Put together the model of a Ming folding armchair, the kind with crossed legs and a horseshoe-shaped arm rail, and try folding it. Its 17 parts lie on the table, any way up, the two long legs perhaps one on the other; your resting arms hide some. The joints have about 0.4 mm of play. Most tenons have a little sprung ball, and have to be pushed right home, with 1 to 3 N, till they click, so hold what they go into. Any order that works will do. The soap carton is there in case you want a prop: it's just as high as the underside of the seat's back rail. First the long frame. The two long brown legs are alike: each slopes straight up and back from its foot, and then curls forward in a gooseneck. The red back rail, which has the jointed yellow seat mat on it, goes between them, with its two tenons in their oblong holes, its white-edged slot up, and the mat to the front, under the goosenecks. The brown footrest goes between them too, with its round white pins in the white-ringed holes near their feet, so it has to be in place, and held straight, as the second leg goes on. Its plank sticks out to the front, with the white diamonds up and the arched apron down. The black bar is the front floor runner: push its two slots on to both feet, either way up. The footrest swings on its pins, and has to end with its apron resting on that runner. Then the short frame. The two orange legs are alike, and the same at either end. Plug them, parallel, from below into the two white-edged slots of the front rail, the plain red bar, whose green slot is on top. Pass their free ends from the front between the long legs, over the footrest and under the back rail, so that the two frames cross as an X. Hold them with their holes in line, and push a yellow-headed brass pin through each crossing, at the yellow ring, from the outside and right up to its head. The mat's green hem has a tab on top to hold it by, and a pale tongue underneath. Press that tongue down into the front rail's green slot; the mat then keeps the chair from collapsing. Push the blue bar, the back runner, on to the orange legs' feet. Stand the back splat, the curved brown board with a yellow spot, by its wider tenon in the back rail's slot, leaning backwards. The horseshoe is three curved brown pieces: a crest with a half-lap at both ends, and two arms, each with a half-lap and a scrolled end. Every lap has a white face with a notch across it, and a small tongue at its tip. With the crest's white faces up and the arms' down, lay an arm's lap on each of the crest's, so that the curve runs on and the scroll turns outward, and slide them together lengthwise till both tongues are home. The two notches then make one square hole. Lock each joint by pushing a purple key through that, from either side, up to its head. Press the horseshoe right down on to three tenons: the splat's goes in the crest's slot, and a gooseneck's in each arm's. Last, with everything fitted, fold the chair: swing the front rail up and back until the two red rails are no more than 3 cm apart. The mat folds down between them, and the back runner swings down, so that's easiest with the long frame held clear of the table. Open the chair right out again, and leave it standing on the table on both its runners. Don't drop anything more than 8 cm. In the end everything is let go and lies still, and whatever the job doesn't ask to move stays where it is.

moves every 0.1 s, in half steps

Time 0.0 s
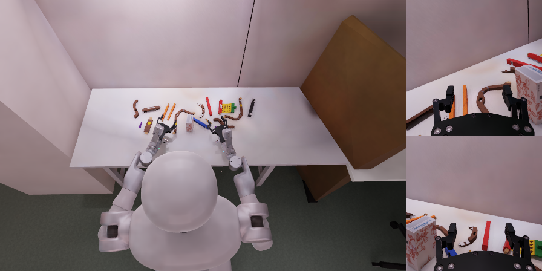C560 R518758422464486592593493535070e565772284 L454764427536497593591522466070e402769290

R507468489485504497500 L490466482486494499500
R513438476469508495500 L479430466472486498500
R518420469469510495500 L475412458472484498500
R517430470468510493500 L477424457472486498500
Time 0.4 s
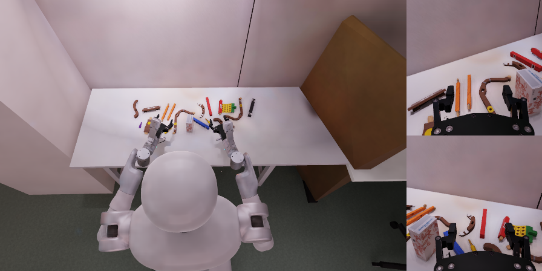C560 R520750417469510595595497531070e565772285 L449754420527517595595514471070e402769290

R516442479469508495500 L479438463472486498500
R514450483471510496500 L477446470472484498500
R515466487469510495500 L477456473472484498500
R512470487469508495500 L478462474473484496500
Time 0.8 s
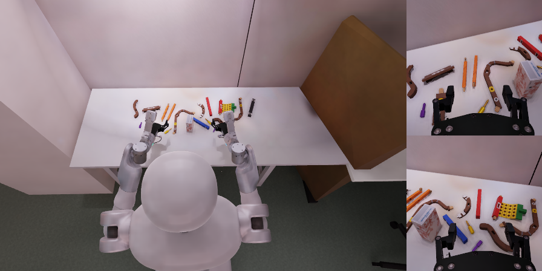C560 R523745413476532592597499526070e561772295 L445747413517537591597509478070e408770296

R515474490469510495500 L479468476472484495500
R519482489467510489500 L468478472467484502500e419428577
R518494490474508488500e583432576 L472484476473488505500e430436560
R522496486468508487500e566430578 L470486473471486506500e434430561
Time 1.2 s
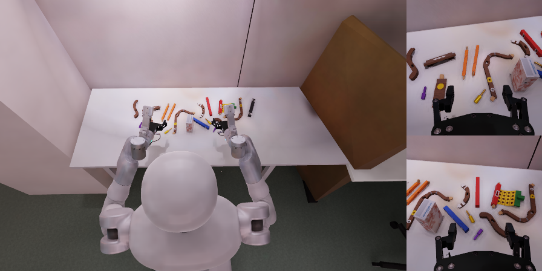C560 R524742411481549585598503521070e574761309 L442744409512551585599501486070e398760306

R524496488468508487500e609386578 L465486474470486505500e356348559
R523492491471508488500e639338571 L468486478473486505500e338308551
R530494495482508489500e610364546 L451490489482486510500e381344527
R538488505491510489500e568396524 L450480500493488511500
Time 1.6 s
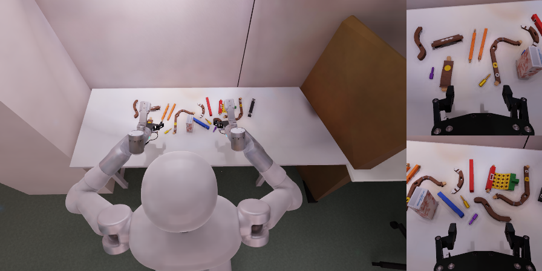C560 R526742409486563577599502516070e592739320 L439743405506564577600500492070e377735314

R512496498488504495500 L484490493490494503500
R513490500489504493500 L484488493488492502500e468412509
R512490498489504496500e528412518 L480484496491492502500
R514490501489506496500e523414515 L480484496491492502500
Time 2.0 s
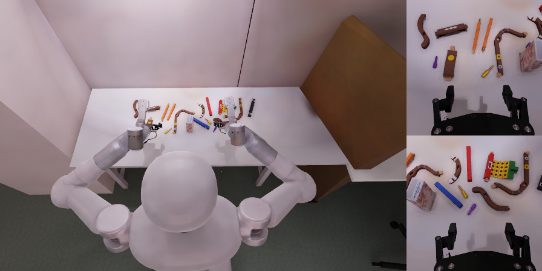C560 R528742408489571570599501514070e598725324 L437742403503571570600499497070e372721316

R513488502493504495500 L487490498493494501500
R507490505 L490488503
R501496502 L496494501
hold
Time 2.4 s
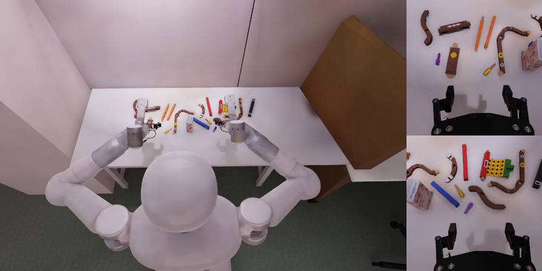C560 R529741408491572569599500513070e599719325 L436741403501572569600500498070e371715316

hold
hold
hold
R488520520504502499460
R476540539508502501460
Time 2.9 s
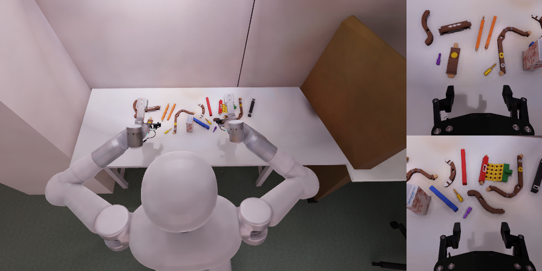C560 R528742411492570571599499512049e598720326 L435741403501572569600500499070e371715316

R466556540505502503469
R480538522501502502488e492492512
R480536522501502502500e492486515
R481534542507504499500
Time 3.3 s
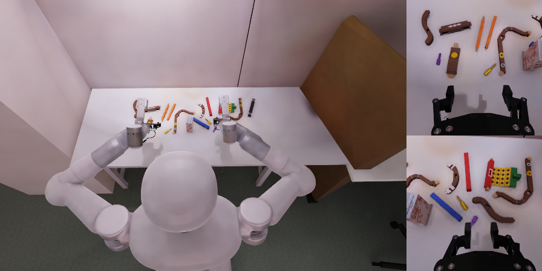C560 R523750418493567574600499510028e594722329 L435741403501572569600500499070e371715316

R471548546508502501500
R479536525
R480538522501502502500
R476540539506504500500
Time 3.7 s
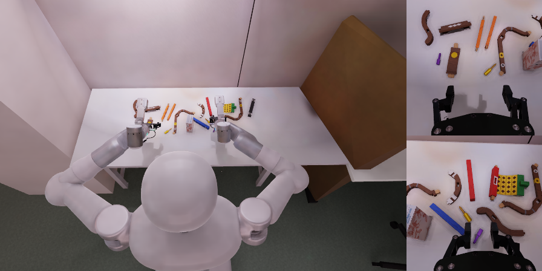C560 R518757426494563577600499508028e589725332 L435741403501572569600500499070e371715316

R468554543506502500500e464516523
R481536524e480506514
R482532526503502500500
R475536542508504501500
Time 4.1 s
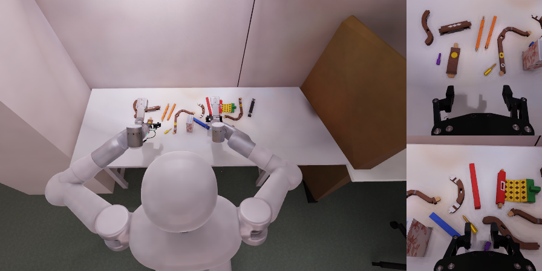C560 R514765433495560580600499506028e583728336 L435741403501572569600500499070e371715316

R467550544507502502500
R480536522
R481534524503502500500
R476542539508504501500
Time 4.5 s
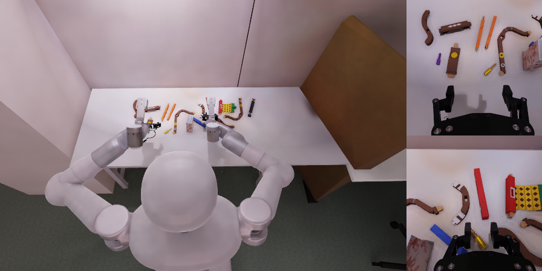C560 R510771440496557582600499505028e577730339 L435741403501572569600500499070e371715316

R470550539506502500500
R481536524
R486526520503502500500
R485526523506502500500
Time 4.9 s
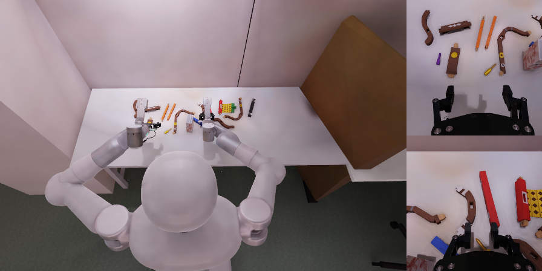C560 R506778446497553585600499504028e569733341 L435741403501572569600500499070e371715316

R484528519
R489522515501502502500
R490516513
R489516509503500500500
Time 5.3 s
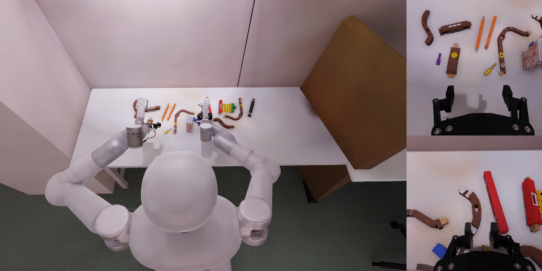C560 R503782450498551586600500503028e564735342 L435741403501572569600500499070e371715316

R494514508
R494516508
R494512508501500502500
R494510508
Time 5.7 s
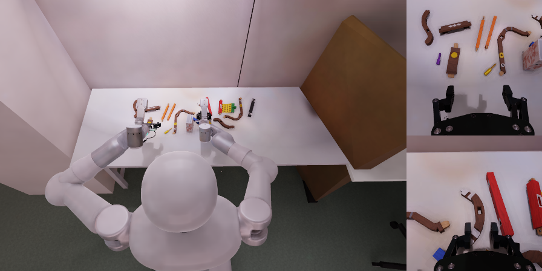C560 R502784452498550586600500503028e562735343 L435741403501572569600500499070e371715316

R497510505
R498506501
hold
hold
R500514506
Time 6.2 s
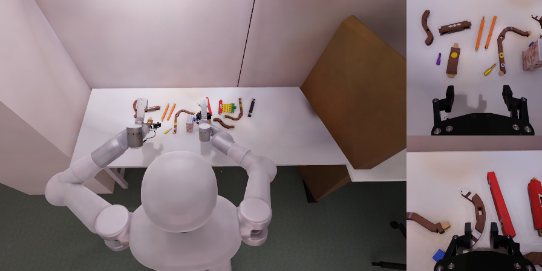C560 R501785453498550586600500503028e560736343 L435741403501572569600500499070e371715316

R499522511
R499524511500502500500
R498520510
R497514505
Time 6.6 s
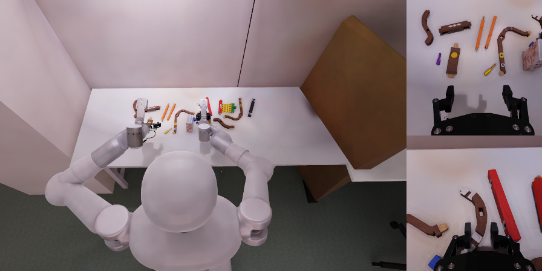C560 R501789455498550587600500502028e557737343 L435741403501572569600500499070e371715316

R501510507
R501510510
R500510513
R498508513
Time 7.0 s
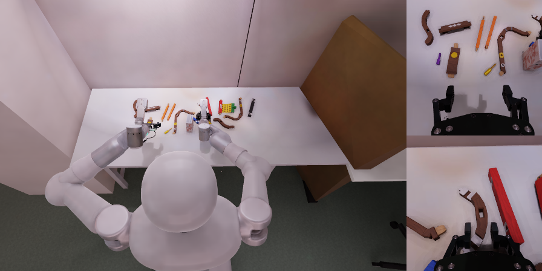C560 R501791457498550586600500502028e555737343 L435741403501572569600500499070e371715316

R499502508
R501498504502500499472
R500498503502500499472
R498498501500500500484
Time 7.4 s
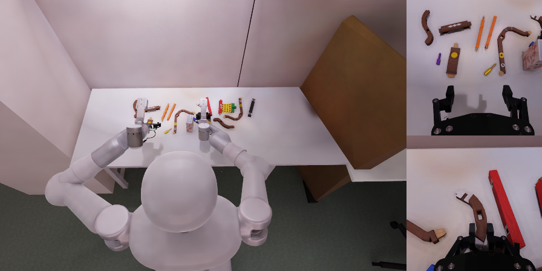C560 R501791458499550587600500502016e554737344 L435741403501572569600500499070e371715316

R500500500500500500485
R500502500500500500485
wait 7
R502478499
R502456499
R501460504
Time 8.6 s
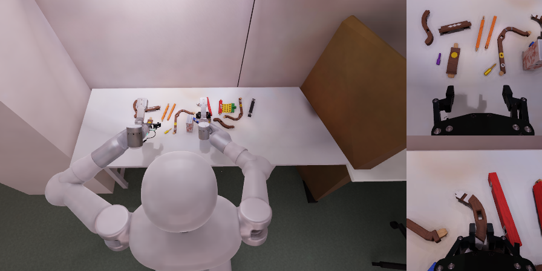C560 R501787457499550586600499502016e555736344 L435741403501572569600500499070e371715316

R500478506
R501494502
R501494502
R501494502
R500494503
R501494502
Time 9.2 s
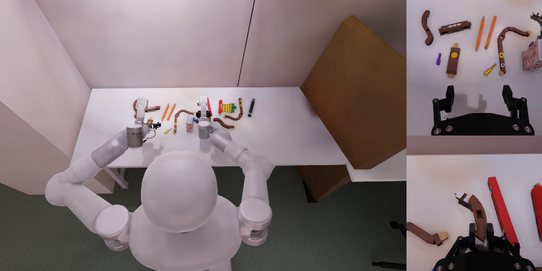C560 R501786458499550587600499502016e556735344 L435741403501572569600500499070e371715316

hold
hold
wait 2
R499486474 L486514520503494500500
R500470448 L472528542504490502500
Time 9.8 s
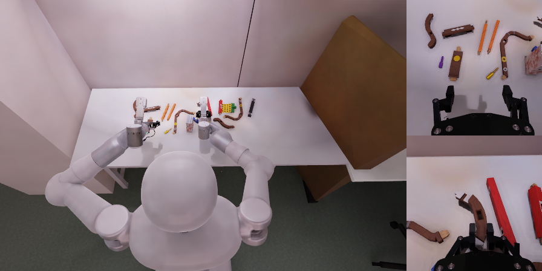C560 R501783454499550587600499501016e559735344 L433741406499571571600501501070e371715316

R499468438 L468544546501488502500
R500482460 L482530528500492500500e500486503
R501484457 L481530527500490500500e500480506
R506478442 L467524544504486502500
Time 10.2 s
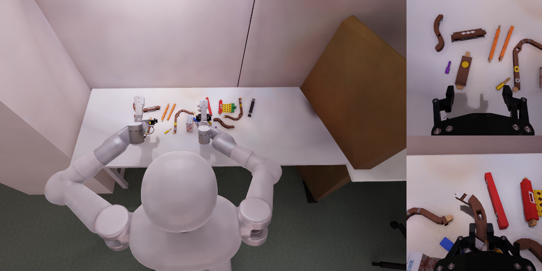C560 R502778446499550587600499501016e566735341 L429747412494570571600501508070e372715317

R507472434 L465536548503486500500
R503484458 L484528527500492500500
R516498460498498501490e533514474 L482530528500492500500
R533506446498496501490e551516462 L474534543503488500500e513498515
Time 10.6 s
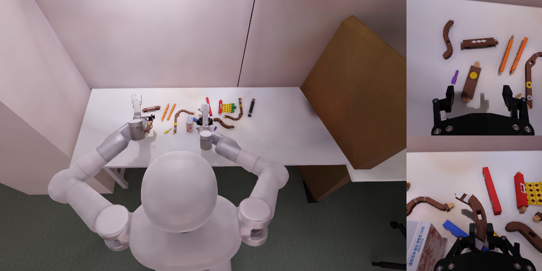C560 R504774434498550587600500503016e574736337 L422753422487568572598500518070e374716320

R543512437 L466544547501486502500e517498520
R527510461 L482522528501492502500
R509512458498498501490 L485520529501492502500
R504514439500496503490 L475530542503490500500
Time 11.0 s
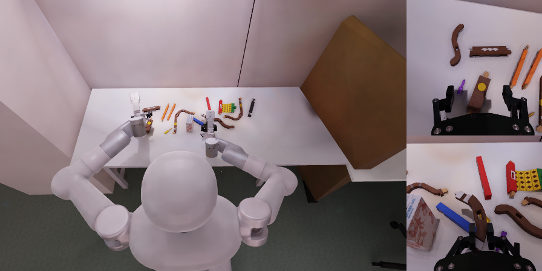C560 R509775424496550587600501504016e582737331 L417758429481566572597501525070e377717323

R505522425498494501490 L469542547503486500500
R504520452 L481530527501490502500
R494516453 L485530526500492500500
R486514441500496500490 L474534540503490500500
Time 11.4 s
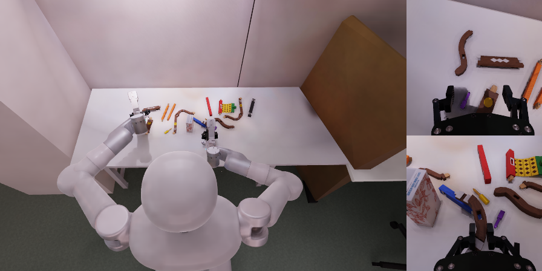C560 R509777413494550587600501507016e586739327 L411764437475565572594500533070e381719326

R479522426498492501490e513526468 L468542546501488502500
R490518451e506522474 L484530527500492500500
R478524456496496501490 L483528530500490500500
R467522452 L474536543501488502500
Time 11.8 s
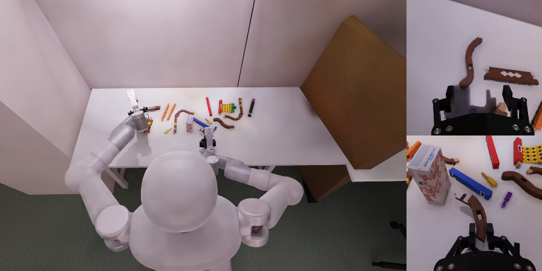C560 R505780403491550586600501510016e587742323 L405769445469563571592500540070e386721330

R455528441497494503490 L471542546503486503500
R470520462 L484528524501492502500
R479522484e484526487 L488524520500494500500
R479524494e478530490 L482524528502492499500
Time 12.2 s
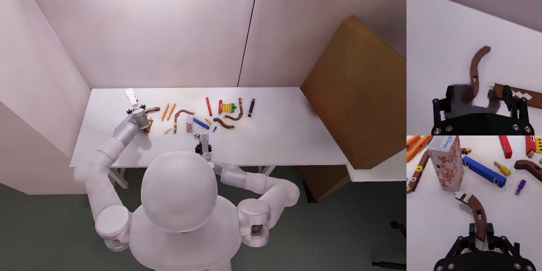C560 R499784398489550586599502512016e584746322 L401774452463562569588500547070e392723334

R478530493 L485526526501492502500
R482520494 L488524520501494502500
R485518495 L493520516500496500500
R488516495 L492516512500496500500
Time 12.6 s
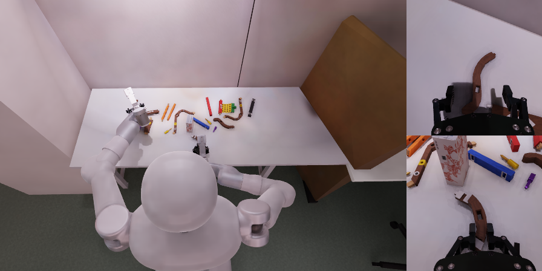C560 R496787397489551585599502512016e581750321 L398778456460561568586500551070e398724337

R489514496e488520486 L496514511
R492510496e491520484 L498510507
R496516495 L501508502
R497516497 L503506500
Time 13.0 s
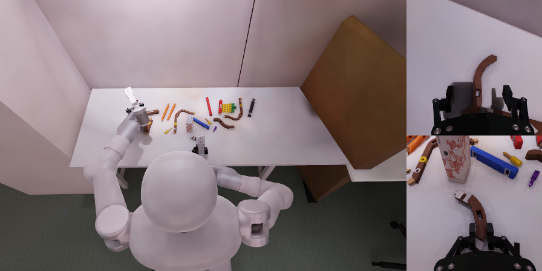C560 R495789397489551585599502512016e580752320 L397779457460561568586500551070e400724338

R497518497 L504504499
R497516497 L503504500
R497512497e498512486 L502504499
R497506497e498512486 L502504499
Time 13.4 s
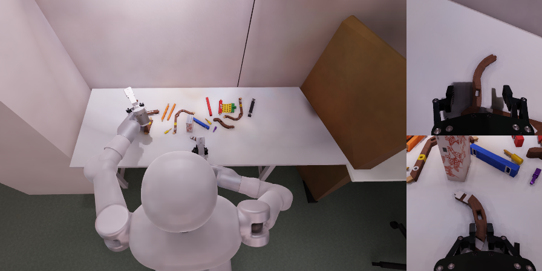C560 R495791397489551585599502512016e579753318 L397779457460561568586500551070e400724338

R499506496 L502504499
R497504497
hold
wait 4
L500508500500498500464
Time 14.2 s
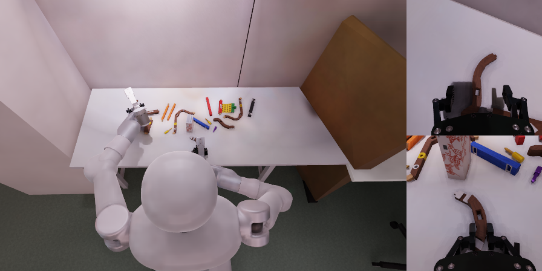C560 R495791397489551585599502512016e579754318 L397779457460561568586500551070e400724338

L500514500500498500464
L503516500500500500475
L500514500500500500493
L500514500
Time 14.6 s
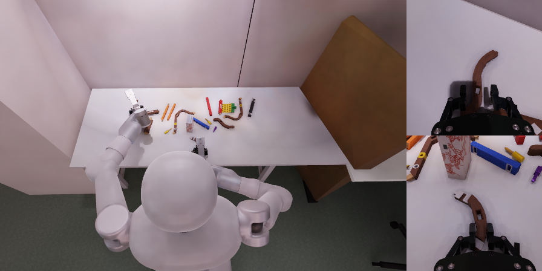C560 R495791397489551585599502512015e579754318 L397783457459561568586500551035e401725338

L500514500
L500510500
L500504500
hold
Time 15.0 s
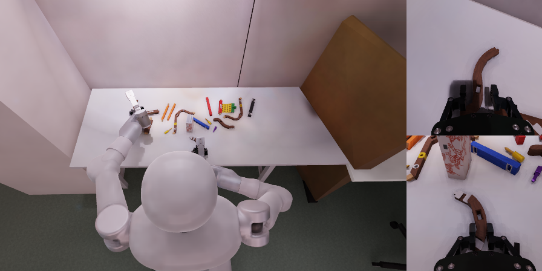C560 R495791397489551585599502512015e579754318 L397784457459561568586500551035e402726338

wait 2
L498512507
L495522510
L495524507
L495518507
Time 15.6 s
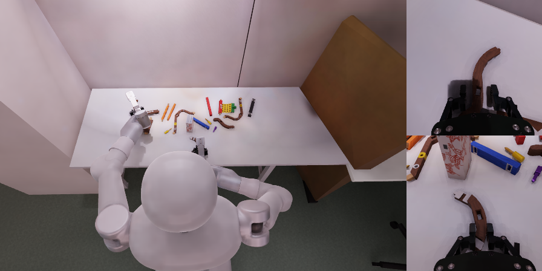C560 R495792397489551585599502512015e579754318 L396788459459561568586500551035e406727339

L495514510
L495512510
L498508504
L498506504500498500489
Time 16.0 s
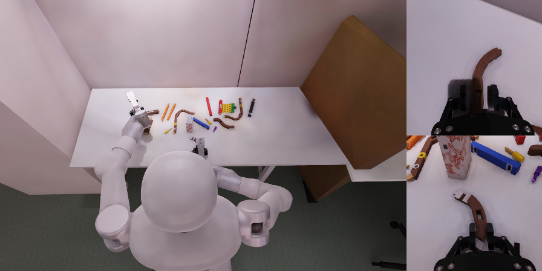C560 R495792397488551585599502512015e579754318 L396790460459561568586500552035e409727340

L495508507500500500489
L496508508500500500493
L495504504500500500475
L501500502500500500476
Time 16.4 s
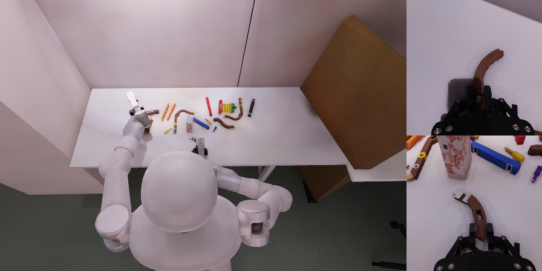C560 R495792397488551585599502512015e579754318 L395791461459561568586500552016e413728341

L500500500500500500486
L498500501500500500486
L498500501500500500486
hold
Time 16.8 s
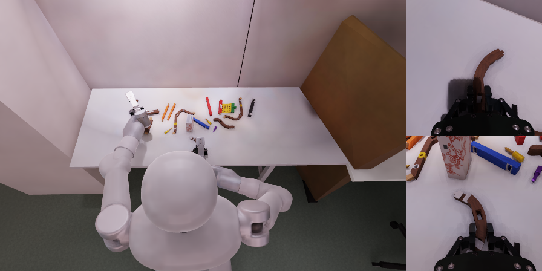C560 R495792397488551585599502512015e579754318 L395791461459561568586500552016e412727341

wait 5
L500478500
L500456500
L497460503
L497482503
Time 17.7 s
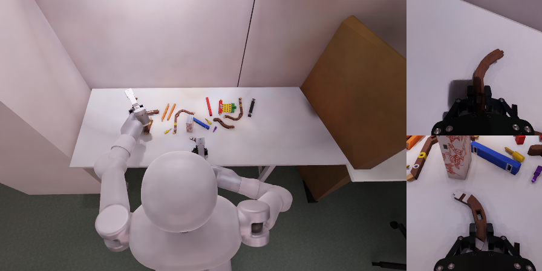C560 R495792397488551585599502512015e579754318 L395786461459561568586500552016e409726341

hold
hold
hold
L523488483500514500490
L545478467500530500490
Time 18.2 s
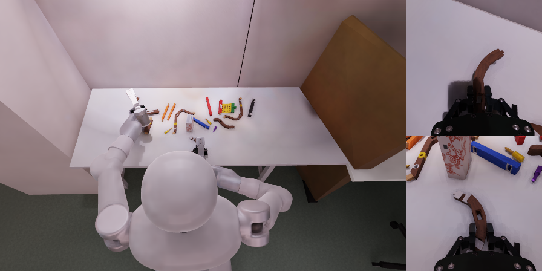C560 R495792397488551585599502512015e579754318 L399784460464561571589500545016e403725339

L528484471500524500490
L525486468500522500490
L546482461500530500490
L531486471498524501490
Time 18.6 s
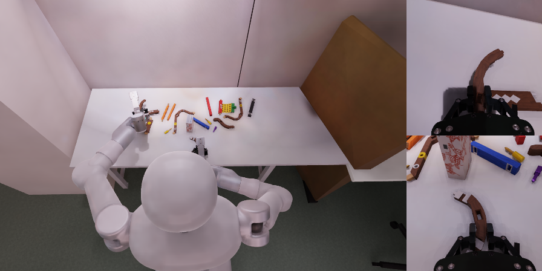C560 R495792397488551585599502512015e579754318 L407781453479561576596499528016e389724332

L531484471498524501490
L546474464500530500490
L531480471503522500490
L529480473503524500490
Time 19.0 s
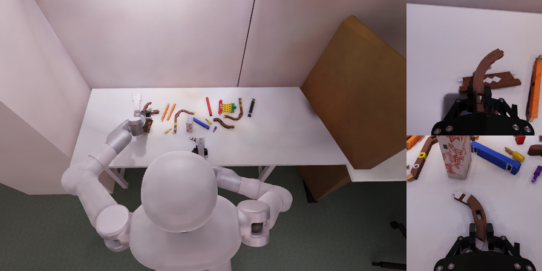C560 R495792397488551585599502512015e579754318 L415777447493561579600499509016e382721327

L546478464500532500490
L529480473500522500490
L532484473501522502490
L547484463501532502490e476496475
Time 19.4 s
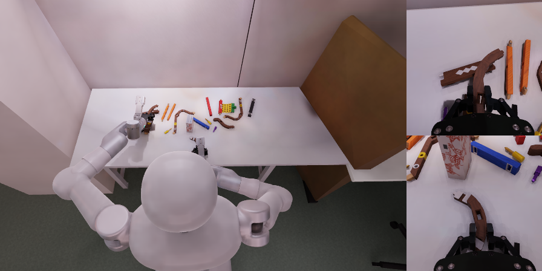C560 R495792397488551585599502512015e579754318 L424774440509561579599499489016e377719322

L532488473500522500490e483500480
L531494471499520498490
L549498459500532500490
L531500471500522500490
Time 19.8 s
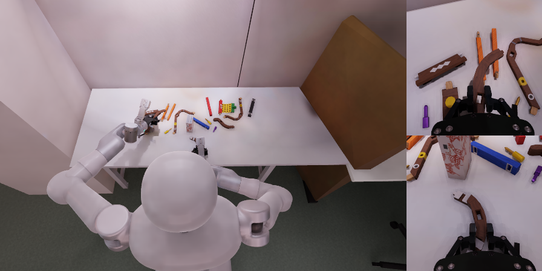C560 R495792397488551585599502512015e579754318 L432772433524561575596499470016e373718318

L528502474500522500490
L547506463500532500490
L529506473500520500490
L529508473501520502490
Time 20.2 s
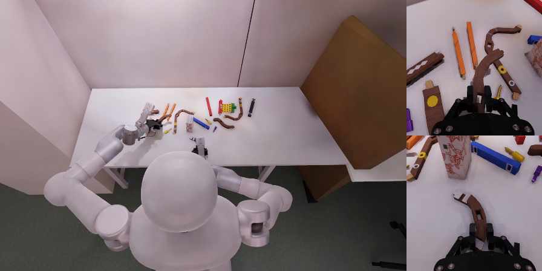C560 R495792397488551585599502512015e579754318 L439773428536561571590498456016e372717317

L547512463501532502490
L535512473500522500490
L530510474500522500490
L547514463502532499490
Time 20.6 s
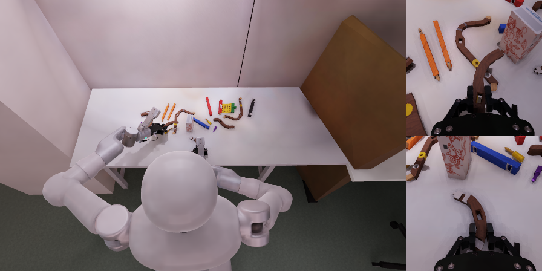C560 R495792397488551585599502512015e579754318 L449776420551561561577499437016e372717316

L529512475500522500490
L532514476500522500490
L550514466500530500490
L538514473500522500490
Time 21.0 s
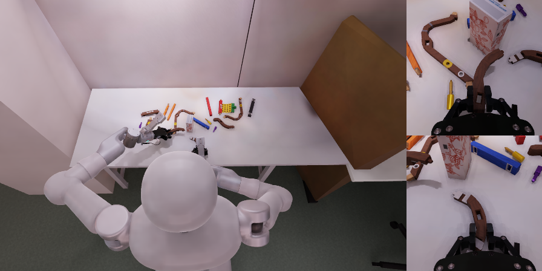C560 R495792397488551585599502512015e579754318 L456779413561561550565498424016e373717318

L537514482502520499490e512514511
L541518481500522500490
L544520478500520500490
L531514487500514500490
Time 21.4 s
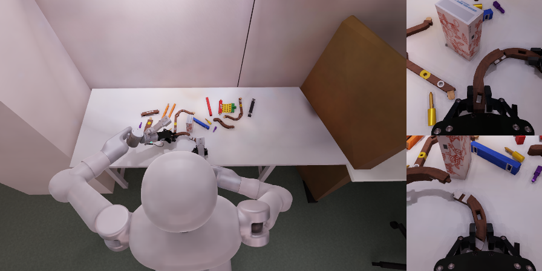C560 R495792397489551585599502512015e579754318 L464782410568561542553499415016e375719320

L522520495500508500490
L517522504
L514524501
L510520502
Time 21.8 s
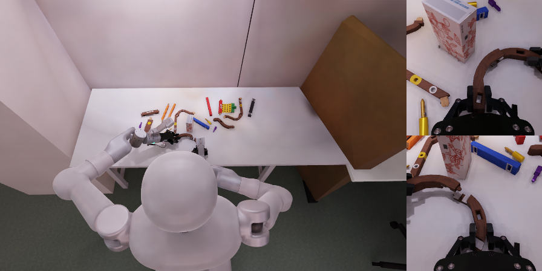C560 R495792397489551585599502512015e579754318 L467786410569560540551499414016e378720322

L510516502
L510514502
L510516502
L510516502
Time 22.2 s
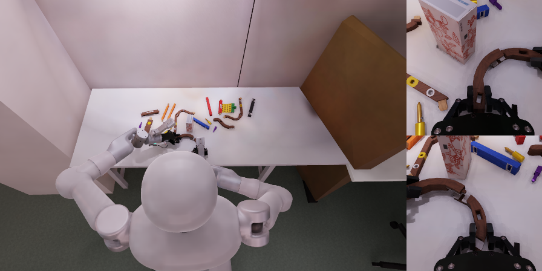C560 R495792397489551585599502512015e579754318 L468788411569560540551499414016e379722324

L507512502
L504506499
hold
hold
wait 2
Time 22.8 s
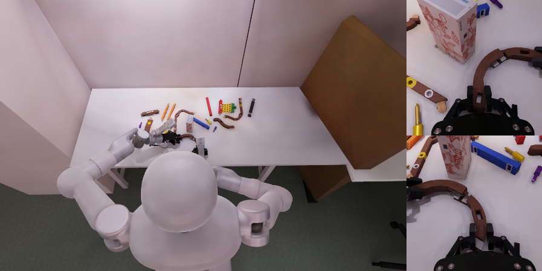C560 R495792397489551585599502512015e579754318 L469789411569561540551499414016e380722324

hold
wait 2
L499504496500498500490
L496510493501494502490
L494510492501494502490
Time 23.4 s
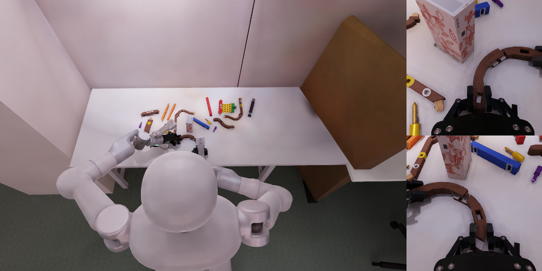C560 R495792397489551585599502512015e579754318 L469790410568560542553500415016e379723323

L495506494
L496502498
hold
hold
hold
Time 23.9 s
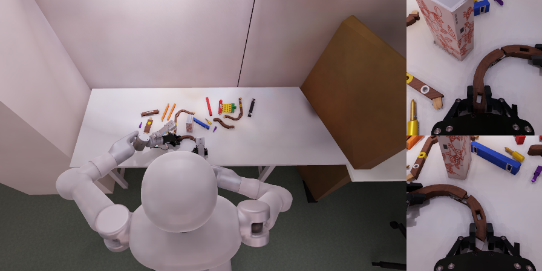C560 R495792397489551585599502512015e579754318 L469791410567561543554500416016e379723323

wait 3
L500504500
L502506499
L506506498
L509504498
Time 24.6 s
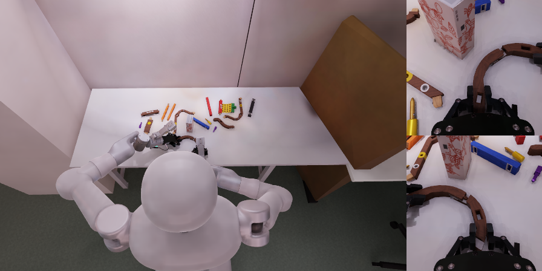C560 R495792397489551585599502512015e579754318 L468791410567561543554500416016e379723323

L512502495
L513502494
L513502491
L515502493
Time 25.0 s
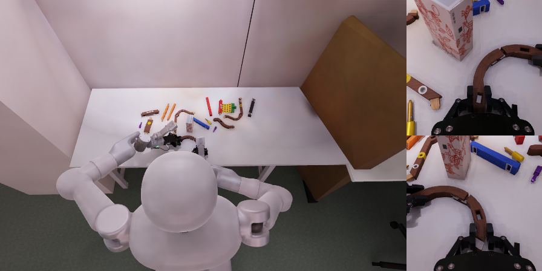C560 R495792397489551585599502512015e579754318 L469791410566561544555501416016e379723323

L512502492
L510502494
L510502494
L510502494
L510502494
L510502494
L510502494
L510502494
L509502492
L509502492
L510502494
L510502494
L509502492
L503500495
L497498497
L493498498
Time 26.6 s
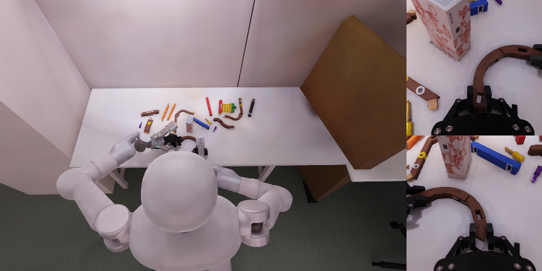C560 R495792397488551585599502512015e579754318 L470791409567561543554500416016e379723323

L485496504
R504498502 L491498505
R507498502 L495500504
R505498503 L500502503
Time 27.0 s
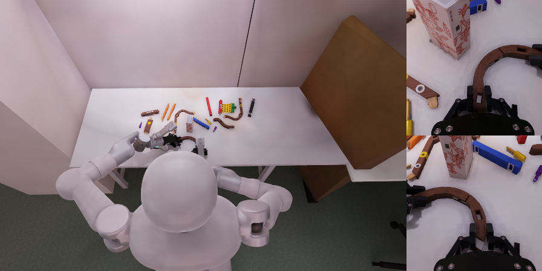C560 R494792396488551585599503513015e579754318 L469791409567561542553499415016e379723323

R504500502 L503502503
R504500502 L504502502
L506502500
L506502498
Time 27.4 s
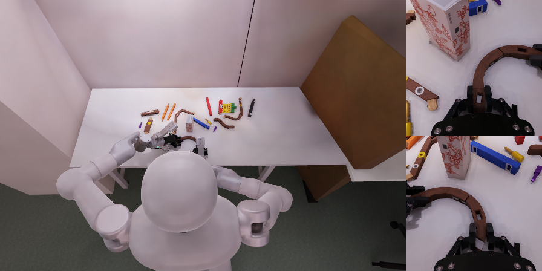C560 R495792397489551585599502512015e579754318 L470791409567561543554500416016e379723323

L507502496
L507502496
L503502497
L503502497
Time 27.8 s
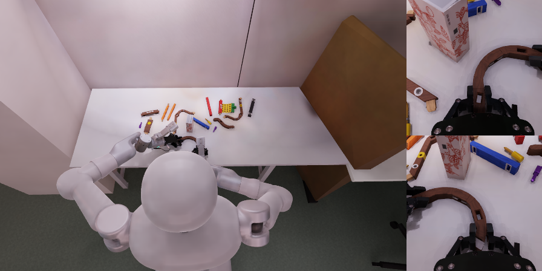C560 R495792397489551585599502512015e579754318 L471791409567561543554500416016e379724323

L503502497
L503502497
L503502497
L503502497
L503502497
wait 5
L503502497500500500519
L502500499500500500519
L502500499500500500516
L495498504500498500505
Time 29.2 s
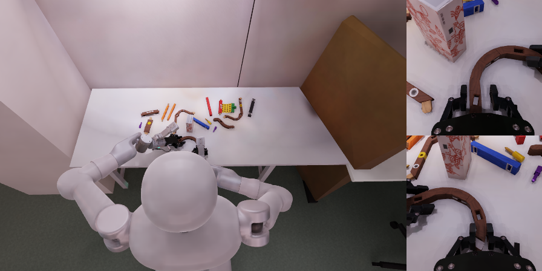C560 R495792397488551585599502512015e579754318 L472792408567561543554500416034e379724323

L495498504
L495496504
L495496504
L498498504
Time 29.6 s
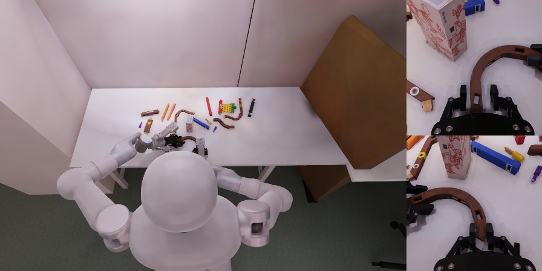C560 R495792397488551585599502512015e579754318 L471792408567561543554500416034e379724322

L500498503
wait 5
L478480487
L458460472
L466470482
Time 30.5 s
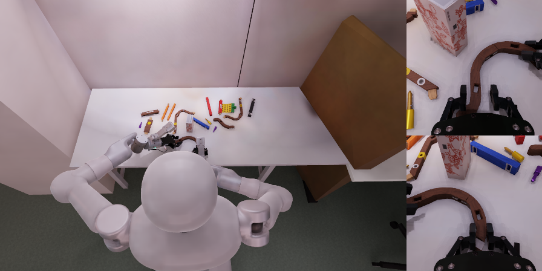C560 R495792397489551585599502512015e579754318 L466787405567561543554500416034e375721319

L488490495
hold
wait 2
R500500500500500500520
R500500500500500500520
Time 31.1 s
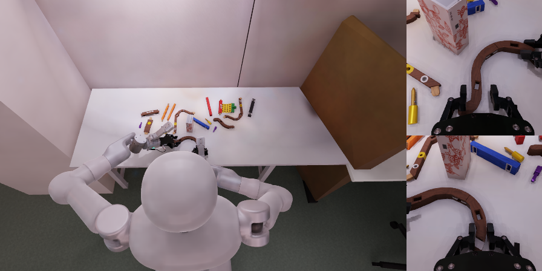C560 R495792397489551585599502512017e579754318 L466787405567561543554500416034e374721318

R500500500500500500516
hold
hold
hold
R504484473
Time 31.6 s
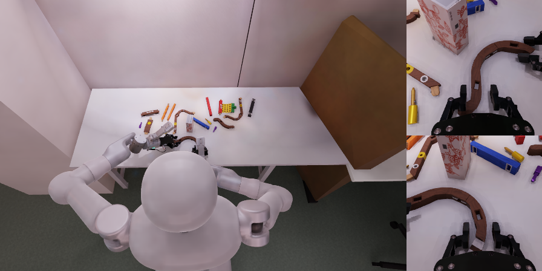C560 R495792397489551585599502512033e579754318 L466787405567561543554500416034e374721318

R506466445
R503478461
R501496489e504508486
Re501508489
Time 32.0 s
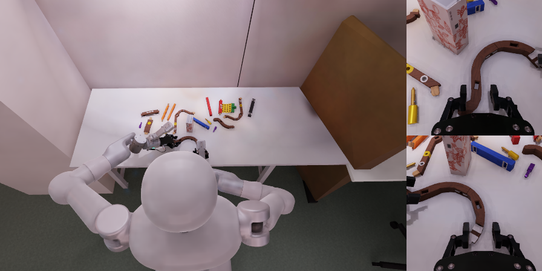C560 R496787390489551585599502512033e581754315 L466787405567561543554500416034e374721318

hold
hold
hold
L474476501497494503500
L446452501494486505500
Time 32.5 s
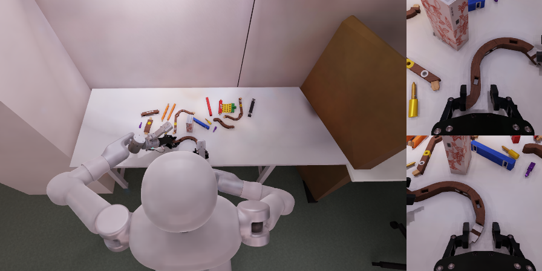C560 R496788390489551585599502512033e581755314 L462785404565563543557498418034e373719317

L430456520492478506500
L431478530489474509500
L454492523492482506500
L454494526492482506494
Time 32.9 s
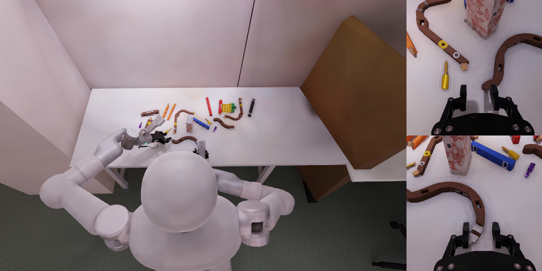C560 R496787390488551585599502512033e581755314 L450781408554570547569496427034e370716314

L439500531487476509494
L455496525492482506495
L458496525494482505500
L445500528488476508500
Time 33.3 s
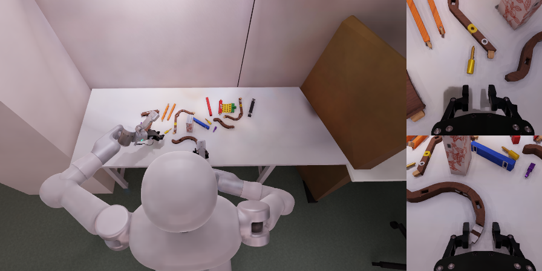C560 R496787390488551585599502512033e581755314 L439783412543576548579494439028e370715315

L458496525492482506500
L461494525492484506500
L445500528487478509500
L458496528492482506500e510508512
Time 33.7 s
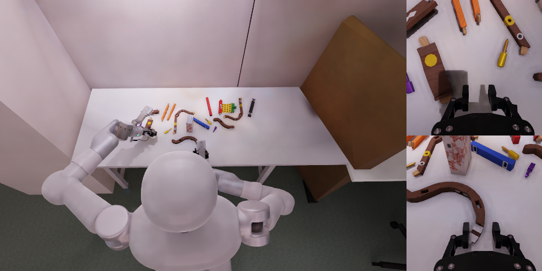C560 R496787390489551585599502512033e581755314 L429783417531582548587495452028e372714317

L460496527494482505500e512508514
L445506525487476506500
L460502521491482505500
L465494524494484505500
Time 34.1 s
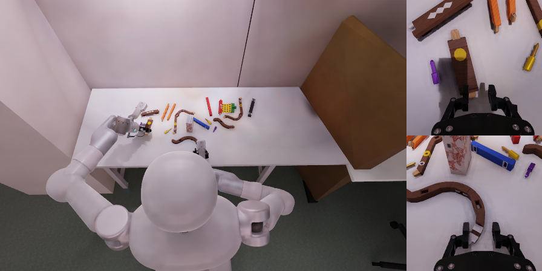C560 R496787390489551585599502512033e581755314 L420784421522586546593495463028e374715320

L458500522490482506500
L458498525491482505500
L480496517495490504500
L485496513497492503500e510478515
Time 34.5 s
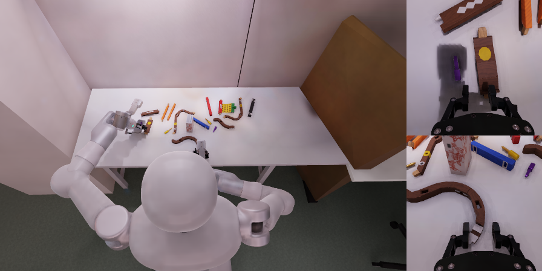C560 R496787390489551585599502512033e581755314 L412784424513590542597498474028e377715323

L482496513497492503500e511474517
L475494516497492505500
L485496513497494503500
L487498509497494503500
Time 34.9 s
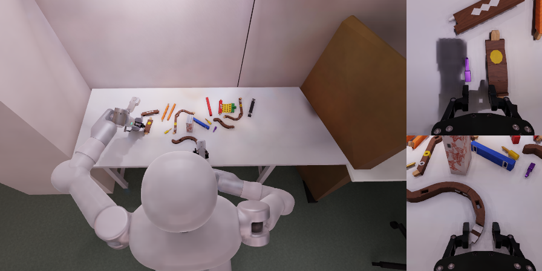C560 R496787390489551585599502512033e581755314 L408784426509591540598498480028e379711326

L487500506497494503500
L489500509497494503500e510482512
L489498509497494503500e512478514
L488494510
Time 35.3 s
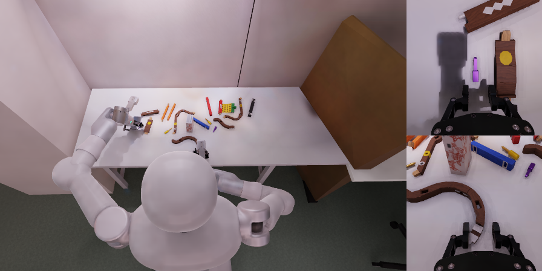C560 R496787390489551585599502512033e581755314 L406785427506592538599500484028e381709328

L495494507
hold
L503498503
hold
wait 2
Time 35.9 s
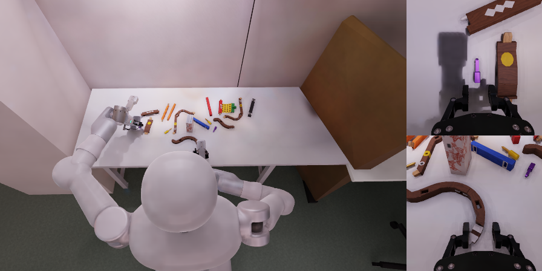C560 R496787390489551585599502512033e581755314 L405784428506592538599500484028e381709329

hold
L501514504
L502526506
L503530500
L503526500
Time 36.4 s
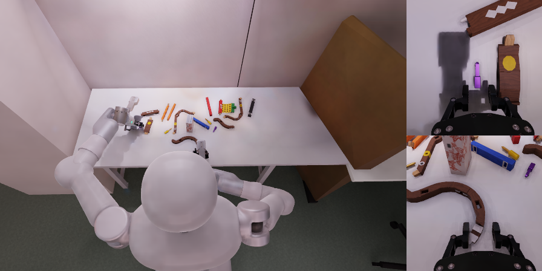C560 R496787390489551585599502512033e581755314 L406788429506592539599500485028e383710330

L501522502
L501522502e511494509
L500516500e509490508
L498510504498498501490
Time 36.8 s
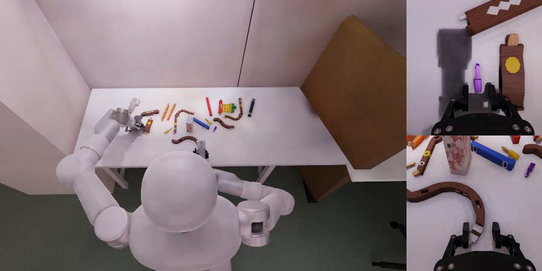C560 R496787390489551585599502512033e581755314 L406791430506592538599500485027e384709331

L502510506500498500490
L503514503500500500493
L499514498498500501481
L500508497498500501482
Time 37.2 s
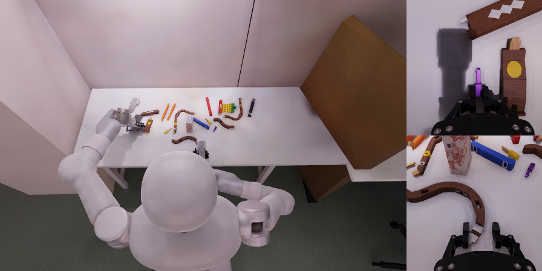C560 R496787390489551585599502512033e581755314 L406792431505592538599500485010e385710332

L500504497500500500491
L500504497499500498493
L500504497499500498492
L499506496498500501493
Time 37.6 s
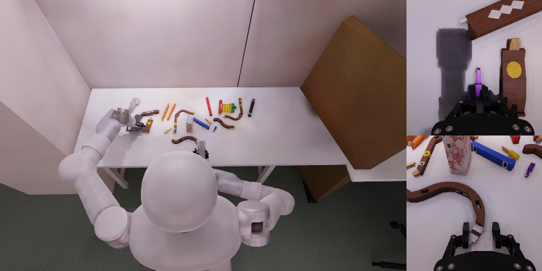C560 R496787390489551585599502512033e581755314 L406792431506592538599500485009e385710332

L500504497
L500504497
L500504497
L500504497
L500504497
L500504497
L500504497
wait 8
L500480497
L500458497
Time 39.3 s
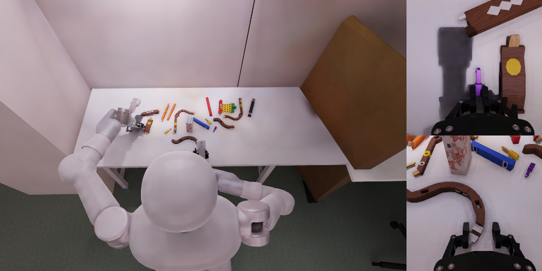C560 R496787390489551585599502512033e581755314 L406792429505593536599501485009e385710332

L500462506
L499474511
L498488507
L498488507
L498488507
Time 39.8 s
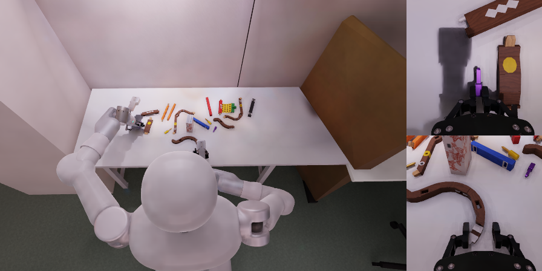C560 R496787390489551585599502512033e581755314 L406789429505593537599500485009e385708331

L498488507
L500492506
L500494503
L500496503
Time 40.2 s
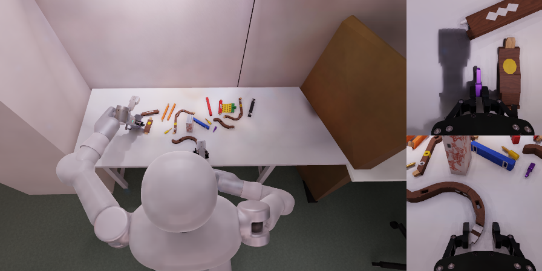C560 R496787390489551585599502512033e581755314 L406788430505593537599500485009e384708331

hold
hold
hold
R498494504501490502467 L528492489502502499492
R496490511503480500467 L556484479500506500492
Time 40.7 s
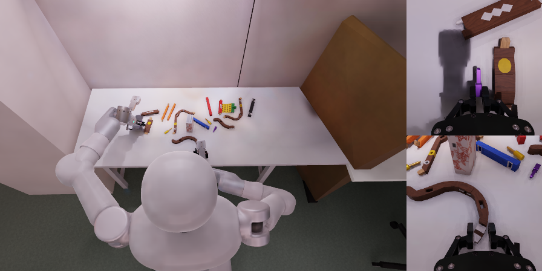C560 R495788390485551585599503515021e582754314 L408787430505592538599500485009e384708331

R503486516504478499479 L566480473500508500492
R502490512503486500500 L543486482
R502490512502486499500 L541486483500504500492
R498488513501480502500e526480494 L554484477500504500492
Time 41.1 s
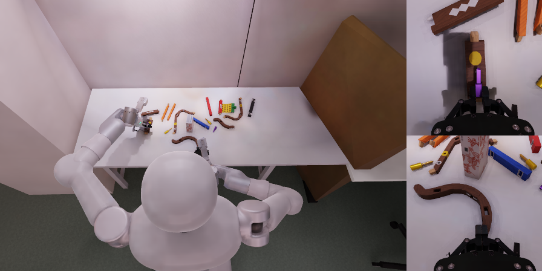C560 R494786392471550582595503531000e588749314 L420783425507592537598500482009e383707330

R503482519503478500500e530476493 L567480474502508499492e503478503
R505490512502488499500 L543486482500506500492e503478503
R505490512503488500500 L538486483500506503492
R498488513503480500500 L556486476
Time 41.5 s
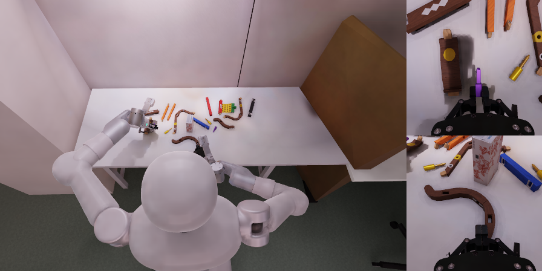C560 R493784394460549578590504544000e593745313 L430780420508592537598500479009e384704331

R506488519504478499500 L572484470500508500492
R506490516503486500500 L548488483500506500492
R506492516503488500500 L545492482500506500492
R499490514503480500500 L557492478500506500492
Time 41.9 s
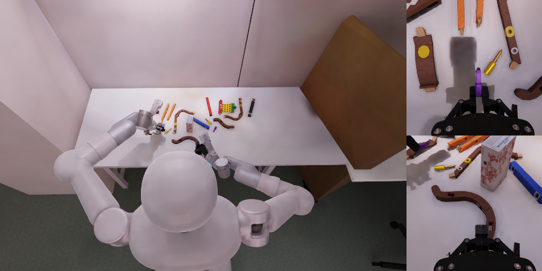C560 R492782396449547572583504556000e596740313 L441778416509592537597500475009e385703332

R503490519503480500500 L573490472500508500492
R504494515502488499500 L548492483
R503496513502486499500 L547496481500506500492
R500496513503480500500 L557498475500506500492
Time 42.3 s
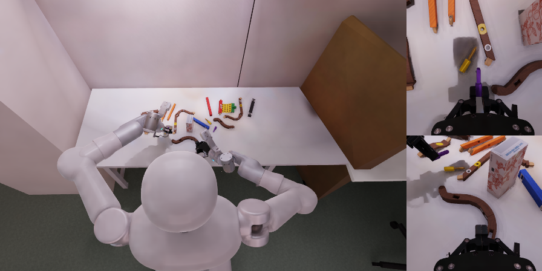C560 R492781398440546565575503566000e598737314 L452777412511592537596500472009e388702334

R504496520503480500500 L573500469500508500492
R503498513503488500500 L548500480e515520511
R503498513503486500500 L548500480500506500492e516526510
R498502513503480500500 L560508472499506498492
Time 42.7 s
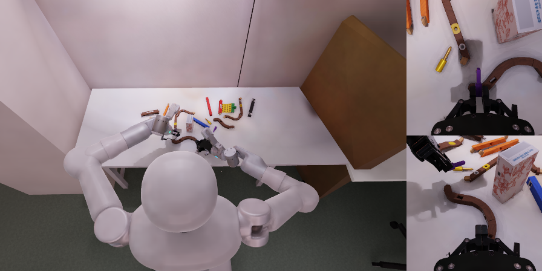C560 R491781400431545557565503576000e599734316 L463776408512592537595501469009e392704337

R503498521504480499500 L574508466499508498492
R500498513502486499500 L549506477497506500492
R500498513501488502500 L546506480498506501492e523522512
R498502510501484502500 L548506480500504500492e525526511
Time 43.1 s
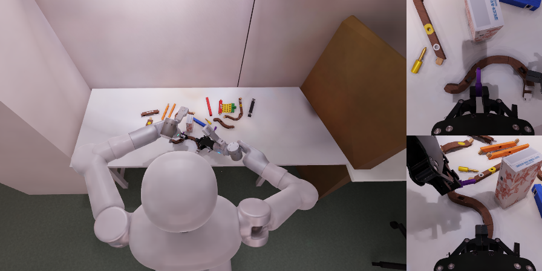C560 R491781402425545549555502583000e598733318 L473776404513592537594501465009e397706340

R500504513503486500500 L553510473499506498492
R499500511503488500500 L542506478497506500492
R499500508500490500500 L533504483
R499498508500494500500 L521504490
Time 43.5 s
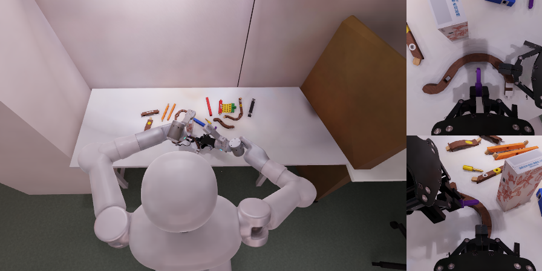C560 R491782404421544542548502588000e596733321 L481777400515592535593500463009e401708341

R496502511503486500500 L509504495
R495504512504476502500 L503504497
R499504517503478500500 L500504497e500514500
R500504518503480500500 L502504496e500514500
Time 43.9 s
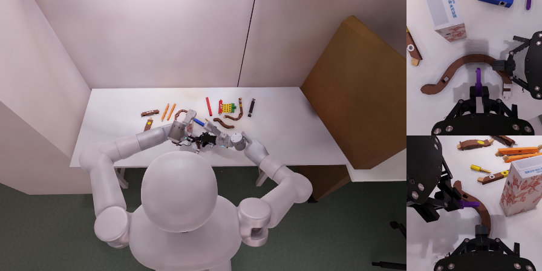C560 R490783406415543530534501594000e593733325 L481776400514592536593500463009e402709342

R496502517504480502500 L502506496
R497504518503480500500 L500504497
R498502513503486500500 L500504497
R498498510
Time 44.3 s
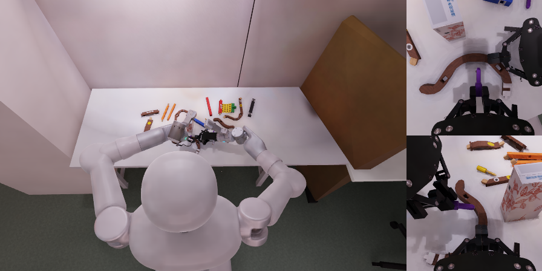C560 R490784408412542521523500597000e588733329 L482777400515592535593500463009e402709342

hold
hold
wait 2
R497510503
R493518504500498500500
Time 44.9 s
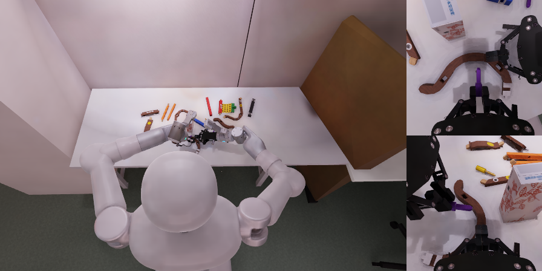C560 R489785409412542521522499597000e587733330 L482777400514593535593500463009e402710342

R492518499
R494518500
R497518500
R497518497
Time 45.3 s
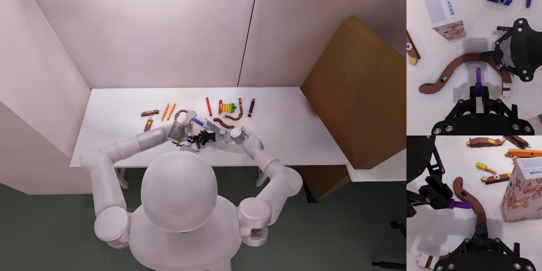C560 R488788409411542520522499598000e585734331 L482777400514593535593500463009e402710342

R497516497
R500518497
R502516499
R502516496
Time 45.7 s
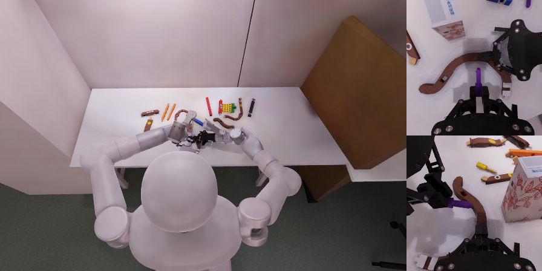C560 R488789409411541520522499598000e585735331 L482777400514593535593500463009e402710342

R502514496
R503514495
R503514495
R503514495
R503514495
R503514495
R503514495
R503514495
R503514495
R503514495
R503514495
R503514495
R503514495 L500522500
R502514496 L499542498
R502514496 L499550496
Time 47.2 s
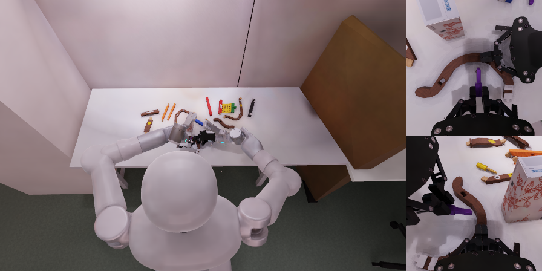C560 R488789409411541520522499598000e584735331 L482782400515592536593500462009e402712341

R503514495 L497540497
R503514495 L499524498
R503514495 L498520501e502522496
R503514495 L500520503e502524496
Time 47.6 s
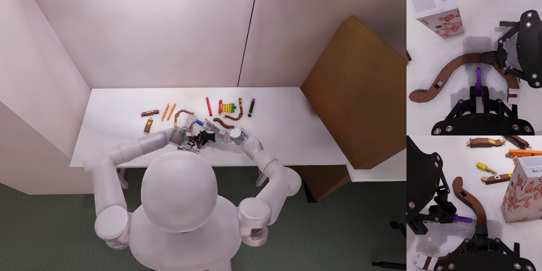C560 R488789409411541520522499598000e584735331 L482787400514592536593500462009e402716341

R503514495 L502522499
R503514495 L500516500
R503514495 L500516503
R503514495 L500516503
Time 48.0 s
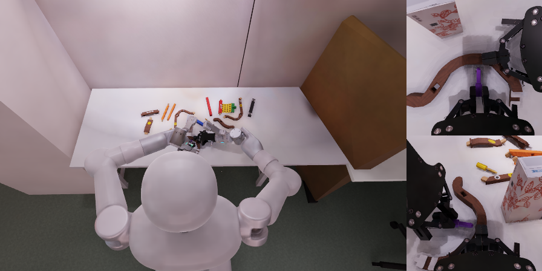C560 R488789409411541520522499598000e584735331 L482790400515592535593500462009e403718341

R503514495 L498518501
R503514495 L498512501
R503514495 L497506500
R503514495
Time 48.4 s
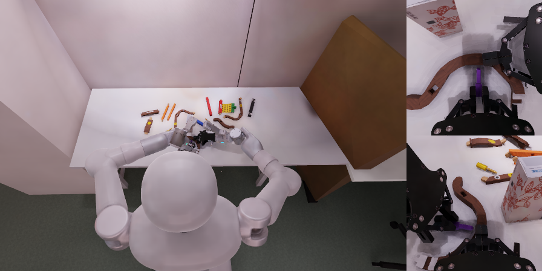C560 R488789409411541520522499598000e584735331 L482792400515593535593500462009e403719341

R503514495
R503514495
R503514495
R503514495
R503514495
R503514495
R503514495
R503514495
R503514495
R503514495
R503514495 L498498501500498500492
R503514495 L497498503500496500492
R503514495 L497498503
R503514495
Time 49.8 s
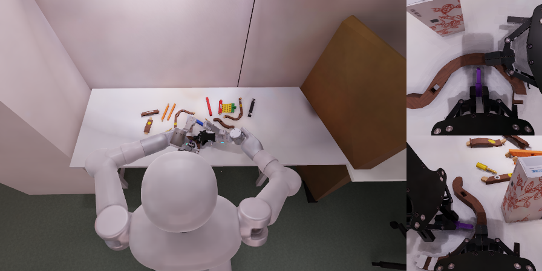C560 R488789409411541520522499598000e584735331 L482792400514593535593500464009e403719341

R503514495
R503514495
R503514495
R503514495
R503514495
R503514495
R503514495
R503514495
R503514495
R503514495
R503514495
R503514495 L501498502
R503514495 L501498504499500498492
R503514495 L502498509
R503514495 L505498509
R503514495 L509498511
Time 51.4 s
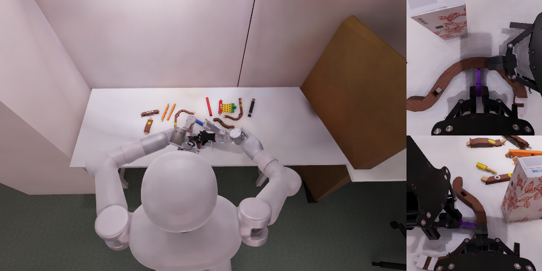C560 R488789409411541520522499598000e584735331 L482791402514593535593499465009e404719341

R503514495 L508500512
R503514495 L505500509e507514499
R503514495 L503498503e504514499
R503514495
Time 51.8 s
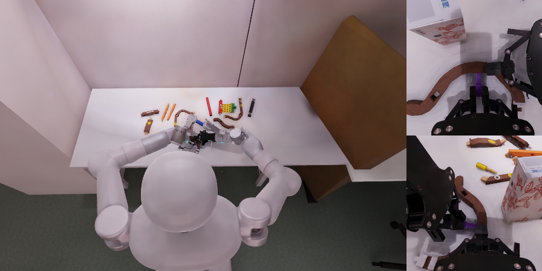C560 R488789409411541520522498598000e584735331 L482791403514593535593499464009e405720341

R503514495
R503514495
R503514495
R503514495
R503514495
R503514495
R503514495
R503514495
R503514495
R503514495
R503514495 L502502506
R503514495 L505500512
R503514495 L502500509
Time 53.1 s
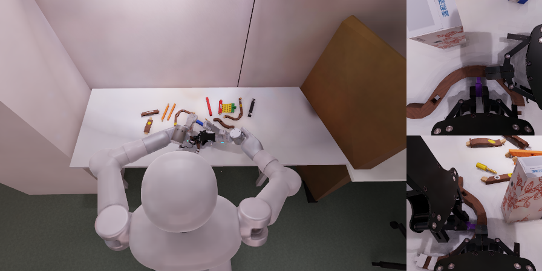C560 R488789409411541520522498598000e584735331 L483791404514593535593499464009e406720342

R503514495 L503500510
R503514495 L505500512
R503514495 L504500507
R503514495 L503500510e508512501
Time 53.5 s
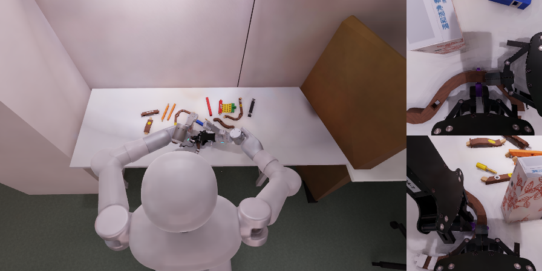C560 R488789409411541520522499598000e584735331 L484791406514593535593499464009e408720342

R503514495 L506500513e511514501
R503514495 L505500509
R502514493 L502500506
R502514493
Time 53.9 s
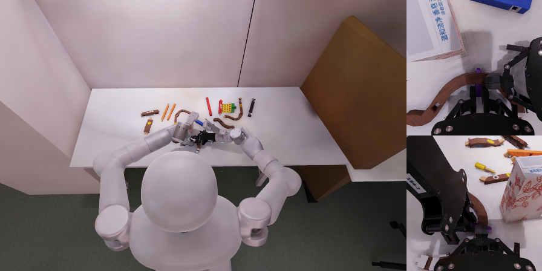C560 R488789410411541521522498597000e584735331 L484791407514593534593499464009e409722342

R502514493
R501514492
R501514492
R501514492
R501514492
R501514492
R501514492
R501514492
R501514492
R501514492
R501514492
R501514492 L501498502500500500514
R501514492 L500500500500500500508
R501514492 L500500500500500500506
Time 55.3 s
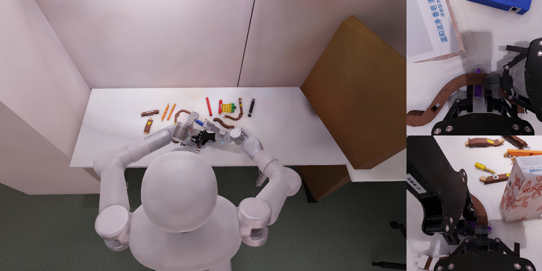C560 R488789410411541521522498597000e584735331 L484791408514593535593499464017e409722342

R501514492
R501514492
R501514492
R501514492
R501514492
R501514492
R501514492
R501514492
R501514492
R501514492
R501514492
R501514492
R501514492 L491480477
R501514492 L481460453
R501514492 L487468472
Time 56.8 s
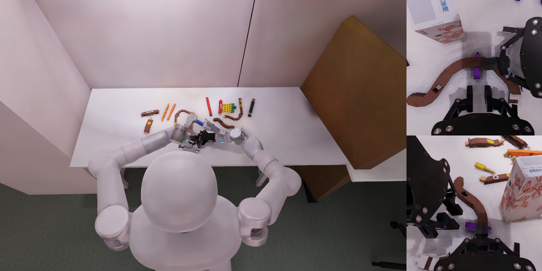C560 R488789410411541521522498597000e585735331 L482787402514593534593499464017e405721341

R501514492 L496488495
R501514492
R501514492
R501514492
R501514492
R501514492
R501514492
R501514492
R501514492
R501514492
R501514492
R501514492
R511482491
R519450489
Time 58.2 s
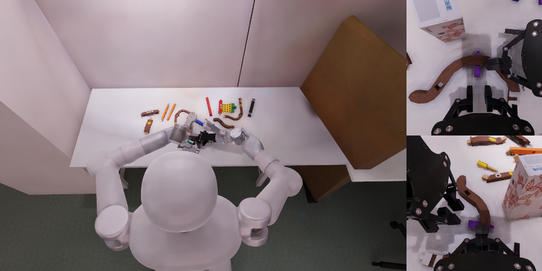C560 R488788409411542520522500598000e585735331 L482786402514593534593499464017e404720341

R516454497
R504474505
R498492501
R498494501
R498494501
R498492501
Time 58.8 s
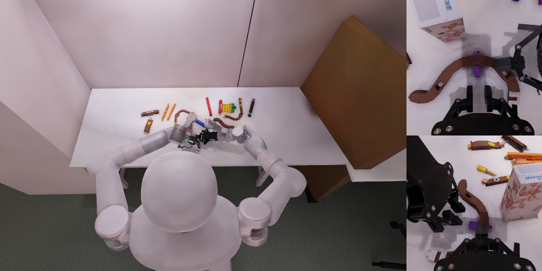C560 R490784408412542520522500598000e588732330 L482786402514593534593499464017e404720341

R498494501
R500496503
hold
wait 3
R530492501497502497500
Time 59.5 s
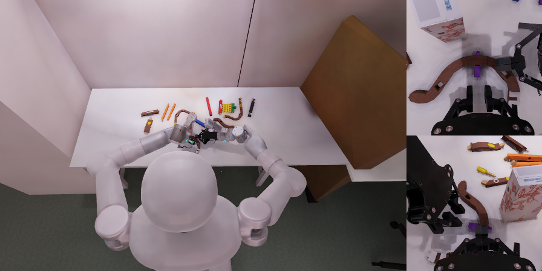C560 R490783408412542520522499598000e588732330 L482786402514593534593499464017e404720341

R559484505496504493500
R569482510498506491500
R564490519497508487500
R563500531493512482500
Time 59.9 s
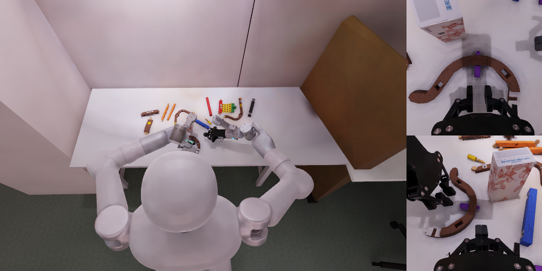C560 R504780411416550523527501596000e594727327 L482786402514593534593499464017e404720341

R561502535493514482500
R563506533494514481532
R564508535493514480532
R559506536493512482525
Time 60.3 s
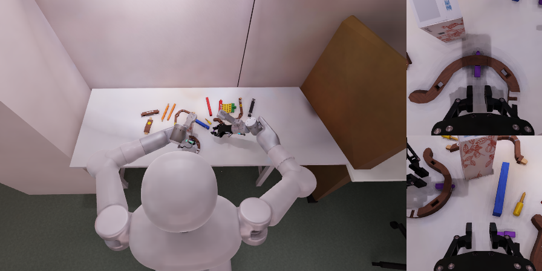C560 R515781417425561527536502593025e595723328 L482786402514593534593499464017e404720341

R558506537494512481507
R558508535493512480500
R553504531493512482500
R531502521497508490500e492500506
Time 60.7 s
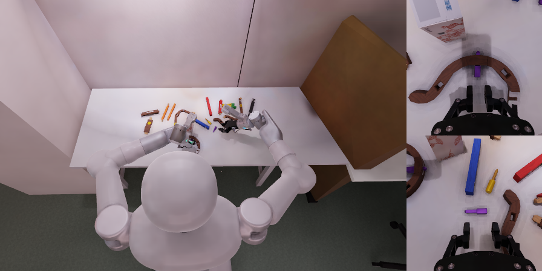C560 R528782425437572530545501589031e593720331 L482786402514593534593499464017e404720341

R524502516498506491500e492504506
R526506515496506493500
R526506515496506493500
R522504513496504493500
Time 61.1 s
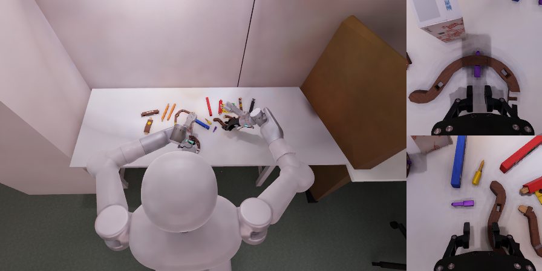C560 R533783428442575531548501588031e592720332 L482786402514593534593499464017e404720341

R518504509498504494500
R515504508498504494500
R515504508498502494500
R512504508499502496500
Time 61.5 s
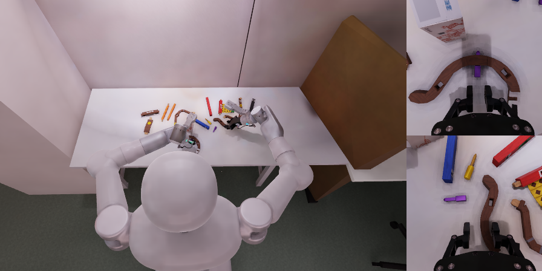C560 R536783430446578531550500586031e591719333 L482786402514593534593499464017e404720341

R512504508499504496500
R512506505
R505502503
R503504500
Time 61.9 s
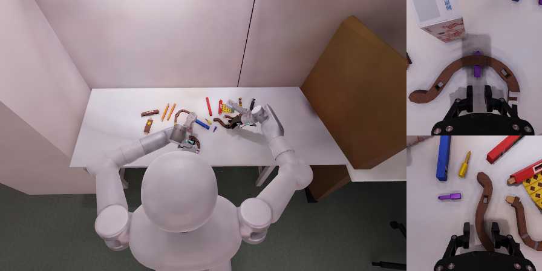C560 R538783431447579532552500585031e590718334 L482786402514593534593499464017e404720341

hold
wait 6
R496514501
R493524504
R493528504
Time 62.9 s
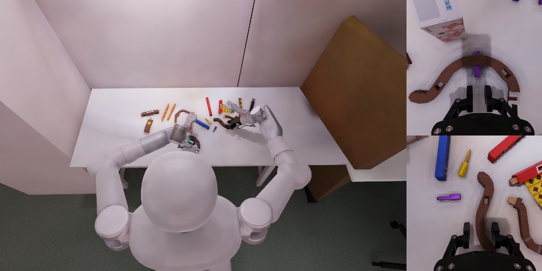C560 R537786431447579532552500586031e590719334 L482786402514593534593499464017e404720341

R494522505
R494518505500500497500
R494516502
R496512501
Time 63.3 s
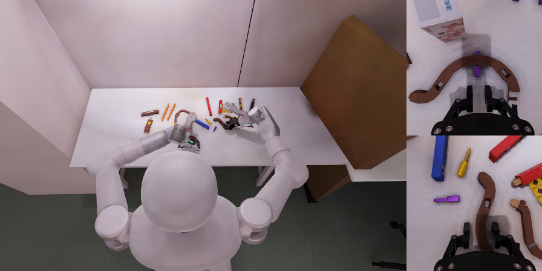C560 R535789432448579532551499586031e587721336 L482786402514593534593499464017e404720341

R495512504500500500491
R494514505500502500491
R493514504500502500494
R496508501498500501476
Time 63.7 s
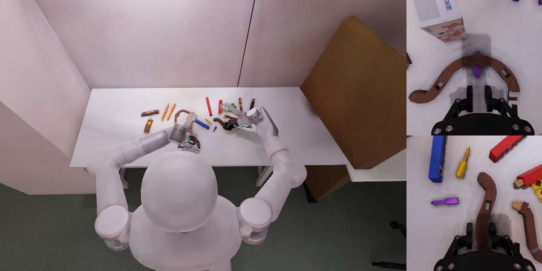C560 R534792433448579532552499586019e586722336 L482786402514593534593499464017e404720341

R498504501498500501477
R500502500500500500486
R500500500500500500486
R500500500500500500486
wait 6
R500478500
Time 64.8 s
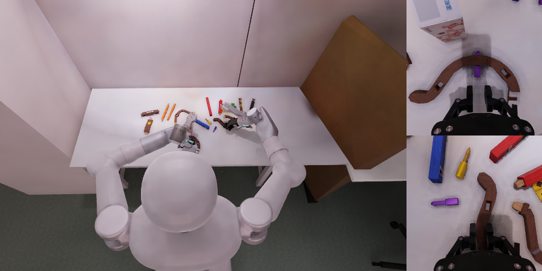C560 R534791433448579531552500586014e586721337 L482786402514593534593499464017e404720341

R500456500
R500464503
R500484503
R500496500
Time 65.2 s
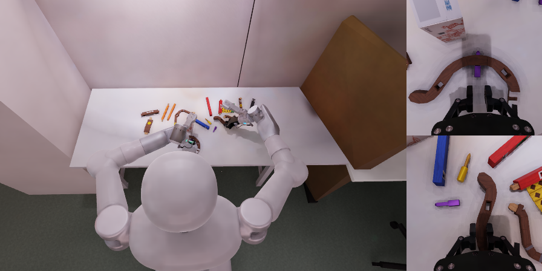C560 R534787433448580531551500586014e587720336 L482786402514593534593499464017e404720341

R500496500
R498496501
R498496501
R498496501
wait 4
R479490478500488500490 L492498506503510497517
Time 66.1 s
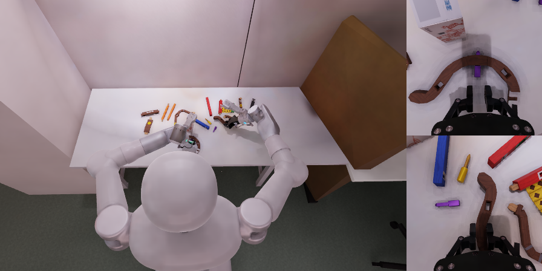C560 R534786432447579531550500586014e587719336 L482786402515592535593499462020e403720340

R460482456500474500490 L486496512505522496517
R466486463502476499490 L481498508503518497511
R469486463500478497490 L481496508503520497500
R460484453500472497490 L481494511505526496500
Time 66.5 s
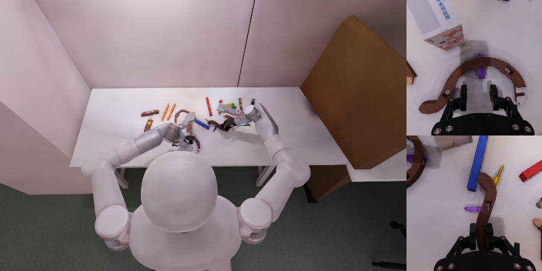C560 R525782424443580521534500594014e588717336 L480786404524591534585498447033e399719339

R466484463502476499490 L481496511503518497500
R469486463500476500490 L481496511503518497500e480470496
R461486454500472500490 L482496513506526498500e478460495
R466488463502478499490 L475492516506518500500
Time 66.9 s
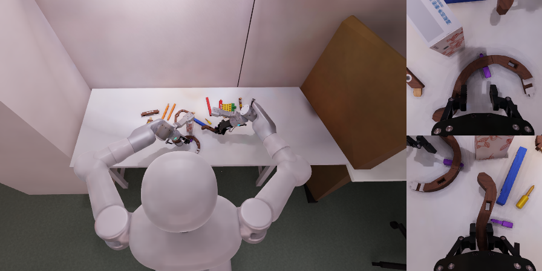C560 R518779415440580510517500599014e588716336 L477785406532589532575498434033e394715337

R464490460502476499490 L478494514504518499500
R457490453502470499490 L478494514506526498500
R465494462500476500490 L478494514504518499500e487464498
R465498462500478500490 L476494515504518499500e492462499
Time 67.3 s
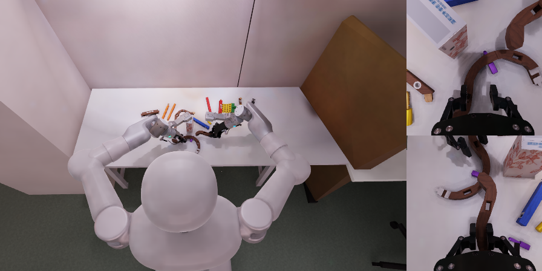C560 R510777407439580500499499600014e587714337 L474785407539587529563498422033e392710336

R459500451502472499490 L477492517506526498500
R464498460500476500490 L476494515504518499500
R465502462500476500490e485482513 L487496509
R458504454502470499490e480480517 L495498504
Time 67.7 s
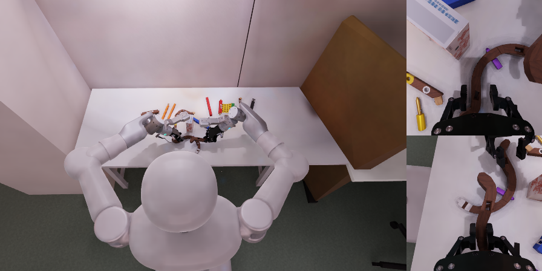C560 R502777398440579489480499598014e585713339 L471784409542586527554499416033e391707336

R467504465500478497490 L497498503
R467504465500478497490 L497498503
R466506460502476499490 L497498503
R465504462500476500490
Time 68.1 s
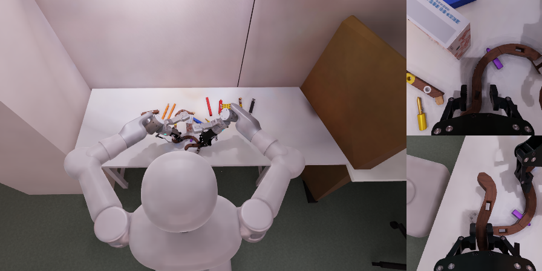C560 R495777390444580479464499593014e581711342 L471784409542586527554500416033e391707336

R483504477500486500490e488482510
R486506483500490500490e489476509
R487504485502488499490
R483504483502488499490
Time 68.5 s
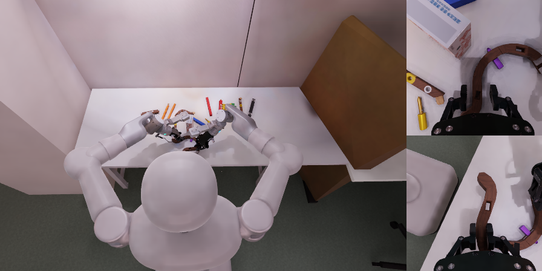C560 R492777387445580475457499590014e578709344 L471784410542586527555500416033e391707336

R487504485502492499490
R490504485500492500490
R491504487500492500490e488480508
R492504488499492498490e487474509
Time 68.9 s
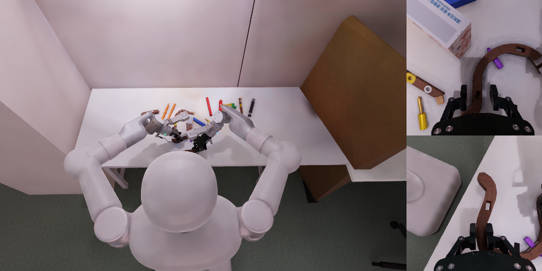C560 R489778383447580471452499587014e577707345 L471784410542586527555500416033e391707336

R494502492500494497490
R494502492502494499490
R498504494
R500504497
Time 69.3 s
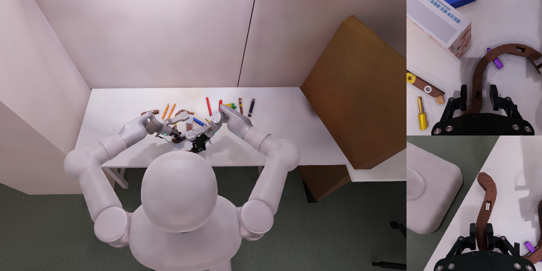C560 R488778382448580470449499586014e575706346 L471784410542586527555500416033e391707336

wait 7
L504514502
L505526503
L509530498
L509526498
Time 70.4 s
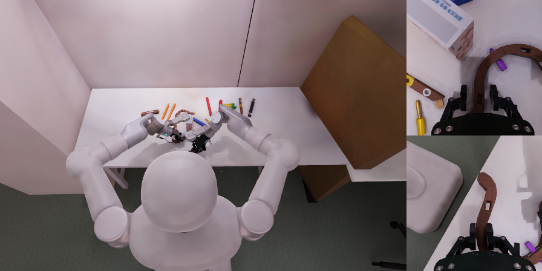C560 R488778382448580470449499586014e575706346 L471787411542586528555500416033e392708337

L510520499
L509520498
L506516498
L507516499500500500491
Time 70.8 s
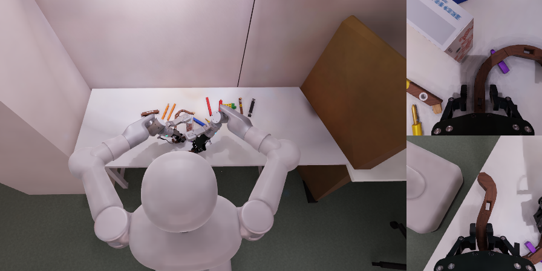C560 R488778382448580470449499586014e575706346 L472790411542586528555500416032e393710337

L508516501500500500491
L510516499498502501493
L509510498498502501475
L507506496500500500476
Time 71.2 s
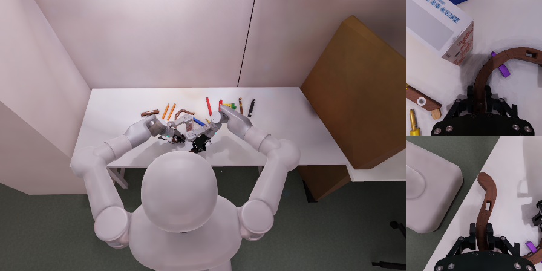C560 R488778382448580470449499586014e575706346 L473792412542587528554500416016e395710338

L505504496500500500486
L503504495499500498486
L503504495499500498486
L503504495
L503504495
L502504496
L502504496
L502504496
L502504496
L500504497
L500504497
L500504497
L500504497
L500502497
L500502497
L500504497
L500504497
L500502497
R495518497 L500502497
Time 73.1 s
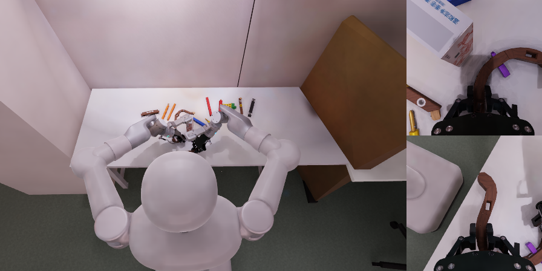C560 R488779382448580470449499586014e575706346 L473792412542586528555501416016e395711338

R490534495 L500504497
R494538492 L500504497
R495530494 L500502497
R496520495 L500502497
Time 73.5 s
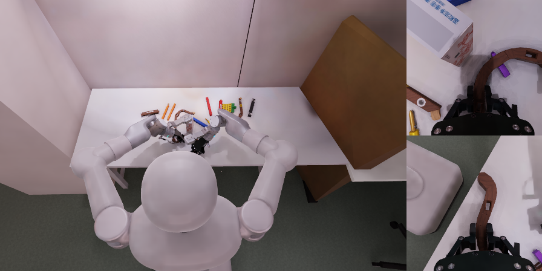C560 R486785381449580470449499586014e574708346 L473792412542586528555501416016e395711338

R496516498e493490504 L500504497
R498514501e493488504 L500504497
R503512503 L500502497
R500512503 L500502497
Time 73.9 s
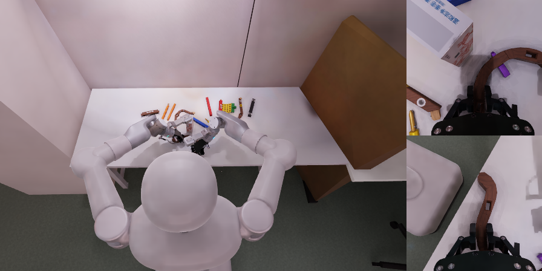C560 R486788381449580470448499586014e572708347 L473792412542586528555501416016e395711338

R498514501 L500504497
R500514500 L500504497
R500508500 L500502497
Re498490501 L500502497
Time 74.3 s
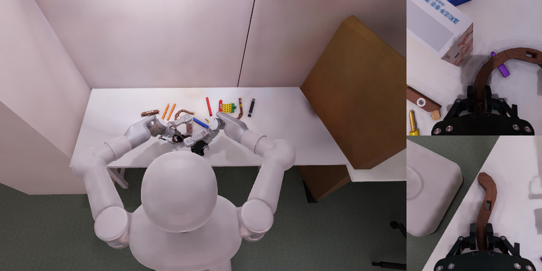C560 R486790380448580469449500586014e572709347 L473792412542586528555501416016e395711338

Re498490501 L500504497
R501496504 L500504497
R500496503 L500502497
R500496503 L500502497
R500496503 L500504497
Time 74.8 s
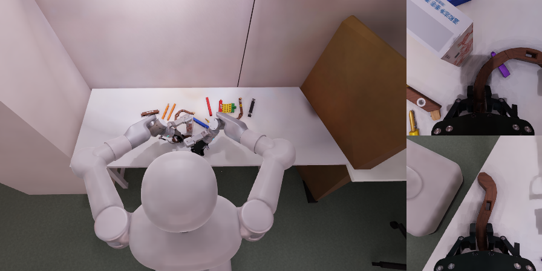C560 R486790381449580470448499586014e571708347 L473792412542586528555501416016e395711338

L500504497
L500502497
L500502497
L500504497
L500504497
L500502497
R500506503501504502490 L500502497
R497510505503506503490 L500504497
R498512501 L500504497
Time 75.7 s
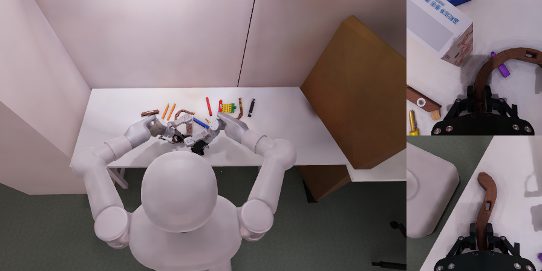C560 R486791382447580472451498587014e572708347 L473792412542586528555501416016e395711338

R499508498 L500502497
L500502497
L500504497
L500504497
L500502497
L500502497
L500504497
L500504497
L500502497
L500502497
L500504497
L500504497
L500502497
R503502500498500501490 L500502497
R504504502 L500504497
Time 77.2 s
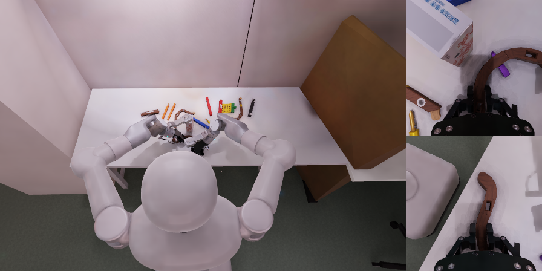C560 R486792382446579472451497587014e572709347 L473792412542586528555501416016e395711338

R504504505 L500504497
R505504506 L500502497
R506504508 L500502497
R508504506 L500504497
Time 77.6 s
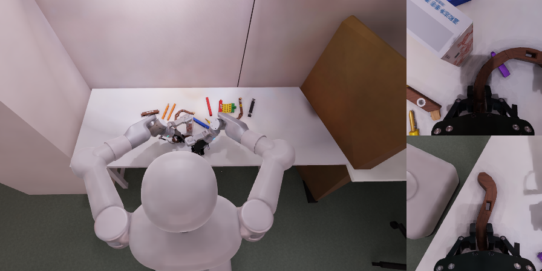C560 R486792383446579471450498587014e571709347 L473792412542586528555501416016e395711338

R506504508 L500504497
R509504511 L500502497
R508504509 L500502497
R506504508e497490503 L500504497
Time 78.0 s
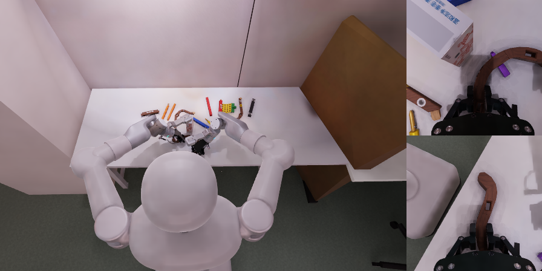C560 R486792383446579470450498587014e571710347 L473792412542586528555501416016e395711338

R506504508e497490503 L500502497
R506504508 L500502497
R506504508 L500502497
R506504508 L500502497
R506504508
R506504508
R506504508
R506504508
R506504508
R506504508
R506504508
R504504502
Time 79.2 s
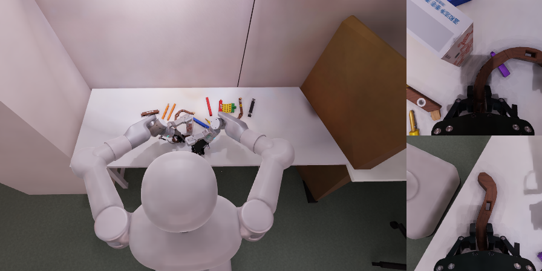C560 R486792383446579470450498587014e571708348 L473792412542586528555501416016e395711338

R502502496
R501500492
R498498486
R502500493
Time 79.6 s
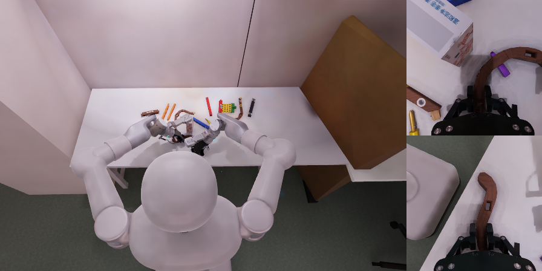C560 R486792382446579471451498587014e572708347 L473792412542586528555501416016e395711338

R504502502
R506504508
R505506506
R507504505
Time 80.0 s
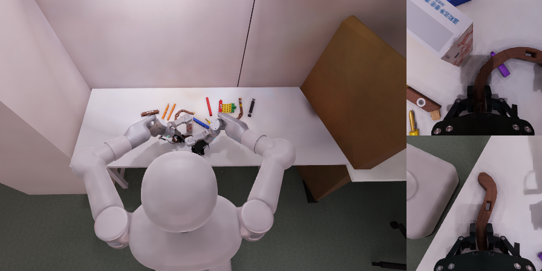C560 R486792383446579472451497587014e571708347 L473792412542586528555501416016e395711338

R507504505
R508504506
R508504509e493490504
R508504509e493488504
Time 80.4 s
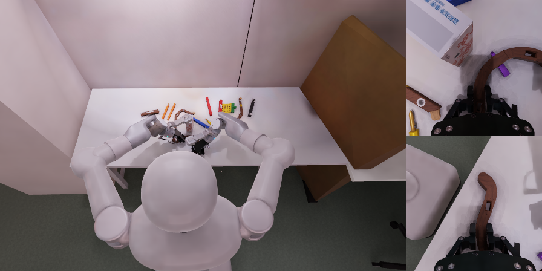C560 R486792383446578470450498587014e570708348 L473792412542586528555501416016e395711338

R509504508
R508504509
R508504509
R508504509
R506504508
R506504508
R508504509
R508504509
R506504508
R506504508
R508504509
R508504509
R504504502
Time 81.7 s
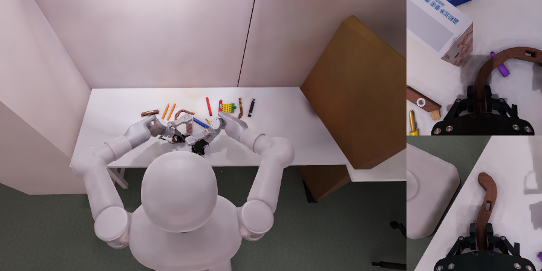C560 R486792383446579470450498587014e570707348 L473792412542586528555501416016e395711338

R503502497
R501500492
R500498487
R502500490
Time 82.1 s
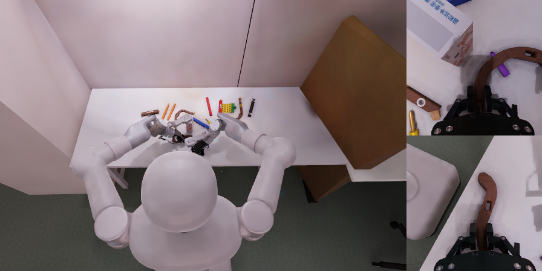C560 R486792382446579471451498587014e571706348 L473792412542586528555501416016e395711338

R506502500
R505504506
R506504508
R507504505
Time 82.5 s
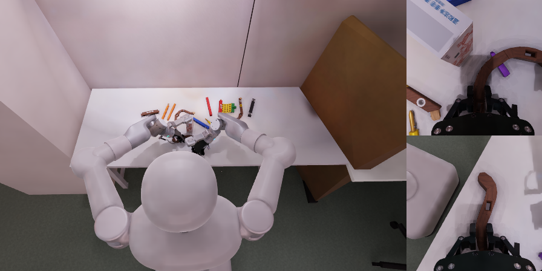C560 R486792383446579472451497587014e571706348 L473792412542586528555501416016e395711338

R508504506
R508504506
R508504506
R507504505
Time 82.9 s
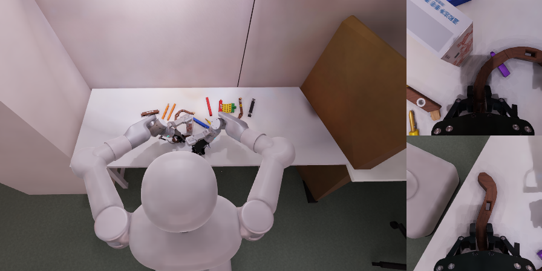C560 R487792383446579471450498587014e570706348 L473792412542586528555501416016e395711338

R507504505e494492502
R507504505e496492501
R507504505
R507504505
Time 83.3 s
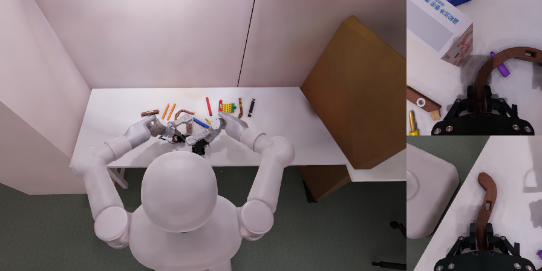C560 R487792383446579471450498587014e570706348 L473792412542586528555501416016e395711338

R507504505
R507504505
R507504505
R507504505
R507504505
R507504505
R507504505
R507504505
R503502500
R500502494
R500500494
R497500490
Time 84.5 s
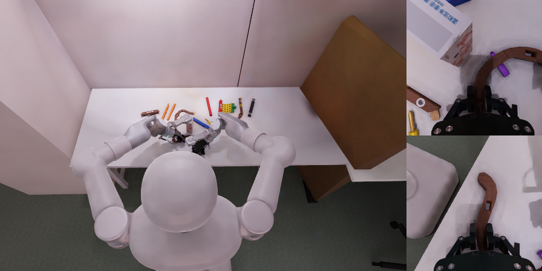C560 R487792383446579472451497587014e570705348 L474792412542586528555500416016e395711338

R494498487
R494498487
R498498491
R500498494
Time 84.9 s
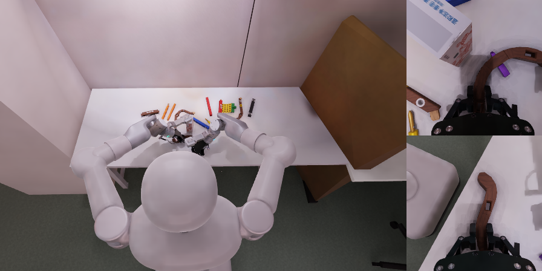C560 R486792382446579472451498587014e571705348 L474792412542586528555500416016e395711338

R499498496
R499498496
R499498496
hold
hold
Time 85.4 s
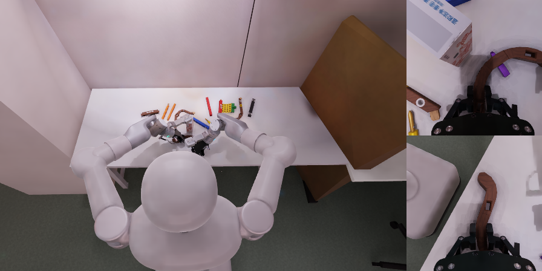C560 R486792382446579472451498587014e571705348 L474792412542586528555500416016e395711338

hold
hold
R500500500498498501490
R500500500498496501490
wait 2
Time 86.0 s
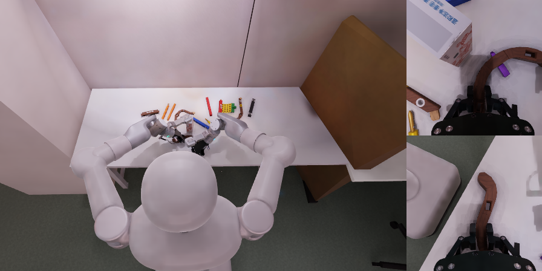C560 R486792382446579471450498587014e570705348 L474792412542586528555500416016e395711338

hold
hold
hold
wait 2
R501502502501498502490
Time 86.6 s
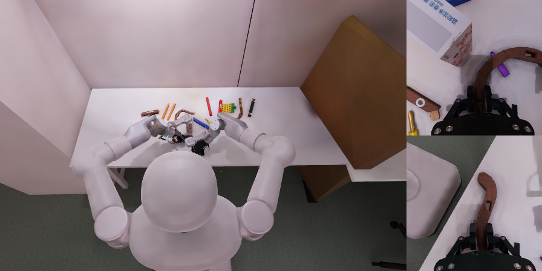C560 R486792382446579470449498586014e570705348 L474792412542586528555500416016e395711338

R501504504
R504504507
R505506509
R506504508
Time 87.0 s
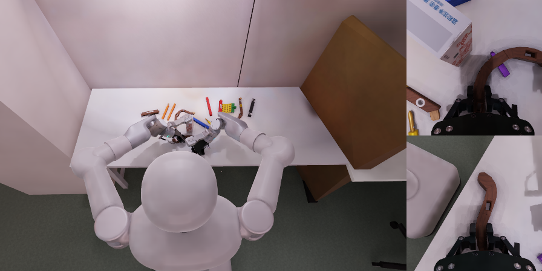C560 R486792383446578470448497586014e569706348 L474792412542586528555500416016e395711338

R506504508
R508504509
R508504512
R508504512
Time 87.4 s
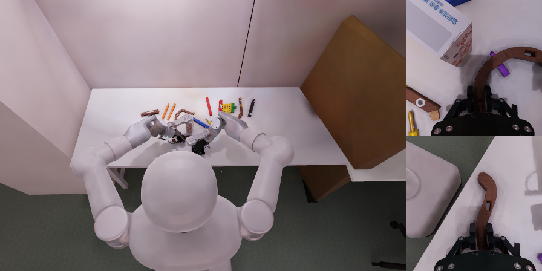C560 R487792383446578469448498585014e569706348 L474792412542586528555500416016e395711338

R506504510
R506504510
R506504510
R506504510
R506504510
R506504510
R506504510
R506504510
R506504510
R506504510
R506504510
R506504510
R504504505
R503502497
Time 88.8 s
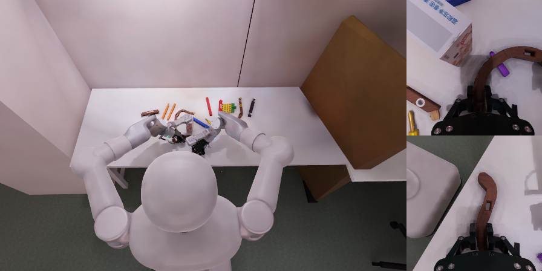C560 R487792383446578469448498586014e569706348 L474792412542586528555500416016e395711338

R501500492
R500500487
R500500494
R504502505
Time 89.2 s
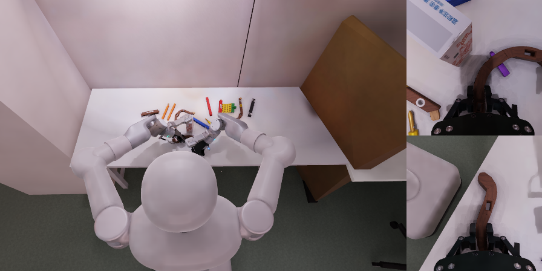C560 R486792381446578470449498586014e570705348 L474792412542586528555500416016e395711338

R506504508
R506506508
R505504506
R506504508
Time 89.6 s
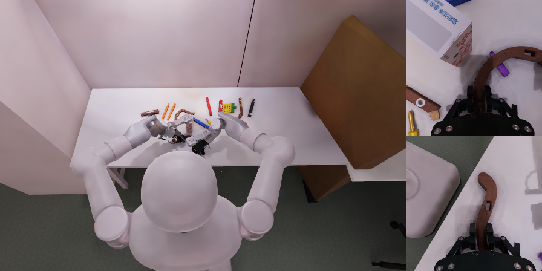C560 R487792383446579470449497586014e570706348 L474792412542586528555500416016e395711338

R508504509
R508504509
R505504506
R504504505e498490501
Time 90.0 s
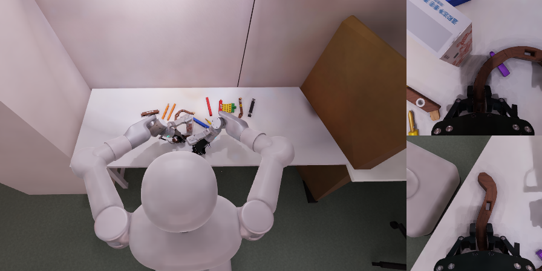C560 R487792384446578470448497586014e569706348 L474792412542586528555500416016e395711338

R503504503e498490501
R505504503
R504504502
R504504502
R504504502
R504504502
R504504502
R504504502
R504504502
R504504502
R504504502
R503504503502500499519
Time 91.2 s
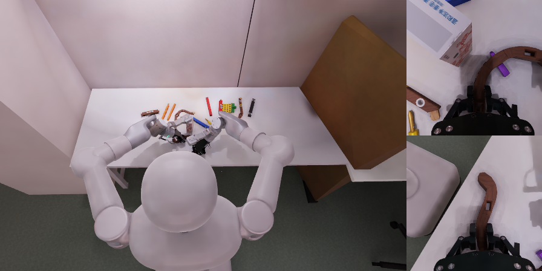C560 R487792384446578470448497586014e569705348 L474792412542586528555500416016e395711338

R501502502502500499520
R503502500500500500516
hold
hold
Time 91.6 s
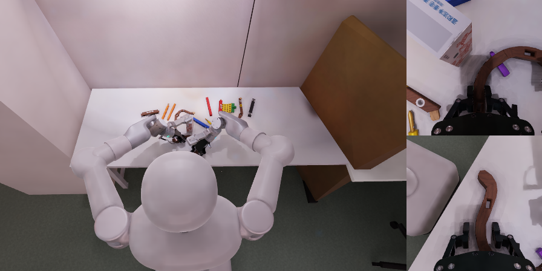C560 R488792384446579471449497586032e569705348 L474792412542586528555500416016e395711338

hold
R518474509
R535450520
R522460520
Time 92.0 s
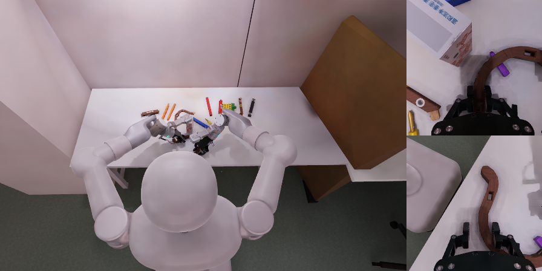C560 R492788386447579470448498586032e571703348 L474792412542586528555500416016e395711338

R503482510
R497494500
R498494501
R497496503
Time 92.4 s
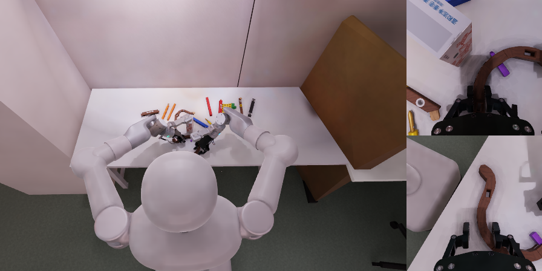C560 R493787386446579470448497586032e571702348 L474792412542586528555500416016e395711338

R497496503
hold
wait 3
R513500518511494491495
R524500537520488480495
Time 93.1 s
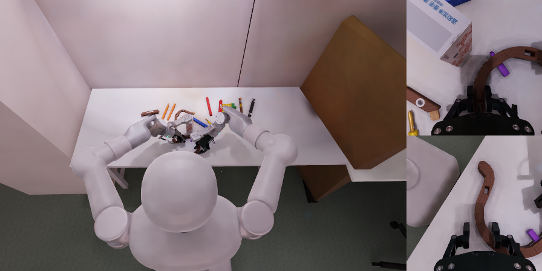C560 R494786389451583473446495584030e570701348 L474792412542586528555500416016e395711338

R529496546525486476500
R528496545523486478500
R529498546523486478500
R530500545523484478500
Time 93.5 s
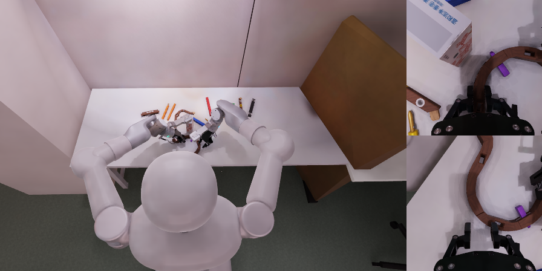C560 R500786398468593483436492576028e565695349 L474792412542586528555500416016e395711338

R529498546523484478500
R529498546523486478500e469468503
R529496546525486476500e470470502
R533496548523484475500
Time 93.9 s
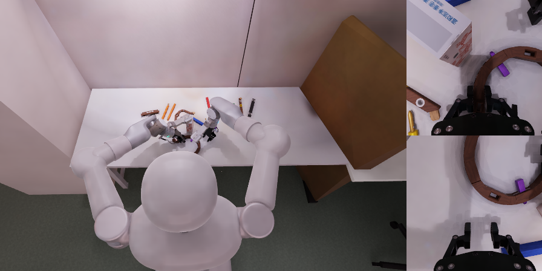C560 R506785408485599497426491567028e559690350 L474792412542586528555500416016e395711338

R528498545523486478500
R529500546523486478500
R529498544523484478500
R529498544523484478500
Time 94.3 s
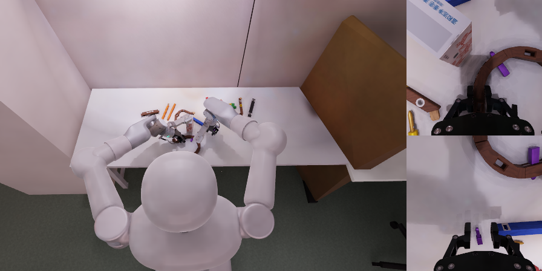C560 R512785418501599513418493556028e555687350 L474792412542586528555500416016e395711338

R518498524512492487500e501508502
R515500521511494488500e504514502
R516504525512492487500
R515504524512492487500
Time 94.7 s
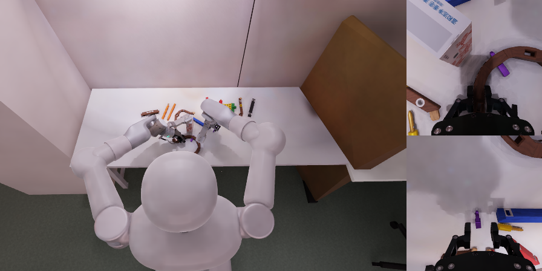C560 R516784423510597523414496551028e555688350 L474792412542586528555500416016e395711338

R509504513508496494500
R509502511508496494500e508510501
R512500514509494492500e508512501
R508506509505496493500
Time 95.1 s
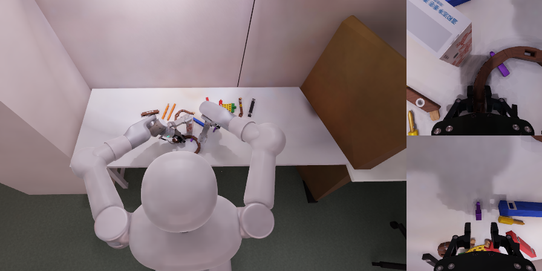C560 R518784427514595529412498547028e555689351 L474792412542586528555500416016e395711338

R506504510505496493500
R508504512506496495500
R510504512506496495500
R511502509505498493500
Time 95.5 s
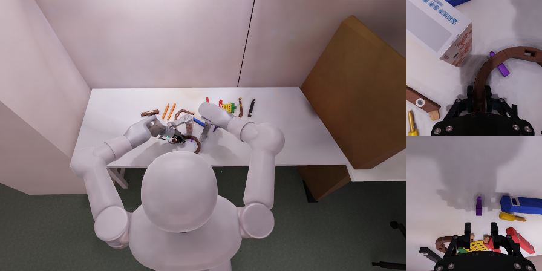C560 R519784429517593534410500544028e554689351 L474792412542586528555500416016e395711338

R505502503e507510502
Re508510501
R500506497
R502504499
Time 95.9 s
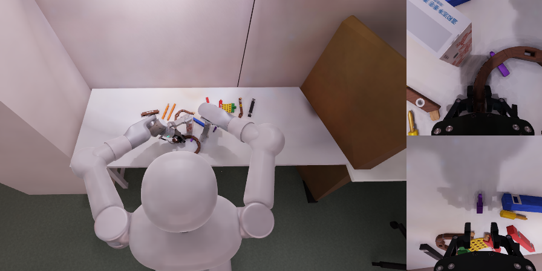C560 R520783430518592535410501544028e555690351 L474792412542586528555500416016e395711338

R502504499
R502504499
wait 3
R500516503
R500526503
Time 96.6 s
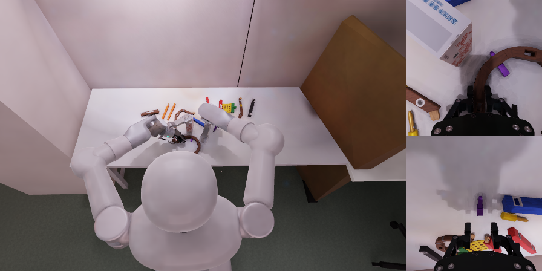C560 R520786430518592534410501545028e554691351 L474792412542586528555500416016e395711338

R501528502
R503522503
R503518503
R501518504e504520502
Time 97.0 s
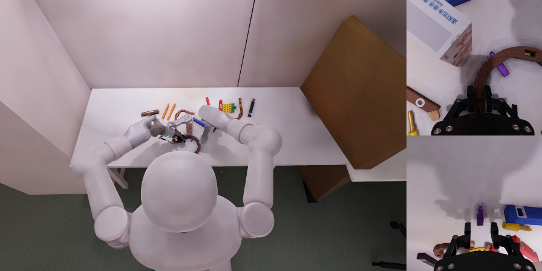C560 R520790430518592535410501545028e554694352 L474792412542586528555500416016e395711338

R501514504e504518502
R500514500498500501489
R503512503500500500489
R501512504500500500493
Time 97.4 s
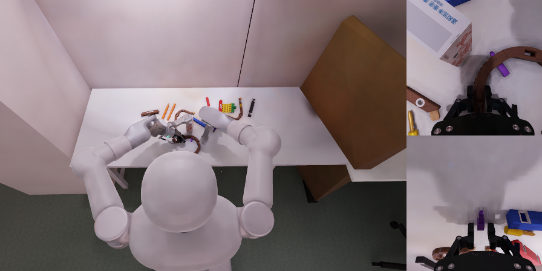C560 R521792431518592534411501545019e554697352 L474792412542586528555500416016e395711338

R500508503500500500481
R500504500500500500482
R500502500500498500491
R500500500500498500492
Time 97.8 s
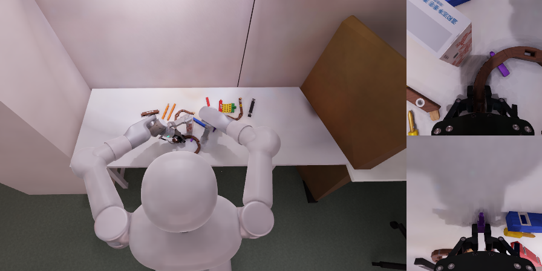C560 R520793431518592535411500545009e553697352 L474792412542586528555500416016e395711338

R500500500500500500492
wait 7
R500478500
R500456500
R500464503
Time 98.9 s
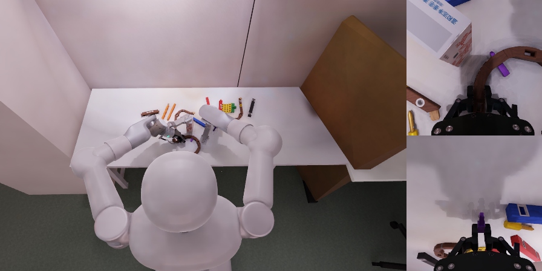C560 R521789431518592534411501545009e554695352 L474792412542586528555500416016e395711338

R498484504
hold
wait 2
R485478489500484500492
R473460478500468500492
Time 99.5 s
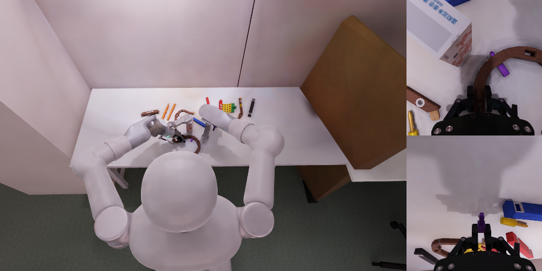C560 R519786429515592535407501538009e556692351 L474792412542586528555500416016e395711338

R468452478501464502492
R469454476501464502492
R468464475500464500492
R468472475500464500492
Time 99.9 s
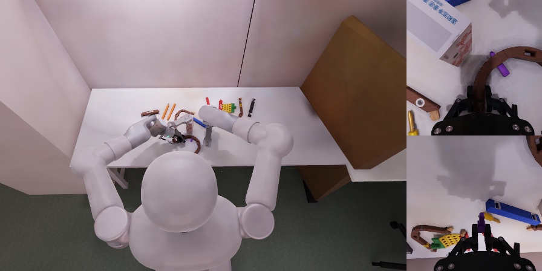C560 R512778424505592538401501512009e561685348 L474792412542586528555500416016e395711338

R470484473500462500492
R472490474500464500492
R471496472500464500492
R470500473500464500492e519502494
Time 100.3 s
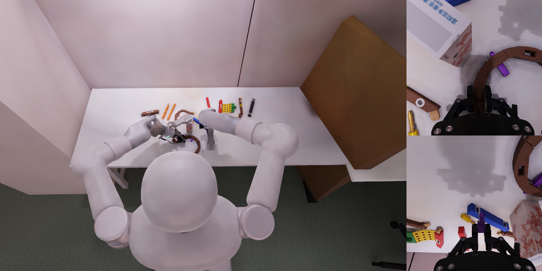C560 R506776419496592538401501487009e564682347 L474792412542586528555500416016e395711338

R471502472500464500492e517506496
R466504469498464501492
R467506470498464501492
R467504473501464502492
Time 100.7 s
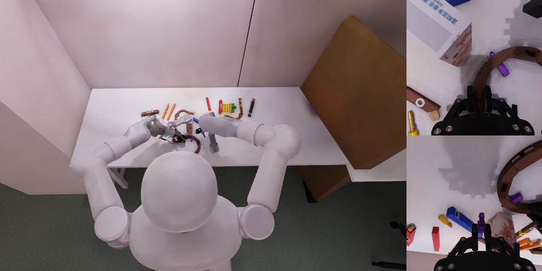C560 R499777413485592535409501458009e566682346 L474792412542586528555500416016e395711338

R468504472500466500492
R467504470498464501492
R465508472498464501492
R468512469500464500492
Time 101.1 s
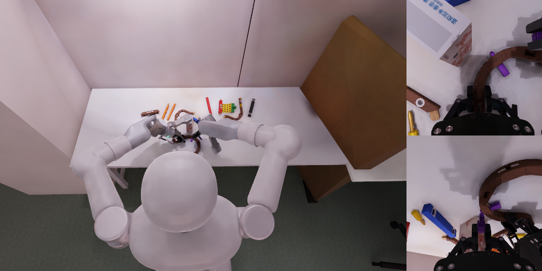C560 R492778407476592530423501436009e567683346 L474792412542586528555500416016e395711338

R467522468500464500492
R467530468497464500492
R473538471497468500492
R479538478499474498492e492526509
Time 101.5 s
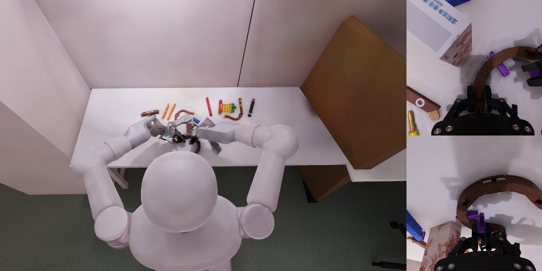C560 R486784402469592523442501419009e565685348 L474792412542586528555500416016e395711338

R483534480499480498492e494524508
R486522486498488501492
R489516491498490501492
R494518490500488500492
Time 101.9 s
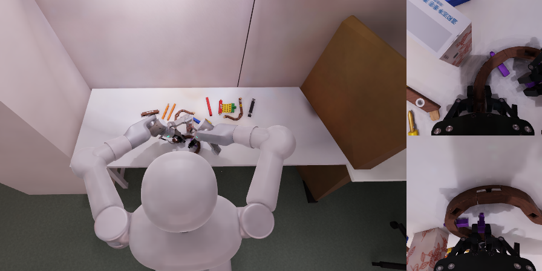C560 R484787400467592520449501414009e564688349 L474792412542586528555500416016e395711338

R494518490500490500492
R495516488498492501492
R494516490498492501492
R496516493500492500492
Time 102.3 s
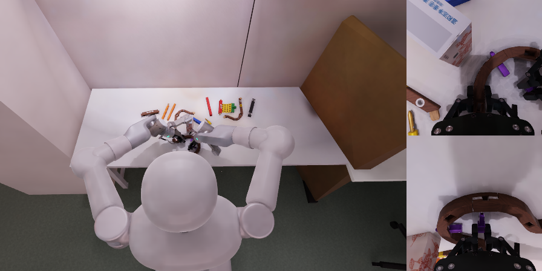C560 R483791398466592517456501410009e563689349 L474792412542586528555500416016e395711338

R495514491500492500492
R498510494
R499506498
hold
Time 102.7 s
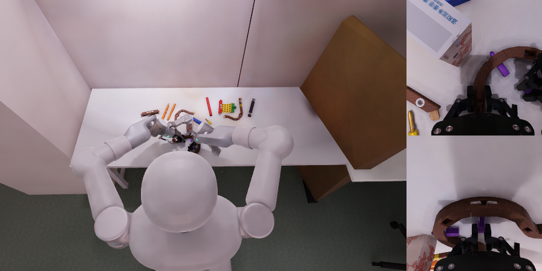C560 R482792397465592516458501409009e562690349 L474792412542586528555500416016e395711338

hold
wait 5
R500500497500492500492
R499500496498486501492
R500498500500492500492
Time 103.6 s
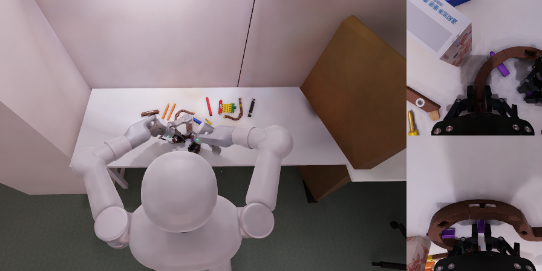C560 R482793396464592513464499407009e562690349 L474792412542586528555500416016e395711338

R501498504
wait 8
R502500499
R504500499
R507500496
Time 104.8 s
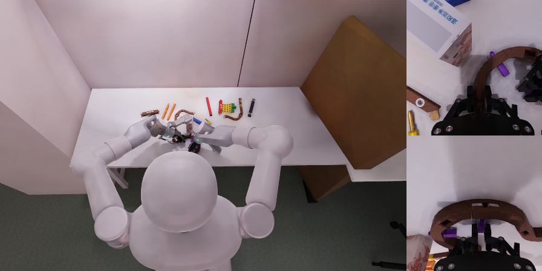C560 R483793396464592514464500407009e562689349 L474792412542586528555500416016e395711338

R512500495
R513500494e520508496
R513500494e522510495
R507502496
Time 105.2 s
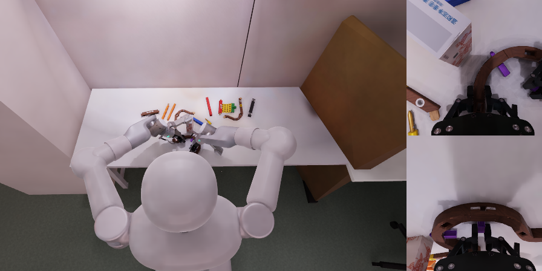C560 R484792395464592514465500407009e565690348 L474792412542586528555500416016e395711338

R504502499
hold
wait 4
R509502498
R515502496
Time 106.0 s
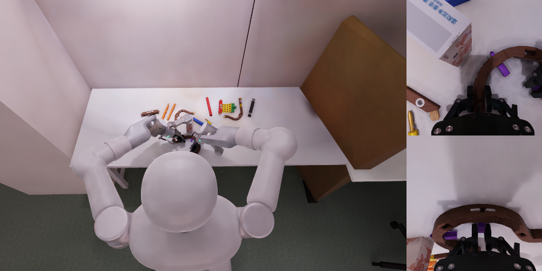C560 R485792395464592514464500407009e566690348 L474792412542586528555500416016e395711338

R518500493
R518502493
R512502495
R513502497 L496502501
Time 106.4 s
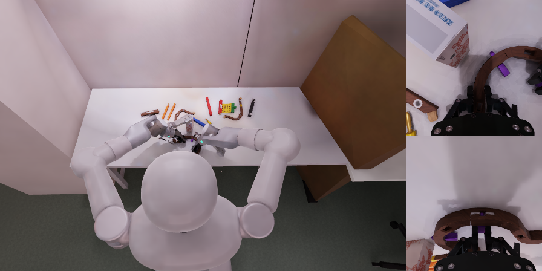C560 R487792394463592514464500407009e569690347 L474792411543586527554500416016e395711338

R516502494 L494502502
R515502496e517506496 L494502505
R512502498e513508497 L492502506
R507504499 L488502508
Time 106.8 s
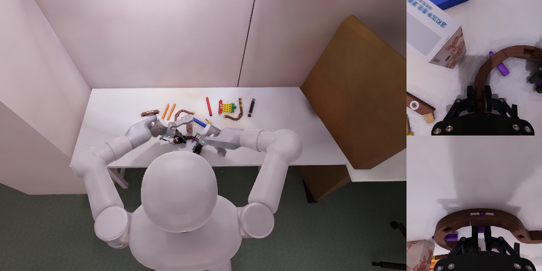C560 R489792393463592514464500407009e571691347 L475792410543586527554499416016e395711338

R506502500 L488502508
R506502500 L488502508
R506502500 L488502508
R506502500 L488502508
R504502499 L488502508
R503502500 L488502508
L488502508
L488502508
L488502508
L488502508
L488502508
R500502500498502501492 L488502508
R498502501 L488502508
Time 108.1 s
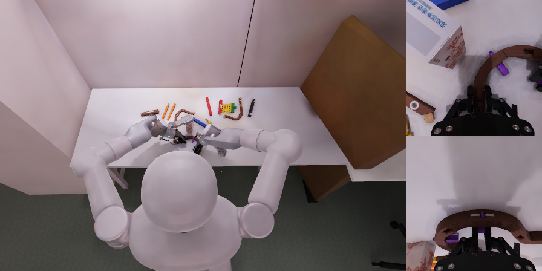C560 R489792393464592514464500407009e571691347 L475792410543586527554499416016e395711338

R504502499 L488502508
R509502495 L488502508
R507502496 L488502508
R509500495 L488502508
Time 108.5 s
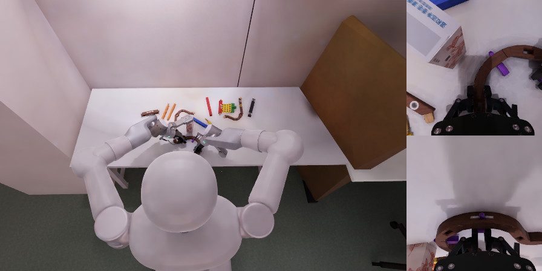C560 R490792393463592514463499407009e572691346 L475792410543586527554499416016e395711338

R513500494 L488502508
R509502495 L488502508
R506502498 L485502510
R503502497 L483502511
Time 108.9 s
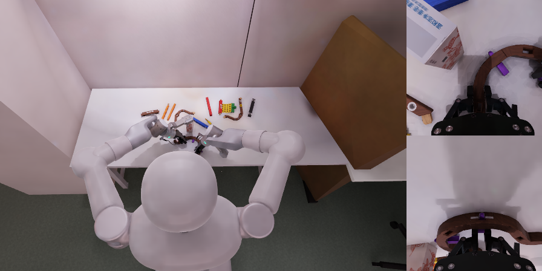C560 R491792392463592514464499407009e573691346 L476792410544586526554498416016e395711338

R503502497 L483502511
R503502497 L483502511
R503502497 L483502511
R503502497 L483502511
R503502497 L483502511
R503502497 L483502511
R503502497 L483502511
R503502497 L483502511
R503502497 L483502511
R503502497 L483502511
R503502497 L483502511
R502500499500500500514 L483502511
R502500499500500500508 L483502511
R500500500500500500506 L483502511
R494496500 L483502511
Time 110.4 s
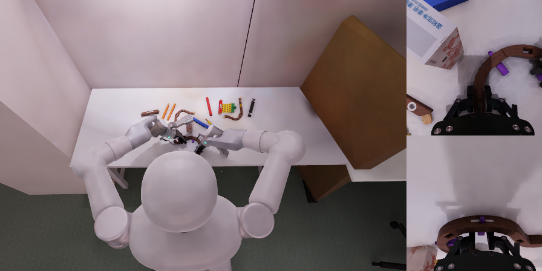C560 R492793392464592514463499407016e573691346 L476792410544586526554498416016e395711338

R494496500 L483502511
R496496501 L483502511
R496496501 L483502511
R496496501 L483502511
R496498501 L483502511
R496498501 L483502511
R496498501 L483502511
R496498501 L483502511
L483502511
L483502511
L483502511
L483502511
L483502511
L483502511
L483502511
R509470495 L483502511
R519438492 L483502511
R514450498 L483502511
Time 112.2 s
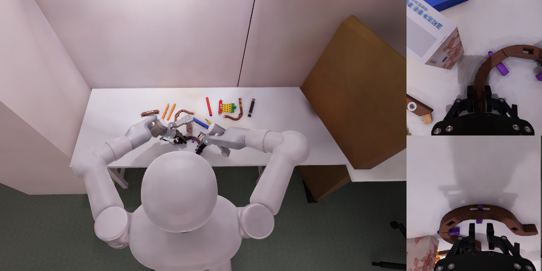C560 R494786391463592514463499407016e576687344 L476792410544586526554498416016e395711338

R504482502 L483502511
L483502511
L483502511
L483502511
L483502511
L483502511
L483502511
L483502511
L483502511
L483502511
L483502511
L483502511
L456496506501488504490
L426490500501478504490
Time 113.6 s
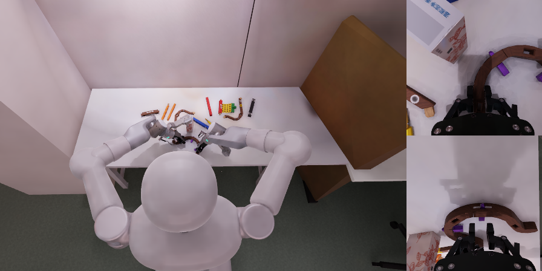C560 R494785391463592514463499407016e576686343 L474792410542586527556499417016e394711337

L416486497501476502490
L424480497503476500490
L426474500504476499490
L429472500504478499490
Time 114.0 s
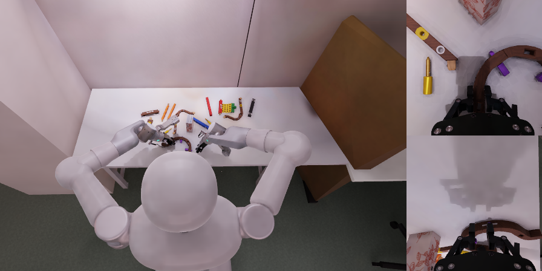C560 R494785391463592514463499407016e576686343 L456790406535587534570499429016e381711328

L426474500504476499490
L426472500504476499490
L429472500504476499490
L428474501504476499490
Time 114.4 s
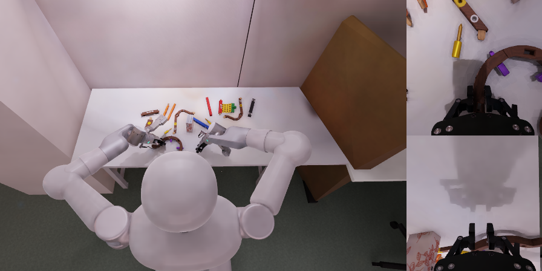C560 R494785391463592514463499407016e576686343 L442788404530587539581499441016e373711320

L425476498504476499490
L425476498504476499490
L426480500504476499490
L425482501504476499490
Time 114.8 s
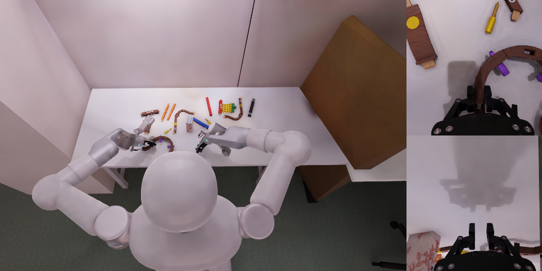C560 R494785391463592514463499407016e576686343 L428786401523587543589499455016e367710311

L425484501504476499490
L425484501506476500490
L423488499506476500490
L425490498504476499490
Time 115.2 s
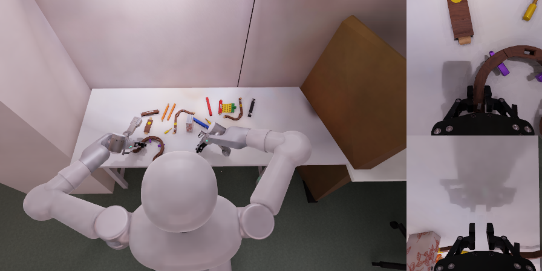C560 R494785391463592514463499407016e576686343 L413786398516587547595499470016e363710302

L422490498504476499490
L422490498506474500490e486506459
L422490498504474502490e489506462
L425494495503476500490
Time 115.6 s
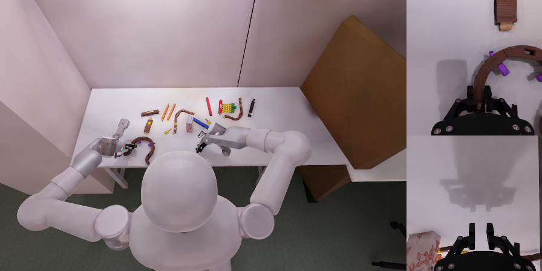C560 R494785391463592514463499407016e576686343 L399787395508587549599499486016e360710295

L428494498504478499490
L432492500506480500490
L447490503504484502490
L459496504503486500490
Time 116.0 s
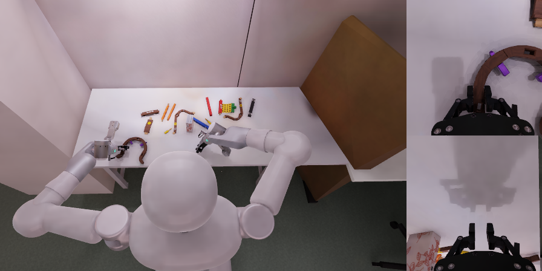C560 R494785391463592514463499407016e576686343 L389788393503587550600498497016e359710290

L467502507503488500490
L468504506504490502490
L474502506504494502490
L475498505504494502490
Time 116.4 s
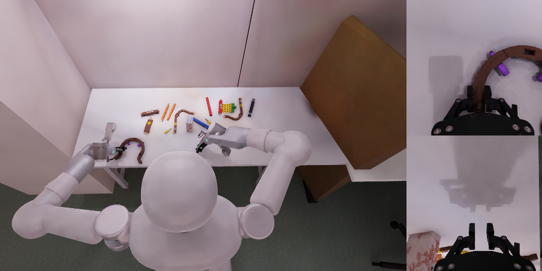C560 R494785391463592514463499407016e576686343 L385791393501587550600498502016e359710289

L481496508504494502490
L485498510
L488502510
L492504509
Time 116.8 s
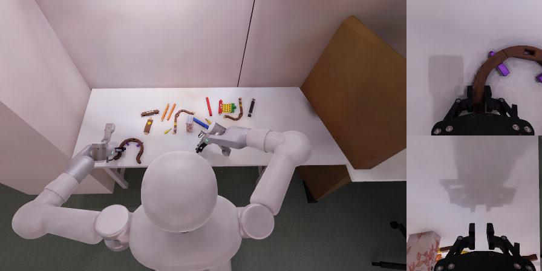C560 R494785391463592514463499407016e576686343 L384792393500586550600498503016e359710289

L492500509
L492500506
L493500504
L493500504
L493500504
L493500504
L493500504
L493500504
L493500504
L493500504
L493500504
L493500504
L493500504
L493500504
L497500503500498500519
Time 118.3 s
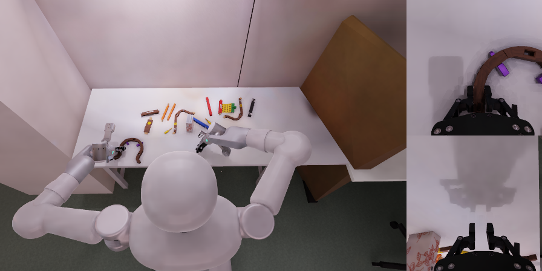C560 R494785391463592514463499407016e576686343 L384792394500586551600498503016e359710289

L498500501500500500519
L497498503501500502516
L492492506503498503505
L491492508
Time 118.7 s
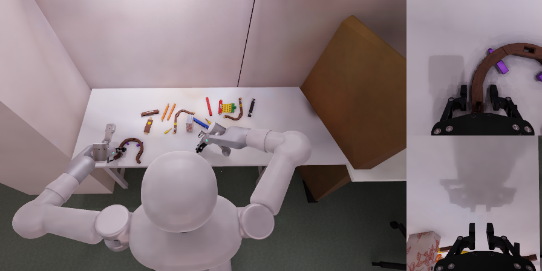C560 R494785391463592514463499407016e576686343 L384793393500587550600498503034e359710289

L494492508
L494492508
L495492507
L495492507
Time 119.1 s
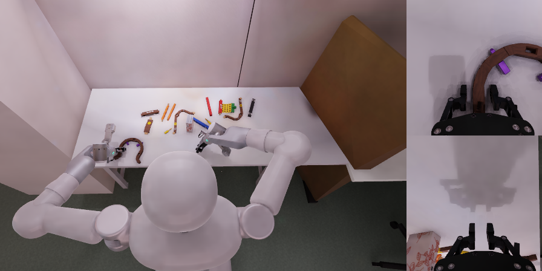C560 R494785391463592514463499407016e576686343 L384793393499587550600499503034e359710289

L498494507
L498496504
L501496502
hold
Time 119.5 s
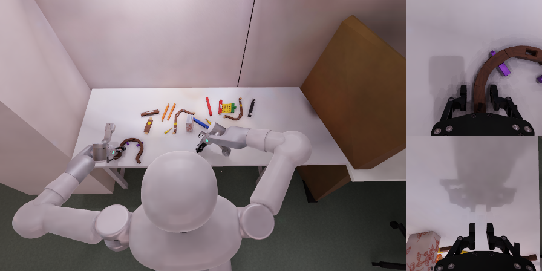C560 R494785391463592514463499407016e576686343 L383792393499586551600499504034e359710290

hold
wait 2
L497472484
L494446471
L493458482
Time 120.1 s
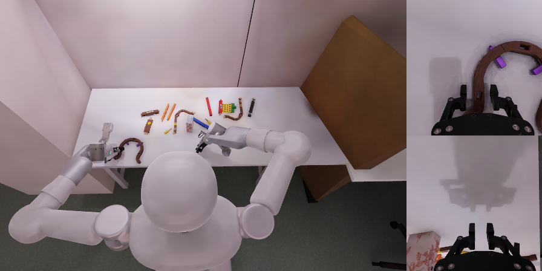C560 R494785391463592514463499407016e576686343 L383787391499586550600499504034e358709286

L496486495
hold
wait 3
L526498512504500499500
L551492530510500499500
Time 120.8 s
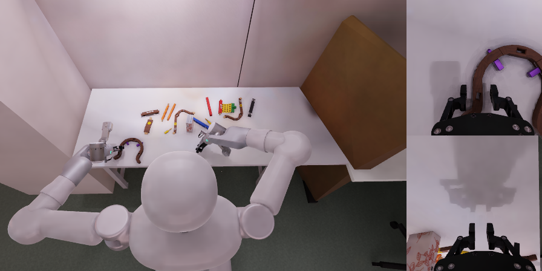C560 R494785391463592514463499407016e576686343 L385784392498585553600499505034e358709286

L569492535511502501500
L569494535511502501500
L569494535510502499500
L569494535510502499500
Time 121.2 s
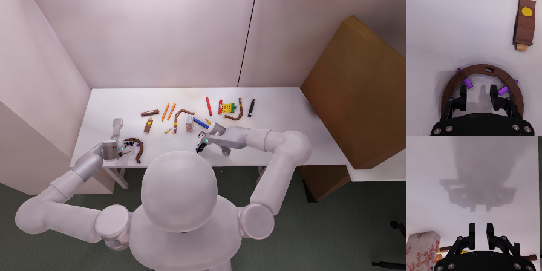C560 R494785391463592514463499407016e576686343 L398782400498580560600499505034e360711294

L569494535510502499500
L569496535510502499500
L569494535511502501500
L568496537511502501500
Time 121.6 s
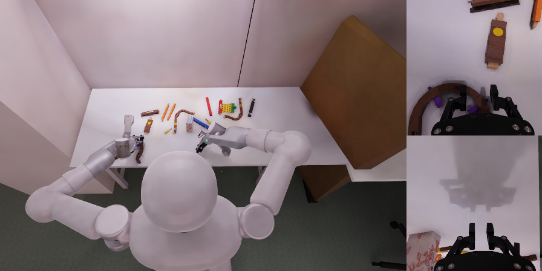C560 R494785391463592514463499407016e576686343 L411780407497574567600500504034e364714303

L568500537512502498500
L567500535510502499500e529532544
L565504534511502501500e532534544
L569510535510502499500
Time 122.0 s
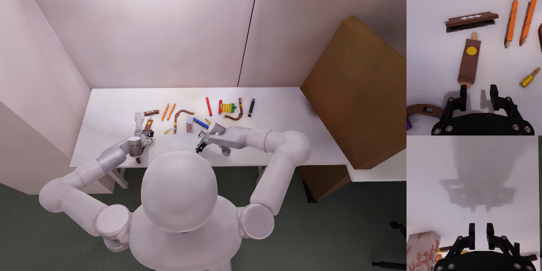C560 R494785391463592514463499407016e576686343 L424779415498568573600500503034e370719312

L567514532508502501500
L568514534511500501500
L568518534510500499500
L568518531510502499500
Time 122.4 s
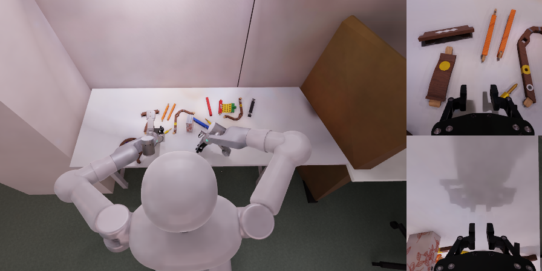C560 R494785391463592514463499407016e576686343 L435781422498562578600500503034e377723321

L565516534511502501500
L567520532508502501500
L561518529508500501500
L541512518e535526517
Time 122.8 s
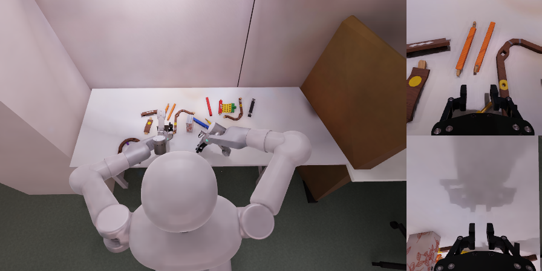C560 R494785391463592514463499407016e576686343 L448783430498555583600500503034e388728329

L534514513503502500500e530524511
L531512515504500499500
L533510514504500499500
L528508511
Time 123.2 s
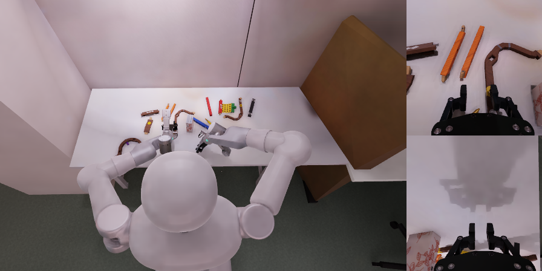C560 R494785391463592514463499407016e576686343 L454784433498553585600500503034e393731331

L521508509503500500500
L518508506
L517510504
L515508505503500500500
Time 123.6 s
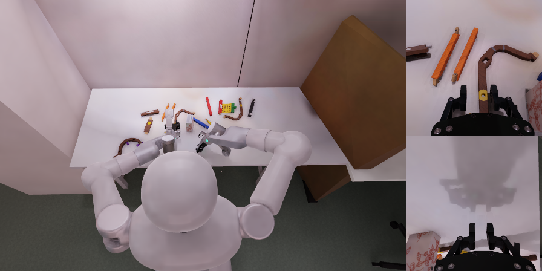C560 R494785391463592514463499407016e576686343 L457784435498552586600500503034e396732332

L515506505
L514510504
L510506502
L504504499
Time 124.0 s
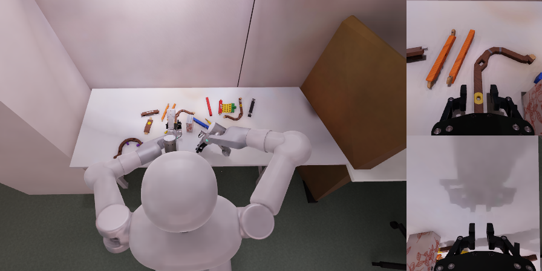C560 R494785391463592514463499407016e576686343 L459785436497550586600500503034e398733333

L503504497
L503504497
L503504497
L503504497
L502504499
hold
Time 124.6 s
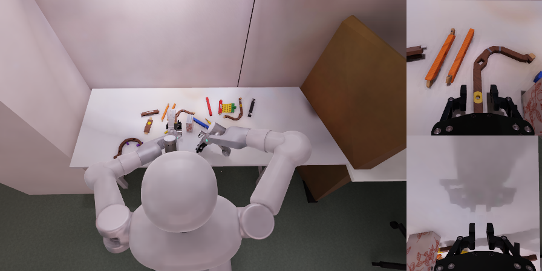C560 R494785391463592514463499407016e576686343 L459785436498550586600500503034e399733333

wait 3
L501512507
L502522512
L501522510
L501516510501500502500
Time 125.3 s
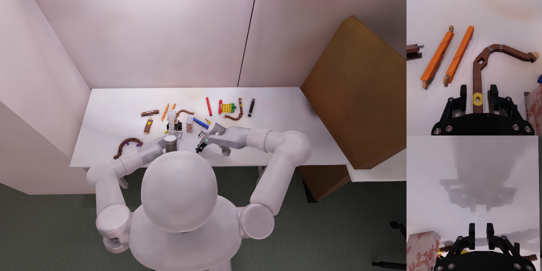C560 R494785391463592514463499407016e576686343 L459788437498550586600500503034e400734334

L499512511
L501512510
L500508506
L501506507500500500489
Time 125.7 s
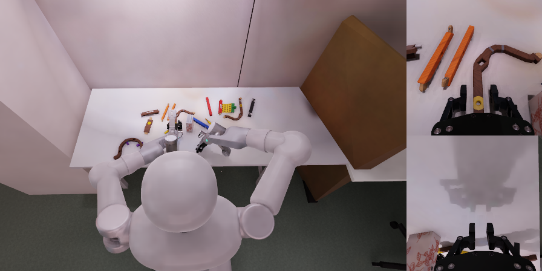C560 R494785391463592514463499407016e576686343 L459791439497550587600501503033e402735334

L501508510500500500489
L499506511500500500492
L500504506500500500476
L500500503500500500477
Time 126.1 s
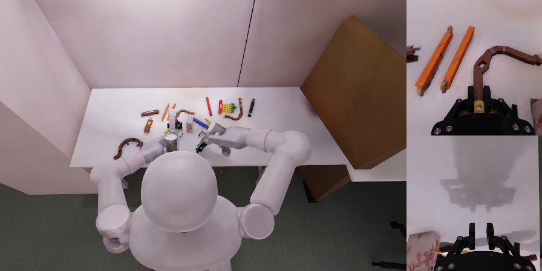C560 R494785391463592514463499407016e576686343 L459792441497550587600501503014e403735335

L500500500500502500487
L500500500500500500487
L497500500500500500487
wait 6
L500478500
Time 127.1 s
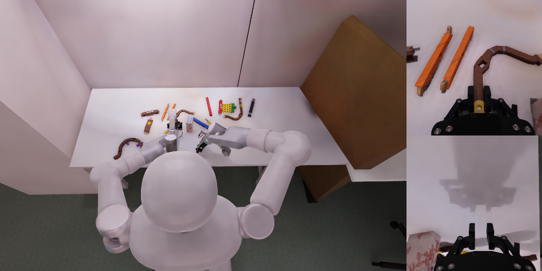C560 R494785391463592514463499407016e576686343 L459791441498550587600501502014e403735335

L500456500
L501460504
L500480506
L500496503
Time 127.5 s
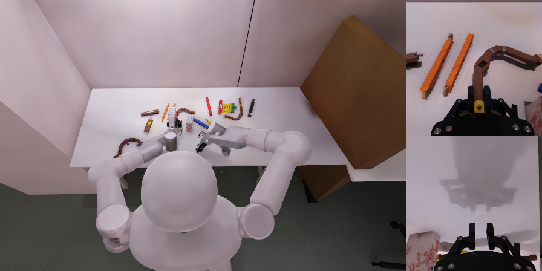C560 R494785391463592514463499407016e576686343 L459787441498550587600500502014e401733335

L500496503
L501496502
L500496503
L500496503
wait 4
R523476502 L508462488505514496490
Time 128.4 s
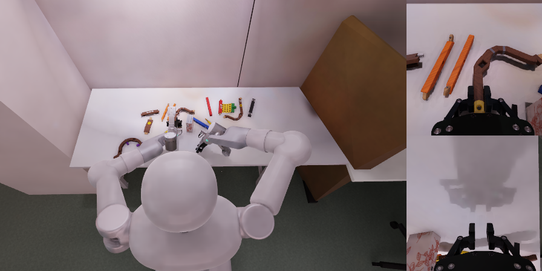C560 R494785391463592514463499407016e576686343 L459786441498550587600501502014e401733335

R545454504 L515426474512528492490
R556444507 L507410471516532494490
R556444505 L507418471515534493490
R532466504 L508436469513534494490
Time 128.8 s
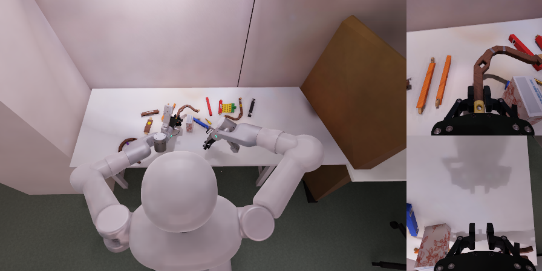C560 R504774392463592514464499407016e584681337 L464769435525540588597495475014e387726329

R511488504 L504450468512532498490
L508468467510534499490
L507478468510534499490e462494464
Re506510500 L506492466510534499490e469498466
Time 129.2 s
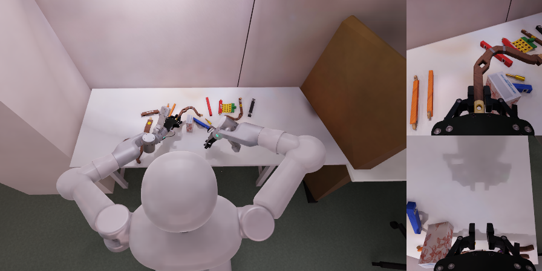C560 R505773392464592514463500407016e585680336 L468761428548532582587497450014e378723322

Re506510500 L507500465507534499490
L507504465507534502490
L507502468507534505490
L507504468504536505490
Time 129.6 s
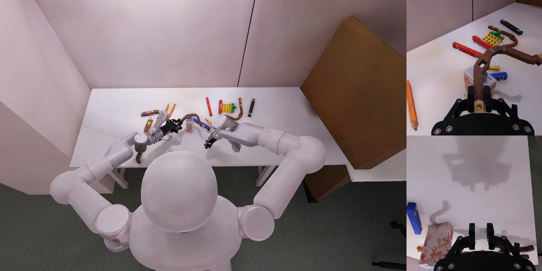C560 R505774392464592514463499407016e585681336 L471761420569529567569501428014e375721319

L508504469502534506490
L507508471502534509490
L508508469501534510490
L509516471499534511490
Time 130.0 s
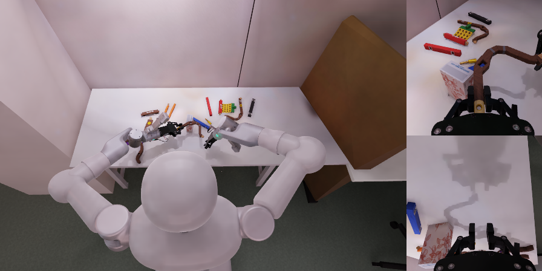C560 R505774392463592514463499407016e585681336 L473763413581533549551504414014e375719320

L515522469499536511490
L515542469496534511490
L515556469495534512490e530516527
L514566470493530511490e533522527
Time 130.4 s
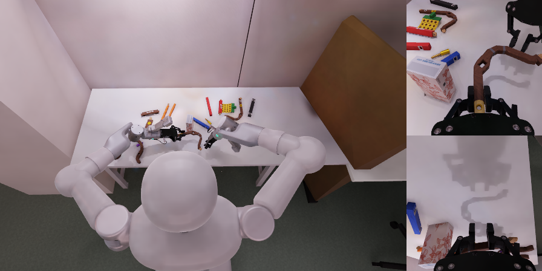C560 R505774392463592514463499407016e585681336 L476770406587541526526506404014e379719325

L513566476492524509490
L509566477493520511490
L507540486497512505490
L505536488497506503490
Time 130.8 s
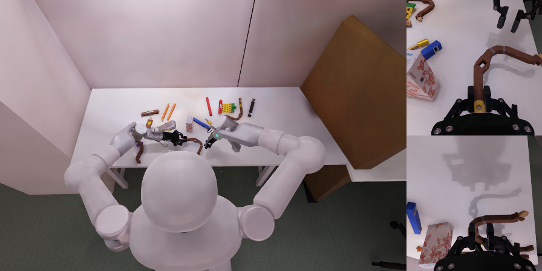C560 R505774392463592514463499407016e585681336 L478781403588547512512503401014e386722329

L504538489497506503490
L504540486495508504490
L502532490498506504490
L504526492500504503490
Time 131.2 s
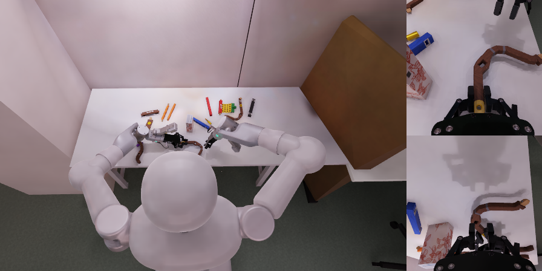C560 R505774392463592514463499407016e585681336 L479787401587549508508502400014e388724331

L501522492497504503490
L501516492
L502516496
L500520494
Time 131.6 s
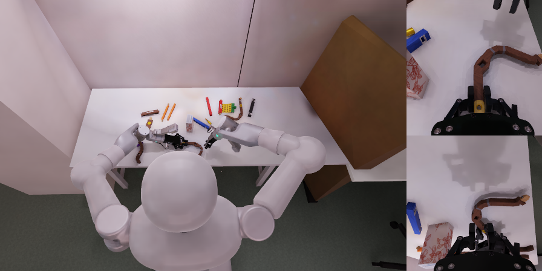C560 R505774392463592514463499407016e585681336 L479789401587550506507501400014e390725332

L500522494
L499520496
L499512496
L500508494
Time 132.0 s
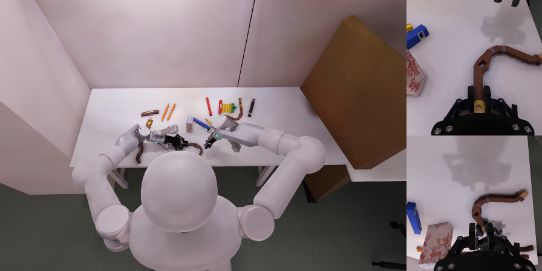C560 R505774392463592514463499407016e585681336 L479791401587550506507501400014e390726332

L500506494
L500506494
L500506494
L500506494
L500504497
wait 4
L500500500500500500520
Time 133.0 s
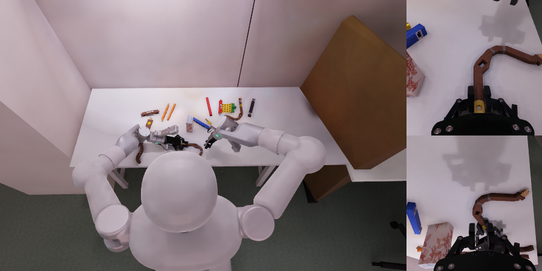C560 R505774392463592514463499407016e585681336 L479792400587550506506501400014e390726332

L500500500500500500520
L500500500500500500516
hold
hold
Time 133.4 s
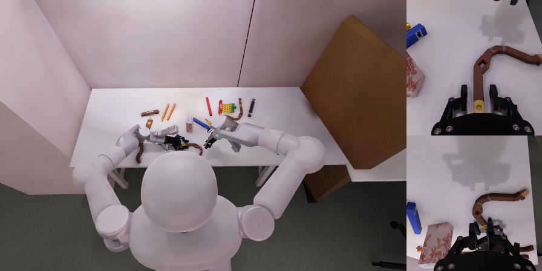C560 R505774392463592514463499407016e585681336 L479792400587550506506501400032e390726332

hold
L489494499
L480488498
L476486502
L481486503
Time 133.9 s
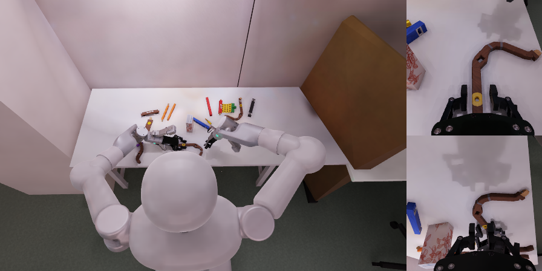C560 R505774392463592514463499407016e585681336 L476791400586550505506500400032e389725331

L484486503
L486486502
L487486503
L487486503
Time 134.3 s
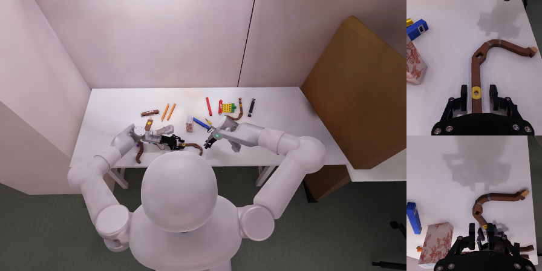C560 R505774392463592514463499407016e585681336 L473790399586550505506500400032e387724330

L490486503
L493488504
L498492504
L500492503
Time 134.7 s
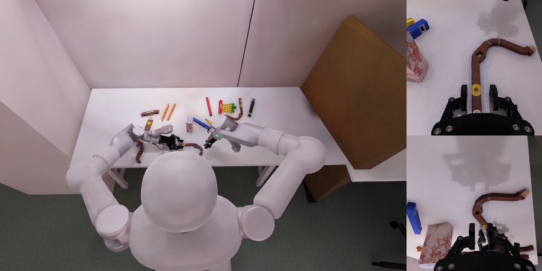C560 R505774392463592514463499407016e585681336 L472789399586550505506500400032e386724329

L500492503
L498492504
L498496504
hold
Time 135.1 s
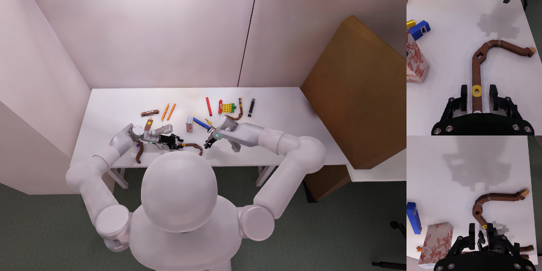C560 R505774392463592514463499407016e586682336 L472788400586550505506500400032e386723329

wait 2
R509502526498516504509
R519506550498530510509
R526510562499536511506
R525512560498534513500
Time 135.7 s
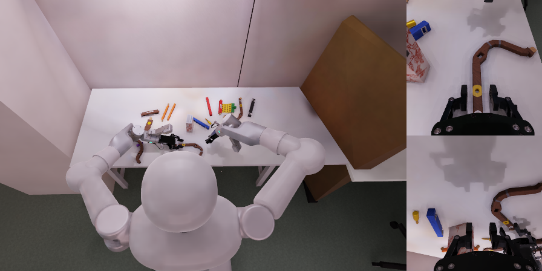C560 R509775401461590520446495416025e587685336 L472788400587550506506500400032e386723329

R523510561498534513500
R525510563496536511500
R526508562496534511500
R525510560499534511500
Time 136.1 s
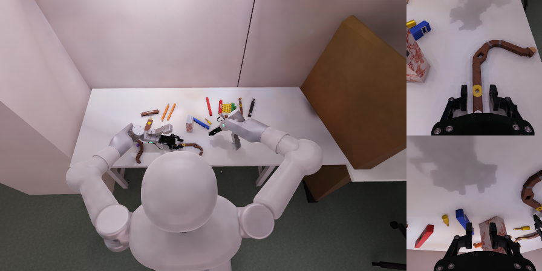C560 R514776414459587528427487433025e587690338 L472788400587550506506501400032e386723329

R523510561499534511500
R523510561496534511500
R525510563496534511500
R523510561498534513500e491532511
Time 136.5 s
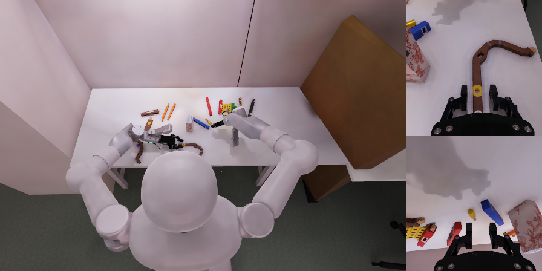C560 R519778426460584536414479453025e585695340 L472788400587550506506501400032e386723329

R525510560498536513500e491534511
R524512559498536513500
R522512560498534510500
R523510561498534510500
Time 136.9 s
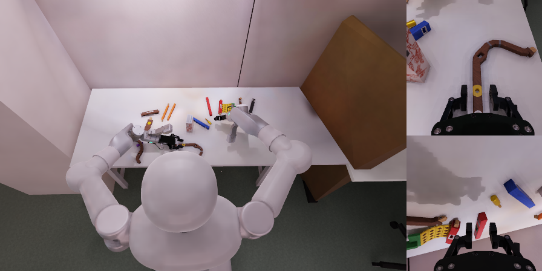C560 R523780437462582543408471474025e583700342 L472788400587550506506501400032e386723329

R513506537498520507500
R513506531500516506500
R514506538498522507500
R515506537498522507500
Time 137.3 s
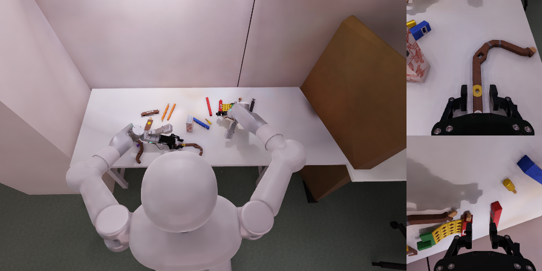C560 R527781446465580548407465491025e579703344 L472788400587550506506501400032e386723329

R507504520500512503500
R507504518500510503500
R507502520498510504500
R508502522500510503500
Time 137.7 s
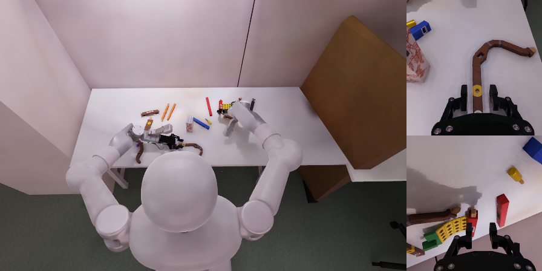C560 R528782449467580550407463498025e577705345 L472788400587550506506501400032e386723329

R506502516500510503500
R504502515500510503500
R506502516500508503500
R506502516500508503500
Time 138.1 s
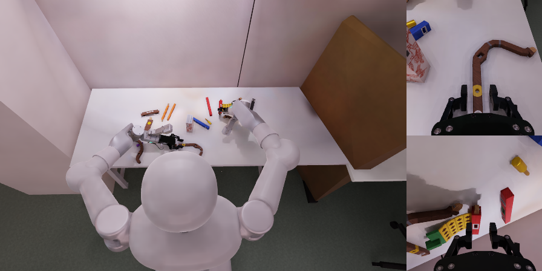C560 R529782453468579552408461505025e574706346 L472788400587550506506501400032e386723329

R505502512498506501500
R502502506
hold
hold
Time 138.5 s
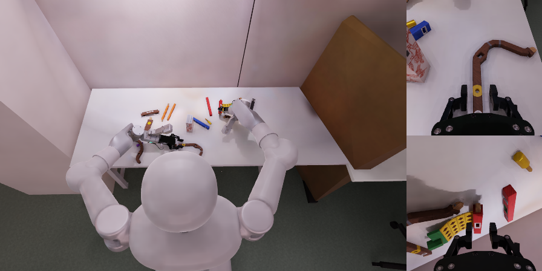C560 R530782454469580552408460506025e573707347 L472788400587550506506501400032e386723329

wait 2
R497512505
R494524508500502497500
R491526505
R495520507
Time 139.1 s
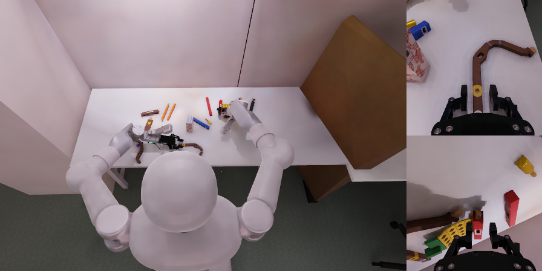C560 R529786455470580552408461507025e570709348 L472788400587550506506501400032e386723329

R498516507
R497516505
R498512504
R498512504
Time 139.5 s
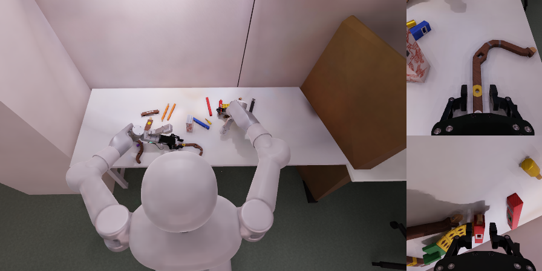C560 R528788456470580553408461508025e567711349 L472788400587550506506501400032e386723329

R497512505
R497514505
R498508504499500498475
R500504500500500497475
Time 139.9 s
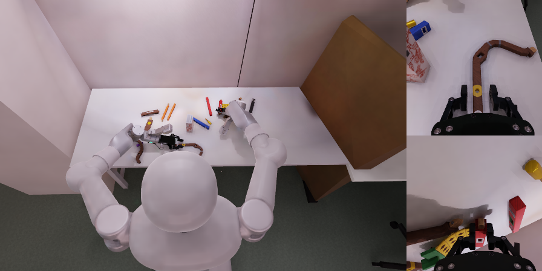C560 R527790457471580552408462508015e564712349 L472788400587550506506501400032e386723329

R500502500502500499485
R502502499500500500485
R502500499500500500485
hold
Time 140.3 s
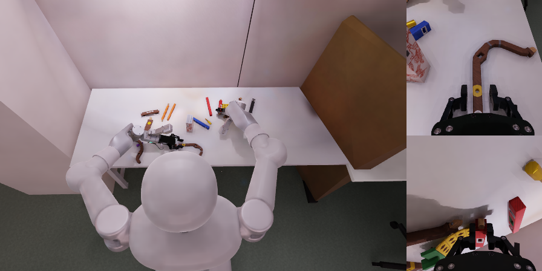C560 R527790457471580553408462508015e564712349 L472788400587550506506501400032e386723329

hold
hold
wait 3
R501478502
R501456502
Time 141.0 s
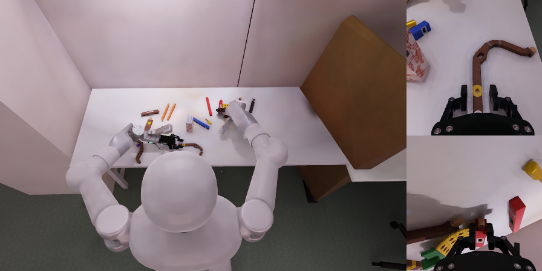C560 R528788457472581552408462508015e565711349 L472788400587550506506501400032e386723329

R498462504
R495480504
R497496500
R498496501
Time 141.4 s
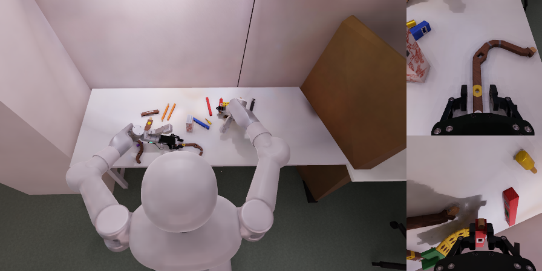C560 R528786457471580552408462508015e567709349 L472788400587550506506501400032e386723329

R497494503
R497494503
R497496503
hold
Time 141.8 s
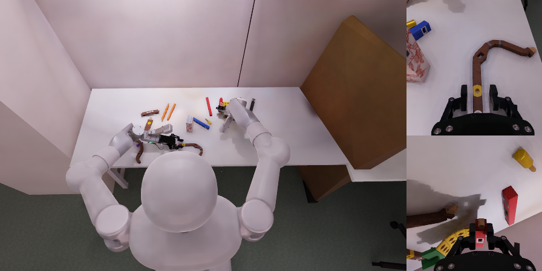C560 R528785457471580552408462508015e567709349 L472788400587550506506501400032e385723328

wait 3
R491488487493508511490 L487476490500486500500
R483476470486518520490 L473454484500470500500
R483468467485522523490 L464458476498466501500
R480468467487522524490 L465472472498466501500
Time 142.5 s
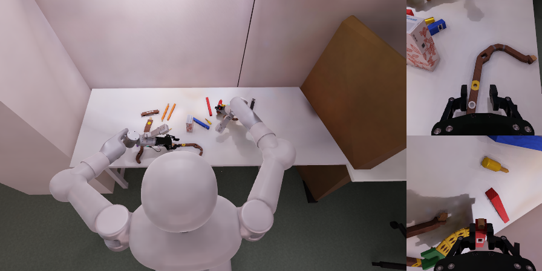C560 R524780451466581549416451524015e572708347 L467781397583551524527500404032e374719319

R480470467485522523490 L467484470497466500500
R480470467485522523490 L467490470497466500500
R480468467487522524490 L467502470497468500500
R481470466485522523490 L468504469497468500500
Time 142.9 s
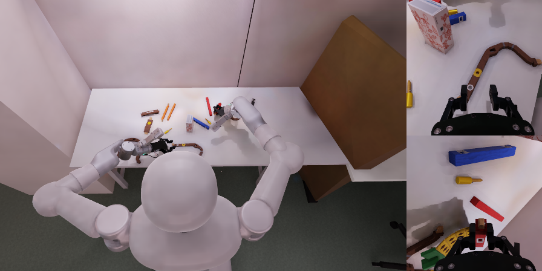C560 R520775445461579546429442540015e579707344 L460779394576550541548500412032e366717307

R480472464485522523490 L467524468496466501500
R479470466485522523490 L467538468496466501500
R482474463485522523490 L484532475496482501500
R482476463485520523490 L499516483
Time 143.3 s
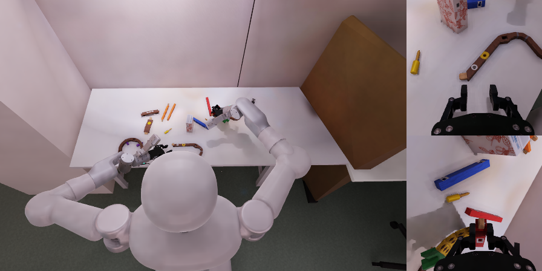C560 R515768438454577545451436559015e585707340 L454783389565552556566499425032e363717299

R482480463484520524490 L503504495
R480480464484522524490 L502504496
R480486462484522521490 L502504496
R480488462484522521490 L502504496
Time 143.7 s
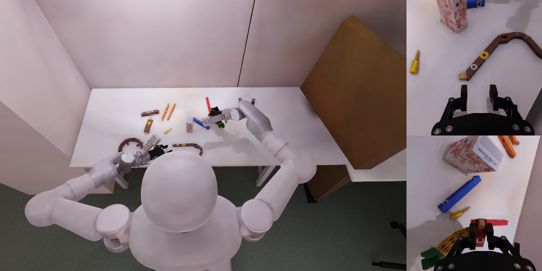C560 R510763430448573544473437573015e590708336 L454783389565552556566499424032e363717299

R480490464484522524490 L502502496
R480492464485522523490
R480496464485522523490
R479496463484522524490e517528477
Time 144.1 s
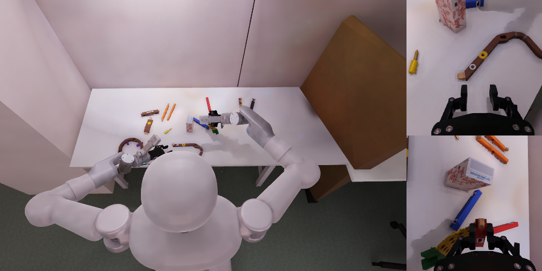C560 R506761423443569545497443582015e594711332 L455784389565552555565499424032e363717299

R482500463484522524490e517532477
R480502462484520524490
R480506462484522521490
R480506464484522521490
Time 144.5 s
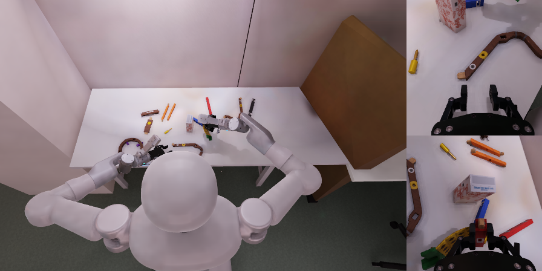C560 R502760417439563548521455587015e597716328 L455784389565552555565499424032e363717299

R479508460484520524490
R480510462484522524490
R480512462483522523490
R480510462483522523490
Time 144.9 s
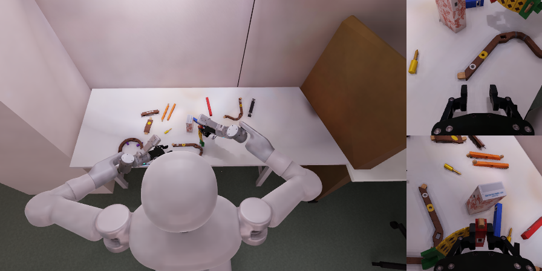C560 R497760410436558551542471586015e599722324 L455784389565552555565499424032e363717299

R480510462484522521490
R479510460484520521490
R488508473490512513490
R492510478491510511490
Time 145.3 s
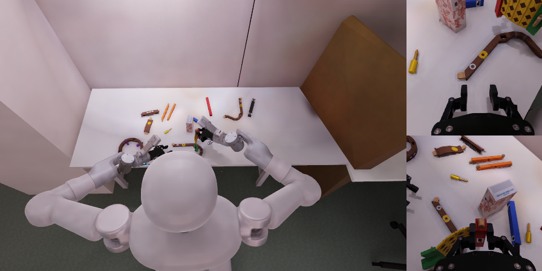C560 R494761404435554554556485582015e600727320 L454784389565552555565499424032e363717299

R489506478490514513490
R486508475490512513490
R492508481494506508490
R495510488497504505490
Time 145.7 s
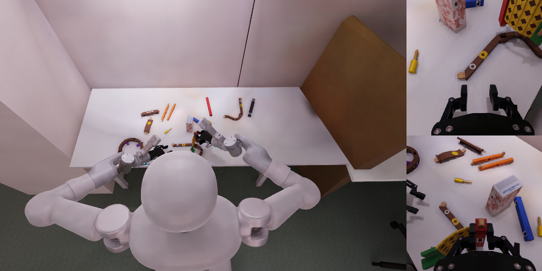C560 R492762400435552556562493578015e600729318 L454784388565552555565499424032e363717299

R495510491497506505490
R494514490495506507490
R492512488495504507490
R495514488495504507490
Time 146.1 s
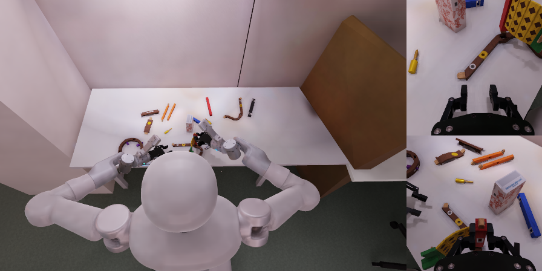C560 R491764399435550557566498575015e600731317 L454784388565552555565499424032e363717299

R495510491
R498508494e496512495
R497502497e497510497
R499502496
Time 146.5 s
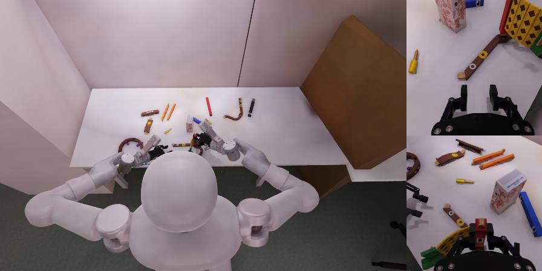C560 R491765398435550558566500575015e600733316 L454784388565552555565499424032e363717299

R499502496
R499502496
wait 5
R503502500
R506502500500498500490
R503506500
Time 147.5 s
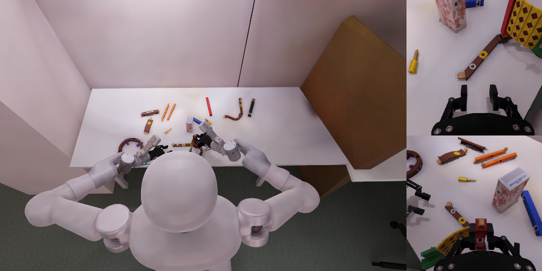C560 R491765398435550557565500576015e600733315 L454784388565552555565499424032e363717299

R503510503
R501514502
R500516500
R498516501
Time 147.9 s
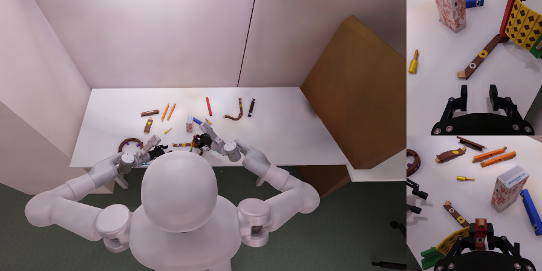C560 R491767398435550557566500575015e600733315 L454784388565552555565499424032e363717299

R499516498
R499514498
R499506498
R500504500
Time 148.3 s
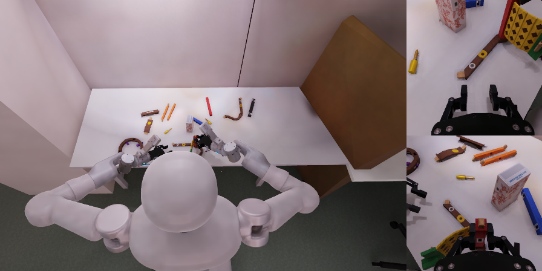C560 R491769398435550557566500575015e600734315 L454784388565552555565499424032e363717299

R500504500
R499504498
R499504498
R500504500
R500504500
R502504499
R502504499
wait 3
R500502500500500500519
R500502500500500500519
R500500500500500500516
R500490503
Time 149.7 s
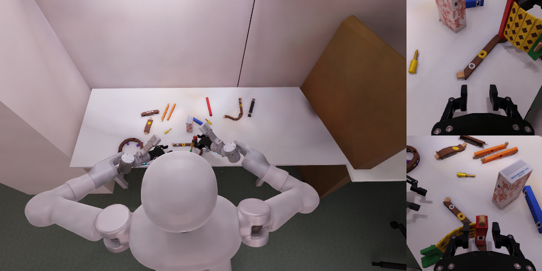C560 R491770398435550556566500576033e600734315 L454784388565552555565499424032e363717299

R500490503
R500492503
R498496501
R498496501
hold
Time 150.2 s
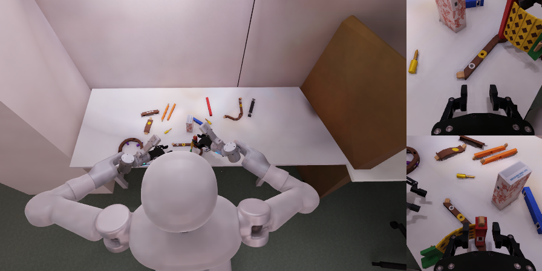C560 R491769398435550557566500576033e600733315 L454784388565552555565499424032e363717299

hold
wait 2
R508494494
R515490487
R520490486
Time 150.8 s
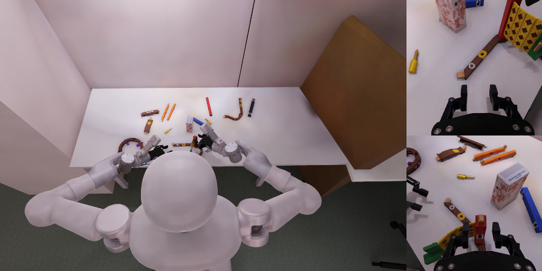C560 R493767397435550557566500576033e601732314 L454784388565552555565499424032e363717299

R515494487
R512496490
R509496489
R509496489
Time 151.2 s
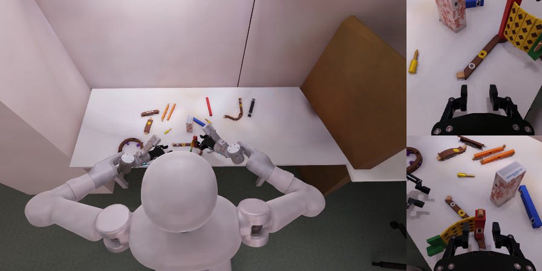C560 R495766395435550557566500576033e603730311 L454784388565552555565499424032e363717299

R512496490
R509498492
R505502496
hold
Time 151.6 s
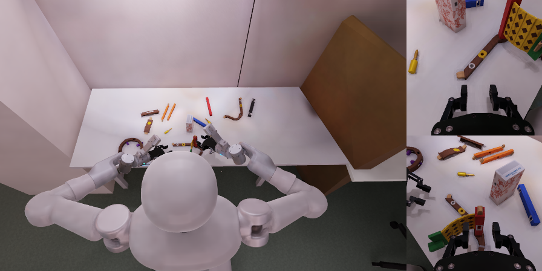C560 R497765394435550557566500575033e605729310 L454784388565552555565499424032e363717299

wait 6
L484496527508502509493
L469490553514504520493
L471484556516502518495
L475480558517504517500
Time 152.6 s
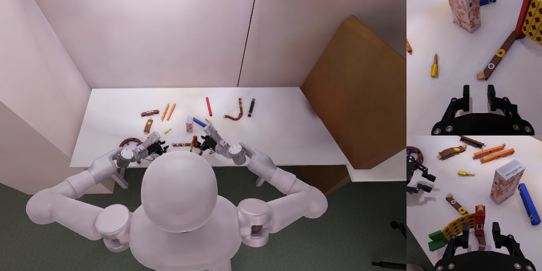C560 R497765393435550557566500576033e605729310 L450783395561554558564511424026e363716301

L468482561517504520500
L471482556514504517500
L473482557516504518500
L469482563518504521500
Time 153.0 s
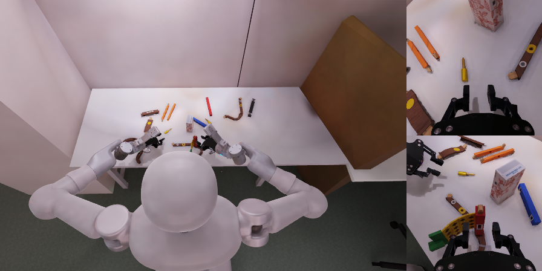C560 R497765393435550557566500576033e605729310 L442781408554556563557530424026e365715305

L474484553514504517500
L473488555514504517500
L469490563517504520500
L474490553514504517500
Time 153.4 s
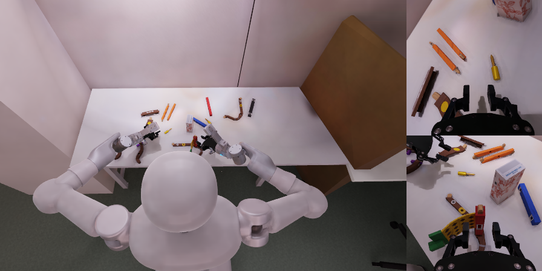C560 R497765393435550557566500576033e605729310 L435779419548556568550546427026e367715310

L474494553516504518500
L468498561517506523500
L474498553513504518500e517512523
L474500553514504517500e518514524
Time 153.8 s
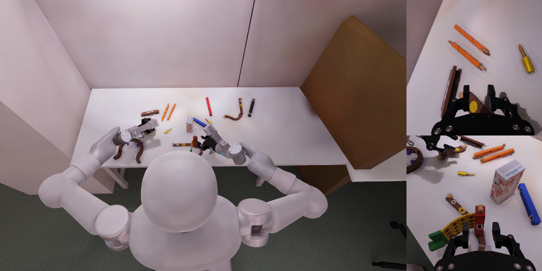C560 R497765393435550557566500576033e605729310 L430779429542555572541559430026e370715314

L471508559516504518500
L475510550513504518500
L476508552513504518500
L471504556516504518500
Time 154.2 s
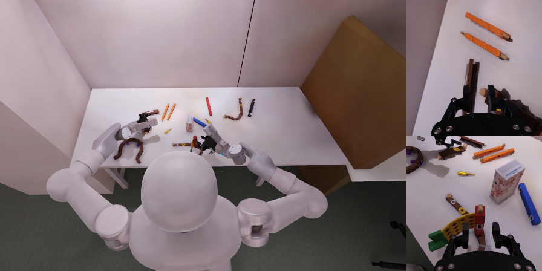C560 R497765393435550557566500576033e605729310 L423781441536553577529572437026e375717320

L476504552514504517500
L488502529508502509500
L491502523506502508500
L488502526508504509500
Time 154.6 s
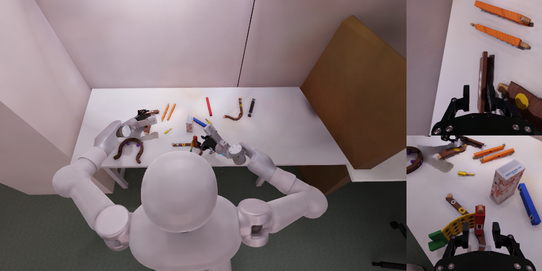C560 R497765393435550557566500576033e605729310 L419781447534551579522578441026e378718324

L489504525506502508500
L493506519504502507500
L497504515502502506500
L497502515504502505500
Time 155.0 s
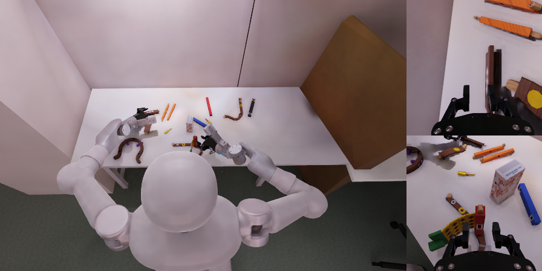C560 R497765393435550557566500576033e605729310 L416782452532549581517581444026e381719327

L496502514504502505500
L495504512504502505500
L498502513504502505500
L499504508
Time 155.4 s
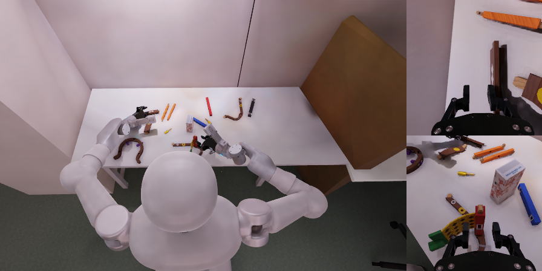C560 R497765393435550557566500576033e605729310 L415782454531548582514583446026e383719328

L503502503
hold
L504500502
L504500502
L504500499
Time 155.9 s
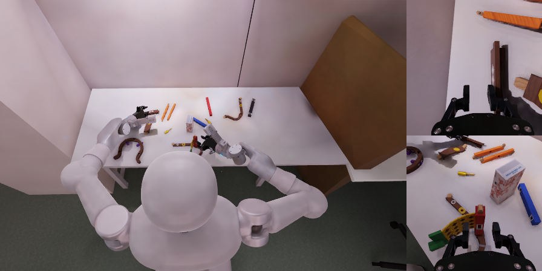C560 R497765393435550557566500576033e605729310 L415783455531548582514583446026e384720329

hold
hold
hold
hold
L489480483
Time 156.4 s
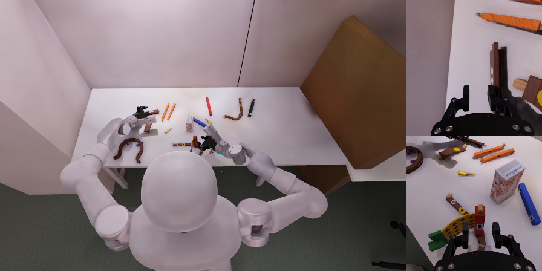C560 R497765393435550557566500576033e605729310 L415782454531548582514583446026e383719328

L481462466
L480474470
L487498482
L494512487
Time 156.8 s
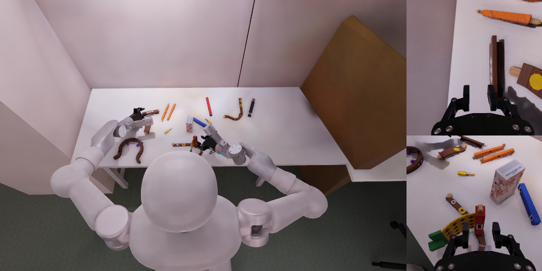C560 R497765393435550557566500576033e605729310 L412779449531548582514583446026e377717323

L494514487
L495512488
L497512490
L497512490
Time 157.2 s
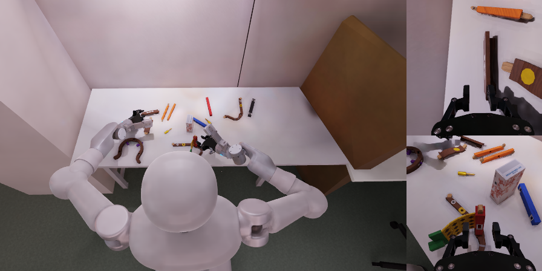C560 R497765393435550557566500576033e605729310 L411782447531548582514583446026e376717322

L497510490
L499506493
hold
hold
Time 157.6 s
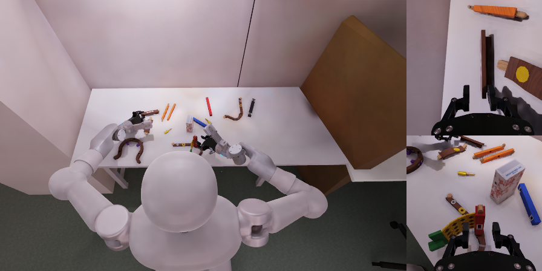C560 R497765393435550557566500576033e605729310 L411783446531548582514583446026e376718321

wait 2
L504512507
L505522512
L509522511
L509518511
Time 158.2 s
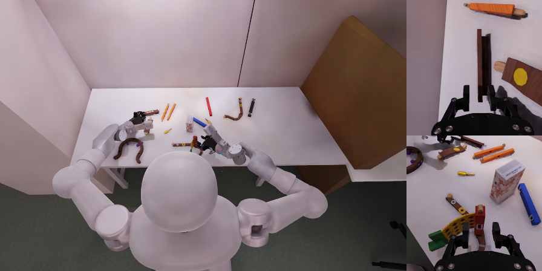C560 R497765393435550557566500576033e605729310 L411786447531548582514583446026e378719323

L508512512
L508512512
L505508509
L508506509500498500489
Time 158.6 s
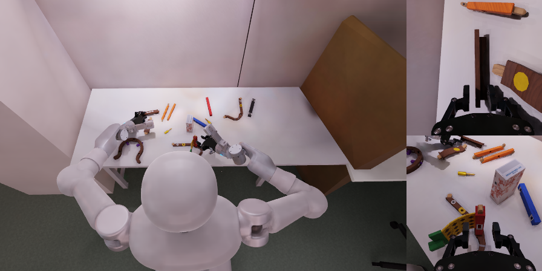C560 R497765393435550557566500576033e605729310 L412788449531548582513583446024e380721325

L508504512500498500489
L508504512500500500493
L505502506500500500484
L505500503499500498485
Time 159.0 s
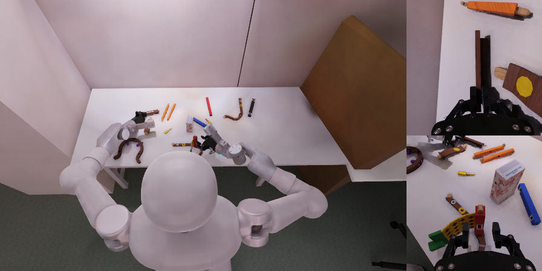C560 R497765393435550557566500576033e605729310 L412789451530548582514583446008e382722327

L504500502500500497493
L504500502502500499495
L503500500500500500495
L503500500500500500495
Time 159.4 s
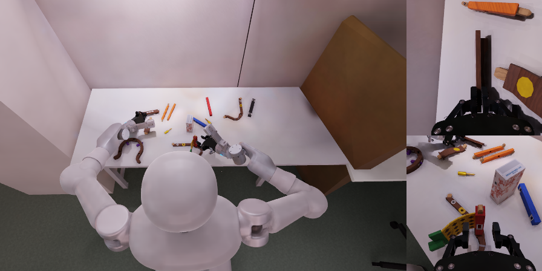C560 R497765393435550557566500576033e605729310 L413789451530548582514583446007e382721326

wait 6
L500478500
L500456500
L495460504
L494478505
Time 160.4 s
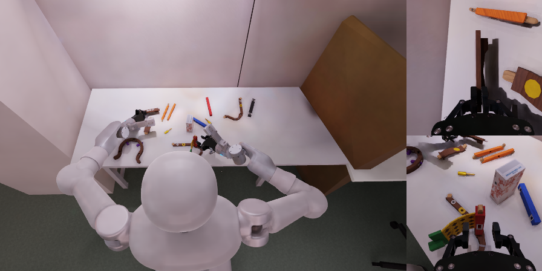C560 R497765393435550557566500576033e605729310 L414784451531548582514583446007e380719326

L496494501
L494494502
L493494504
L494494502
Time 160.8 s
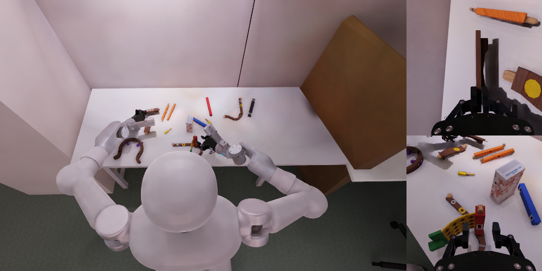C560 R497765393435550557566500576033e605729310 L413784451531548582514583446007e380719326

L496494501
L498496501
hold
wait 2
R514518488500498497500 L513488484505508512495
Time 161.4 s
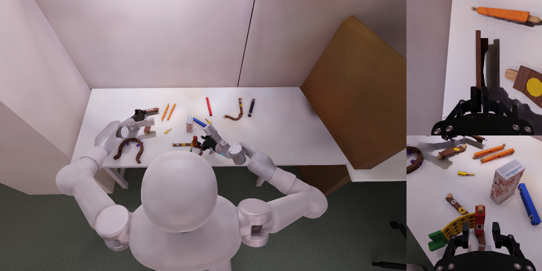C560 R497765393435550557566500576033e605729310 L413784451530548582514583446007e380719326

R527536477 L527474470511518525495
R535548467499496496500 L530468461513520528495
R534548466500496494500 L530468461514520525495
R520528480 L530470461514520525495
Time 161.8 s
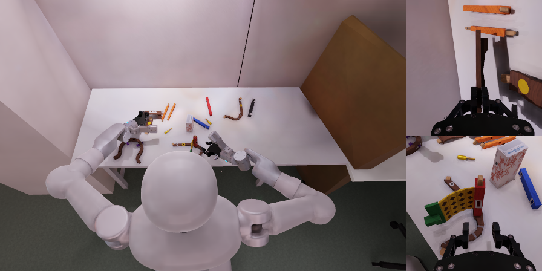C560 R503774388435551556564497577033e609726304 L420777443533546582488588455007e375713321

R505512490 L529468463513520528495
L530468461513520528495
L531468463515520527495
L532470460512520527495
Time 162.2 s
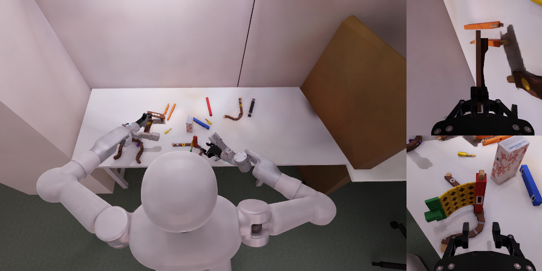C560 R504774388435551556564497577033e609726303 L426771436536545582463587468007e371708317

L530470461512518527495
L530470461515518527495
L532476460515520527495
L530480461512520527495
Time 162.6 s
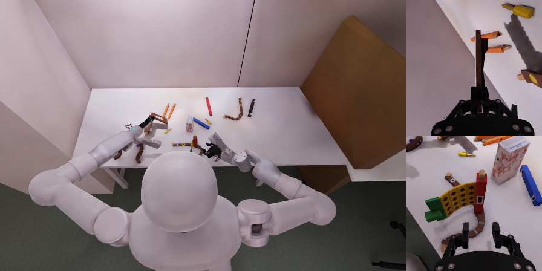C560 R504774388435551556564497577033e609726303 L433765428538544581443580483007e368704313

L530482461512520527495
L531484463513520528495
L530488461513520528495
L532492460515520527495e493498485
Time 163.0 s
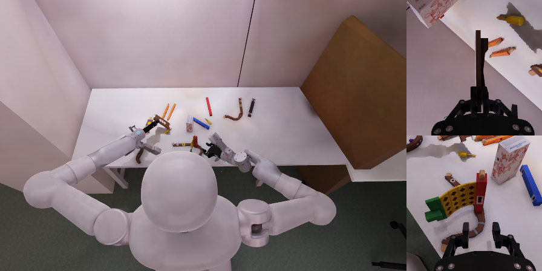C560 R504774388435551556564497577033e609726303 L439762420541544580425567501007e367701311

L532496460514518525495e492500488
L532500460511518525495
L532504460512520527495
L532504460513520528495
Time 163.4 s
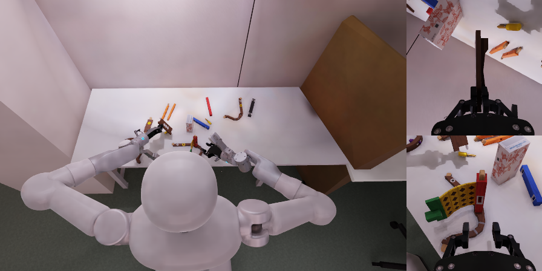C560 R504774388435551556564497577033e609726303 L445762413543544579416552516007e366700309

L533508459513520528495
L534506460512520527495
L534508460512520527495
L536508459512522527495
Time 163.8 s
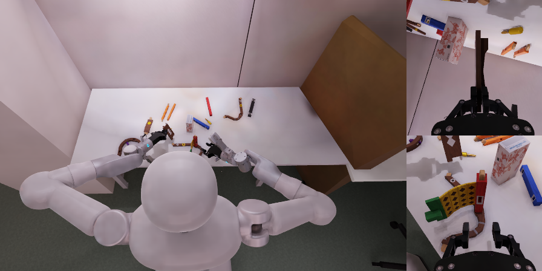C560 R504774388435551556564497577033e609726303 L452763405545546577411529535007e366698310

L535510457511520528495
L521506475506512516495
L520504478506512513495e500508500
L519506476509512516495e500510500
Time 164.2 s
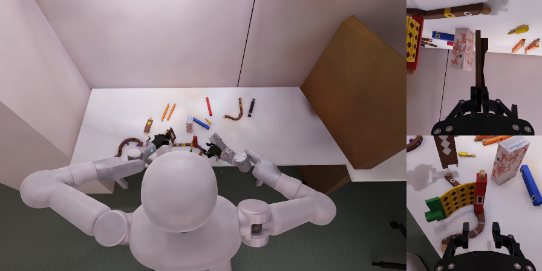C560 R504774388435551556564497577033e609726303 L456764400546547576412513545007e367698310

L521510472506512513495
L514510480503508510495
L510512487501506507495
L509512489501506507495
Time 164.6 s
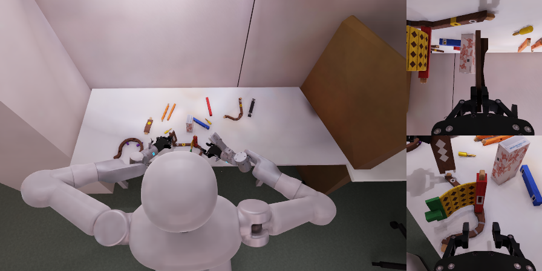C560 R504774388435551556564497577033e609726303 L459765397546548575413507549007e367698311

L509514489502504506495
L511514488502504506495
L510518487501506507495
L510516487501506507494e500516500
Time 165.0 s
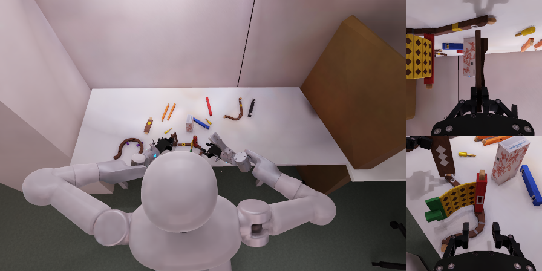C560 R504774388435551556564497577033e609726303 L460767395546548575415501552007e368698312

L505512490e497516497
L502508493
L500504497
L500502497
L500502497
L500504497
L500502497
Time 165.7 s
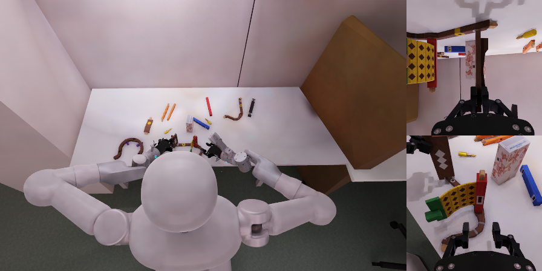C560 R504774388435551556564497577033e609726303 L461768394546549574415500553007e368700312

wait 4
L502502499
L500504497497498500494
L500508497
L502510499
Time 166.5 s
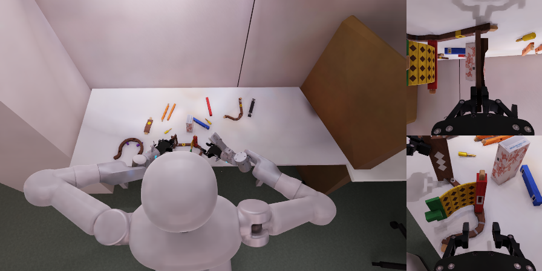C560 R504774388435551556564497577033e609726303 L461769394546550574415501552007e368700312

L503512500
L501514502
L500514500
L499516498
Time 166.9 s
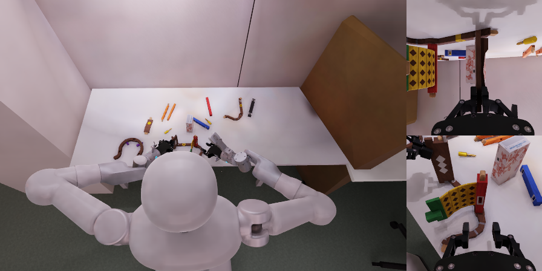C560 R504774388435551556564497577033e609726303 L461771394546549574415501552007e368701313

L500510500
L500506500
hold
hold
R519504523497508500500
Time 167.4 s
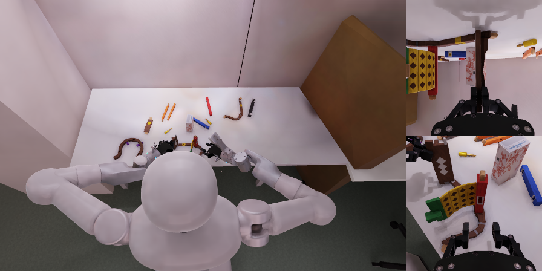C560 R504775388435552556564498577033e609726303 L461772394546550574415501552007e368701313

R539506546497516500500
R550506562499520498500
R528500539499512498500
R528500539499512498500
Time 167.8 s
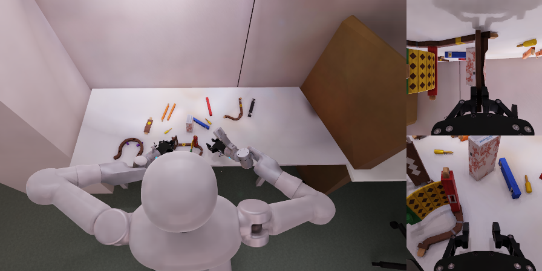C560 R511776396442553561572499570033e608726304 L461772394546550574415501552007e368701313

R538502551497518500500
R550504562499520498500
R530500538499512498500
R530500538499512498500
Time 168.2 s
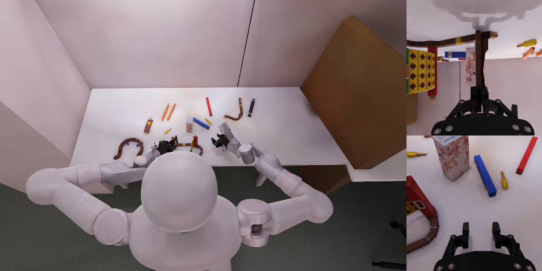C560 R519778405449555566579499562033e607727306 L461772394546550574415501552007e368701313

R538502551497516500500
R547504562497520500500
R528500539500512500500
R530500538499512498500
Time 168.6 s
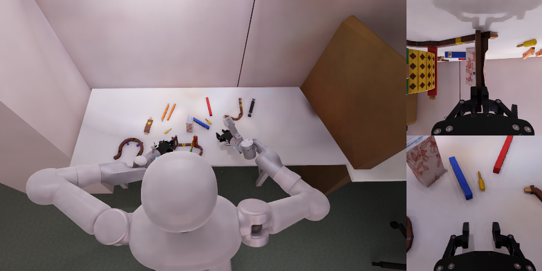C560 R526779414456557570585500553033e606729308 L461772394546550574415501552007e368701313

R540502550499518498500
R547500562499520498500
R527500538497512500500
R528498539500512500500
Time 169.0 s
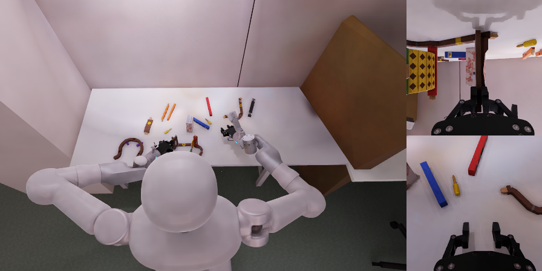C560 R533780423464558573590500544033e603731311 L461772394546550574415501552007e368701313

R540502550499516498500
R549502561496520498500
R527496538498512501500e483516514
R527496538500512500500e483516514
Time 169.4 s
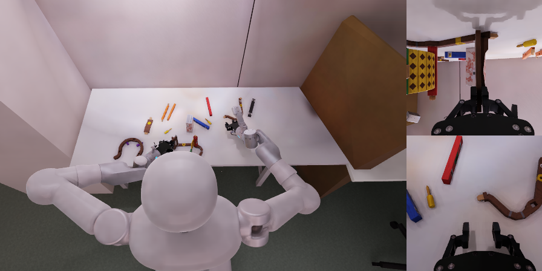C560 R541781432472560575594500534033e600733315 L461772394546550574415501552007e368701313

R539510546497518500500
R546508558497520500500
R527498538497512500500
R528496539499512498500
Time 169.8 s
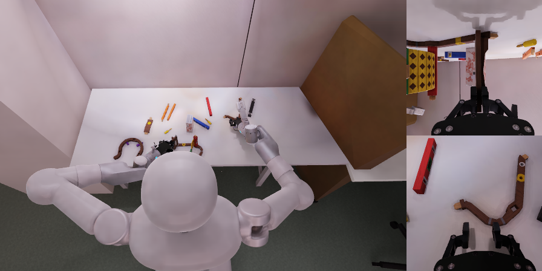C560 R548783440481562576597500524033e596735319 L461772394546550574415501552007e368701313

R538500551499516498500
R544502555497518500500
R528498536498512501500
R523496530500510500500
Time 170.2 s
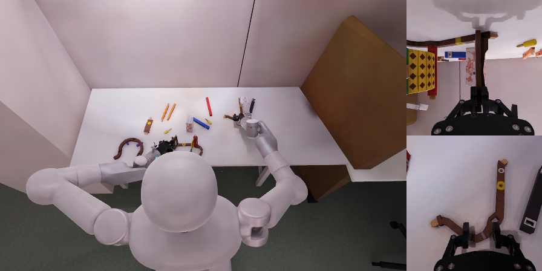C560 R555784448489563577599500514033e592735324 L461772394546550574415501552007e368701313

R523500530499510498500
R522498529499510498500
R518498524500508500500
R514498520500506500500
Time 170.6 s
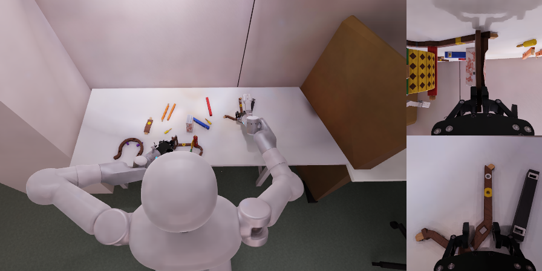C560 R559785453494564577600500508033e588735328 L461772394546550574415501552007e368701313

R510498515500506500500
R507498515
R509498513500504500500
R509498513500504500500
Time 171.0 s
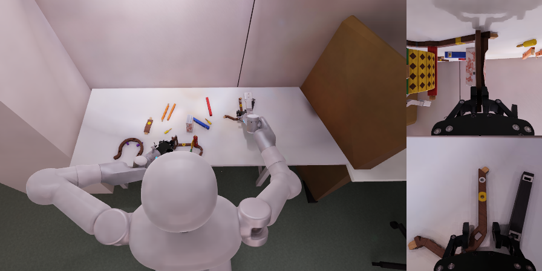C560 R561785456496564577600500505033e586735329 L461772394546550574415501552007e368701313

R509498513499504498500
R505496509
R501496504
hold
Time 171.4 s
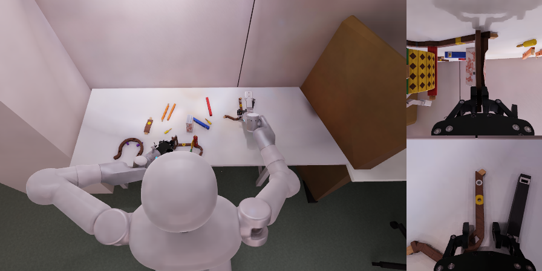C560 R562785457498564577600499504033e585735331 L461772394546550574415501552007e368701313

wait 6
R500512506
R499522511
R498522510
R498516510
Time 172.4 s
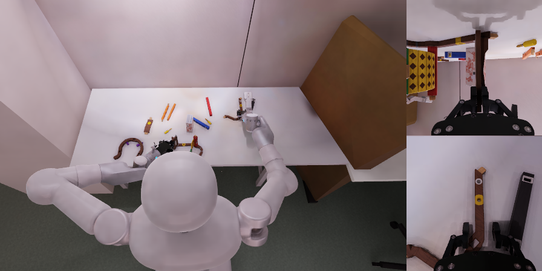C560 R562788459498565576600499504033e583735332 L461772394546550574415501552007e368701313

R498512510
R498510510
R499506508
R499506508501500502488
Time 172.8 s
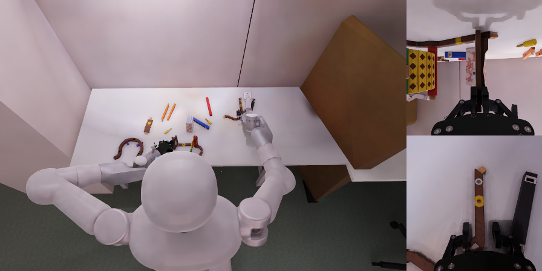C560 R562791460498565576600499504032e581735334 L461772394546550574415501552007e368701313

R498506510501500502488
R498508510501500502492
R498502507501500502476
R500500503500500500477
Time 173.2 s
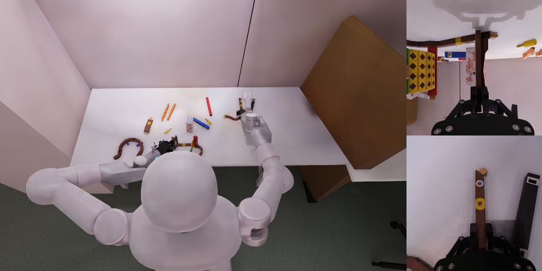C560 R562792462498564577600500503014e579735335 L461772394546550574415501552007e368701313

R498498501500500500487
R498498501500500500487
R498500501500500500487
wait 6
R500476500
R500454500
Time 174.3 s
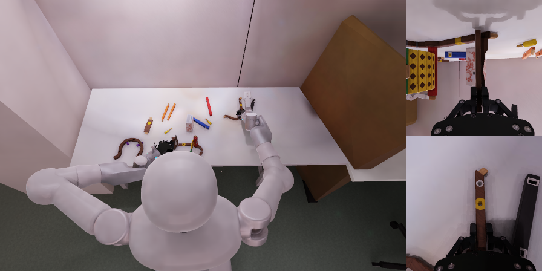C560 R562790462498565576600499504014e580735335 L461772394546550574415501552007e368701313

R501462502
R501486502
hold
hold
R480486483498488501490
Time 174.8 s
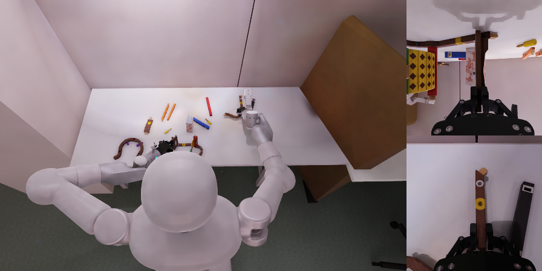C560 R561786462496564576600500505014e581733334 L461772394546550574415501552007e368701313

R459470467498476501490
R462470467500476500490
R460474466500476500490
R455472462500474500490
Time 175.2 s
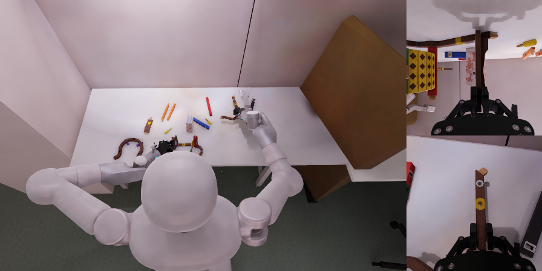C560 R552779455482564574597501523014e588731331 L461772394546550574415501552007e368701313

R460474466500476500490
R460470466500476500490
R456464464502474499490
R460468468502476499490
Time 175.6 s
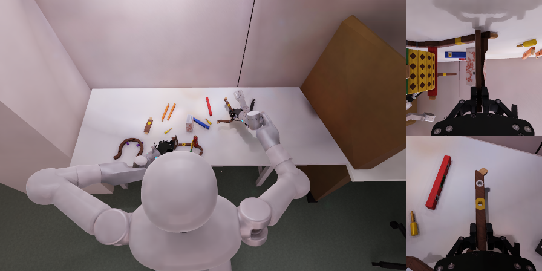C560 R543773448469564570592500540014e593728328 L461772394546550574415501552007e368701313

R460470468499476498490
R455466465499474498490
R458464470502476499490
R459468467500476500490
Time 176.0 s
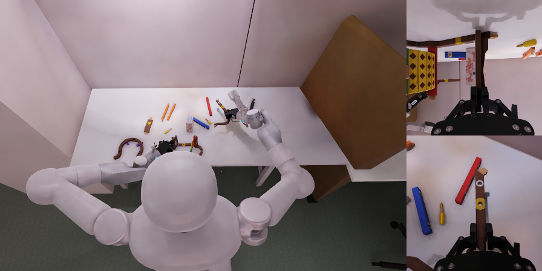C560 R533767441457565563583500556014e595724327 L461772394546550574415501552007e368701313

R455468462500472500490
R461472470503478500490
R460474468501476502490
R449476459500470500490
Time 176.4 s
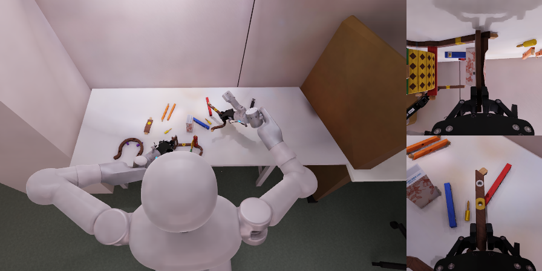C560 R524762433445565553570501571014e596721327 L461772394546550574415501552007e368701313

R461478470502478499490
R458484470500478500490e495498507
R449488462500470500490e492500509
R456488469501478502490
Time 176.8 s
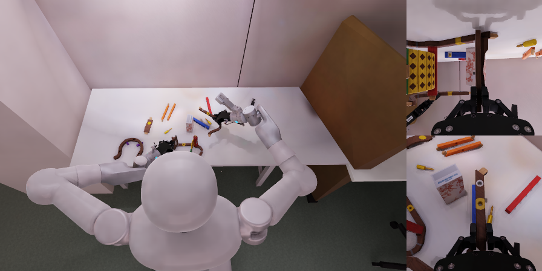C560 R516759426437565543557501582014e595720329 L461772394546550574415501552007e368701313

R458492470501478502490
R448496457500470500490
R458498470500478500490
R460498471500478500490
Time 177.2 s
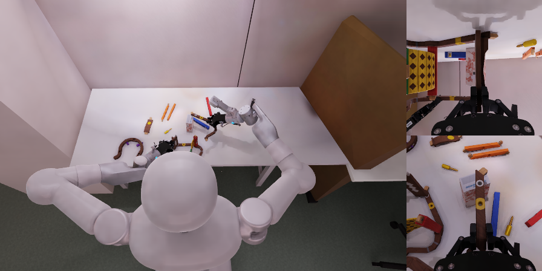C560 R506758419430564531541501591014e593719331 L461772394546550574415501552007e368701313

R451500461500470500490
R458498470500478500490
R460498471500478500490
R451498461500470500490
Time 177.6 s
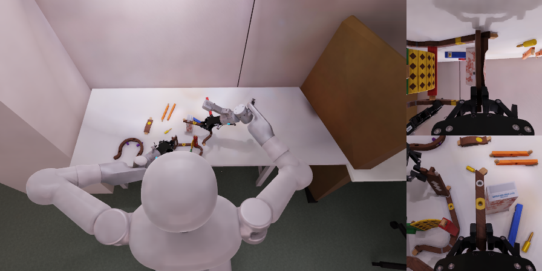C560 R497758411425564517523501597014e590718334 L461772394546550574415501552007e368701313

R458498470500478500490
R466498476500482500490
R467500473500478500490
R465500474500480500490
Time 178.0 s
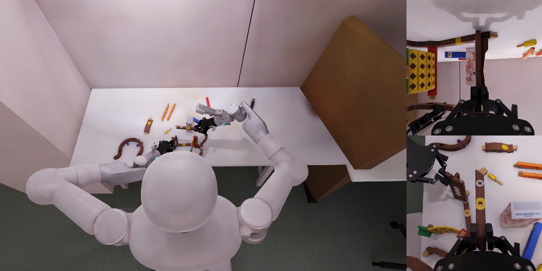C560 R489758405424564505508501600014e586717337 L461772394546550574415501552007e368701313

R472498479500486500490
R484498487500492500490
R488504492500494500490
R489510491500492500490
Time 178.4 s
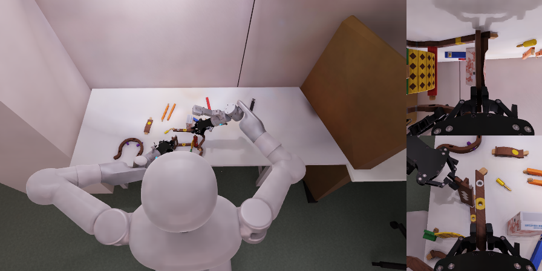C560 R486758403424564501501501600014e584717339 L461772394546550574415501552007e368701313

R488510489500492500490
R491510492500494500490
R489510491500494500490
R489510491500494500490
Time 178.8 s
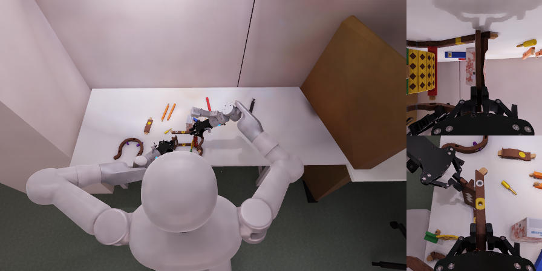C560 R484760402424564498497500600014e583717340 L461772394546550574415501552007e368701313

R489510491500494500490
R495506494
R499504496
R500504497
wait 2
R500506497
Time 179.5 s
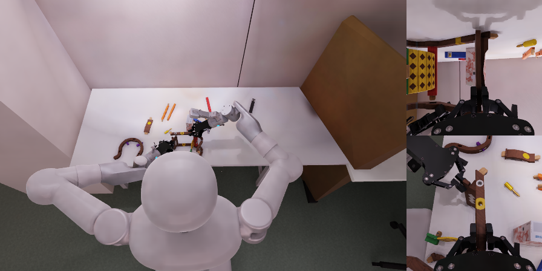C560 R483761401424564496495500600014e582718340 L461772394546550574415501552007e368701313

R500508497
R499512498
R500514500
R500512500
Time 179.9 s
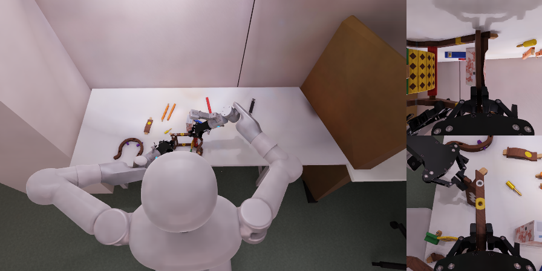C560 R483763400424564496495500600014e582718340 L461772394546550574415501552007e368701313

R500506500
R500504500
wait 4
L500500500500500500514
L500500500500500500510
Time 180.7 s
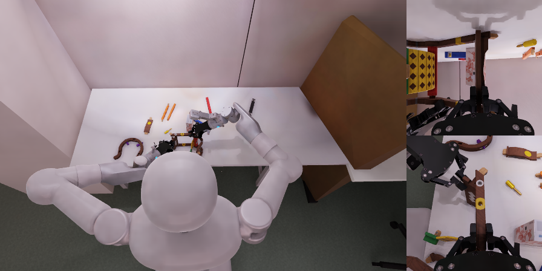C560 R483763400424564496495500600014e582719340 L461772394546550574415501552012e368701313

L500500500500500500507
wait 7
R500504500
R500508500
R500512500
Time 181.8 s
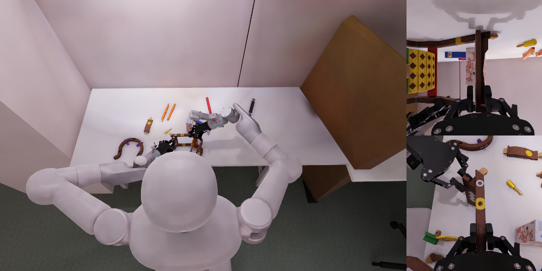C560 R483764400424564496495500600014e582719340 L461772394546550574415501552016e368701313

R501512502
R501506502
R500504500
R500504500
R500504500
R500504500
R500504500
R500504500
R500504500
R500504500
R500504500
R500504500
R500504500
R502504499
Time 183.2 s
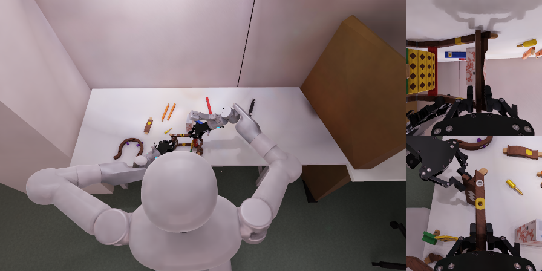C560 R483765400423564496495500600014e582719340 L461772394546550574415501552016e368701313

R502504499 L500500500500500500520
R500504500 L500500500500500500520
R500504500 L500500500500500500513
R502504499
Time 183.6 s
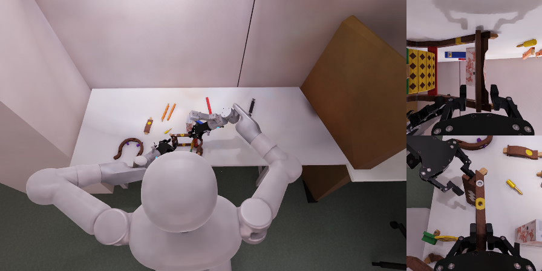C560 R483765400423564496495500600014e582719340 L461772394546550574415501552035e368701313

R502504499
R500504500
R500504500
R502504499
R502504499
R502504499
R500504500
R500504500
R502504499
R502504499
R503504500
R502504499 L494494490
R502504499 L489488483
R502504499 L487486485
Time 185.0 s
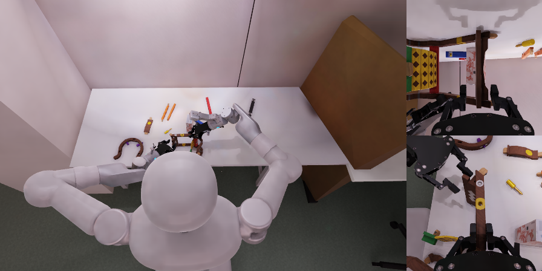C560 R483765400423564496495500600014e582719340 L460771392546550574415501552035e367701311

R500504500 L490488488
R500504500 L492490488
R502504499 L492490488
R503504500 L491490489
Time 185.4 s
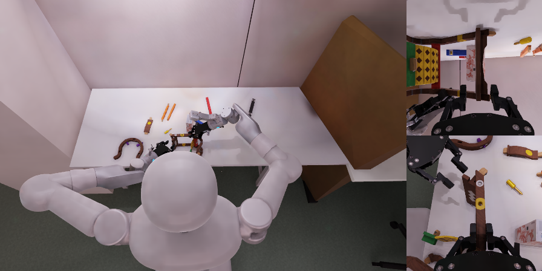C560 R483765400423564496495500600014e582719340 L458769389546550574415501552035e365701308

R503504500 L491490489e489508478
R502504499 L494492492e490510482
R502504499 L497496497
R502504499
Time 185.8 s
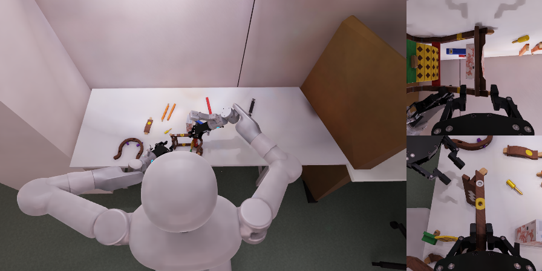C560 R483765400423564496495500600014e582719340 L457768388546550574415501552035e364702305

R503504500
R501504502
R500504500
R502504499
R502504499
R502504499
R502504499
R502504499
R502504499
R502504499
R502504499
R502502499499500498520
R500500500500500500520
R500500500500500500516
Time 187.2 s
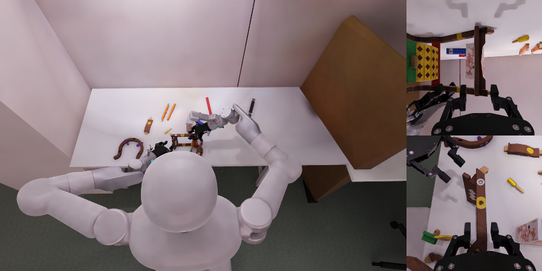C560 R483766400424565496495501600030e582720340 L457768388546550574415501552035e364702305

R500494503
R500492503
R500492503
R498494501
R498494501
R498496501
hold
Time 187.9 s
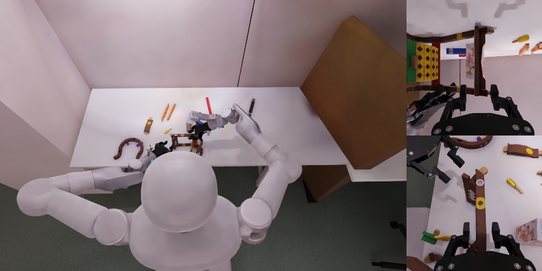C560 R483765400424564496495500600032e582719340 L457768388546550574415501552035e364702305

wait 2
R511470501
R521442500
R517456504
R507486502
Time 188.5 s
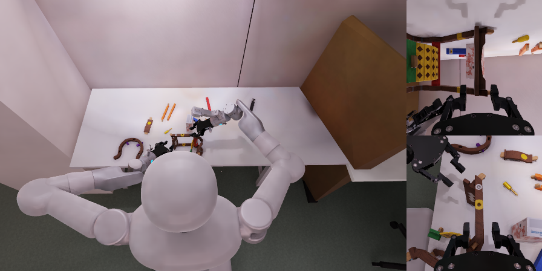C560 R485758401423564496495500600032e583716340 L457768388546550574415501552035e364702305

hold
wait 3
R524480501 L533474496492498506495
R545456501 L567446493485496510495
R549450508 L590434495488502508500
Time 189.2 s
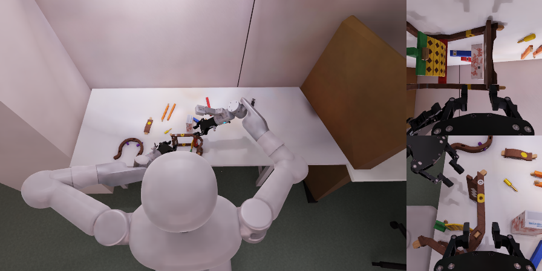C560 R491753400424564495494501600032e586714338 L465763386541558570413502549031e368698313

R541456508 L583454495489502509500
R536462506 L573468496488500510500
R521476506e509472498 L576474496487500509500
R507490505e503476500 L576476496487498509500
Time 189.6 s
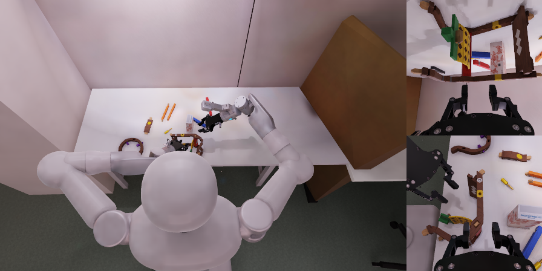C560 R496747401423564495495501600032e589710337 L479758385535569563412502547031e380692326

R504500505 L570480496489498509500e570486558
L548484501494502505500e545496535
L540502498493500504500
L534508497493498504500
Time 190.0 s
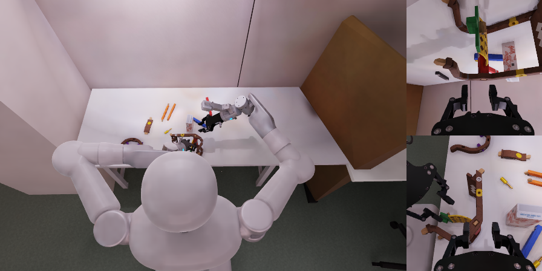C560 R497747401424564496495501600032e589708337 L488756384532574559412501547031e391690334

L536508496493500504500
Re500482503 L526508499495498504500
Re500480503 L523506499495500504500
R504500502 L519504497
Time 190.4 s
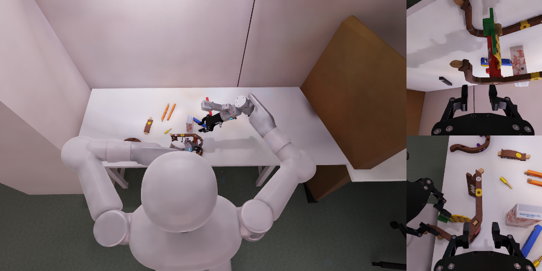C560 R497747401424565496495500600032e590707337 L493758384530577556411500546031e397689338

L516502500497498503500
L516504500
L518504500497500500500
L514504498496500501500e521484506
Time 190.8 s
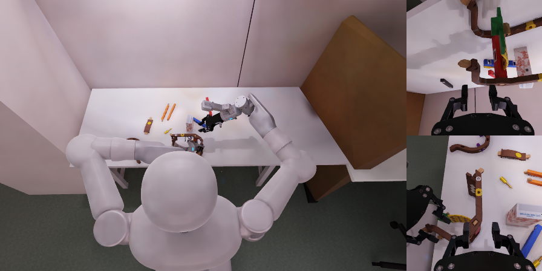C560 R497747401424564496495500600032e590706337 L496759383529579554411501546031e400689340

Re497484503 L509502498e515482503
Re497484503 L501498504
hold
hold
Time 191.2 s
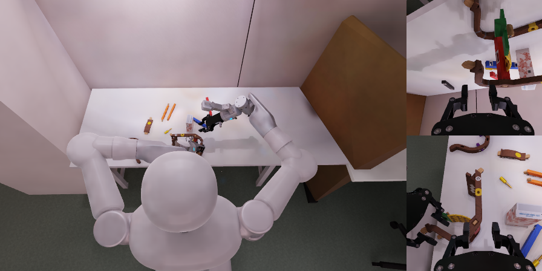C560 R497747401424565496495500600032e590705337 L497759383528579554411501546031e402687340

hold
hold
hold
hold
hold
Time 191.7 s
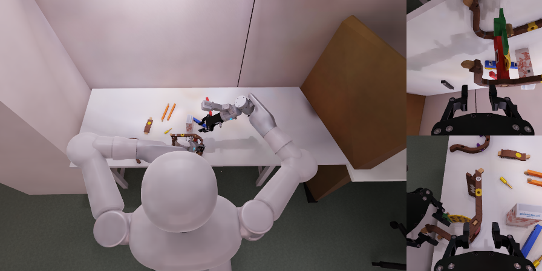C560 R497747401424564496495500600032e590705337 L497759383528579554411500546031e402687340

hold
L504512505
L504524507
L502528506
L501524504
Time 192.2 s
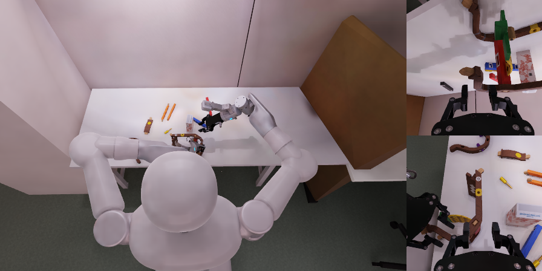C560 R497747401424564496495500600032e590704337 L498762385528579554411500546031e403689341

L504518505
L504518505
L503514503
L503512503500500500490
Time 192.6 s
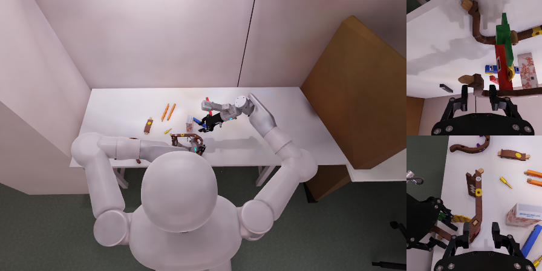C560 R497747401424564496495500600032e590704337 L498765386528579554411500546029e404690342

L504512505500500500490
L504514505498500501493
L503510503498500501478
L502506499500500500480
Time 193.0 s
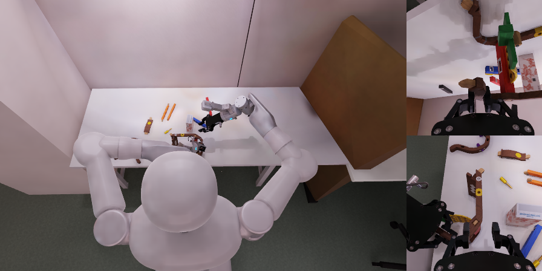C560 R497747401424564496495500600032e590704337 L499766388528579554411500545013e405691342

L500504497500500500489
L499504496500500500489
L499504496498500501489
L500504497
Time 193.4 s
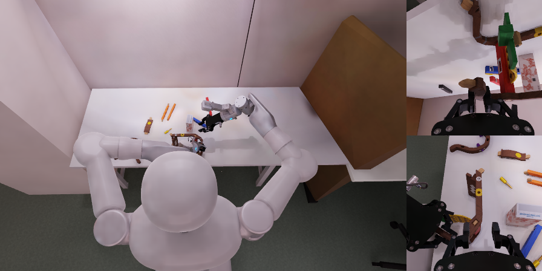C560 R497747401424564496495500600032e590704337 L499766387528579555411500545013e405691342

L500504497
L499504498
hold
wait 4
L499480498
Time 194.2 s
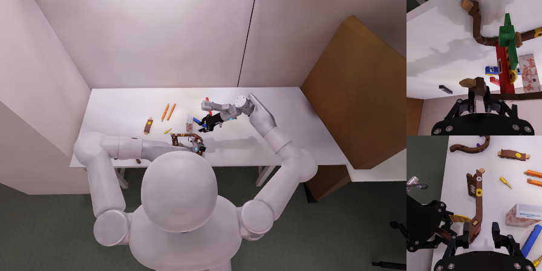C560 R497747401424564496495500600032e590704337 L499766387527580554411500545013e405691342

L499458498
L501460504
L503474510
L501488507
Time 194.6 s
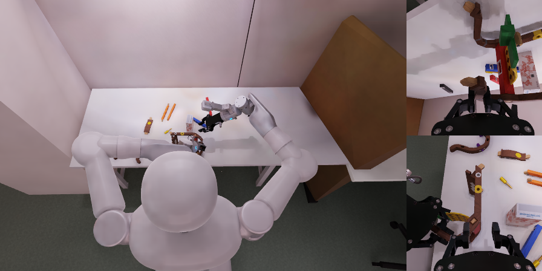C560 R497747401424564496495500600032e590704337 L499763386527580553411500546013e405689342

L501488507
L502488506
L501488507
L501492504
L501494504
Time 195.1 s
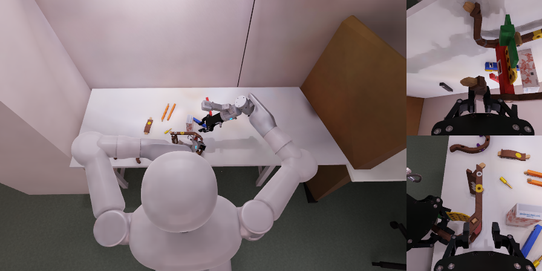C560 R497747401424564496495500600032e590704337 L499762387527580554411500546013e405689341

L501496502
hold
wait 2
R521510516499514498506 L482476507496494485490
R541520533499528498506 L466452513492488472490
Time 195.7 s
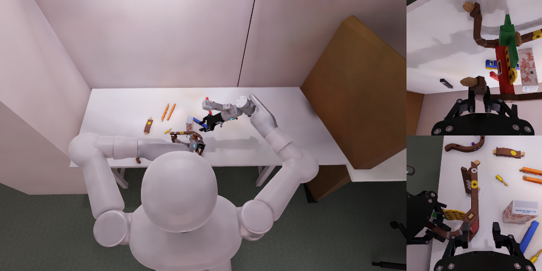C560 R499748404424565501502500600035e591705335 L497758388532579553410507543013e401689340

R535518523497522500500 L469462516496490480490
R534520521498522501500 L470464515494490481490
R544524533500532500500 L463454513489488472490
R534520521499522498500 L471466512494490481490
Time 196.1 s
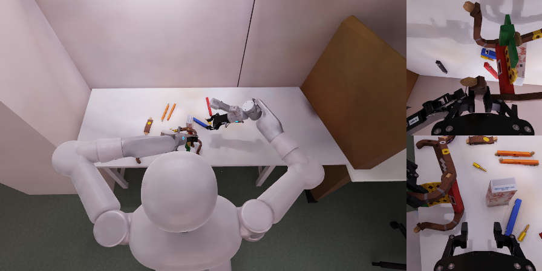C560 R507751409425565515519500598037e596707331 L491751390540576552410523536013e390690334

R532516520498520501500 L471474512494490481490
R543520535500532500500 L466470513491488471490
R556530539499538498500 L452470520490482467490
R554530536498536501500 L452476517488484468490
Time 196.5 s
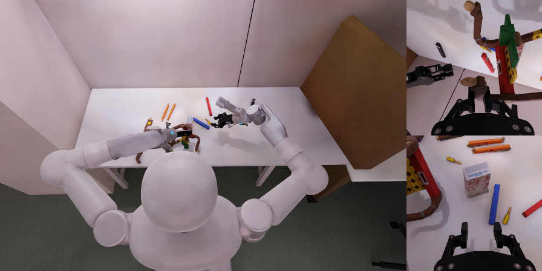C560 R515755416430565530539500592037e599708327 L484744393549570552413541527013e380692327

R555530537498536501500 L453482516488484468490
R554532536499536498500 L453484519488484468490
R554530536499536498500 L455488518488484468490
R554530536498536501500 L453488519488484468490
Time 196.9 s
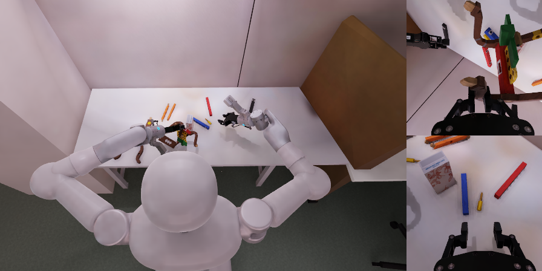C560 R528761426442564550565500576037e602712323 L475739397560560553425564513013e371698316

R554530536498536501500 L453490519488484468490
R554532536497536500500 L452492520488482468490
R552530537499536498500 L450494519488482468490
R552530537500536500500e493532498 L450494519488484468490
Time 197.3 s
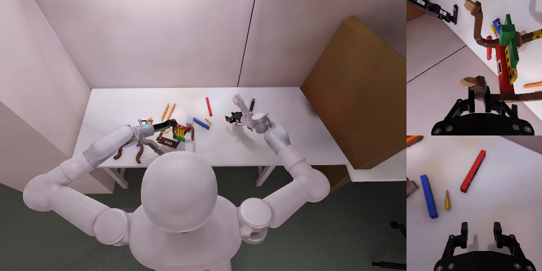C560 R540766434458564564584499555037e602715322 L466736401567549556441581499013e365702308

R551532535498536501500e491534502 L452494520488484468490
R551536535497536503500 L453494519488484468490
R551534535498536501500 L455498518488484468490
R551530538500536500500 L452502517488484468490e488524471
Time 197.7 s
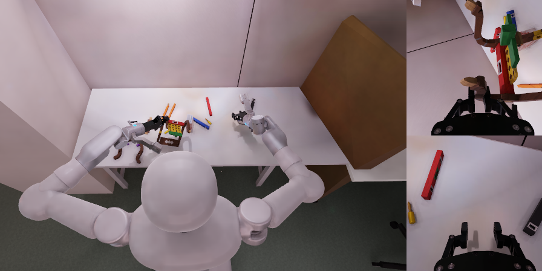C560 R551772442477564573595500530037e600721323 L457733405570536561463592488013e363705302

R551530538500536500500 L452510517488484468490e491524474
R549530539498536501500 L453518516488484468490
R550530537498536501500 L455528515488486468490
R548530538500536500500 L453536516487486466490
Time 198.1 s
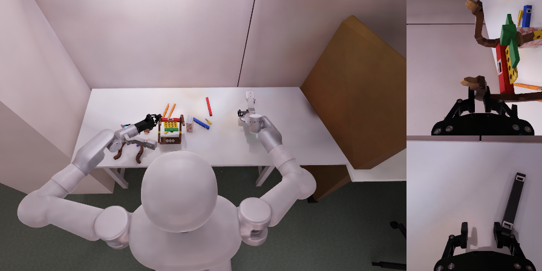C560 R561777450495564577600500507037e595724327 L448734409571525566485597480013e361708298

R545528535500532500500 L456540516485486470490
R536524530498526501500 L465536511489488478490
R531520524498522501500 L472530508492490481490
R514510514501512502500 L484522503495496488490
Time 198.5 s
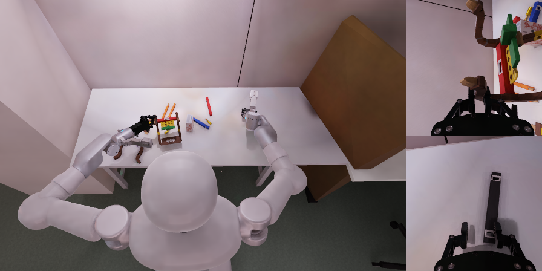C560 R570782456511564576599500485037e588728332 L441740412569516571506596472013e361710296

R510506512501510502500 L494512500
R518508511500512500500 L502506499
R515510511498512501500 L503504497
R512506511500510500500e479512510 L503504497
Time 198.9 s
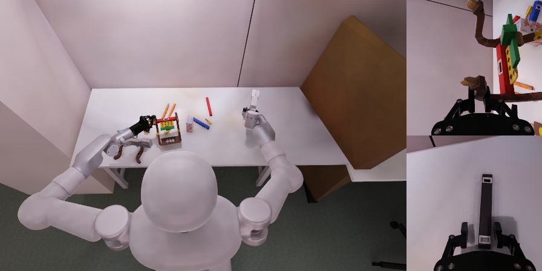C560 R574783458518564575597500477037e585729334 L440741412568516571506596472013e361711296

R509504511500508500500 L502504499
R508510506498508501500 L502504499
R511510507498508501500
R509506508501508502500
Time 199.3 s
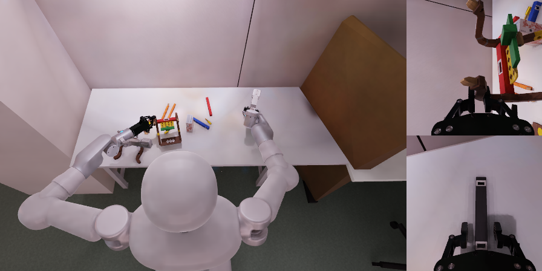C560 R576784460522564573596500472037e582730335 L440741412569516571506596472013e361711296

R505502506
hold
hold
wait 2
R501512507
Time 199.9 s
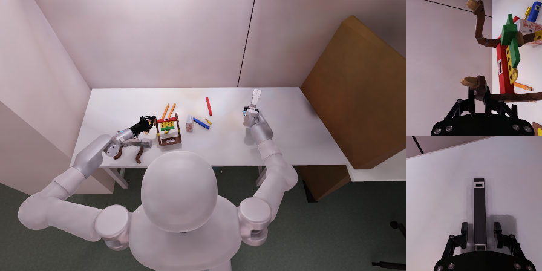C560 R576785461523564574596500470037e581730336 L440741412569516571506596472013e361711296

R503524510
R502524509
R502518509
R502514509
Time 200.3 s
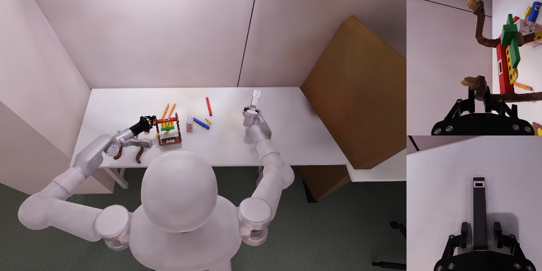C560 R577789463523564574596500470037e578731338 L440741412569516571507596472013e361711296

R501512507
R500508506
R501508507499498498490
R503508510499498498490
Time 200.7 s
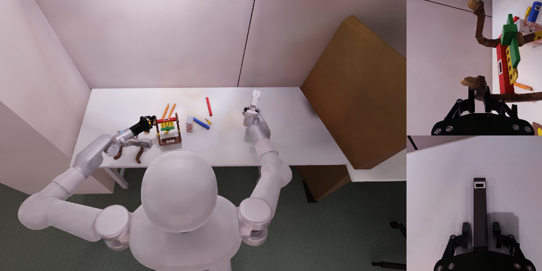C560 R578791464522564573596500471032e576731339 L440741412569516571507596472013e361711296

R502508509500500500493
R500504506500500500471
R498502501500500500472
R500500500500500500481
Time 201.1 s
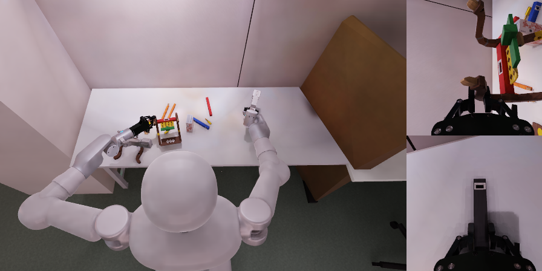C560 R578792465522564573596500471019e574731340 L440741412569516571507596472013e361711296

R500500500500500500481
R500500500500498500481
hold
hold
hold
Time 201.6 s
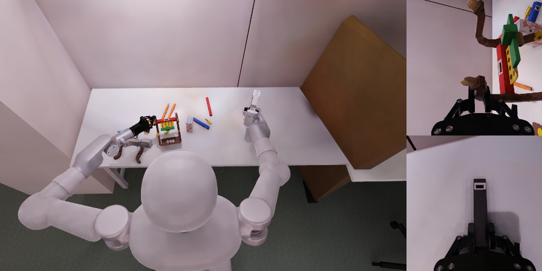C560 R578792465522564574596500471019e574731340 L440741412569516571507596472013e361711296

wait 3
R500478500
R500456500
R500464503
R500486503
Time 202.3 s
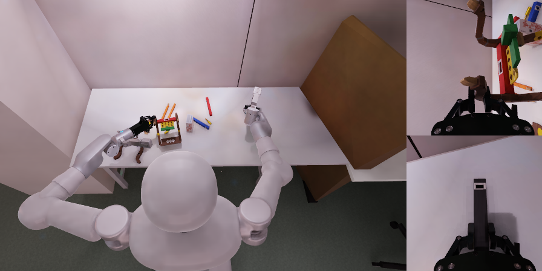C560 R578786465522564574596500472019e577729340 L440741412569516571507596472013e361711296

hold
hold
R501492470498494501490
R500482442500484500490
R509480430499480498490
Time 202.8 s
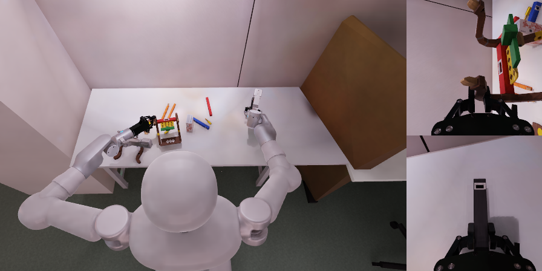C560 R577783458516564575598500479019e586729333 L440741412569516571507596472013e361711296

R508492451499488498490
R488492458500480500490
R465492446501468502490
R482496457500478500490
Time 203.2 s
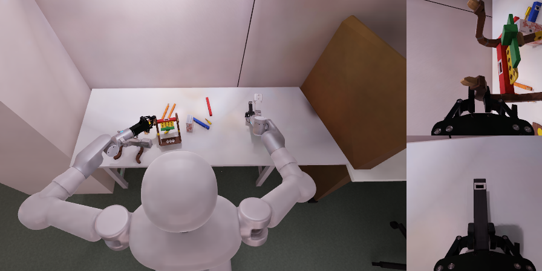C560 R573780450504564577600501494019e596727324 L440741412569516571507596472013e361711296

R476504463499478498490
R454500458499466498490
R447504453497462500490
R450504456500462500490
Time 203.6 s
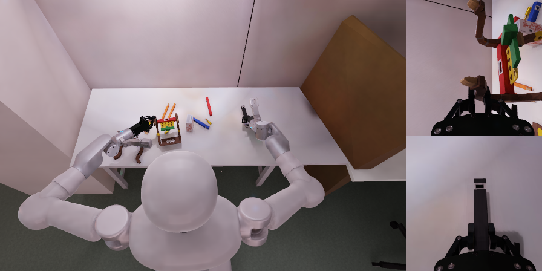C560 R564780440485564575598501520019e602724318 L440741412569516571507596472013e361711296

R447502456500462500490
R448500457500464500490
R446498462500464500490
R446498462500462500490
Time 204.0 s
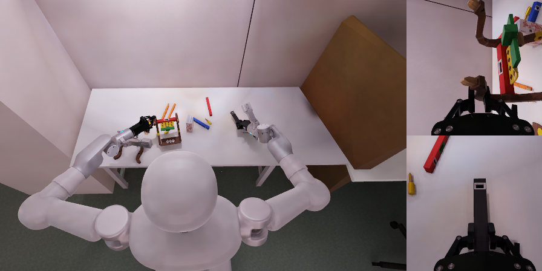C560 R552781432464564568589501546019e605722315 L440741412569516571507596472013e361711296

R444498461500462500490e503500495
R445498460500462500490e500504497
R442500460500462503490
R444500461500462503490
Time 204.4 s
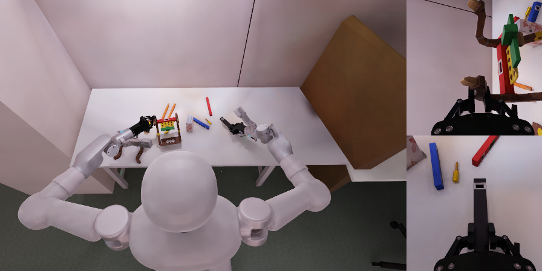C560 R540780423446564554572501570019e605721315 L440741412569516571507596472013e361711296

R445500463500462500490
R445498463500464500490
R441498464501464502490
R439502468501462502490
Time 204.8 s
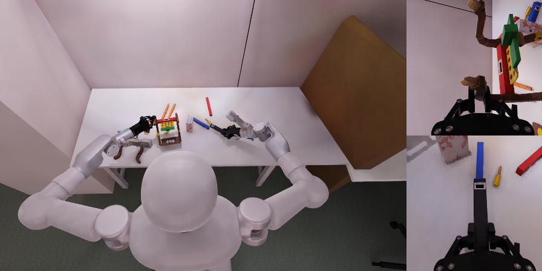C560 R528780415433564538550502587019e603721319 L440741412569516571507596472013e361711296

R436504471500460500490
R434504475500462500490
R431506480501464502490
R429510481501462502490
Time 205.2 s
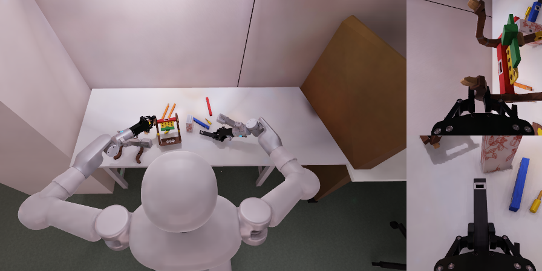C560 R514782409425563517524502597019e596722326 L440741412569516571507596472013e361711296

R455506491500476500490
R455506494500478500490
R441512490500470500490
R450508490500478500490
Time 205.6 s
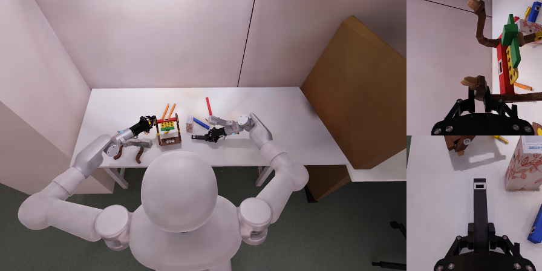C560 R505784407423563504506502600019e588724334 L440741412569516571507596472013e361711296

R452508493500478500490
R449510493500474500490
R448510494500476500490
R462514495500482500490
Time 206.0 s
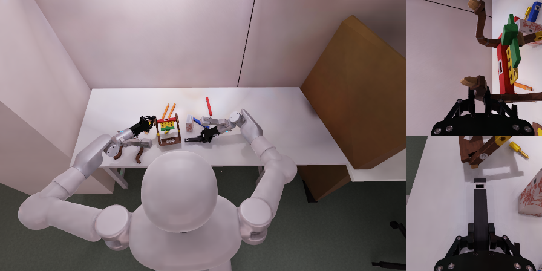C560 R494785405423563490489502599020e577725341 L440741412569516571507596472013e361711296

R472518498500486500490
R476518497500488500490
R482514497500490500490
R485512497500492500490
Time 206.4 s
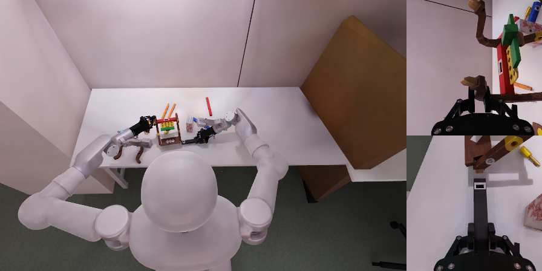C560 R490788405424563484481502598020e570726344 L440741412569516571507596472013e361711296

R490508498
R495510497
R499516498e494492505
R500520497e492492506
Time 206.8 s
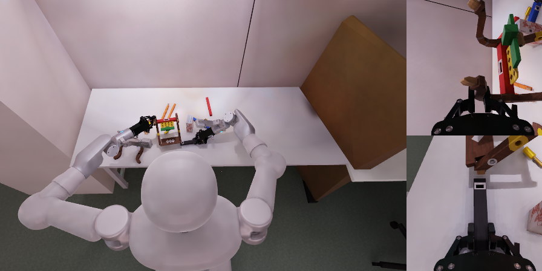C560 R489791404424562483480502598020e568726345 L440741412569516571507596472013e361711296

R504516502
R501506502
hold
hold
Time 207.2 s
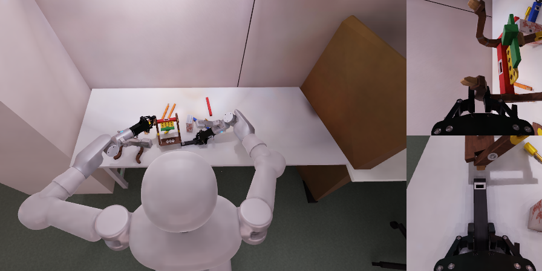C560 R489792404424563483480502598020e567725345 L440741412569516571507596472013e361711296

hold
R500502500500500500519
R500500500500500500519
R500500500500500500516
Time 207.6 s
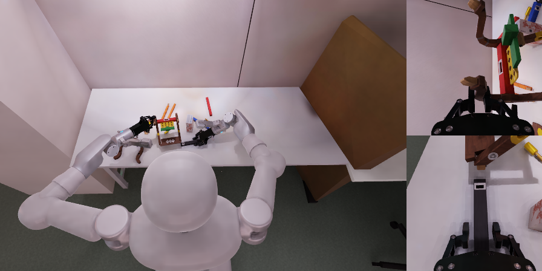C560 R489792404424563483480502598035e567725345 L440741412569516571507596472013e361711296

R500500500500500500505
hold
hold
hold
R524480506
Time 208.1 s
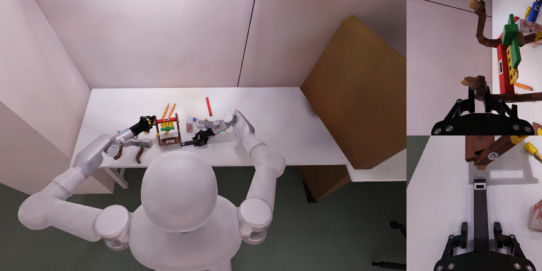C560 R489792404424563483480502598038e567725345 L440741412569516571507596472013e361711296

R549462511
R537470513
R511486507
R499496498
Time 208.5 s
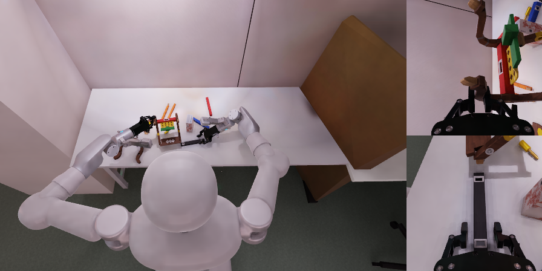C560 R495788406424563483480502598038e570723345 L440741412569516571507596472013e361711296

hold
hold
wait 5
R528496489510500505500 L529502507
R555494482522502510500 L559506513499498498490
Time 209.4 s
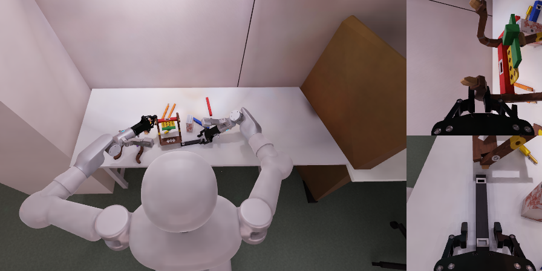C560 R496786405423562484479498598038e573723343 L441742413568516572507596472013e361711297

R561500482518506509500 L562506508
R559500476516504510500 L562506508
R562496474522504513500 L566506512500500497490
R557502478516506510500 L562504508
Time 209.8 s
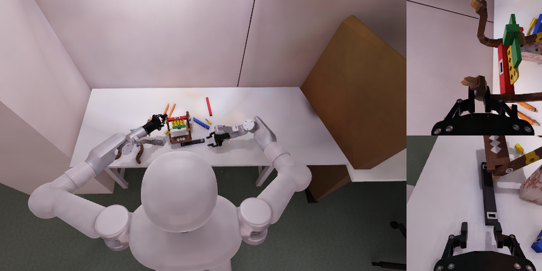C560 R510785401417556498484480597038e591722331 L456743416568515572508596472013e365714306

R556502476515504508500 L559508508
R560496475520504512500 L563508512499500498490
R558500479518504509500 L556506510
R557502478518504509500 L538514507
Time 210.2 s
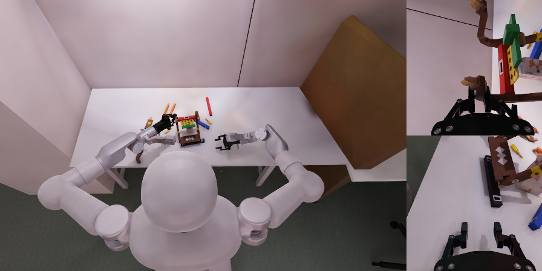C560 R520784397414551506487468594038e600722322 L466744417568515571509595471013e369716313

R556496479519504510500 L524518506
R556502479515506508500 L520522504499500498490
R531502487508504506500 L510512502e507516505
R524504488507502505500 L503506500e502512499
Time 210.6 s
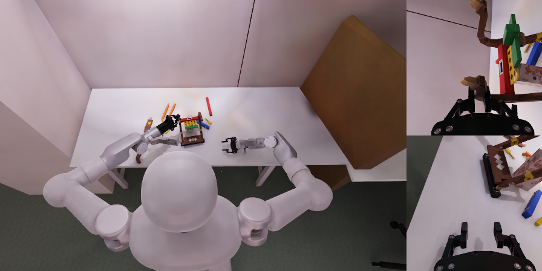C560 R529783394411544514492457590038e605721314 L470748418569515571510595471013e371718316

R525500489510502505500
R528502489507502505500
R521500490505502503500
R518502493505502503500
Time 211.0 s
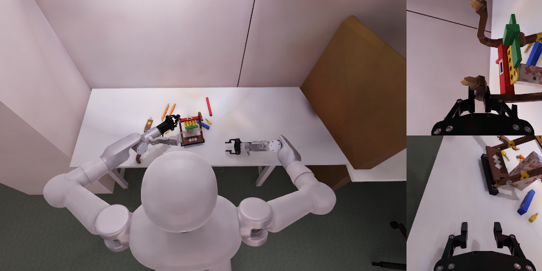C560 R534782392410540517495451587038e608720311 L470748418569515571510595471013e372719315

R515502493
R515502496504502502500
R516500494505502503500
R515502493
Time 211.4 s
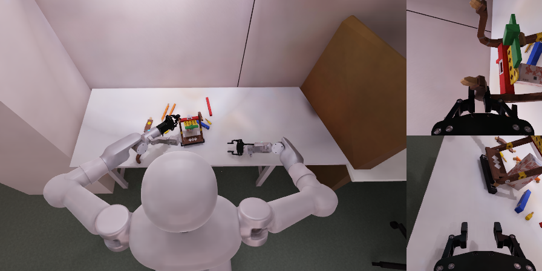C560 R537782391409538519496448585038e608720309 L470747418569515571510595471013e372719315

R509504495501500502500
R504504499
hold
hold
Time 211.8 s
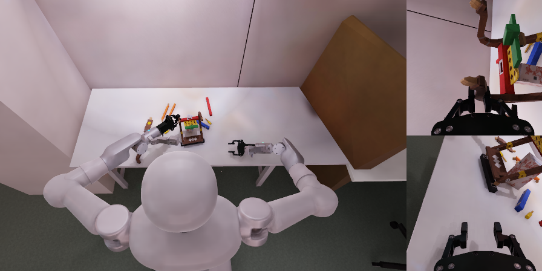C560 R538782391409537519497447585038e609720309 L470747418568515571510595471013e372719315

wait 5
L496504501500502497490
L493508504499504493490
L488510505499504493490
L494510502
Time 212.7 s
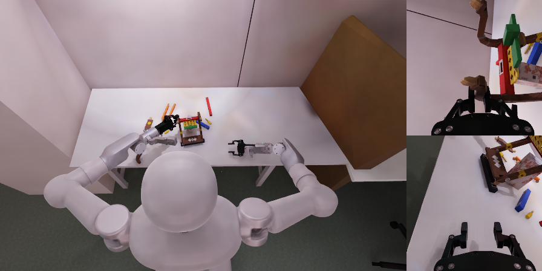C560 R538782391409537519497447585038e609720309 L468749419571512570513595471013e372720315

L498510501
L502512499
L502514499
L503510497
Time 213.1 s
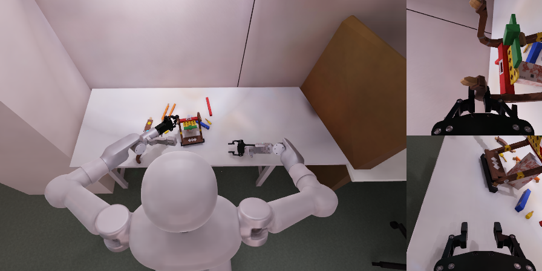C560 R538782391409537519497447585038e609720309 L468750419571512570513595471013e372720315

L503506497
hold
hold
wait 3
L500506500
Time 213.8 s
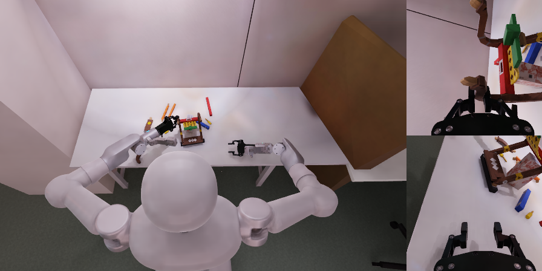C560 R538782391409537519497447585038e609720309 L468751419571512570513595471013e372721315

L500510500
L500514500
L500518497
L500516497
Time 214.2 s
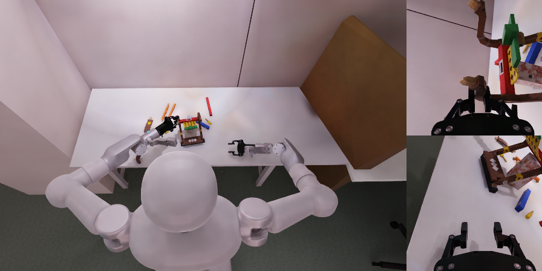C560 R538782391409537519497447585038e609720309 L468752419571511570514595472013e372721316

L500514497
L500514497
L500512497
L500512497
L500512497
L500510497
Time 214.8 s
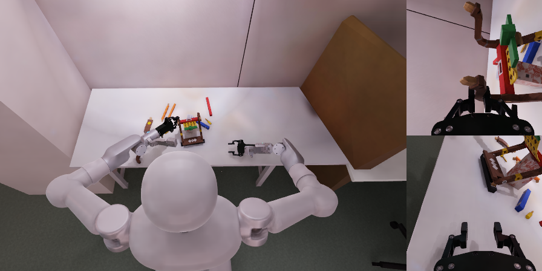C560 R538782391409537519497447585038e609720309 L468753419571511570513595471013e372721316

hold
hold
hold
R472496511491506489462
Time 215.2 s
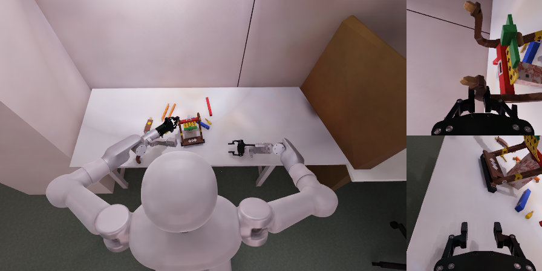C560 R538782391409537519497447585038e609720309 L468753419571511570513595471013e372721316

R446494520480510480462
R450484516488506486475
R450484516488506486494
R442490521482510481500
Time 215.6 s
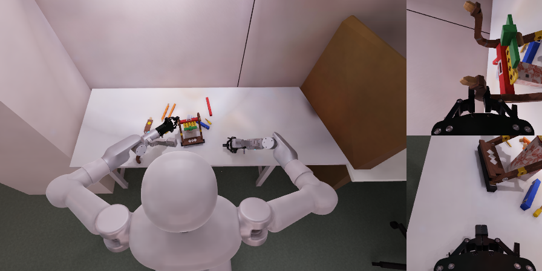C560 R528782395418553521498461592000e608718312 L468753419571511570513595471013e372721316

R449484514487504488500
R449484517488506486500
R440490522480510480500
R446486514487504488500
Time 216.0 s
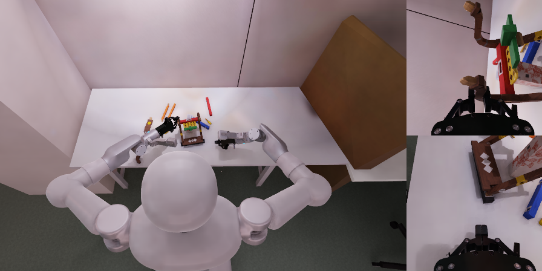C560 R517781399426565518500472596000e603717319 L468753419571511570513595471013e372721316

R448484516488504486500
R443492519479510478500
R448486516486506486500
R449486517488506486500
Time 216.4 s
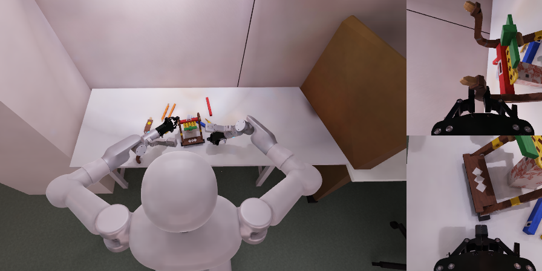C560 R508779402434573515502482598000e597717328 L468753419571511570513595471013e372721316

R446492520480510480500
R446486514486504486500e446500548
R458490515490504488500e451502539
R460498515488508489500
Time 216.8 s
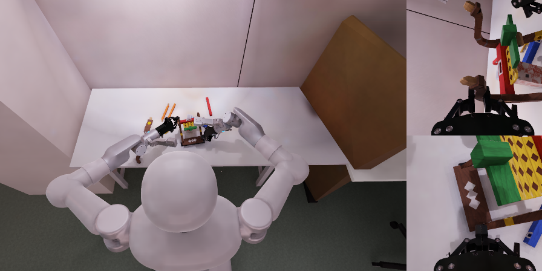C560 R498779405445583509507494600000e585716338 L468753419571511570513595471013e372721316

R458496512489506491500
R468498509489504491500
R481498506494502492500
R488504505
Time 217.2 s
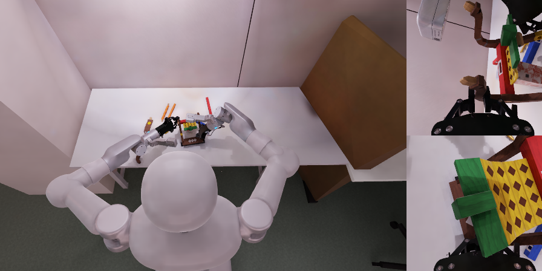C560 R492779407450586506510499600000e577715344 L468753419571511570513595471013e372721316

R494510502
R494514500
R494516500
R494516500499500498500
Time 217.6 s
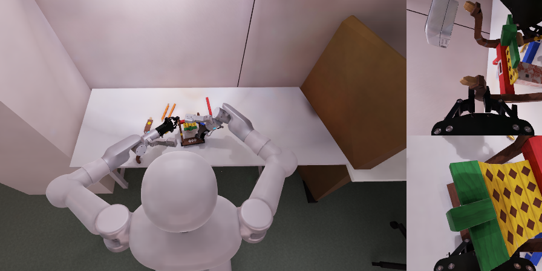C560 R491781407450586506510499599000e576716344 L468753419571511570513595471013e372721316

R494516500
R496514498
R499510498
R502508499
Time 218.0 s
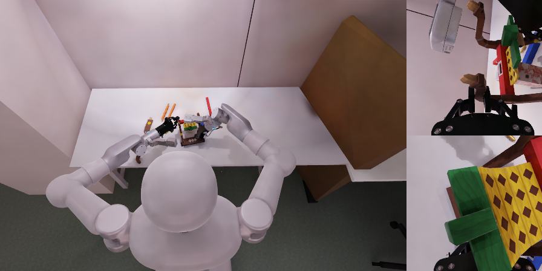C560 R490782408450586506510499599000e575716345 L469753419571511570513595471013e372721316

R502506499
R503506497
R503506497
R502506499
R502506499
R502504499
R502504499
R502504499
R502504499
R502504499
R503504500
R503504500
R502504499
R502508499
R502514499
R503518500
R504520499
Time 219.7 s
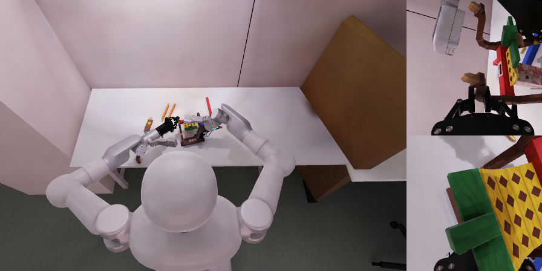C560 R490783408450586506510499600000e575717345 L469753419571511570513595471013e372721316

R503524497
R505526496 L497504500
R506524495 L497504500
R506524495 L497504500
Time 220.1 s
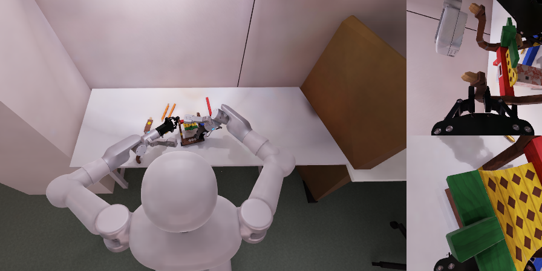C560 R489783408449586506510498600000e575717344 L469753419571511569513595471013e372721316

R506522495 L496504501
R506522495 L496504501
R508522494 L496504501
R508522494 L496504501
R508522494 L496504501
R508522494 L496504501
R508522494 L496504501
R508522494 L496504501
R508522494 L496504501
R508522494 L496504501
R508522494 L496504501
R508522494 L496504501
R508522494 L496504501
R508506494 L496504501
R509490492 L496504501
R513472494 L496504501
R514446501 L496504501
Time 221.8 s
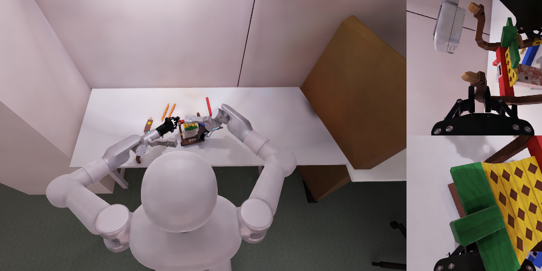C560 R491783407451587505510500600000e575716344 L469753419571511569513595471013e372721316

R507458502 L497502503
R501478504 L497502503
R498490501 L496502501
R497490500
R498490501
R498490501
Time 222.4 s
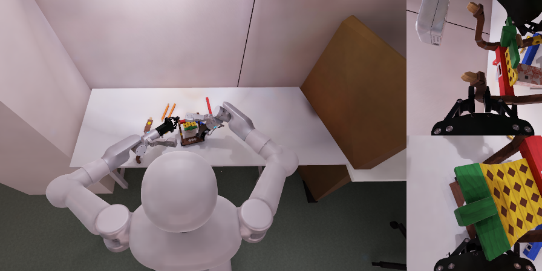C560 R492779407451587505510500600000e576714344 L469753419571511570513595471013e372721316

R498492501
R500496500
hold
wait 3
L500502500500500500520
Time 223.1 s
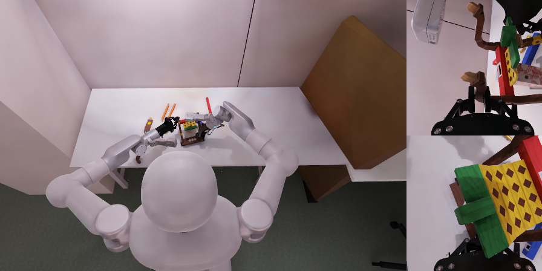C560 R492778407451587505510499599000e577714344 L469753419571512570513595471014e372721316

L500502500500500500520
L500500500500500500516
L501488504
L501486504
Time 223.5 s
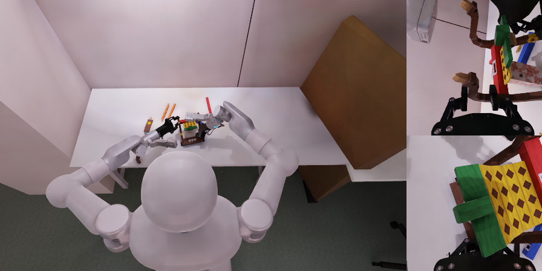C560 R492778407451587505510499599000e577714344 L469755418571513569512594469031e372722316

L501488504
L500488503
L500490503
L501494502
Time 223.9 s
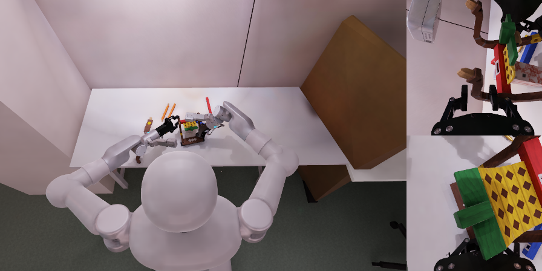C560 R492778407451587505510499599000e577714344 L468754419571512570513595470031e372721315

hold
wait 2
L492498491
L484496485
L480498483
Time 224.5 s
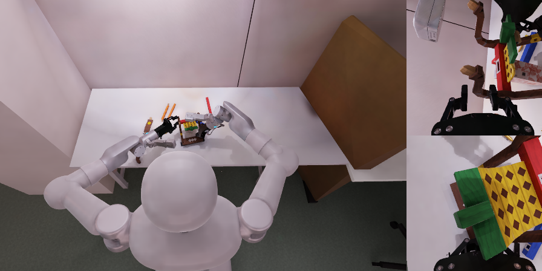C560 R492778407451587505510499599000e577714344 L467753417571512570513595471031e371721314

L484500485
L487502488
L487504488
L488504486
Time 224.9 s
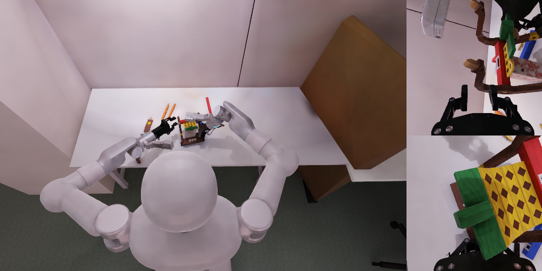C560 R492778407451587505510499599000e577714344 L464752415571511570513595471031e369720311

L488504486
L491506489
L495506494
L499506496
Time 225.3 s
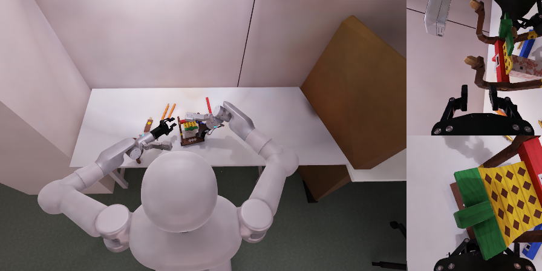C560 R492778407451587505510499599000e577714344 L463752414571511570513595471031e368719310

L499508496
L499508496
L499508496
L499504498
hold
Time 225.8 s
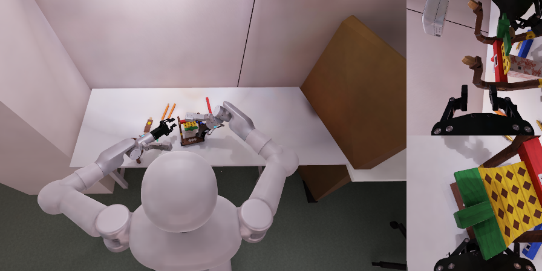C560 R492778407451587505510499599000e577714344 L463752413571512570513595471031e368719310

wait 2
R525490511501508502533
R552480521504516505533
R548482520504514505526
R529488531505522506507
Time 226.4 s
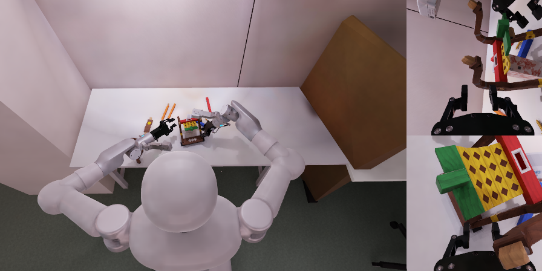C560 R499774410449585511517498598031e582713341 L463753413571512570513595471031e368719310

R516486547509532511500
R515486555510534512500
R513488555510534512500
R511490553509534511500
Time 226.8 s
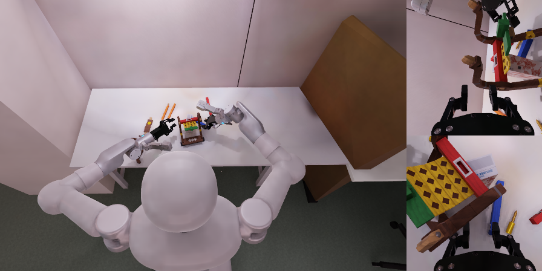C560 R503770423448579533544492589032e584719338 L463753413571512570513595471031e368719310

R510494552509534511500
R507500552510534512500
R506506550509534513500
R507514552508534512500
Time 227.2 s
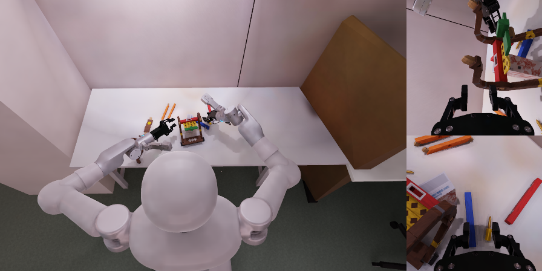C560 R505768434451572550564490576032e583725337 L463753413571512570513595471031e368719310

R508520553508534512500
R507530552509534513500
R507534552510534512500
R506542550508534512500
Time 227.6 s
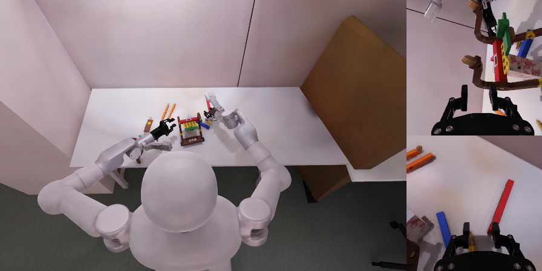C560 R508772448462562569584491554032e576736336 L463753413571512570513595471031e368719310

R507544552509534513500
R506544547508532512500
R505540537505526509500
R502530530504520507500
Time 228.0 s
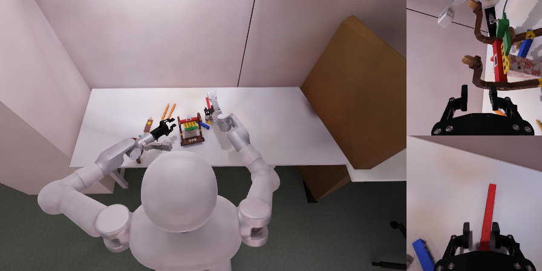C560 R510779457474555579594496534032e567742336 L463753413571512570513595471031e368719310

R501520517503512503500
R502516514503510503500
R504516517504512505500
R503518516503512503500
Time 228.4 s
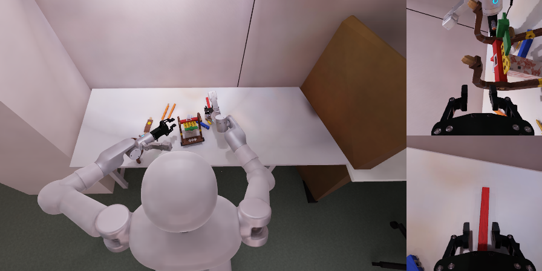C560 R510781461479552582596498526032e563744337 L463753413571512570513595471031e368719310

R502516512501508502500
R502512512503508503500
R505512512503508503500
R502514509501508502500
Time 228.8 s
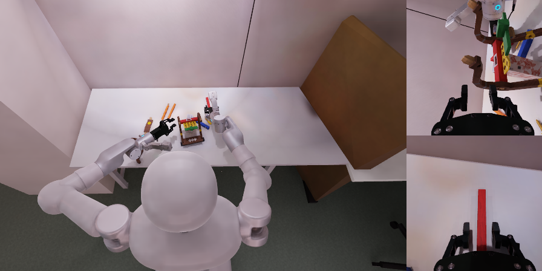C560 R511783463482551584598499522032e560745337 L463753413571512570513595471031e368719310

R503512510501508502500
R500508506
R501504502
hold
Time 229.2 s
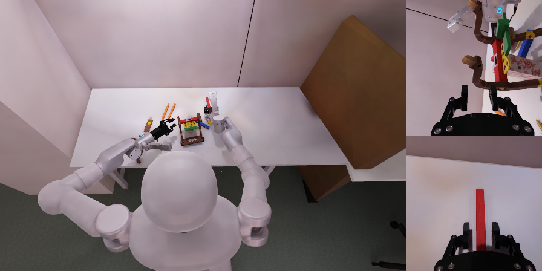C560 R511784464484550585598500519032e557745338 L463753413571512570513595471031e368719310

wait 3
R498514507
R498522513
R496522511
R495514510
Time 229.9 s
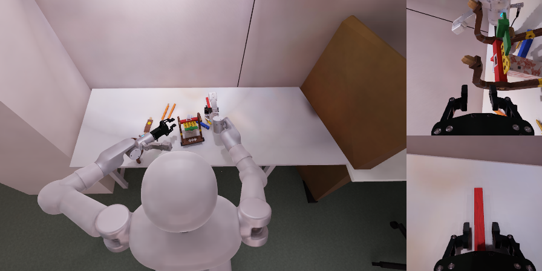C560 R511788466484550585598500518032e555744339 L463753413571512570513595471031e368719310

R495510507
R494506508500498500491
R496506511500500500491
R496506511500500500493
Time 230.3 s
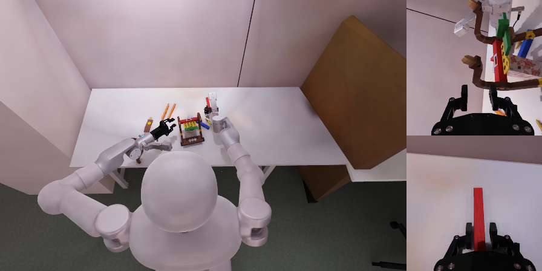C560 R511790468485550585598500518024e552743340 L463753413571512570513595471031e368719310

R493506511
R496504508
R495500504500498500477
R498498501500498500477
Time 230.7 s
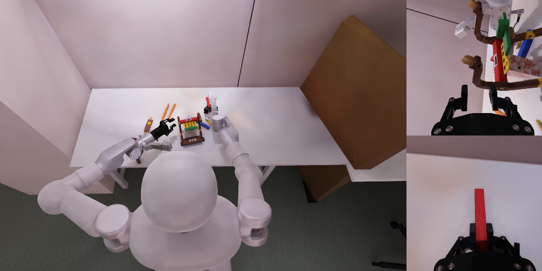C560 R510791470484550585598500518015e550742341 L463753413571512570513595471031e368719310

R498498501502500499486
R499498498502500499486
R499500498500500500486
hold
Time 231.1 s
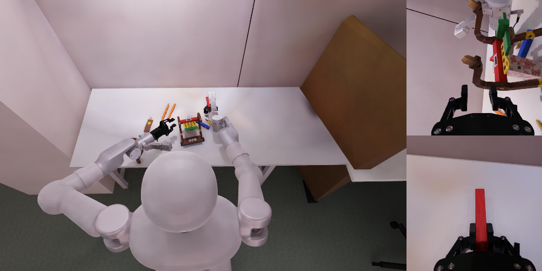C560 R510790470484550585598500518015e550742341 L463753413571512570513595471031e368719310

hold
hold
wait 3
R500478500
R498456501
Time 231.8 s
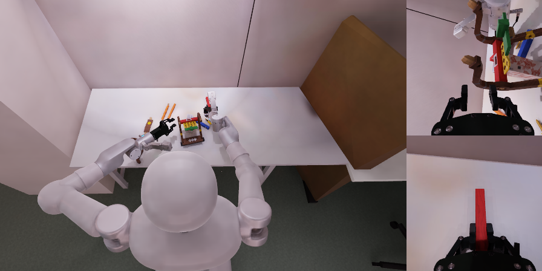C560 R510790469484551585598500518015e551742341 L463753413571512570513595471031e368719310

R501464504
R501482504
R504496502
R504496502
R503496500
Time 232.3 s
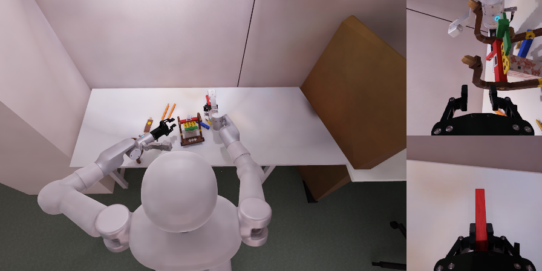C560 R510786470484550585598500518015e552741341 L463753413571512570513595471031e368719309

hold
hold
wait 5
L474510509495496494500
L447520521490490488500
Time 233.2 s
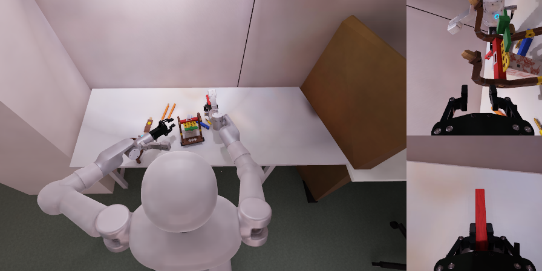C560 R510785470484550585598500518015e552741341 L460754414570512570517593468031e368720309

L456516519492492494500
L481516524488488489500
L491520539480482480500
L499528543478482477500
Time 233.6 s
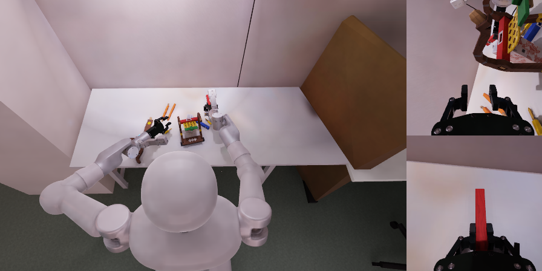C560 R510785470484550585598500518015e552741341 L454759421563513576531586460031e369722310

L501526544478482477500
L503526544478482477500
L505526546479482478500
L506526544478482480500
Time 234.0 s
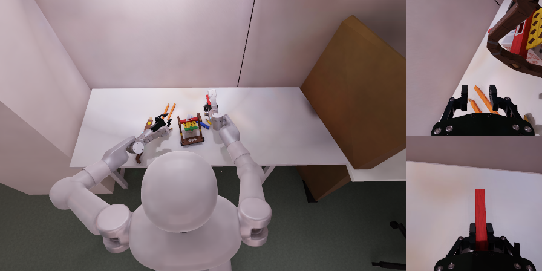C560 R510785470484550585598500518015e552741341 L453764430554517582550572452031e374726315

L505526543476480478500
L503524544478480477500
L506526544478482477500
L505524546478482477500
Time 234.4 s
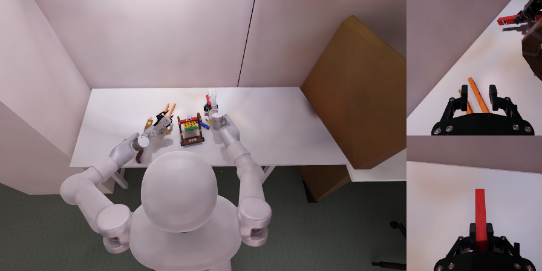C560 R510785470484550585598500518015e552741341 L453770440545523586568553450031e380731320

L506524544478482477500e539530522
L503526544478480477500e542530522
L505528543478480477500
L506526544478480477500
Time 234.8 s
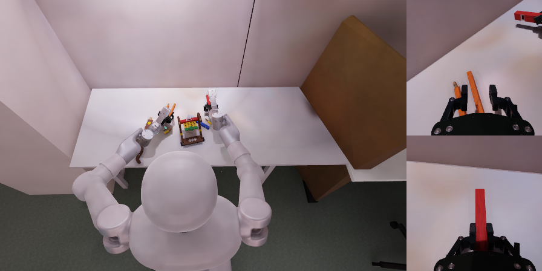C560 R510785470484550585598500518015e552741341 L453776449537531588583532454031e388735325

L505522546478480477500
L507522542479484478500
L506516535484486482500
L505510530488488486500
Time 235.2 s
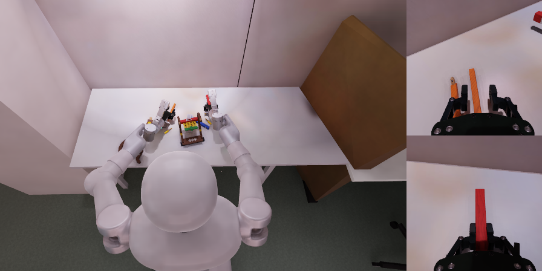C560 R510785470484550585598500518015e552741341 L453782456531539587591514461031e397738330

L504502517494494492500
L504500515494496492500
L501502517492494491500
L504500517494494492500
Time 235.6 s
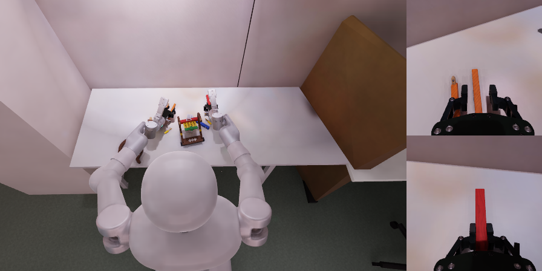C560 R510785470484550585598500518015e552741341 L452784459530542586593506464031e401738332

L506500516495494494500
L506500516495494494500
L504500515494494492500
L503498513495496494500
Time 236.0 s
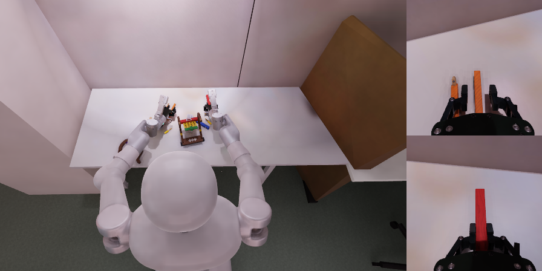C560 R510785470484550585598500518015e552741341 L453785461528544585595501468031e404738334

L505496509
L505494503
L504492502
L504492502
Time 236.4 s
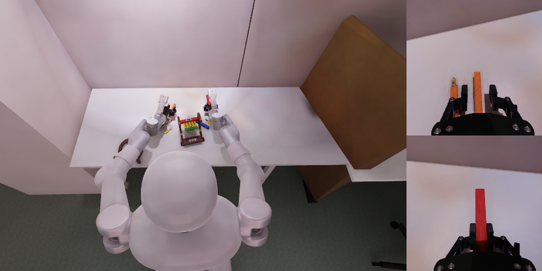C560 R510785470484550585598500518015e552741341 L453785462528545585595500469031e406738334

L503494503
L503494503
L503496500
hold
hold
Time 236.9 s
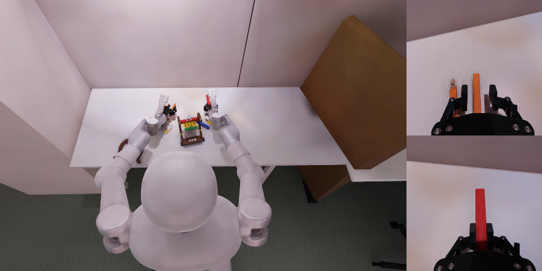C560 R510785470484550585598500518015e552741341 L453785462528545585595500468031e406737335

hold
hold
L502510509
L503520513
L506520513
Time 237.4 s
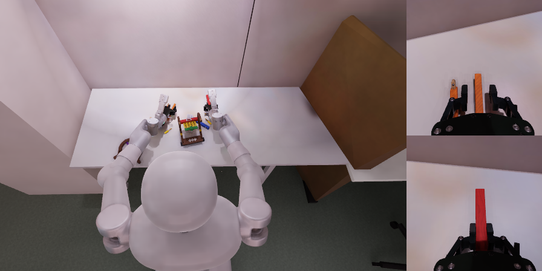C560 R510785470484550585598500518015e552741341 L453786464528545585595499469031e408737335

L506516510
L505510509
L505506509501500502488
L506506510501500502488
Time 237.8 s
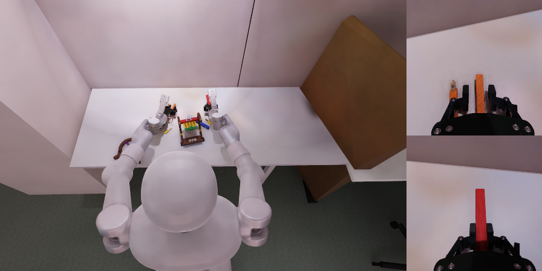C560 R510785470484550585598500518015e552741341 L454789466528545585595500469025e413737337

L508506512500500500492
L508506512
L505502509
L505500503501502502481
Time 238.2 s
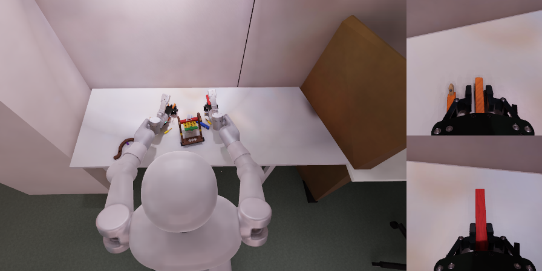C560 R510785470484550585598500518015e552741341 L454790468528545585595499469016e417736339

L503500500501500502481
L503500500501500502490
L504500499500502500491
L503502500500502500491
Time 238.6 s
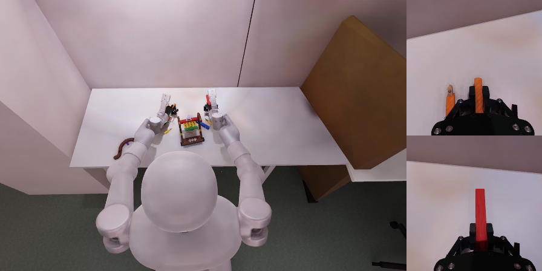C560 R510785470484550585598500518015e552741341 L455790468528545585595500469011e417736339

L500502500500500500491
hold
hold
hold
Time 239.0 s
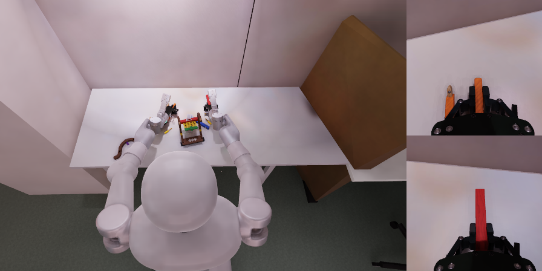C560 R510785470484550585598500518015e552741341 L455790468528545585595500469011e417736339

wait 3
L497478500
L497456500
L500462503
L501480504
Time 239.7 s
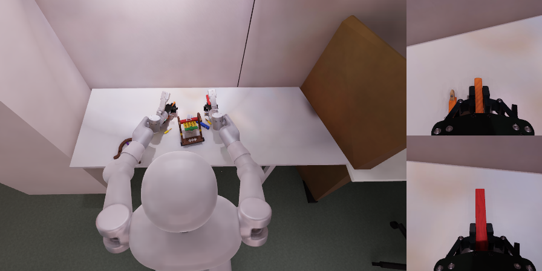C560 R510785470484550585598500518015e552741341 L455785468528545585595500469011e413735338

L501494502
L501496502
L501496502
L501496502
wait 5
R485462479498492507490 L501466473504510499490
R470424455495484512490 L503432445510520497490
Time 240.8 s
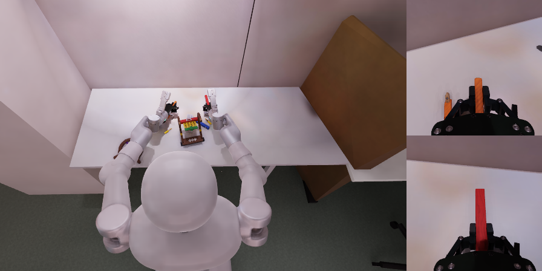C560 R508783468481551584598502520015e554742340 L457782466531544585594500466011e410735337

R467402449497482515490 L491424434512522498490
R466402448497482515490 L491430431510522499490
R466404445497482515490 L496426433512522498490
R466402445497482515490 L496426433512522498490
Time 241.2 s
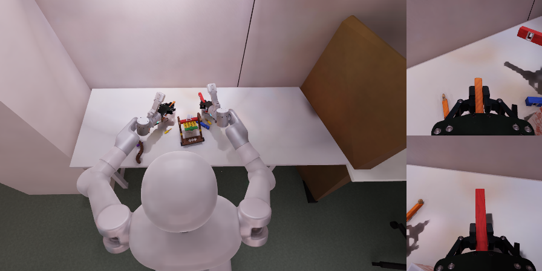C560 R500761455462551578593516535015e565742337 L457763451547534581586502449011e389733327

R464408442497480515490 L496426433512522498490
R460412437497478518490 L496422433512522498490
R455426428494476521490 L495420436512522498490
R450434422495474522490 L495418436512522498490
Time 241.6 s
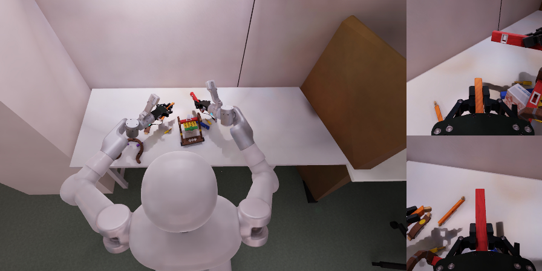C560 R490744440443547568582530549015e569743335 L457747437561528574576505435011e378728319

R455452431496476520490 L496430446510518499490e467488465
R461468441496480517490 L497440456509514498490e475492471
R466476450496484514490 L498456460506514498490
R476484465496488508490 L495474473504510499490
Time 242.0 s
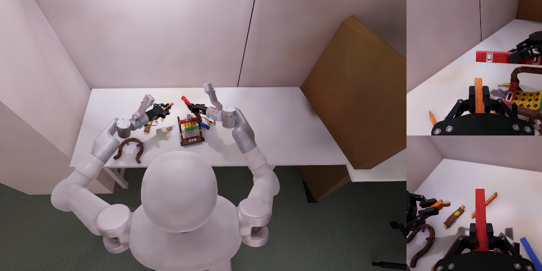C560 R482738429430542557571540558015e571744333 L457736428570523568568508427011e373725314

R473488478497494505490e508490504 L498480488
R469490485500496506490e505488506 L505488493503504500490
R471492488501496502490 L506490495
R475494489500496503490 L502492496503502500490
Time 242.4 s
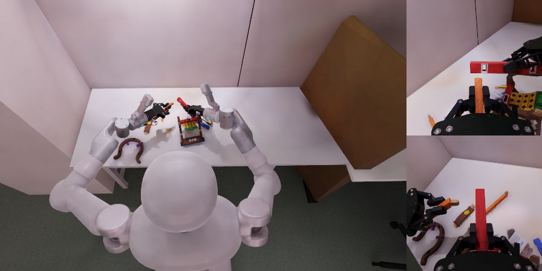C560 R477737426427540555568543559015e571743334 L458733426571522567567509426011e372725313

R475492489 L502494496
R479494491500496503490 L500494497502502499490
R482496491e505488506 L503494497
R485496495e508486506 L502494499500502500490
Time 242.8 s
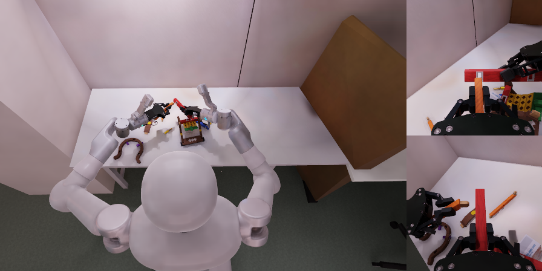C560 R474736424425539553566544560015e570743335 L459732425572521566566509425011e372724313

R489496496 L500496497
R485494495501498502490 L502496499503502500490
R489496496
R493496498
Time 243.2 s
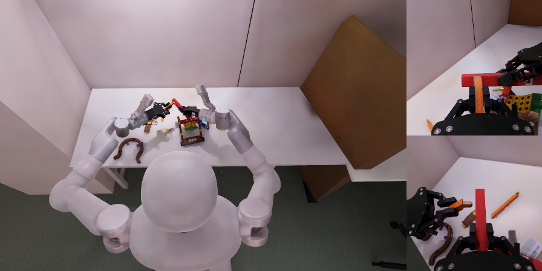C560 R472735423425539553566544561015e570742335 L459731425573520565565510424011e372724313

R497498500
hold
L497506500499504493490
L497510500501508486490
L496512501499504490490
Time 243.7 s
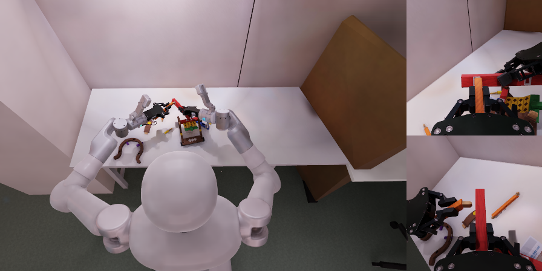C560 R472735423424539553566544561015e570742335 L459731425576516563563508422011e372725313

L498508501
hold
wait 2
L503500500497500503490
L504498502494500505490
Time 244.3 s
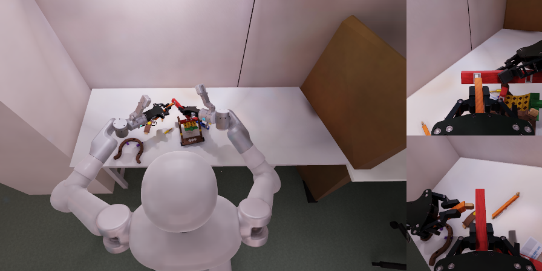C560 R472735423424539553565544561015e570742335 L459733425576517563563506422011e372726313

L510496505
L512502508
L511510509
L511510509
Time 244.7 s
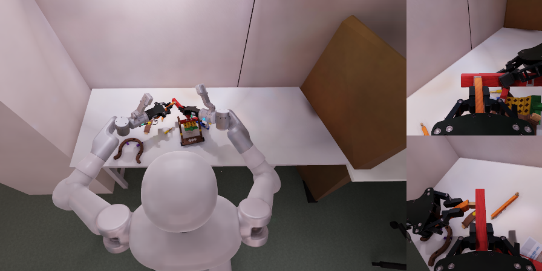C560 R472735423425539553566544561015e570742335 L460733427576518563563505422011e374726315

L511508507
L511506507
L511506507
L510506505
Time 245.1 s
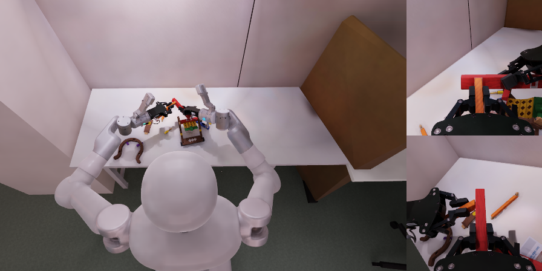C560 R472735423425539553566544561015e570742335 L462734428576518563563505422011e375726317

L507504502
R497498497 L504502499
R497498497
R497498497
R497498497
R497498497
R497498497
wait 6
L502500499
L499500498499500496490
L503502500
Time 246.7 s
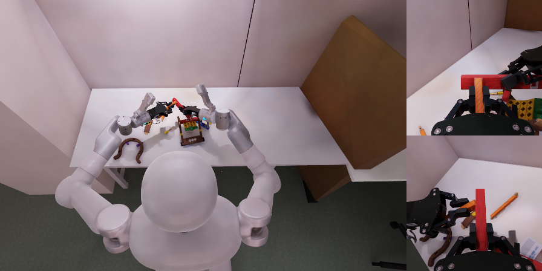C560 R472735424425539553566544561015e570742335 L462734429576518563563505422011e375726317

L505504503
L507504505
R495500497 L508506506
R493500495 L505506503
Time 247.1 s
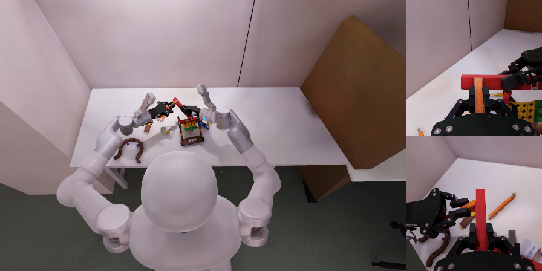C560 R473736424426539554567544560015e571742335 L463735429576517563563504422011e376727318

R491498492 L503504500
R491498492
R491498492
R491498492
R491498492
R491498492
R491498492
R491498492
R491498492
R491498492
R491498492
R491498492
R491498492 L500500500501502502491
R491498492 L499498498504502502491
R491498492 L503502503
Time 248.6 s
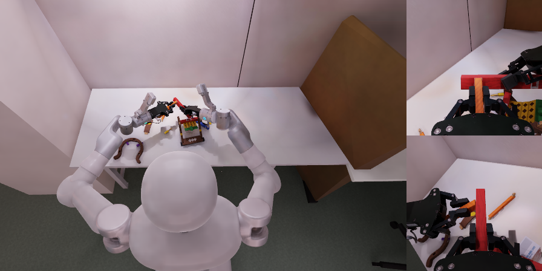C560 R473735424426539554567544560015e571742335 L463735430576517562562506422011e376727318

R491498492 L507504505
R491498492 L508506506
R489498491 L508506506
R487496488 L507506505
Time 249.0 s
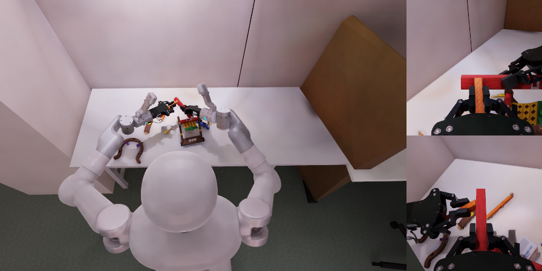C560 R474736425426539555568543560015e571742335 L464735430577517562562506422011e377727319

R486496486498494501490 L504504502
R483494486500494503490 L503504500
R483494486500494503490
R483496486500494503490
R483496486500494503490
R483496486500494503490 L501504502
R483496486500494503490 L501504502
R484496485500494503490 L503504500
R484496485498494504490 L502504499
R483496486500494503490 L502504499
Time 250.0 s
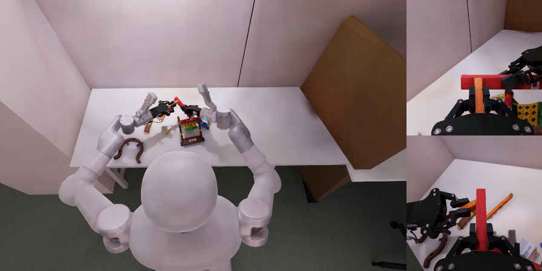C560 R474736425427540555568543560015e571742335 L464735431577516562562506422011e377727319

R483496486498494501490 L500504500
R483496486498494501490 L500504500
R483496486500494503490 L500504500
R481496484498494504490 L500504500
R481496484498494504490 L500504500
R483496486500494503490 L500502500
R483496486500494503490 L499500498
R481496484500494503490
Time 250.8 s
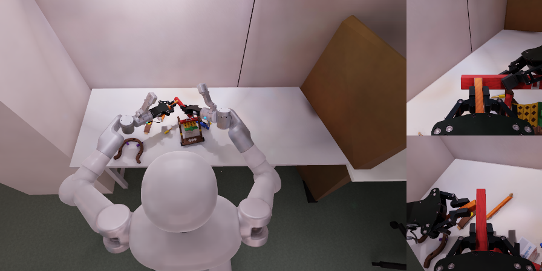C560 R474736425426540555568543560015e571742335 L464735431577516562562506422011e377727319

R484498485500494503490
R484498485
R483498486
R483498486
R483498486
R484498485
R484498485
R483498486
R483498486
R483498486
R483498486
R484498485
R488498489498496501490 L500500500500500500520
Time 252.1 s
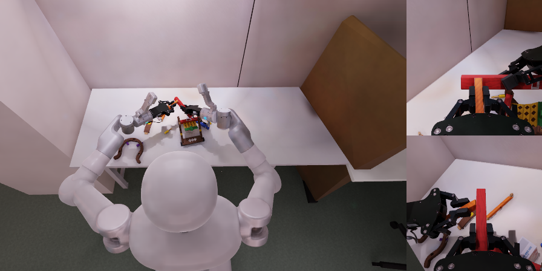C560 R474735425426539554567544560015e571742335 L464735431577516562562506422012e377727319

R492498494 L500500500500500500520
R500502503500500500490 L500500500500500500515
R509504508 L498500501500500500505
R508504506
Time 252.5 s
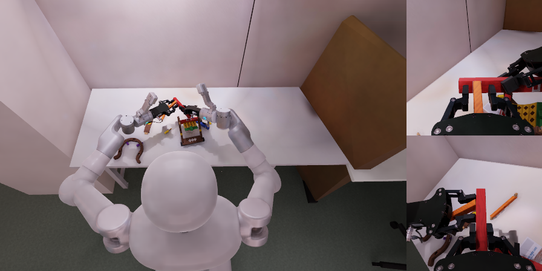C560 R473735424424539553566544561015e571741335 L465735430577516562562506422029e377727319

R505506506
R505504506
R505504506
R507504505
R507504505
R504504505
R503502503
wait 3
L488498492
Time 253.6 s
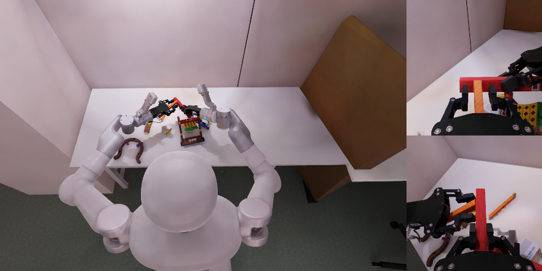C560 R473735425425539553566544561015e571741335 L464735430577517562562507422030e377727319

L480496486
L479496484
L484498487
L487498490
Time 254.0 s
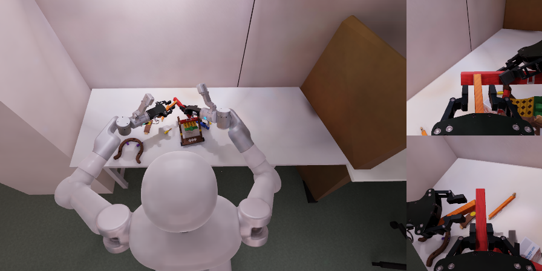C560 R473735425425539554566544561015e571741335 L461734428577517562562507422030e375726316

L487498490
L488498489
L488498489
L491498492
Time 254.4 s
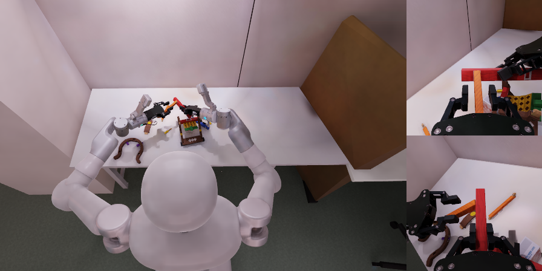C560 R473736425425539554566544561015e571741335 L459733426577517562562507422030e373726314

L495500497
hold
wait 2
L473472481497496500500
L446444464497492500500
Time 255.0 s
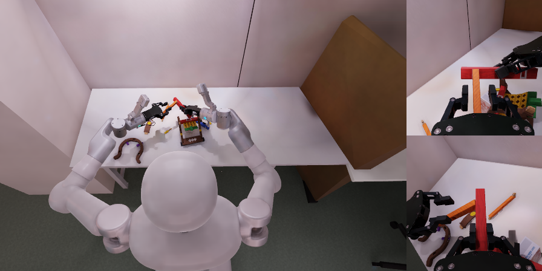C560 R473736425425539554566544561015e571741335 L457732424577517562562505422030e371725312

L426458471497486503500
L425488480495482504500
L428504483493480504500
L432522494490478503500
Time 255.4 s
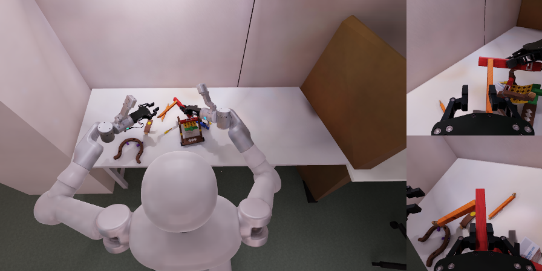C560 R473736425425539554566544561015e571741335 L441727419567521571573503431030e364720301

L436534508490474503500
L452532509493480504500
L471538522493482504500
L477550538491478502500
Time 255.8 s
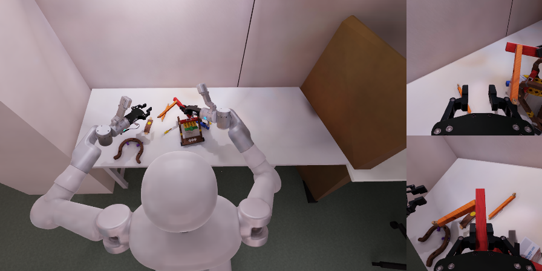C560 R473736425425539554566544561015e571741335 L431734424553526580583502444030e363720298

L487556540490480501500
L492556541491482502500
L496556545491482502500
L498558547491482502500
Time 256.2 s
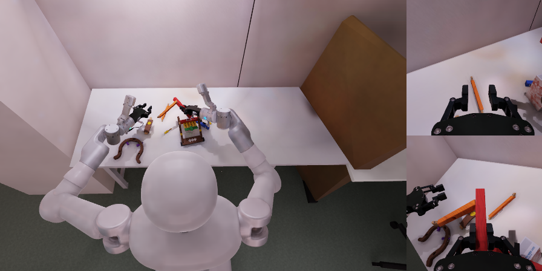C560 R473736425425539554566544561015e571741335 L428744433541532586590500457030e367724305

L499560545491482502500
L501562544491484502500
L502562543491484502500e538538536
L507566533491486502500e539540530
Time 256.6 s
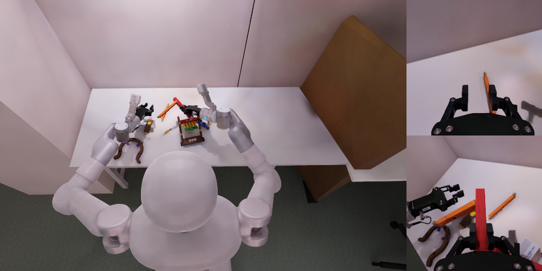C560 R473736425425539554566544561015e571741335 L427756442529537588595500469030e374730312

L518572524494488500500
L517572520494488500500
L526574506494492500500
L531570497
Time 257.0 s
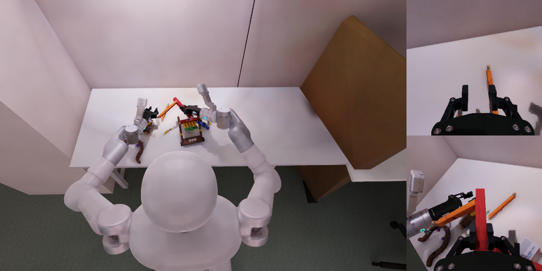C560 R473736425425539554566544561015e571741335 L430767446522539589597500476030e379736316

L530568493
L519546494
L518538493498498501500
L516534494
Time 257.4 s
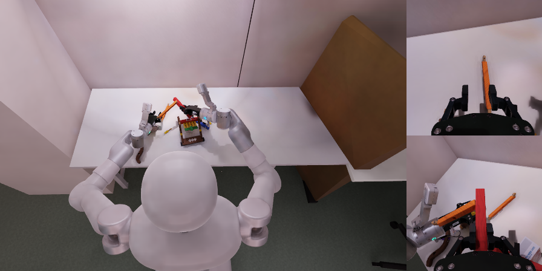C560 R473736425425539554566544561015e571741335 L434777445521539589597500477030e382740316

L519538492
L513530494
L512524495
L510520497
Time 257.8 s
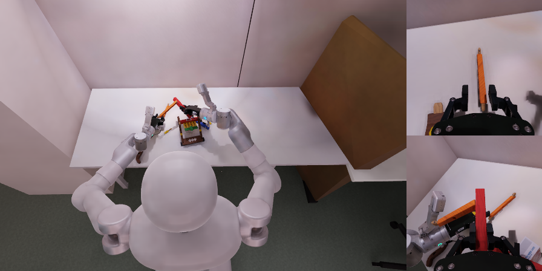C560 R473736425425539554566544561015e571741335 L437783444521540589597500477030e384742317

L507518496
L507518496
L509518495
L509516495
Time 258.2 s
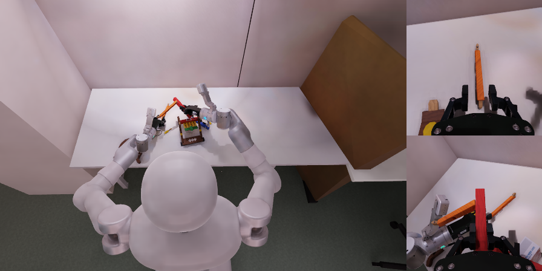C560 R473736425425539554566544561015e571741335 L438785443521540589597500477030e385743317

L506512498
L503506500
L503504500
L502504499
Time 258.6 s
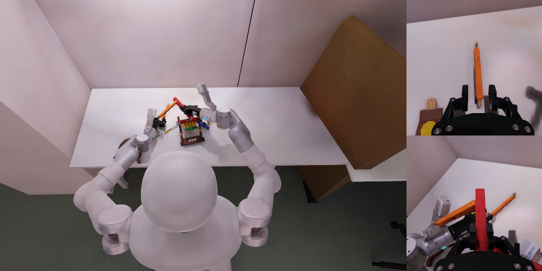C560 R473736425425539554566544561015e571741335 L438786443521540589597500477030e386744317

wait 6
L504510507
L506520513
L508520512
L505512512
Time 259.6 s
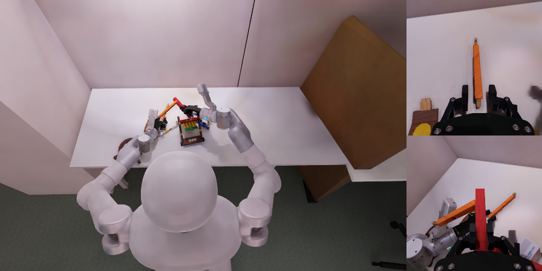C560 R473736425425539554566544561015e571741335 L439790445521540589597500477030e388745318

L502506509
L503502510500498500490
L503502513500498500490
L504500515500500500493
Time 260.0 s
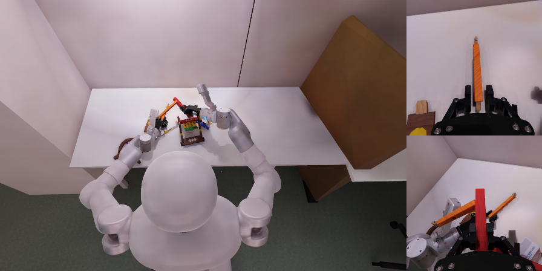C560 R473736425425539554566544561015e571741335 L440792446521541589597500478022e390745319

L503500516
L502498512
L501498504500500500481
L501498502500500500481
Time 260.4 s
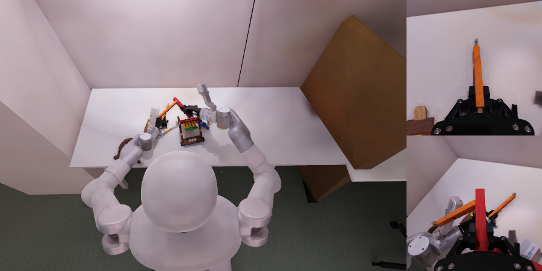C560 R473736425425539554566544561015e571741335 L440792448521541589597500478011e392745321

L501498502500500500490
L501498502500500500490
L498498501500500500490
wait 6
L500478500
L500456500
L500460503
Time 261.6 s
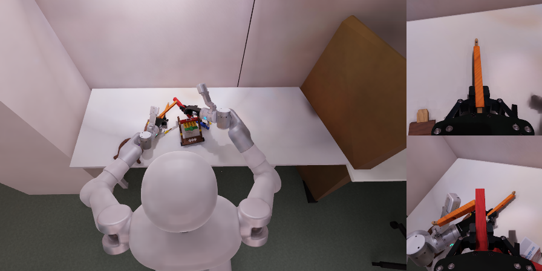C560 R473735425425539554566544561015e571741335 L440788448521541589597500477011e391744321

L498482504
hold
hold
R516492481507494505490 L510476481497502490490
R532484460513488512490 L521456463493504480490
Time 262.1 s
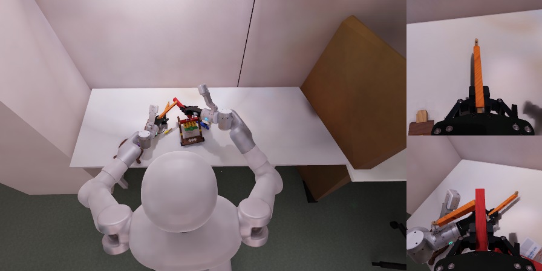C560 R475734422422534552563544564015e574742333 L442784446524541588597494476011e388743320

R539488459512488514490 L520452462495506478490
R538492458512488514490 L519456460493506477490
R538488455514486514490 L521452456492506475490
R538492458512488511490 L520454459493504480490
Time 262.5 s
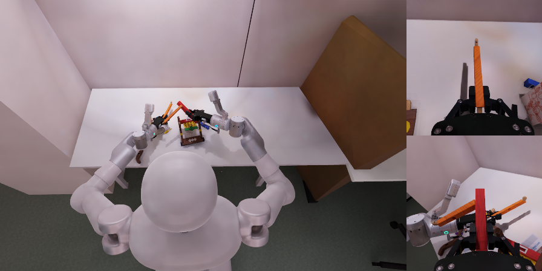C560 R482730413414521547551543574015e585743324 L447773438535541584593476473011e382742315

R536490459512488511490 L520456462493504480490
R536486453513486515490 L523452457493506477490
R535490457512488514490 L519454460493506480490
R535492457513488512490 L519456460492506478490
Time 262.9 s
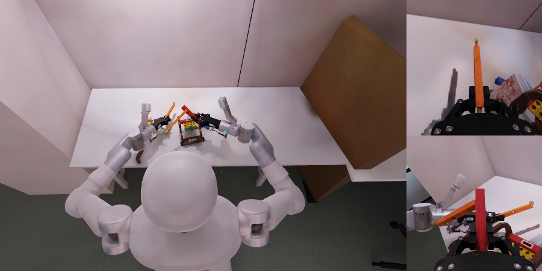C560 R489727404408507539539540583015e593743315 L452764429545539580587459471011e378741310

R536488453514484514490 L522452458492504475490
R538492458510486512490 L519456460493504480490
R537492460510488512490 L522456461493506480490
R538488455513486515490 L522452458493506477490e492508478
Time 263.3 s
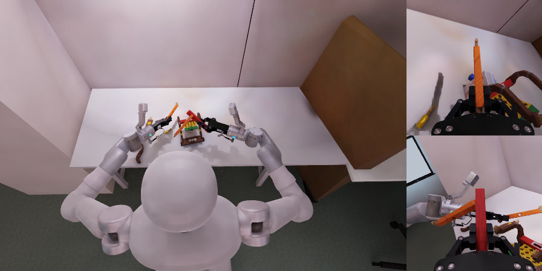C560 R496723394404493529525535590015e599741308 L457754421554535576577444471011e375740307

R533490459513488512490 L520456462493504480490e495508478
R534490460512488511490 L520458459492504478490
R538488455512486514490 L523452457493506477490
R537490460512488514490 L520456462493504480490
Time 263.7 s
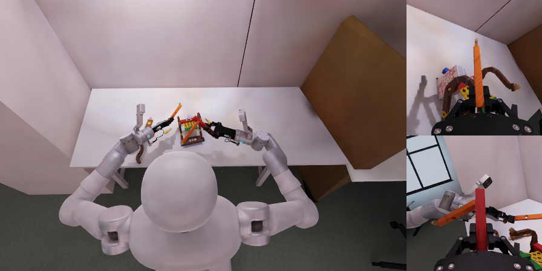C560 R503720385403481518512527595015e602740302 L462744413563530572566430472011e374740303

R534490460512488514490 L520456462492504478490
R536486456513486515490 L522450458492504475490
R534488460512486514490 L517456462493504480490
R520496480505494506490 L520460459495506478490
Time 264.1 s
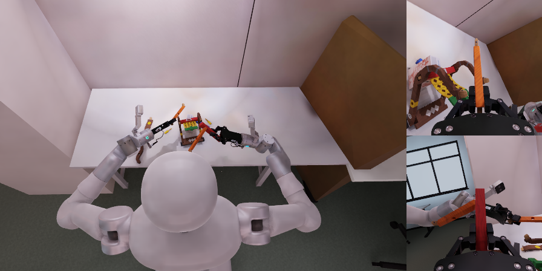C560 R509717377405471507501520598015e603740299 L466735405569524568554420474011e372740300

R506500498 L524458454491506474490
L520470462493504480490
L523476459493504477490
L530478446490506469490e508530469
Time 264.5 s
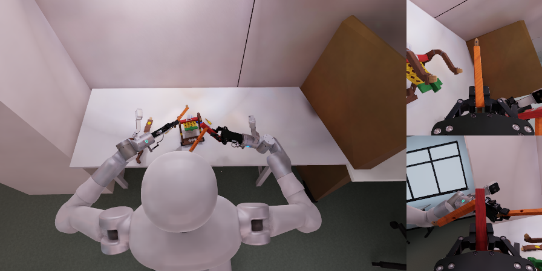C560 R510717376405470507501519598015e604740299 L471727395576513564535409477011e372741296

L519490463493504482490e512528477
L521498463490504479490
L528496450490508469490
L535506439487508466490
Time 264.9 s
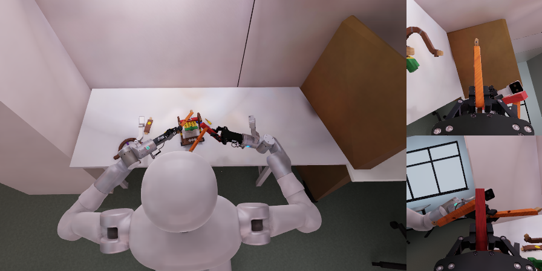C560 R510717376405470507501519598015e604740299 L476725388580504560519404480011e373746291

L533516440486508465490e526548447
L536518438486508465490e535554442
L535520439486508465490
L533518437486508465490
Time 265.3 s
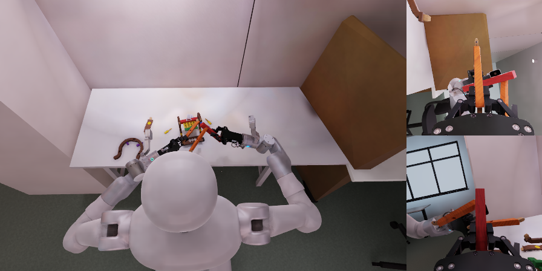C560 R510717376405470507501519598015e604740299 L483726376582488556493401488011e378754281

L535522436484508466490
L536520438484508466490e545540436
L535518439486508465490e551540433
L533516440485508463490
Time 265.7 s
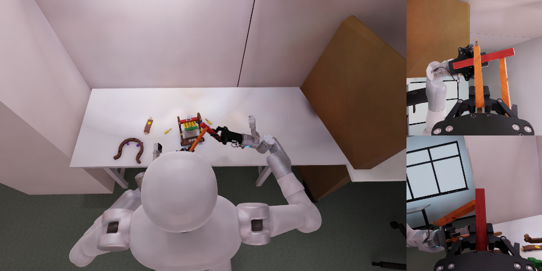C560 R510717376405470507501519598015e604740299 L490729361580470552465406499011e386761268

L535522439484508466490
L536520441486508465490
L536518441486508465490
L523512465489506481490
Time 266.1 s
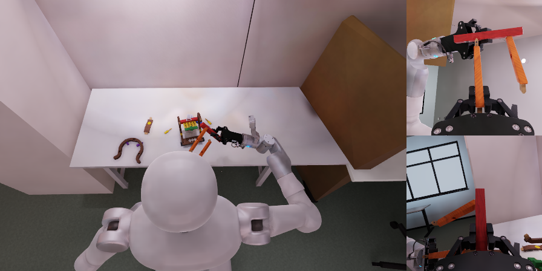C560 R510717376405470506501519598015e604740299 L497732350574456551445417509011e394765259

L525508474490504482490e536512472
L529502473492504478490e546516471
L532504470490506479490
L520502483495502488490
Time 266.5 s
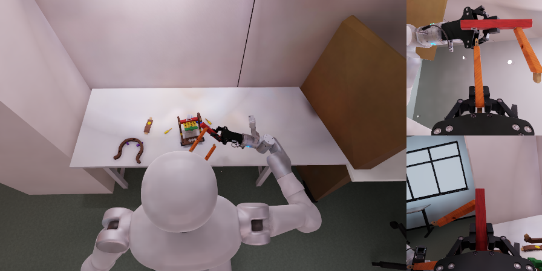C560 R510717376405470506501519598015e604740299 L502733345570450551435425515011e400767255

L513498502
L512496514
L511492517
L510494515
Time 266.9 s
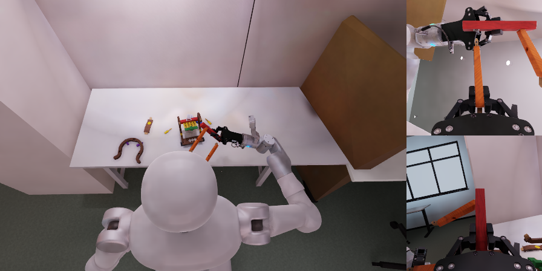C560 R510717376405470506501519598015e604740299 L504732347569449551434426515011e403769256

L509494513
L509494513
L508494512
Re506490500 L506496510
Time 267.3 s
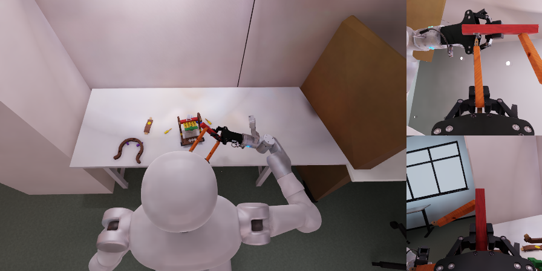C560 R510717376405470506501519598015e604740299 L506731349569449551434426515011e405770258

Re506490500 L505498506
hold
hold
hold
hold
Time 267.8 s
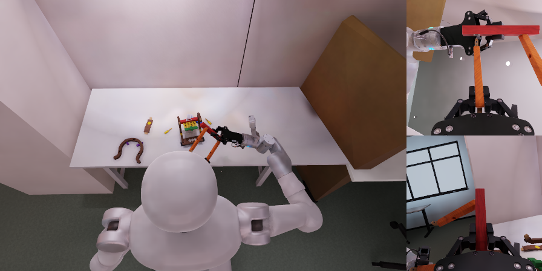C560 R510717376405470506501519598015e604739299 L506731350569449551434426515011e406770259

L501500504496500495490
L502500506492498494490
L502500509
L499502508
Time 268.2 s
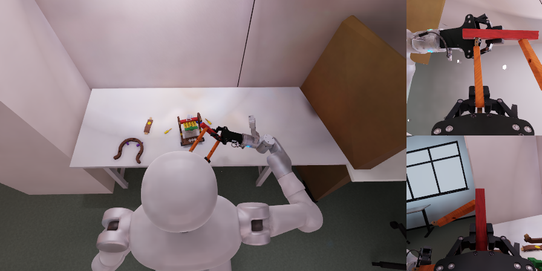C560 R510717376405470506501519598015e604739299 L507731351567449554432429517011e408771259

L499502511
L499502514
L498502510
L498502507
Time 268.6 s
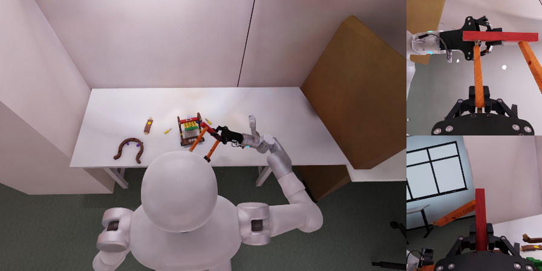C560 R510717377405470507501519598015e604738299 L507731352567449553432429517011e408771260

R499500496 L498502504
R499500496 L498502504
R499500496 L498502504
R499500496 L498502504
R499500496 L498502504
L498502504
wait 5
L501500507
L503498513
R497502497 L503500513
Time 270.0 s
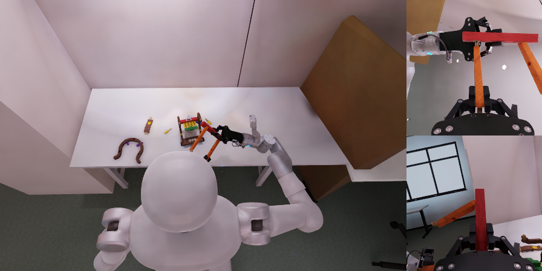C560 R511716378405470508502519598015e604738299 L507731353567449553432429517011e409772261

R495504494 L502500514
R495504491 L503500516
R494504490 L502500514
R491506487 L499502511e514504498
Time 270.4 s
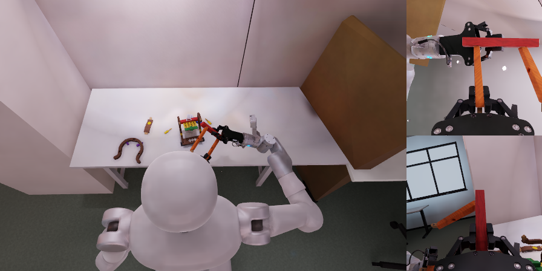C560 R511716377405470508502519598015e604738299 L508731356567449554432429517011e410772262

R495506494 Le513502494
R494506492
R494506492
R494506492
R494506492
R494506492
R494506492
R494506492
R494506492
R494506492
R494506492
R494506492
R497504497 L500500500500500500519
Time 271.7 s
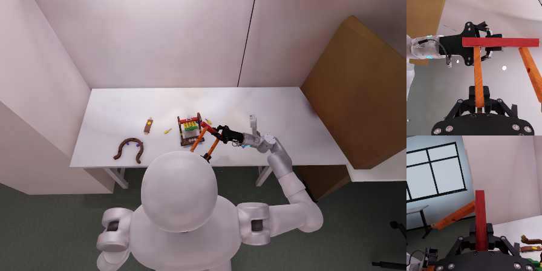C560 R511716377405470507502519598015e604738299 L508731356567449554432429517012e411773261

R500502500500500500490 L500500500500500500519
L500498500502500499516
R502500509 L500498497502500499505
R504500507
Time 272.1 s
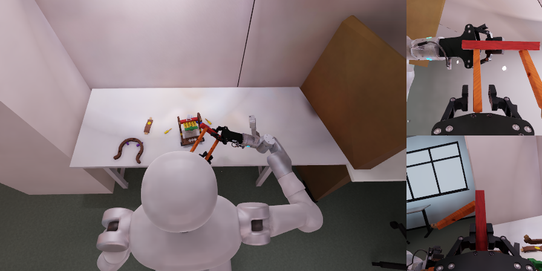C560 R510716376405470506500519598015e604738299 L508731356567449554432429517029e411773261

R502500506
R502500506
R504500507
R502500506
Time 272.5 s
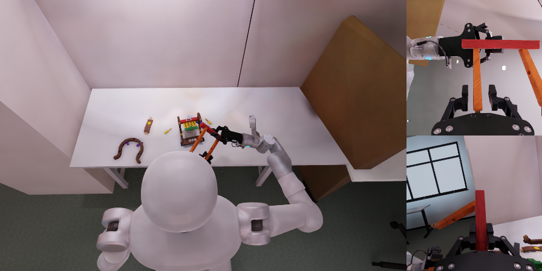C560 R510716377405470507501519598015e604738299 L508731356567448554432429517030e411773261

R501500504
hold
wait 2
L492508494
L484512487
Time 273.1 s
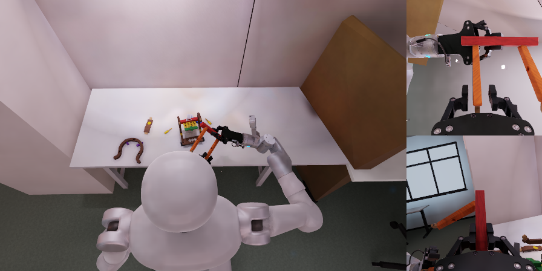C560 R510716377405470507502519598015e604738299 L507731355567448553431429517030e411772261

L482516489
L485514492
L488512495
L488510495
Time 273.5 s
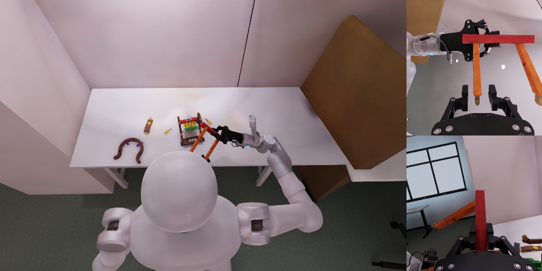C560 R510716377405470507502519598015e604738299 L504733353567448553431429517030e408771258

L489510493e499494483
L489510493e500494482
L490508498
L494504500
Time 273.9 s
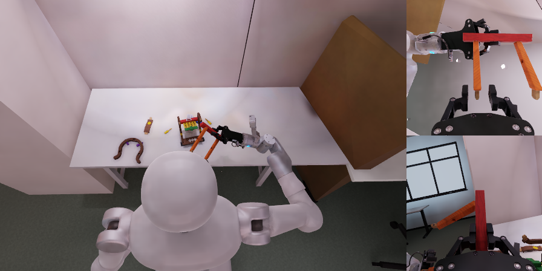C560 R510716377405470507502519598015e604738299 L503734351567448553431429517030e408770256

hold
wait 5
R497488503513500494490
R492476506528502487490
R491470508532502486490 L491502508512498511505
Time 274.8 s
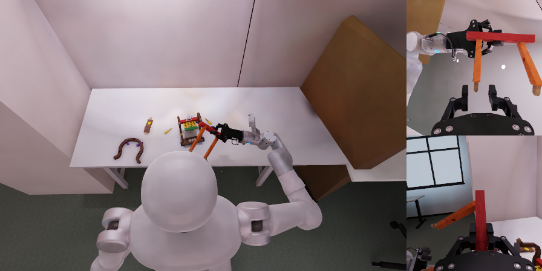C560 R509715378404474506503509600015e604738301 L502735351567448553432429517030e407770256

R491472508534502487490 L485504516524496519505
R488482508535502486490 L480506522529494522500
R488490508532502486490 L480508522529494522500
R490500506532502486490 L480506522529492522500
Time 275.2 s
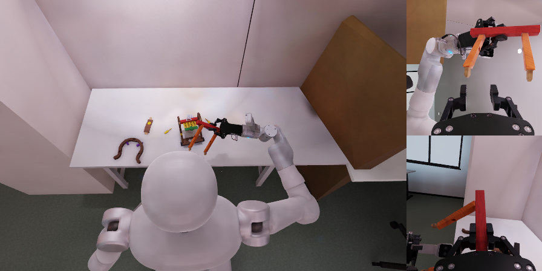C560 R507711380401484503505484599015e603737306 L499736354573449546443418500034e403770261

R490508506532502486490 L480506522531492524500
R488514508532502486490 L480506522529494522500
R488516508532502486490 L478506524529494522500
R488518505532500486490 L480506522529494522500
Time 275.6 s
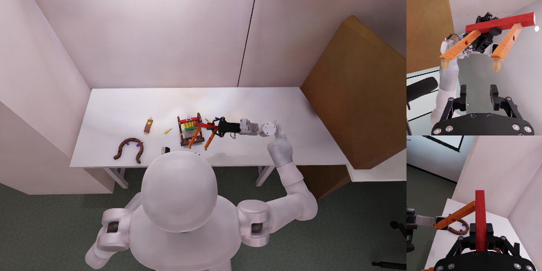C560 R505714382400495502504457590015e602736309 L495738359580453538459412476034e398768268

R488520505531500484490e502486512 L480506522529494522500
R488520508530502485490e505484509 L480506522529494522500
R491522511532504486490 L478506524529494522500
R490524506532502486490 L478506524529492522500
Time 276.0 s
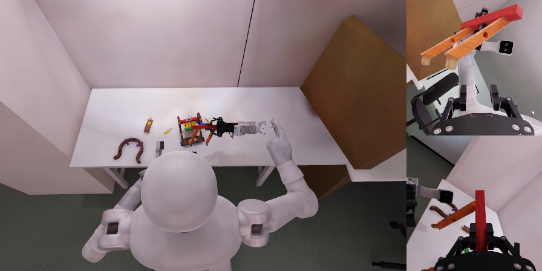C560 R503719384400506505500436577015e602734311 L491739362586459532475414456034e393766274

R488524505532502486490 L478506527532492522500
R487524506532502486490 L478506524531494521500
R488528505530502485490 L478504527529492522500
R488536505530502485490 L478504524529492522500
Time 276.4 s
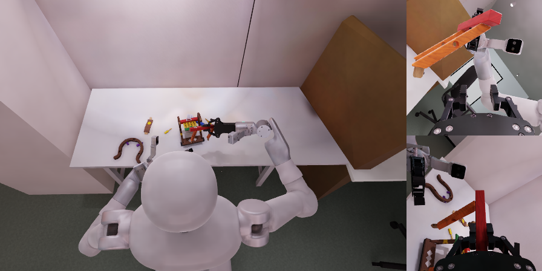C560 R501723386401514509494422562015e601734312 L487741366590466528489422439034e390764278

R487542506532502486490 L478502524529494522500
R485556504531500487490 L478504524529494522500
R487564503530500485490 L477504525531492521500
R487572503530502485490 L478504527531492521500
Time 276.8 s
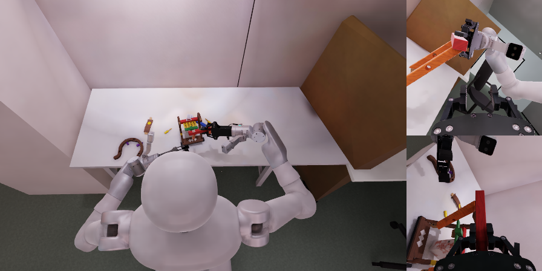C560 R499735389404523516484409538015e600737311 L482743370594476526506439421034e385760283

R488566502527502488490 L479504525528494521500
R493542498515500493490 L486500517517496514500
R496516495 L486500520519496513500
R497502497 L482504528527494519500
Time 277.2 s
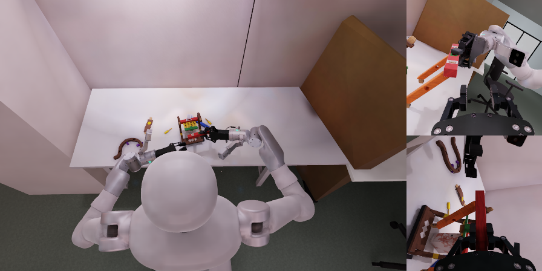C560 R498742389405526519480406529015e599740309 L479744374595484525515454413034e383758286

L484502534520494514500
L491498529511498507500
L497498524507500505500
L498496523
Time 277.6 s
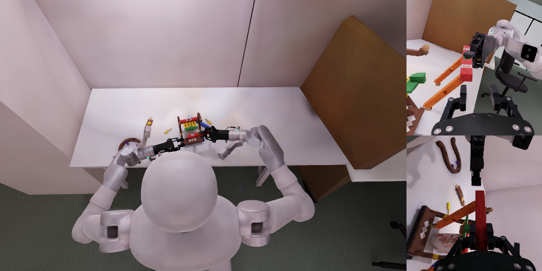C560 R498742389405526519480406529015e599740309 L477744380596488526520462410034e382757290

L500498518504498502500e510506512
L500500516
L497496515504500502500
L496498517
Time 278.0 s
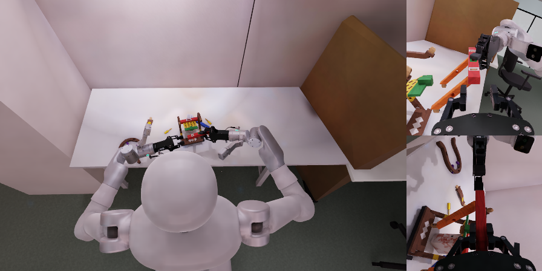C560 R498742389405526519480406529015e599740309 L476745383596489526521464409034e383757292

L500498513503500500500
L502500506
L503498503
hold
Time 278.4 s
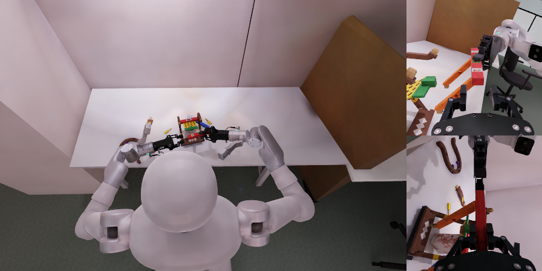C560 R498742389405526519480406529015e599740309 L476745384596489526521465409034e384757293

hold
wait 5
L514498504501500502500
L524496506
L524494506503500500500
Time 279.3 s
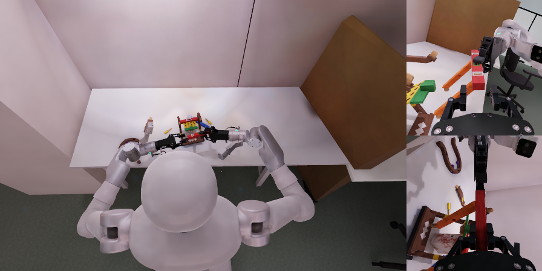C560 R498742389405526519480406529015e599740309 L479744385596489526521466408034e385758295

L520496504
L517496504
L514498504
L510500502
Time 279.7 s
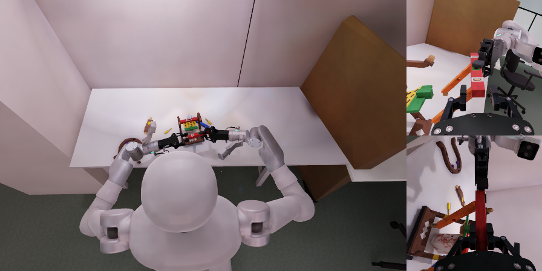C560 R498742389405526519480406529015e599740309 L482743386596489526521467408034e387758296

L511500504500498500495
L514500504500498500494
L514498501
L508496501500502500471
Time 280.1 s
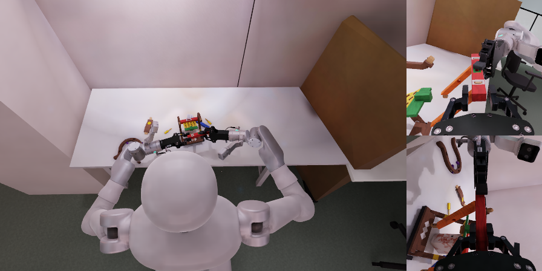C560 R498742389405526519480406529015e599740309 L485743386596489527522467408025e388759297

L503498500500500500472
L500500500498500501481
L500500500498500501481
L499500498500500500481
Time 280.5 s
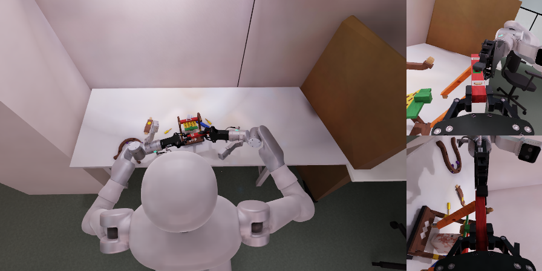C560 R498742389405526519480406529015e599740309 L485743387596489527522467408020e389759297

hold
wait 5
R500500500500500500519
R500502500500500500519
R500502500500500500516
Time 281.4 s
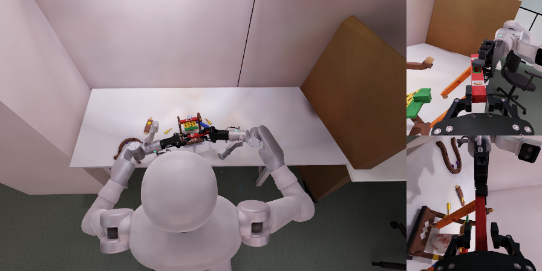C560 R498742389405526519480406529030e599740309 L485743386596489527522467408020e388759297

R500500500500500500505
hold
hold
hold
R514498498
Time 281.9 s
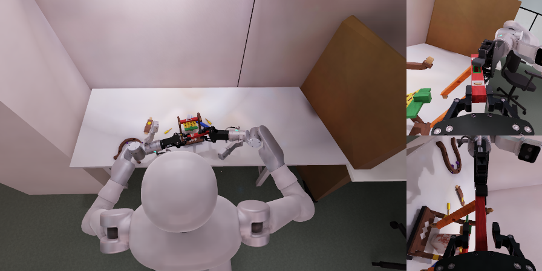C560 R498742389405526519480406529033e599740309 L485743386596489527522467408020e388759297

R527494495
R523494499
R520496499
R520494496
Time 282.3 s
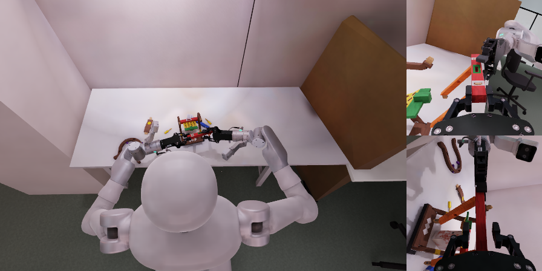C560 R502741388405525519480406529033e602738307 L485743386596489527522467408020e388759297

R520496499
R516496497
R516496497
R516496497
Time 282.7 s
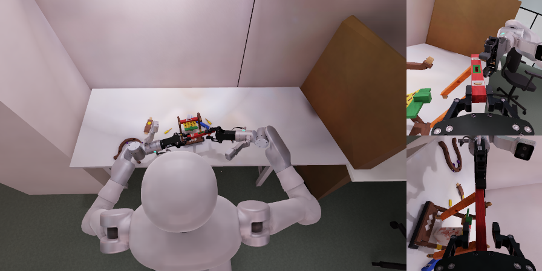C560 R505740387405526519480406529033e604736305 L485743386596489527522467408020e388759297

R514496498
R512498498
R507498499
hold
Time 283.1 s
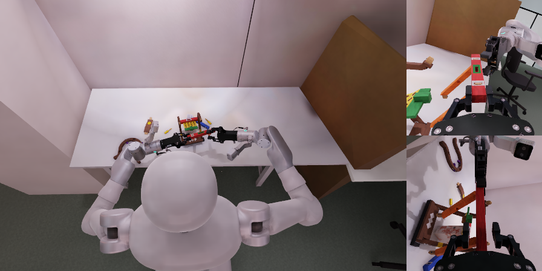C560 R507740387405526519480406529033e605735304 L485743386596489527522467408020e388759297

hold
hold
R527496485496500501500 L492508499510500505490
R552494472491500502500 L480514498518502511490
R559498471493502501500 L476518497519502513490
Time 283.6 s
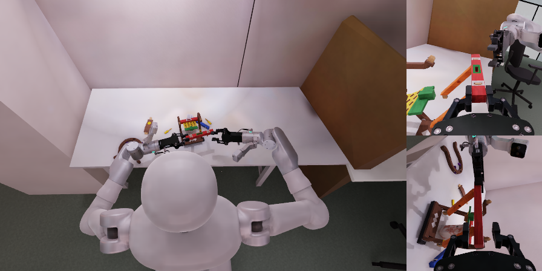C560 R512739384405525518482407531033e608731301 L483745386596491526522474406020e387758297

R558506500483502504500 L476518497522502513490
R559514529474500506500 L476522497523502515490
R547512536478500505500 L480518498518500511490
R521518540477502507500 L481522506515500511490
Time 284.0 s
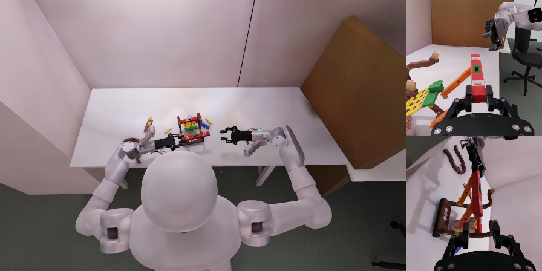C560 R524741387404523514486413547033e608729302 L478748386597496524523493403020e384756297

R505530543468504509500 L478534511516502513490
R484540543464504510500 L485522510509502508490
R470544542465504509500 L495506504
R463548540465504509500
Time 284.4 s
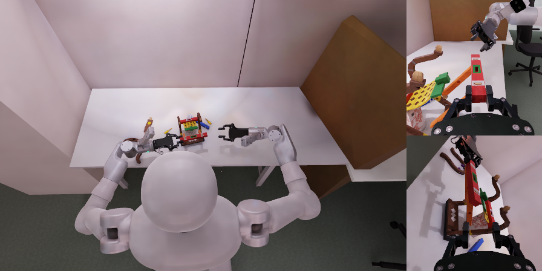C560 R521749396403520512493427568033e602735310 L475752387597499523523499403020e384755298

R464550538467506507500
R478532524480504504500
R491534526480504501500
R497548539473508502500e476500534
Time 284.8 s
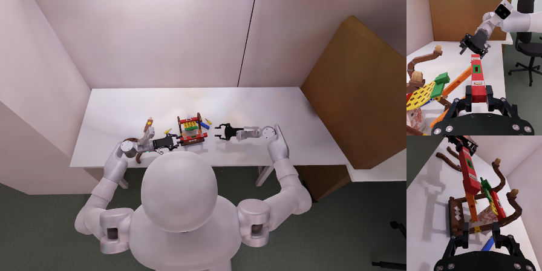C560 R517758402403519512498441581033e596738316 L475752387597499523523499403020e384755298

R495540531479506503500e482494528
R503540534482508500500
R509546545477510498500
R507550542477510498500
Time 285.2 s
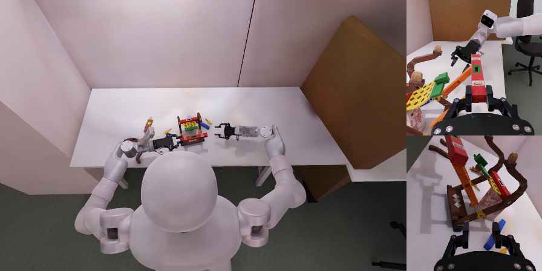C560 R518768410403521515504454589033e591739322 L475752387597499523523499403020e384755298

R504524526487506500500
R501518523492506499500
R502520530493506498500e485488523
R501520528493506498500e487486524
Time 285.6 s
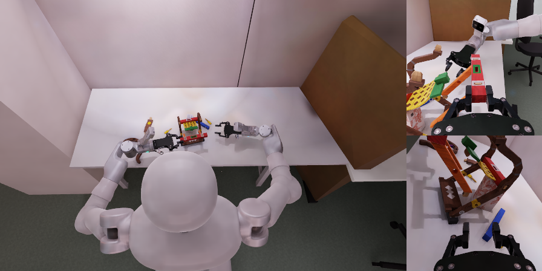C560 R519773415404522518508461592033e587739326 L475752387597499523523499403020e384755298

R501516526495506497500
R498512520496504498500
R499510514496504498500
R500508513
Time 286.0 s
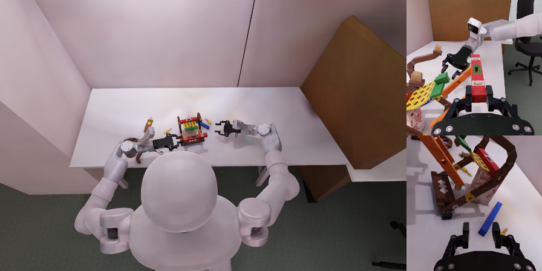C560 R519775418405524520510463592033e585738328 L475752387597499523523499403020e384755298

R500508513497502500500
R498508513497502500500
R499508511497502497500e495488512
R498504507e501486510
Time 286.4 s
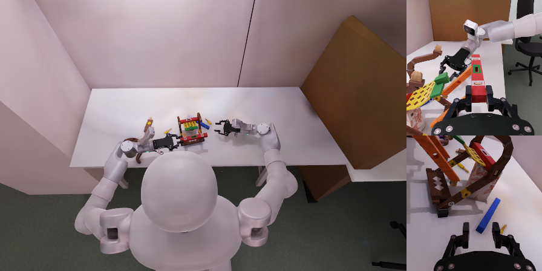C560 R519777421406525521512465593033e583737331 L475752387597499523523499403020e384755298

R501500504
hold
hold
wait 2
L494504502502502496490
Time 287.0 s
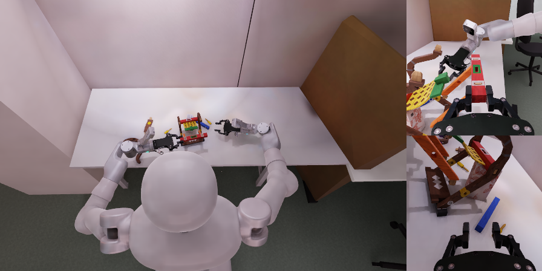C560 R519777421406526522512465593033e583736331 L475752387597499522522499403020e384755298

L488508505504506492490
L487510509502508490490
L487508509502508490490
L491508511502504493490
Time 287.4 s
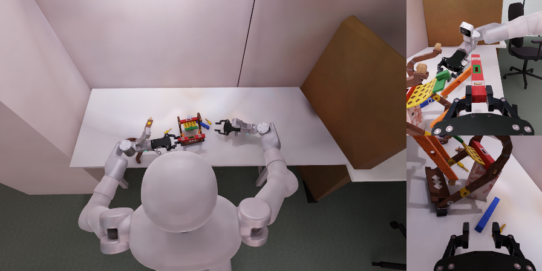C560 R519777421406526522512465593033e583736331 L472754388598493517517500401020e386756301

L495508512
L499508511e499490514
L500508513e496488517
L496506508
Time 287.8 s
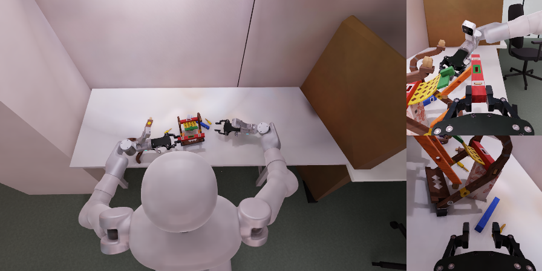C560 R519777421406526522512465593033e583736331 L472756390598492516517500401020e386755303

L494500502
L497504505
L501508510
L508508512500494503490e492490506
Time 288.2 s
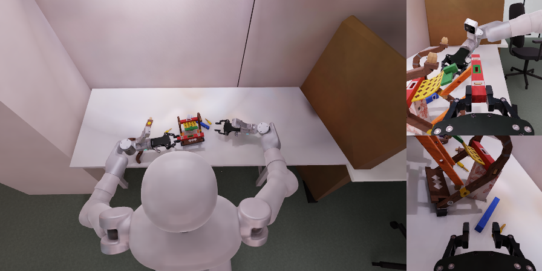C560 R519777421406526522512465593033e583736331 L471757392598492518518500402020e386754304

L510508512498492507490e488488502
L510512512498494510490
L511512517499492508490
L506516519500494503490
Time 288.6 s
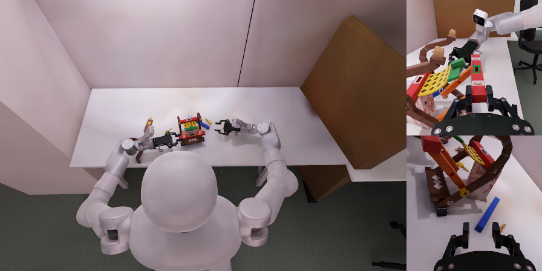C560 R519777421406526522512465593033e583736331 L473760395597498523523500403020e385753304

L501520520
L500522521
L500516518
L500512516
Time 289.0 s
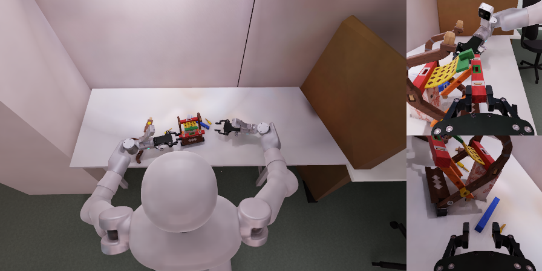C560 R519777421406526522512465593033e583736331 L472765399597498524524500403020e388754307

L501506510
L501504507e499492511
L499508508e500490513
L496510511
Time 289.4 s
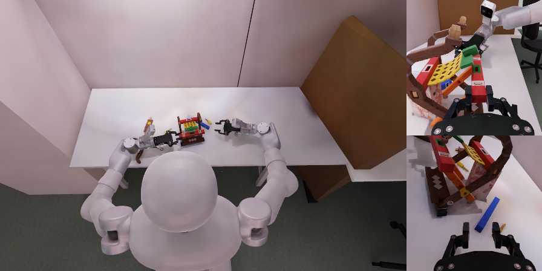C560 R519777421406526522512465593033e583736331 L472766400597498524524500403020e389753309

L498508513
L501506510
L502504506
hold
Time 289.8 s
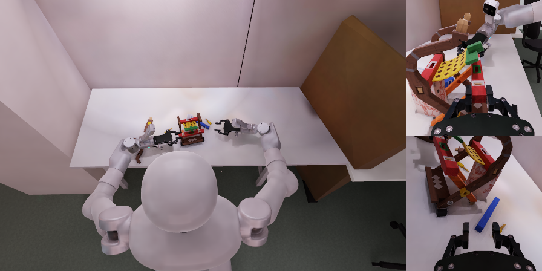C560 R519777421406526522512465593033e583736331 L471768402597498524524500403020e390753311

hold
hold
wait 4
R498504507491512492486
R493508514481522484486
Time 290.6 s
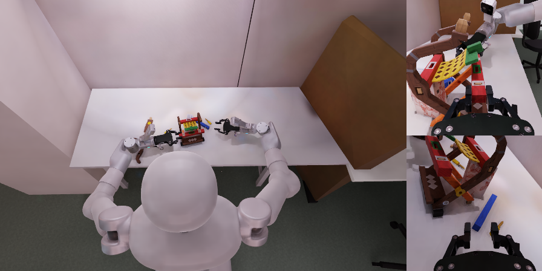C560 R519777423407528525515467593029e585736330 L472768402597498524524500403020e390753311

R492508509479522481491
R492508509479522481500
R493504514479522481500
R490504513480522480500
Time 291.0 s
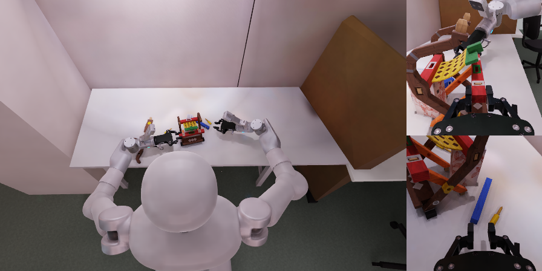C560 R518780426420548535530482594020e591732328 L472768402597498524524500403020e390753311

R489502515480524480500
R490502513480524480500
R492502515480522480500
R487502516479522481500
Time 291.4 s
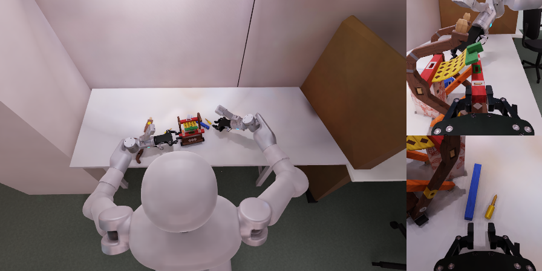C560 R517781429435565539545491589020e590728330 L472768402597498524524500403020e390753311

R486500517479522481500
R485500516480522480500
R487500516482524481500
R487502516480524483500
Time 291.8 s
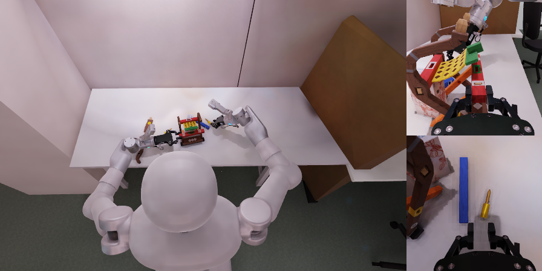C560 R516782432450578538558497582020e584726336 L472768402597498524524500403020e390753311

R491500511488512489500
R491496511491510489500
R499504511486518486500
R489500512488514489500
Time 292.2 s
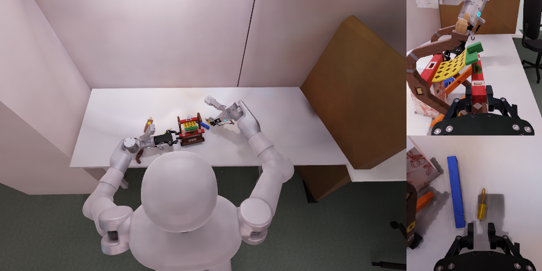C560 R515783434463586535567499574020e576724342 L472768402597498524524500403020e390753311

R491502511487514488500
R495504512484518485500
R489500512487516488500
R494498508495508494500
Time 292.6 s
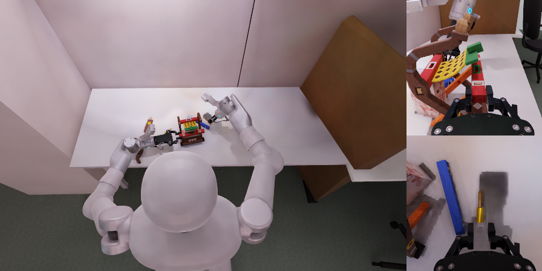C560 R513784436474592529575500566020e566721347 L472768402597498524524500403020e390753311

hold
hold
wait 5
R498514501
R495526504
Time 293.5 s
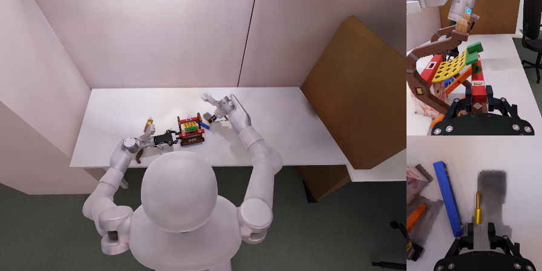C560 R513785437475592529575499566020e564721347 L472768402597498524524500403020e390753311

R494528502
R494524502
R494520502
R493518501
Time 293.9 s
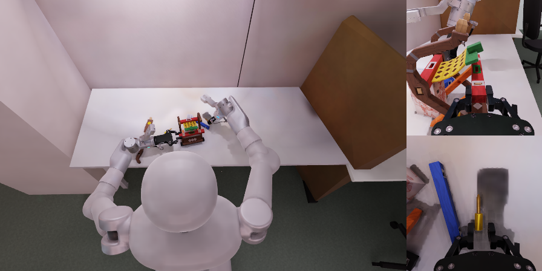C560 R513789438475592529576500566020e562723348 L472768402597498524524500403020e390753311

R496514501e497492503
R496514501e495490504
R500510506
R494510505
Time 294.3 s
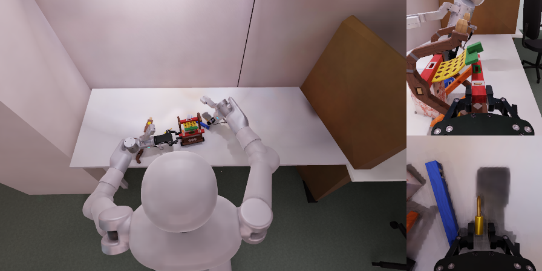C560 R512792438475592529576500566020e561722348 L472768402597498524524500403020e390753311

R494508502500498500480
R497504500500498500480
R497500500500498500489
R497500500500498500489
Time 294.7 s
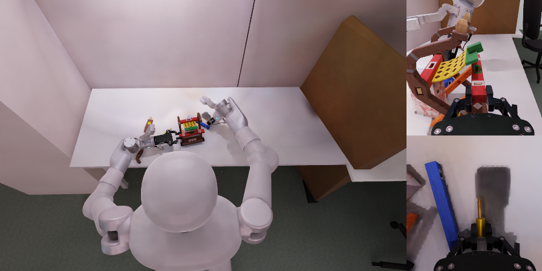C560 R512793438475593529575499566011e560722348 L472768402597498524524500403020e390753311

R497500500500500500489
hold
hold
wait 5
R500478500
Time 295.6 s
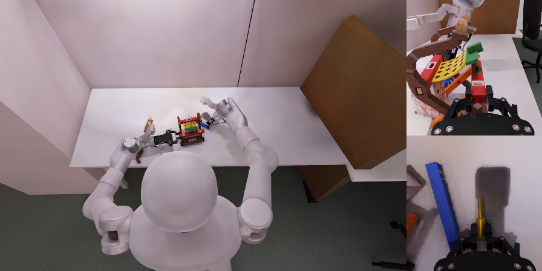C560 R512793438475593529575499566011e560722348 L472768402597498524524500403020e390753311

R500456500
R501462504
R501482504
R501496502
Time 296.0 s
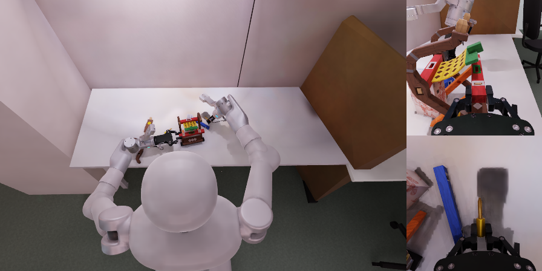C560 R511788438475593529575500566011e561720349 L472768402597498524524500403020e390753311

R503498503
R503498503
R503496503
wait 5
R501482492504484499490
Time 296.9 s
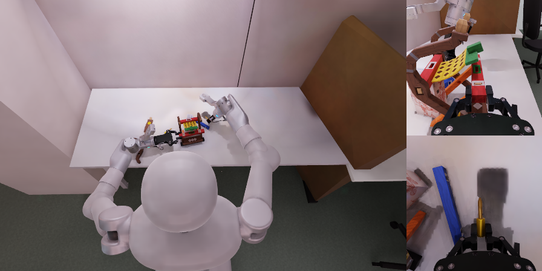C560 R511787438475592528573499568011e562719349 L472768402597498524524500403020e390753311

R503464482509468498490
R507460481510462497490
R507466481510464497490
R507476481510464497490
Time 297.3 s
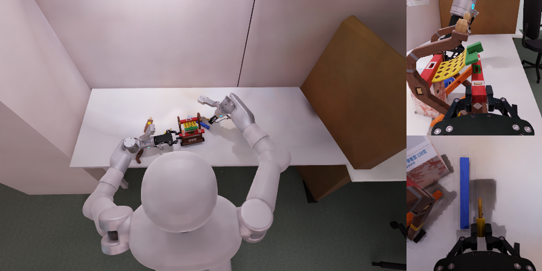C560 R511780434468591527553493585011e570713347 L472768402597498524524500403020e390753311

R507482481509464498490
R506488479509464498490
R506488479510464497490
R506490479510464497490
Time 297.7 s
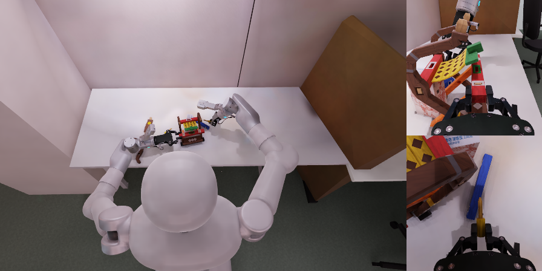C560 R512778430463590524531487594011e575710345 L472768402597498524524500403020e390753311

R506490479509464498490
R505496478509464498490
R503498479509464498490
R503506479509466498490
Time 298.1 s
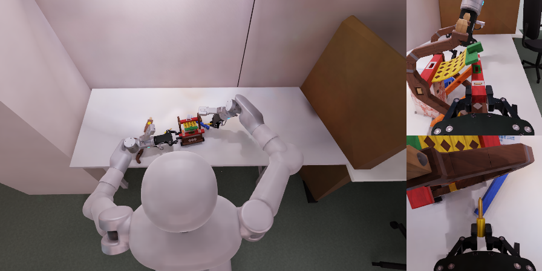C560 R513777425458589519501479598011e579708344 L472768402597498524524500403020e390753311

R506512482509470498490
R504512486506478498490
R498510488502488499490
R491510489500490500490
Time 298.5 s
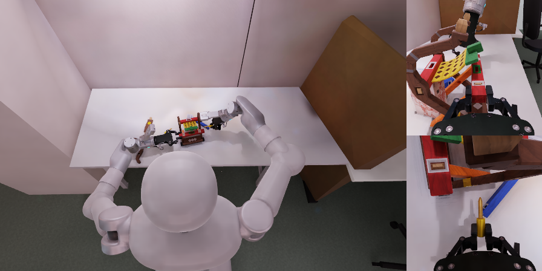C560 R513778423457588517488475596011e580708343 L472768402597498524524500403020e390753311

R488512489502490499490
R488512489502492499490
R488510489503490500490
R491508492502494499490
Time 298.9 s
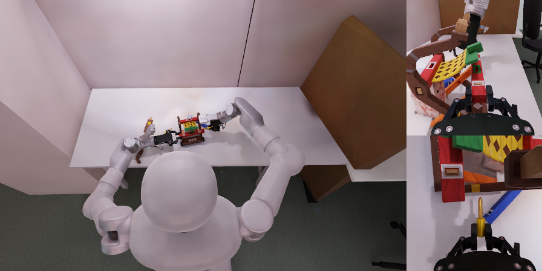C560 R511779421456589515480474595011e580708343 L472768402597498524524500403020e390753311

R496504495
R496502498
hold
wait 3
R497502500498498501490
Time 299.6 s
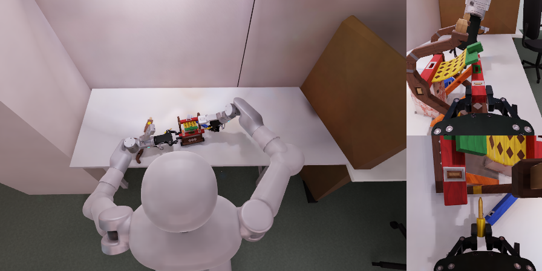C560 R510780421456589515480474594011e579708343 L472768402597498524524500403020e390753311

R496504501498494501490
R492504499
R490502498
R489502496
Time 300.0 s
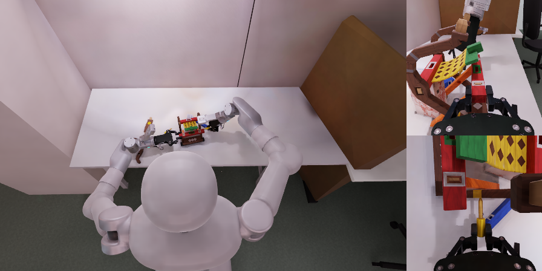C560 R509780421456589514478475594011e578709344 L472768402597498524524500403020e390753311

R488502495
R489500496
R496500498
hold
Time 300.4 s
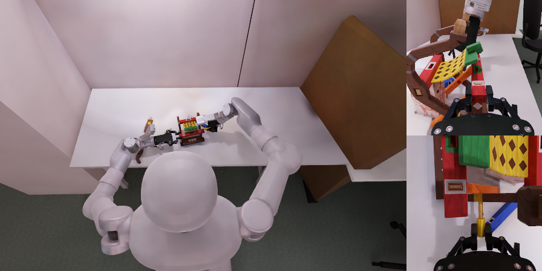C560 R508780420456589513478475594011e578709344 L472768402597498524524500403020e390753311

hold
R493500498
R486500496
R480500496
R480500496
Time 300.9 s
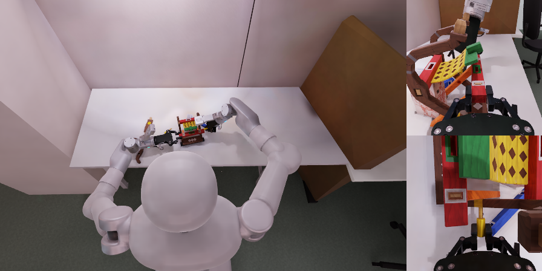C560 R505780420456589514478475594011e577709345 L472768402597498524524500403020e390753311

R487500498
R489500496
R487500498
R487498498
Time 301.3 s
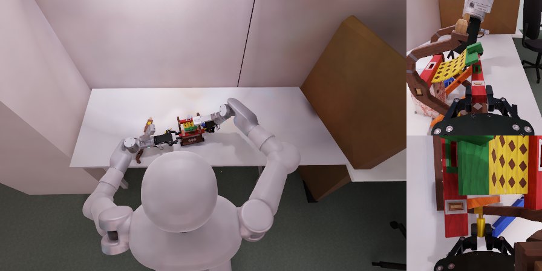C560 R503780419456589513478475594011e576709345 L472768402597498524524500403020e390753311

R487498498
R483498496
R486498496
R492498496
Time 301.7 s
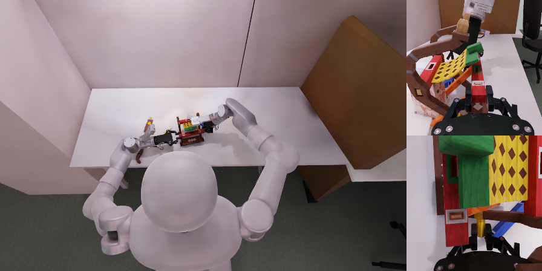C560 R502780419456589513478475594011e575709345 L472768402597498524524500403020e390753311

R496498498
R496498498
R496498498
R497498500
R497498500
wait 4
R497500500500500500519
R500500500500500500519
R501502502500500500516
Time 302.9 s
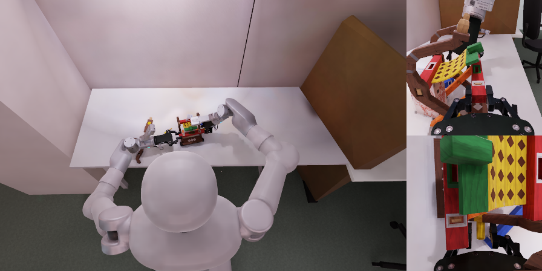C560 R500780419455588513478475594027e575709345 L472768402597498524524500403020e390753311

R507504502
R507504502
R506504500
R504502499
R503502500
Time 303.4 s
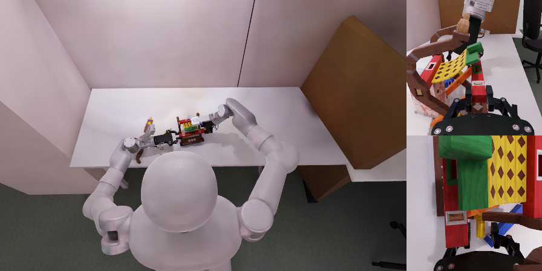C560 R501780419455588513478475594029e575709345 L472768402597498524524500403020e390753311

hold
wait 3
R513472494
R526442491
R520450499
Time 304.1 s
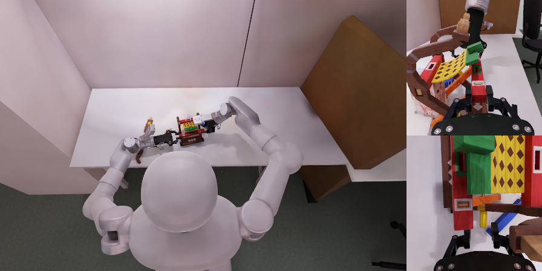C560 R504775417456589513478475594029e579707344 L472768402597498524524500403020e390753311

R504478505
R497496500
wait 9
R525490489501508504500
R550480476502516509500
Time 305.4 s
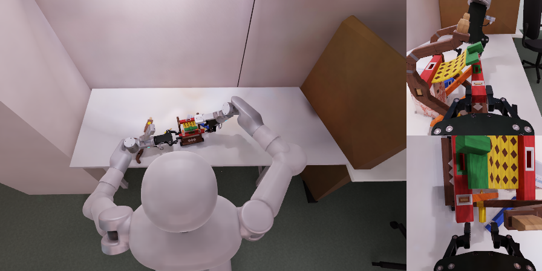C560 R505772416455588514480474595029e581706343 L472768402597498524524500403020e390753311

R533468462503526513500
R496462446503532516500
R479464442503530516500
R480468446503530516500
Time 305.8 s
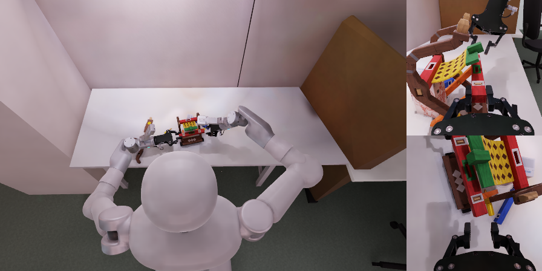C560 R507763406450582529507471595029e595707331 L472768402597498524524500403020e390753311

R478474456503532516500
R478478461503532516500
R476484465501530517500
R477486470501530517500
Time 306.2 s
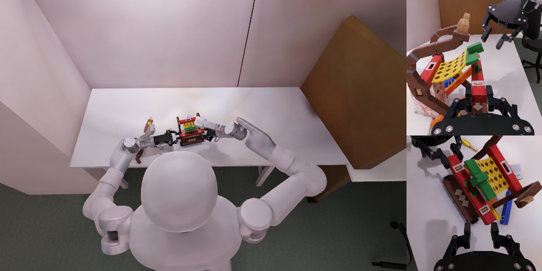C560 R502758400449574543534471590029e599713326 L472768402597498524524500403020e390753311

R478488474500530516500
R475490477501530517500
R473492478501530517500
R473494478500530516500
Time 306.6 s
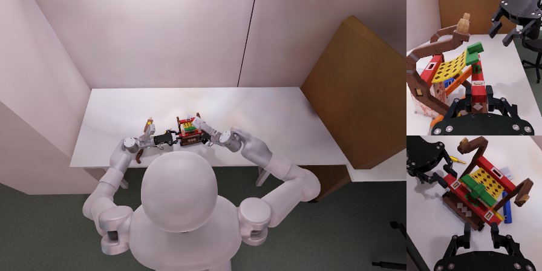C560 R498754396452567557558475578029e598723324 L472768402597498524524500403020e390753311

R473494484501532517500
R472494482501530517500e477532509
R473496486501530517500e476518515
R476492497503530516500
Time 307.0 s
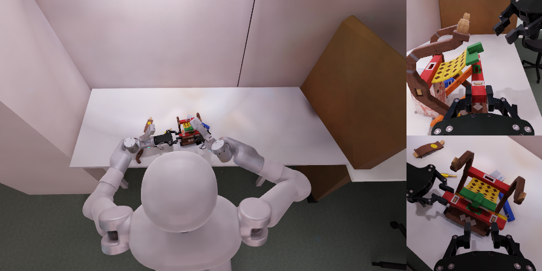C560 R493751395460560569577482561029e592731326 L472768402597498524524500403020e390753311

R473498502501530517500
R474504506501530517500
R476508512500528516500
R482512516499524514500
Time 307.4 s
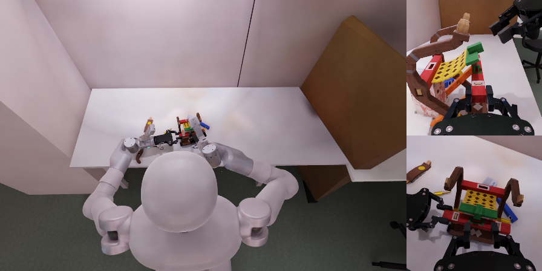C560 R489751397468555577589490544029e584738329 L472768402597498524524500403020e390753311

R485510516499520511500
R490510513499516508500
R491508511500514506500e479504512
R493508511500514506500e481500511
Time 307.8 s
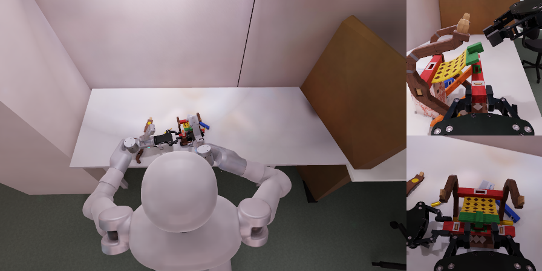C560 R487752400475552582595497531029e577741332 L472768402597498524524500403020e390753311

R492504512501512504500
R493504514501512504500
R495506510501508504500
R501502504
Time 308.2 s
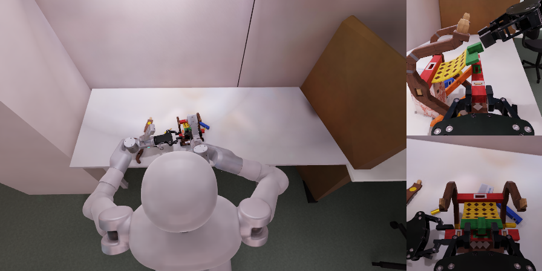C560 R485752402478551583597500525029e575741334 L472768402597498524524500403020e390753311

hold
R504502502
Re497506497
Re496512495
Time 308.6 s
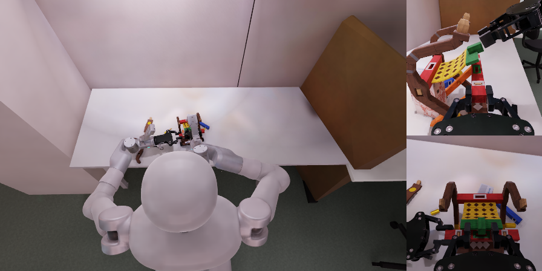C560 R485752402479551584597500525029e575739335 L472768402597498524524500403020e390753311

Re496512495
L499498498500500503490
hold
hold
hold
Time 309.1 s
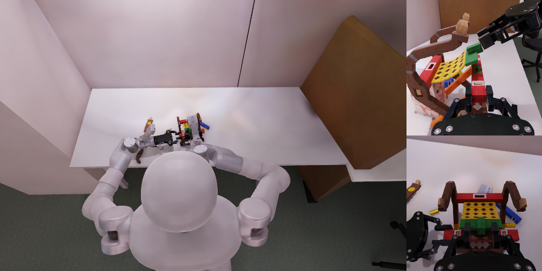C560 R486752402479551584597499525029e575738335 L472767402597499524524500403020e390753310

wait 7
R498506510
R496512520
R494512518
R496508514
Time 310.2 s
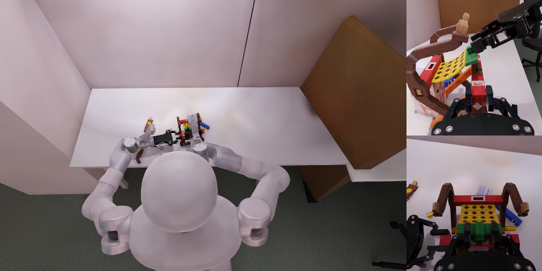C560 R485754405480551584597499524029e575738335 L472767402597499524524500403020e389753310

R495504510
R495504510501500502490
R492506509501498502490e500490506
R493508511500498500493e501490507
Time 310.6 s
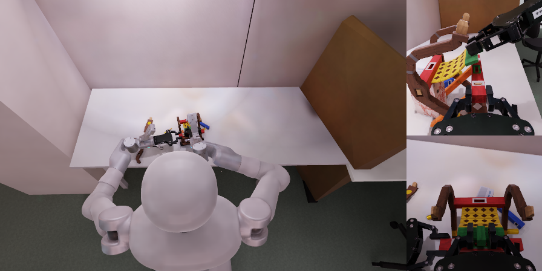C560 R485756408479551584597500524021e575737336 L472767402597499524524500403020e389753310

R498504513
R497502505500500500480
R496500501500500500480
R497500500500500500489
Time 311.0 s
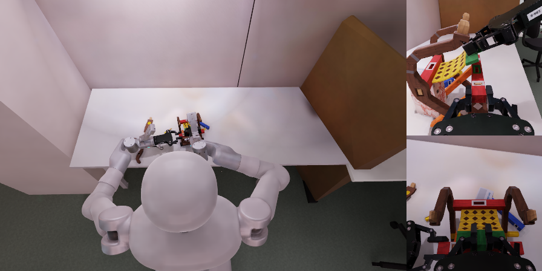C560 R484756409479551584597499524011e574737336 L472767402597499524524500403020e389753310

R499500498500500500489
R499500498500500500489
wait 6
R500506497511500504490
R502510493518500506490
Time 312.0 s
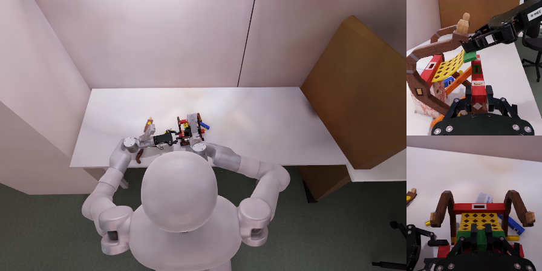C560 R484756409479545587597500524011e575738336 L472767402597499524524500403020e389753310

R502520487511498504490
R502516493510500502490
R500516494510500502490
R502520493510500502490
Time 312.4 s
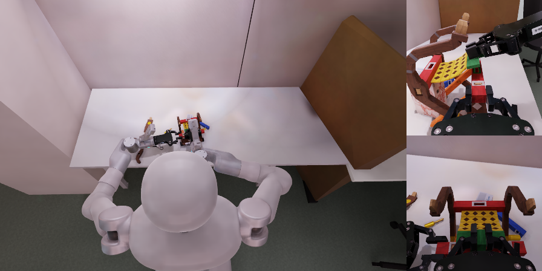C560 R485758408478536591597500524012e577740333 L471767402597499524524500403020e389753310

R502516493507500502490e504522480
R502512496e501516486
R502506499
hold
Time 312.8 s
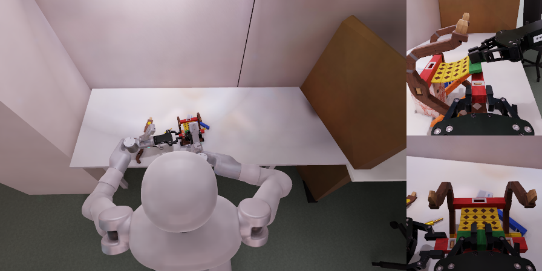C560 R485760407478535591597500523012e577743331 L471767402597499524524500403020e389753310

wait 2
R498502501
R500504500506500500490
R502508499510500502490
R502514496510500502490
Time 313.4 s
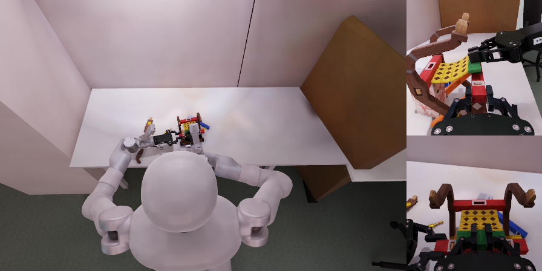C560 R485760407477530593597500524012e578743330 L471767402597499524524500403020e389753310

R502512496510500502490e502524477
R502512496511500501490e501526476
R502514496510500502490
R500510497
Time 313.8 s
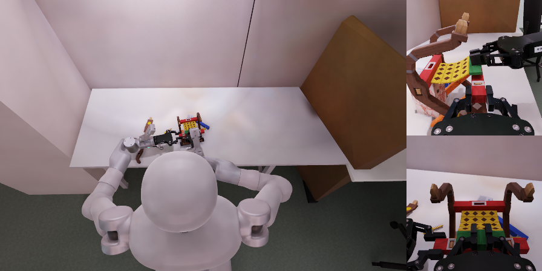C560 R485761407477521595597500524012e578747326 L471767402597499524524500403020e389753310

R500508497
R500506497
R500506497
R500506497
R500506497
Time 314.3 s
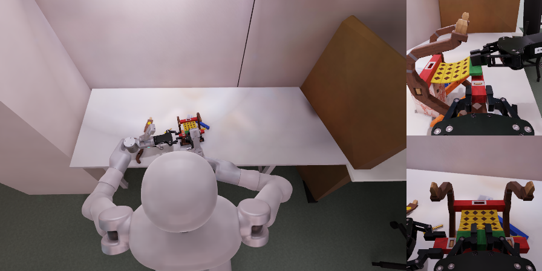C560 R485761407477521595597500524012e578747326 L471767402597499524524500403020e389753310

R500504500
hold
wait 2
R500500500500500500514
R500500500500500500512
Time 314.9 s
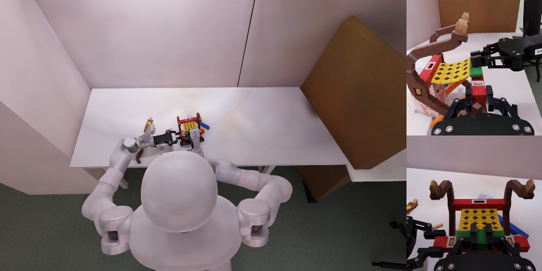C560 R485762406477522595597500524017e578747326 L471767402597499524524500403020e389753310

R500500500500500500509
hold
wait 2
R504496489
R506494479
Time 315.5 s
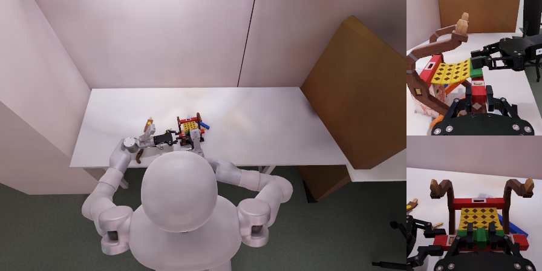C560 R485761405477522595597500524022e579748325 L471767402597499524524500403020e389753310

R506494476
R503494479e503516479
R503496482e502520477
R503498485
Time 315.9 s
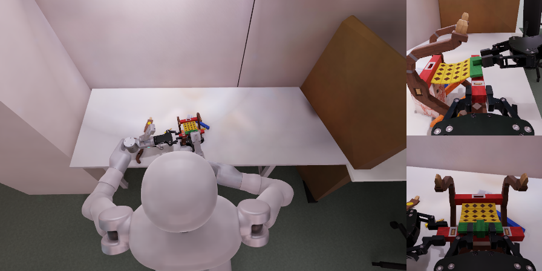C560 R486761401477522595597499524022e580750322 L471767402597499524524500403020e389753310

R504494486
R505492488
R504494489e499518480
R500498494e497518481
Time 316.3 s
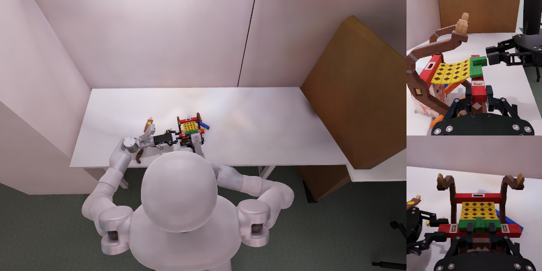C560 R487760399477521595597499524022e580751320 L471767402597499524524500403020e389753310

R500502497
hold
R500496500
R500496500
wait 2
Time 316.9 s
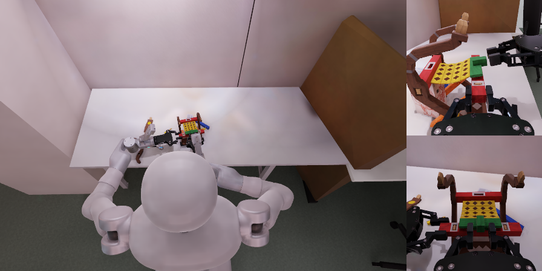C560 R487760399477522595597500524022e580752319 L471767402597499524524500403020e389753310

hold
hold
R501500476498502510539
R502502456499502517539
R503508463498500513527
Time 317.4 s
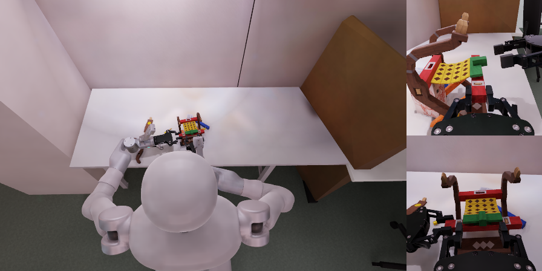C560 R487759394476520595597507523056e581754316 L471767402597499524524500403020e389753310

R501512483496502520508e502526459
R500508494495504531500e497532453
R502516496491504536500
R501512502494504536500
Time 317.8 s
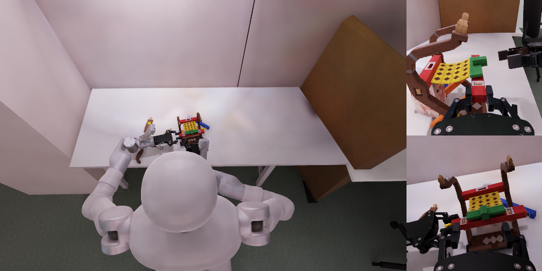C560 R487760393473517595593529521060e581758309 L471767402597499524524500403020e389753310

R502512506494504536500
R502512506493504535500
R502510506493504535500e491520468
R501510504494504536500e487520466
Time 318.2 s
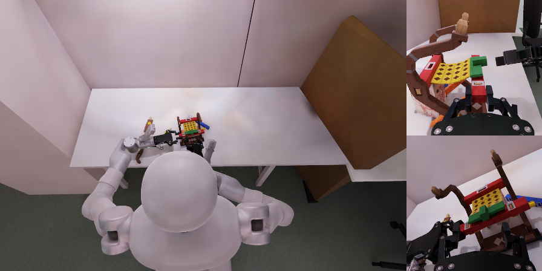C560 R487761394471513595583553518060e580761304 L471767402597499524524500403020e389753310

R502514506493506535500
R502512506493506535500
R501508507494504536500
R501510507494504536500
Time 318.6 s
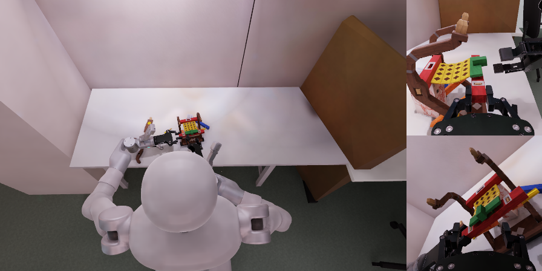C560 R487763395471509595566574513060e578764299 L471767402597499524524500403020e389753310

R502510506496504535500
R502510506494504534500
R501512507493506535500
R501508507494506536500
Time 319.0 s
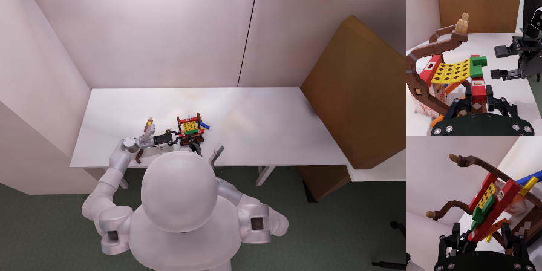C560 R486764396472505596544589508060e575767295 L471767402597499524524500403020e389753310

R501510507494504536500
R504510507494504536500
R504510507493504535500e472518466
R502510506494506534500e469518466
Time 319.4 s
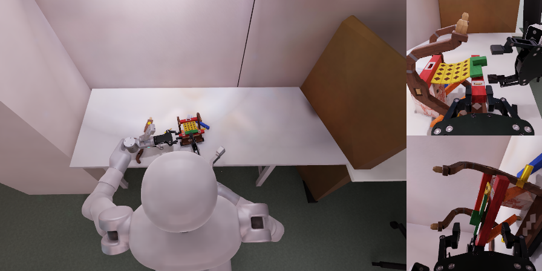C560 R487765398472502596522597505060e571769290 L471767402597499524524500403020e389753310

R502512506493506535500
R502512506494504536500
R501508504497504521500
R500508500
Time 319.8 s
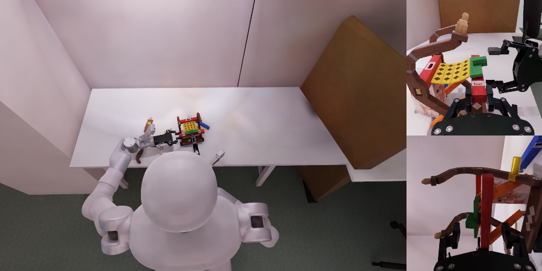C560 R486766399475499597500600501060e565772286 L471767402597499524524500403020e389753310

hold
hold
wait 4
R498502513
R494502521
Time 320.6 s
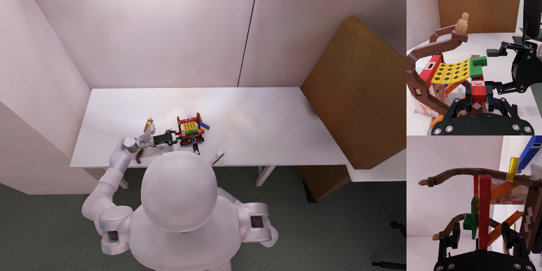C560 R486767399476500597500600500060e565772286 L471767402597499524524500403020e389753310

R495496522
R496496520499500498500
R498498513
R498494513
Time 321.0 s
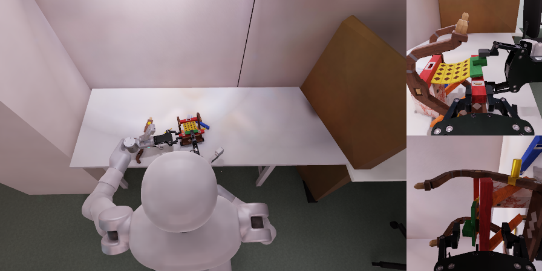C560 R486767403476501597501600499060e563772289 L471767402597499524524500403020e389753310

R497498515
R496498517
R497496515
R498496510501500502460
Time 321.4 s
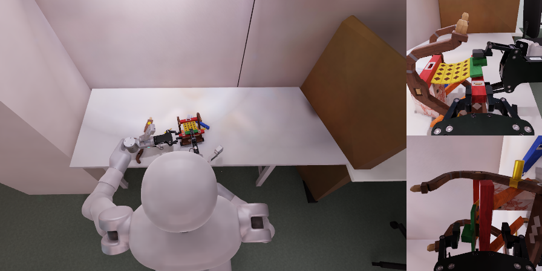C560 R485767405476501597501600500054e562772290 L471767402597499524524500403020e389753310

R500496506501500502460
R500498503500500500460
R498502501499500498470
R498502501500500500470
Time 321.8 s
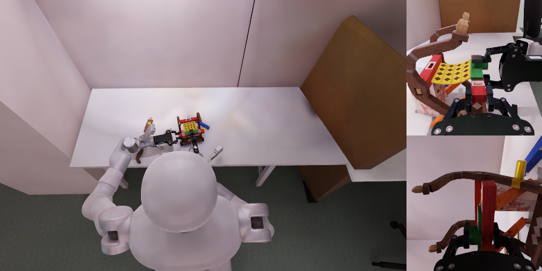C560 R485766406476500597500600500030e562772291 L471767402597499524524500403020e389753310

R500502500500498500470
hold
hold
hold
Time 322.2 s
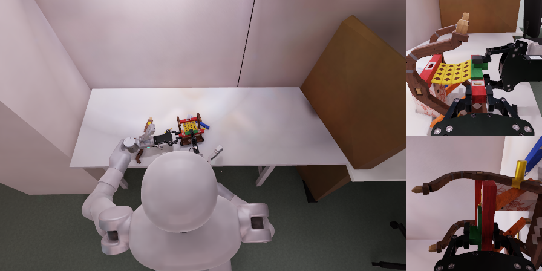C560 R485766406475500597500600500030e562772291 L471767402597499524524500403020e389753310

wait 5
L502500499500500500520
L502500499500500500520
L500500500500500500516
L497504503
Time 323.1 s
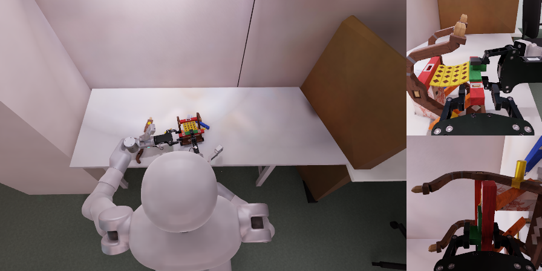C560 R485766406475500597500600500030e562772291 L472767401597499523523500403038e389752310

L497504503
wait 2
L487502498
L478502495
L474500494
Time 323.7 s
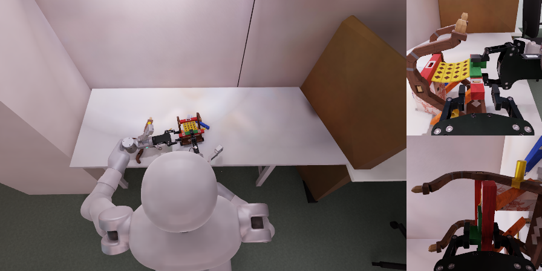C560 R485766406475500597500600500030e562772291 L470767401597499524524500403038e389752310

L478500495
L483500496
L485500497
L483500496e485488497
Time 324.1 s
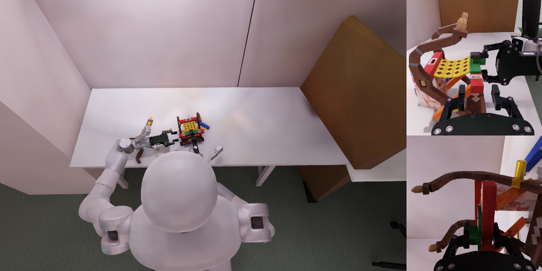C560 R485766406475500597500600500030e562772291 L466767400597499524524500403038e387751309

L482500497e482486497
L487502498
L494498500
hold
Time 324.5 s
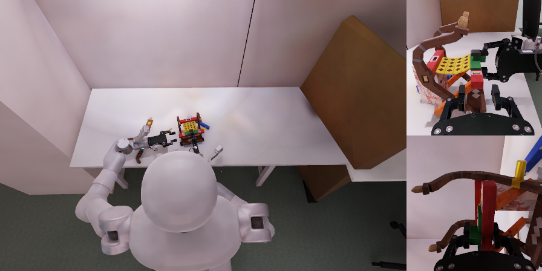C560 R485766406475500597500600500030e562772291 L464767400597499524524500403038e385750308

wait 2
L486512512495490510493
L472524526490482519493
L467530526490480522495
L468530527490478522500
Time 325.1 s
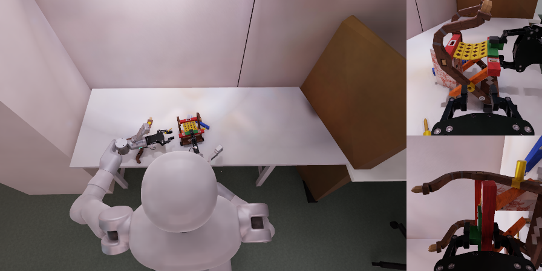C560 R485766406475500597500600500030e562772291 L459772405592513536537498407032e381747306

L470530526487478522500
L468532524487478522500
L468530524488480520500
L470528526488480520500
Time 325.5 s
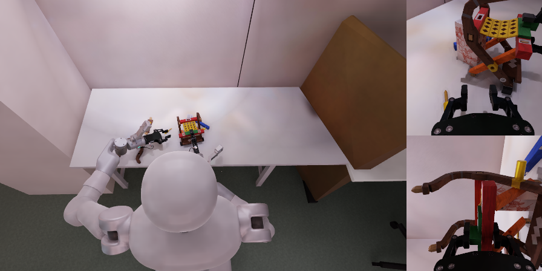C560 R485766406475500597500600500030e562772291 L452779411582531549552496415032e377745304

L482514516495488512500
L485510513496490511500
L479518518493486514500
L483514517493488514500
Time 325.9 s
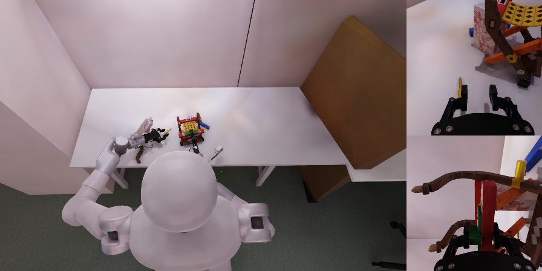C560 R485766406475500597500600500030e562772291 L448782415574540554560498420032e376743304

L492506509496494508500
L494504508497494505500
L489510509495492507500
L489508509498494507500
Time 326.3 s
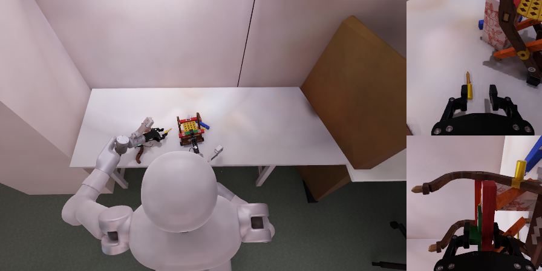C560 R485766406475500597500600500030e562772291 L446784417569545557564498424032e376743304

L492506509498494507500
L492508509497494505500
L494506508497494505500
L495506507497496505500
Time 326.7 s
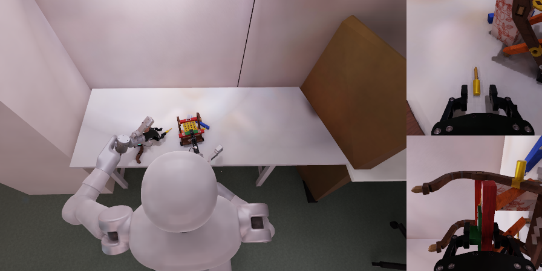C560 R485766406475500597500600500030e562772291 L443785418564550559568500427032e376743305

hold
hold
hold
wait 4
L504512505
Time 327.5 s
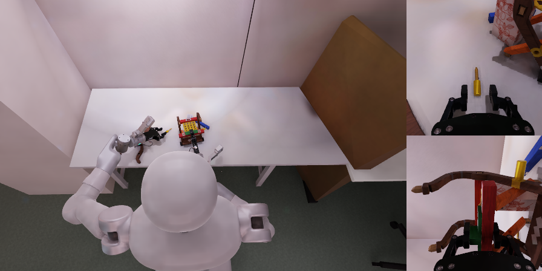C560 R485766406475500597500600500030e562772291 L444786419563550559568500427032e377743306

L509522508
L511520507
L509514508
L508510509
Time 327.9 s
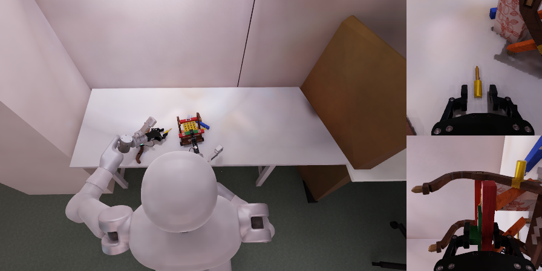C560 R485766406475500597500600500030e562772291 L445790420563551559568500427032e379744307

L509510508502498499500
L507506505
L508508504500500500490
L508508506500500500490
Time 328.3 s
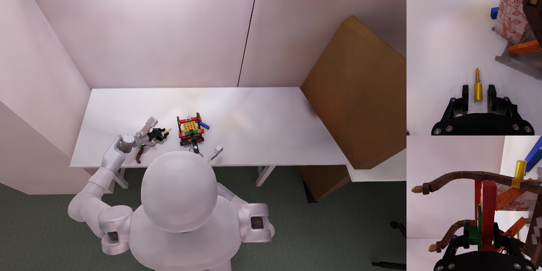C560 R485766406475500597500600500030e562772291 L447791421563550559568500427026e380745308

L509506508500500500493
L505502506500500500477
L501498502500500500478
L498498501500500500489
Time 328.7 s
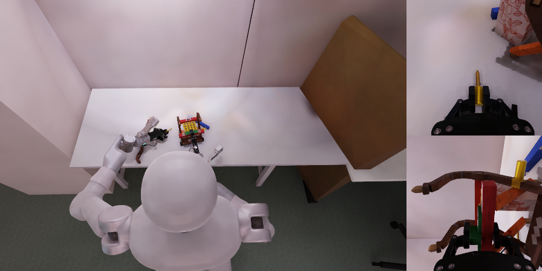C560 R485766406475500597500600500030e562772291 L448792422563551559568500427012e381746309

L498498501500500500490
L498500501500500500490
L500500500500500500490
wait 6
L500478500
L500456500
L495462504
L495484504
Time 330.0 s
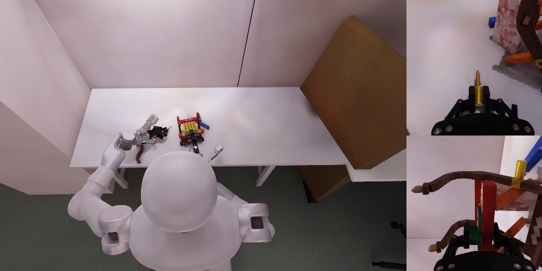C560 R485766406475500597500600500030e562772291 L448786422563551559568500427012e380744309

hold
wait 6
L508494485502516499490
L518486469502532499490
L516484466501536502490
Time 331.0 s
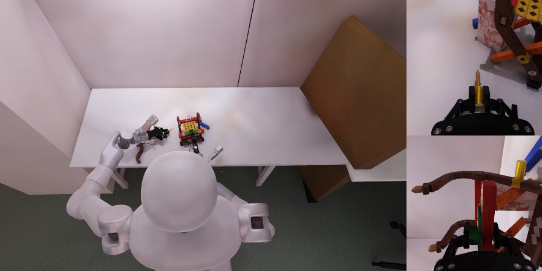C560 R485766406475500597500600500030e562772291 L451784417572550548556499417012e380742310

L517482467503536500490
L507490484502520499490
L508492488500518500490
L517490477500526500490
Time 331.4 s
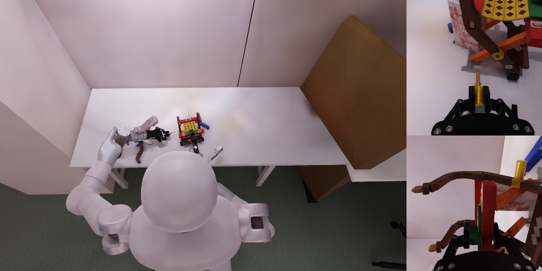C560 R485766406475500597500600500030e562772291 L453782412580549534540499408012e380740313

L516488481503524500490
L509494489501512502490
L512498495500508500490
L515498493500510500490
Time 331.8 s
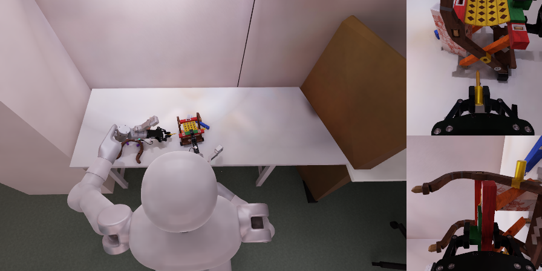C560 R485766406475500597500600500030e562772291 L454780410583549527531500405012e381738316

L516498494500508500490
L516496494500508500490
L516498494500510500490
L516498494502510499490
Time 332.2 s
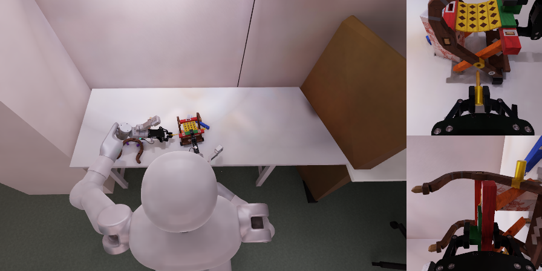C560 R485766406475500597500600500030e562772291 L458779409585548522525500403012e383738318

L510500497
L504502499
hold
L504502499
L504502499
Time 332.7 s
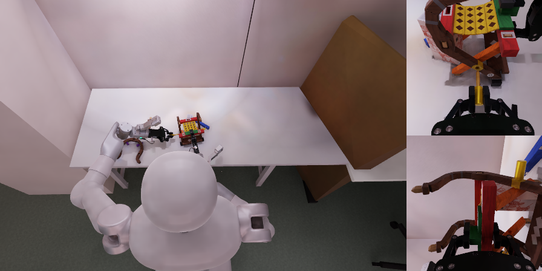C560 R485766406475500597500600500030e562772291 L458779409585548521523500403012e383738319

hold
hold
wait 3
L501500502500502503490
L505500503
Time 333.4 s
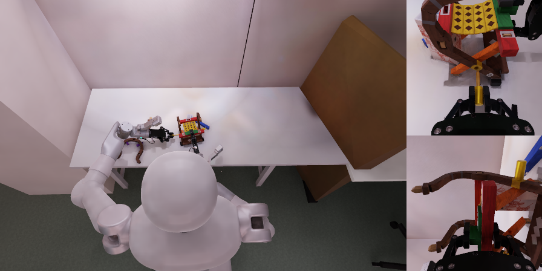C560 R485766406475500597500600500030e562772291 L459779409585549520522501402012e384738319

L511498507
L511502504
L513502502
L507500502
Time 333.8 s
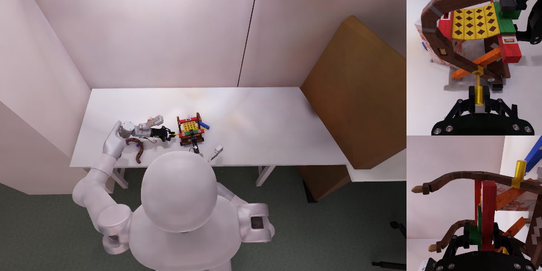C560 R485766406475500597500600500030e562772291 L461779410585549520522500402012e385738321

hold
hold
hold
L507502502
L513502502
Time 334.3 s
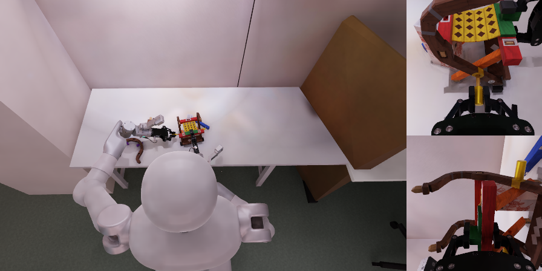C560 R485766406475500597500600500030e562772291 L462779410585549519522501402012e385738321

L515500503
L517500504
L510500502
L510500502
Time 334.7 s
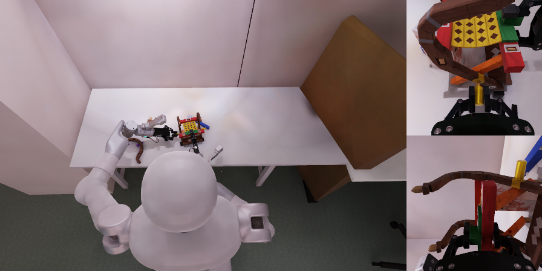C560 R485766406475500597500600500030e562772291 L464779410585549520522500402012e387738322

L513500502
L513500502
L514500501
L515500503
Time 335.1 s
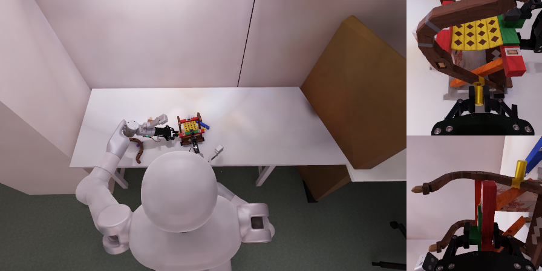C560 R485766406476500597500600500030e562772291 L466779411585549520522500403012e387738323

L514500501
L508500501e500492506
L506500500e498490504
hold
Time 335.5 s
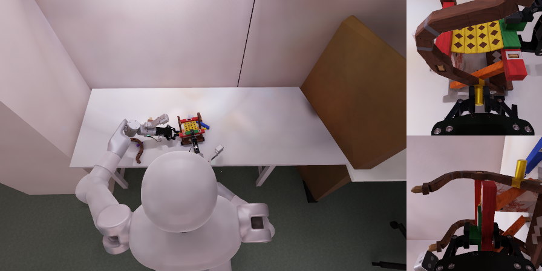C560 R486766406476500597500600500030e562772291 L467779411585549520522500403012e388737324

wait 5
L503500497
L503500497
hold
hold
hold
L502500499500500500514
L502500499500500500508
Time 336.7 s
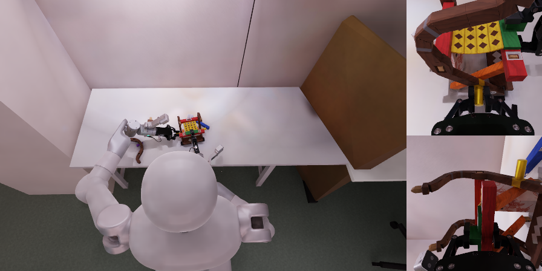C560 R485766406476500597500600500030e562772291 L467779412585549520522500403013e388737324

L502500499500500500506
hold
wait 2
L487494498
L480490496
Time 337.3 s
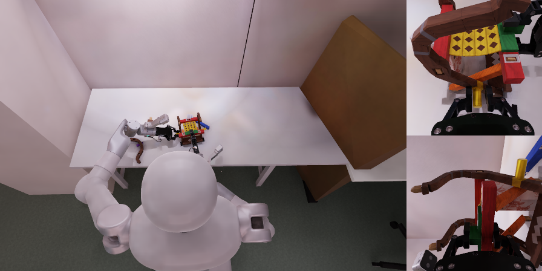C560 R485766406475500597500600500030e562772291 L467779411585549519522501402019e387737323

L476488497
L477490498
L480492498
L483492499
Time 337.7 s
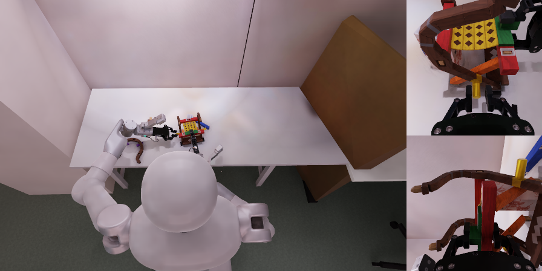C560 R485766406475500597500600500030e562772291 L464777410585549519522501402019e385736322

L484490500
L483490501499500498500
L486492502
L490494503
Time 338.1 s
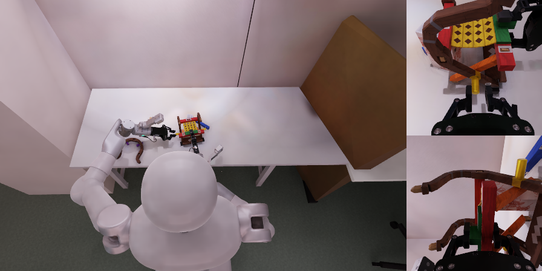C560 R485766406475500597500600500030e562772291 L462776409585549519522499402019e384736321

L493496504
L495496504
L495496504
L495496504
L497498503
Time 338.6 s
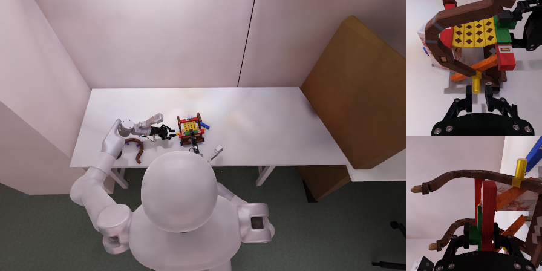C560 R485766406475500597500600500030e562772291 L461776410585549519522500402019e384735321

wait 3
R501500502500500500520
R500500500500500500520
R500500500500500500517
R500496500
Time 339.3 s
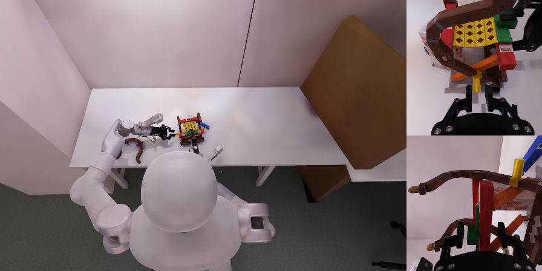C560 R485767406475501597500600499048e562772291 L461776410585549519522500402019e384735321

R500496500
R500496500
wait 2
R504498489
R506498479
R506500476
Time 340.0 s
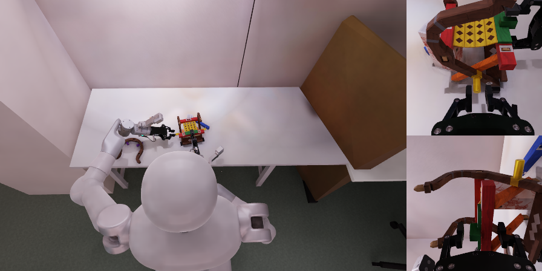C560 R486766403475500597500600500049e563772289 L461776410585549519522500402019e384735321

R503502479
R503502482
R501500483
R503500485
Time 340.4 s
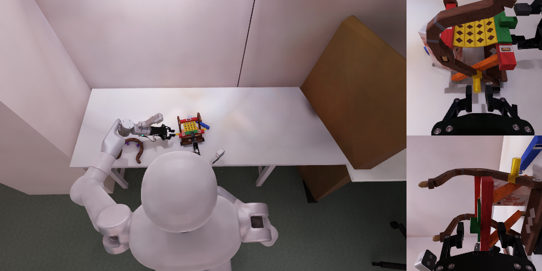C560 R487766400475500597500600500049e565772287 L461776410585549519522500402019e384735321

R503500485
R501500489
R499500493
hold
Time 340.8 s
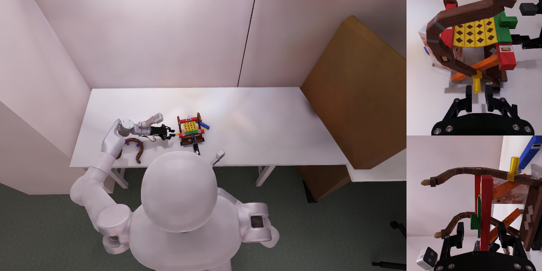C560 R487766398475500597500600500049e566772285 L461776410585549519522500402019e384735321

hold
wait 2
R511498472
R522496445502498496500
R525500431500498494500
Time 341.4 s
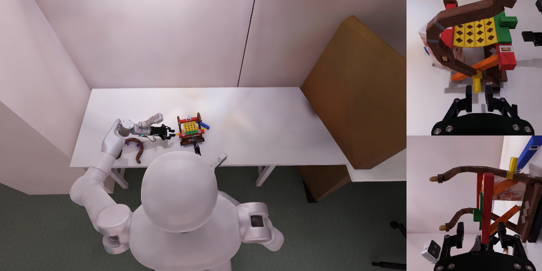C560 R490765391475500597502600501049e571770281 L461776410585549519522500402019e384735321

R534498453504492486484
R538498473506484476484
R540498498511482470489
R533504511511482470500
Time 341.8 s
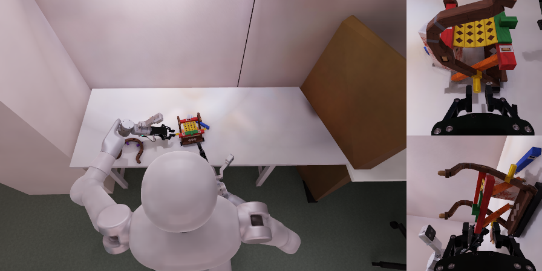C560 R496766386464500593518598507034e585762279 L461776410585549519522500402019e384735321

R529502522511482470500
R528502526513482468500
R527502529513482468500
R527504529513482468500e535464520
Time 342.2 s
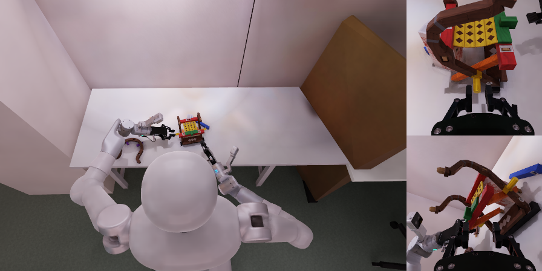C560 R500767390453502588535592516033e595755284 L461776410585549519522500402019e384735321

R529502531514482470500e531466518
R529506531512484471500
R527504532513484468500
R526502530513482468500
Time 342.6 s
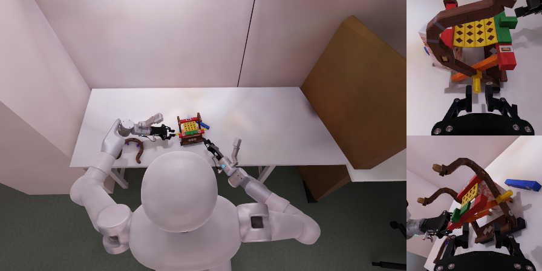C560 R506769395441508580553579531033e601747288 L461776410585549519522500402019e384735321

R527502532512482471500
R527504532512484471500
R526504533513484468500
R523504533511482470500
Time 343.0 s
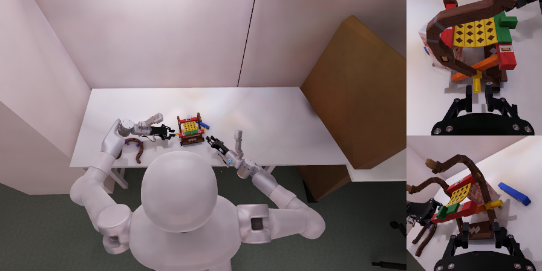C560 R510771400434514574563565543033e604742293 L461776410585549519522500402019e384735321

R521504534512482471500
R521506534512482471500
R517508535511482470500
R515508540511484470500
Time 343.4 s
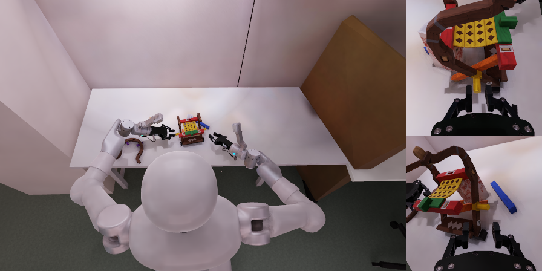C560 R514774407428525565568544559033e604739300 L461776410585549519522500402019e384735321

R508510540512482471500
R504512541512482471500
R496514548511484472500
R489516552511482472500
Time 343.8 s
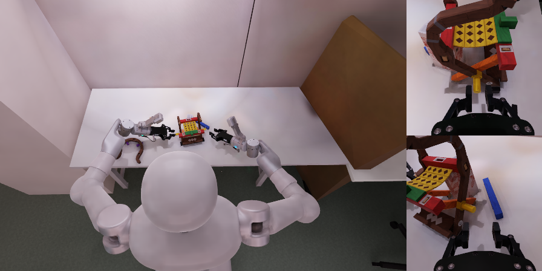C560 R514779415427537557567523571033e600739308 L461776410585549519522500402019e384735321

R482518552511482475500
R482516550509488479500
R481514540507490484500
R490504522505494490500
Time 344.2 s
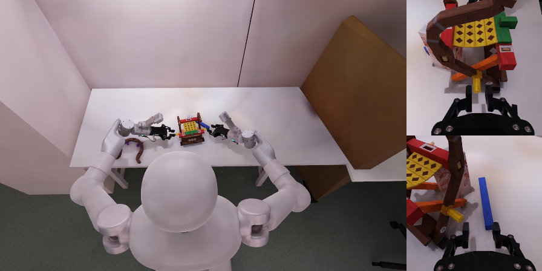C560 R511782423427544553562510578033e594739318 L461776410585549519522500402019e384735321

R491502518504496492500
R491508521502494490500
R488506520504494492500
R493504516502496493500
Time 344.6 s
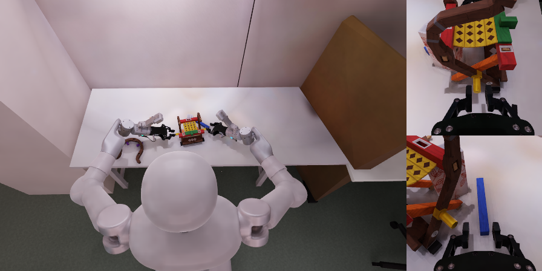C560 R510784426428547551560505580033e592739322 L461776410585549519522500402019e384735321

R493504514502496493500
R493504514503496495500
R493504514503496495500
R493504514502496493500
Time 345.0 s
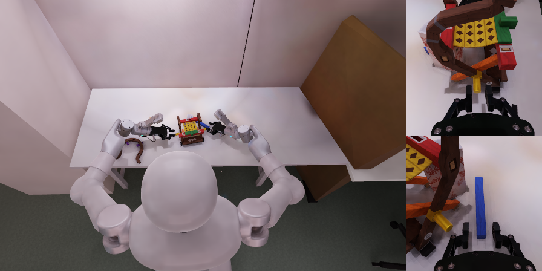C560 R508786429429550550558500582033e589738325 L461776410585549519522500402019e384735321

R495500510
R497498505
R498498501
hold
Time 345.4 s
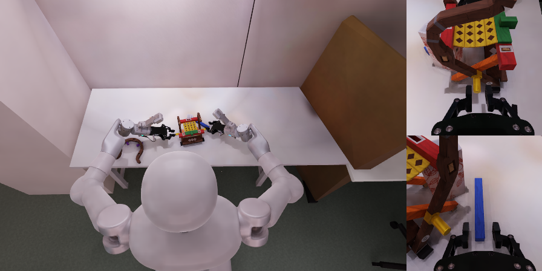C560 R508786429429551550557499582033e588738326 L461776410585549519522500402019e384735321

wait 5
R493512504
R488520508
R488522508
R492518506
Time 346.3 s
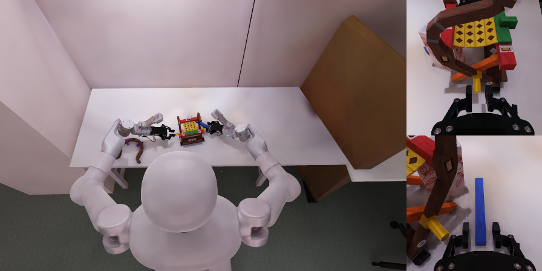C560 R506789431429551550557499582033e586739327 L461776410585549519522500402019e384735321

R495512504
R493510504500500503489
R491508505501500502489
R490510506500500500493
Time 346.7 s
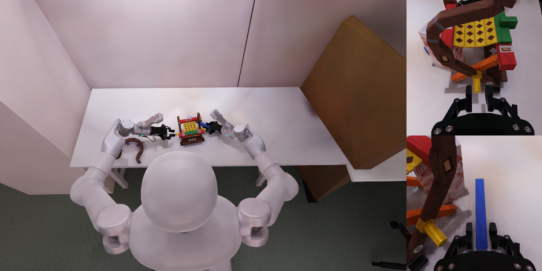C560 R504791432429550550557500582024e584740328 L461776410585549519522500402019e384735321

R491512508
R495506507
R498502501500500500477
R501500502500500500477
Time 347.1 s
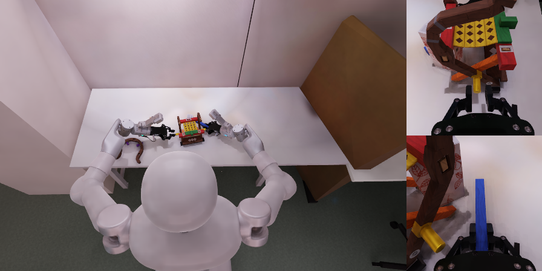C560 R503792432429550549557500582015e582740329 L461776410585549519522500402019e384735321

R501500502500500500486
R501500502500500500486
R500500500500500500486
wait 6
R500478500
R500456500
R503464503
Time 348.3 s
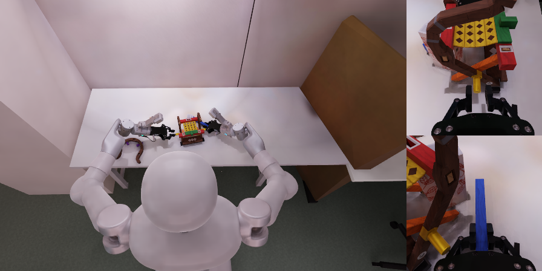C560 R503788432429550549557500582015e583739329 L461776410585549519522500402019e384735321

R504484505
hold
hold
R533476480 L487476472507504505515
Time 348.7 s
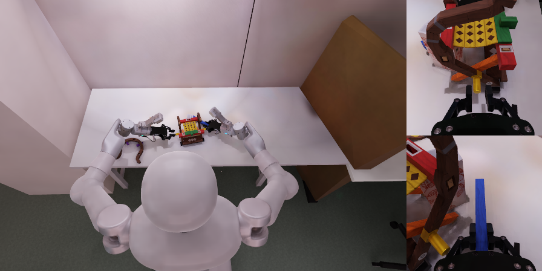C560 R504786431429550549557500582015e586738328 L461775409585549519521501402022e383735320

R566454457 L475454443514508507515
R585442452 L484442450520512512510
R581442450498500501490 L506440466523516515500
R567434446490498506490 L522434479527518516500
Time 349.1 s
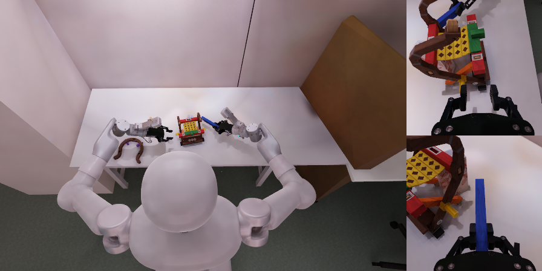C560 R518774421428550548556503583015e599732318 L460763400582554519511517402034e375730315

R560430444482498510490 L524436482527518516500
R541428447479498515490 L533440480527518516500
R524434448474496519490 L538446480527518516500
R510440450471494519490 L544452481529518515500
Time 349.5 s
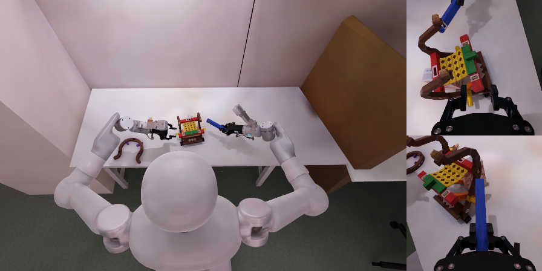C560 R525761409420548536552525582015e606725311 L466752397578560520496537407034e374725317

R508442454473496518490 L547454481529518515500
R502444456474496519490 L554458480527520516500e508468525
R501450455471496519490 L558458482527520516500e513466531
R489454457471496519490 L564464482527520516500
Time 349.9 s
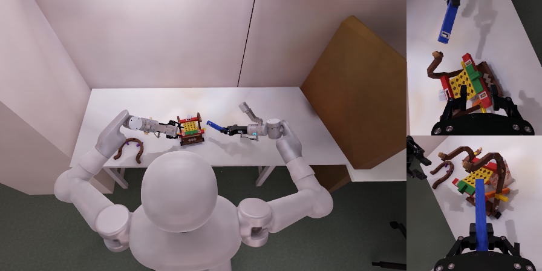C560 R525750399413543524545549575015e608722309 L476744394573565523479553418034e376720321

R482458460474496519490 L571472482526518515500
R486474475485496513490 L549484487516512510500
R472490479485498510490 L551488489515512508500
R452494475479498512490 L560492491518512511500
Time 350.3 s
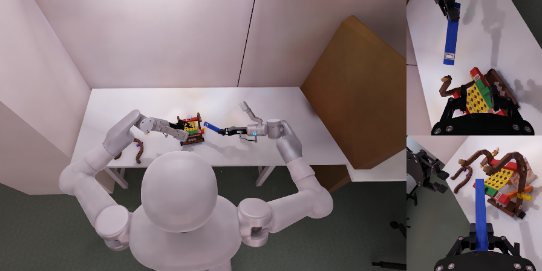C560 R519745394408537516537564567015e608722309 L486740392569567526467561428034e381717327

R450496475482496513490 L564492485516514510500
R457500484487496509490 L533496490510508505500
R463504490490498506490 L512500495
R465504493494498505490
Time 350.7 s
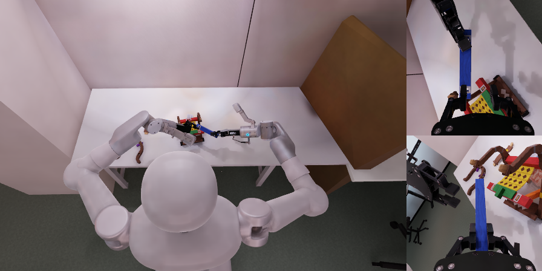C560 R512745391406532512532571562015e606725311 L492739391568568526462564433034e384716330

R472506492495498504490
R476504494495498504490 Le498488501
R482504494495498504490 Le497486500
R483504496494500502490
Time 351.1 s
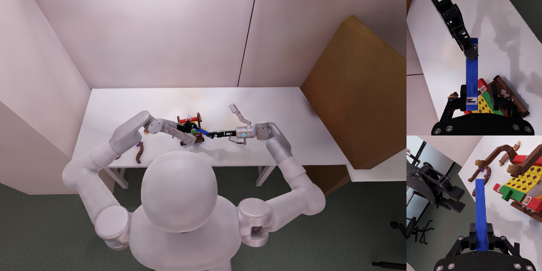C560 R506745390405530510530574560015e604727313 L493739391568568526462564434034e384714330

R486506496
R485504495497498503490
R486502496e499492508
R490502498e501490504
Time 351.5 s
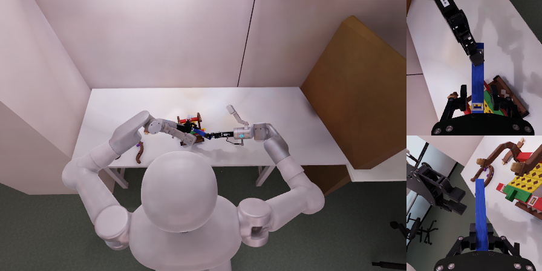C560 R504746389405529508528576558015e603728314 L493740391568568526462564433034e384714330

hold
hold
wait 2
L508510504
L516516507
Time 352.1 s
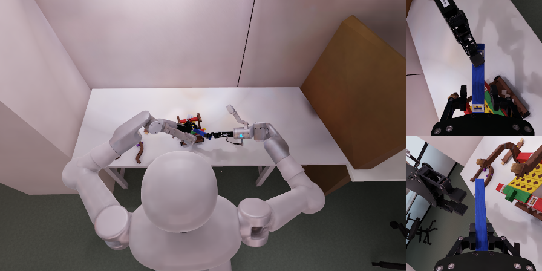C560 R503746389405529509528576559015e604727314 L493740391568568527462564434034e384714330

L520518504
L517518504
L514516504
L511516504
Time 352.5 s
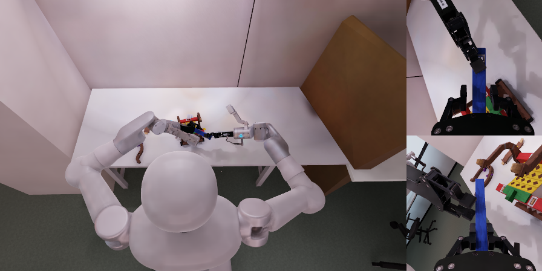C560 R503746389405529509528576559015e604727314 L496743392568568527462565434034e387715332

L508512504500500500500
L510512502500500500495
L511512501500500500495
L510514502
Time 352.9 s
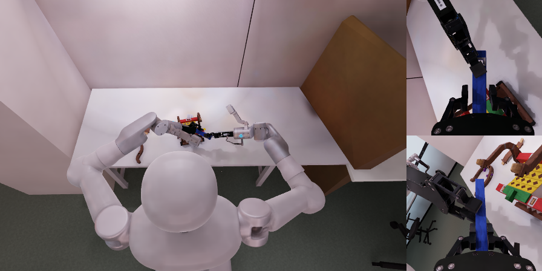C560 R503746389405529509528576559015e604727314 L498745393569568527462565434030e388716333

L505510503500500500471
L503506500500500500471
L503502500500500500481
L503502500500500500481
L503502500500500500481
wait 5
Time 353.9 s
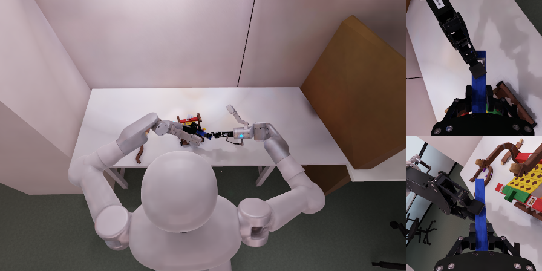C560 R504746389405529509529576559015e604727314 L499745393568568527462565434020e388716333

hold
R500500500498500501519
R500500500500500500519
R500500500500500500516
hold
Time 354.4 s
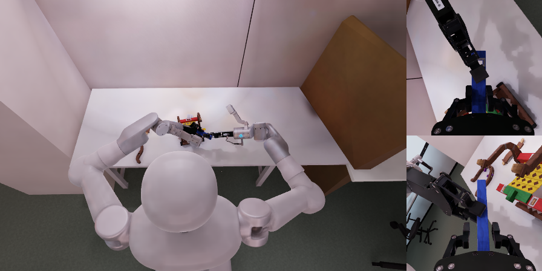C560 R503746389405529509528576558032e604727314 L499745393569568527462565434020e388716333

R503502503
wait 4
R514496498
R526492496
R523494499
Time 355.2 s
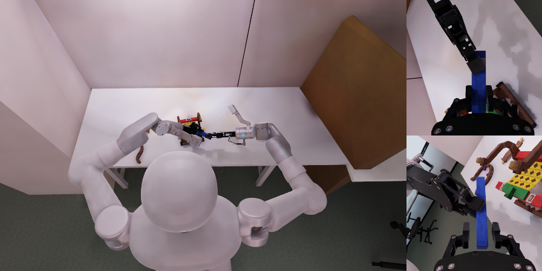C560 R506745389405529508528576558032e605726313 L499745393569568527462565434020e388716333

R520492502
R520492499
R521492500
R517494501
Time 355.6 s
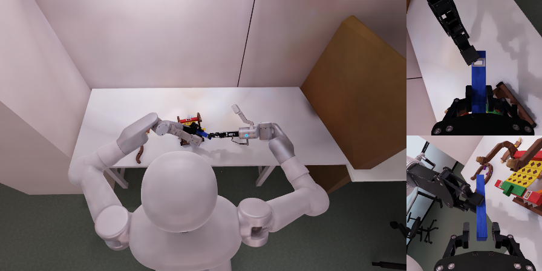C560 R510744388405529508528576558032e606724311 L499745393569568527462565434020e388716333

R517494501
R516494500e509480495
R516494500e509480495
R511496501
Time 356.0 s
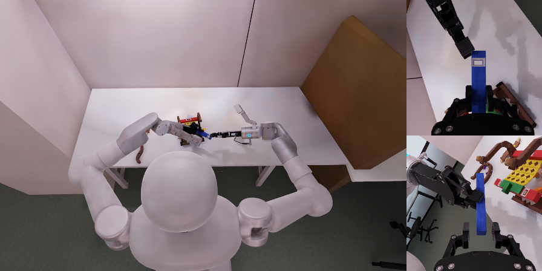C560 R513743388405529508528576558032e607722310 L499745393569568527462565434020e388716333

R506498500
R503500500
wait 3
L479510481494496502490
L456520464490494503490
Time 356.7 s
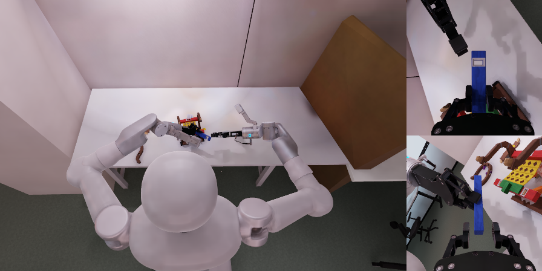C560 R513743388405529509528576558032e607722310 L498746391568568527462564433020e387716332

L456522467491494502490
L460536487483486501490
L459552501474480504490
L473538505484486503490
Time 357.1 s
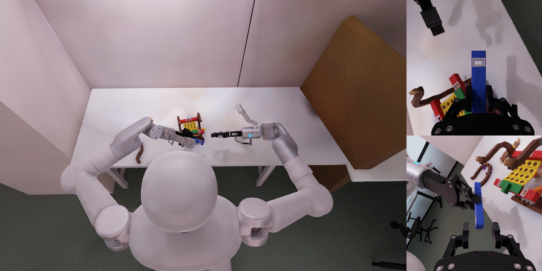C560 R513743388405529509528576558032e607721310 L489753387564573524467554422020e382718328

L468536506484488503490
L454544508477484504490
L458538509483484504490
L458536509483484504490
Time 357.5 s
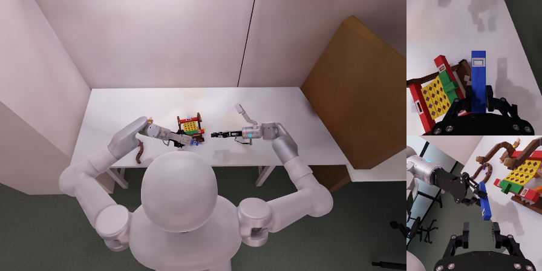C560 R513743388405529509528576558032e607721310 L480760389560578521475542413020e380719326

L450542509477484504490
L454538510481486503490
L452538509483484504490
L444544508478482505490
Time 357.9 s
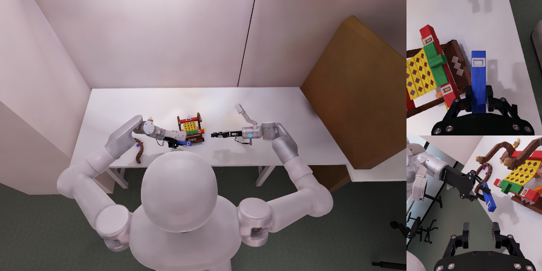C560 R513743388405529509528576558032e607721310 L471768391556582515484529406020e379720324

L452538509480486504490
L454536510481486503490
L448542510480482504490
L451540507480484504490e497488500
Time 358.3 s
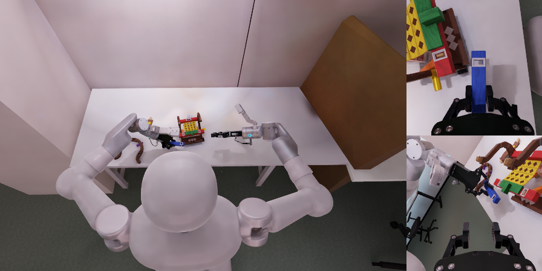C560 R513743388405529509528576558033e607721310 L461775392552585509494514401020e378720323

L452540512481486503490e500486503
L447538521485486504490
L452538517485488504490
L469528510491494502490
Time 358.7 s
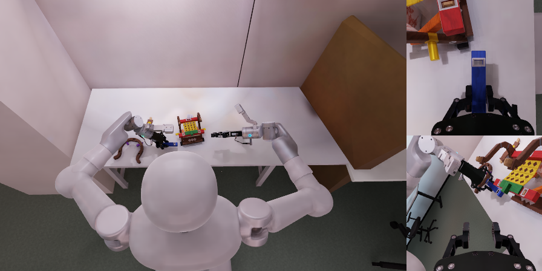C560 R513743388405529509528576558033e607721310 L451782395550587505503504400020e379719324

L481528508493496501490
L487530506496496501490e506494508
L490530503496498501490e504490507
L487520506
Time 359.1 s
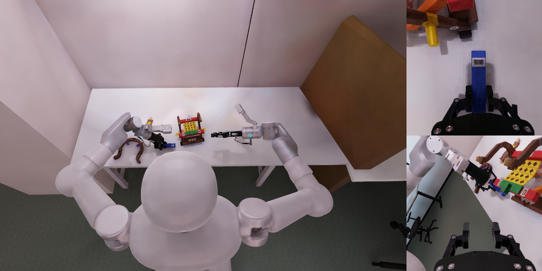C560 R513743388405529509528576558033e607721310 L448787396549587503505500400020e379718325

L491516508498498501490
L495514504
L497516500
L500518500
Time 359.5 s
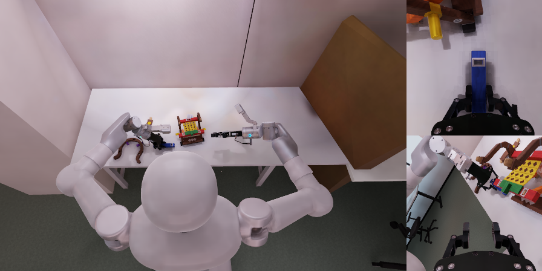C560 R513743388405529509528576558033e607721310 L447789397549587503506500400020e380718325

L502520499e505494506
L503518497e502490506
L498506501
hold
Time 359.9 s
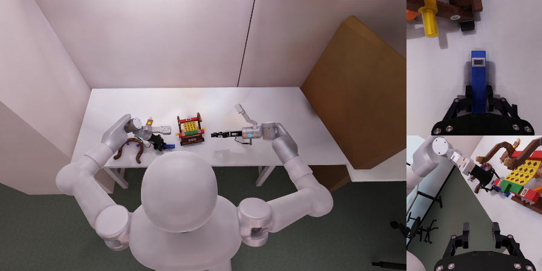C560 R513743388405529509528576558033e607721310 L447792397549587502506499400020e380717326

hold
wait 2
L500500500500500500519
L500500500500500500519
L500500500500500500517
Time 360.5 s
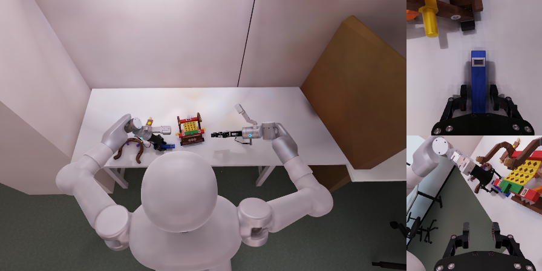C560 R513743388405529509528576558033e607721310 L447792397549587502506500400036e380717326

L500500500500500500505
hold
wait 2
L484472500
L470446499
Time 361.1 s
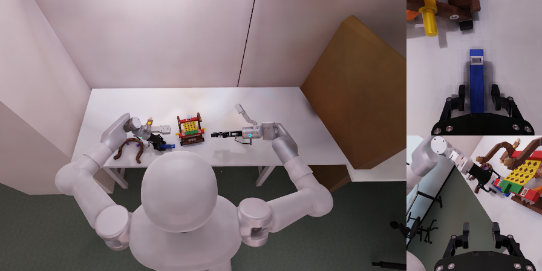C560 R513743388405529509528576558033e607721310 L445789397549587502505499400038e380716326

L474458504
L490482503
hold
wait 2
L515460511500498497500
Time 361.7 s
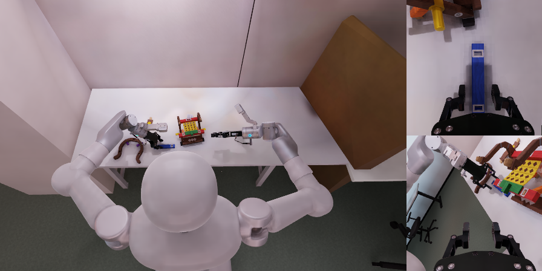C560 R513743388405529509528576558033e607721310 L443784397549587502506499400038e378714325

L530422527500496497500
L542400538503496495500
L542400538503496495500
L538404536505496496500
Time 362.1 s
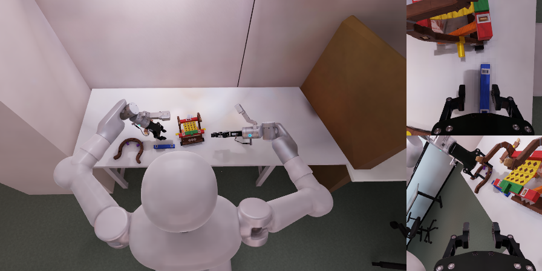C560 R513743388405529509528576558033e607721310 L450766403552586504509499400038e382708329

L541402536505496496500e529446525
L541402536503496495500e533440527
L535404538
L545412541502496496500
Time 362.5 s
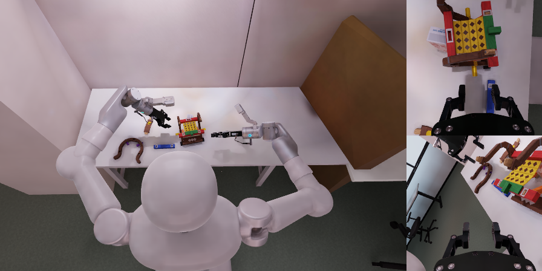C560 R513743388405529509528576558033e607721310 L458747410554584507512500401038e389698335

L557420546504492492500
L563458543504492492500
L563492541502494490500e548492525
L558510535501494492500e544498521
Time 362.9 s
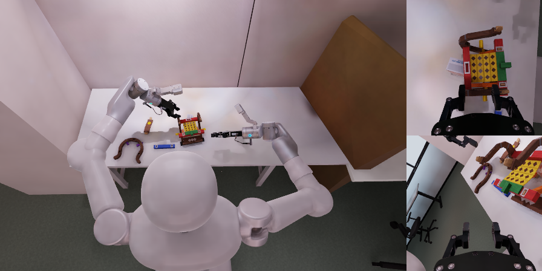C560 R513743388405529509528576558033e607721310 L470739418560580511517501401038e398695340

L547528534502494496500
L550540528499494493500
L547548521499496493500
L530530511
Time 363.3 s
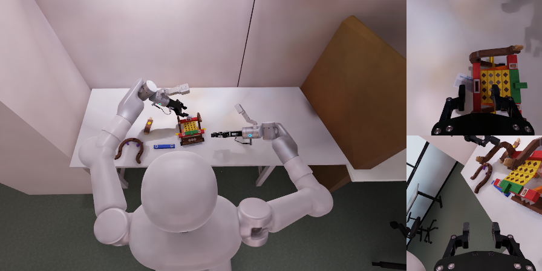C560 R513743388405529509528576558033e607721310 L479745425562577515522502402038e405699343

L520528504
L517532504
L516536500
L513530500
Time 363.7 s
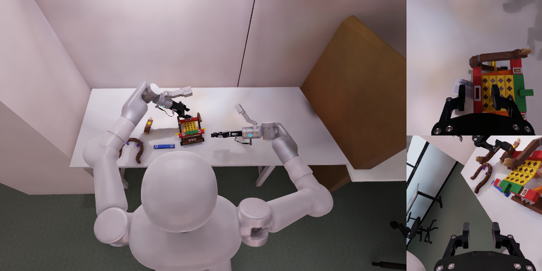C560 R513743388405529509528576558033e607721310 L482751426562577515522501402038e408702344

L508524501
L508520501
L507518502
L507520499
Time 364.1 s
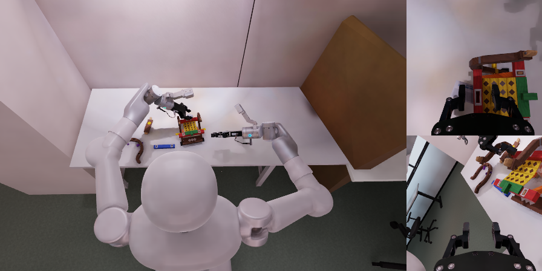C560 R513743388405529509528576558033e607721310 L483754426563577515522501402038e409703345

L506520500
L507518499e504498502
L504512499e503494500
L498504501
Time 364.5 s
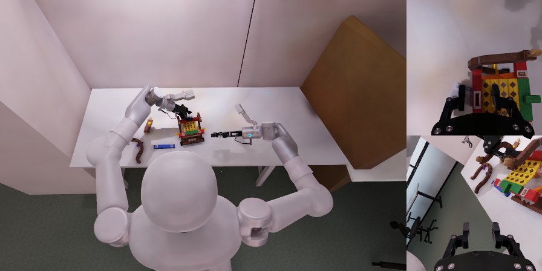C560 R513743388405529509528576558033e607721310 L484757426562577515522501402038e410703345

hold
hold
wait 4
L506514500500498497500
L508526501
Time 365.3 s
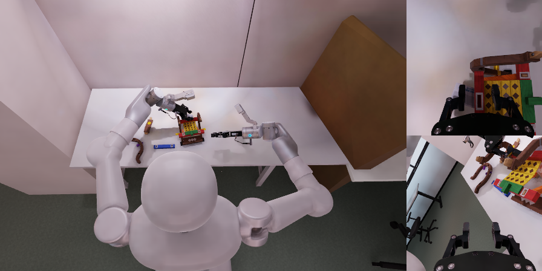C560 R513743388405529509528576558033e607721310 L485758427563576516522502403038e410704345

L507530496
L507522499
L508518501
L508518501
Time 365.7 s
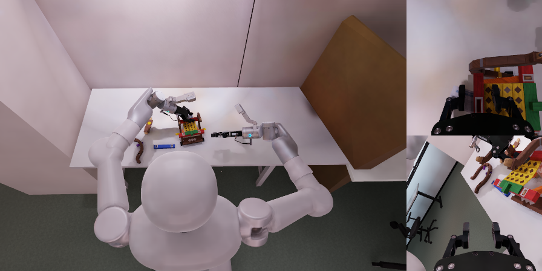C560 R513743388405529509528576558033e607721310 L486761427563576516522501403038e411706345

L504516499
L507514499500500500486
L508516501500500500486
L508516501500500500491
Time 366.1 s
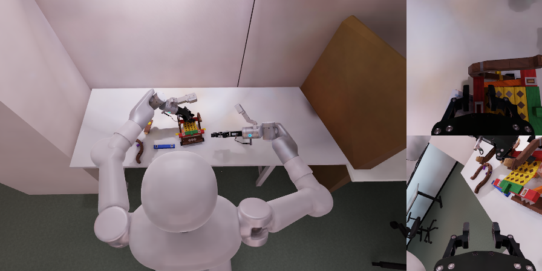C560 R513743388405529509528576558033e607721310 L488763427564576516522501403027e412707345

L504512499498500501474
L500506497498500501475
L499504498500500500486
L499504498500500500486
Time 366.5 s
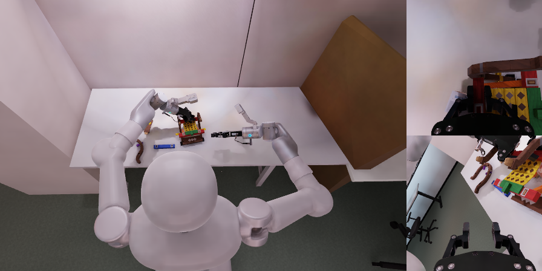C560 R513743388405529509528576558033e607721310 L488764427563576516522502403016e413707346

L499504498498500501486
L499504498
hold
hold
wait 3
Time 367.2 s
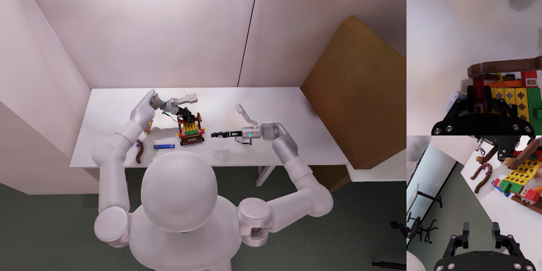C560 R513743388405529509528576558033e607721310 L488764427563576516522501403016e413707346

L499476498
L499450498
L501454504
L501472507
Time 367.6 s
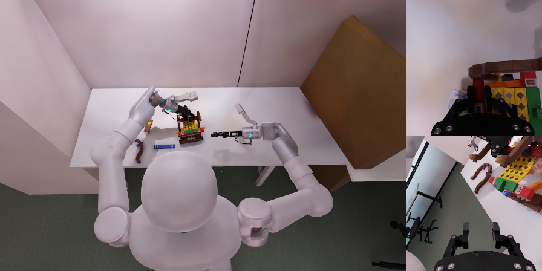C560 R513743388405529509528576558033e607721310 L488760427562577515522501403016e413705346

L503488503
L503488503
L503488503
L503488503
L503490503
L501494502
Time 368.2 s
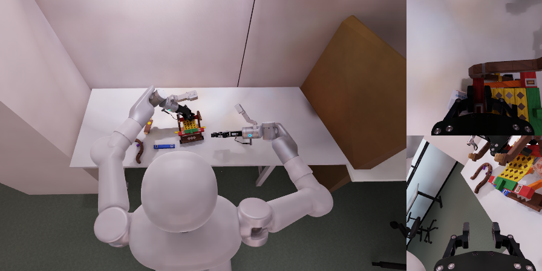C560 R513743388405529509528576558033e607721310 L488759427563577515522501403016e413704346

L501496502
hold
hold
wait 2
R482518489509500498500 L502478477
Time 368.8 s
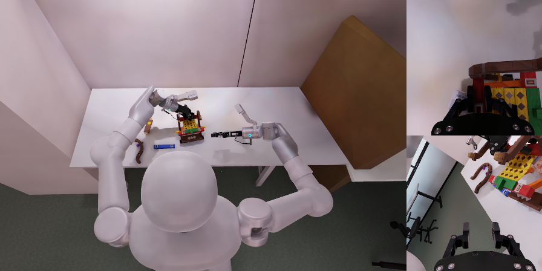C560 R513743388405529509528576558033e607721310 L488758427563576515523501403016e413704346

R466538476519502494500 L503458458
R464546467517502496500 L499452456
R463550463517500496500 L481464453500504500490
R460554463520500493500 L464474449
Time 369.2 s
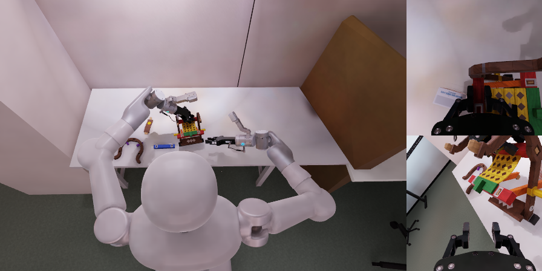C560 R505752383406530516532563570033e609723306 L487750417563576514521501402016e402701342

R463546466516500494500 L461482457500502500490
R464544467516502494500 L452496465499506498490
R462548467520502493500 L440510467497508500490
R463546463516500494500 L438518474498506501490
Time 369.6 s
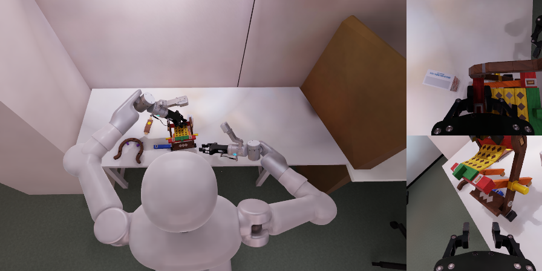C560 R499759379408532522536552577033e609724303 L479749410564576511517500401016e392700337

R462546464517500496500 L440520472498506501490
R459548464520502496500 L436522471496508501490
R462546464516500497500 L440524475496506501490
R462544464516500494500 L440526475497506500490
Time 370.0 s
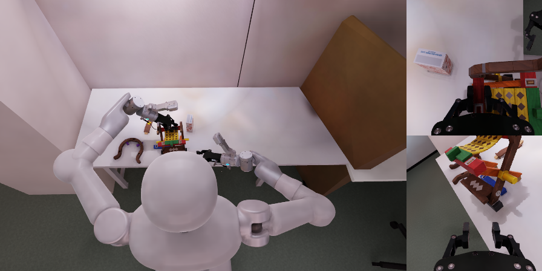C560 R491770372410532528540536584033e608728302 L466752404565576506511499401016e384701331

R462544467519502494500 L440526472497508500490
R462538464514500498500 L444526477
R476526475507500499500 L466518484497502503490
R480520480507500499500 L480518488
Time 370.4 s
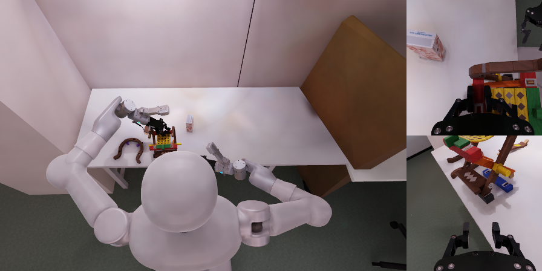C560 R485776368411531533541526587033e607732302 L457755400565576503507498400016e380702327

R480522483509500498500 L488518492
R479522481506500498500 L488518495497502500490
R483516486506500498500 L489518493e499490498
R486512486506500500500 L492516496e497486497
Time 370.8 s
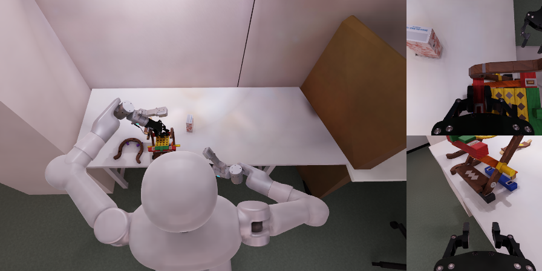C560 R483779366412531535542520589033e605735302 L455758399566575501506496400016e379702327

R488510489e494516492 L492510496
R491512489503500500500 L495508497
R491512492504502499500 L493510495
R491512492504502499500 L493512495
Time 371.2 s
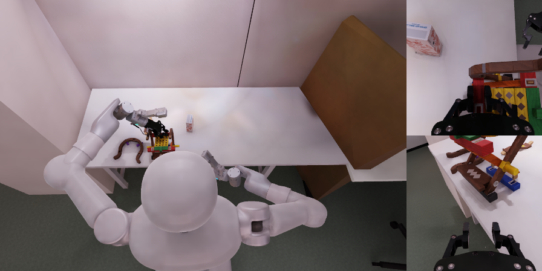C560 R481781364412530536542517589033e604737301 L454758399565576502506497400016e379701326

R492508491 L493510495
R496504495 L496510495
L497508497e500490500
L497508497e501490502
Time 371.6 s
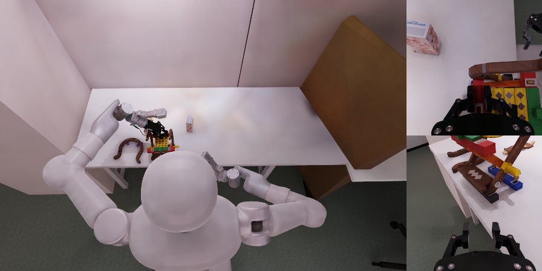C560 R480782363412530536542516589033e604738301 L454760399565576501506496400016e378700326

L497504500
hold
hold
hold
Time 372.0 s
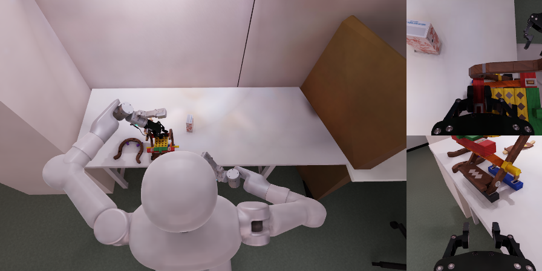C560 R480782363412530537542516589033e604738301 L454760399565576501506497400016e378700326

hold
hold
hold
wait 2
L501500502500502503490
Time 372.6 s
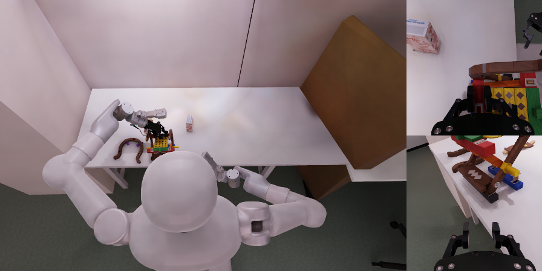C560 R480782363412530537542516589033e604738301 L453760398565576501506496400016e379700326

L500502503
L498506501
L497512500
L499514498
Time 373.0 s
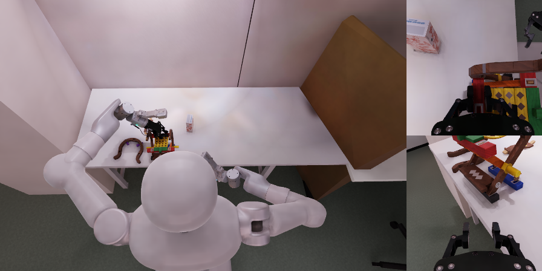C560 R480782363412530537542516589033e604738301 L454761399564577501505496400016e379699327

L499516498e505492503
L499512498e505490503
L497506500
hold
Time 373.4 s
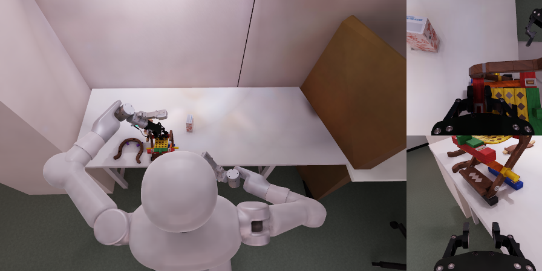C560 R480782363412530537542516589033e604738301 L454762399564577500505496400016e380698327

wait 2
L500506500
L500512500498502501490
L500516500
L502520499
L500518497
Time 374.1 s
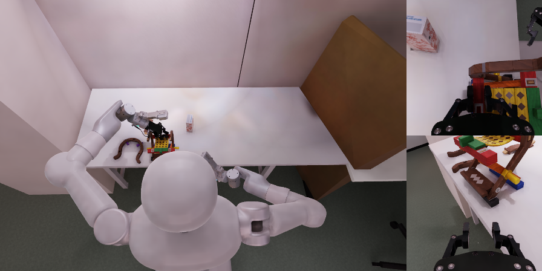C560 R480782363412530537542516589033e604738301 L454764399564577500505496400016e380699328

L499512496
L499506498
L499506498
L499506498
L500506497
L500506497
L500504497
L500504497
L500504497
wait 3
L500506497
L502512499
L499510498
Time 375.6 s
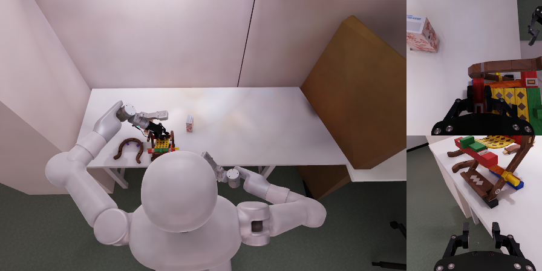C560 R480782363412530537542516589033e604738301 L454765399564577500505496400016e381699328

L499510498
L497506497
L497500497
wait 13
L499490498
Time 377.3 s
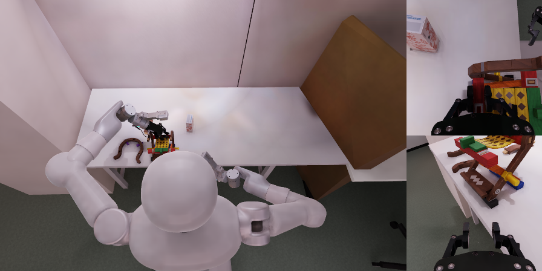C560 R480782363412530537542516589033e604738301 L454765399564577500505496400016e381699328

L499480498
L498470501
L500462506
L500470506
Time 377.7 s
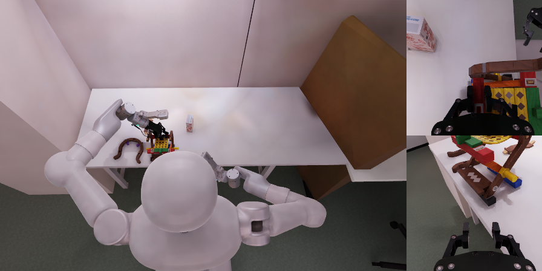C560 R480782363412530537542516589033e604738301 L454762398563578498504494400016e381698328

L501480507
L500486506
L501486507
L501486507
L501486507
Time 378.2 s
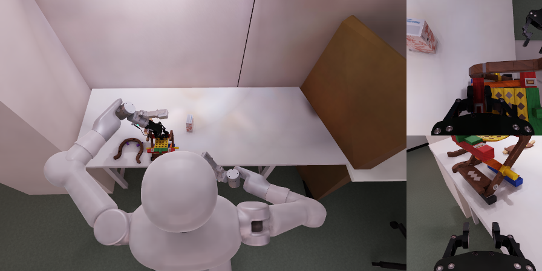C560 R480782363412530537542516589033e604738301 L454761398563577498504495400016e381698328

L500488506
L498494504
L498496501
hold
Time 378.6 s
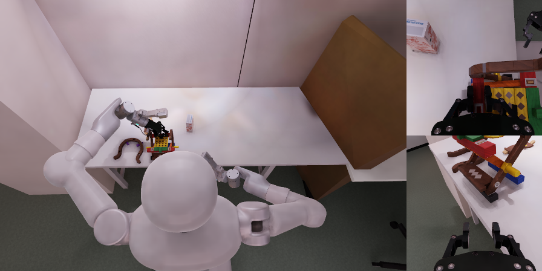C560 R480782363412530537542516589033e604738300 L454760399564577499505495400016e381697328

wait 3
R515494493 L529500507
R532490486 L560500512
R538488486 L569500510
R539488488 L567504508
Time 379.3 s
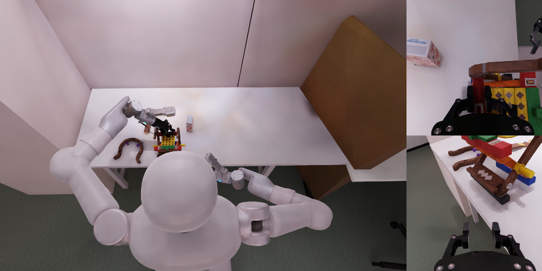C560 R486781361412530537542516589033e608733298 L464759401564577500505496400016e386697332

R540486485 L570504511
R538488486 L569502510
R520492493 L566502510
R506496498 L562504511
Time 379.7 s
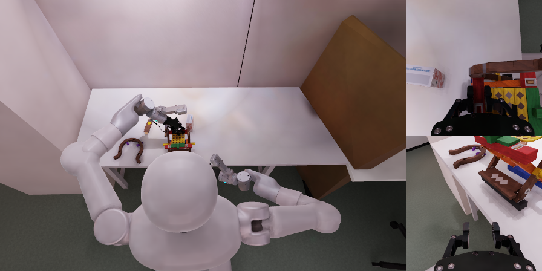C560 R491779359412530537543516589033e611727295 L476759404564577500505496400016e393697337

L555504506
L542504506
L532512504
L524518503
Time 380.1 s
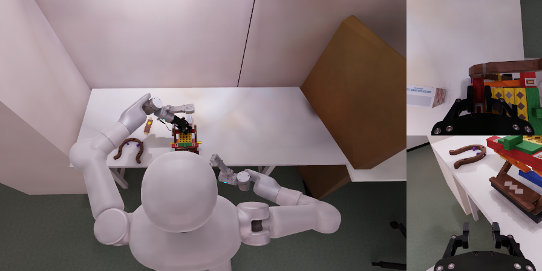C560 R491779359412530537543516589033e611727295 L485760405564577500505496400016e399698340

L518520500
L514516501
L514514501
L510510499
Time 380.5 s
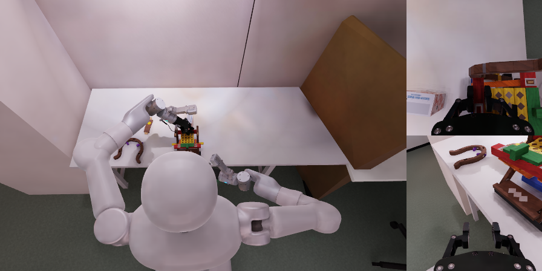C560 R491779359412530537542516589033e611727295 L488762406564577500505496400016e401700341

L506512498
L503516500
L502518499
L502514499
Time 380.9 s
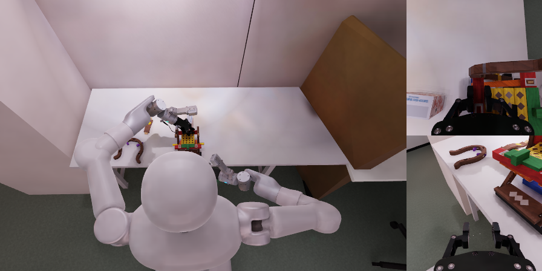C560 R491779359412530537542516589033e611727294 L488764406564577500505495400016e401700342

L502510499
L502506499
L500506497
L499506498
L499506498
L500506500
L500504500
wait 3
L499502498498500501520
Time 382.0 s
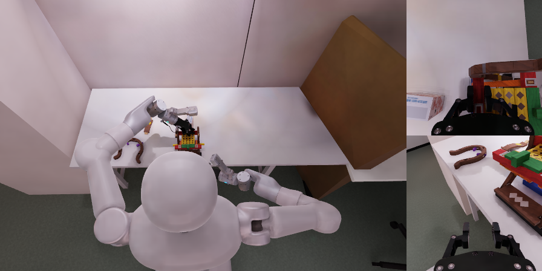C560 R491779359412530537542516589033e611727294 L488765406564577499505495400017e402701342

L499502498500500500520
L499500498500500500516
hold
hold
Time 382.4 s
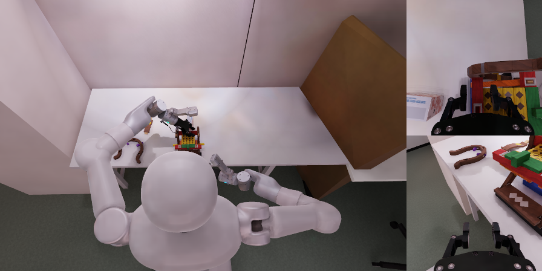C560 R491779359412530537542516589033e611727294 L488765405564577499504495400034e402701342

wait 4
L480474501
L460450502
L470462507
L491486505
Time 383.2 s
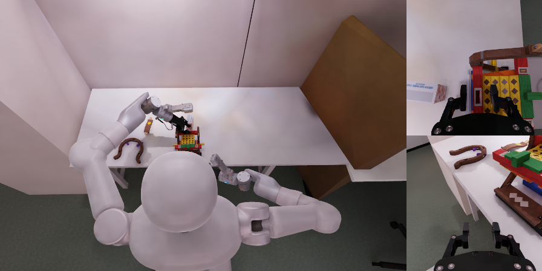C560 R491779359412530537542516589033e611727294 L483759406564577499505495400034e399698340

hold
hold
L475478508498484504517
L450458519497468505517
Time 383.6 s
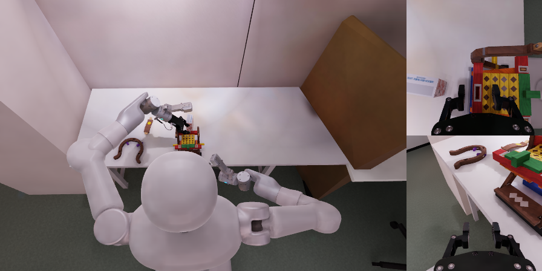C560 R491779359412530537542516589033e611727294 L480757406562579503513494401044e396696339

L435442526498462504511
L435446526498464504500
L437444525498464504500
L439444523498462504500
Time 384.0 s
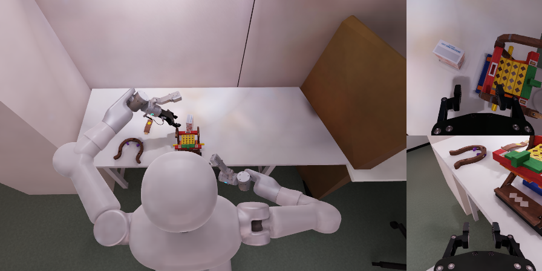C560 R491779359412530537542516589033e611727294 L466746412556581518540492409050e388692333

L439448523500464506500
L437454522500464506500
L439472523498464504500
L439486523497464505500
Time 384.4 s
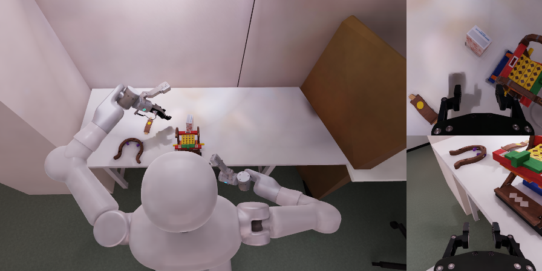C560 R491779359412530537542516589033e611727294 L453739417545584531564494423050e384690329

L440516519495466504500
L445536518497468503500
L461538510497478503500e491502492
L471542506497482503500e494494492
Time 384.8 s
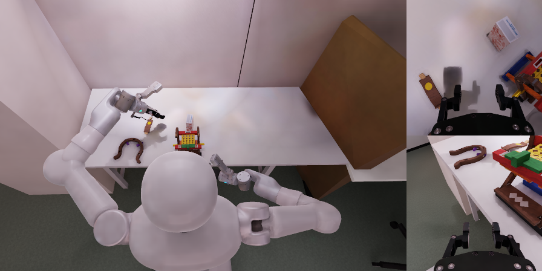C560 R491779359412530537542516589033e611727294 L444745420536586537578494438050e381694328

L459550514497478505500
L458560512497476503500
L474544506498486501500
L478542505497486503500e499496498
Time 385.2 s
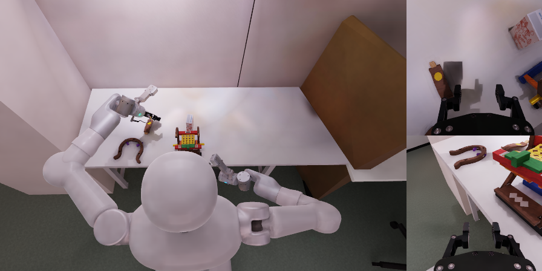C560 R491779359412530537542516589033e611727294 L437754422529587540586495449050e380696327

L469552513497480503500e501494502
L456562513497478505500
L472540508500484503500
L475546505497484503500
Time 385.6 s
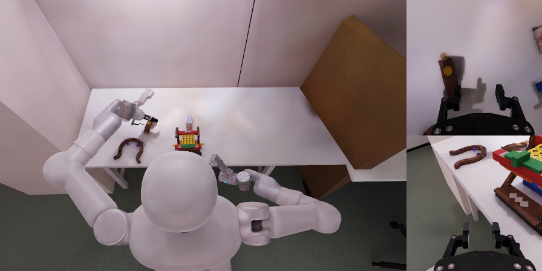C560 R491779359412530537542516589033e611727294 L430763425521588543592497462050e380697327

L467556510497480503500
L462564511497478503500e506512508
L475548505497486503500e506502508
L478536505498488504500
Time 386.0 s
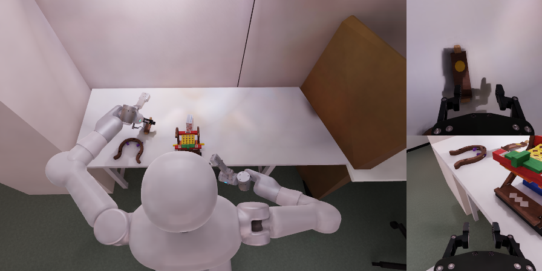C560 R491779359412530537542516589033e611727294 L424773426514589544596498474050e381699328

L481530508498488501500
L483534504498490501500
L485530504498490501500
L488524502498492501500
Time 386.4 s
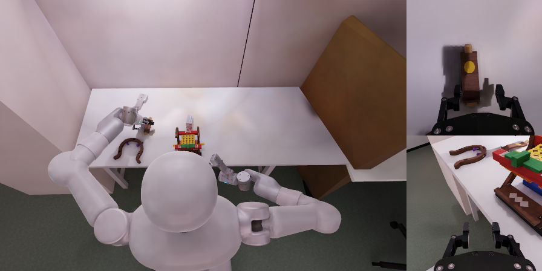C560 R491779359412530537542516589033e611727294 L420778428509589544598499481050e382701329

L491520502
L493518501498496501500
L491518502498494501500
L494518502499494498500
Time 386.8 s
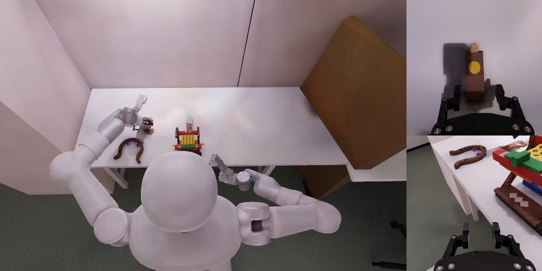C560 R491779359412530537542516589033e611727294 L419781428507589544599500484050e382702330

L493518501499494498500
L494512500
L498506501
L500504500
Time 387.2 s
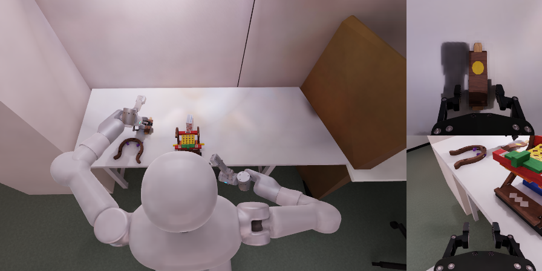C560 R491779359412530537542516589033e611727294 L418782429507589544599499486050e383703330

L502504499
L502504499
L502504499
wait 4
L500516503
L501528504
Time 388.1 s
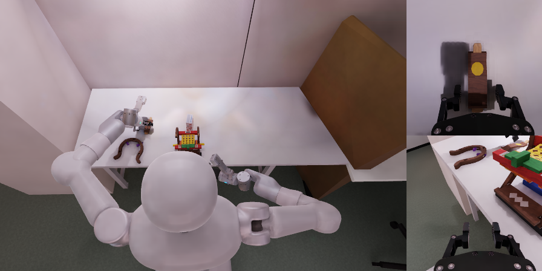C560 R491779359412530537542516589033e611727294 L418784429507589544599499486050e383704330

L500528503
L501520504
L500516506
L500516506
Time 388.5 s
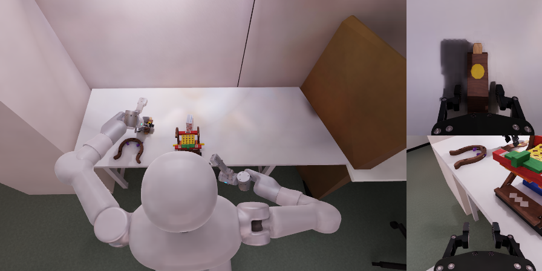C560 R491779359412530537542516589033e611727294 L418789430507590544599499486050e385706332

L498512504
L501512504500500503490
L501512507500500503490
L501512507500500500493
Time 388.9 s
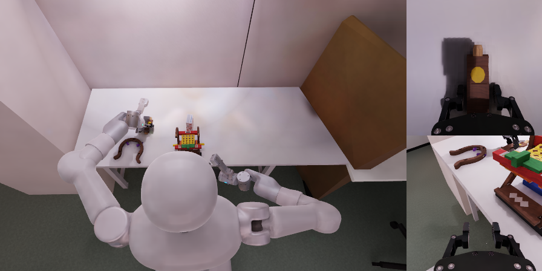C560 R491779359412530537542516589033e611727294 L419791431506590544599500486042e386707333

L498508504500500500460
L497504500500500500460
L500500500500500500470
L500500500500500500470
L497500500500500500470
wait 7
L500478500
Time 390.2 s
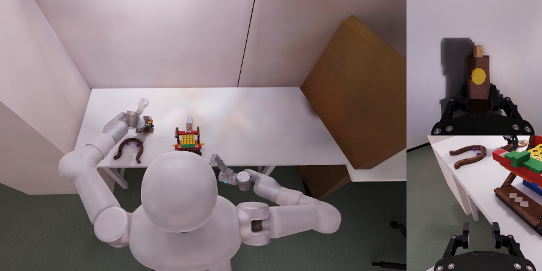C560 R491779359412530537542516589033e611727294 L418792431506590544599500486032e386707333

L500456500
L502460506
L504480507
L504494502
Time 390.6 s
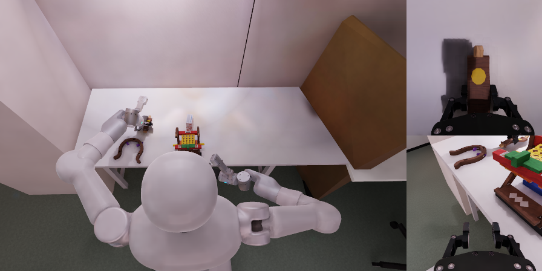C560 R491779359412530537542516589033e611727294 L418787431506590544599500486032e386705332

L503496500
L503496500
L501494502
L501496502
hold
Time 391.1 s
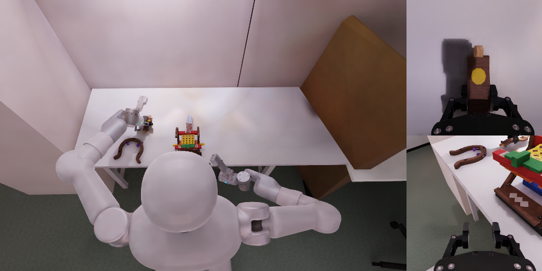C560 R491779359412530537542516589033e611727294 L418786431506590544599500486032e385705332

hold
hold
R524470519495498504487 L523460496510502499490
R550438537491498511487 L546422490520502499490
R565424555493500511492 L559402489523504496490
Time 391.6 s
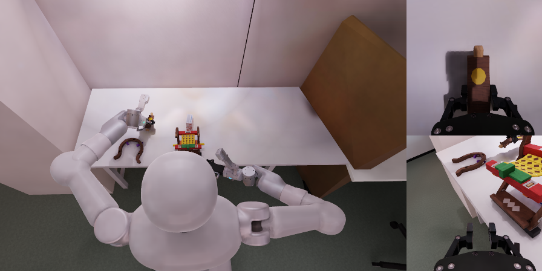C560 R497770362409526533540524589021e613722294 L424777430507586551599501486032e382702329

R562424552492498509500 L559406486523504496490
R552424558489498512500 L565410487527504498490
R544420565487498516500 L571414484529504497490
R531420568486498520500 L577420482530504495490e488506489
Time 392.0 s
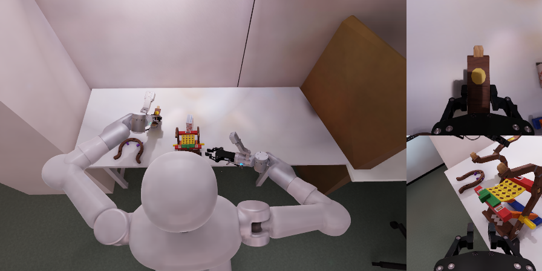C560 R507755373406519528534538586021e614717294 L438758427509573567599502484032e378699326

R520418573483498523500 L578424481531504497490e493512495
R510420573481496524500 L584436476530506495490
R504422573482496526500 L586438474531506497490
R501422572481496527500 L590440476531506497490
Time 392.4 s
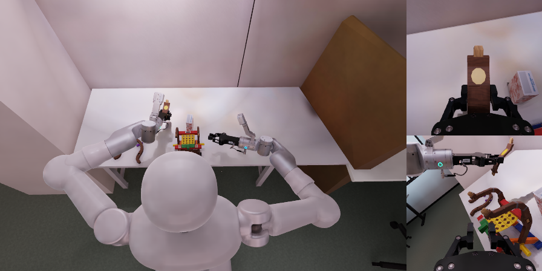C560 R509740387403506523523557579021e610723302 L453743424512554583598504483032e379700327

R500422574479496525500 L594440475533508496490
R494422579483496523500 L596444474533508496490
R489424580485496523500e450534571 L594448472531506497490
R481438574490496516500e449528567 L586466474527506498490e543524535
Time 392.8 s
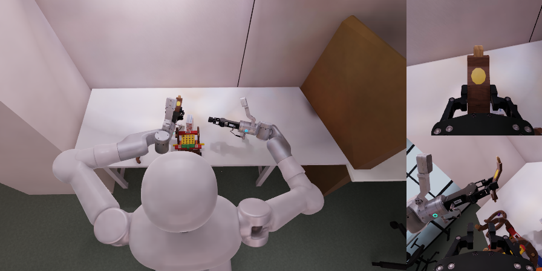C560 R508727400402495521512569572021e603729314 L469730420515534593598506482032e385701332

R478454563495498510500 L574486479523506499490e540528529
R477462553497500505500 L561496482519504497490
R484476534 L541500486512504498490
R480498520 L532508488507504499490
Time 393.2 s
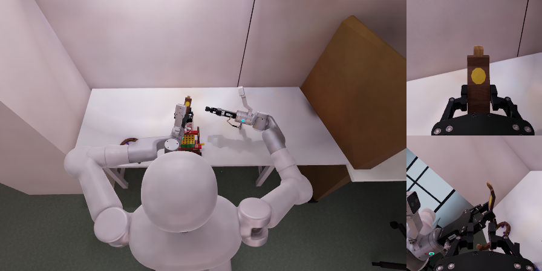C560 R504720411403491520508572569021e595730323 L481726416518519597598508480032e392705337

R476514515498500501500 L532508491510502499490
R475516514 L532510491510502499490
R481512511 L528510492507502499490
R484508509 L520510493506502500490
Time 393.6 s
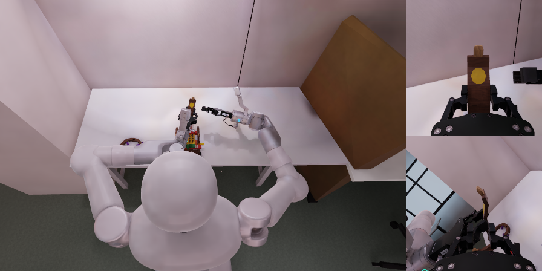C560 R500722413403490520507572569021e592732326 L486727415519512597597509480032e396707339

R485508507 L517508496
R487508509 L515508496504500499490
R488508508 L517506496506500498490
R488506508 L517512496503502500490
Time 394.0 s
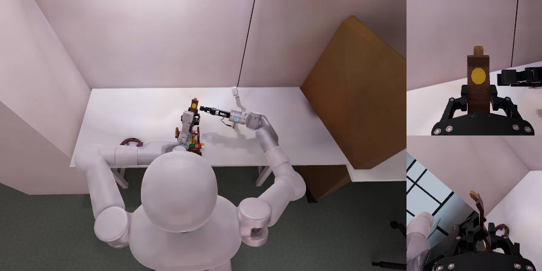C560 R497724415403490520507572569021e590733327 L489727414520508598598509480032e398709340

R490506506 L513508497
R494502502 L506506498e503516500
L503504497e502516499
L500506500
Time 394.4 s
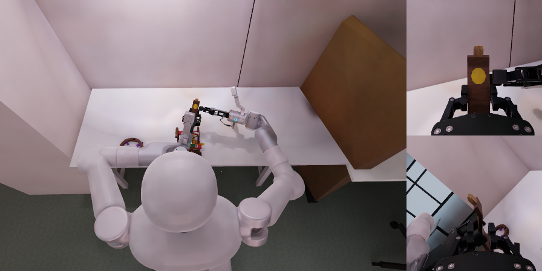C560 R496724415403490520507572569021e590733328 L490727414520507598597509479032e399710340

hold
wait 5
R485500504
R474498506498500501500
R475498505
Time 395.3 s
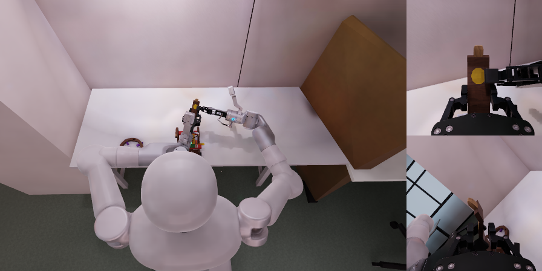C560 R493724416403490520507572569021e588733329 L490728414520508598597509479032e399711340

R483498504
R484498506
R485498504
R490500503
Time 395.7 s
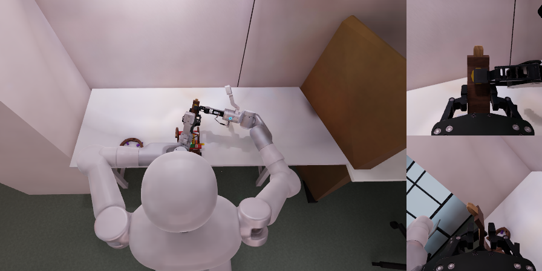C560 R490724416403490520507572569021e586734330 L490728414520508598597509479032e399711340

R490500503497500500493
R487498503497500500493
R487498503500500500495
R493500501500500500485
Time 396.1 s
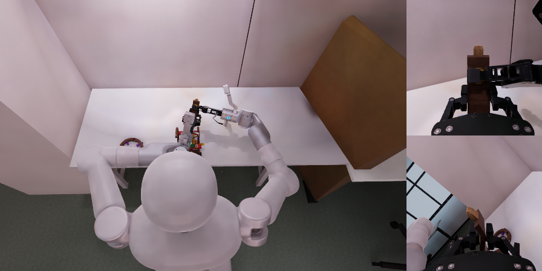C560 R488723417403490520507573568011e585734331 L490728414520508598597509479032e399711340

R498502501500500500485
R500500500500500500494
R500500500500500500495
R500500500500500500495
R500500500500500500495
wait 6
L500500500502500499520
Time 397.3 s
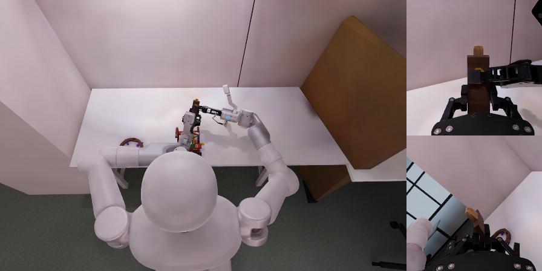C560 R487724417403490521507573568006e585734332 L490728414520508598597509479032e399711340

L500502500500500500520
L500502500500500500517
L500502500500500500505
hold
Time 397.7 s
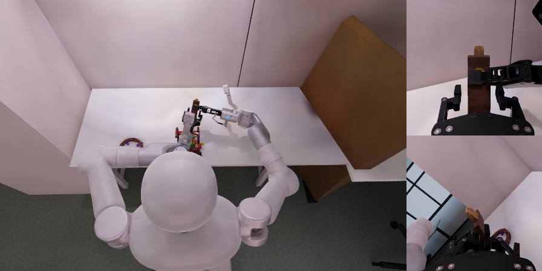C560 R487724417403490521507573568006e585734332 L490728414520507598597509479050e399711340

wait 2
L497500484
L494498471
L496498477
L496500483
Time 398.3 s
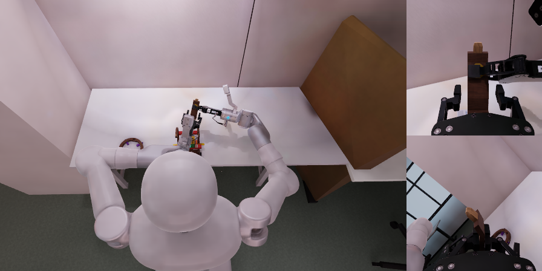C560 R487724417403490521507573568006e585734332 L489728410520507598597509479050e398711340

L496498483
L497498481e493520495
L497498484e494524492
L496502485
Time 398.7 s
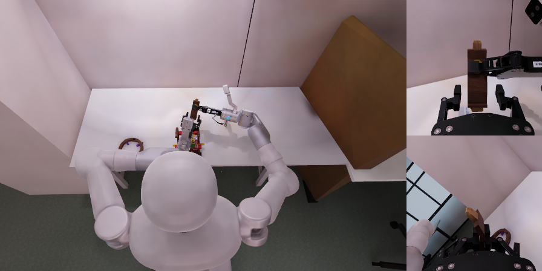C560 R487724417403490521507573568006e585734332 L489727407520507598597509479050e397713339

L496500485
L497498484
L498498488
L499500496e497516497
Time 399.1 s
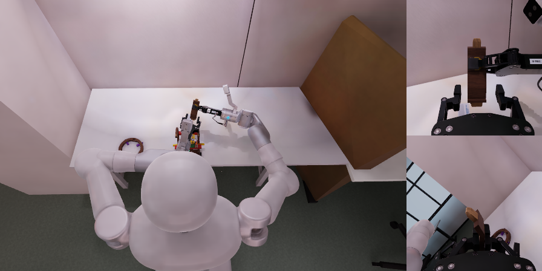C560 R487724417403490521507573568006e585734332 L488727404520507598597509479050e396714338

Le499516496
hold
hold
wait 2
R488522489507492496495 L486496483509508489500
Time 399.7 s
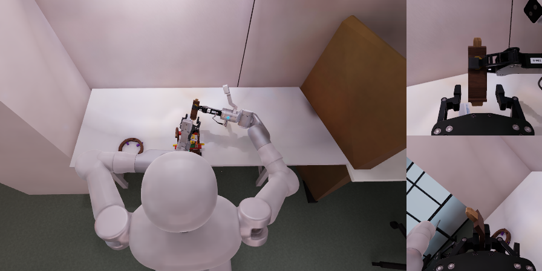C560 R487724416402491519507572569006e584734332 L488726404522505597597508478050e394716337

R475544479518482493495 L473494465517514477500
R468554478521480490495 L461510460515516477500
R466552479521482490495 L462510459515516477500e434544435
R468552478519482492495 L458510460516514476500e440546430
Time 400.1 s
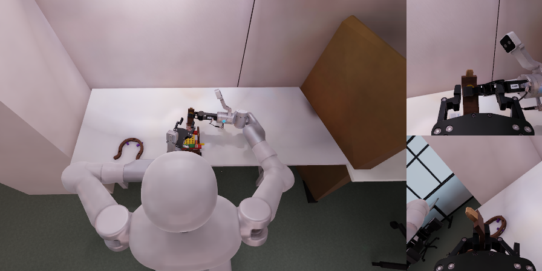C560 R481735411400495504501561580006e579733336 L482724395533485593594495466050e382722326

R468552478519482492495 L458516460513516476500
R477548485515486493495 L457526455513518481500
R485542492509492495495 L451532452515518484500
R495526497 L464530467508512491500
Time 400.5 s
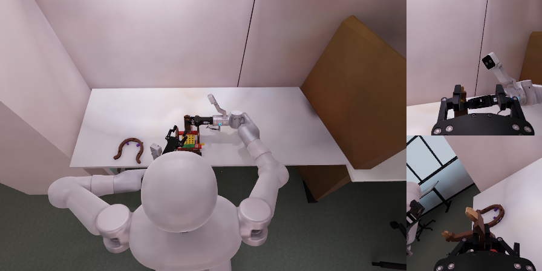C560 R477744409400500496496553585006e574733339 L474726386542469585587486452050e372725313

R499510498 L468544475502508506500
R500504500 L472550466504510515500
L463562469504508517500
L468564472502506524500
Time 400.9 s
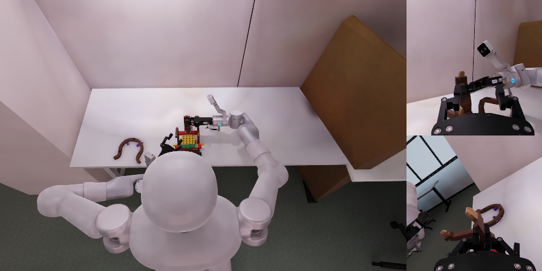C560 R476745409400500496496553585006e573734339 L469736379552470580583497445050e367723305

L471570475499504530500
L480550483498502523500e483494462
L480552483498502523500e486496465
L478560477501504528500
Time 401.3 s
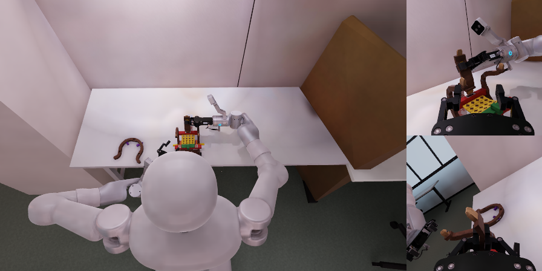C560 R476745409400500496496553585006e573734339 L465747374559480578581513442050e363721297

L479552484498502523500
L480550483498502523500
L481560477501504528500
L480550483498502523500
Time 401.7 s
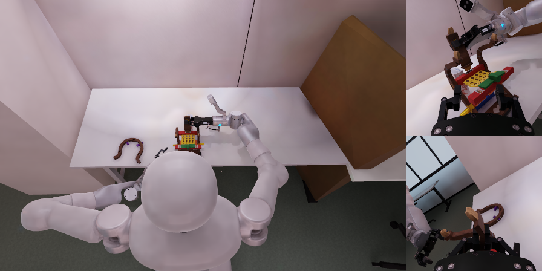C560 R476745409400500496496553585006e573734339 L461757371564491577576527440050e361718292

L481550484498502523500
L483550480499504524500
L482548481500502521500
Re501490504 L488530489499500511500
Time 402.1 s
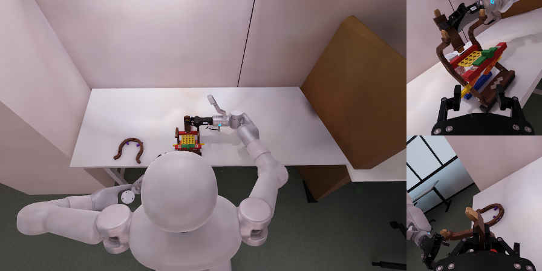C560 R476745409400500496496553585006e573734339 L459765367566500575570538439050e360717289

Re502488506 L491526492498500510500
L489528491500502513500
R503498503 L489526491499502511500
L491524492498502510500
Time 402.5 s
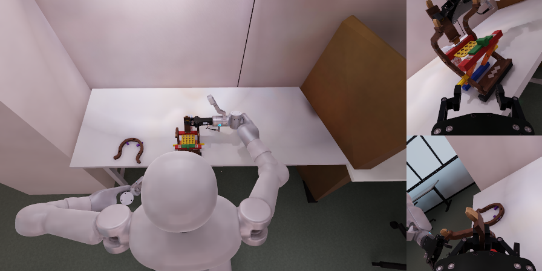C560 R476746408400500495496553585006e574733339 L457770366566505575566542438050e360716288

L494518492499502508500
L493516495501500507500
L493516495501500507500
L495518494498500507500
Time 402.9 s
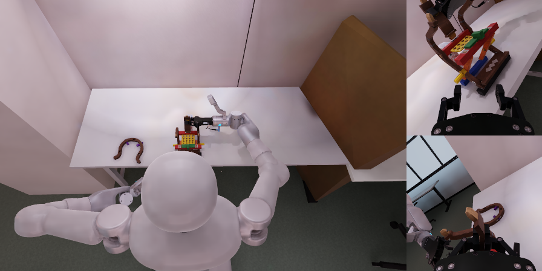C560 R477745408400500496496553585006e574732339 L456773365567509574563546438050e359716287

L495516494498500507500
L498510494
L499504496
L500504497
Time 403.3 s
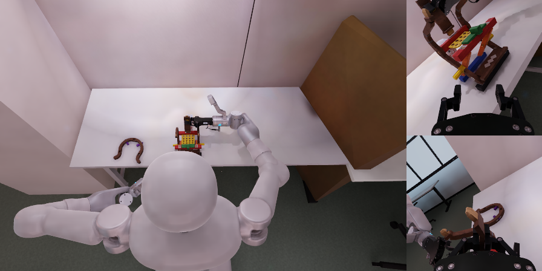C560 R477745408400500496496553585006e574732339 L456774364566511574562548437050e359716286

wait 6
R499502498
R499502498499500498495
R500508497
R499514496
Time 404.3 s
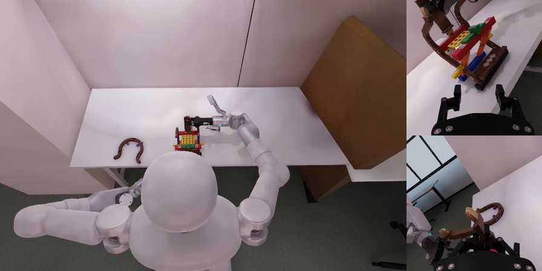C560 R477746409400500496497553585006e574732339 L456775364567511574562547437050e359716286

R497518497
R497520497
R497512497
R499512498
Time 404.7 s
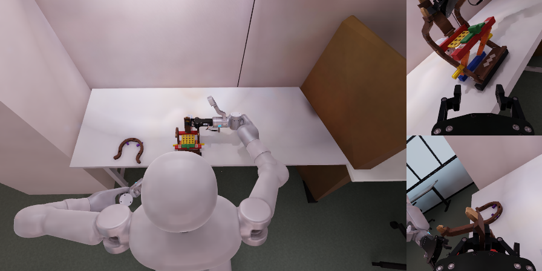C560 R477748409400500496497553585006e573733339 L456775364567511574562547437050e359716286

R497518497
R499516496
R499508496
R497506497
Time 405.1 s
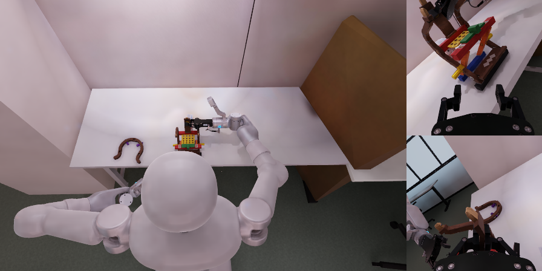C560 R477750409400500496497553585006e573733339 L456775364567511574562547437050e359716286

R499506496
R499506496
R499506498
R499506498
R499506498
R499504498
R499504498
R499504498
R499504498
R499504498
R499504498
R499504498
R500502500500500500520
R500502500500500500520
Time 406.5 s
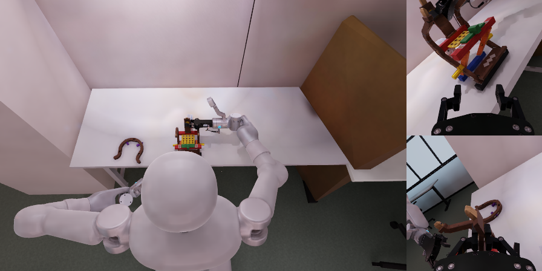C560 R476750408400500496497553585009e572734339 L456775364567511574562547437050e359716286

R501498502500500500515
R501492504
R501494504
R500494503
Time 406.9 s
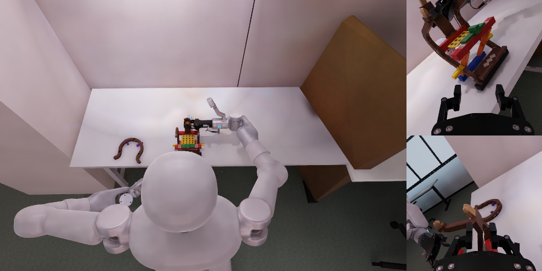C560 R476751408400501496497553584024e572734339 L456775364567511574562547437050e359716286

R501492502
R501492502
R501494502
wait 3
R511494504
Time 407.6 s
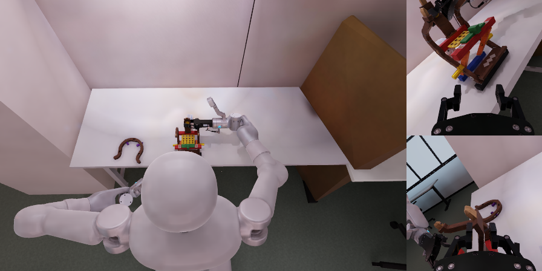C560 R477750408400501496497553585024e573733339 L456775364567511574562547437050e359716286

R519490507
R522490510
R518492509
R515494505
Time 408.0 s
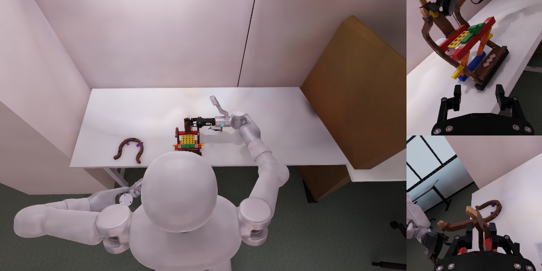C560 R480748409400500495496553585024e573732340 L456775364567511574562547437050e359716286

R515494505
R514494507
R514494507
R510498505
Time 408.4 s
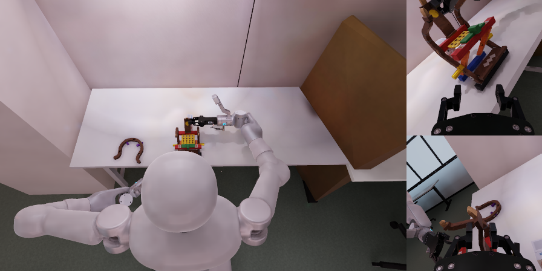C560 R483747410400500496496553585024e574731340 L456775364567511574562547437050e359716286

R505500503
hold
hold
hold
L472506508492496499482
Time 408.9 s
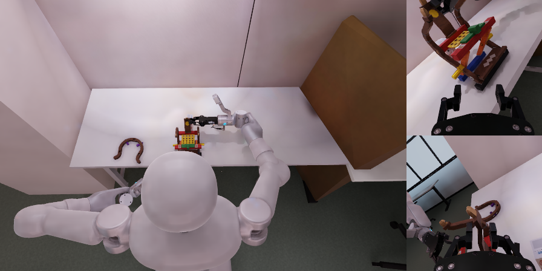C560 R483747411400500496497553585024e574731340 L455775364566512574562546437048e359715286

L442514515483492501482
L424512522483490504488
L450502519491492502500
L450498519491492502500
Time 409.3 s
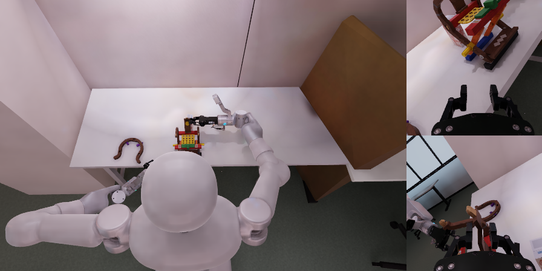C560 R483747411400501496497553585024e574731340 L444779366562522575565539435033e358711279

L440504519483490501500
L424502525481488503500
L453496516491492502500
L452494520490492503500
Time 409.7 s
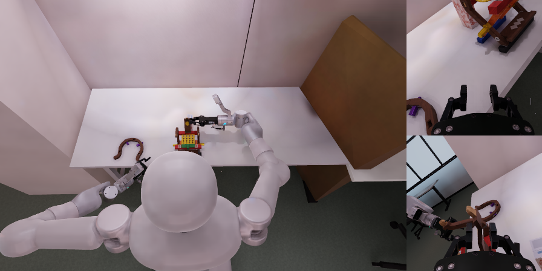C560 R483747411400501496497553585024e574731340 L433780369557532575568532434033e357707273

L440498522481490503500
L430490528483488504500
L431490524481488503500
L428490527480486504500
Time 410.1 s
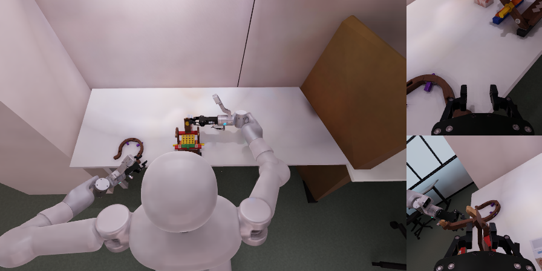C560 R483747411400501496497553585024e574731340 L420781373551546573573522435033e358705267

L433490526483488504500
L435488526484490503500
L428490527480488504500
L434488527483488504500
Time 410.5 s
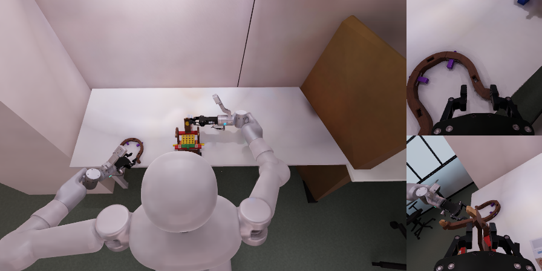C560 R483747411400501496497553585024e574731340 L408782376545558568577515438033e358704265

L437486530484488503500
L435490532480488501500
L439488536481490503500
L444486545483490504500
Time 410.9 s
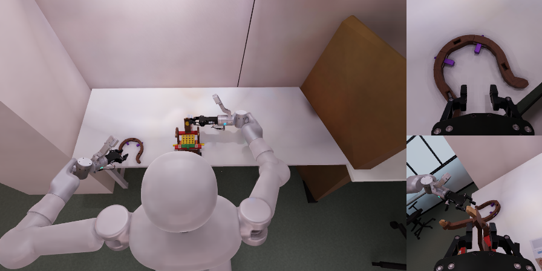C560 R483747411400501496497553585024e574731340 L395781381538569562582507442033e358705268

L448484550484490503500
L456484550486492502500
L469486537490494501500
L486498536496496501500
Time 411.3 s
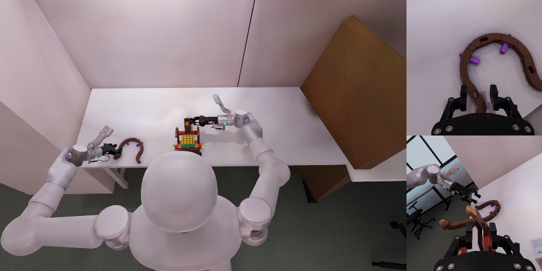C560 R483747411400501496497553585024e574731340 L386780389533577555585502447033e357706277

L493508532
L499512527497498500500
L498512520
L500510516497498500500
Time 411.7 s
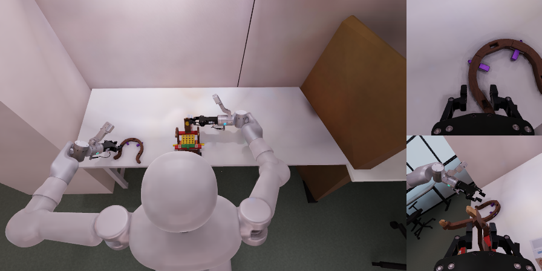C560 R483747411400501496497553585024e574731340 L384782395531578554586501449033e358707283

L499510511
L499510511497500500500
L499508511
L500508513497500500500
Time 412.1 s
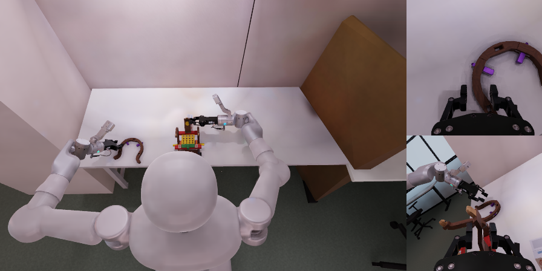C560 R483747411400501496497553585024e574731340 L384784397531579553586500449033e358708286

L499506508
L501502504e501510502
Le500510497
hold
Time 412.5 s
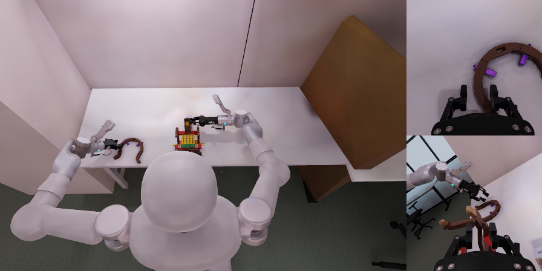C560 R483747411400501496497553585024e574731340 L384785398531579553586500449033e359709288

hold
hold
hold
hold
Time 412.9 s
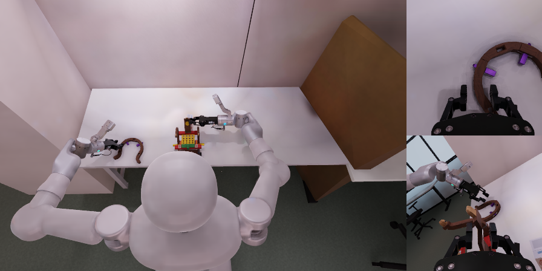C560 R483747411400501496497553585024e574731340 L384785398531579553586500449033e359710288

hold
hold
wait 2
L503514503
L504526505
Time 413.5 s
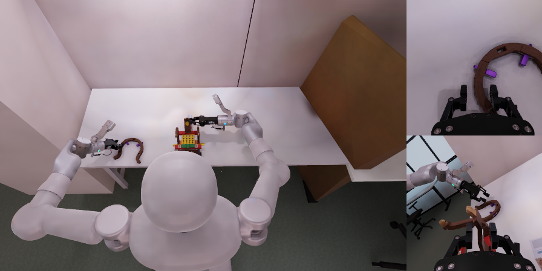C560 R483747411400501496497553585024e574731340 L384786399531579553586500449033e359710288

L505526503498500501500
L504522502
L504518505
L504518505
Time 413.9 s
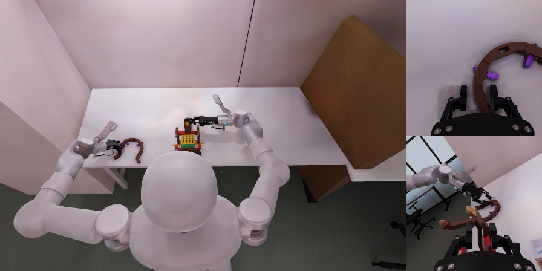C560 R483747411400501496497553585024e574731340 L385790400530580552586500449033e359711290

L503512503
L504510505499500498489
L504512505500500500489
L507514505500500500493
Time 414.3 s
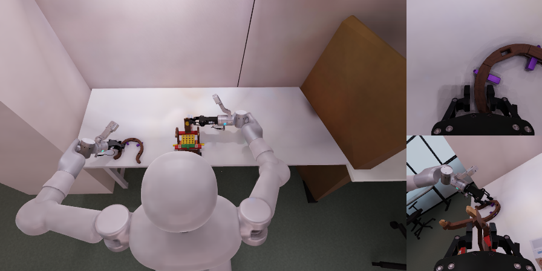C560 R483747411400501496497553585024e574731340 L385792401531580552586500449024e360712292

L504510502498500501476
L500504500498500501478
L499502498500500500486
L499502498500500500486
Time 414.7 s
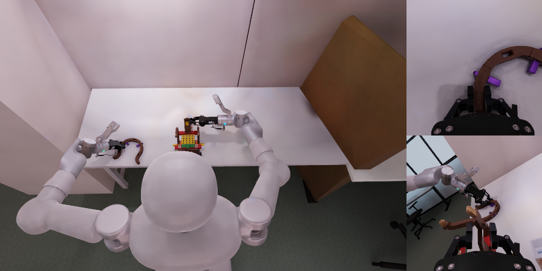C560 R483747411400501496497553585024e574731340 L386793401531580552586500449015e360712293

L499502498500500500486
hold
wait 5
L499478498
L499456498
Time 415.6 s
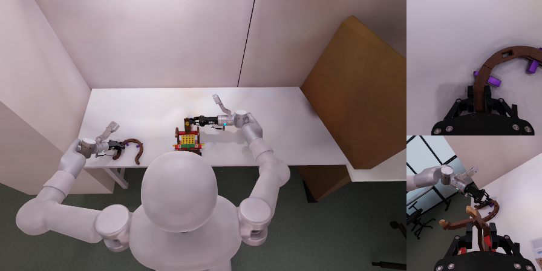C560 R483747411400501496497553585024e574731340 L386791400530580551586499449015e360712292

L500460506
L501478510
L502492506
L502492506
L502492506
L502492506
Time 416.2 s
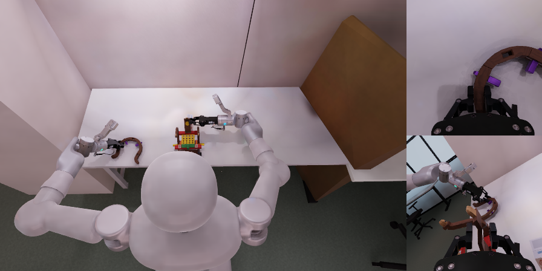C560 R483747411400501496497553585024e574731340 L385788400530580552586500449015e360711291

L502492506
L503494503
hold
hold
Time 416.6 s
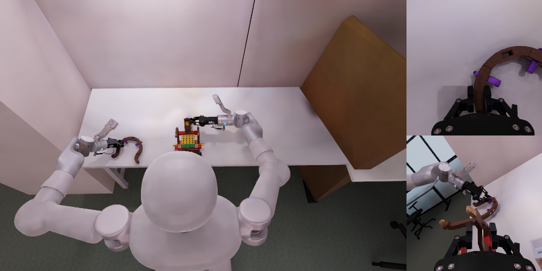C560 R483747411400501496497553585024e574731340 L386787401531580552586500449015e360711291

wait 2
R525502489499504493500 L518476500500498500490
R550504481497510487500 L537454500502496499490
R564506480497512484500 L544440502
R556504473496510483500 L541442499504496499490
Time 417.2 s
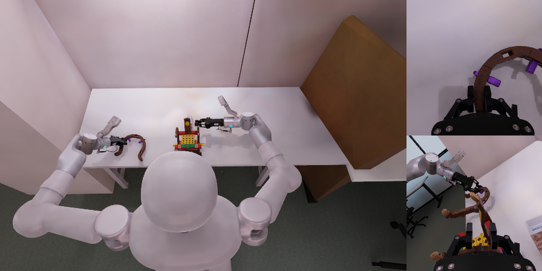C560 R492748408401510502507554584024e586729333 L393779401530579553587500451015e359709290

R549500471496512483500 L543438501506496500490
R547500468497512481500 L544440499503498500490
R545502467497512481500 L545440501504498499490
R544500468499512483500 L545440501504496499490
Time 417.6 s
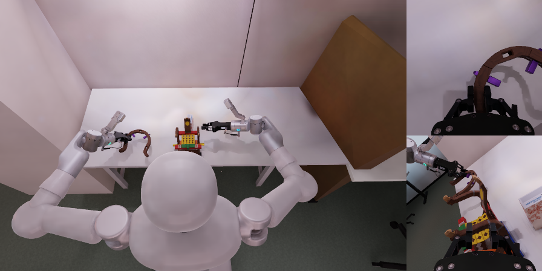C560 R502747402403523511522554581024e598725323 L402767401528578556589501454015e359708289

R544502468497512481500 L544442499
R538498468496512483500 L545440501504498499490
R534494466496512483500 L547440502504498499490
R531496466497512481500 L545442501503498500490
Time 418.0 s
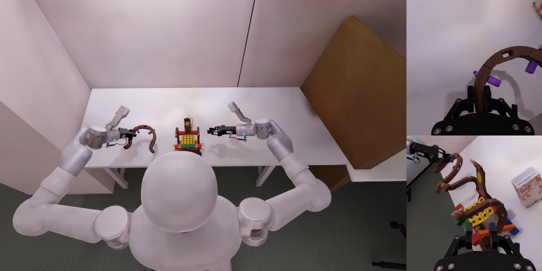C560 R509747396409536519537553577024e606720314 L411755400527577558590501457015e359707291

R519498479499508490500 L547442502504498499490
R505500490 L548442501504498499490
R500504497 L548442501504496499490
L557446502506496500490
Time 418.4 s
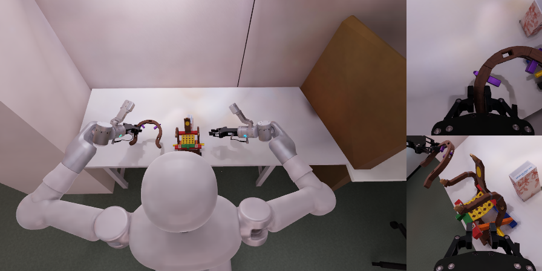C560 R511746394410539521540552576024e608718311 L420744400525576560592502460015e361706296

L561454501
L564458498504498499490
L565466500506496498490
L571476500506496500490
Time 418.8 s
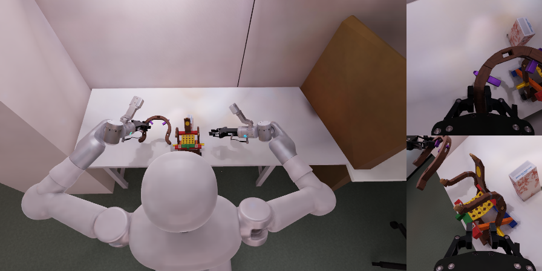C560 R511747394410539521540552576024e608718311 L433736400523574564593502464015e363704304

L572484499503496500490
L575490499504496499490
L575496499504496499490
L577500495503498500490
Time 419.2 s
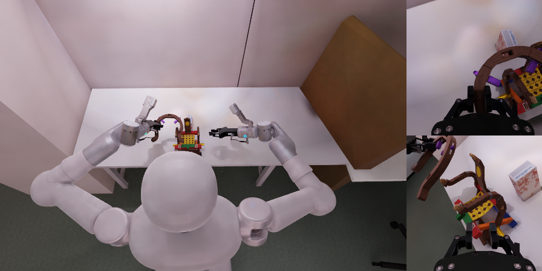C560 R511747394410539521540552576024e608718311 L447734400521571567595503468015e369702314

L573500496504496499490
L564500495
L554502496500498500490
L541500499503498500490
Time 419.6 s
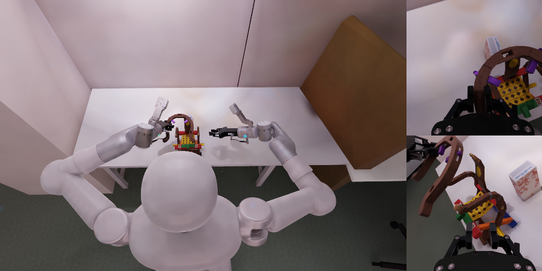C560 R511747394410539521540552576024e608718311 L458734400519570569595503470015e375701322

L531500500e518478519
L523508499500498500490e514476514
L518506503
L514510504
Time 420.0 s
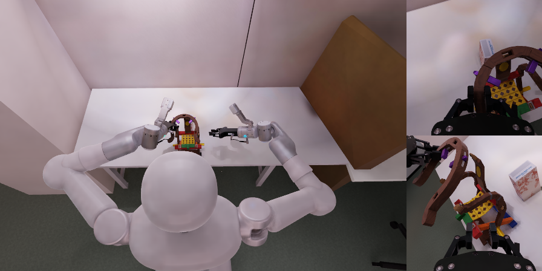C560 R511747394410539521540552576024e608718311 L464734400519569570596503471015e378698326

L513510502500498500490
L510512502
L511514501e508488506
L510512502500498500490e508484506
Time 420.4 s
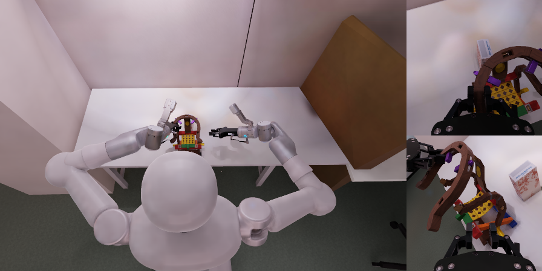C560 R511747394410539521540552576024e608718311 L466736400518569570596503471015e380697327

L504504502
hold
hold
hold
L498508501502500496490
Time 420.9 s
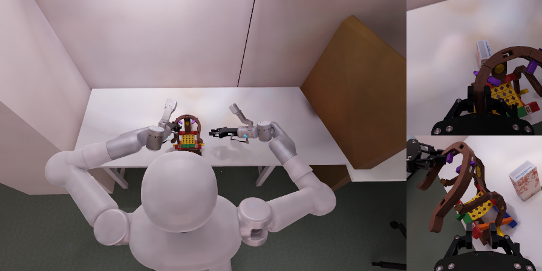C560 R511747394410539521540552576024e608718311 L467736401519568571596503472015e380697327

L500512503505502493490
L496520501504500492490
L494518500
L496512498
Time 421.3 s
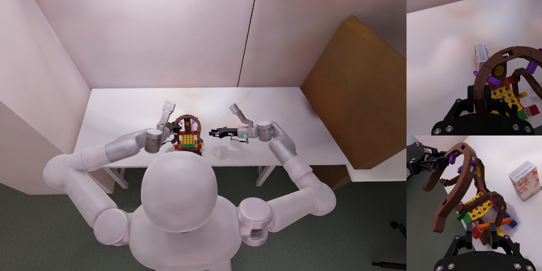C560 R511747394410539521540552576024e608718311 L467738401522565573596500471015e378699326

L499504498
L499504498
L499504498
L497504500
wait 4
L501502502
L501504502
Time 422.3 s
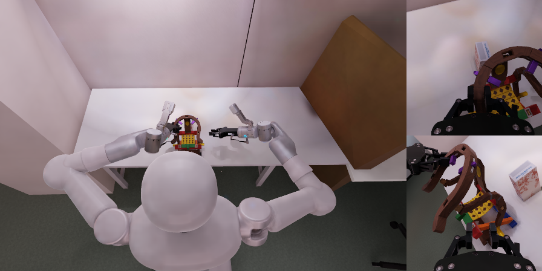C560 R511747394410539521540552576024e608718311 L467739401522566572596500472015e378699326

L501508502
L503512503
L501508502
L501510502
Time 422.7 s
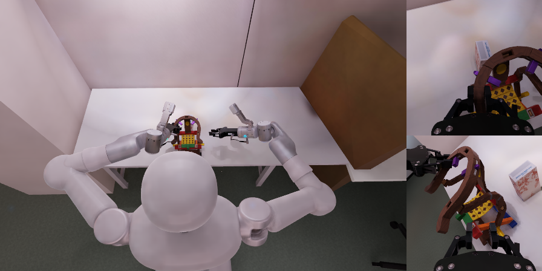C560 R511747394410539521540552576024e608718311 L467741401522566572596500472015e378700326

L501512504
L501510502
hold
hold
hold
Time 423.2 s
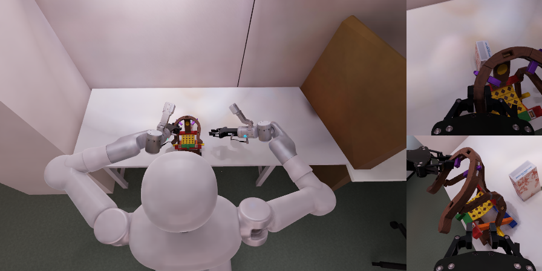C560 R511747394410539521540552576024e608718311 L467742402522565572596500472015e378700326

R489484499504506486476
R479468497508514472476
R472452492514514470487
R471454491514514470500
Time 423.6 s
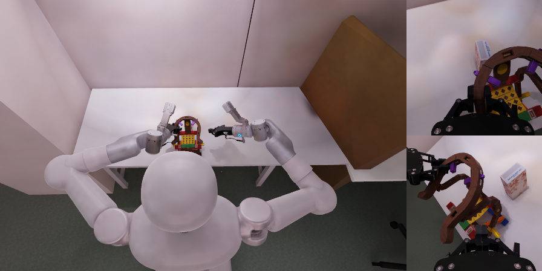C560 R508743394420551531554541573000e609716311 L467742402522566572596500471015e378700326

R471458491513514468500
R468460490513514468500
R467468492512514471500
R467474492514514470500
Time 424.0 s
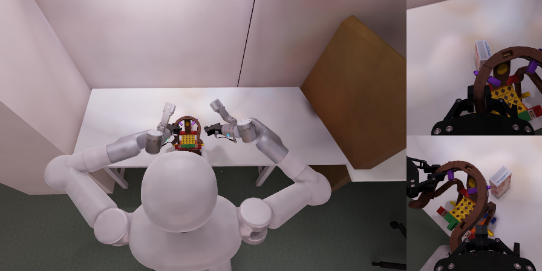C560 R503736393441566546573518566000e604713320 L467742402522566572596500471015e378700326

R468486490511514467500
R465490490513512468500
R466496494513512468500e450446561
R468502496509512471500e447438558
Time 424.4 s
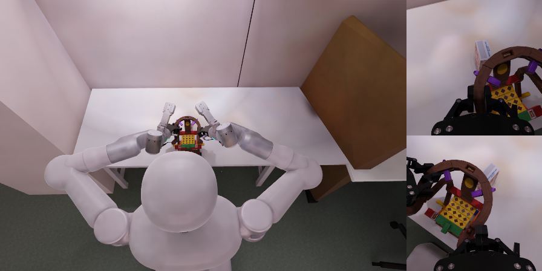C560 R498736392461574556581499558000e596707331 L467742402522566572596500471015e379700326

R479496500507508481500
R487502503504502492500
R494510508
R496514508502500499500e500474500
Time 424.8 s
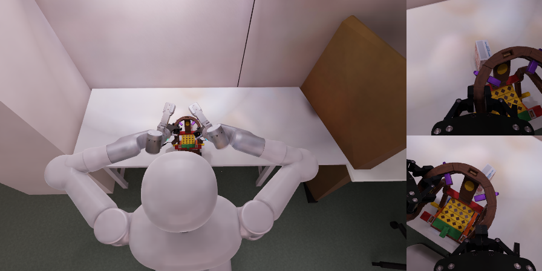C560 R495737392470575559583490555000e590702336 L467742402522566572596500471015e379700326

R497516505e500468500
R501510510502502496500
R496512508
R497508505
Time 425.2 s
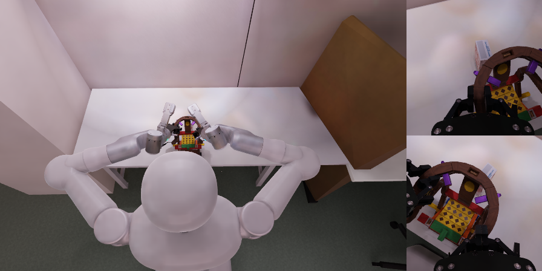C560 R494739394471575560583489554000e590698336 L467742402522566572596500471015e379700326

R498504501e500486500
Re500486500
hold
hold
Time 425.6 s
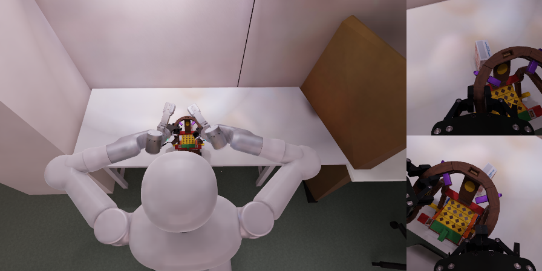C560 R494739394471575560583489554000e590697336 L467742402522566572596500471015e379700326

hold
R500508503 L500506503
R500514503 L500512503
R500512500 L498512501
R500512500 L498514501
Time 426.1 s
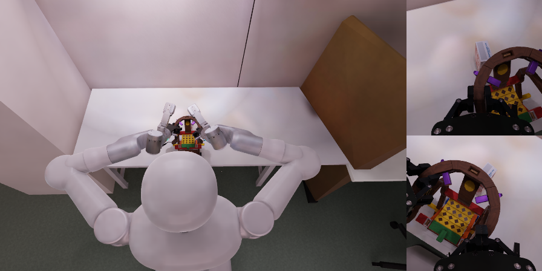C560 R494741394471574560583488554000e590698336 L467742402522565573596500471015e379701326

R500516503e500490500 L498516501
R500516500e500488500 L499516498
R503512503 L497514497
R503518503 L499514496
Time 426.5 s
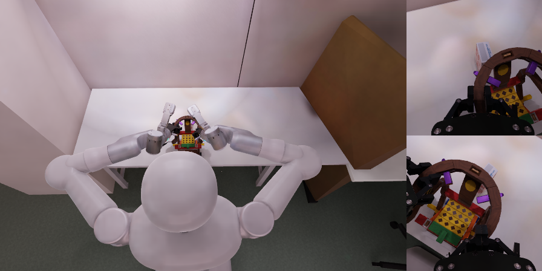C560 R494742395470574561583488555000e590697336 L467743403522564573596500472015e379701326

R503518500 L499514496
R503518497 L500514494
R505518496 L500514494
R505518496 L500514494
R505518496 L500514494
R505518496 L499514493
R505518496 L501514492
R505518496 L502514493
R505518496 L500512494
R505518496 L500512494
R505518496 L500512494
R505518496 L500512494
R505518496 L500512494
R505518496 L500512494
R505518496 L500512494
R505518496 L500512494
R504500492 L501508492
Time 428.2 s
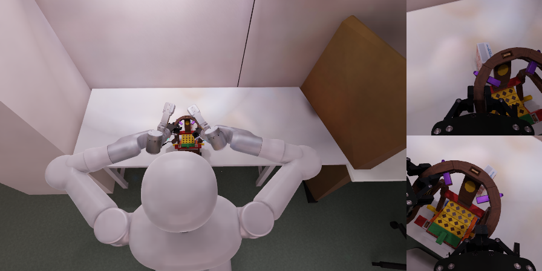C560 R494742395470574561583489554000e590697336 L467743403522564574596500472015e379701326

R505488488 L501504492
R504484492 L499502493
R502478496 L500502494
R504478492 L499502496
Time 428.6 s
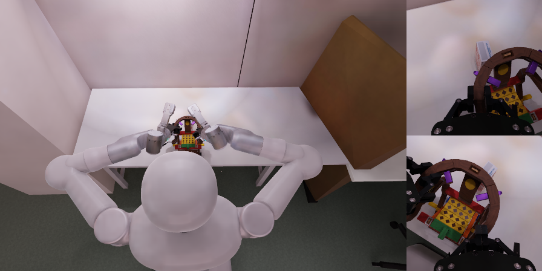C560 R495739393471575559583489554000e590695336 L467743403522565573596500472015e379701326

R504478492 L499502496
R502480493e502472493 L500502497
R502482493e502470493 L500502497
R503484495
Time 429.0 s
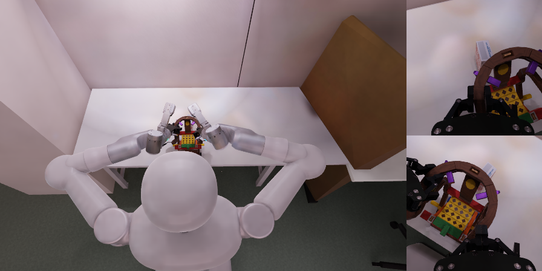C560 R495736392471575560583489554000e591691334 L467743403522565573596500472015e379701326

R503486495
R502490496
R502492499
R500496500e500488497 Le499490498
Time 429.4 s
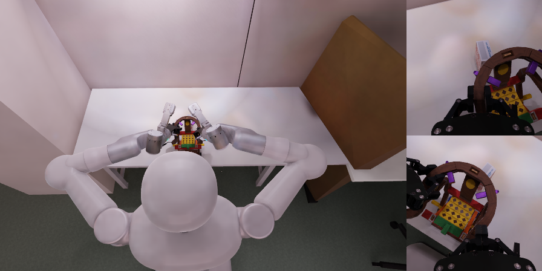C560 R495735391471575560583489554000e591690334 L467743403522565573596500472015e379701326

Re499488498 Le499490498
hold
hold
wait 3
L500502500500502500514
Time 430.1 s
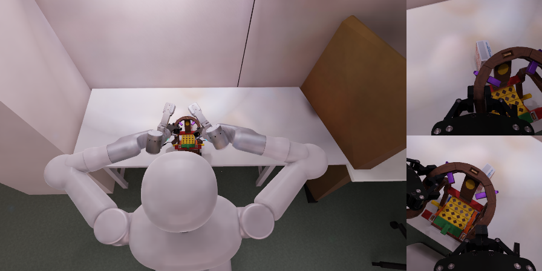C560 R495734391471575560583489554000e591688333 L467743402522565573596500472015e379700326

L500502500500500500509
L499502498500500500506
L501490504
L500490506
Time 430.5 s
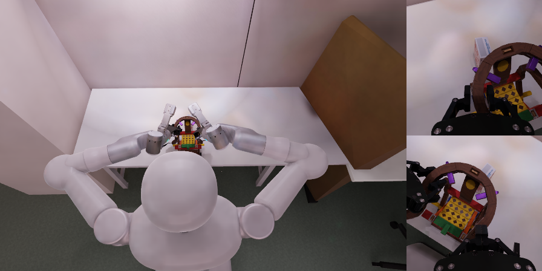C560 R495734391471575560583489554000e591688333 L467744402522566572596500471023e379700326

L498492504
L498496504
L500496503
hold
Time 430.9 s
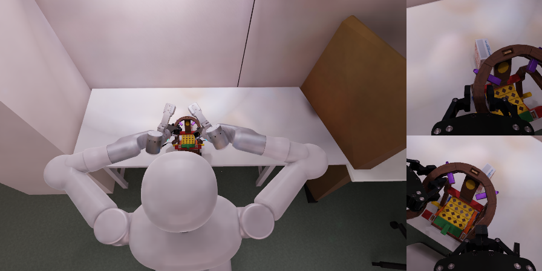C560 R495734391471575560583489554000e591688333 L467744402522566572596500471023e378700326

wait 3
L492478478
L484458453
L490466469
L498488491
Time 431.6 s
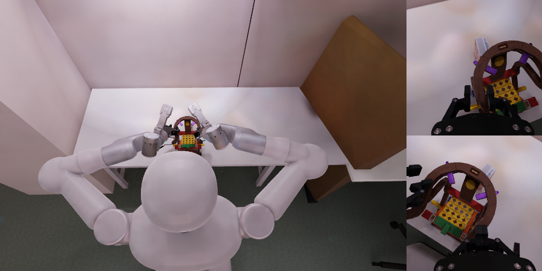C560 R495734391471575560583489554000e591688333 L465738397522565572596499471023e376698323

hold
hold
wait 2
R503498500509492498521 L505472506507502499528
R504496502516486497521 L512444514515504496528
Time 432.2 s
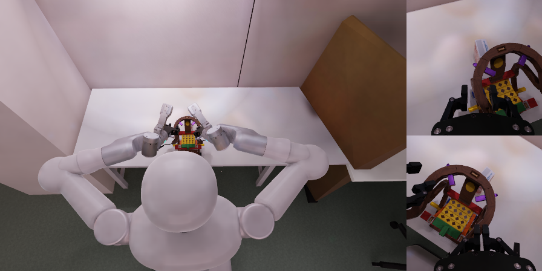C560 R495733391469572562581485557010e593689332 L466735397523563574595500470039e376697323

R507500499516484497517 L516426518519504492520
R506500498507490499500 L508456512512502495505
R506500498513486500500 L506458510520504496500
R506494500523478499500 L509448513531506497500
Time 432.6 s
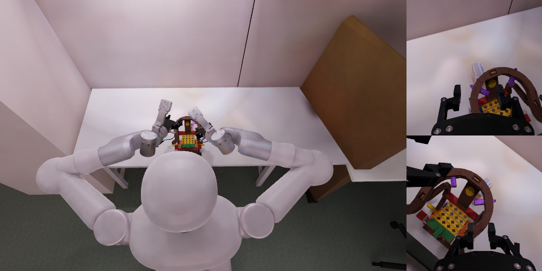C560 R496732392462564567574477564020e597692328 L468723401528550582595501467051e375696321

R512500498523476496500 L508454509534506497500
R513498500523476496500 L508466506534506497500
R513500500523476499500 L507476505533506498500
R513502500523478499500 L505478503533506498500
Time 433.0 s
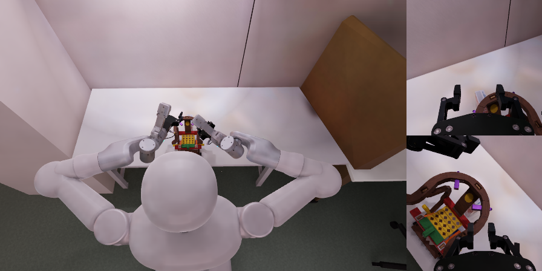C560 R497730392451553570562464570020e604697321 L469714403532528591593508465051e373699319

R514506498523478496500 L505482503533506498500
R513506500523476496500 L504486502533506498500
R514510501521476497500 L504488502531506500500
R514512501524478498500 L504488502531506500500
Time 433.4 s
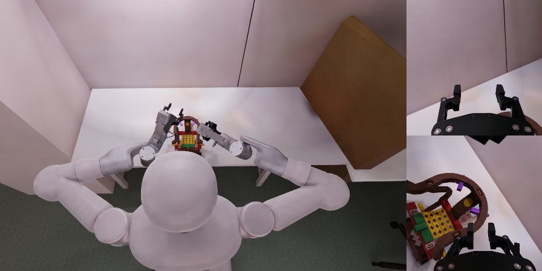C560 R499730392438539568545447572020e610700310 L471707403537499593592518464051e371703317

R517516504524478498500 L504490502533506501500e496532495
R514520504521476497500 L501494502531506503500e499534496
R515522505521478497500 L502502499529506504500
R515524505523478496500 L500504494532504507500
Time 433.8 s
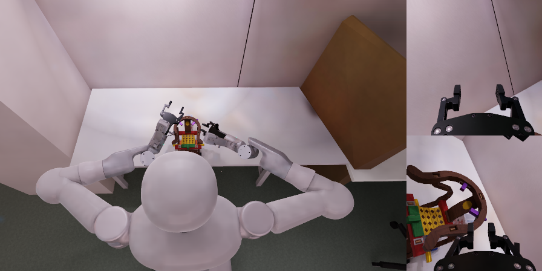C560 R500732392426527561531433567020e613702305 L471702402541475588589530467051e371708317

R517530504523478496500 L502518487530504511500
R515532505523478499500 L503526482530504514500
R514536504521478497500 L504540473527502519500
R512538505523478496500 L503552466524500522500
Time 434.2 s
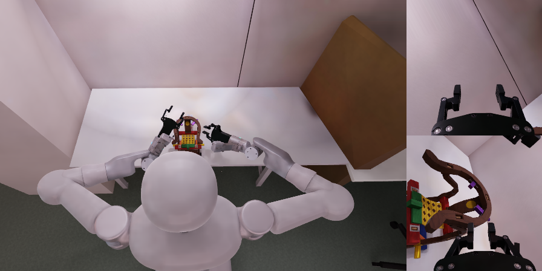C560 R503737392416518551518420557020e613704304 L472706397547460579584548474051e370712316

R512538505524476498500 L501562465520500527500
R512540505524476498500 L503570466517500530500
R512540508521478497500e488524526 L501572470513500531500
R509538508521478497500e485526529 L501574470512500532500
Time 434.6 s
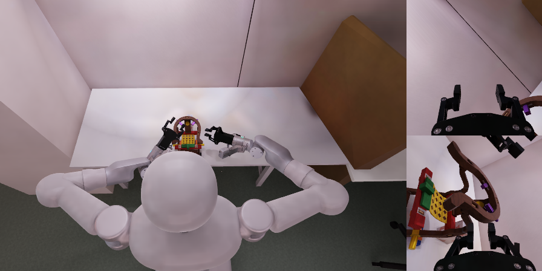C560 R505744392408511537506410544020e611707309 L474718390556461573571568482051e369714313

R506524508513488500500 L500550482507500520500
R504524507513488500500 L501554483504500520500e493514485
R501524507521480500500 L503564476506500529500e492514481
R502522509514486498500 L499554483503498521500
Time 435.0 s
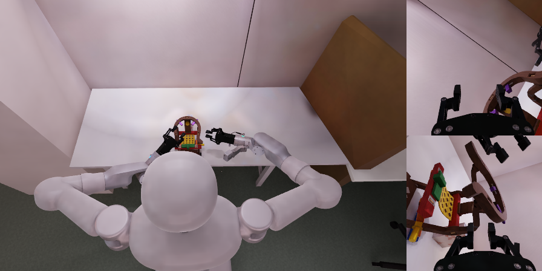C560 R505749393404508527501406533020e607710315 L474729385563467571558580486051e368715310

R488518526510490499500 L500554482503500521500
R472516542513488500500 L505566475506502529500
R473514533510492499500 L503554482504500523500
R487506516 L503554482503500521500
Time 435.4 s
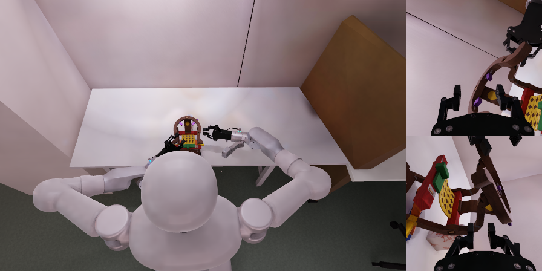C560 R502752399403508521498403526020e602713323 L475738382567474570545588489051e367715309

R498502504 L505564475508500528500
L502554480504500520500
L502556480503502521500
L505566475506502529500
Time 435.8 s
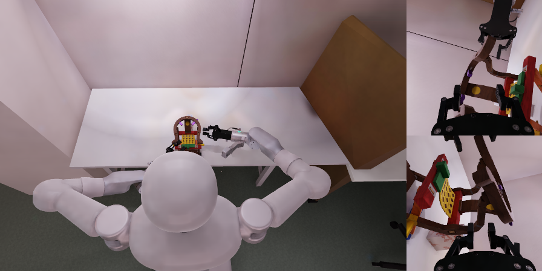C560 R501752399403507521498403526020e602713323 L476750377572484568527596494051e367716309

L502554480504500523500
L504550483503500521500e500512494
L507554484505502525500e502514499
L503552485504500520500
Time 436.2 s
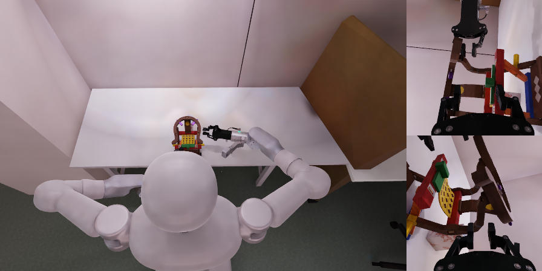C560 R501752399403507521499403526020e602713323 L476760374574494567510599498051e367717309

L502532490502500512500
L505520506500502506500
L504516520500500506500
L504512520502500506500
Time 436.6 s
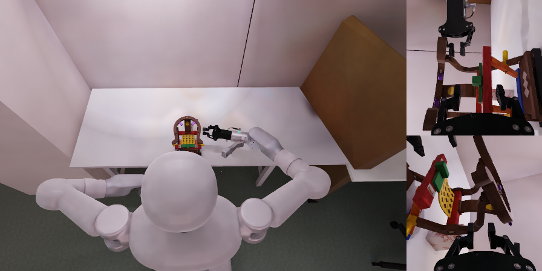C560 R501752399403507521499403526020e602713323 L477764375574497567505600499051e368718310

L504508517
L503508516501500504500
L503506513
L503504513501502504500
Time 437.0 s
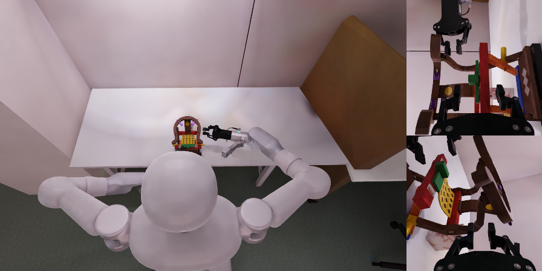C560 R501752399403507521499403526020e602713323 L477766378574499568502600500051e369718312

L503506513
L503504510
L504502505
L504502502
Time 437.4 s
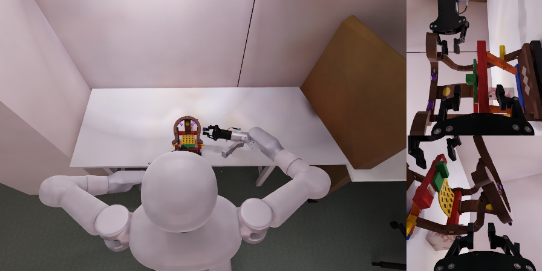C560 R501752399403507521499403526020e602713323 L477766380574499567501600500051e370718313

hold
hold
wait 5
L508500506
L516500513501498502500
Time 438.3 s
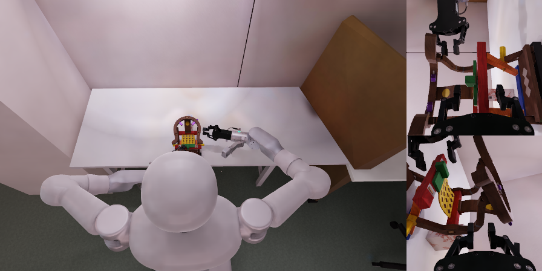C560 R501752399403507521499403526020e602713323 L478767381574499567501600500051e371719314

L519500513
L515500511
L506500508
L506500508
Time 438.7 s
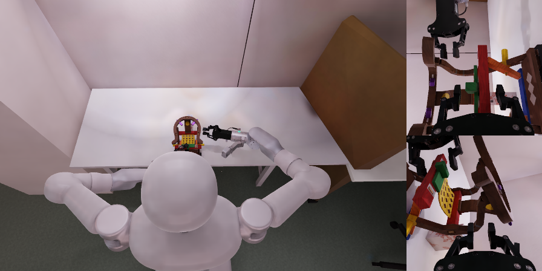C560 R501752399403507521499403526020e602713323 L481766383574499567501600500051e373720316

L509502508
L511502509
L511502509
L506500508500500500460
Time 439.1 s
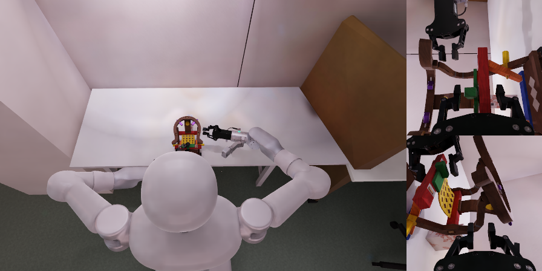C560 R501752399403507521499403526020e602713323 L483767385574499567500600500051e374720318

L503500503500500500460
L500502500500500500461
L500502500501500502471
L500502500501500502471
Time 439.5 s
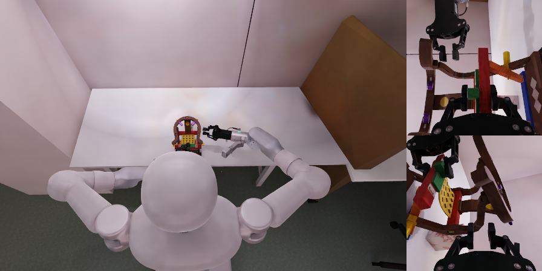C560 R501752399403507521499403526020e602713323 L483766385574499567501600501031e374720318

L499502498498500501471
hold
hold
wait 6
L500502500500500500517
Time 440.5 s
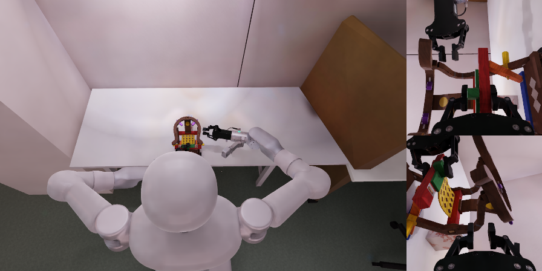C560 R501752399403507521499403526020e602713323 L483766385574500567500600500031e374720318

L500502500500500500517
L500502500500500500514
hold
hold
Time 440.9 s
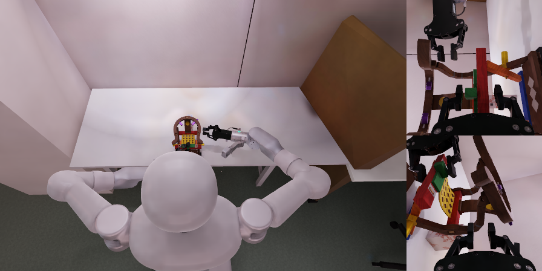C560 R501752399403507521499403526020e602713323 L483767385574500567500600500046e374720318

hold
L482498481
L460498466
L443504470
L442502484
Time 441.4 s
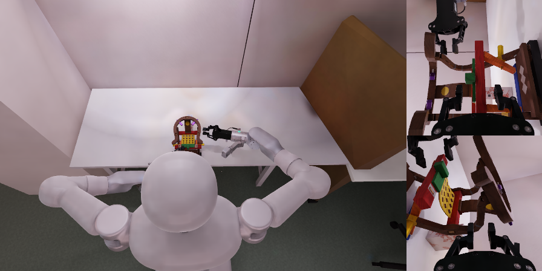C560 R501752399403507521499403526020e602713323 L475767380574500567500600500046e369718312

L448502492
L471500496
L476500499500500500488
L473500499500500500488
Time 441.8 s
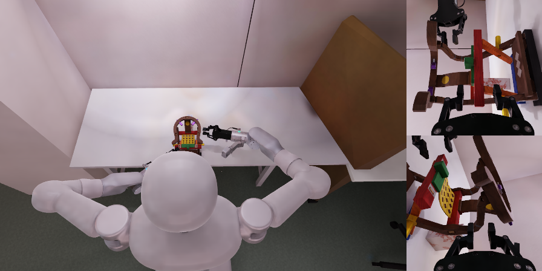C560 R501752399403507521499403526020e602713323 L468768378574500567501600499040e366716307

L470502502500500500491
L477500501
L481500503
L483500501
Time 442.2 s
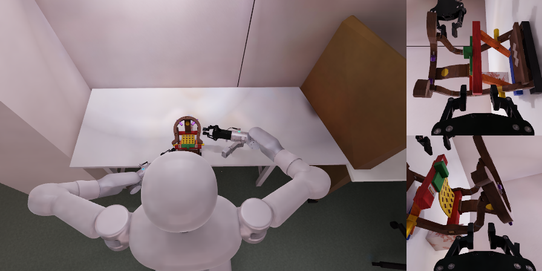C560 R501752399403507521499403526020e602713323 L464768378574500567501600499034e364715304

L484500500e492502481
L484500500e492502481
L484502500
L492500499
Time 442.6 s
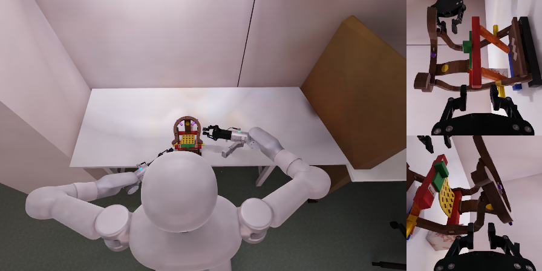C560 R501752399403507521499403526020e602713323 L461769378574500567501600499034e363715302

hold
hold
hold
R490500503 L509500508
R478502505497500500500 L516500515
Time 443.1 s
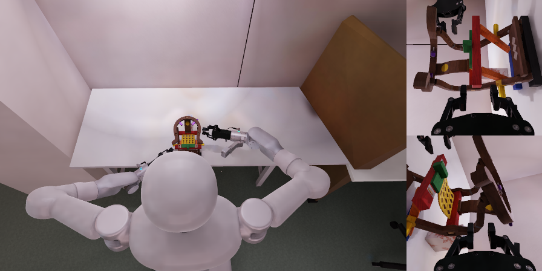C560 R501752399403507521499403526020e601713323 L462768379574500567501600499034e364715302

R477502507 L519498516
R483502504 L514500514
R490500503 L511500509
R490500503 L509500508500498500491
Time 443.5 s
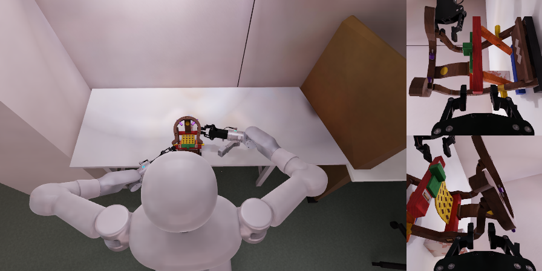C560 R497752400403507521499404527020e600714326 L464768382574500567501600500033e365716305

R488502505 L511500509500498500491
R485502504 L513500510500500500494
R487502503 L512500511
R493502501499502498479 L508500506501500502475
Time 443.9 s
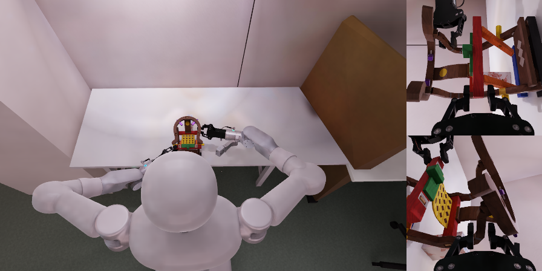C560 R494752401403507521499404527016e599714327 L466768383574500567501600500020e366717307

R498502501499502498479 L504500502500500500475
R500500500500500500489 L501500502500500500486
R500500500500500500490 L501500502500500500487
R500500500500500500489 L501500502500500500486
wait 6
R500492500 L500492500497500500490
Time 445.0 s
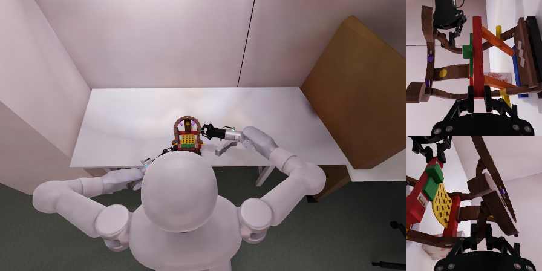C560 R494752401403508522499404527011e599714327 L467768384574500567501600499015e366717307

R500484500 L500484500494500500490
R499476498 L500472503493500501490
R499470498 L498464507492500499490
R497468500 L498462510489500499490
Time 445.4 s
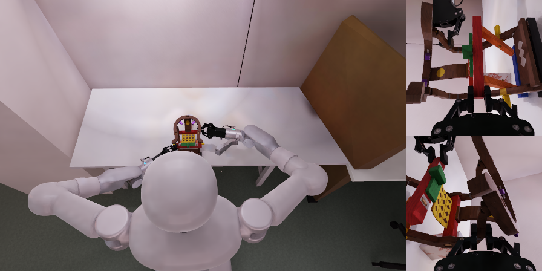C560 R494749401403509522498404528011e600712326 L467765384574506567500600491015e365714305

R498470501 L498464510486500499490
R498472501 L498468513483500499490
R498476501 L496472514480500498490
R498482501 L497476515476500499490
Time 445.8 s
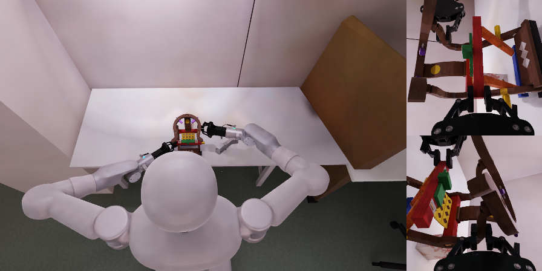C560 R494747401403509522498404528011e600711326 L467761386574516565501597475015e363710303

R498486501 L497480518475500498490
R498488504 L497482518475500498490
R497488503 L497484518475500498490
R498490501 L497486521476500499490
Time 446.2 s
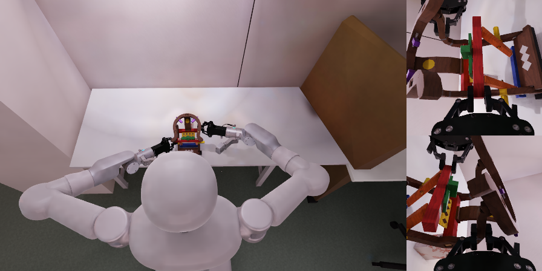C560 R494746401403508522498404528011e600711325 L467759389575527561502590457015e363707302

R498492501 L497488521474500501490
R498494501 L498490520473500499490
R500496500 L498492520473500499490
L498494520474500501490
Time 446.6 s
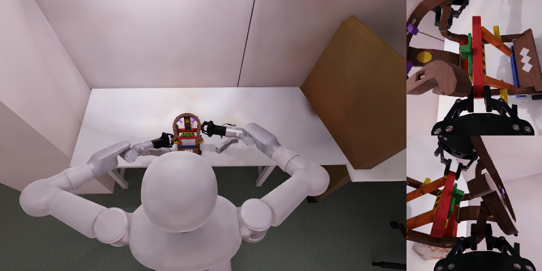C560 R494745401403508522498404527011e600711326 L466758393575539553503579438015e364704305

L498496520474500501490e508500519
L500498518476500499490e510502521
L500500516477500498490
L500500513484500500490
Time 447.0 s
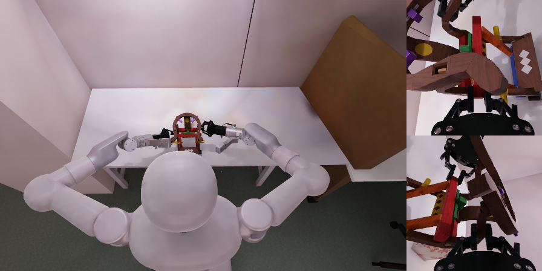C560 R494745401403508522499404527011e600711325 L466758396575549544503564424015e366703310

L499500514483500501490
L499502514479500500490
L499502511484500500490
L498500507493500501490
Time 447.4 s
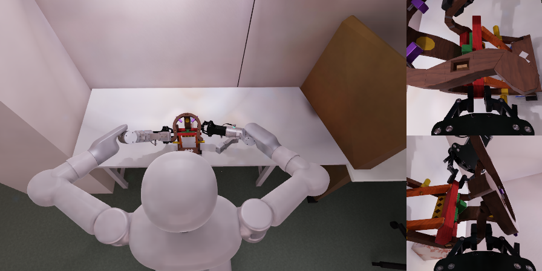C560 R494745401403508522499404527011e600711325 L466758398576554538503554416015e368703313

L498500504
hold
hold
hold
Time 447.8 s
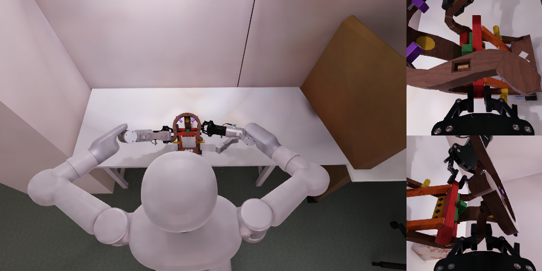C560 R494745401403508522499404527011e600711325 L466758398576554537503554416015e368702313

L499498496514498501490
L500498487525498502490
L499498480527500501490
L500498479528500499490
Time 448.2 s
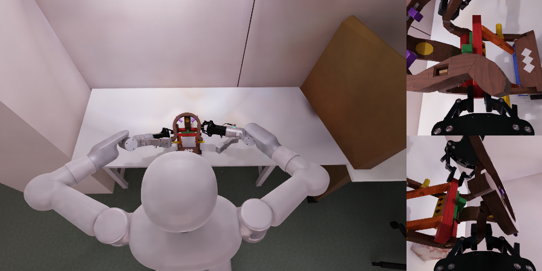C560 R494745401403507522499404527011e600711325 L466757397574549546503566425015e366703310

L500500479528500499490
L500502479526502499490
L500502479527502501490
L502502477528500499490
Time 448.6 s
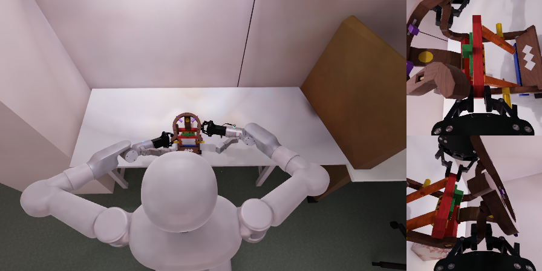C560 R494745401403507522499404527011e600711325 L466757393574537556502583444015e364706305

L502504477527500498490
L502506477526500499490
L502506477527500501490
L502508477528500499490
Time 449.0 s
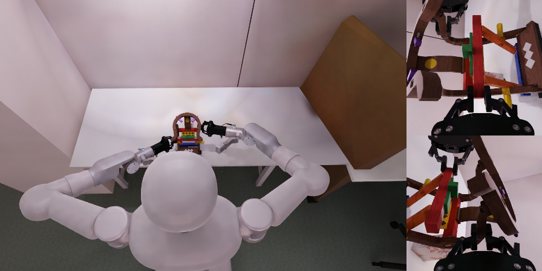C560 R494745401403507522499404527011e600711325 L466758390574524563501593464015e363708302

L502510477527500501490
L502510477526500499490
R500504500 L502514480526502499490
R500508500 L503520482526502499490
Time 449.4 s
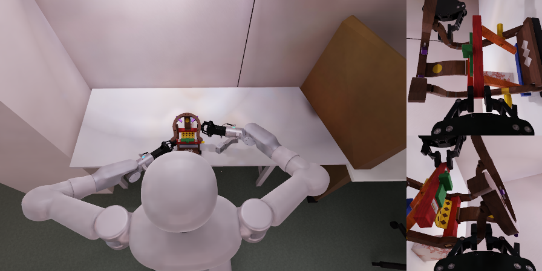C560 R494745401403508522499404527011e600711326 L466759386574510567501599484015e363712302

R501514502 L503526485521500500490e507530505
R501518502 L503530485517500501490e507530505
R501518502 L504528489511500501490
R501518502 L502524493506502500490
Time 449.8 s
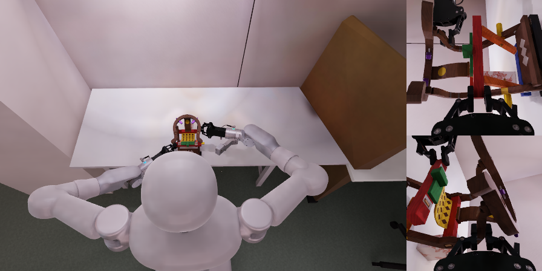C560 R494749401403508522498404527011e600712326 L466764385574502568500600496015e364716303

R500512503 L500516494
R500510503 L502514496502500499490
R503510503 L503516495
R501508502 L503512495
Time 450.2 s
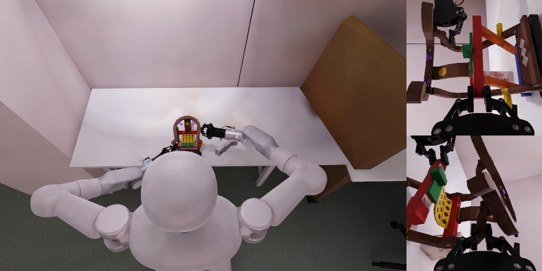C560 R494751401403508522498404527011e599713327 L466766384574501568501600498015e365718305

R501506502 L502510496
R501506502 L502510496
R501508502 L502512496501502502490
R501508502 L502512496
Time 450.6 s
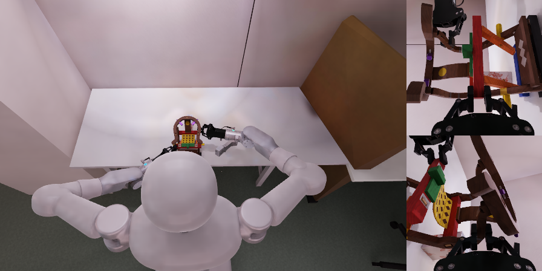C560 R494752401403507522499404527011e599714327 L466768384574501567500600499015e366718305

R500506500 L502508496
R500504500 L502506496
R500504500 L502504496
R500504500 L502504496
L502504496
L502504496
L500504497
L500504497
L502504499
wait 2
R500500500500500500514 L502502499500500500519
R500500500500500500511 L500502500500500500519
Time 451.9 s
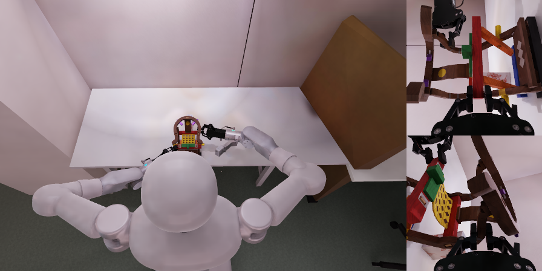C560 R494752401403507522499404527016e599714327 L467769384574501567500600498023e366719305

R500500500500500500508 L500502500500500500516
L498494504502500499505
L498494504
L498496504
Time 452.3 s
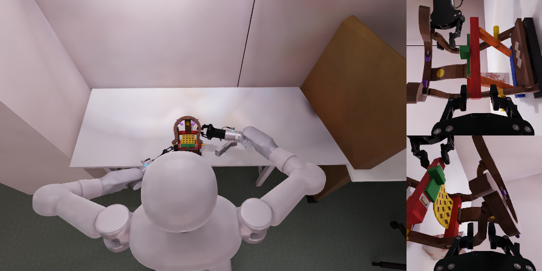C560 R494753401403507522499404527021e599714327 L467769384574501567500600498033e366719305

L498496501
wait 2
R523498496 L483498486
R546496490 L467498470
R563492488 L449498465
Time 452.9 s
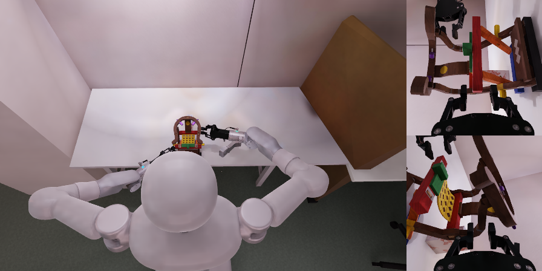C560 R500752400403508522499404527021e601713324 L463768380575500567501600499034e364717301

R563488491 L445494466
R556488495 L447494474
R531492497 L470498486
R526492499 L475496492
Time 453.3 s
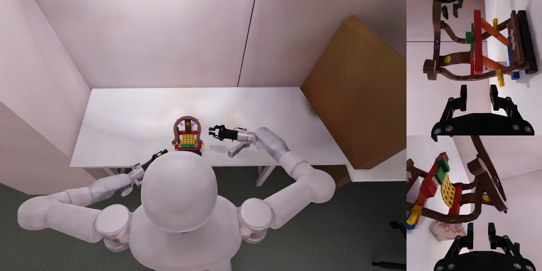C560 R509750398403508522499404527021e605712319 L455767375574500567501600499034e360714293

R527490498 L475492489
R530490501 L471494491
R523492499 L475494492
R518494500 L479496494
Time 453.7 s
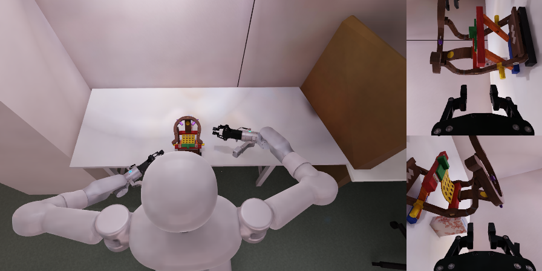C560 R514749398403508522499404528021e606711317 L450766374574500567501600499034e359712288

R516494500 L485496495
R516492500 L486498493
R516492500 L485498495
R514494501 L485498495
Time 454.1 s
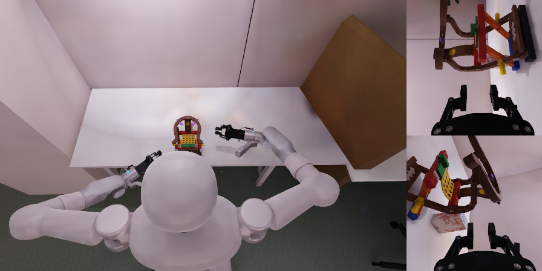C560 R518748398403508522499404528021e607710316 L447765373574500567501600499034e359711286

R511494501 L489498496
R506496500 L493500498
hold
hold
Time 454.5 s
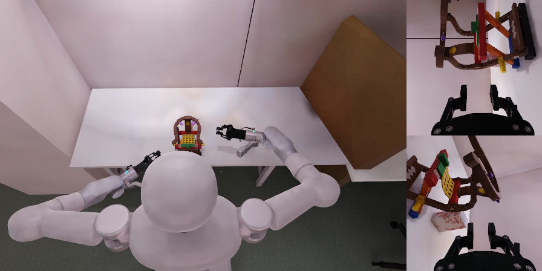C560 R519748398403508522499404528021e607710316 L446765372574500567501600499034e358711285

hold
hold
hold
hold
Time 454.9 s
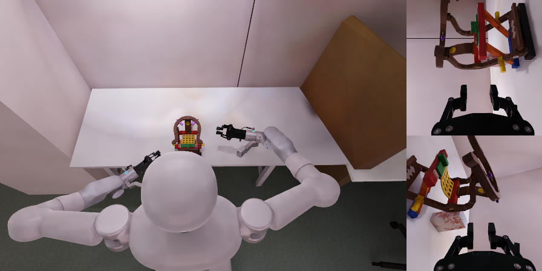C560 R519748398403507522499404527021e607710316 L446765372574501567500600499034e358711284

hold
hold
hold
hold
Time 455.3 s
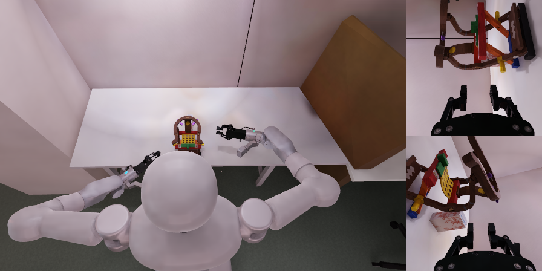C560 R519748398403507522499404527021e607710316 L446765372574501567500600499034e358711284

hold
hold
hold
hold
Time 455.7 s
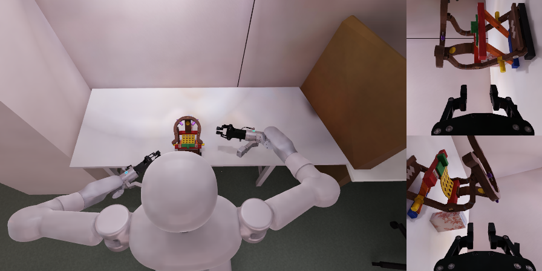C560 R519748398403507522499404527021e607710316 L446765372574501567500600499034e358711284

done
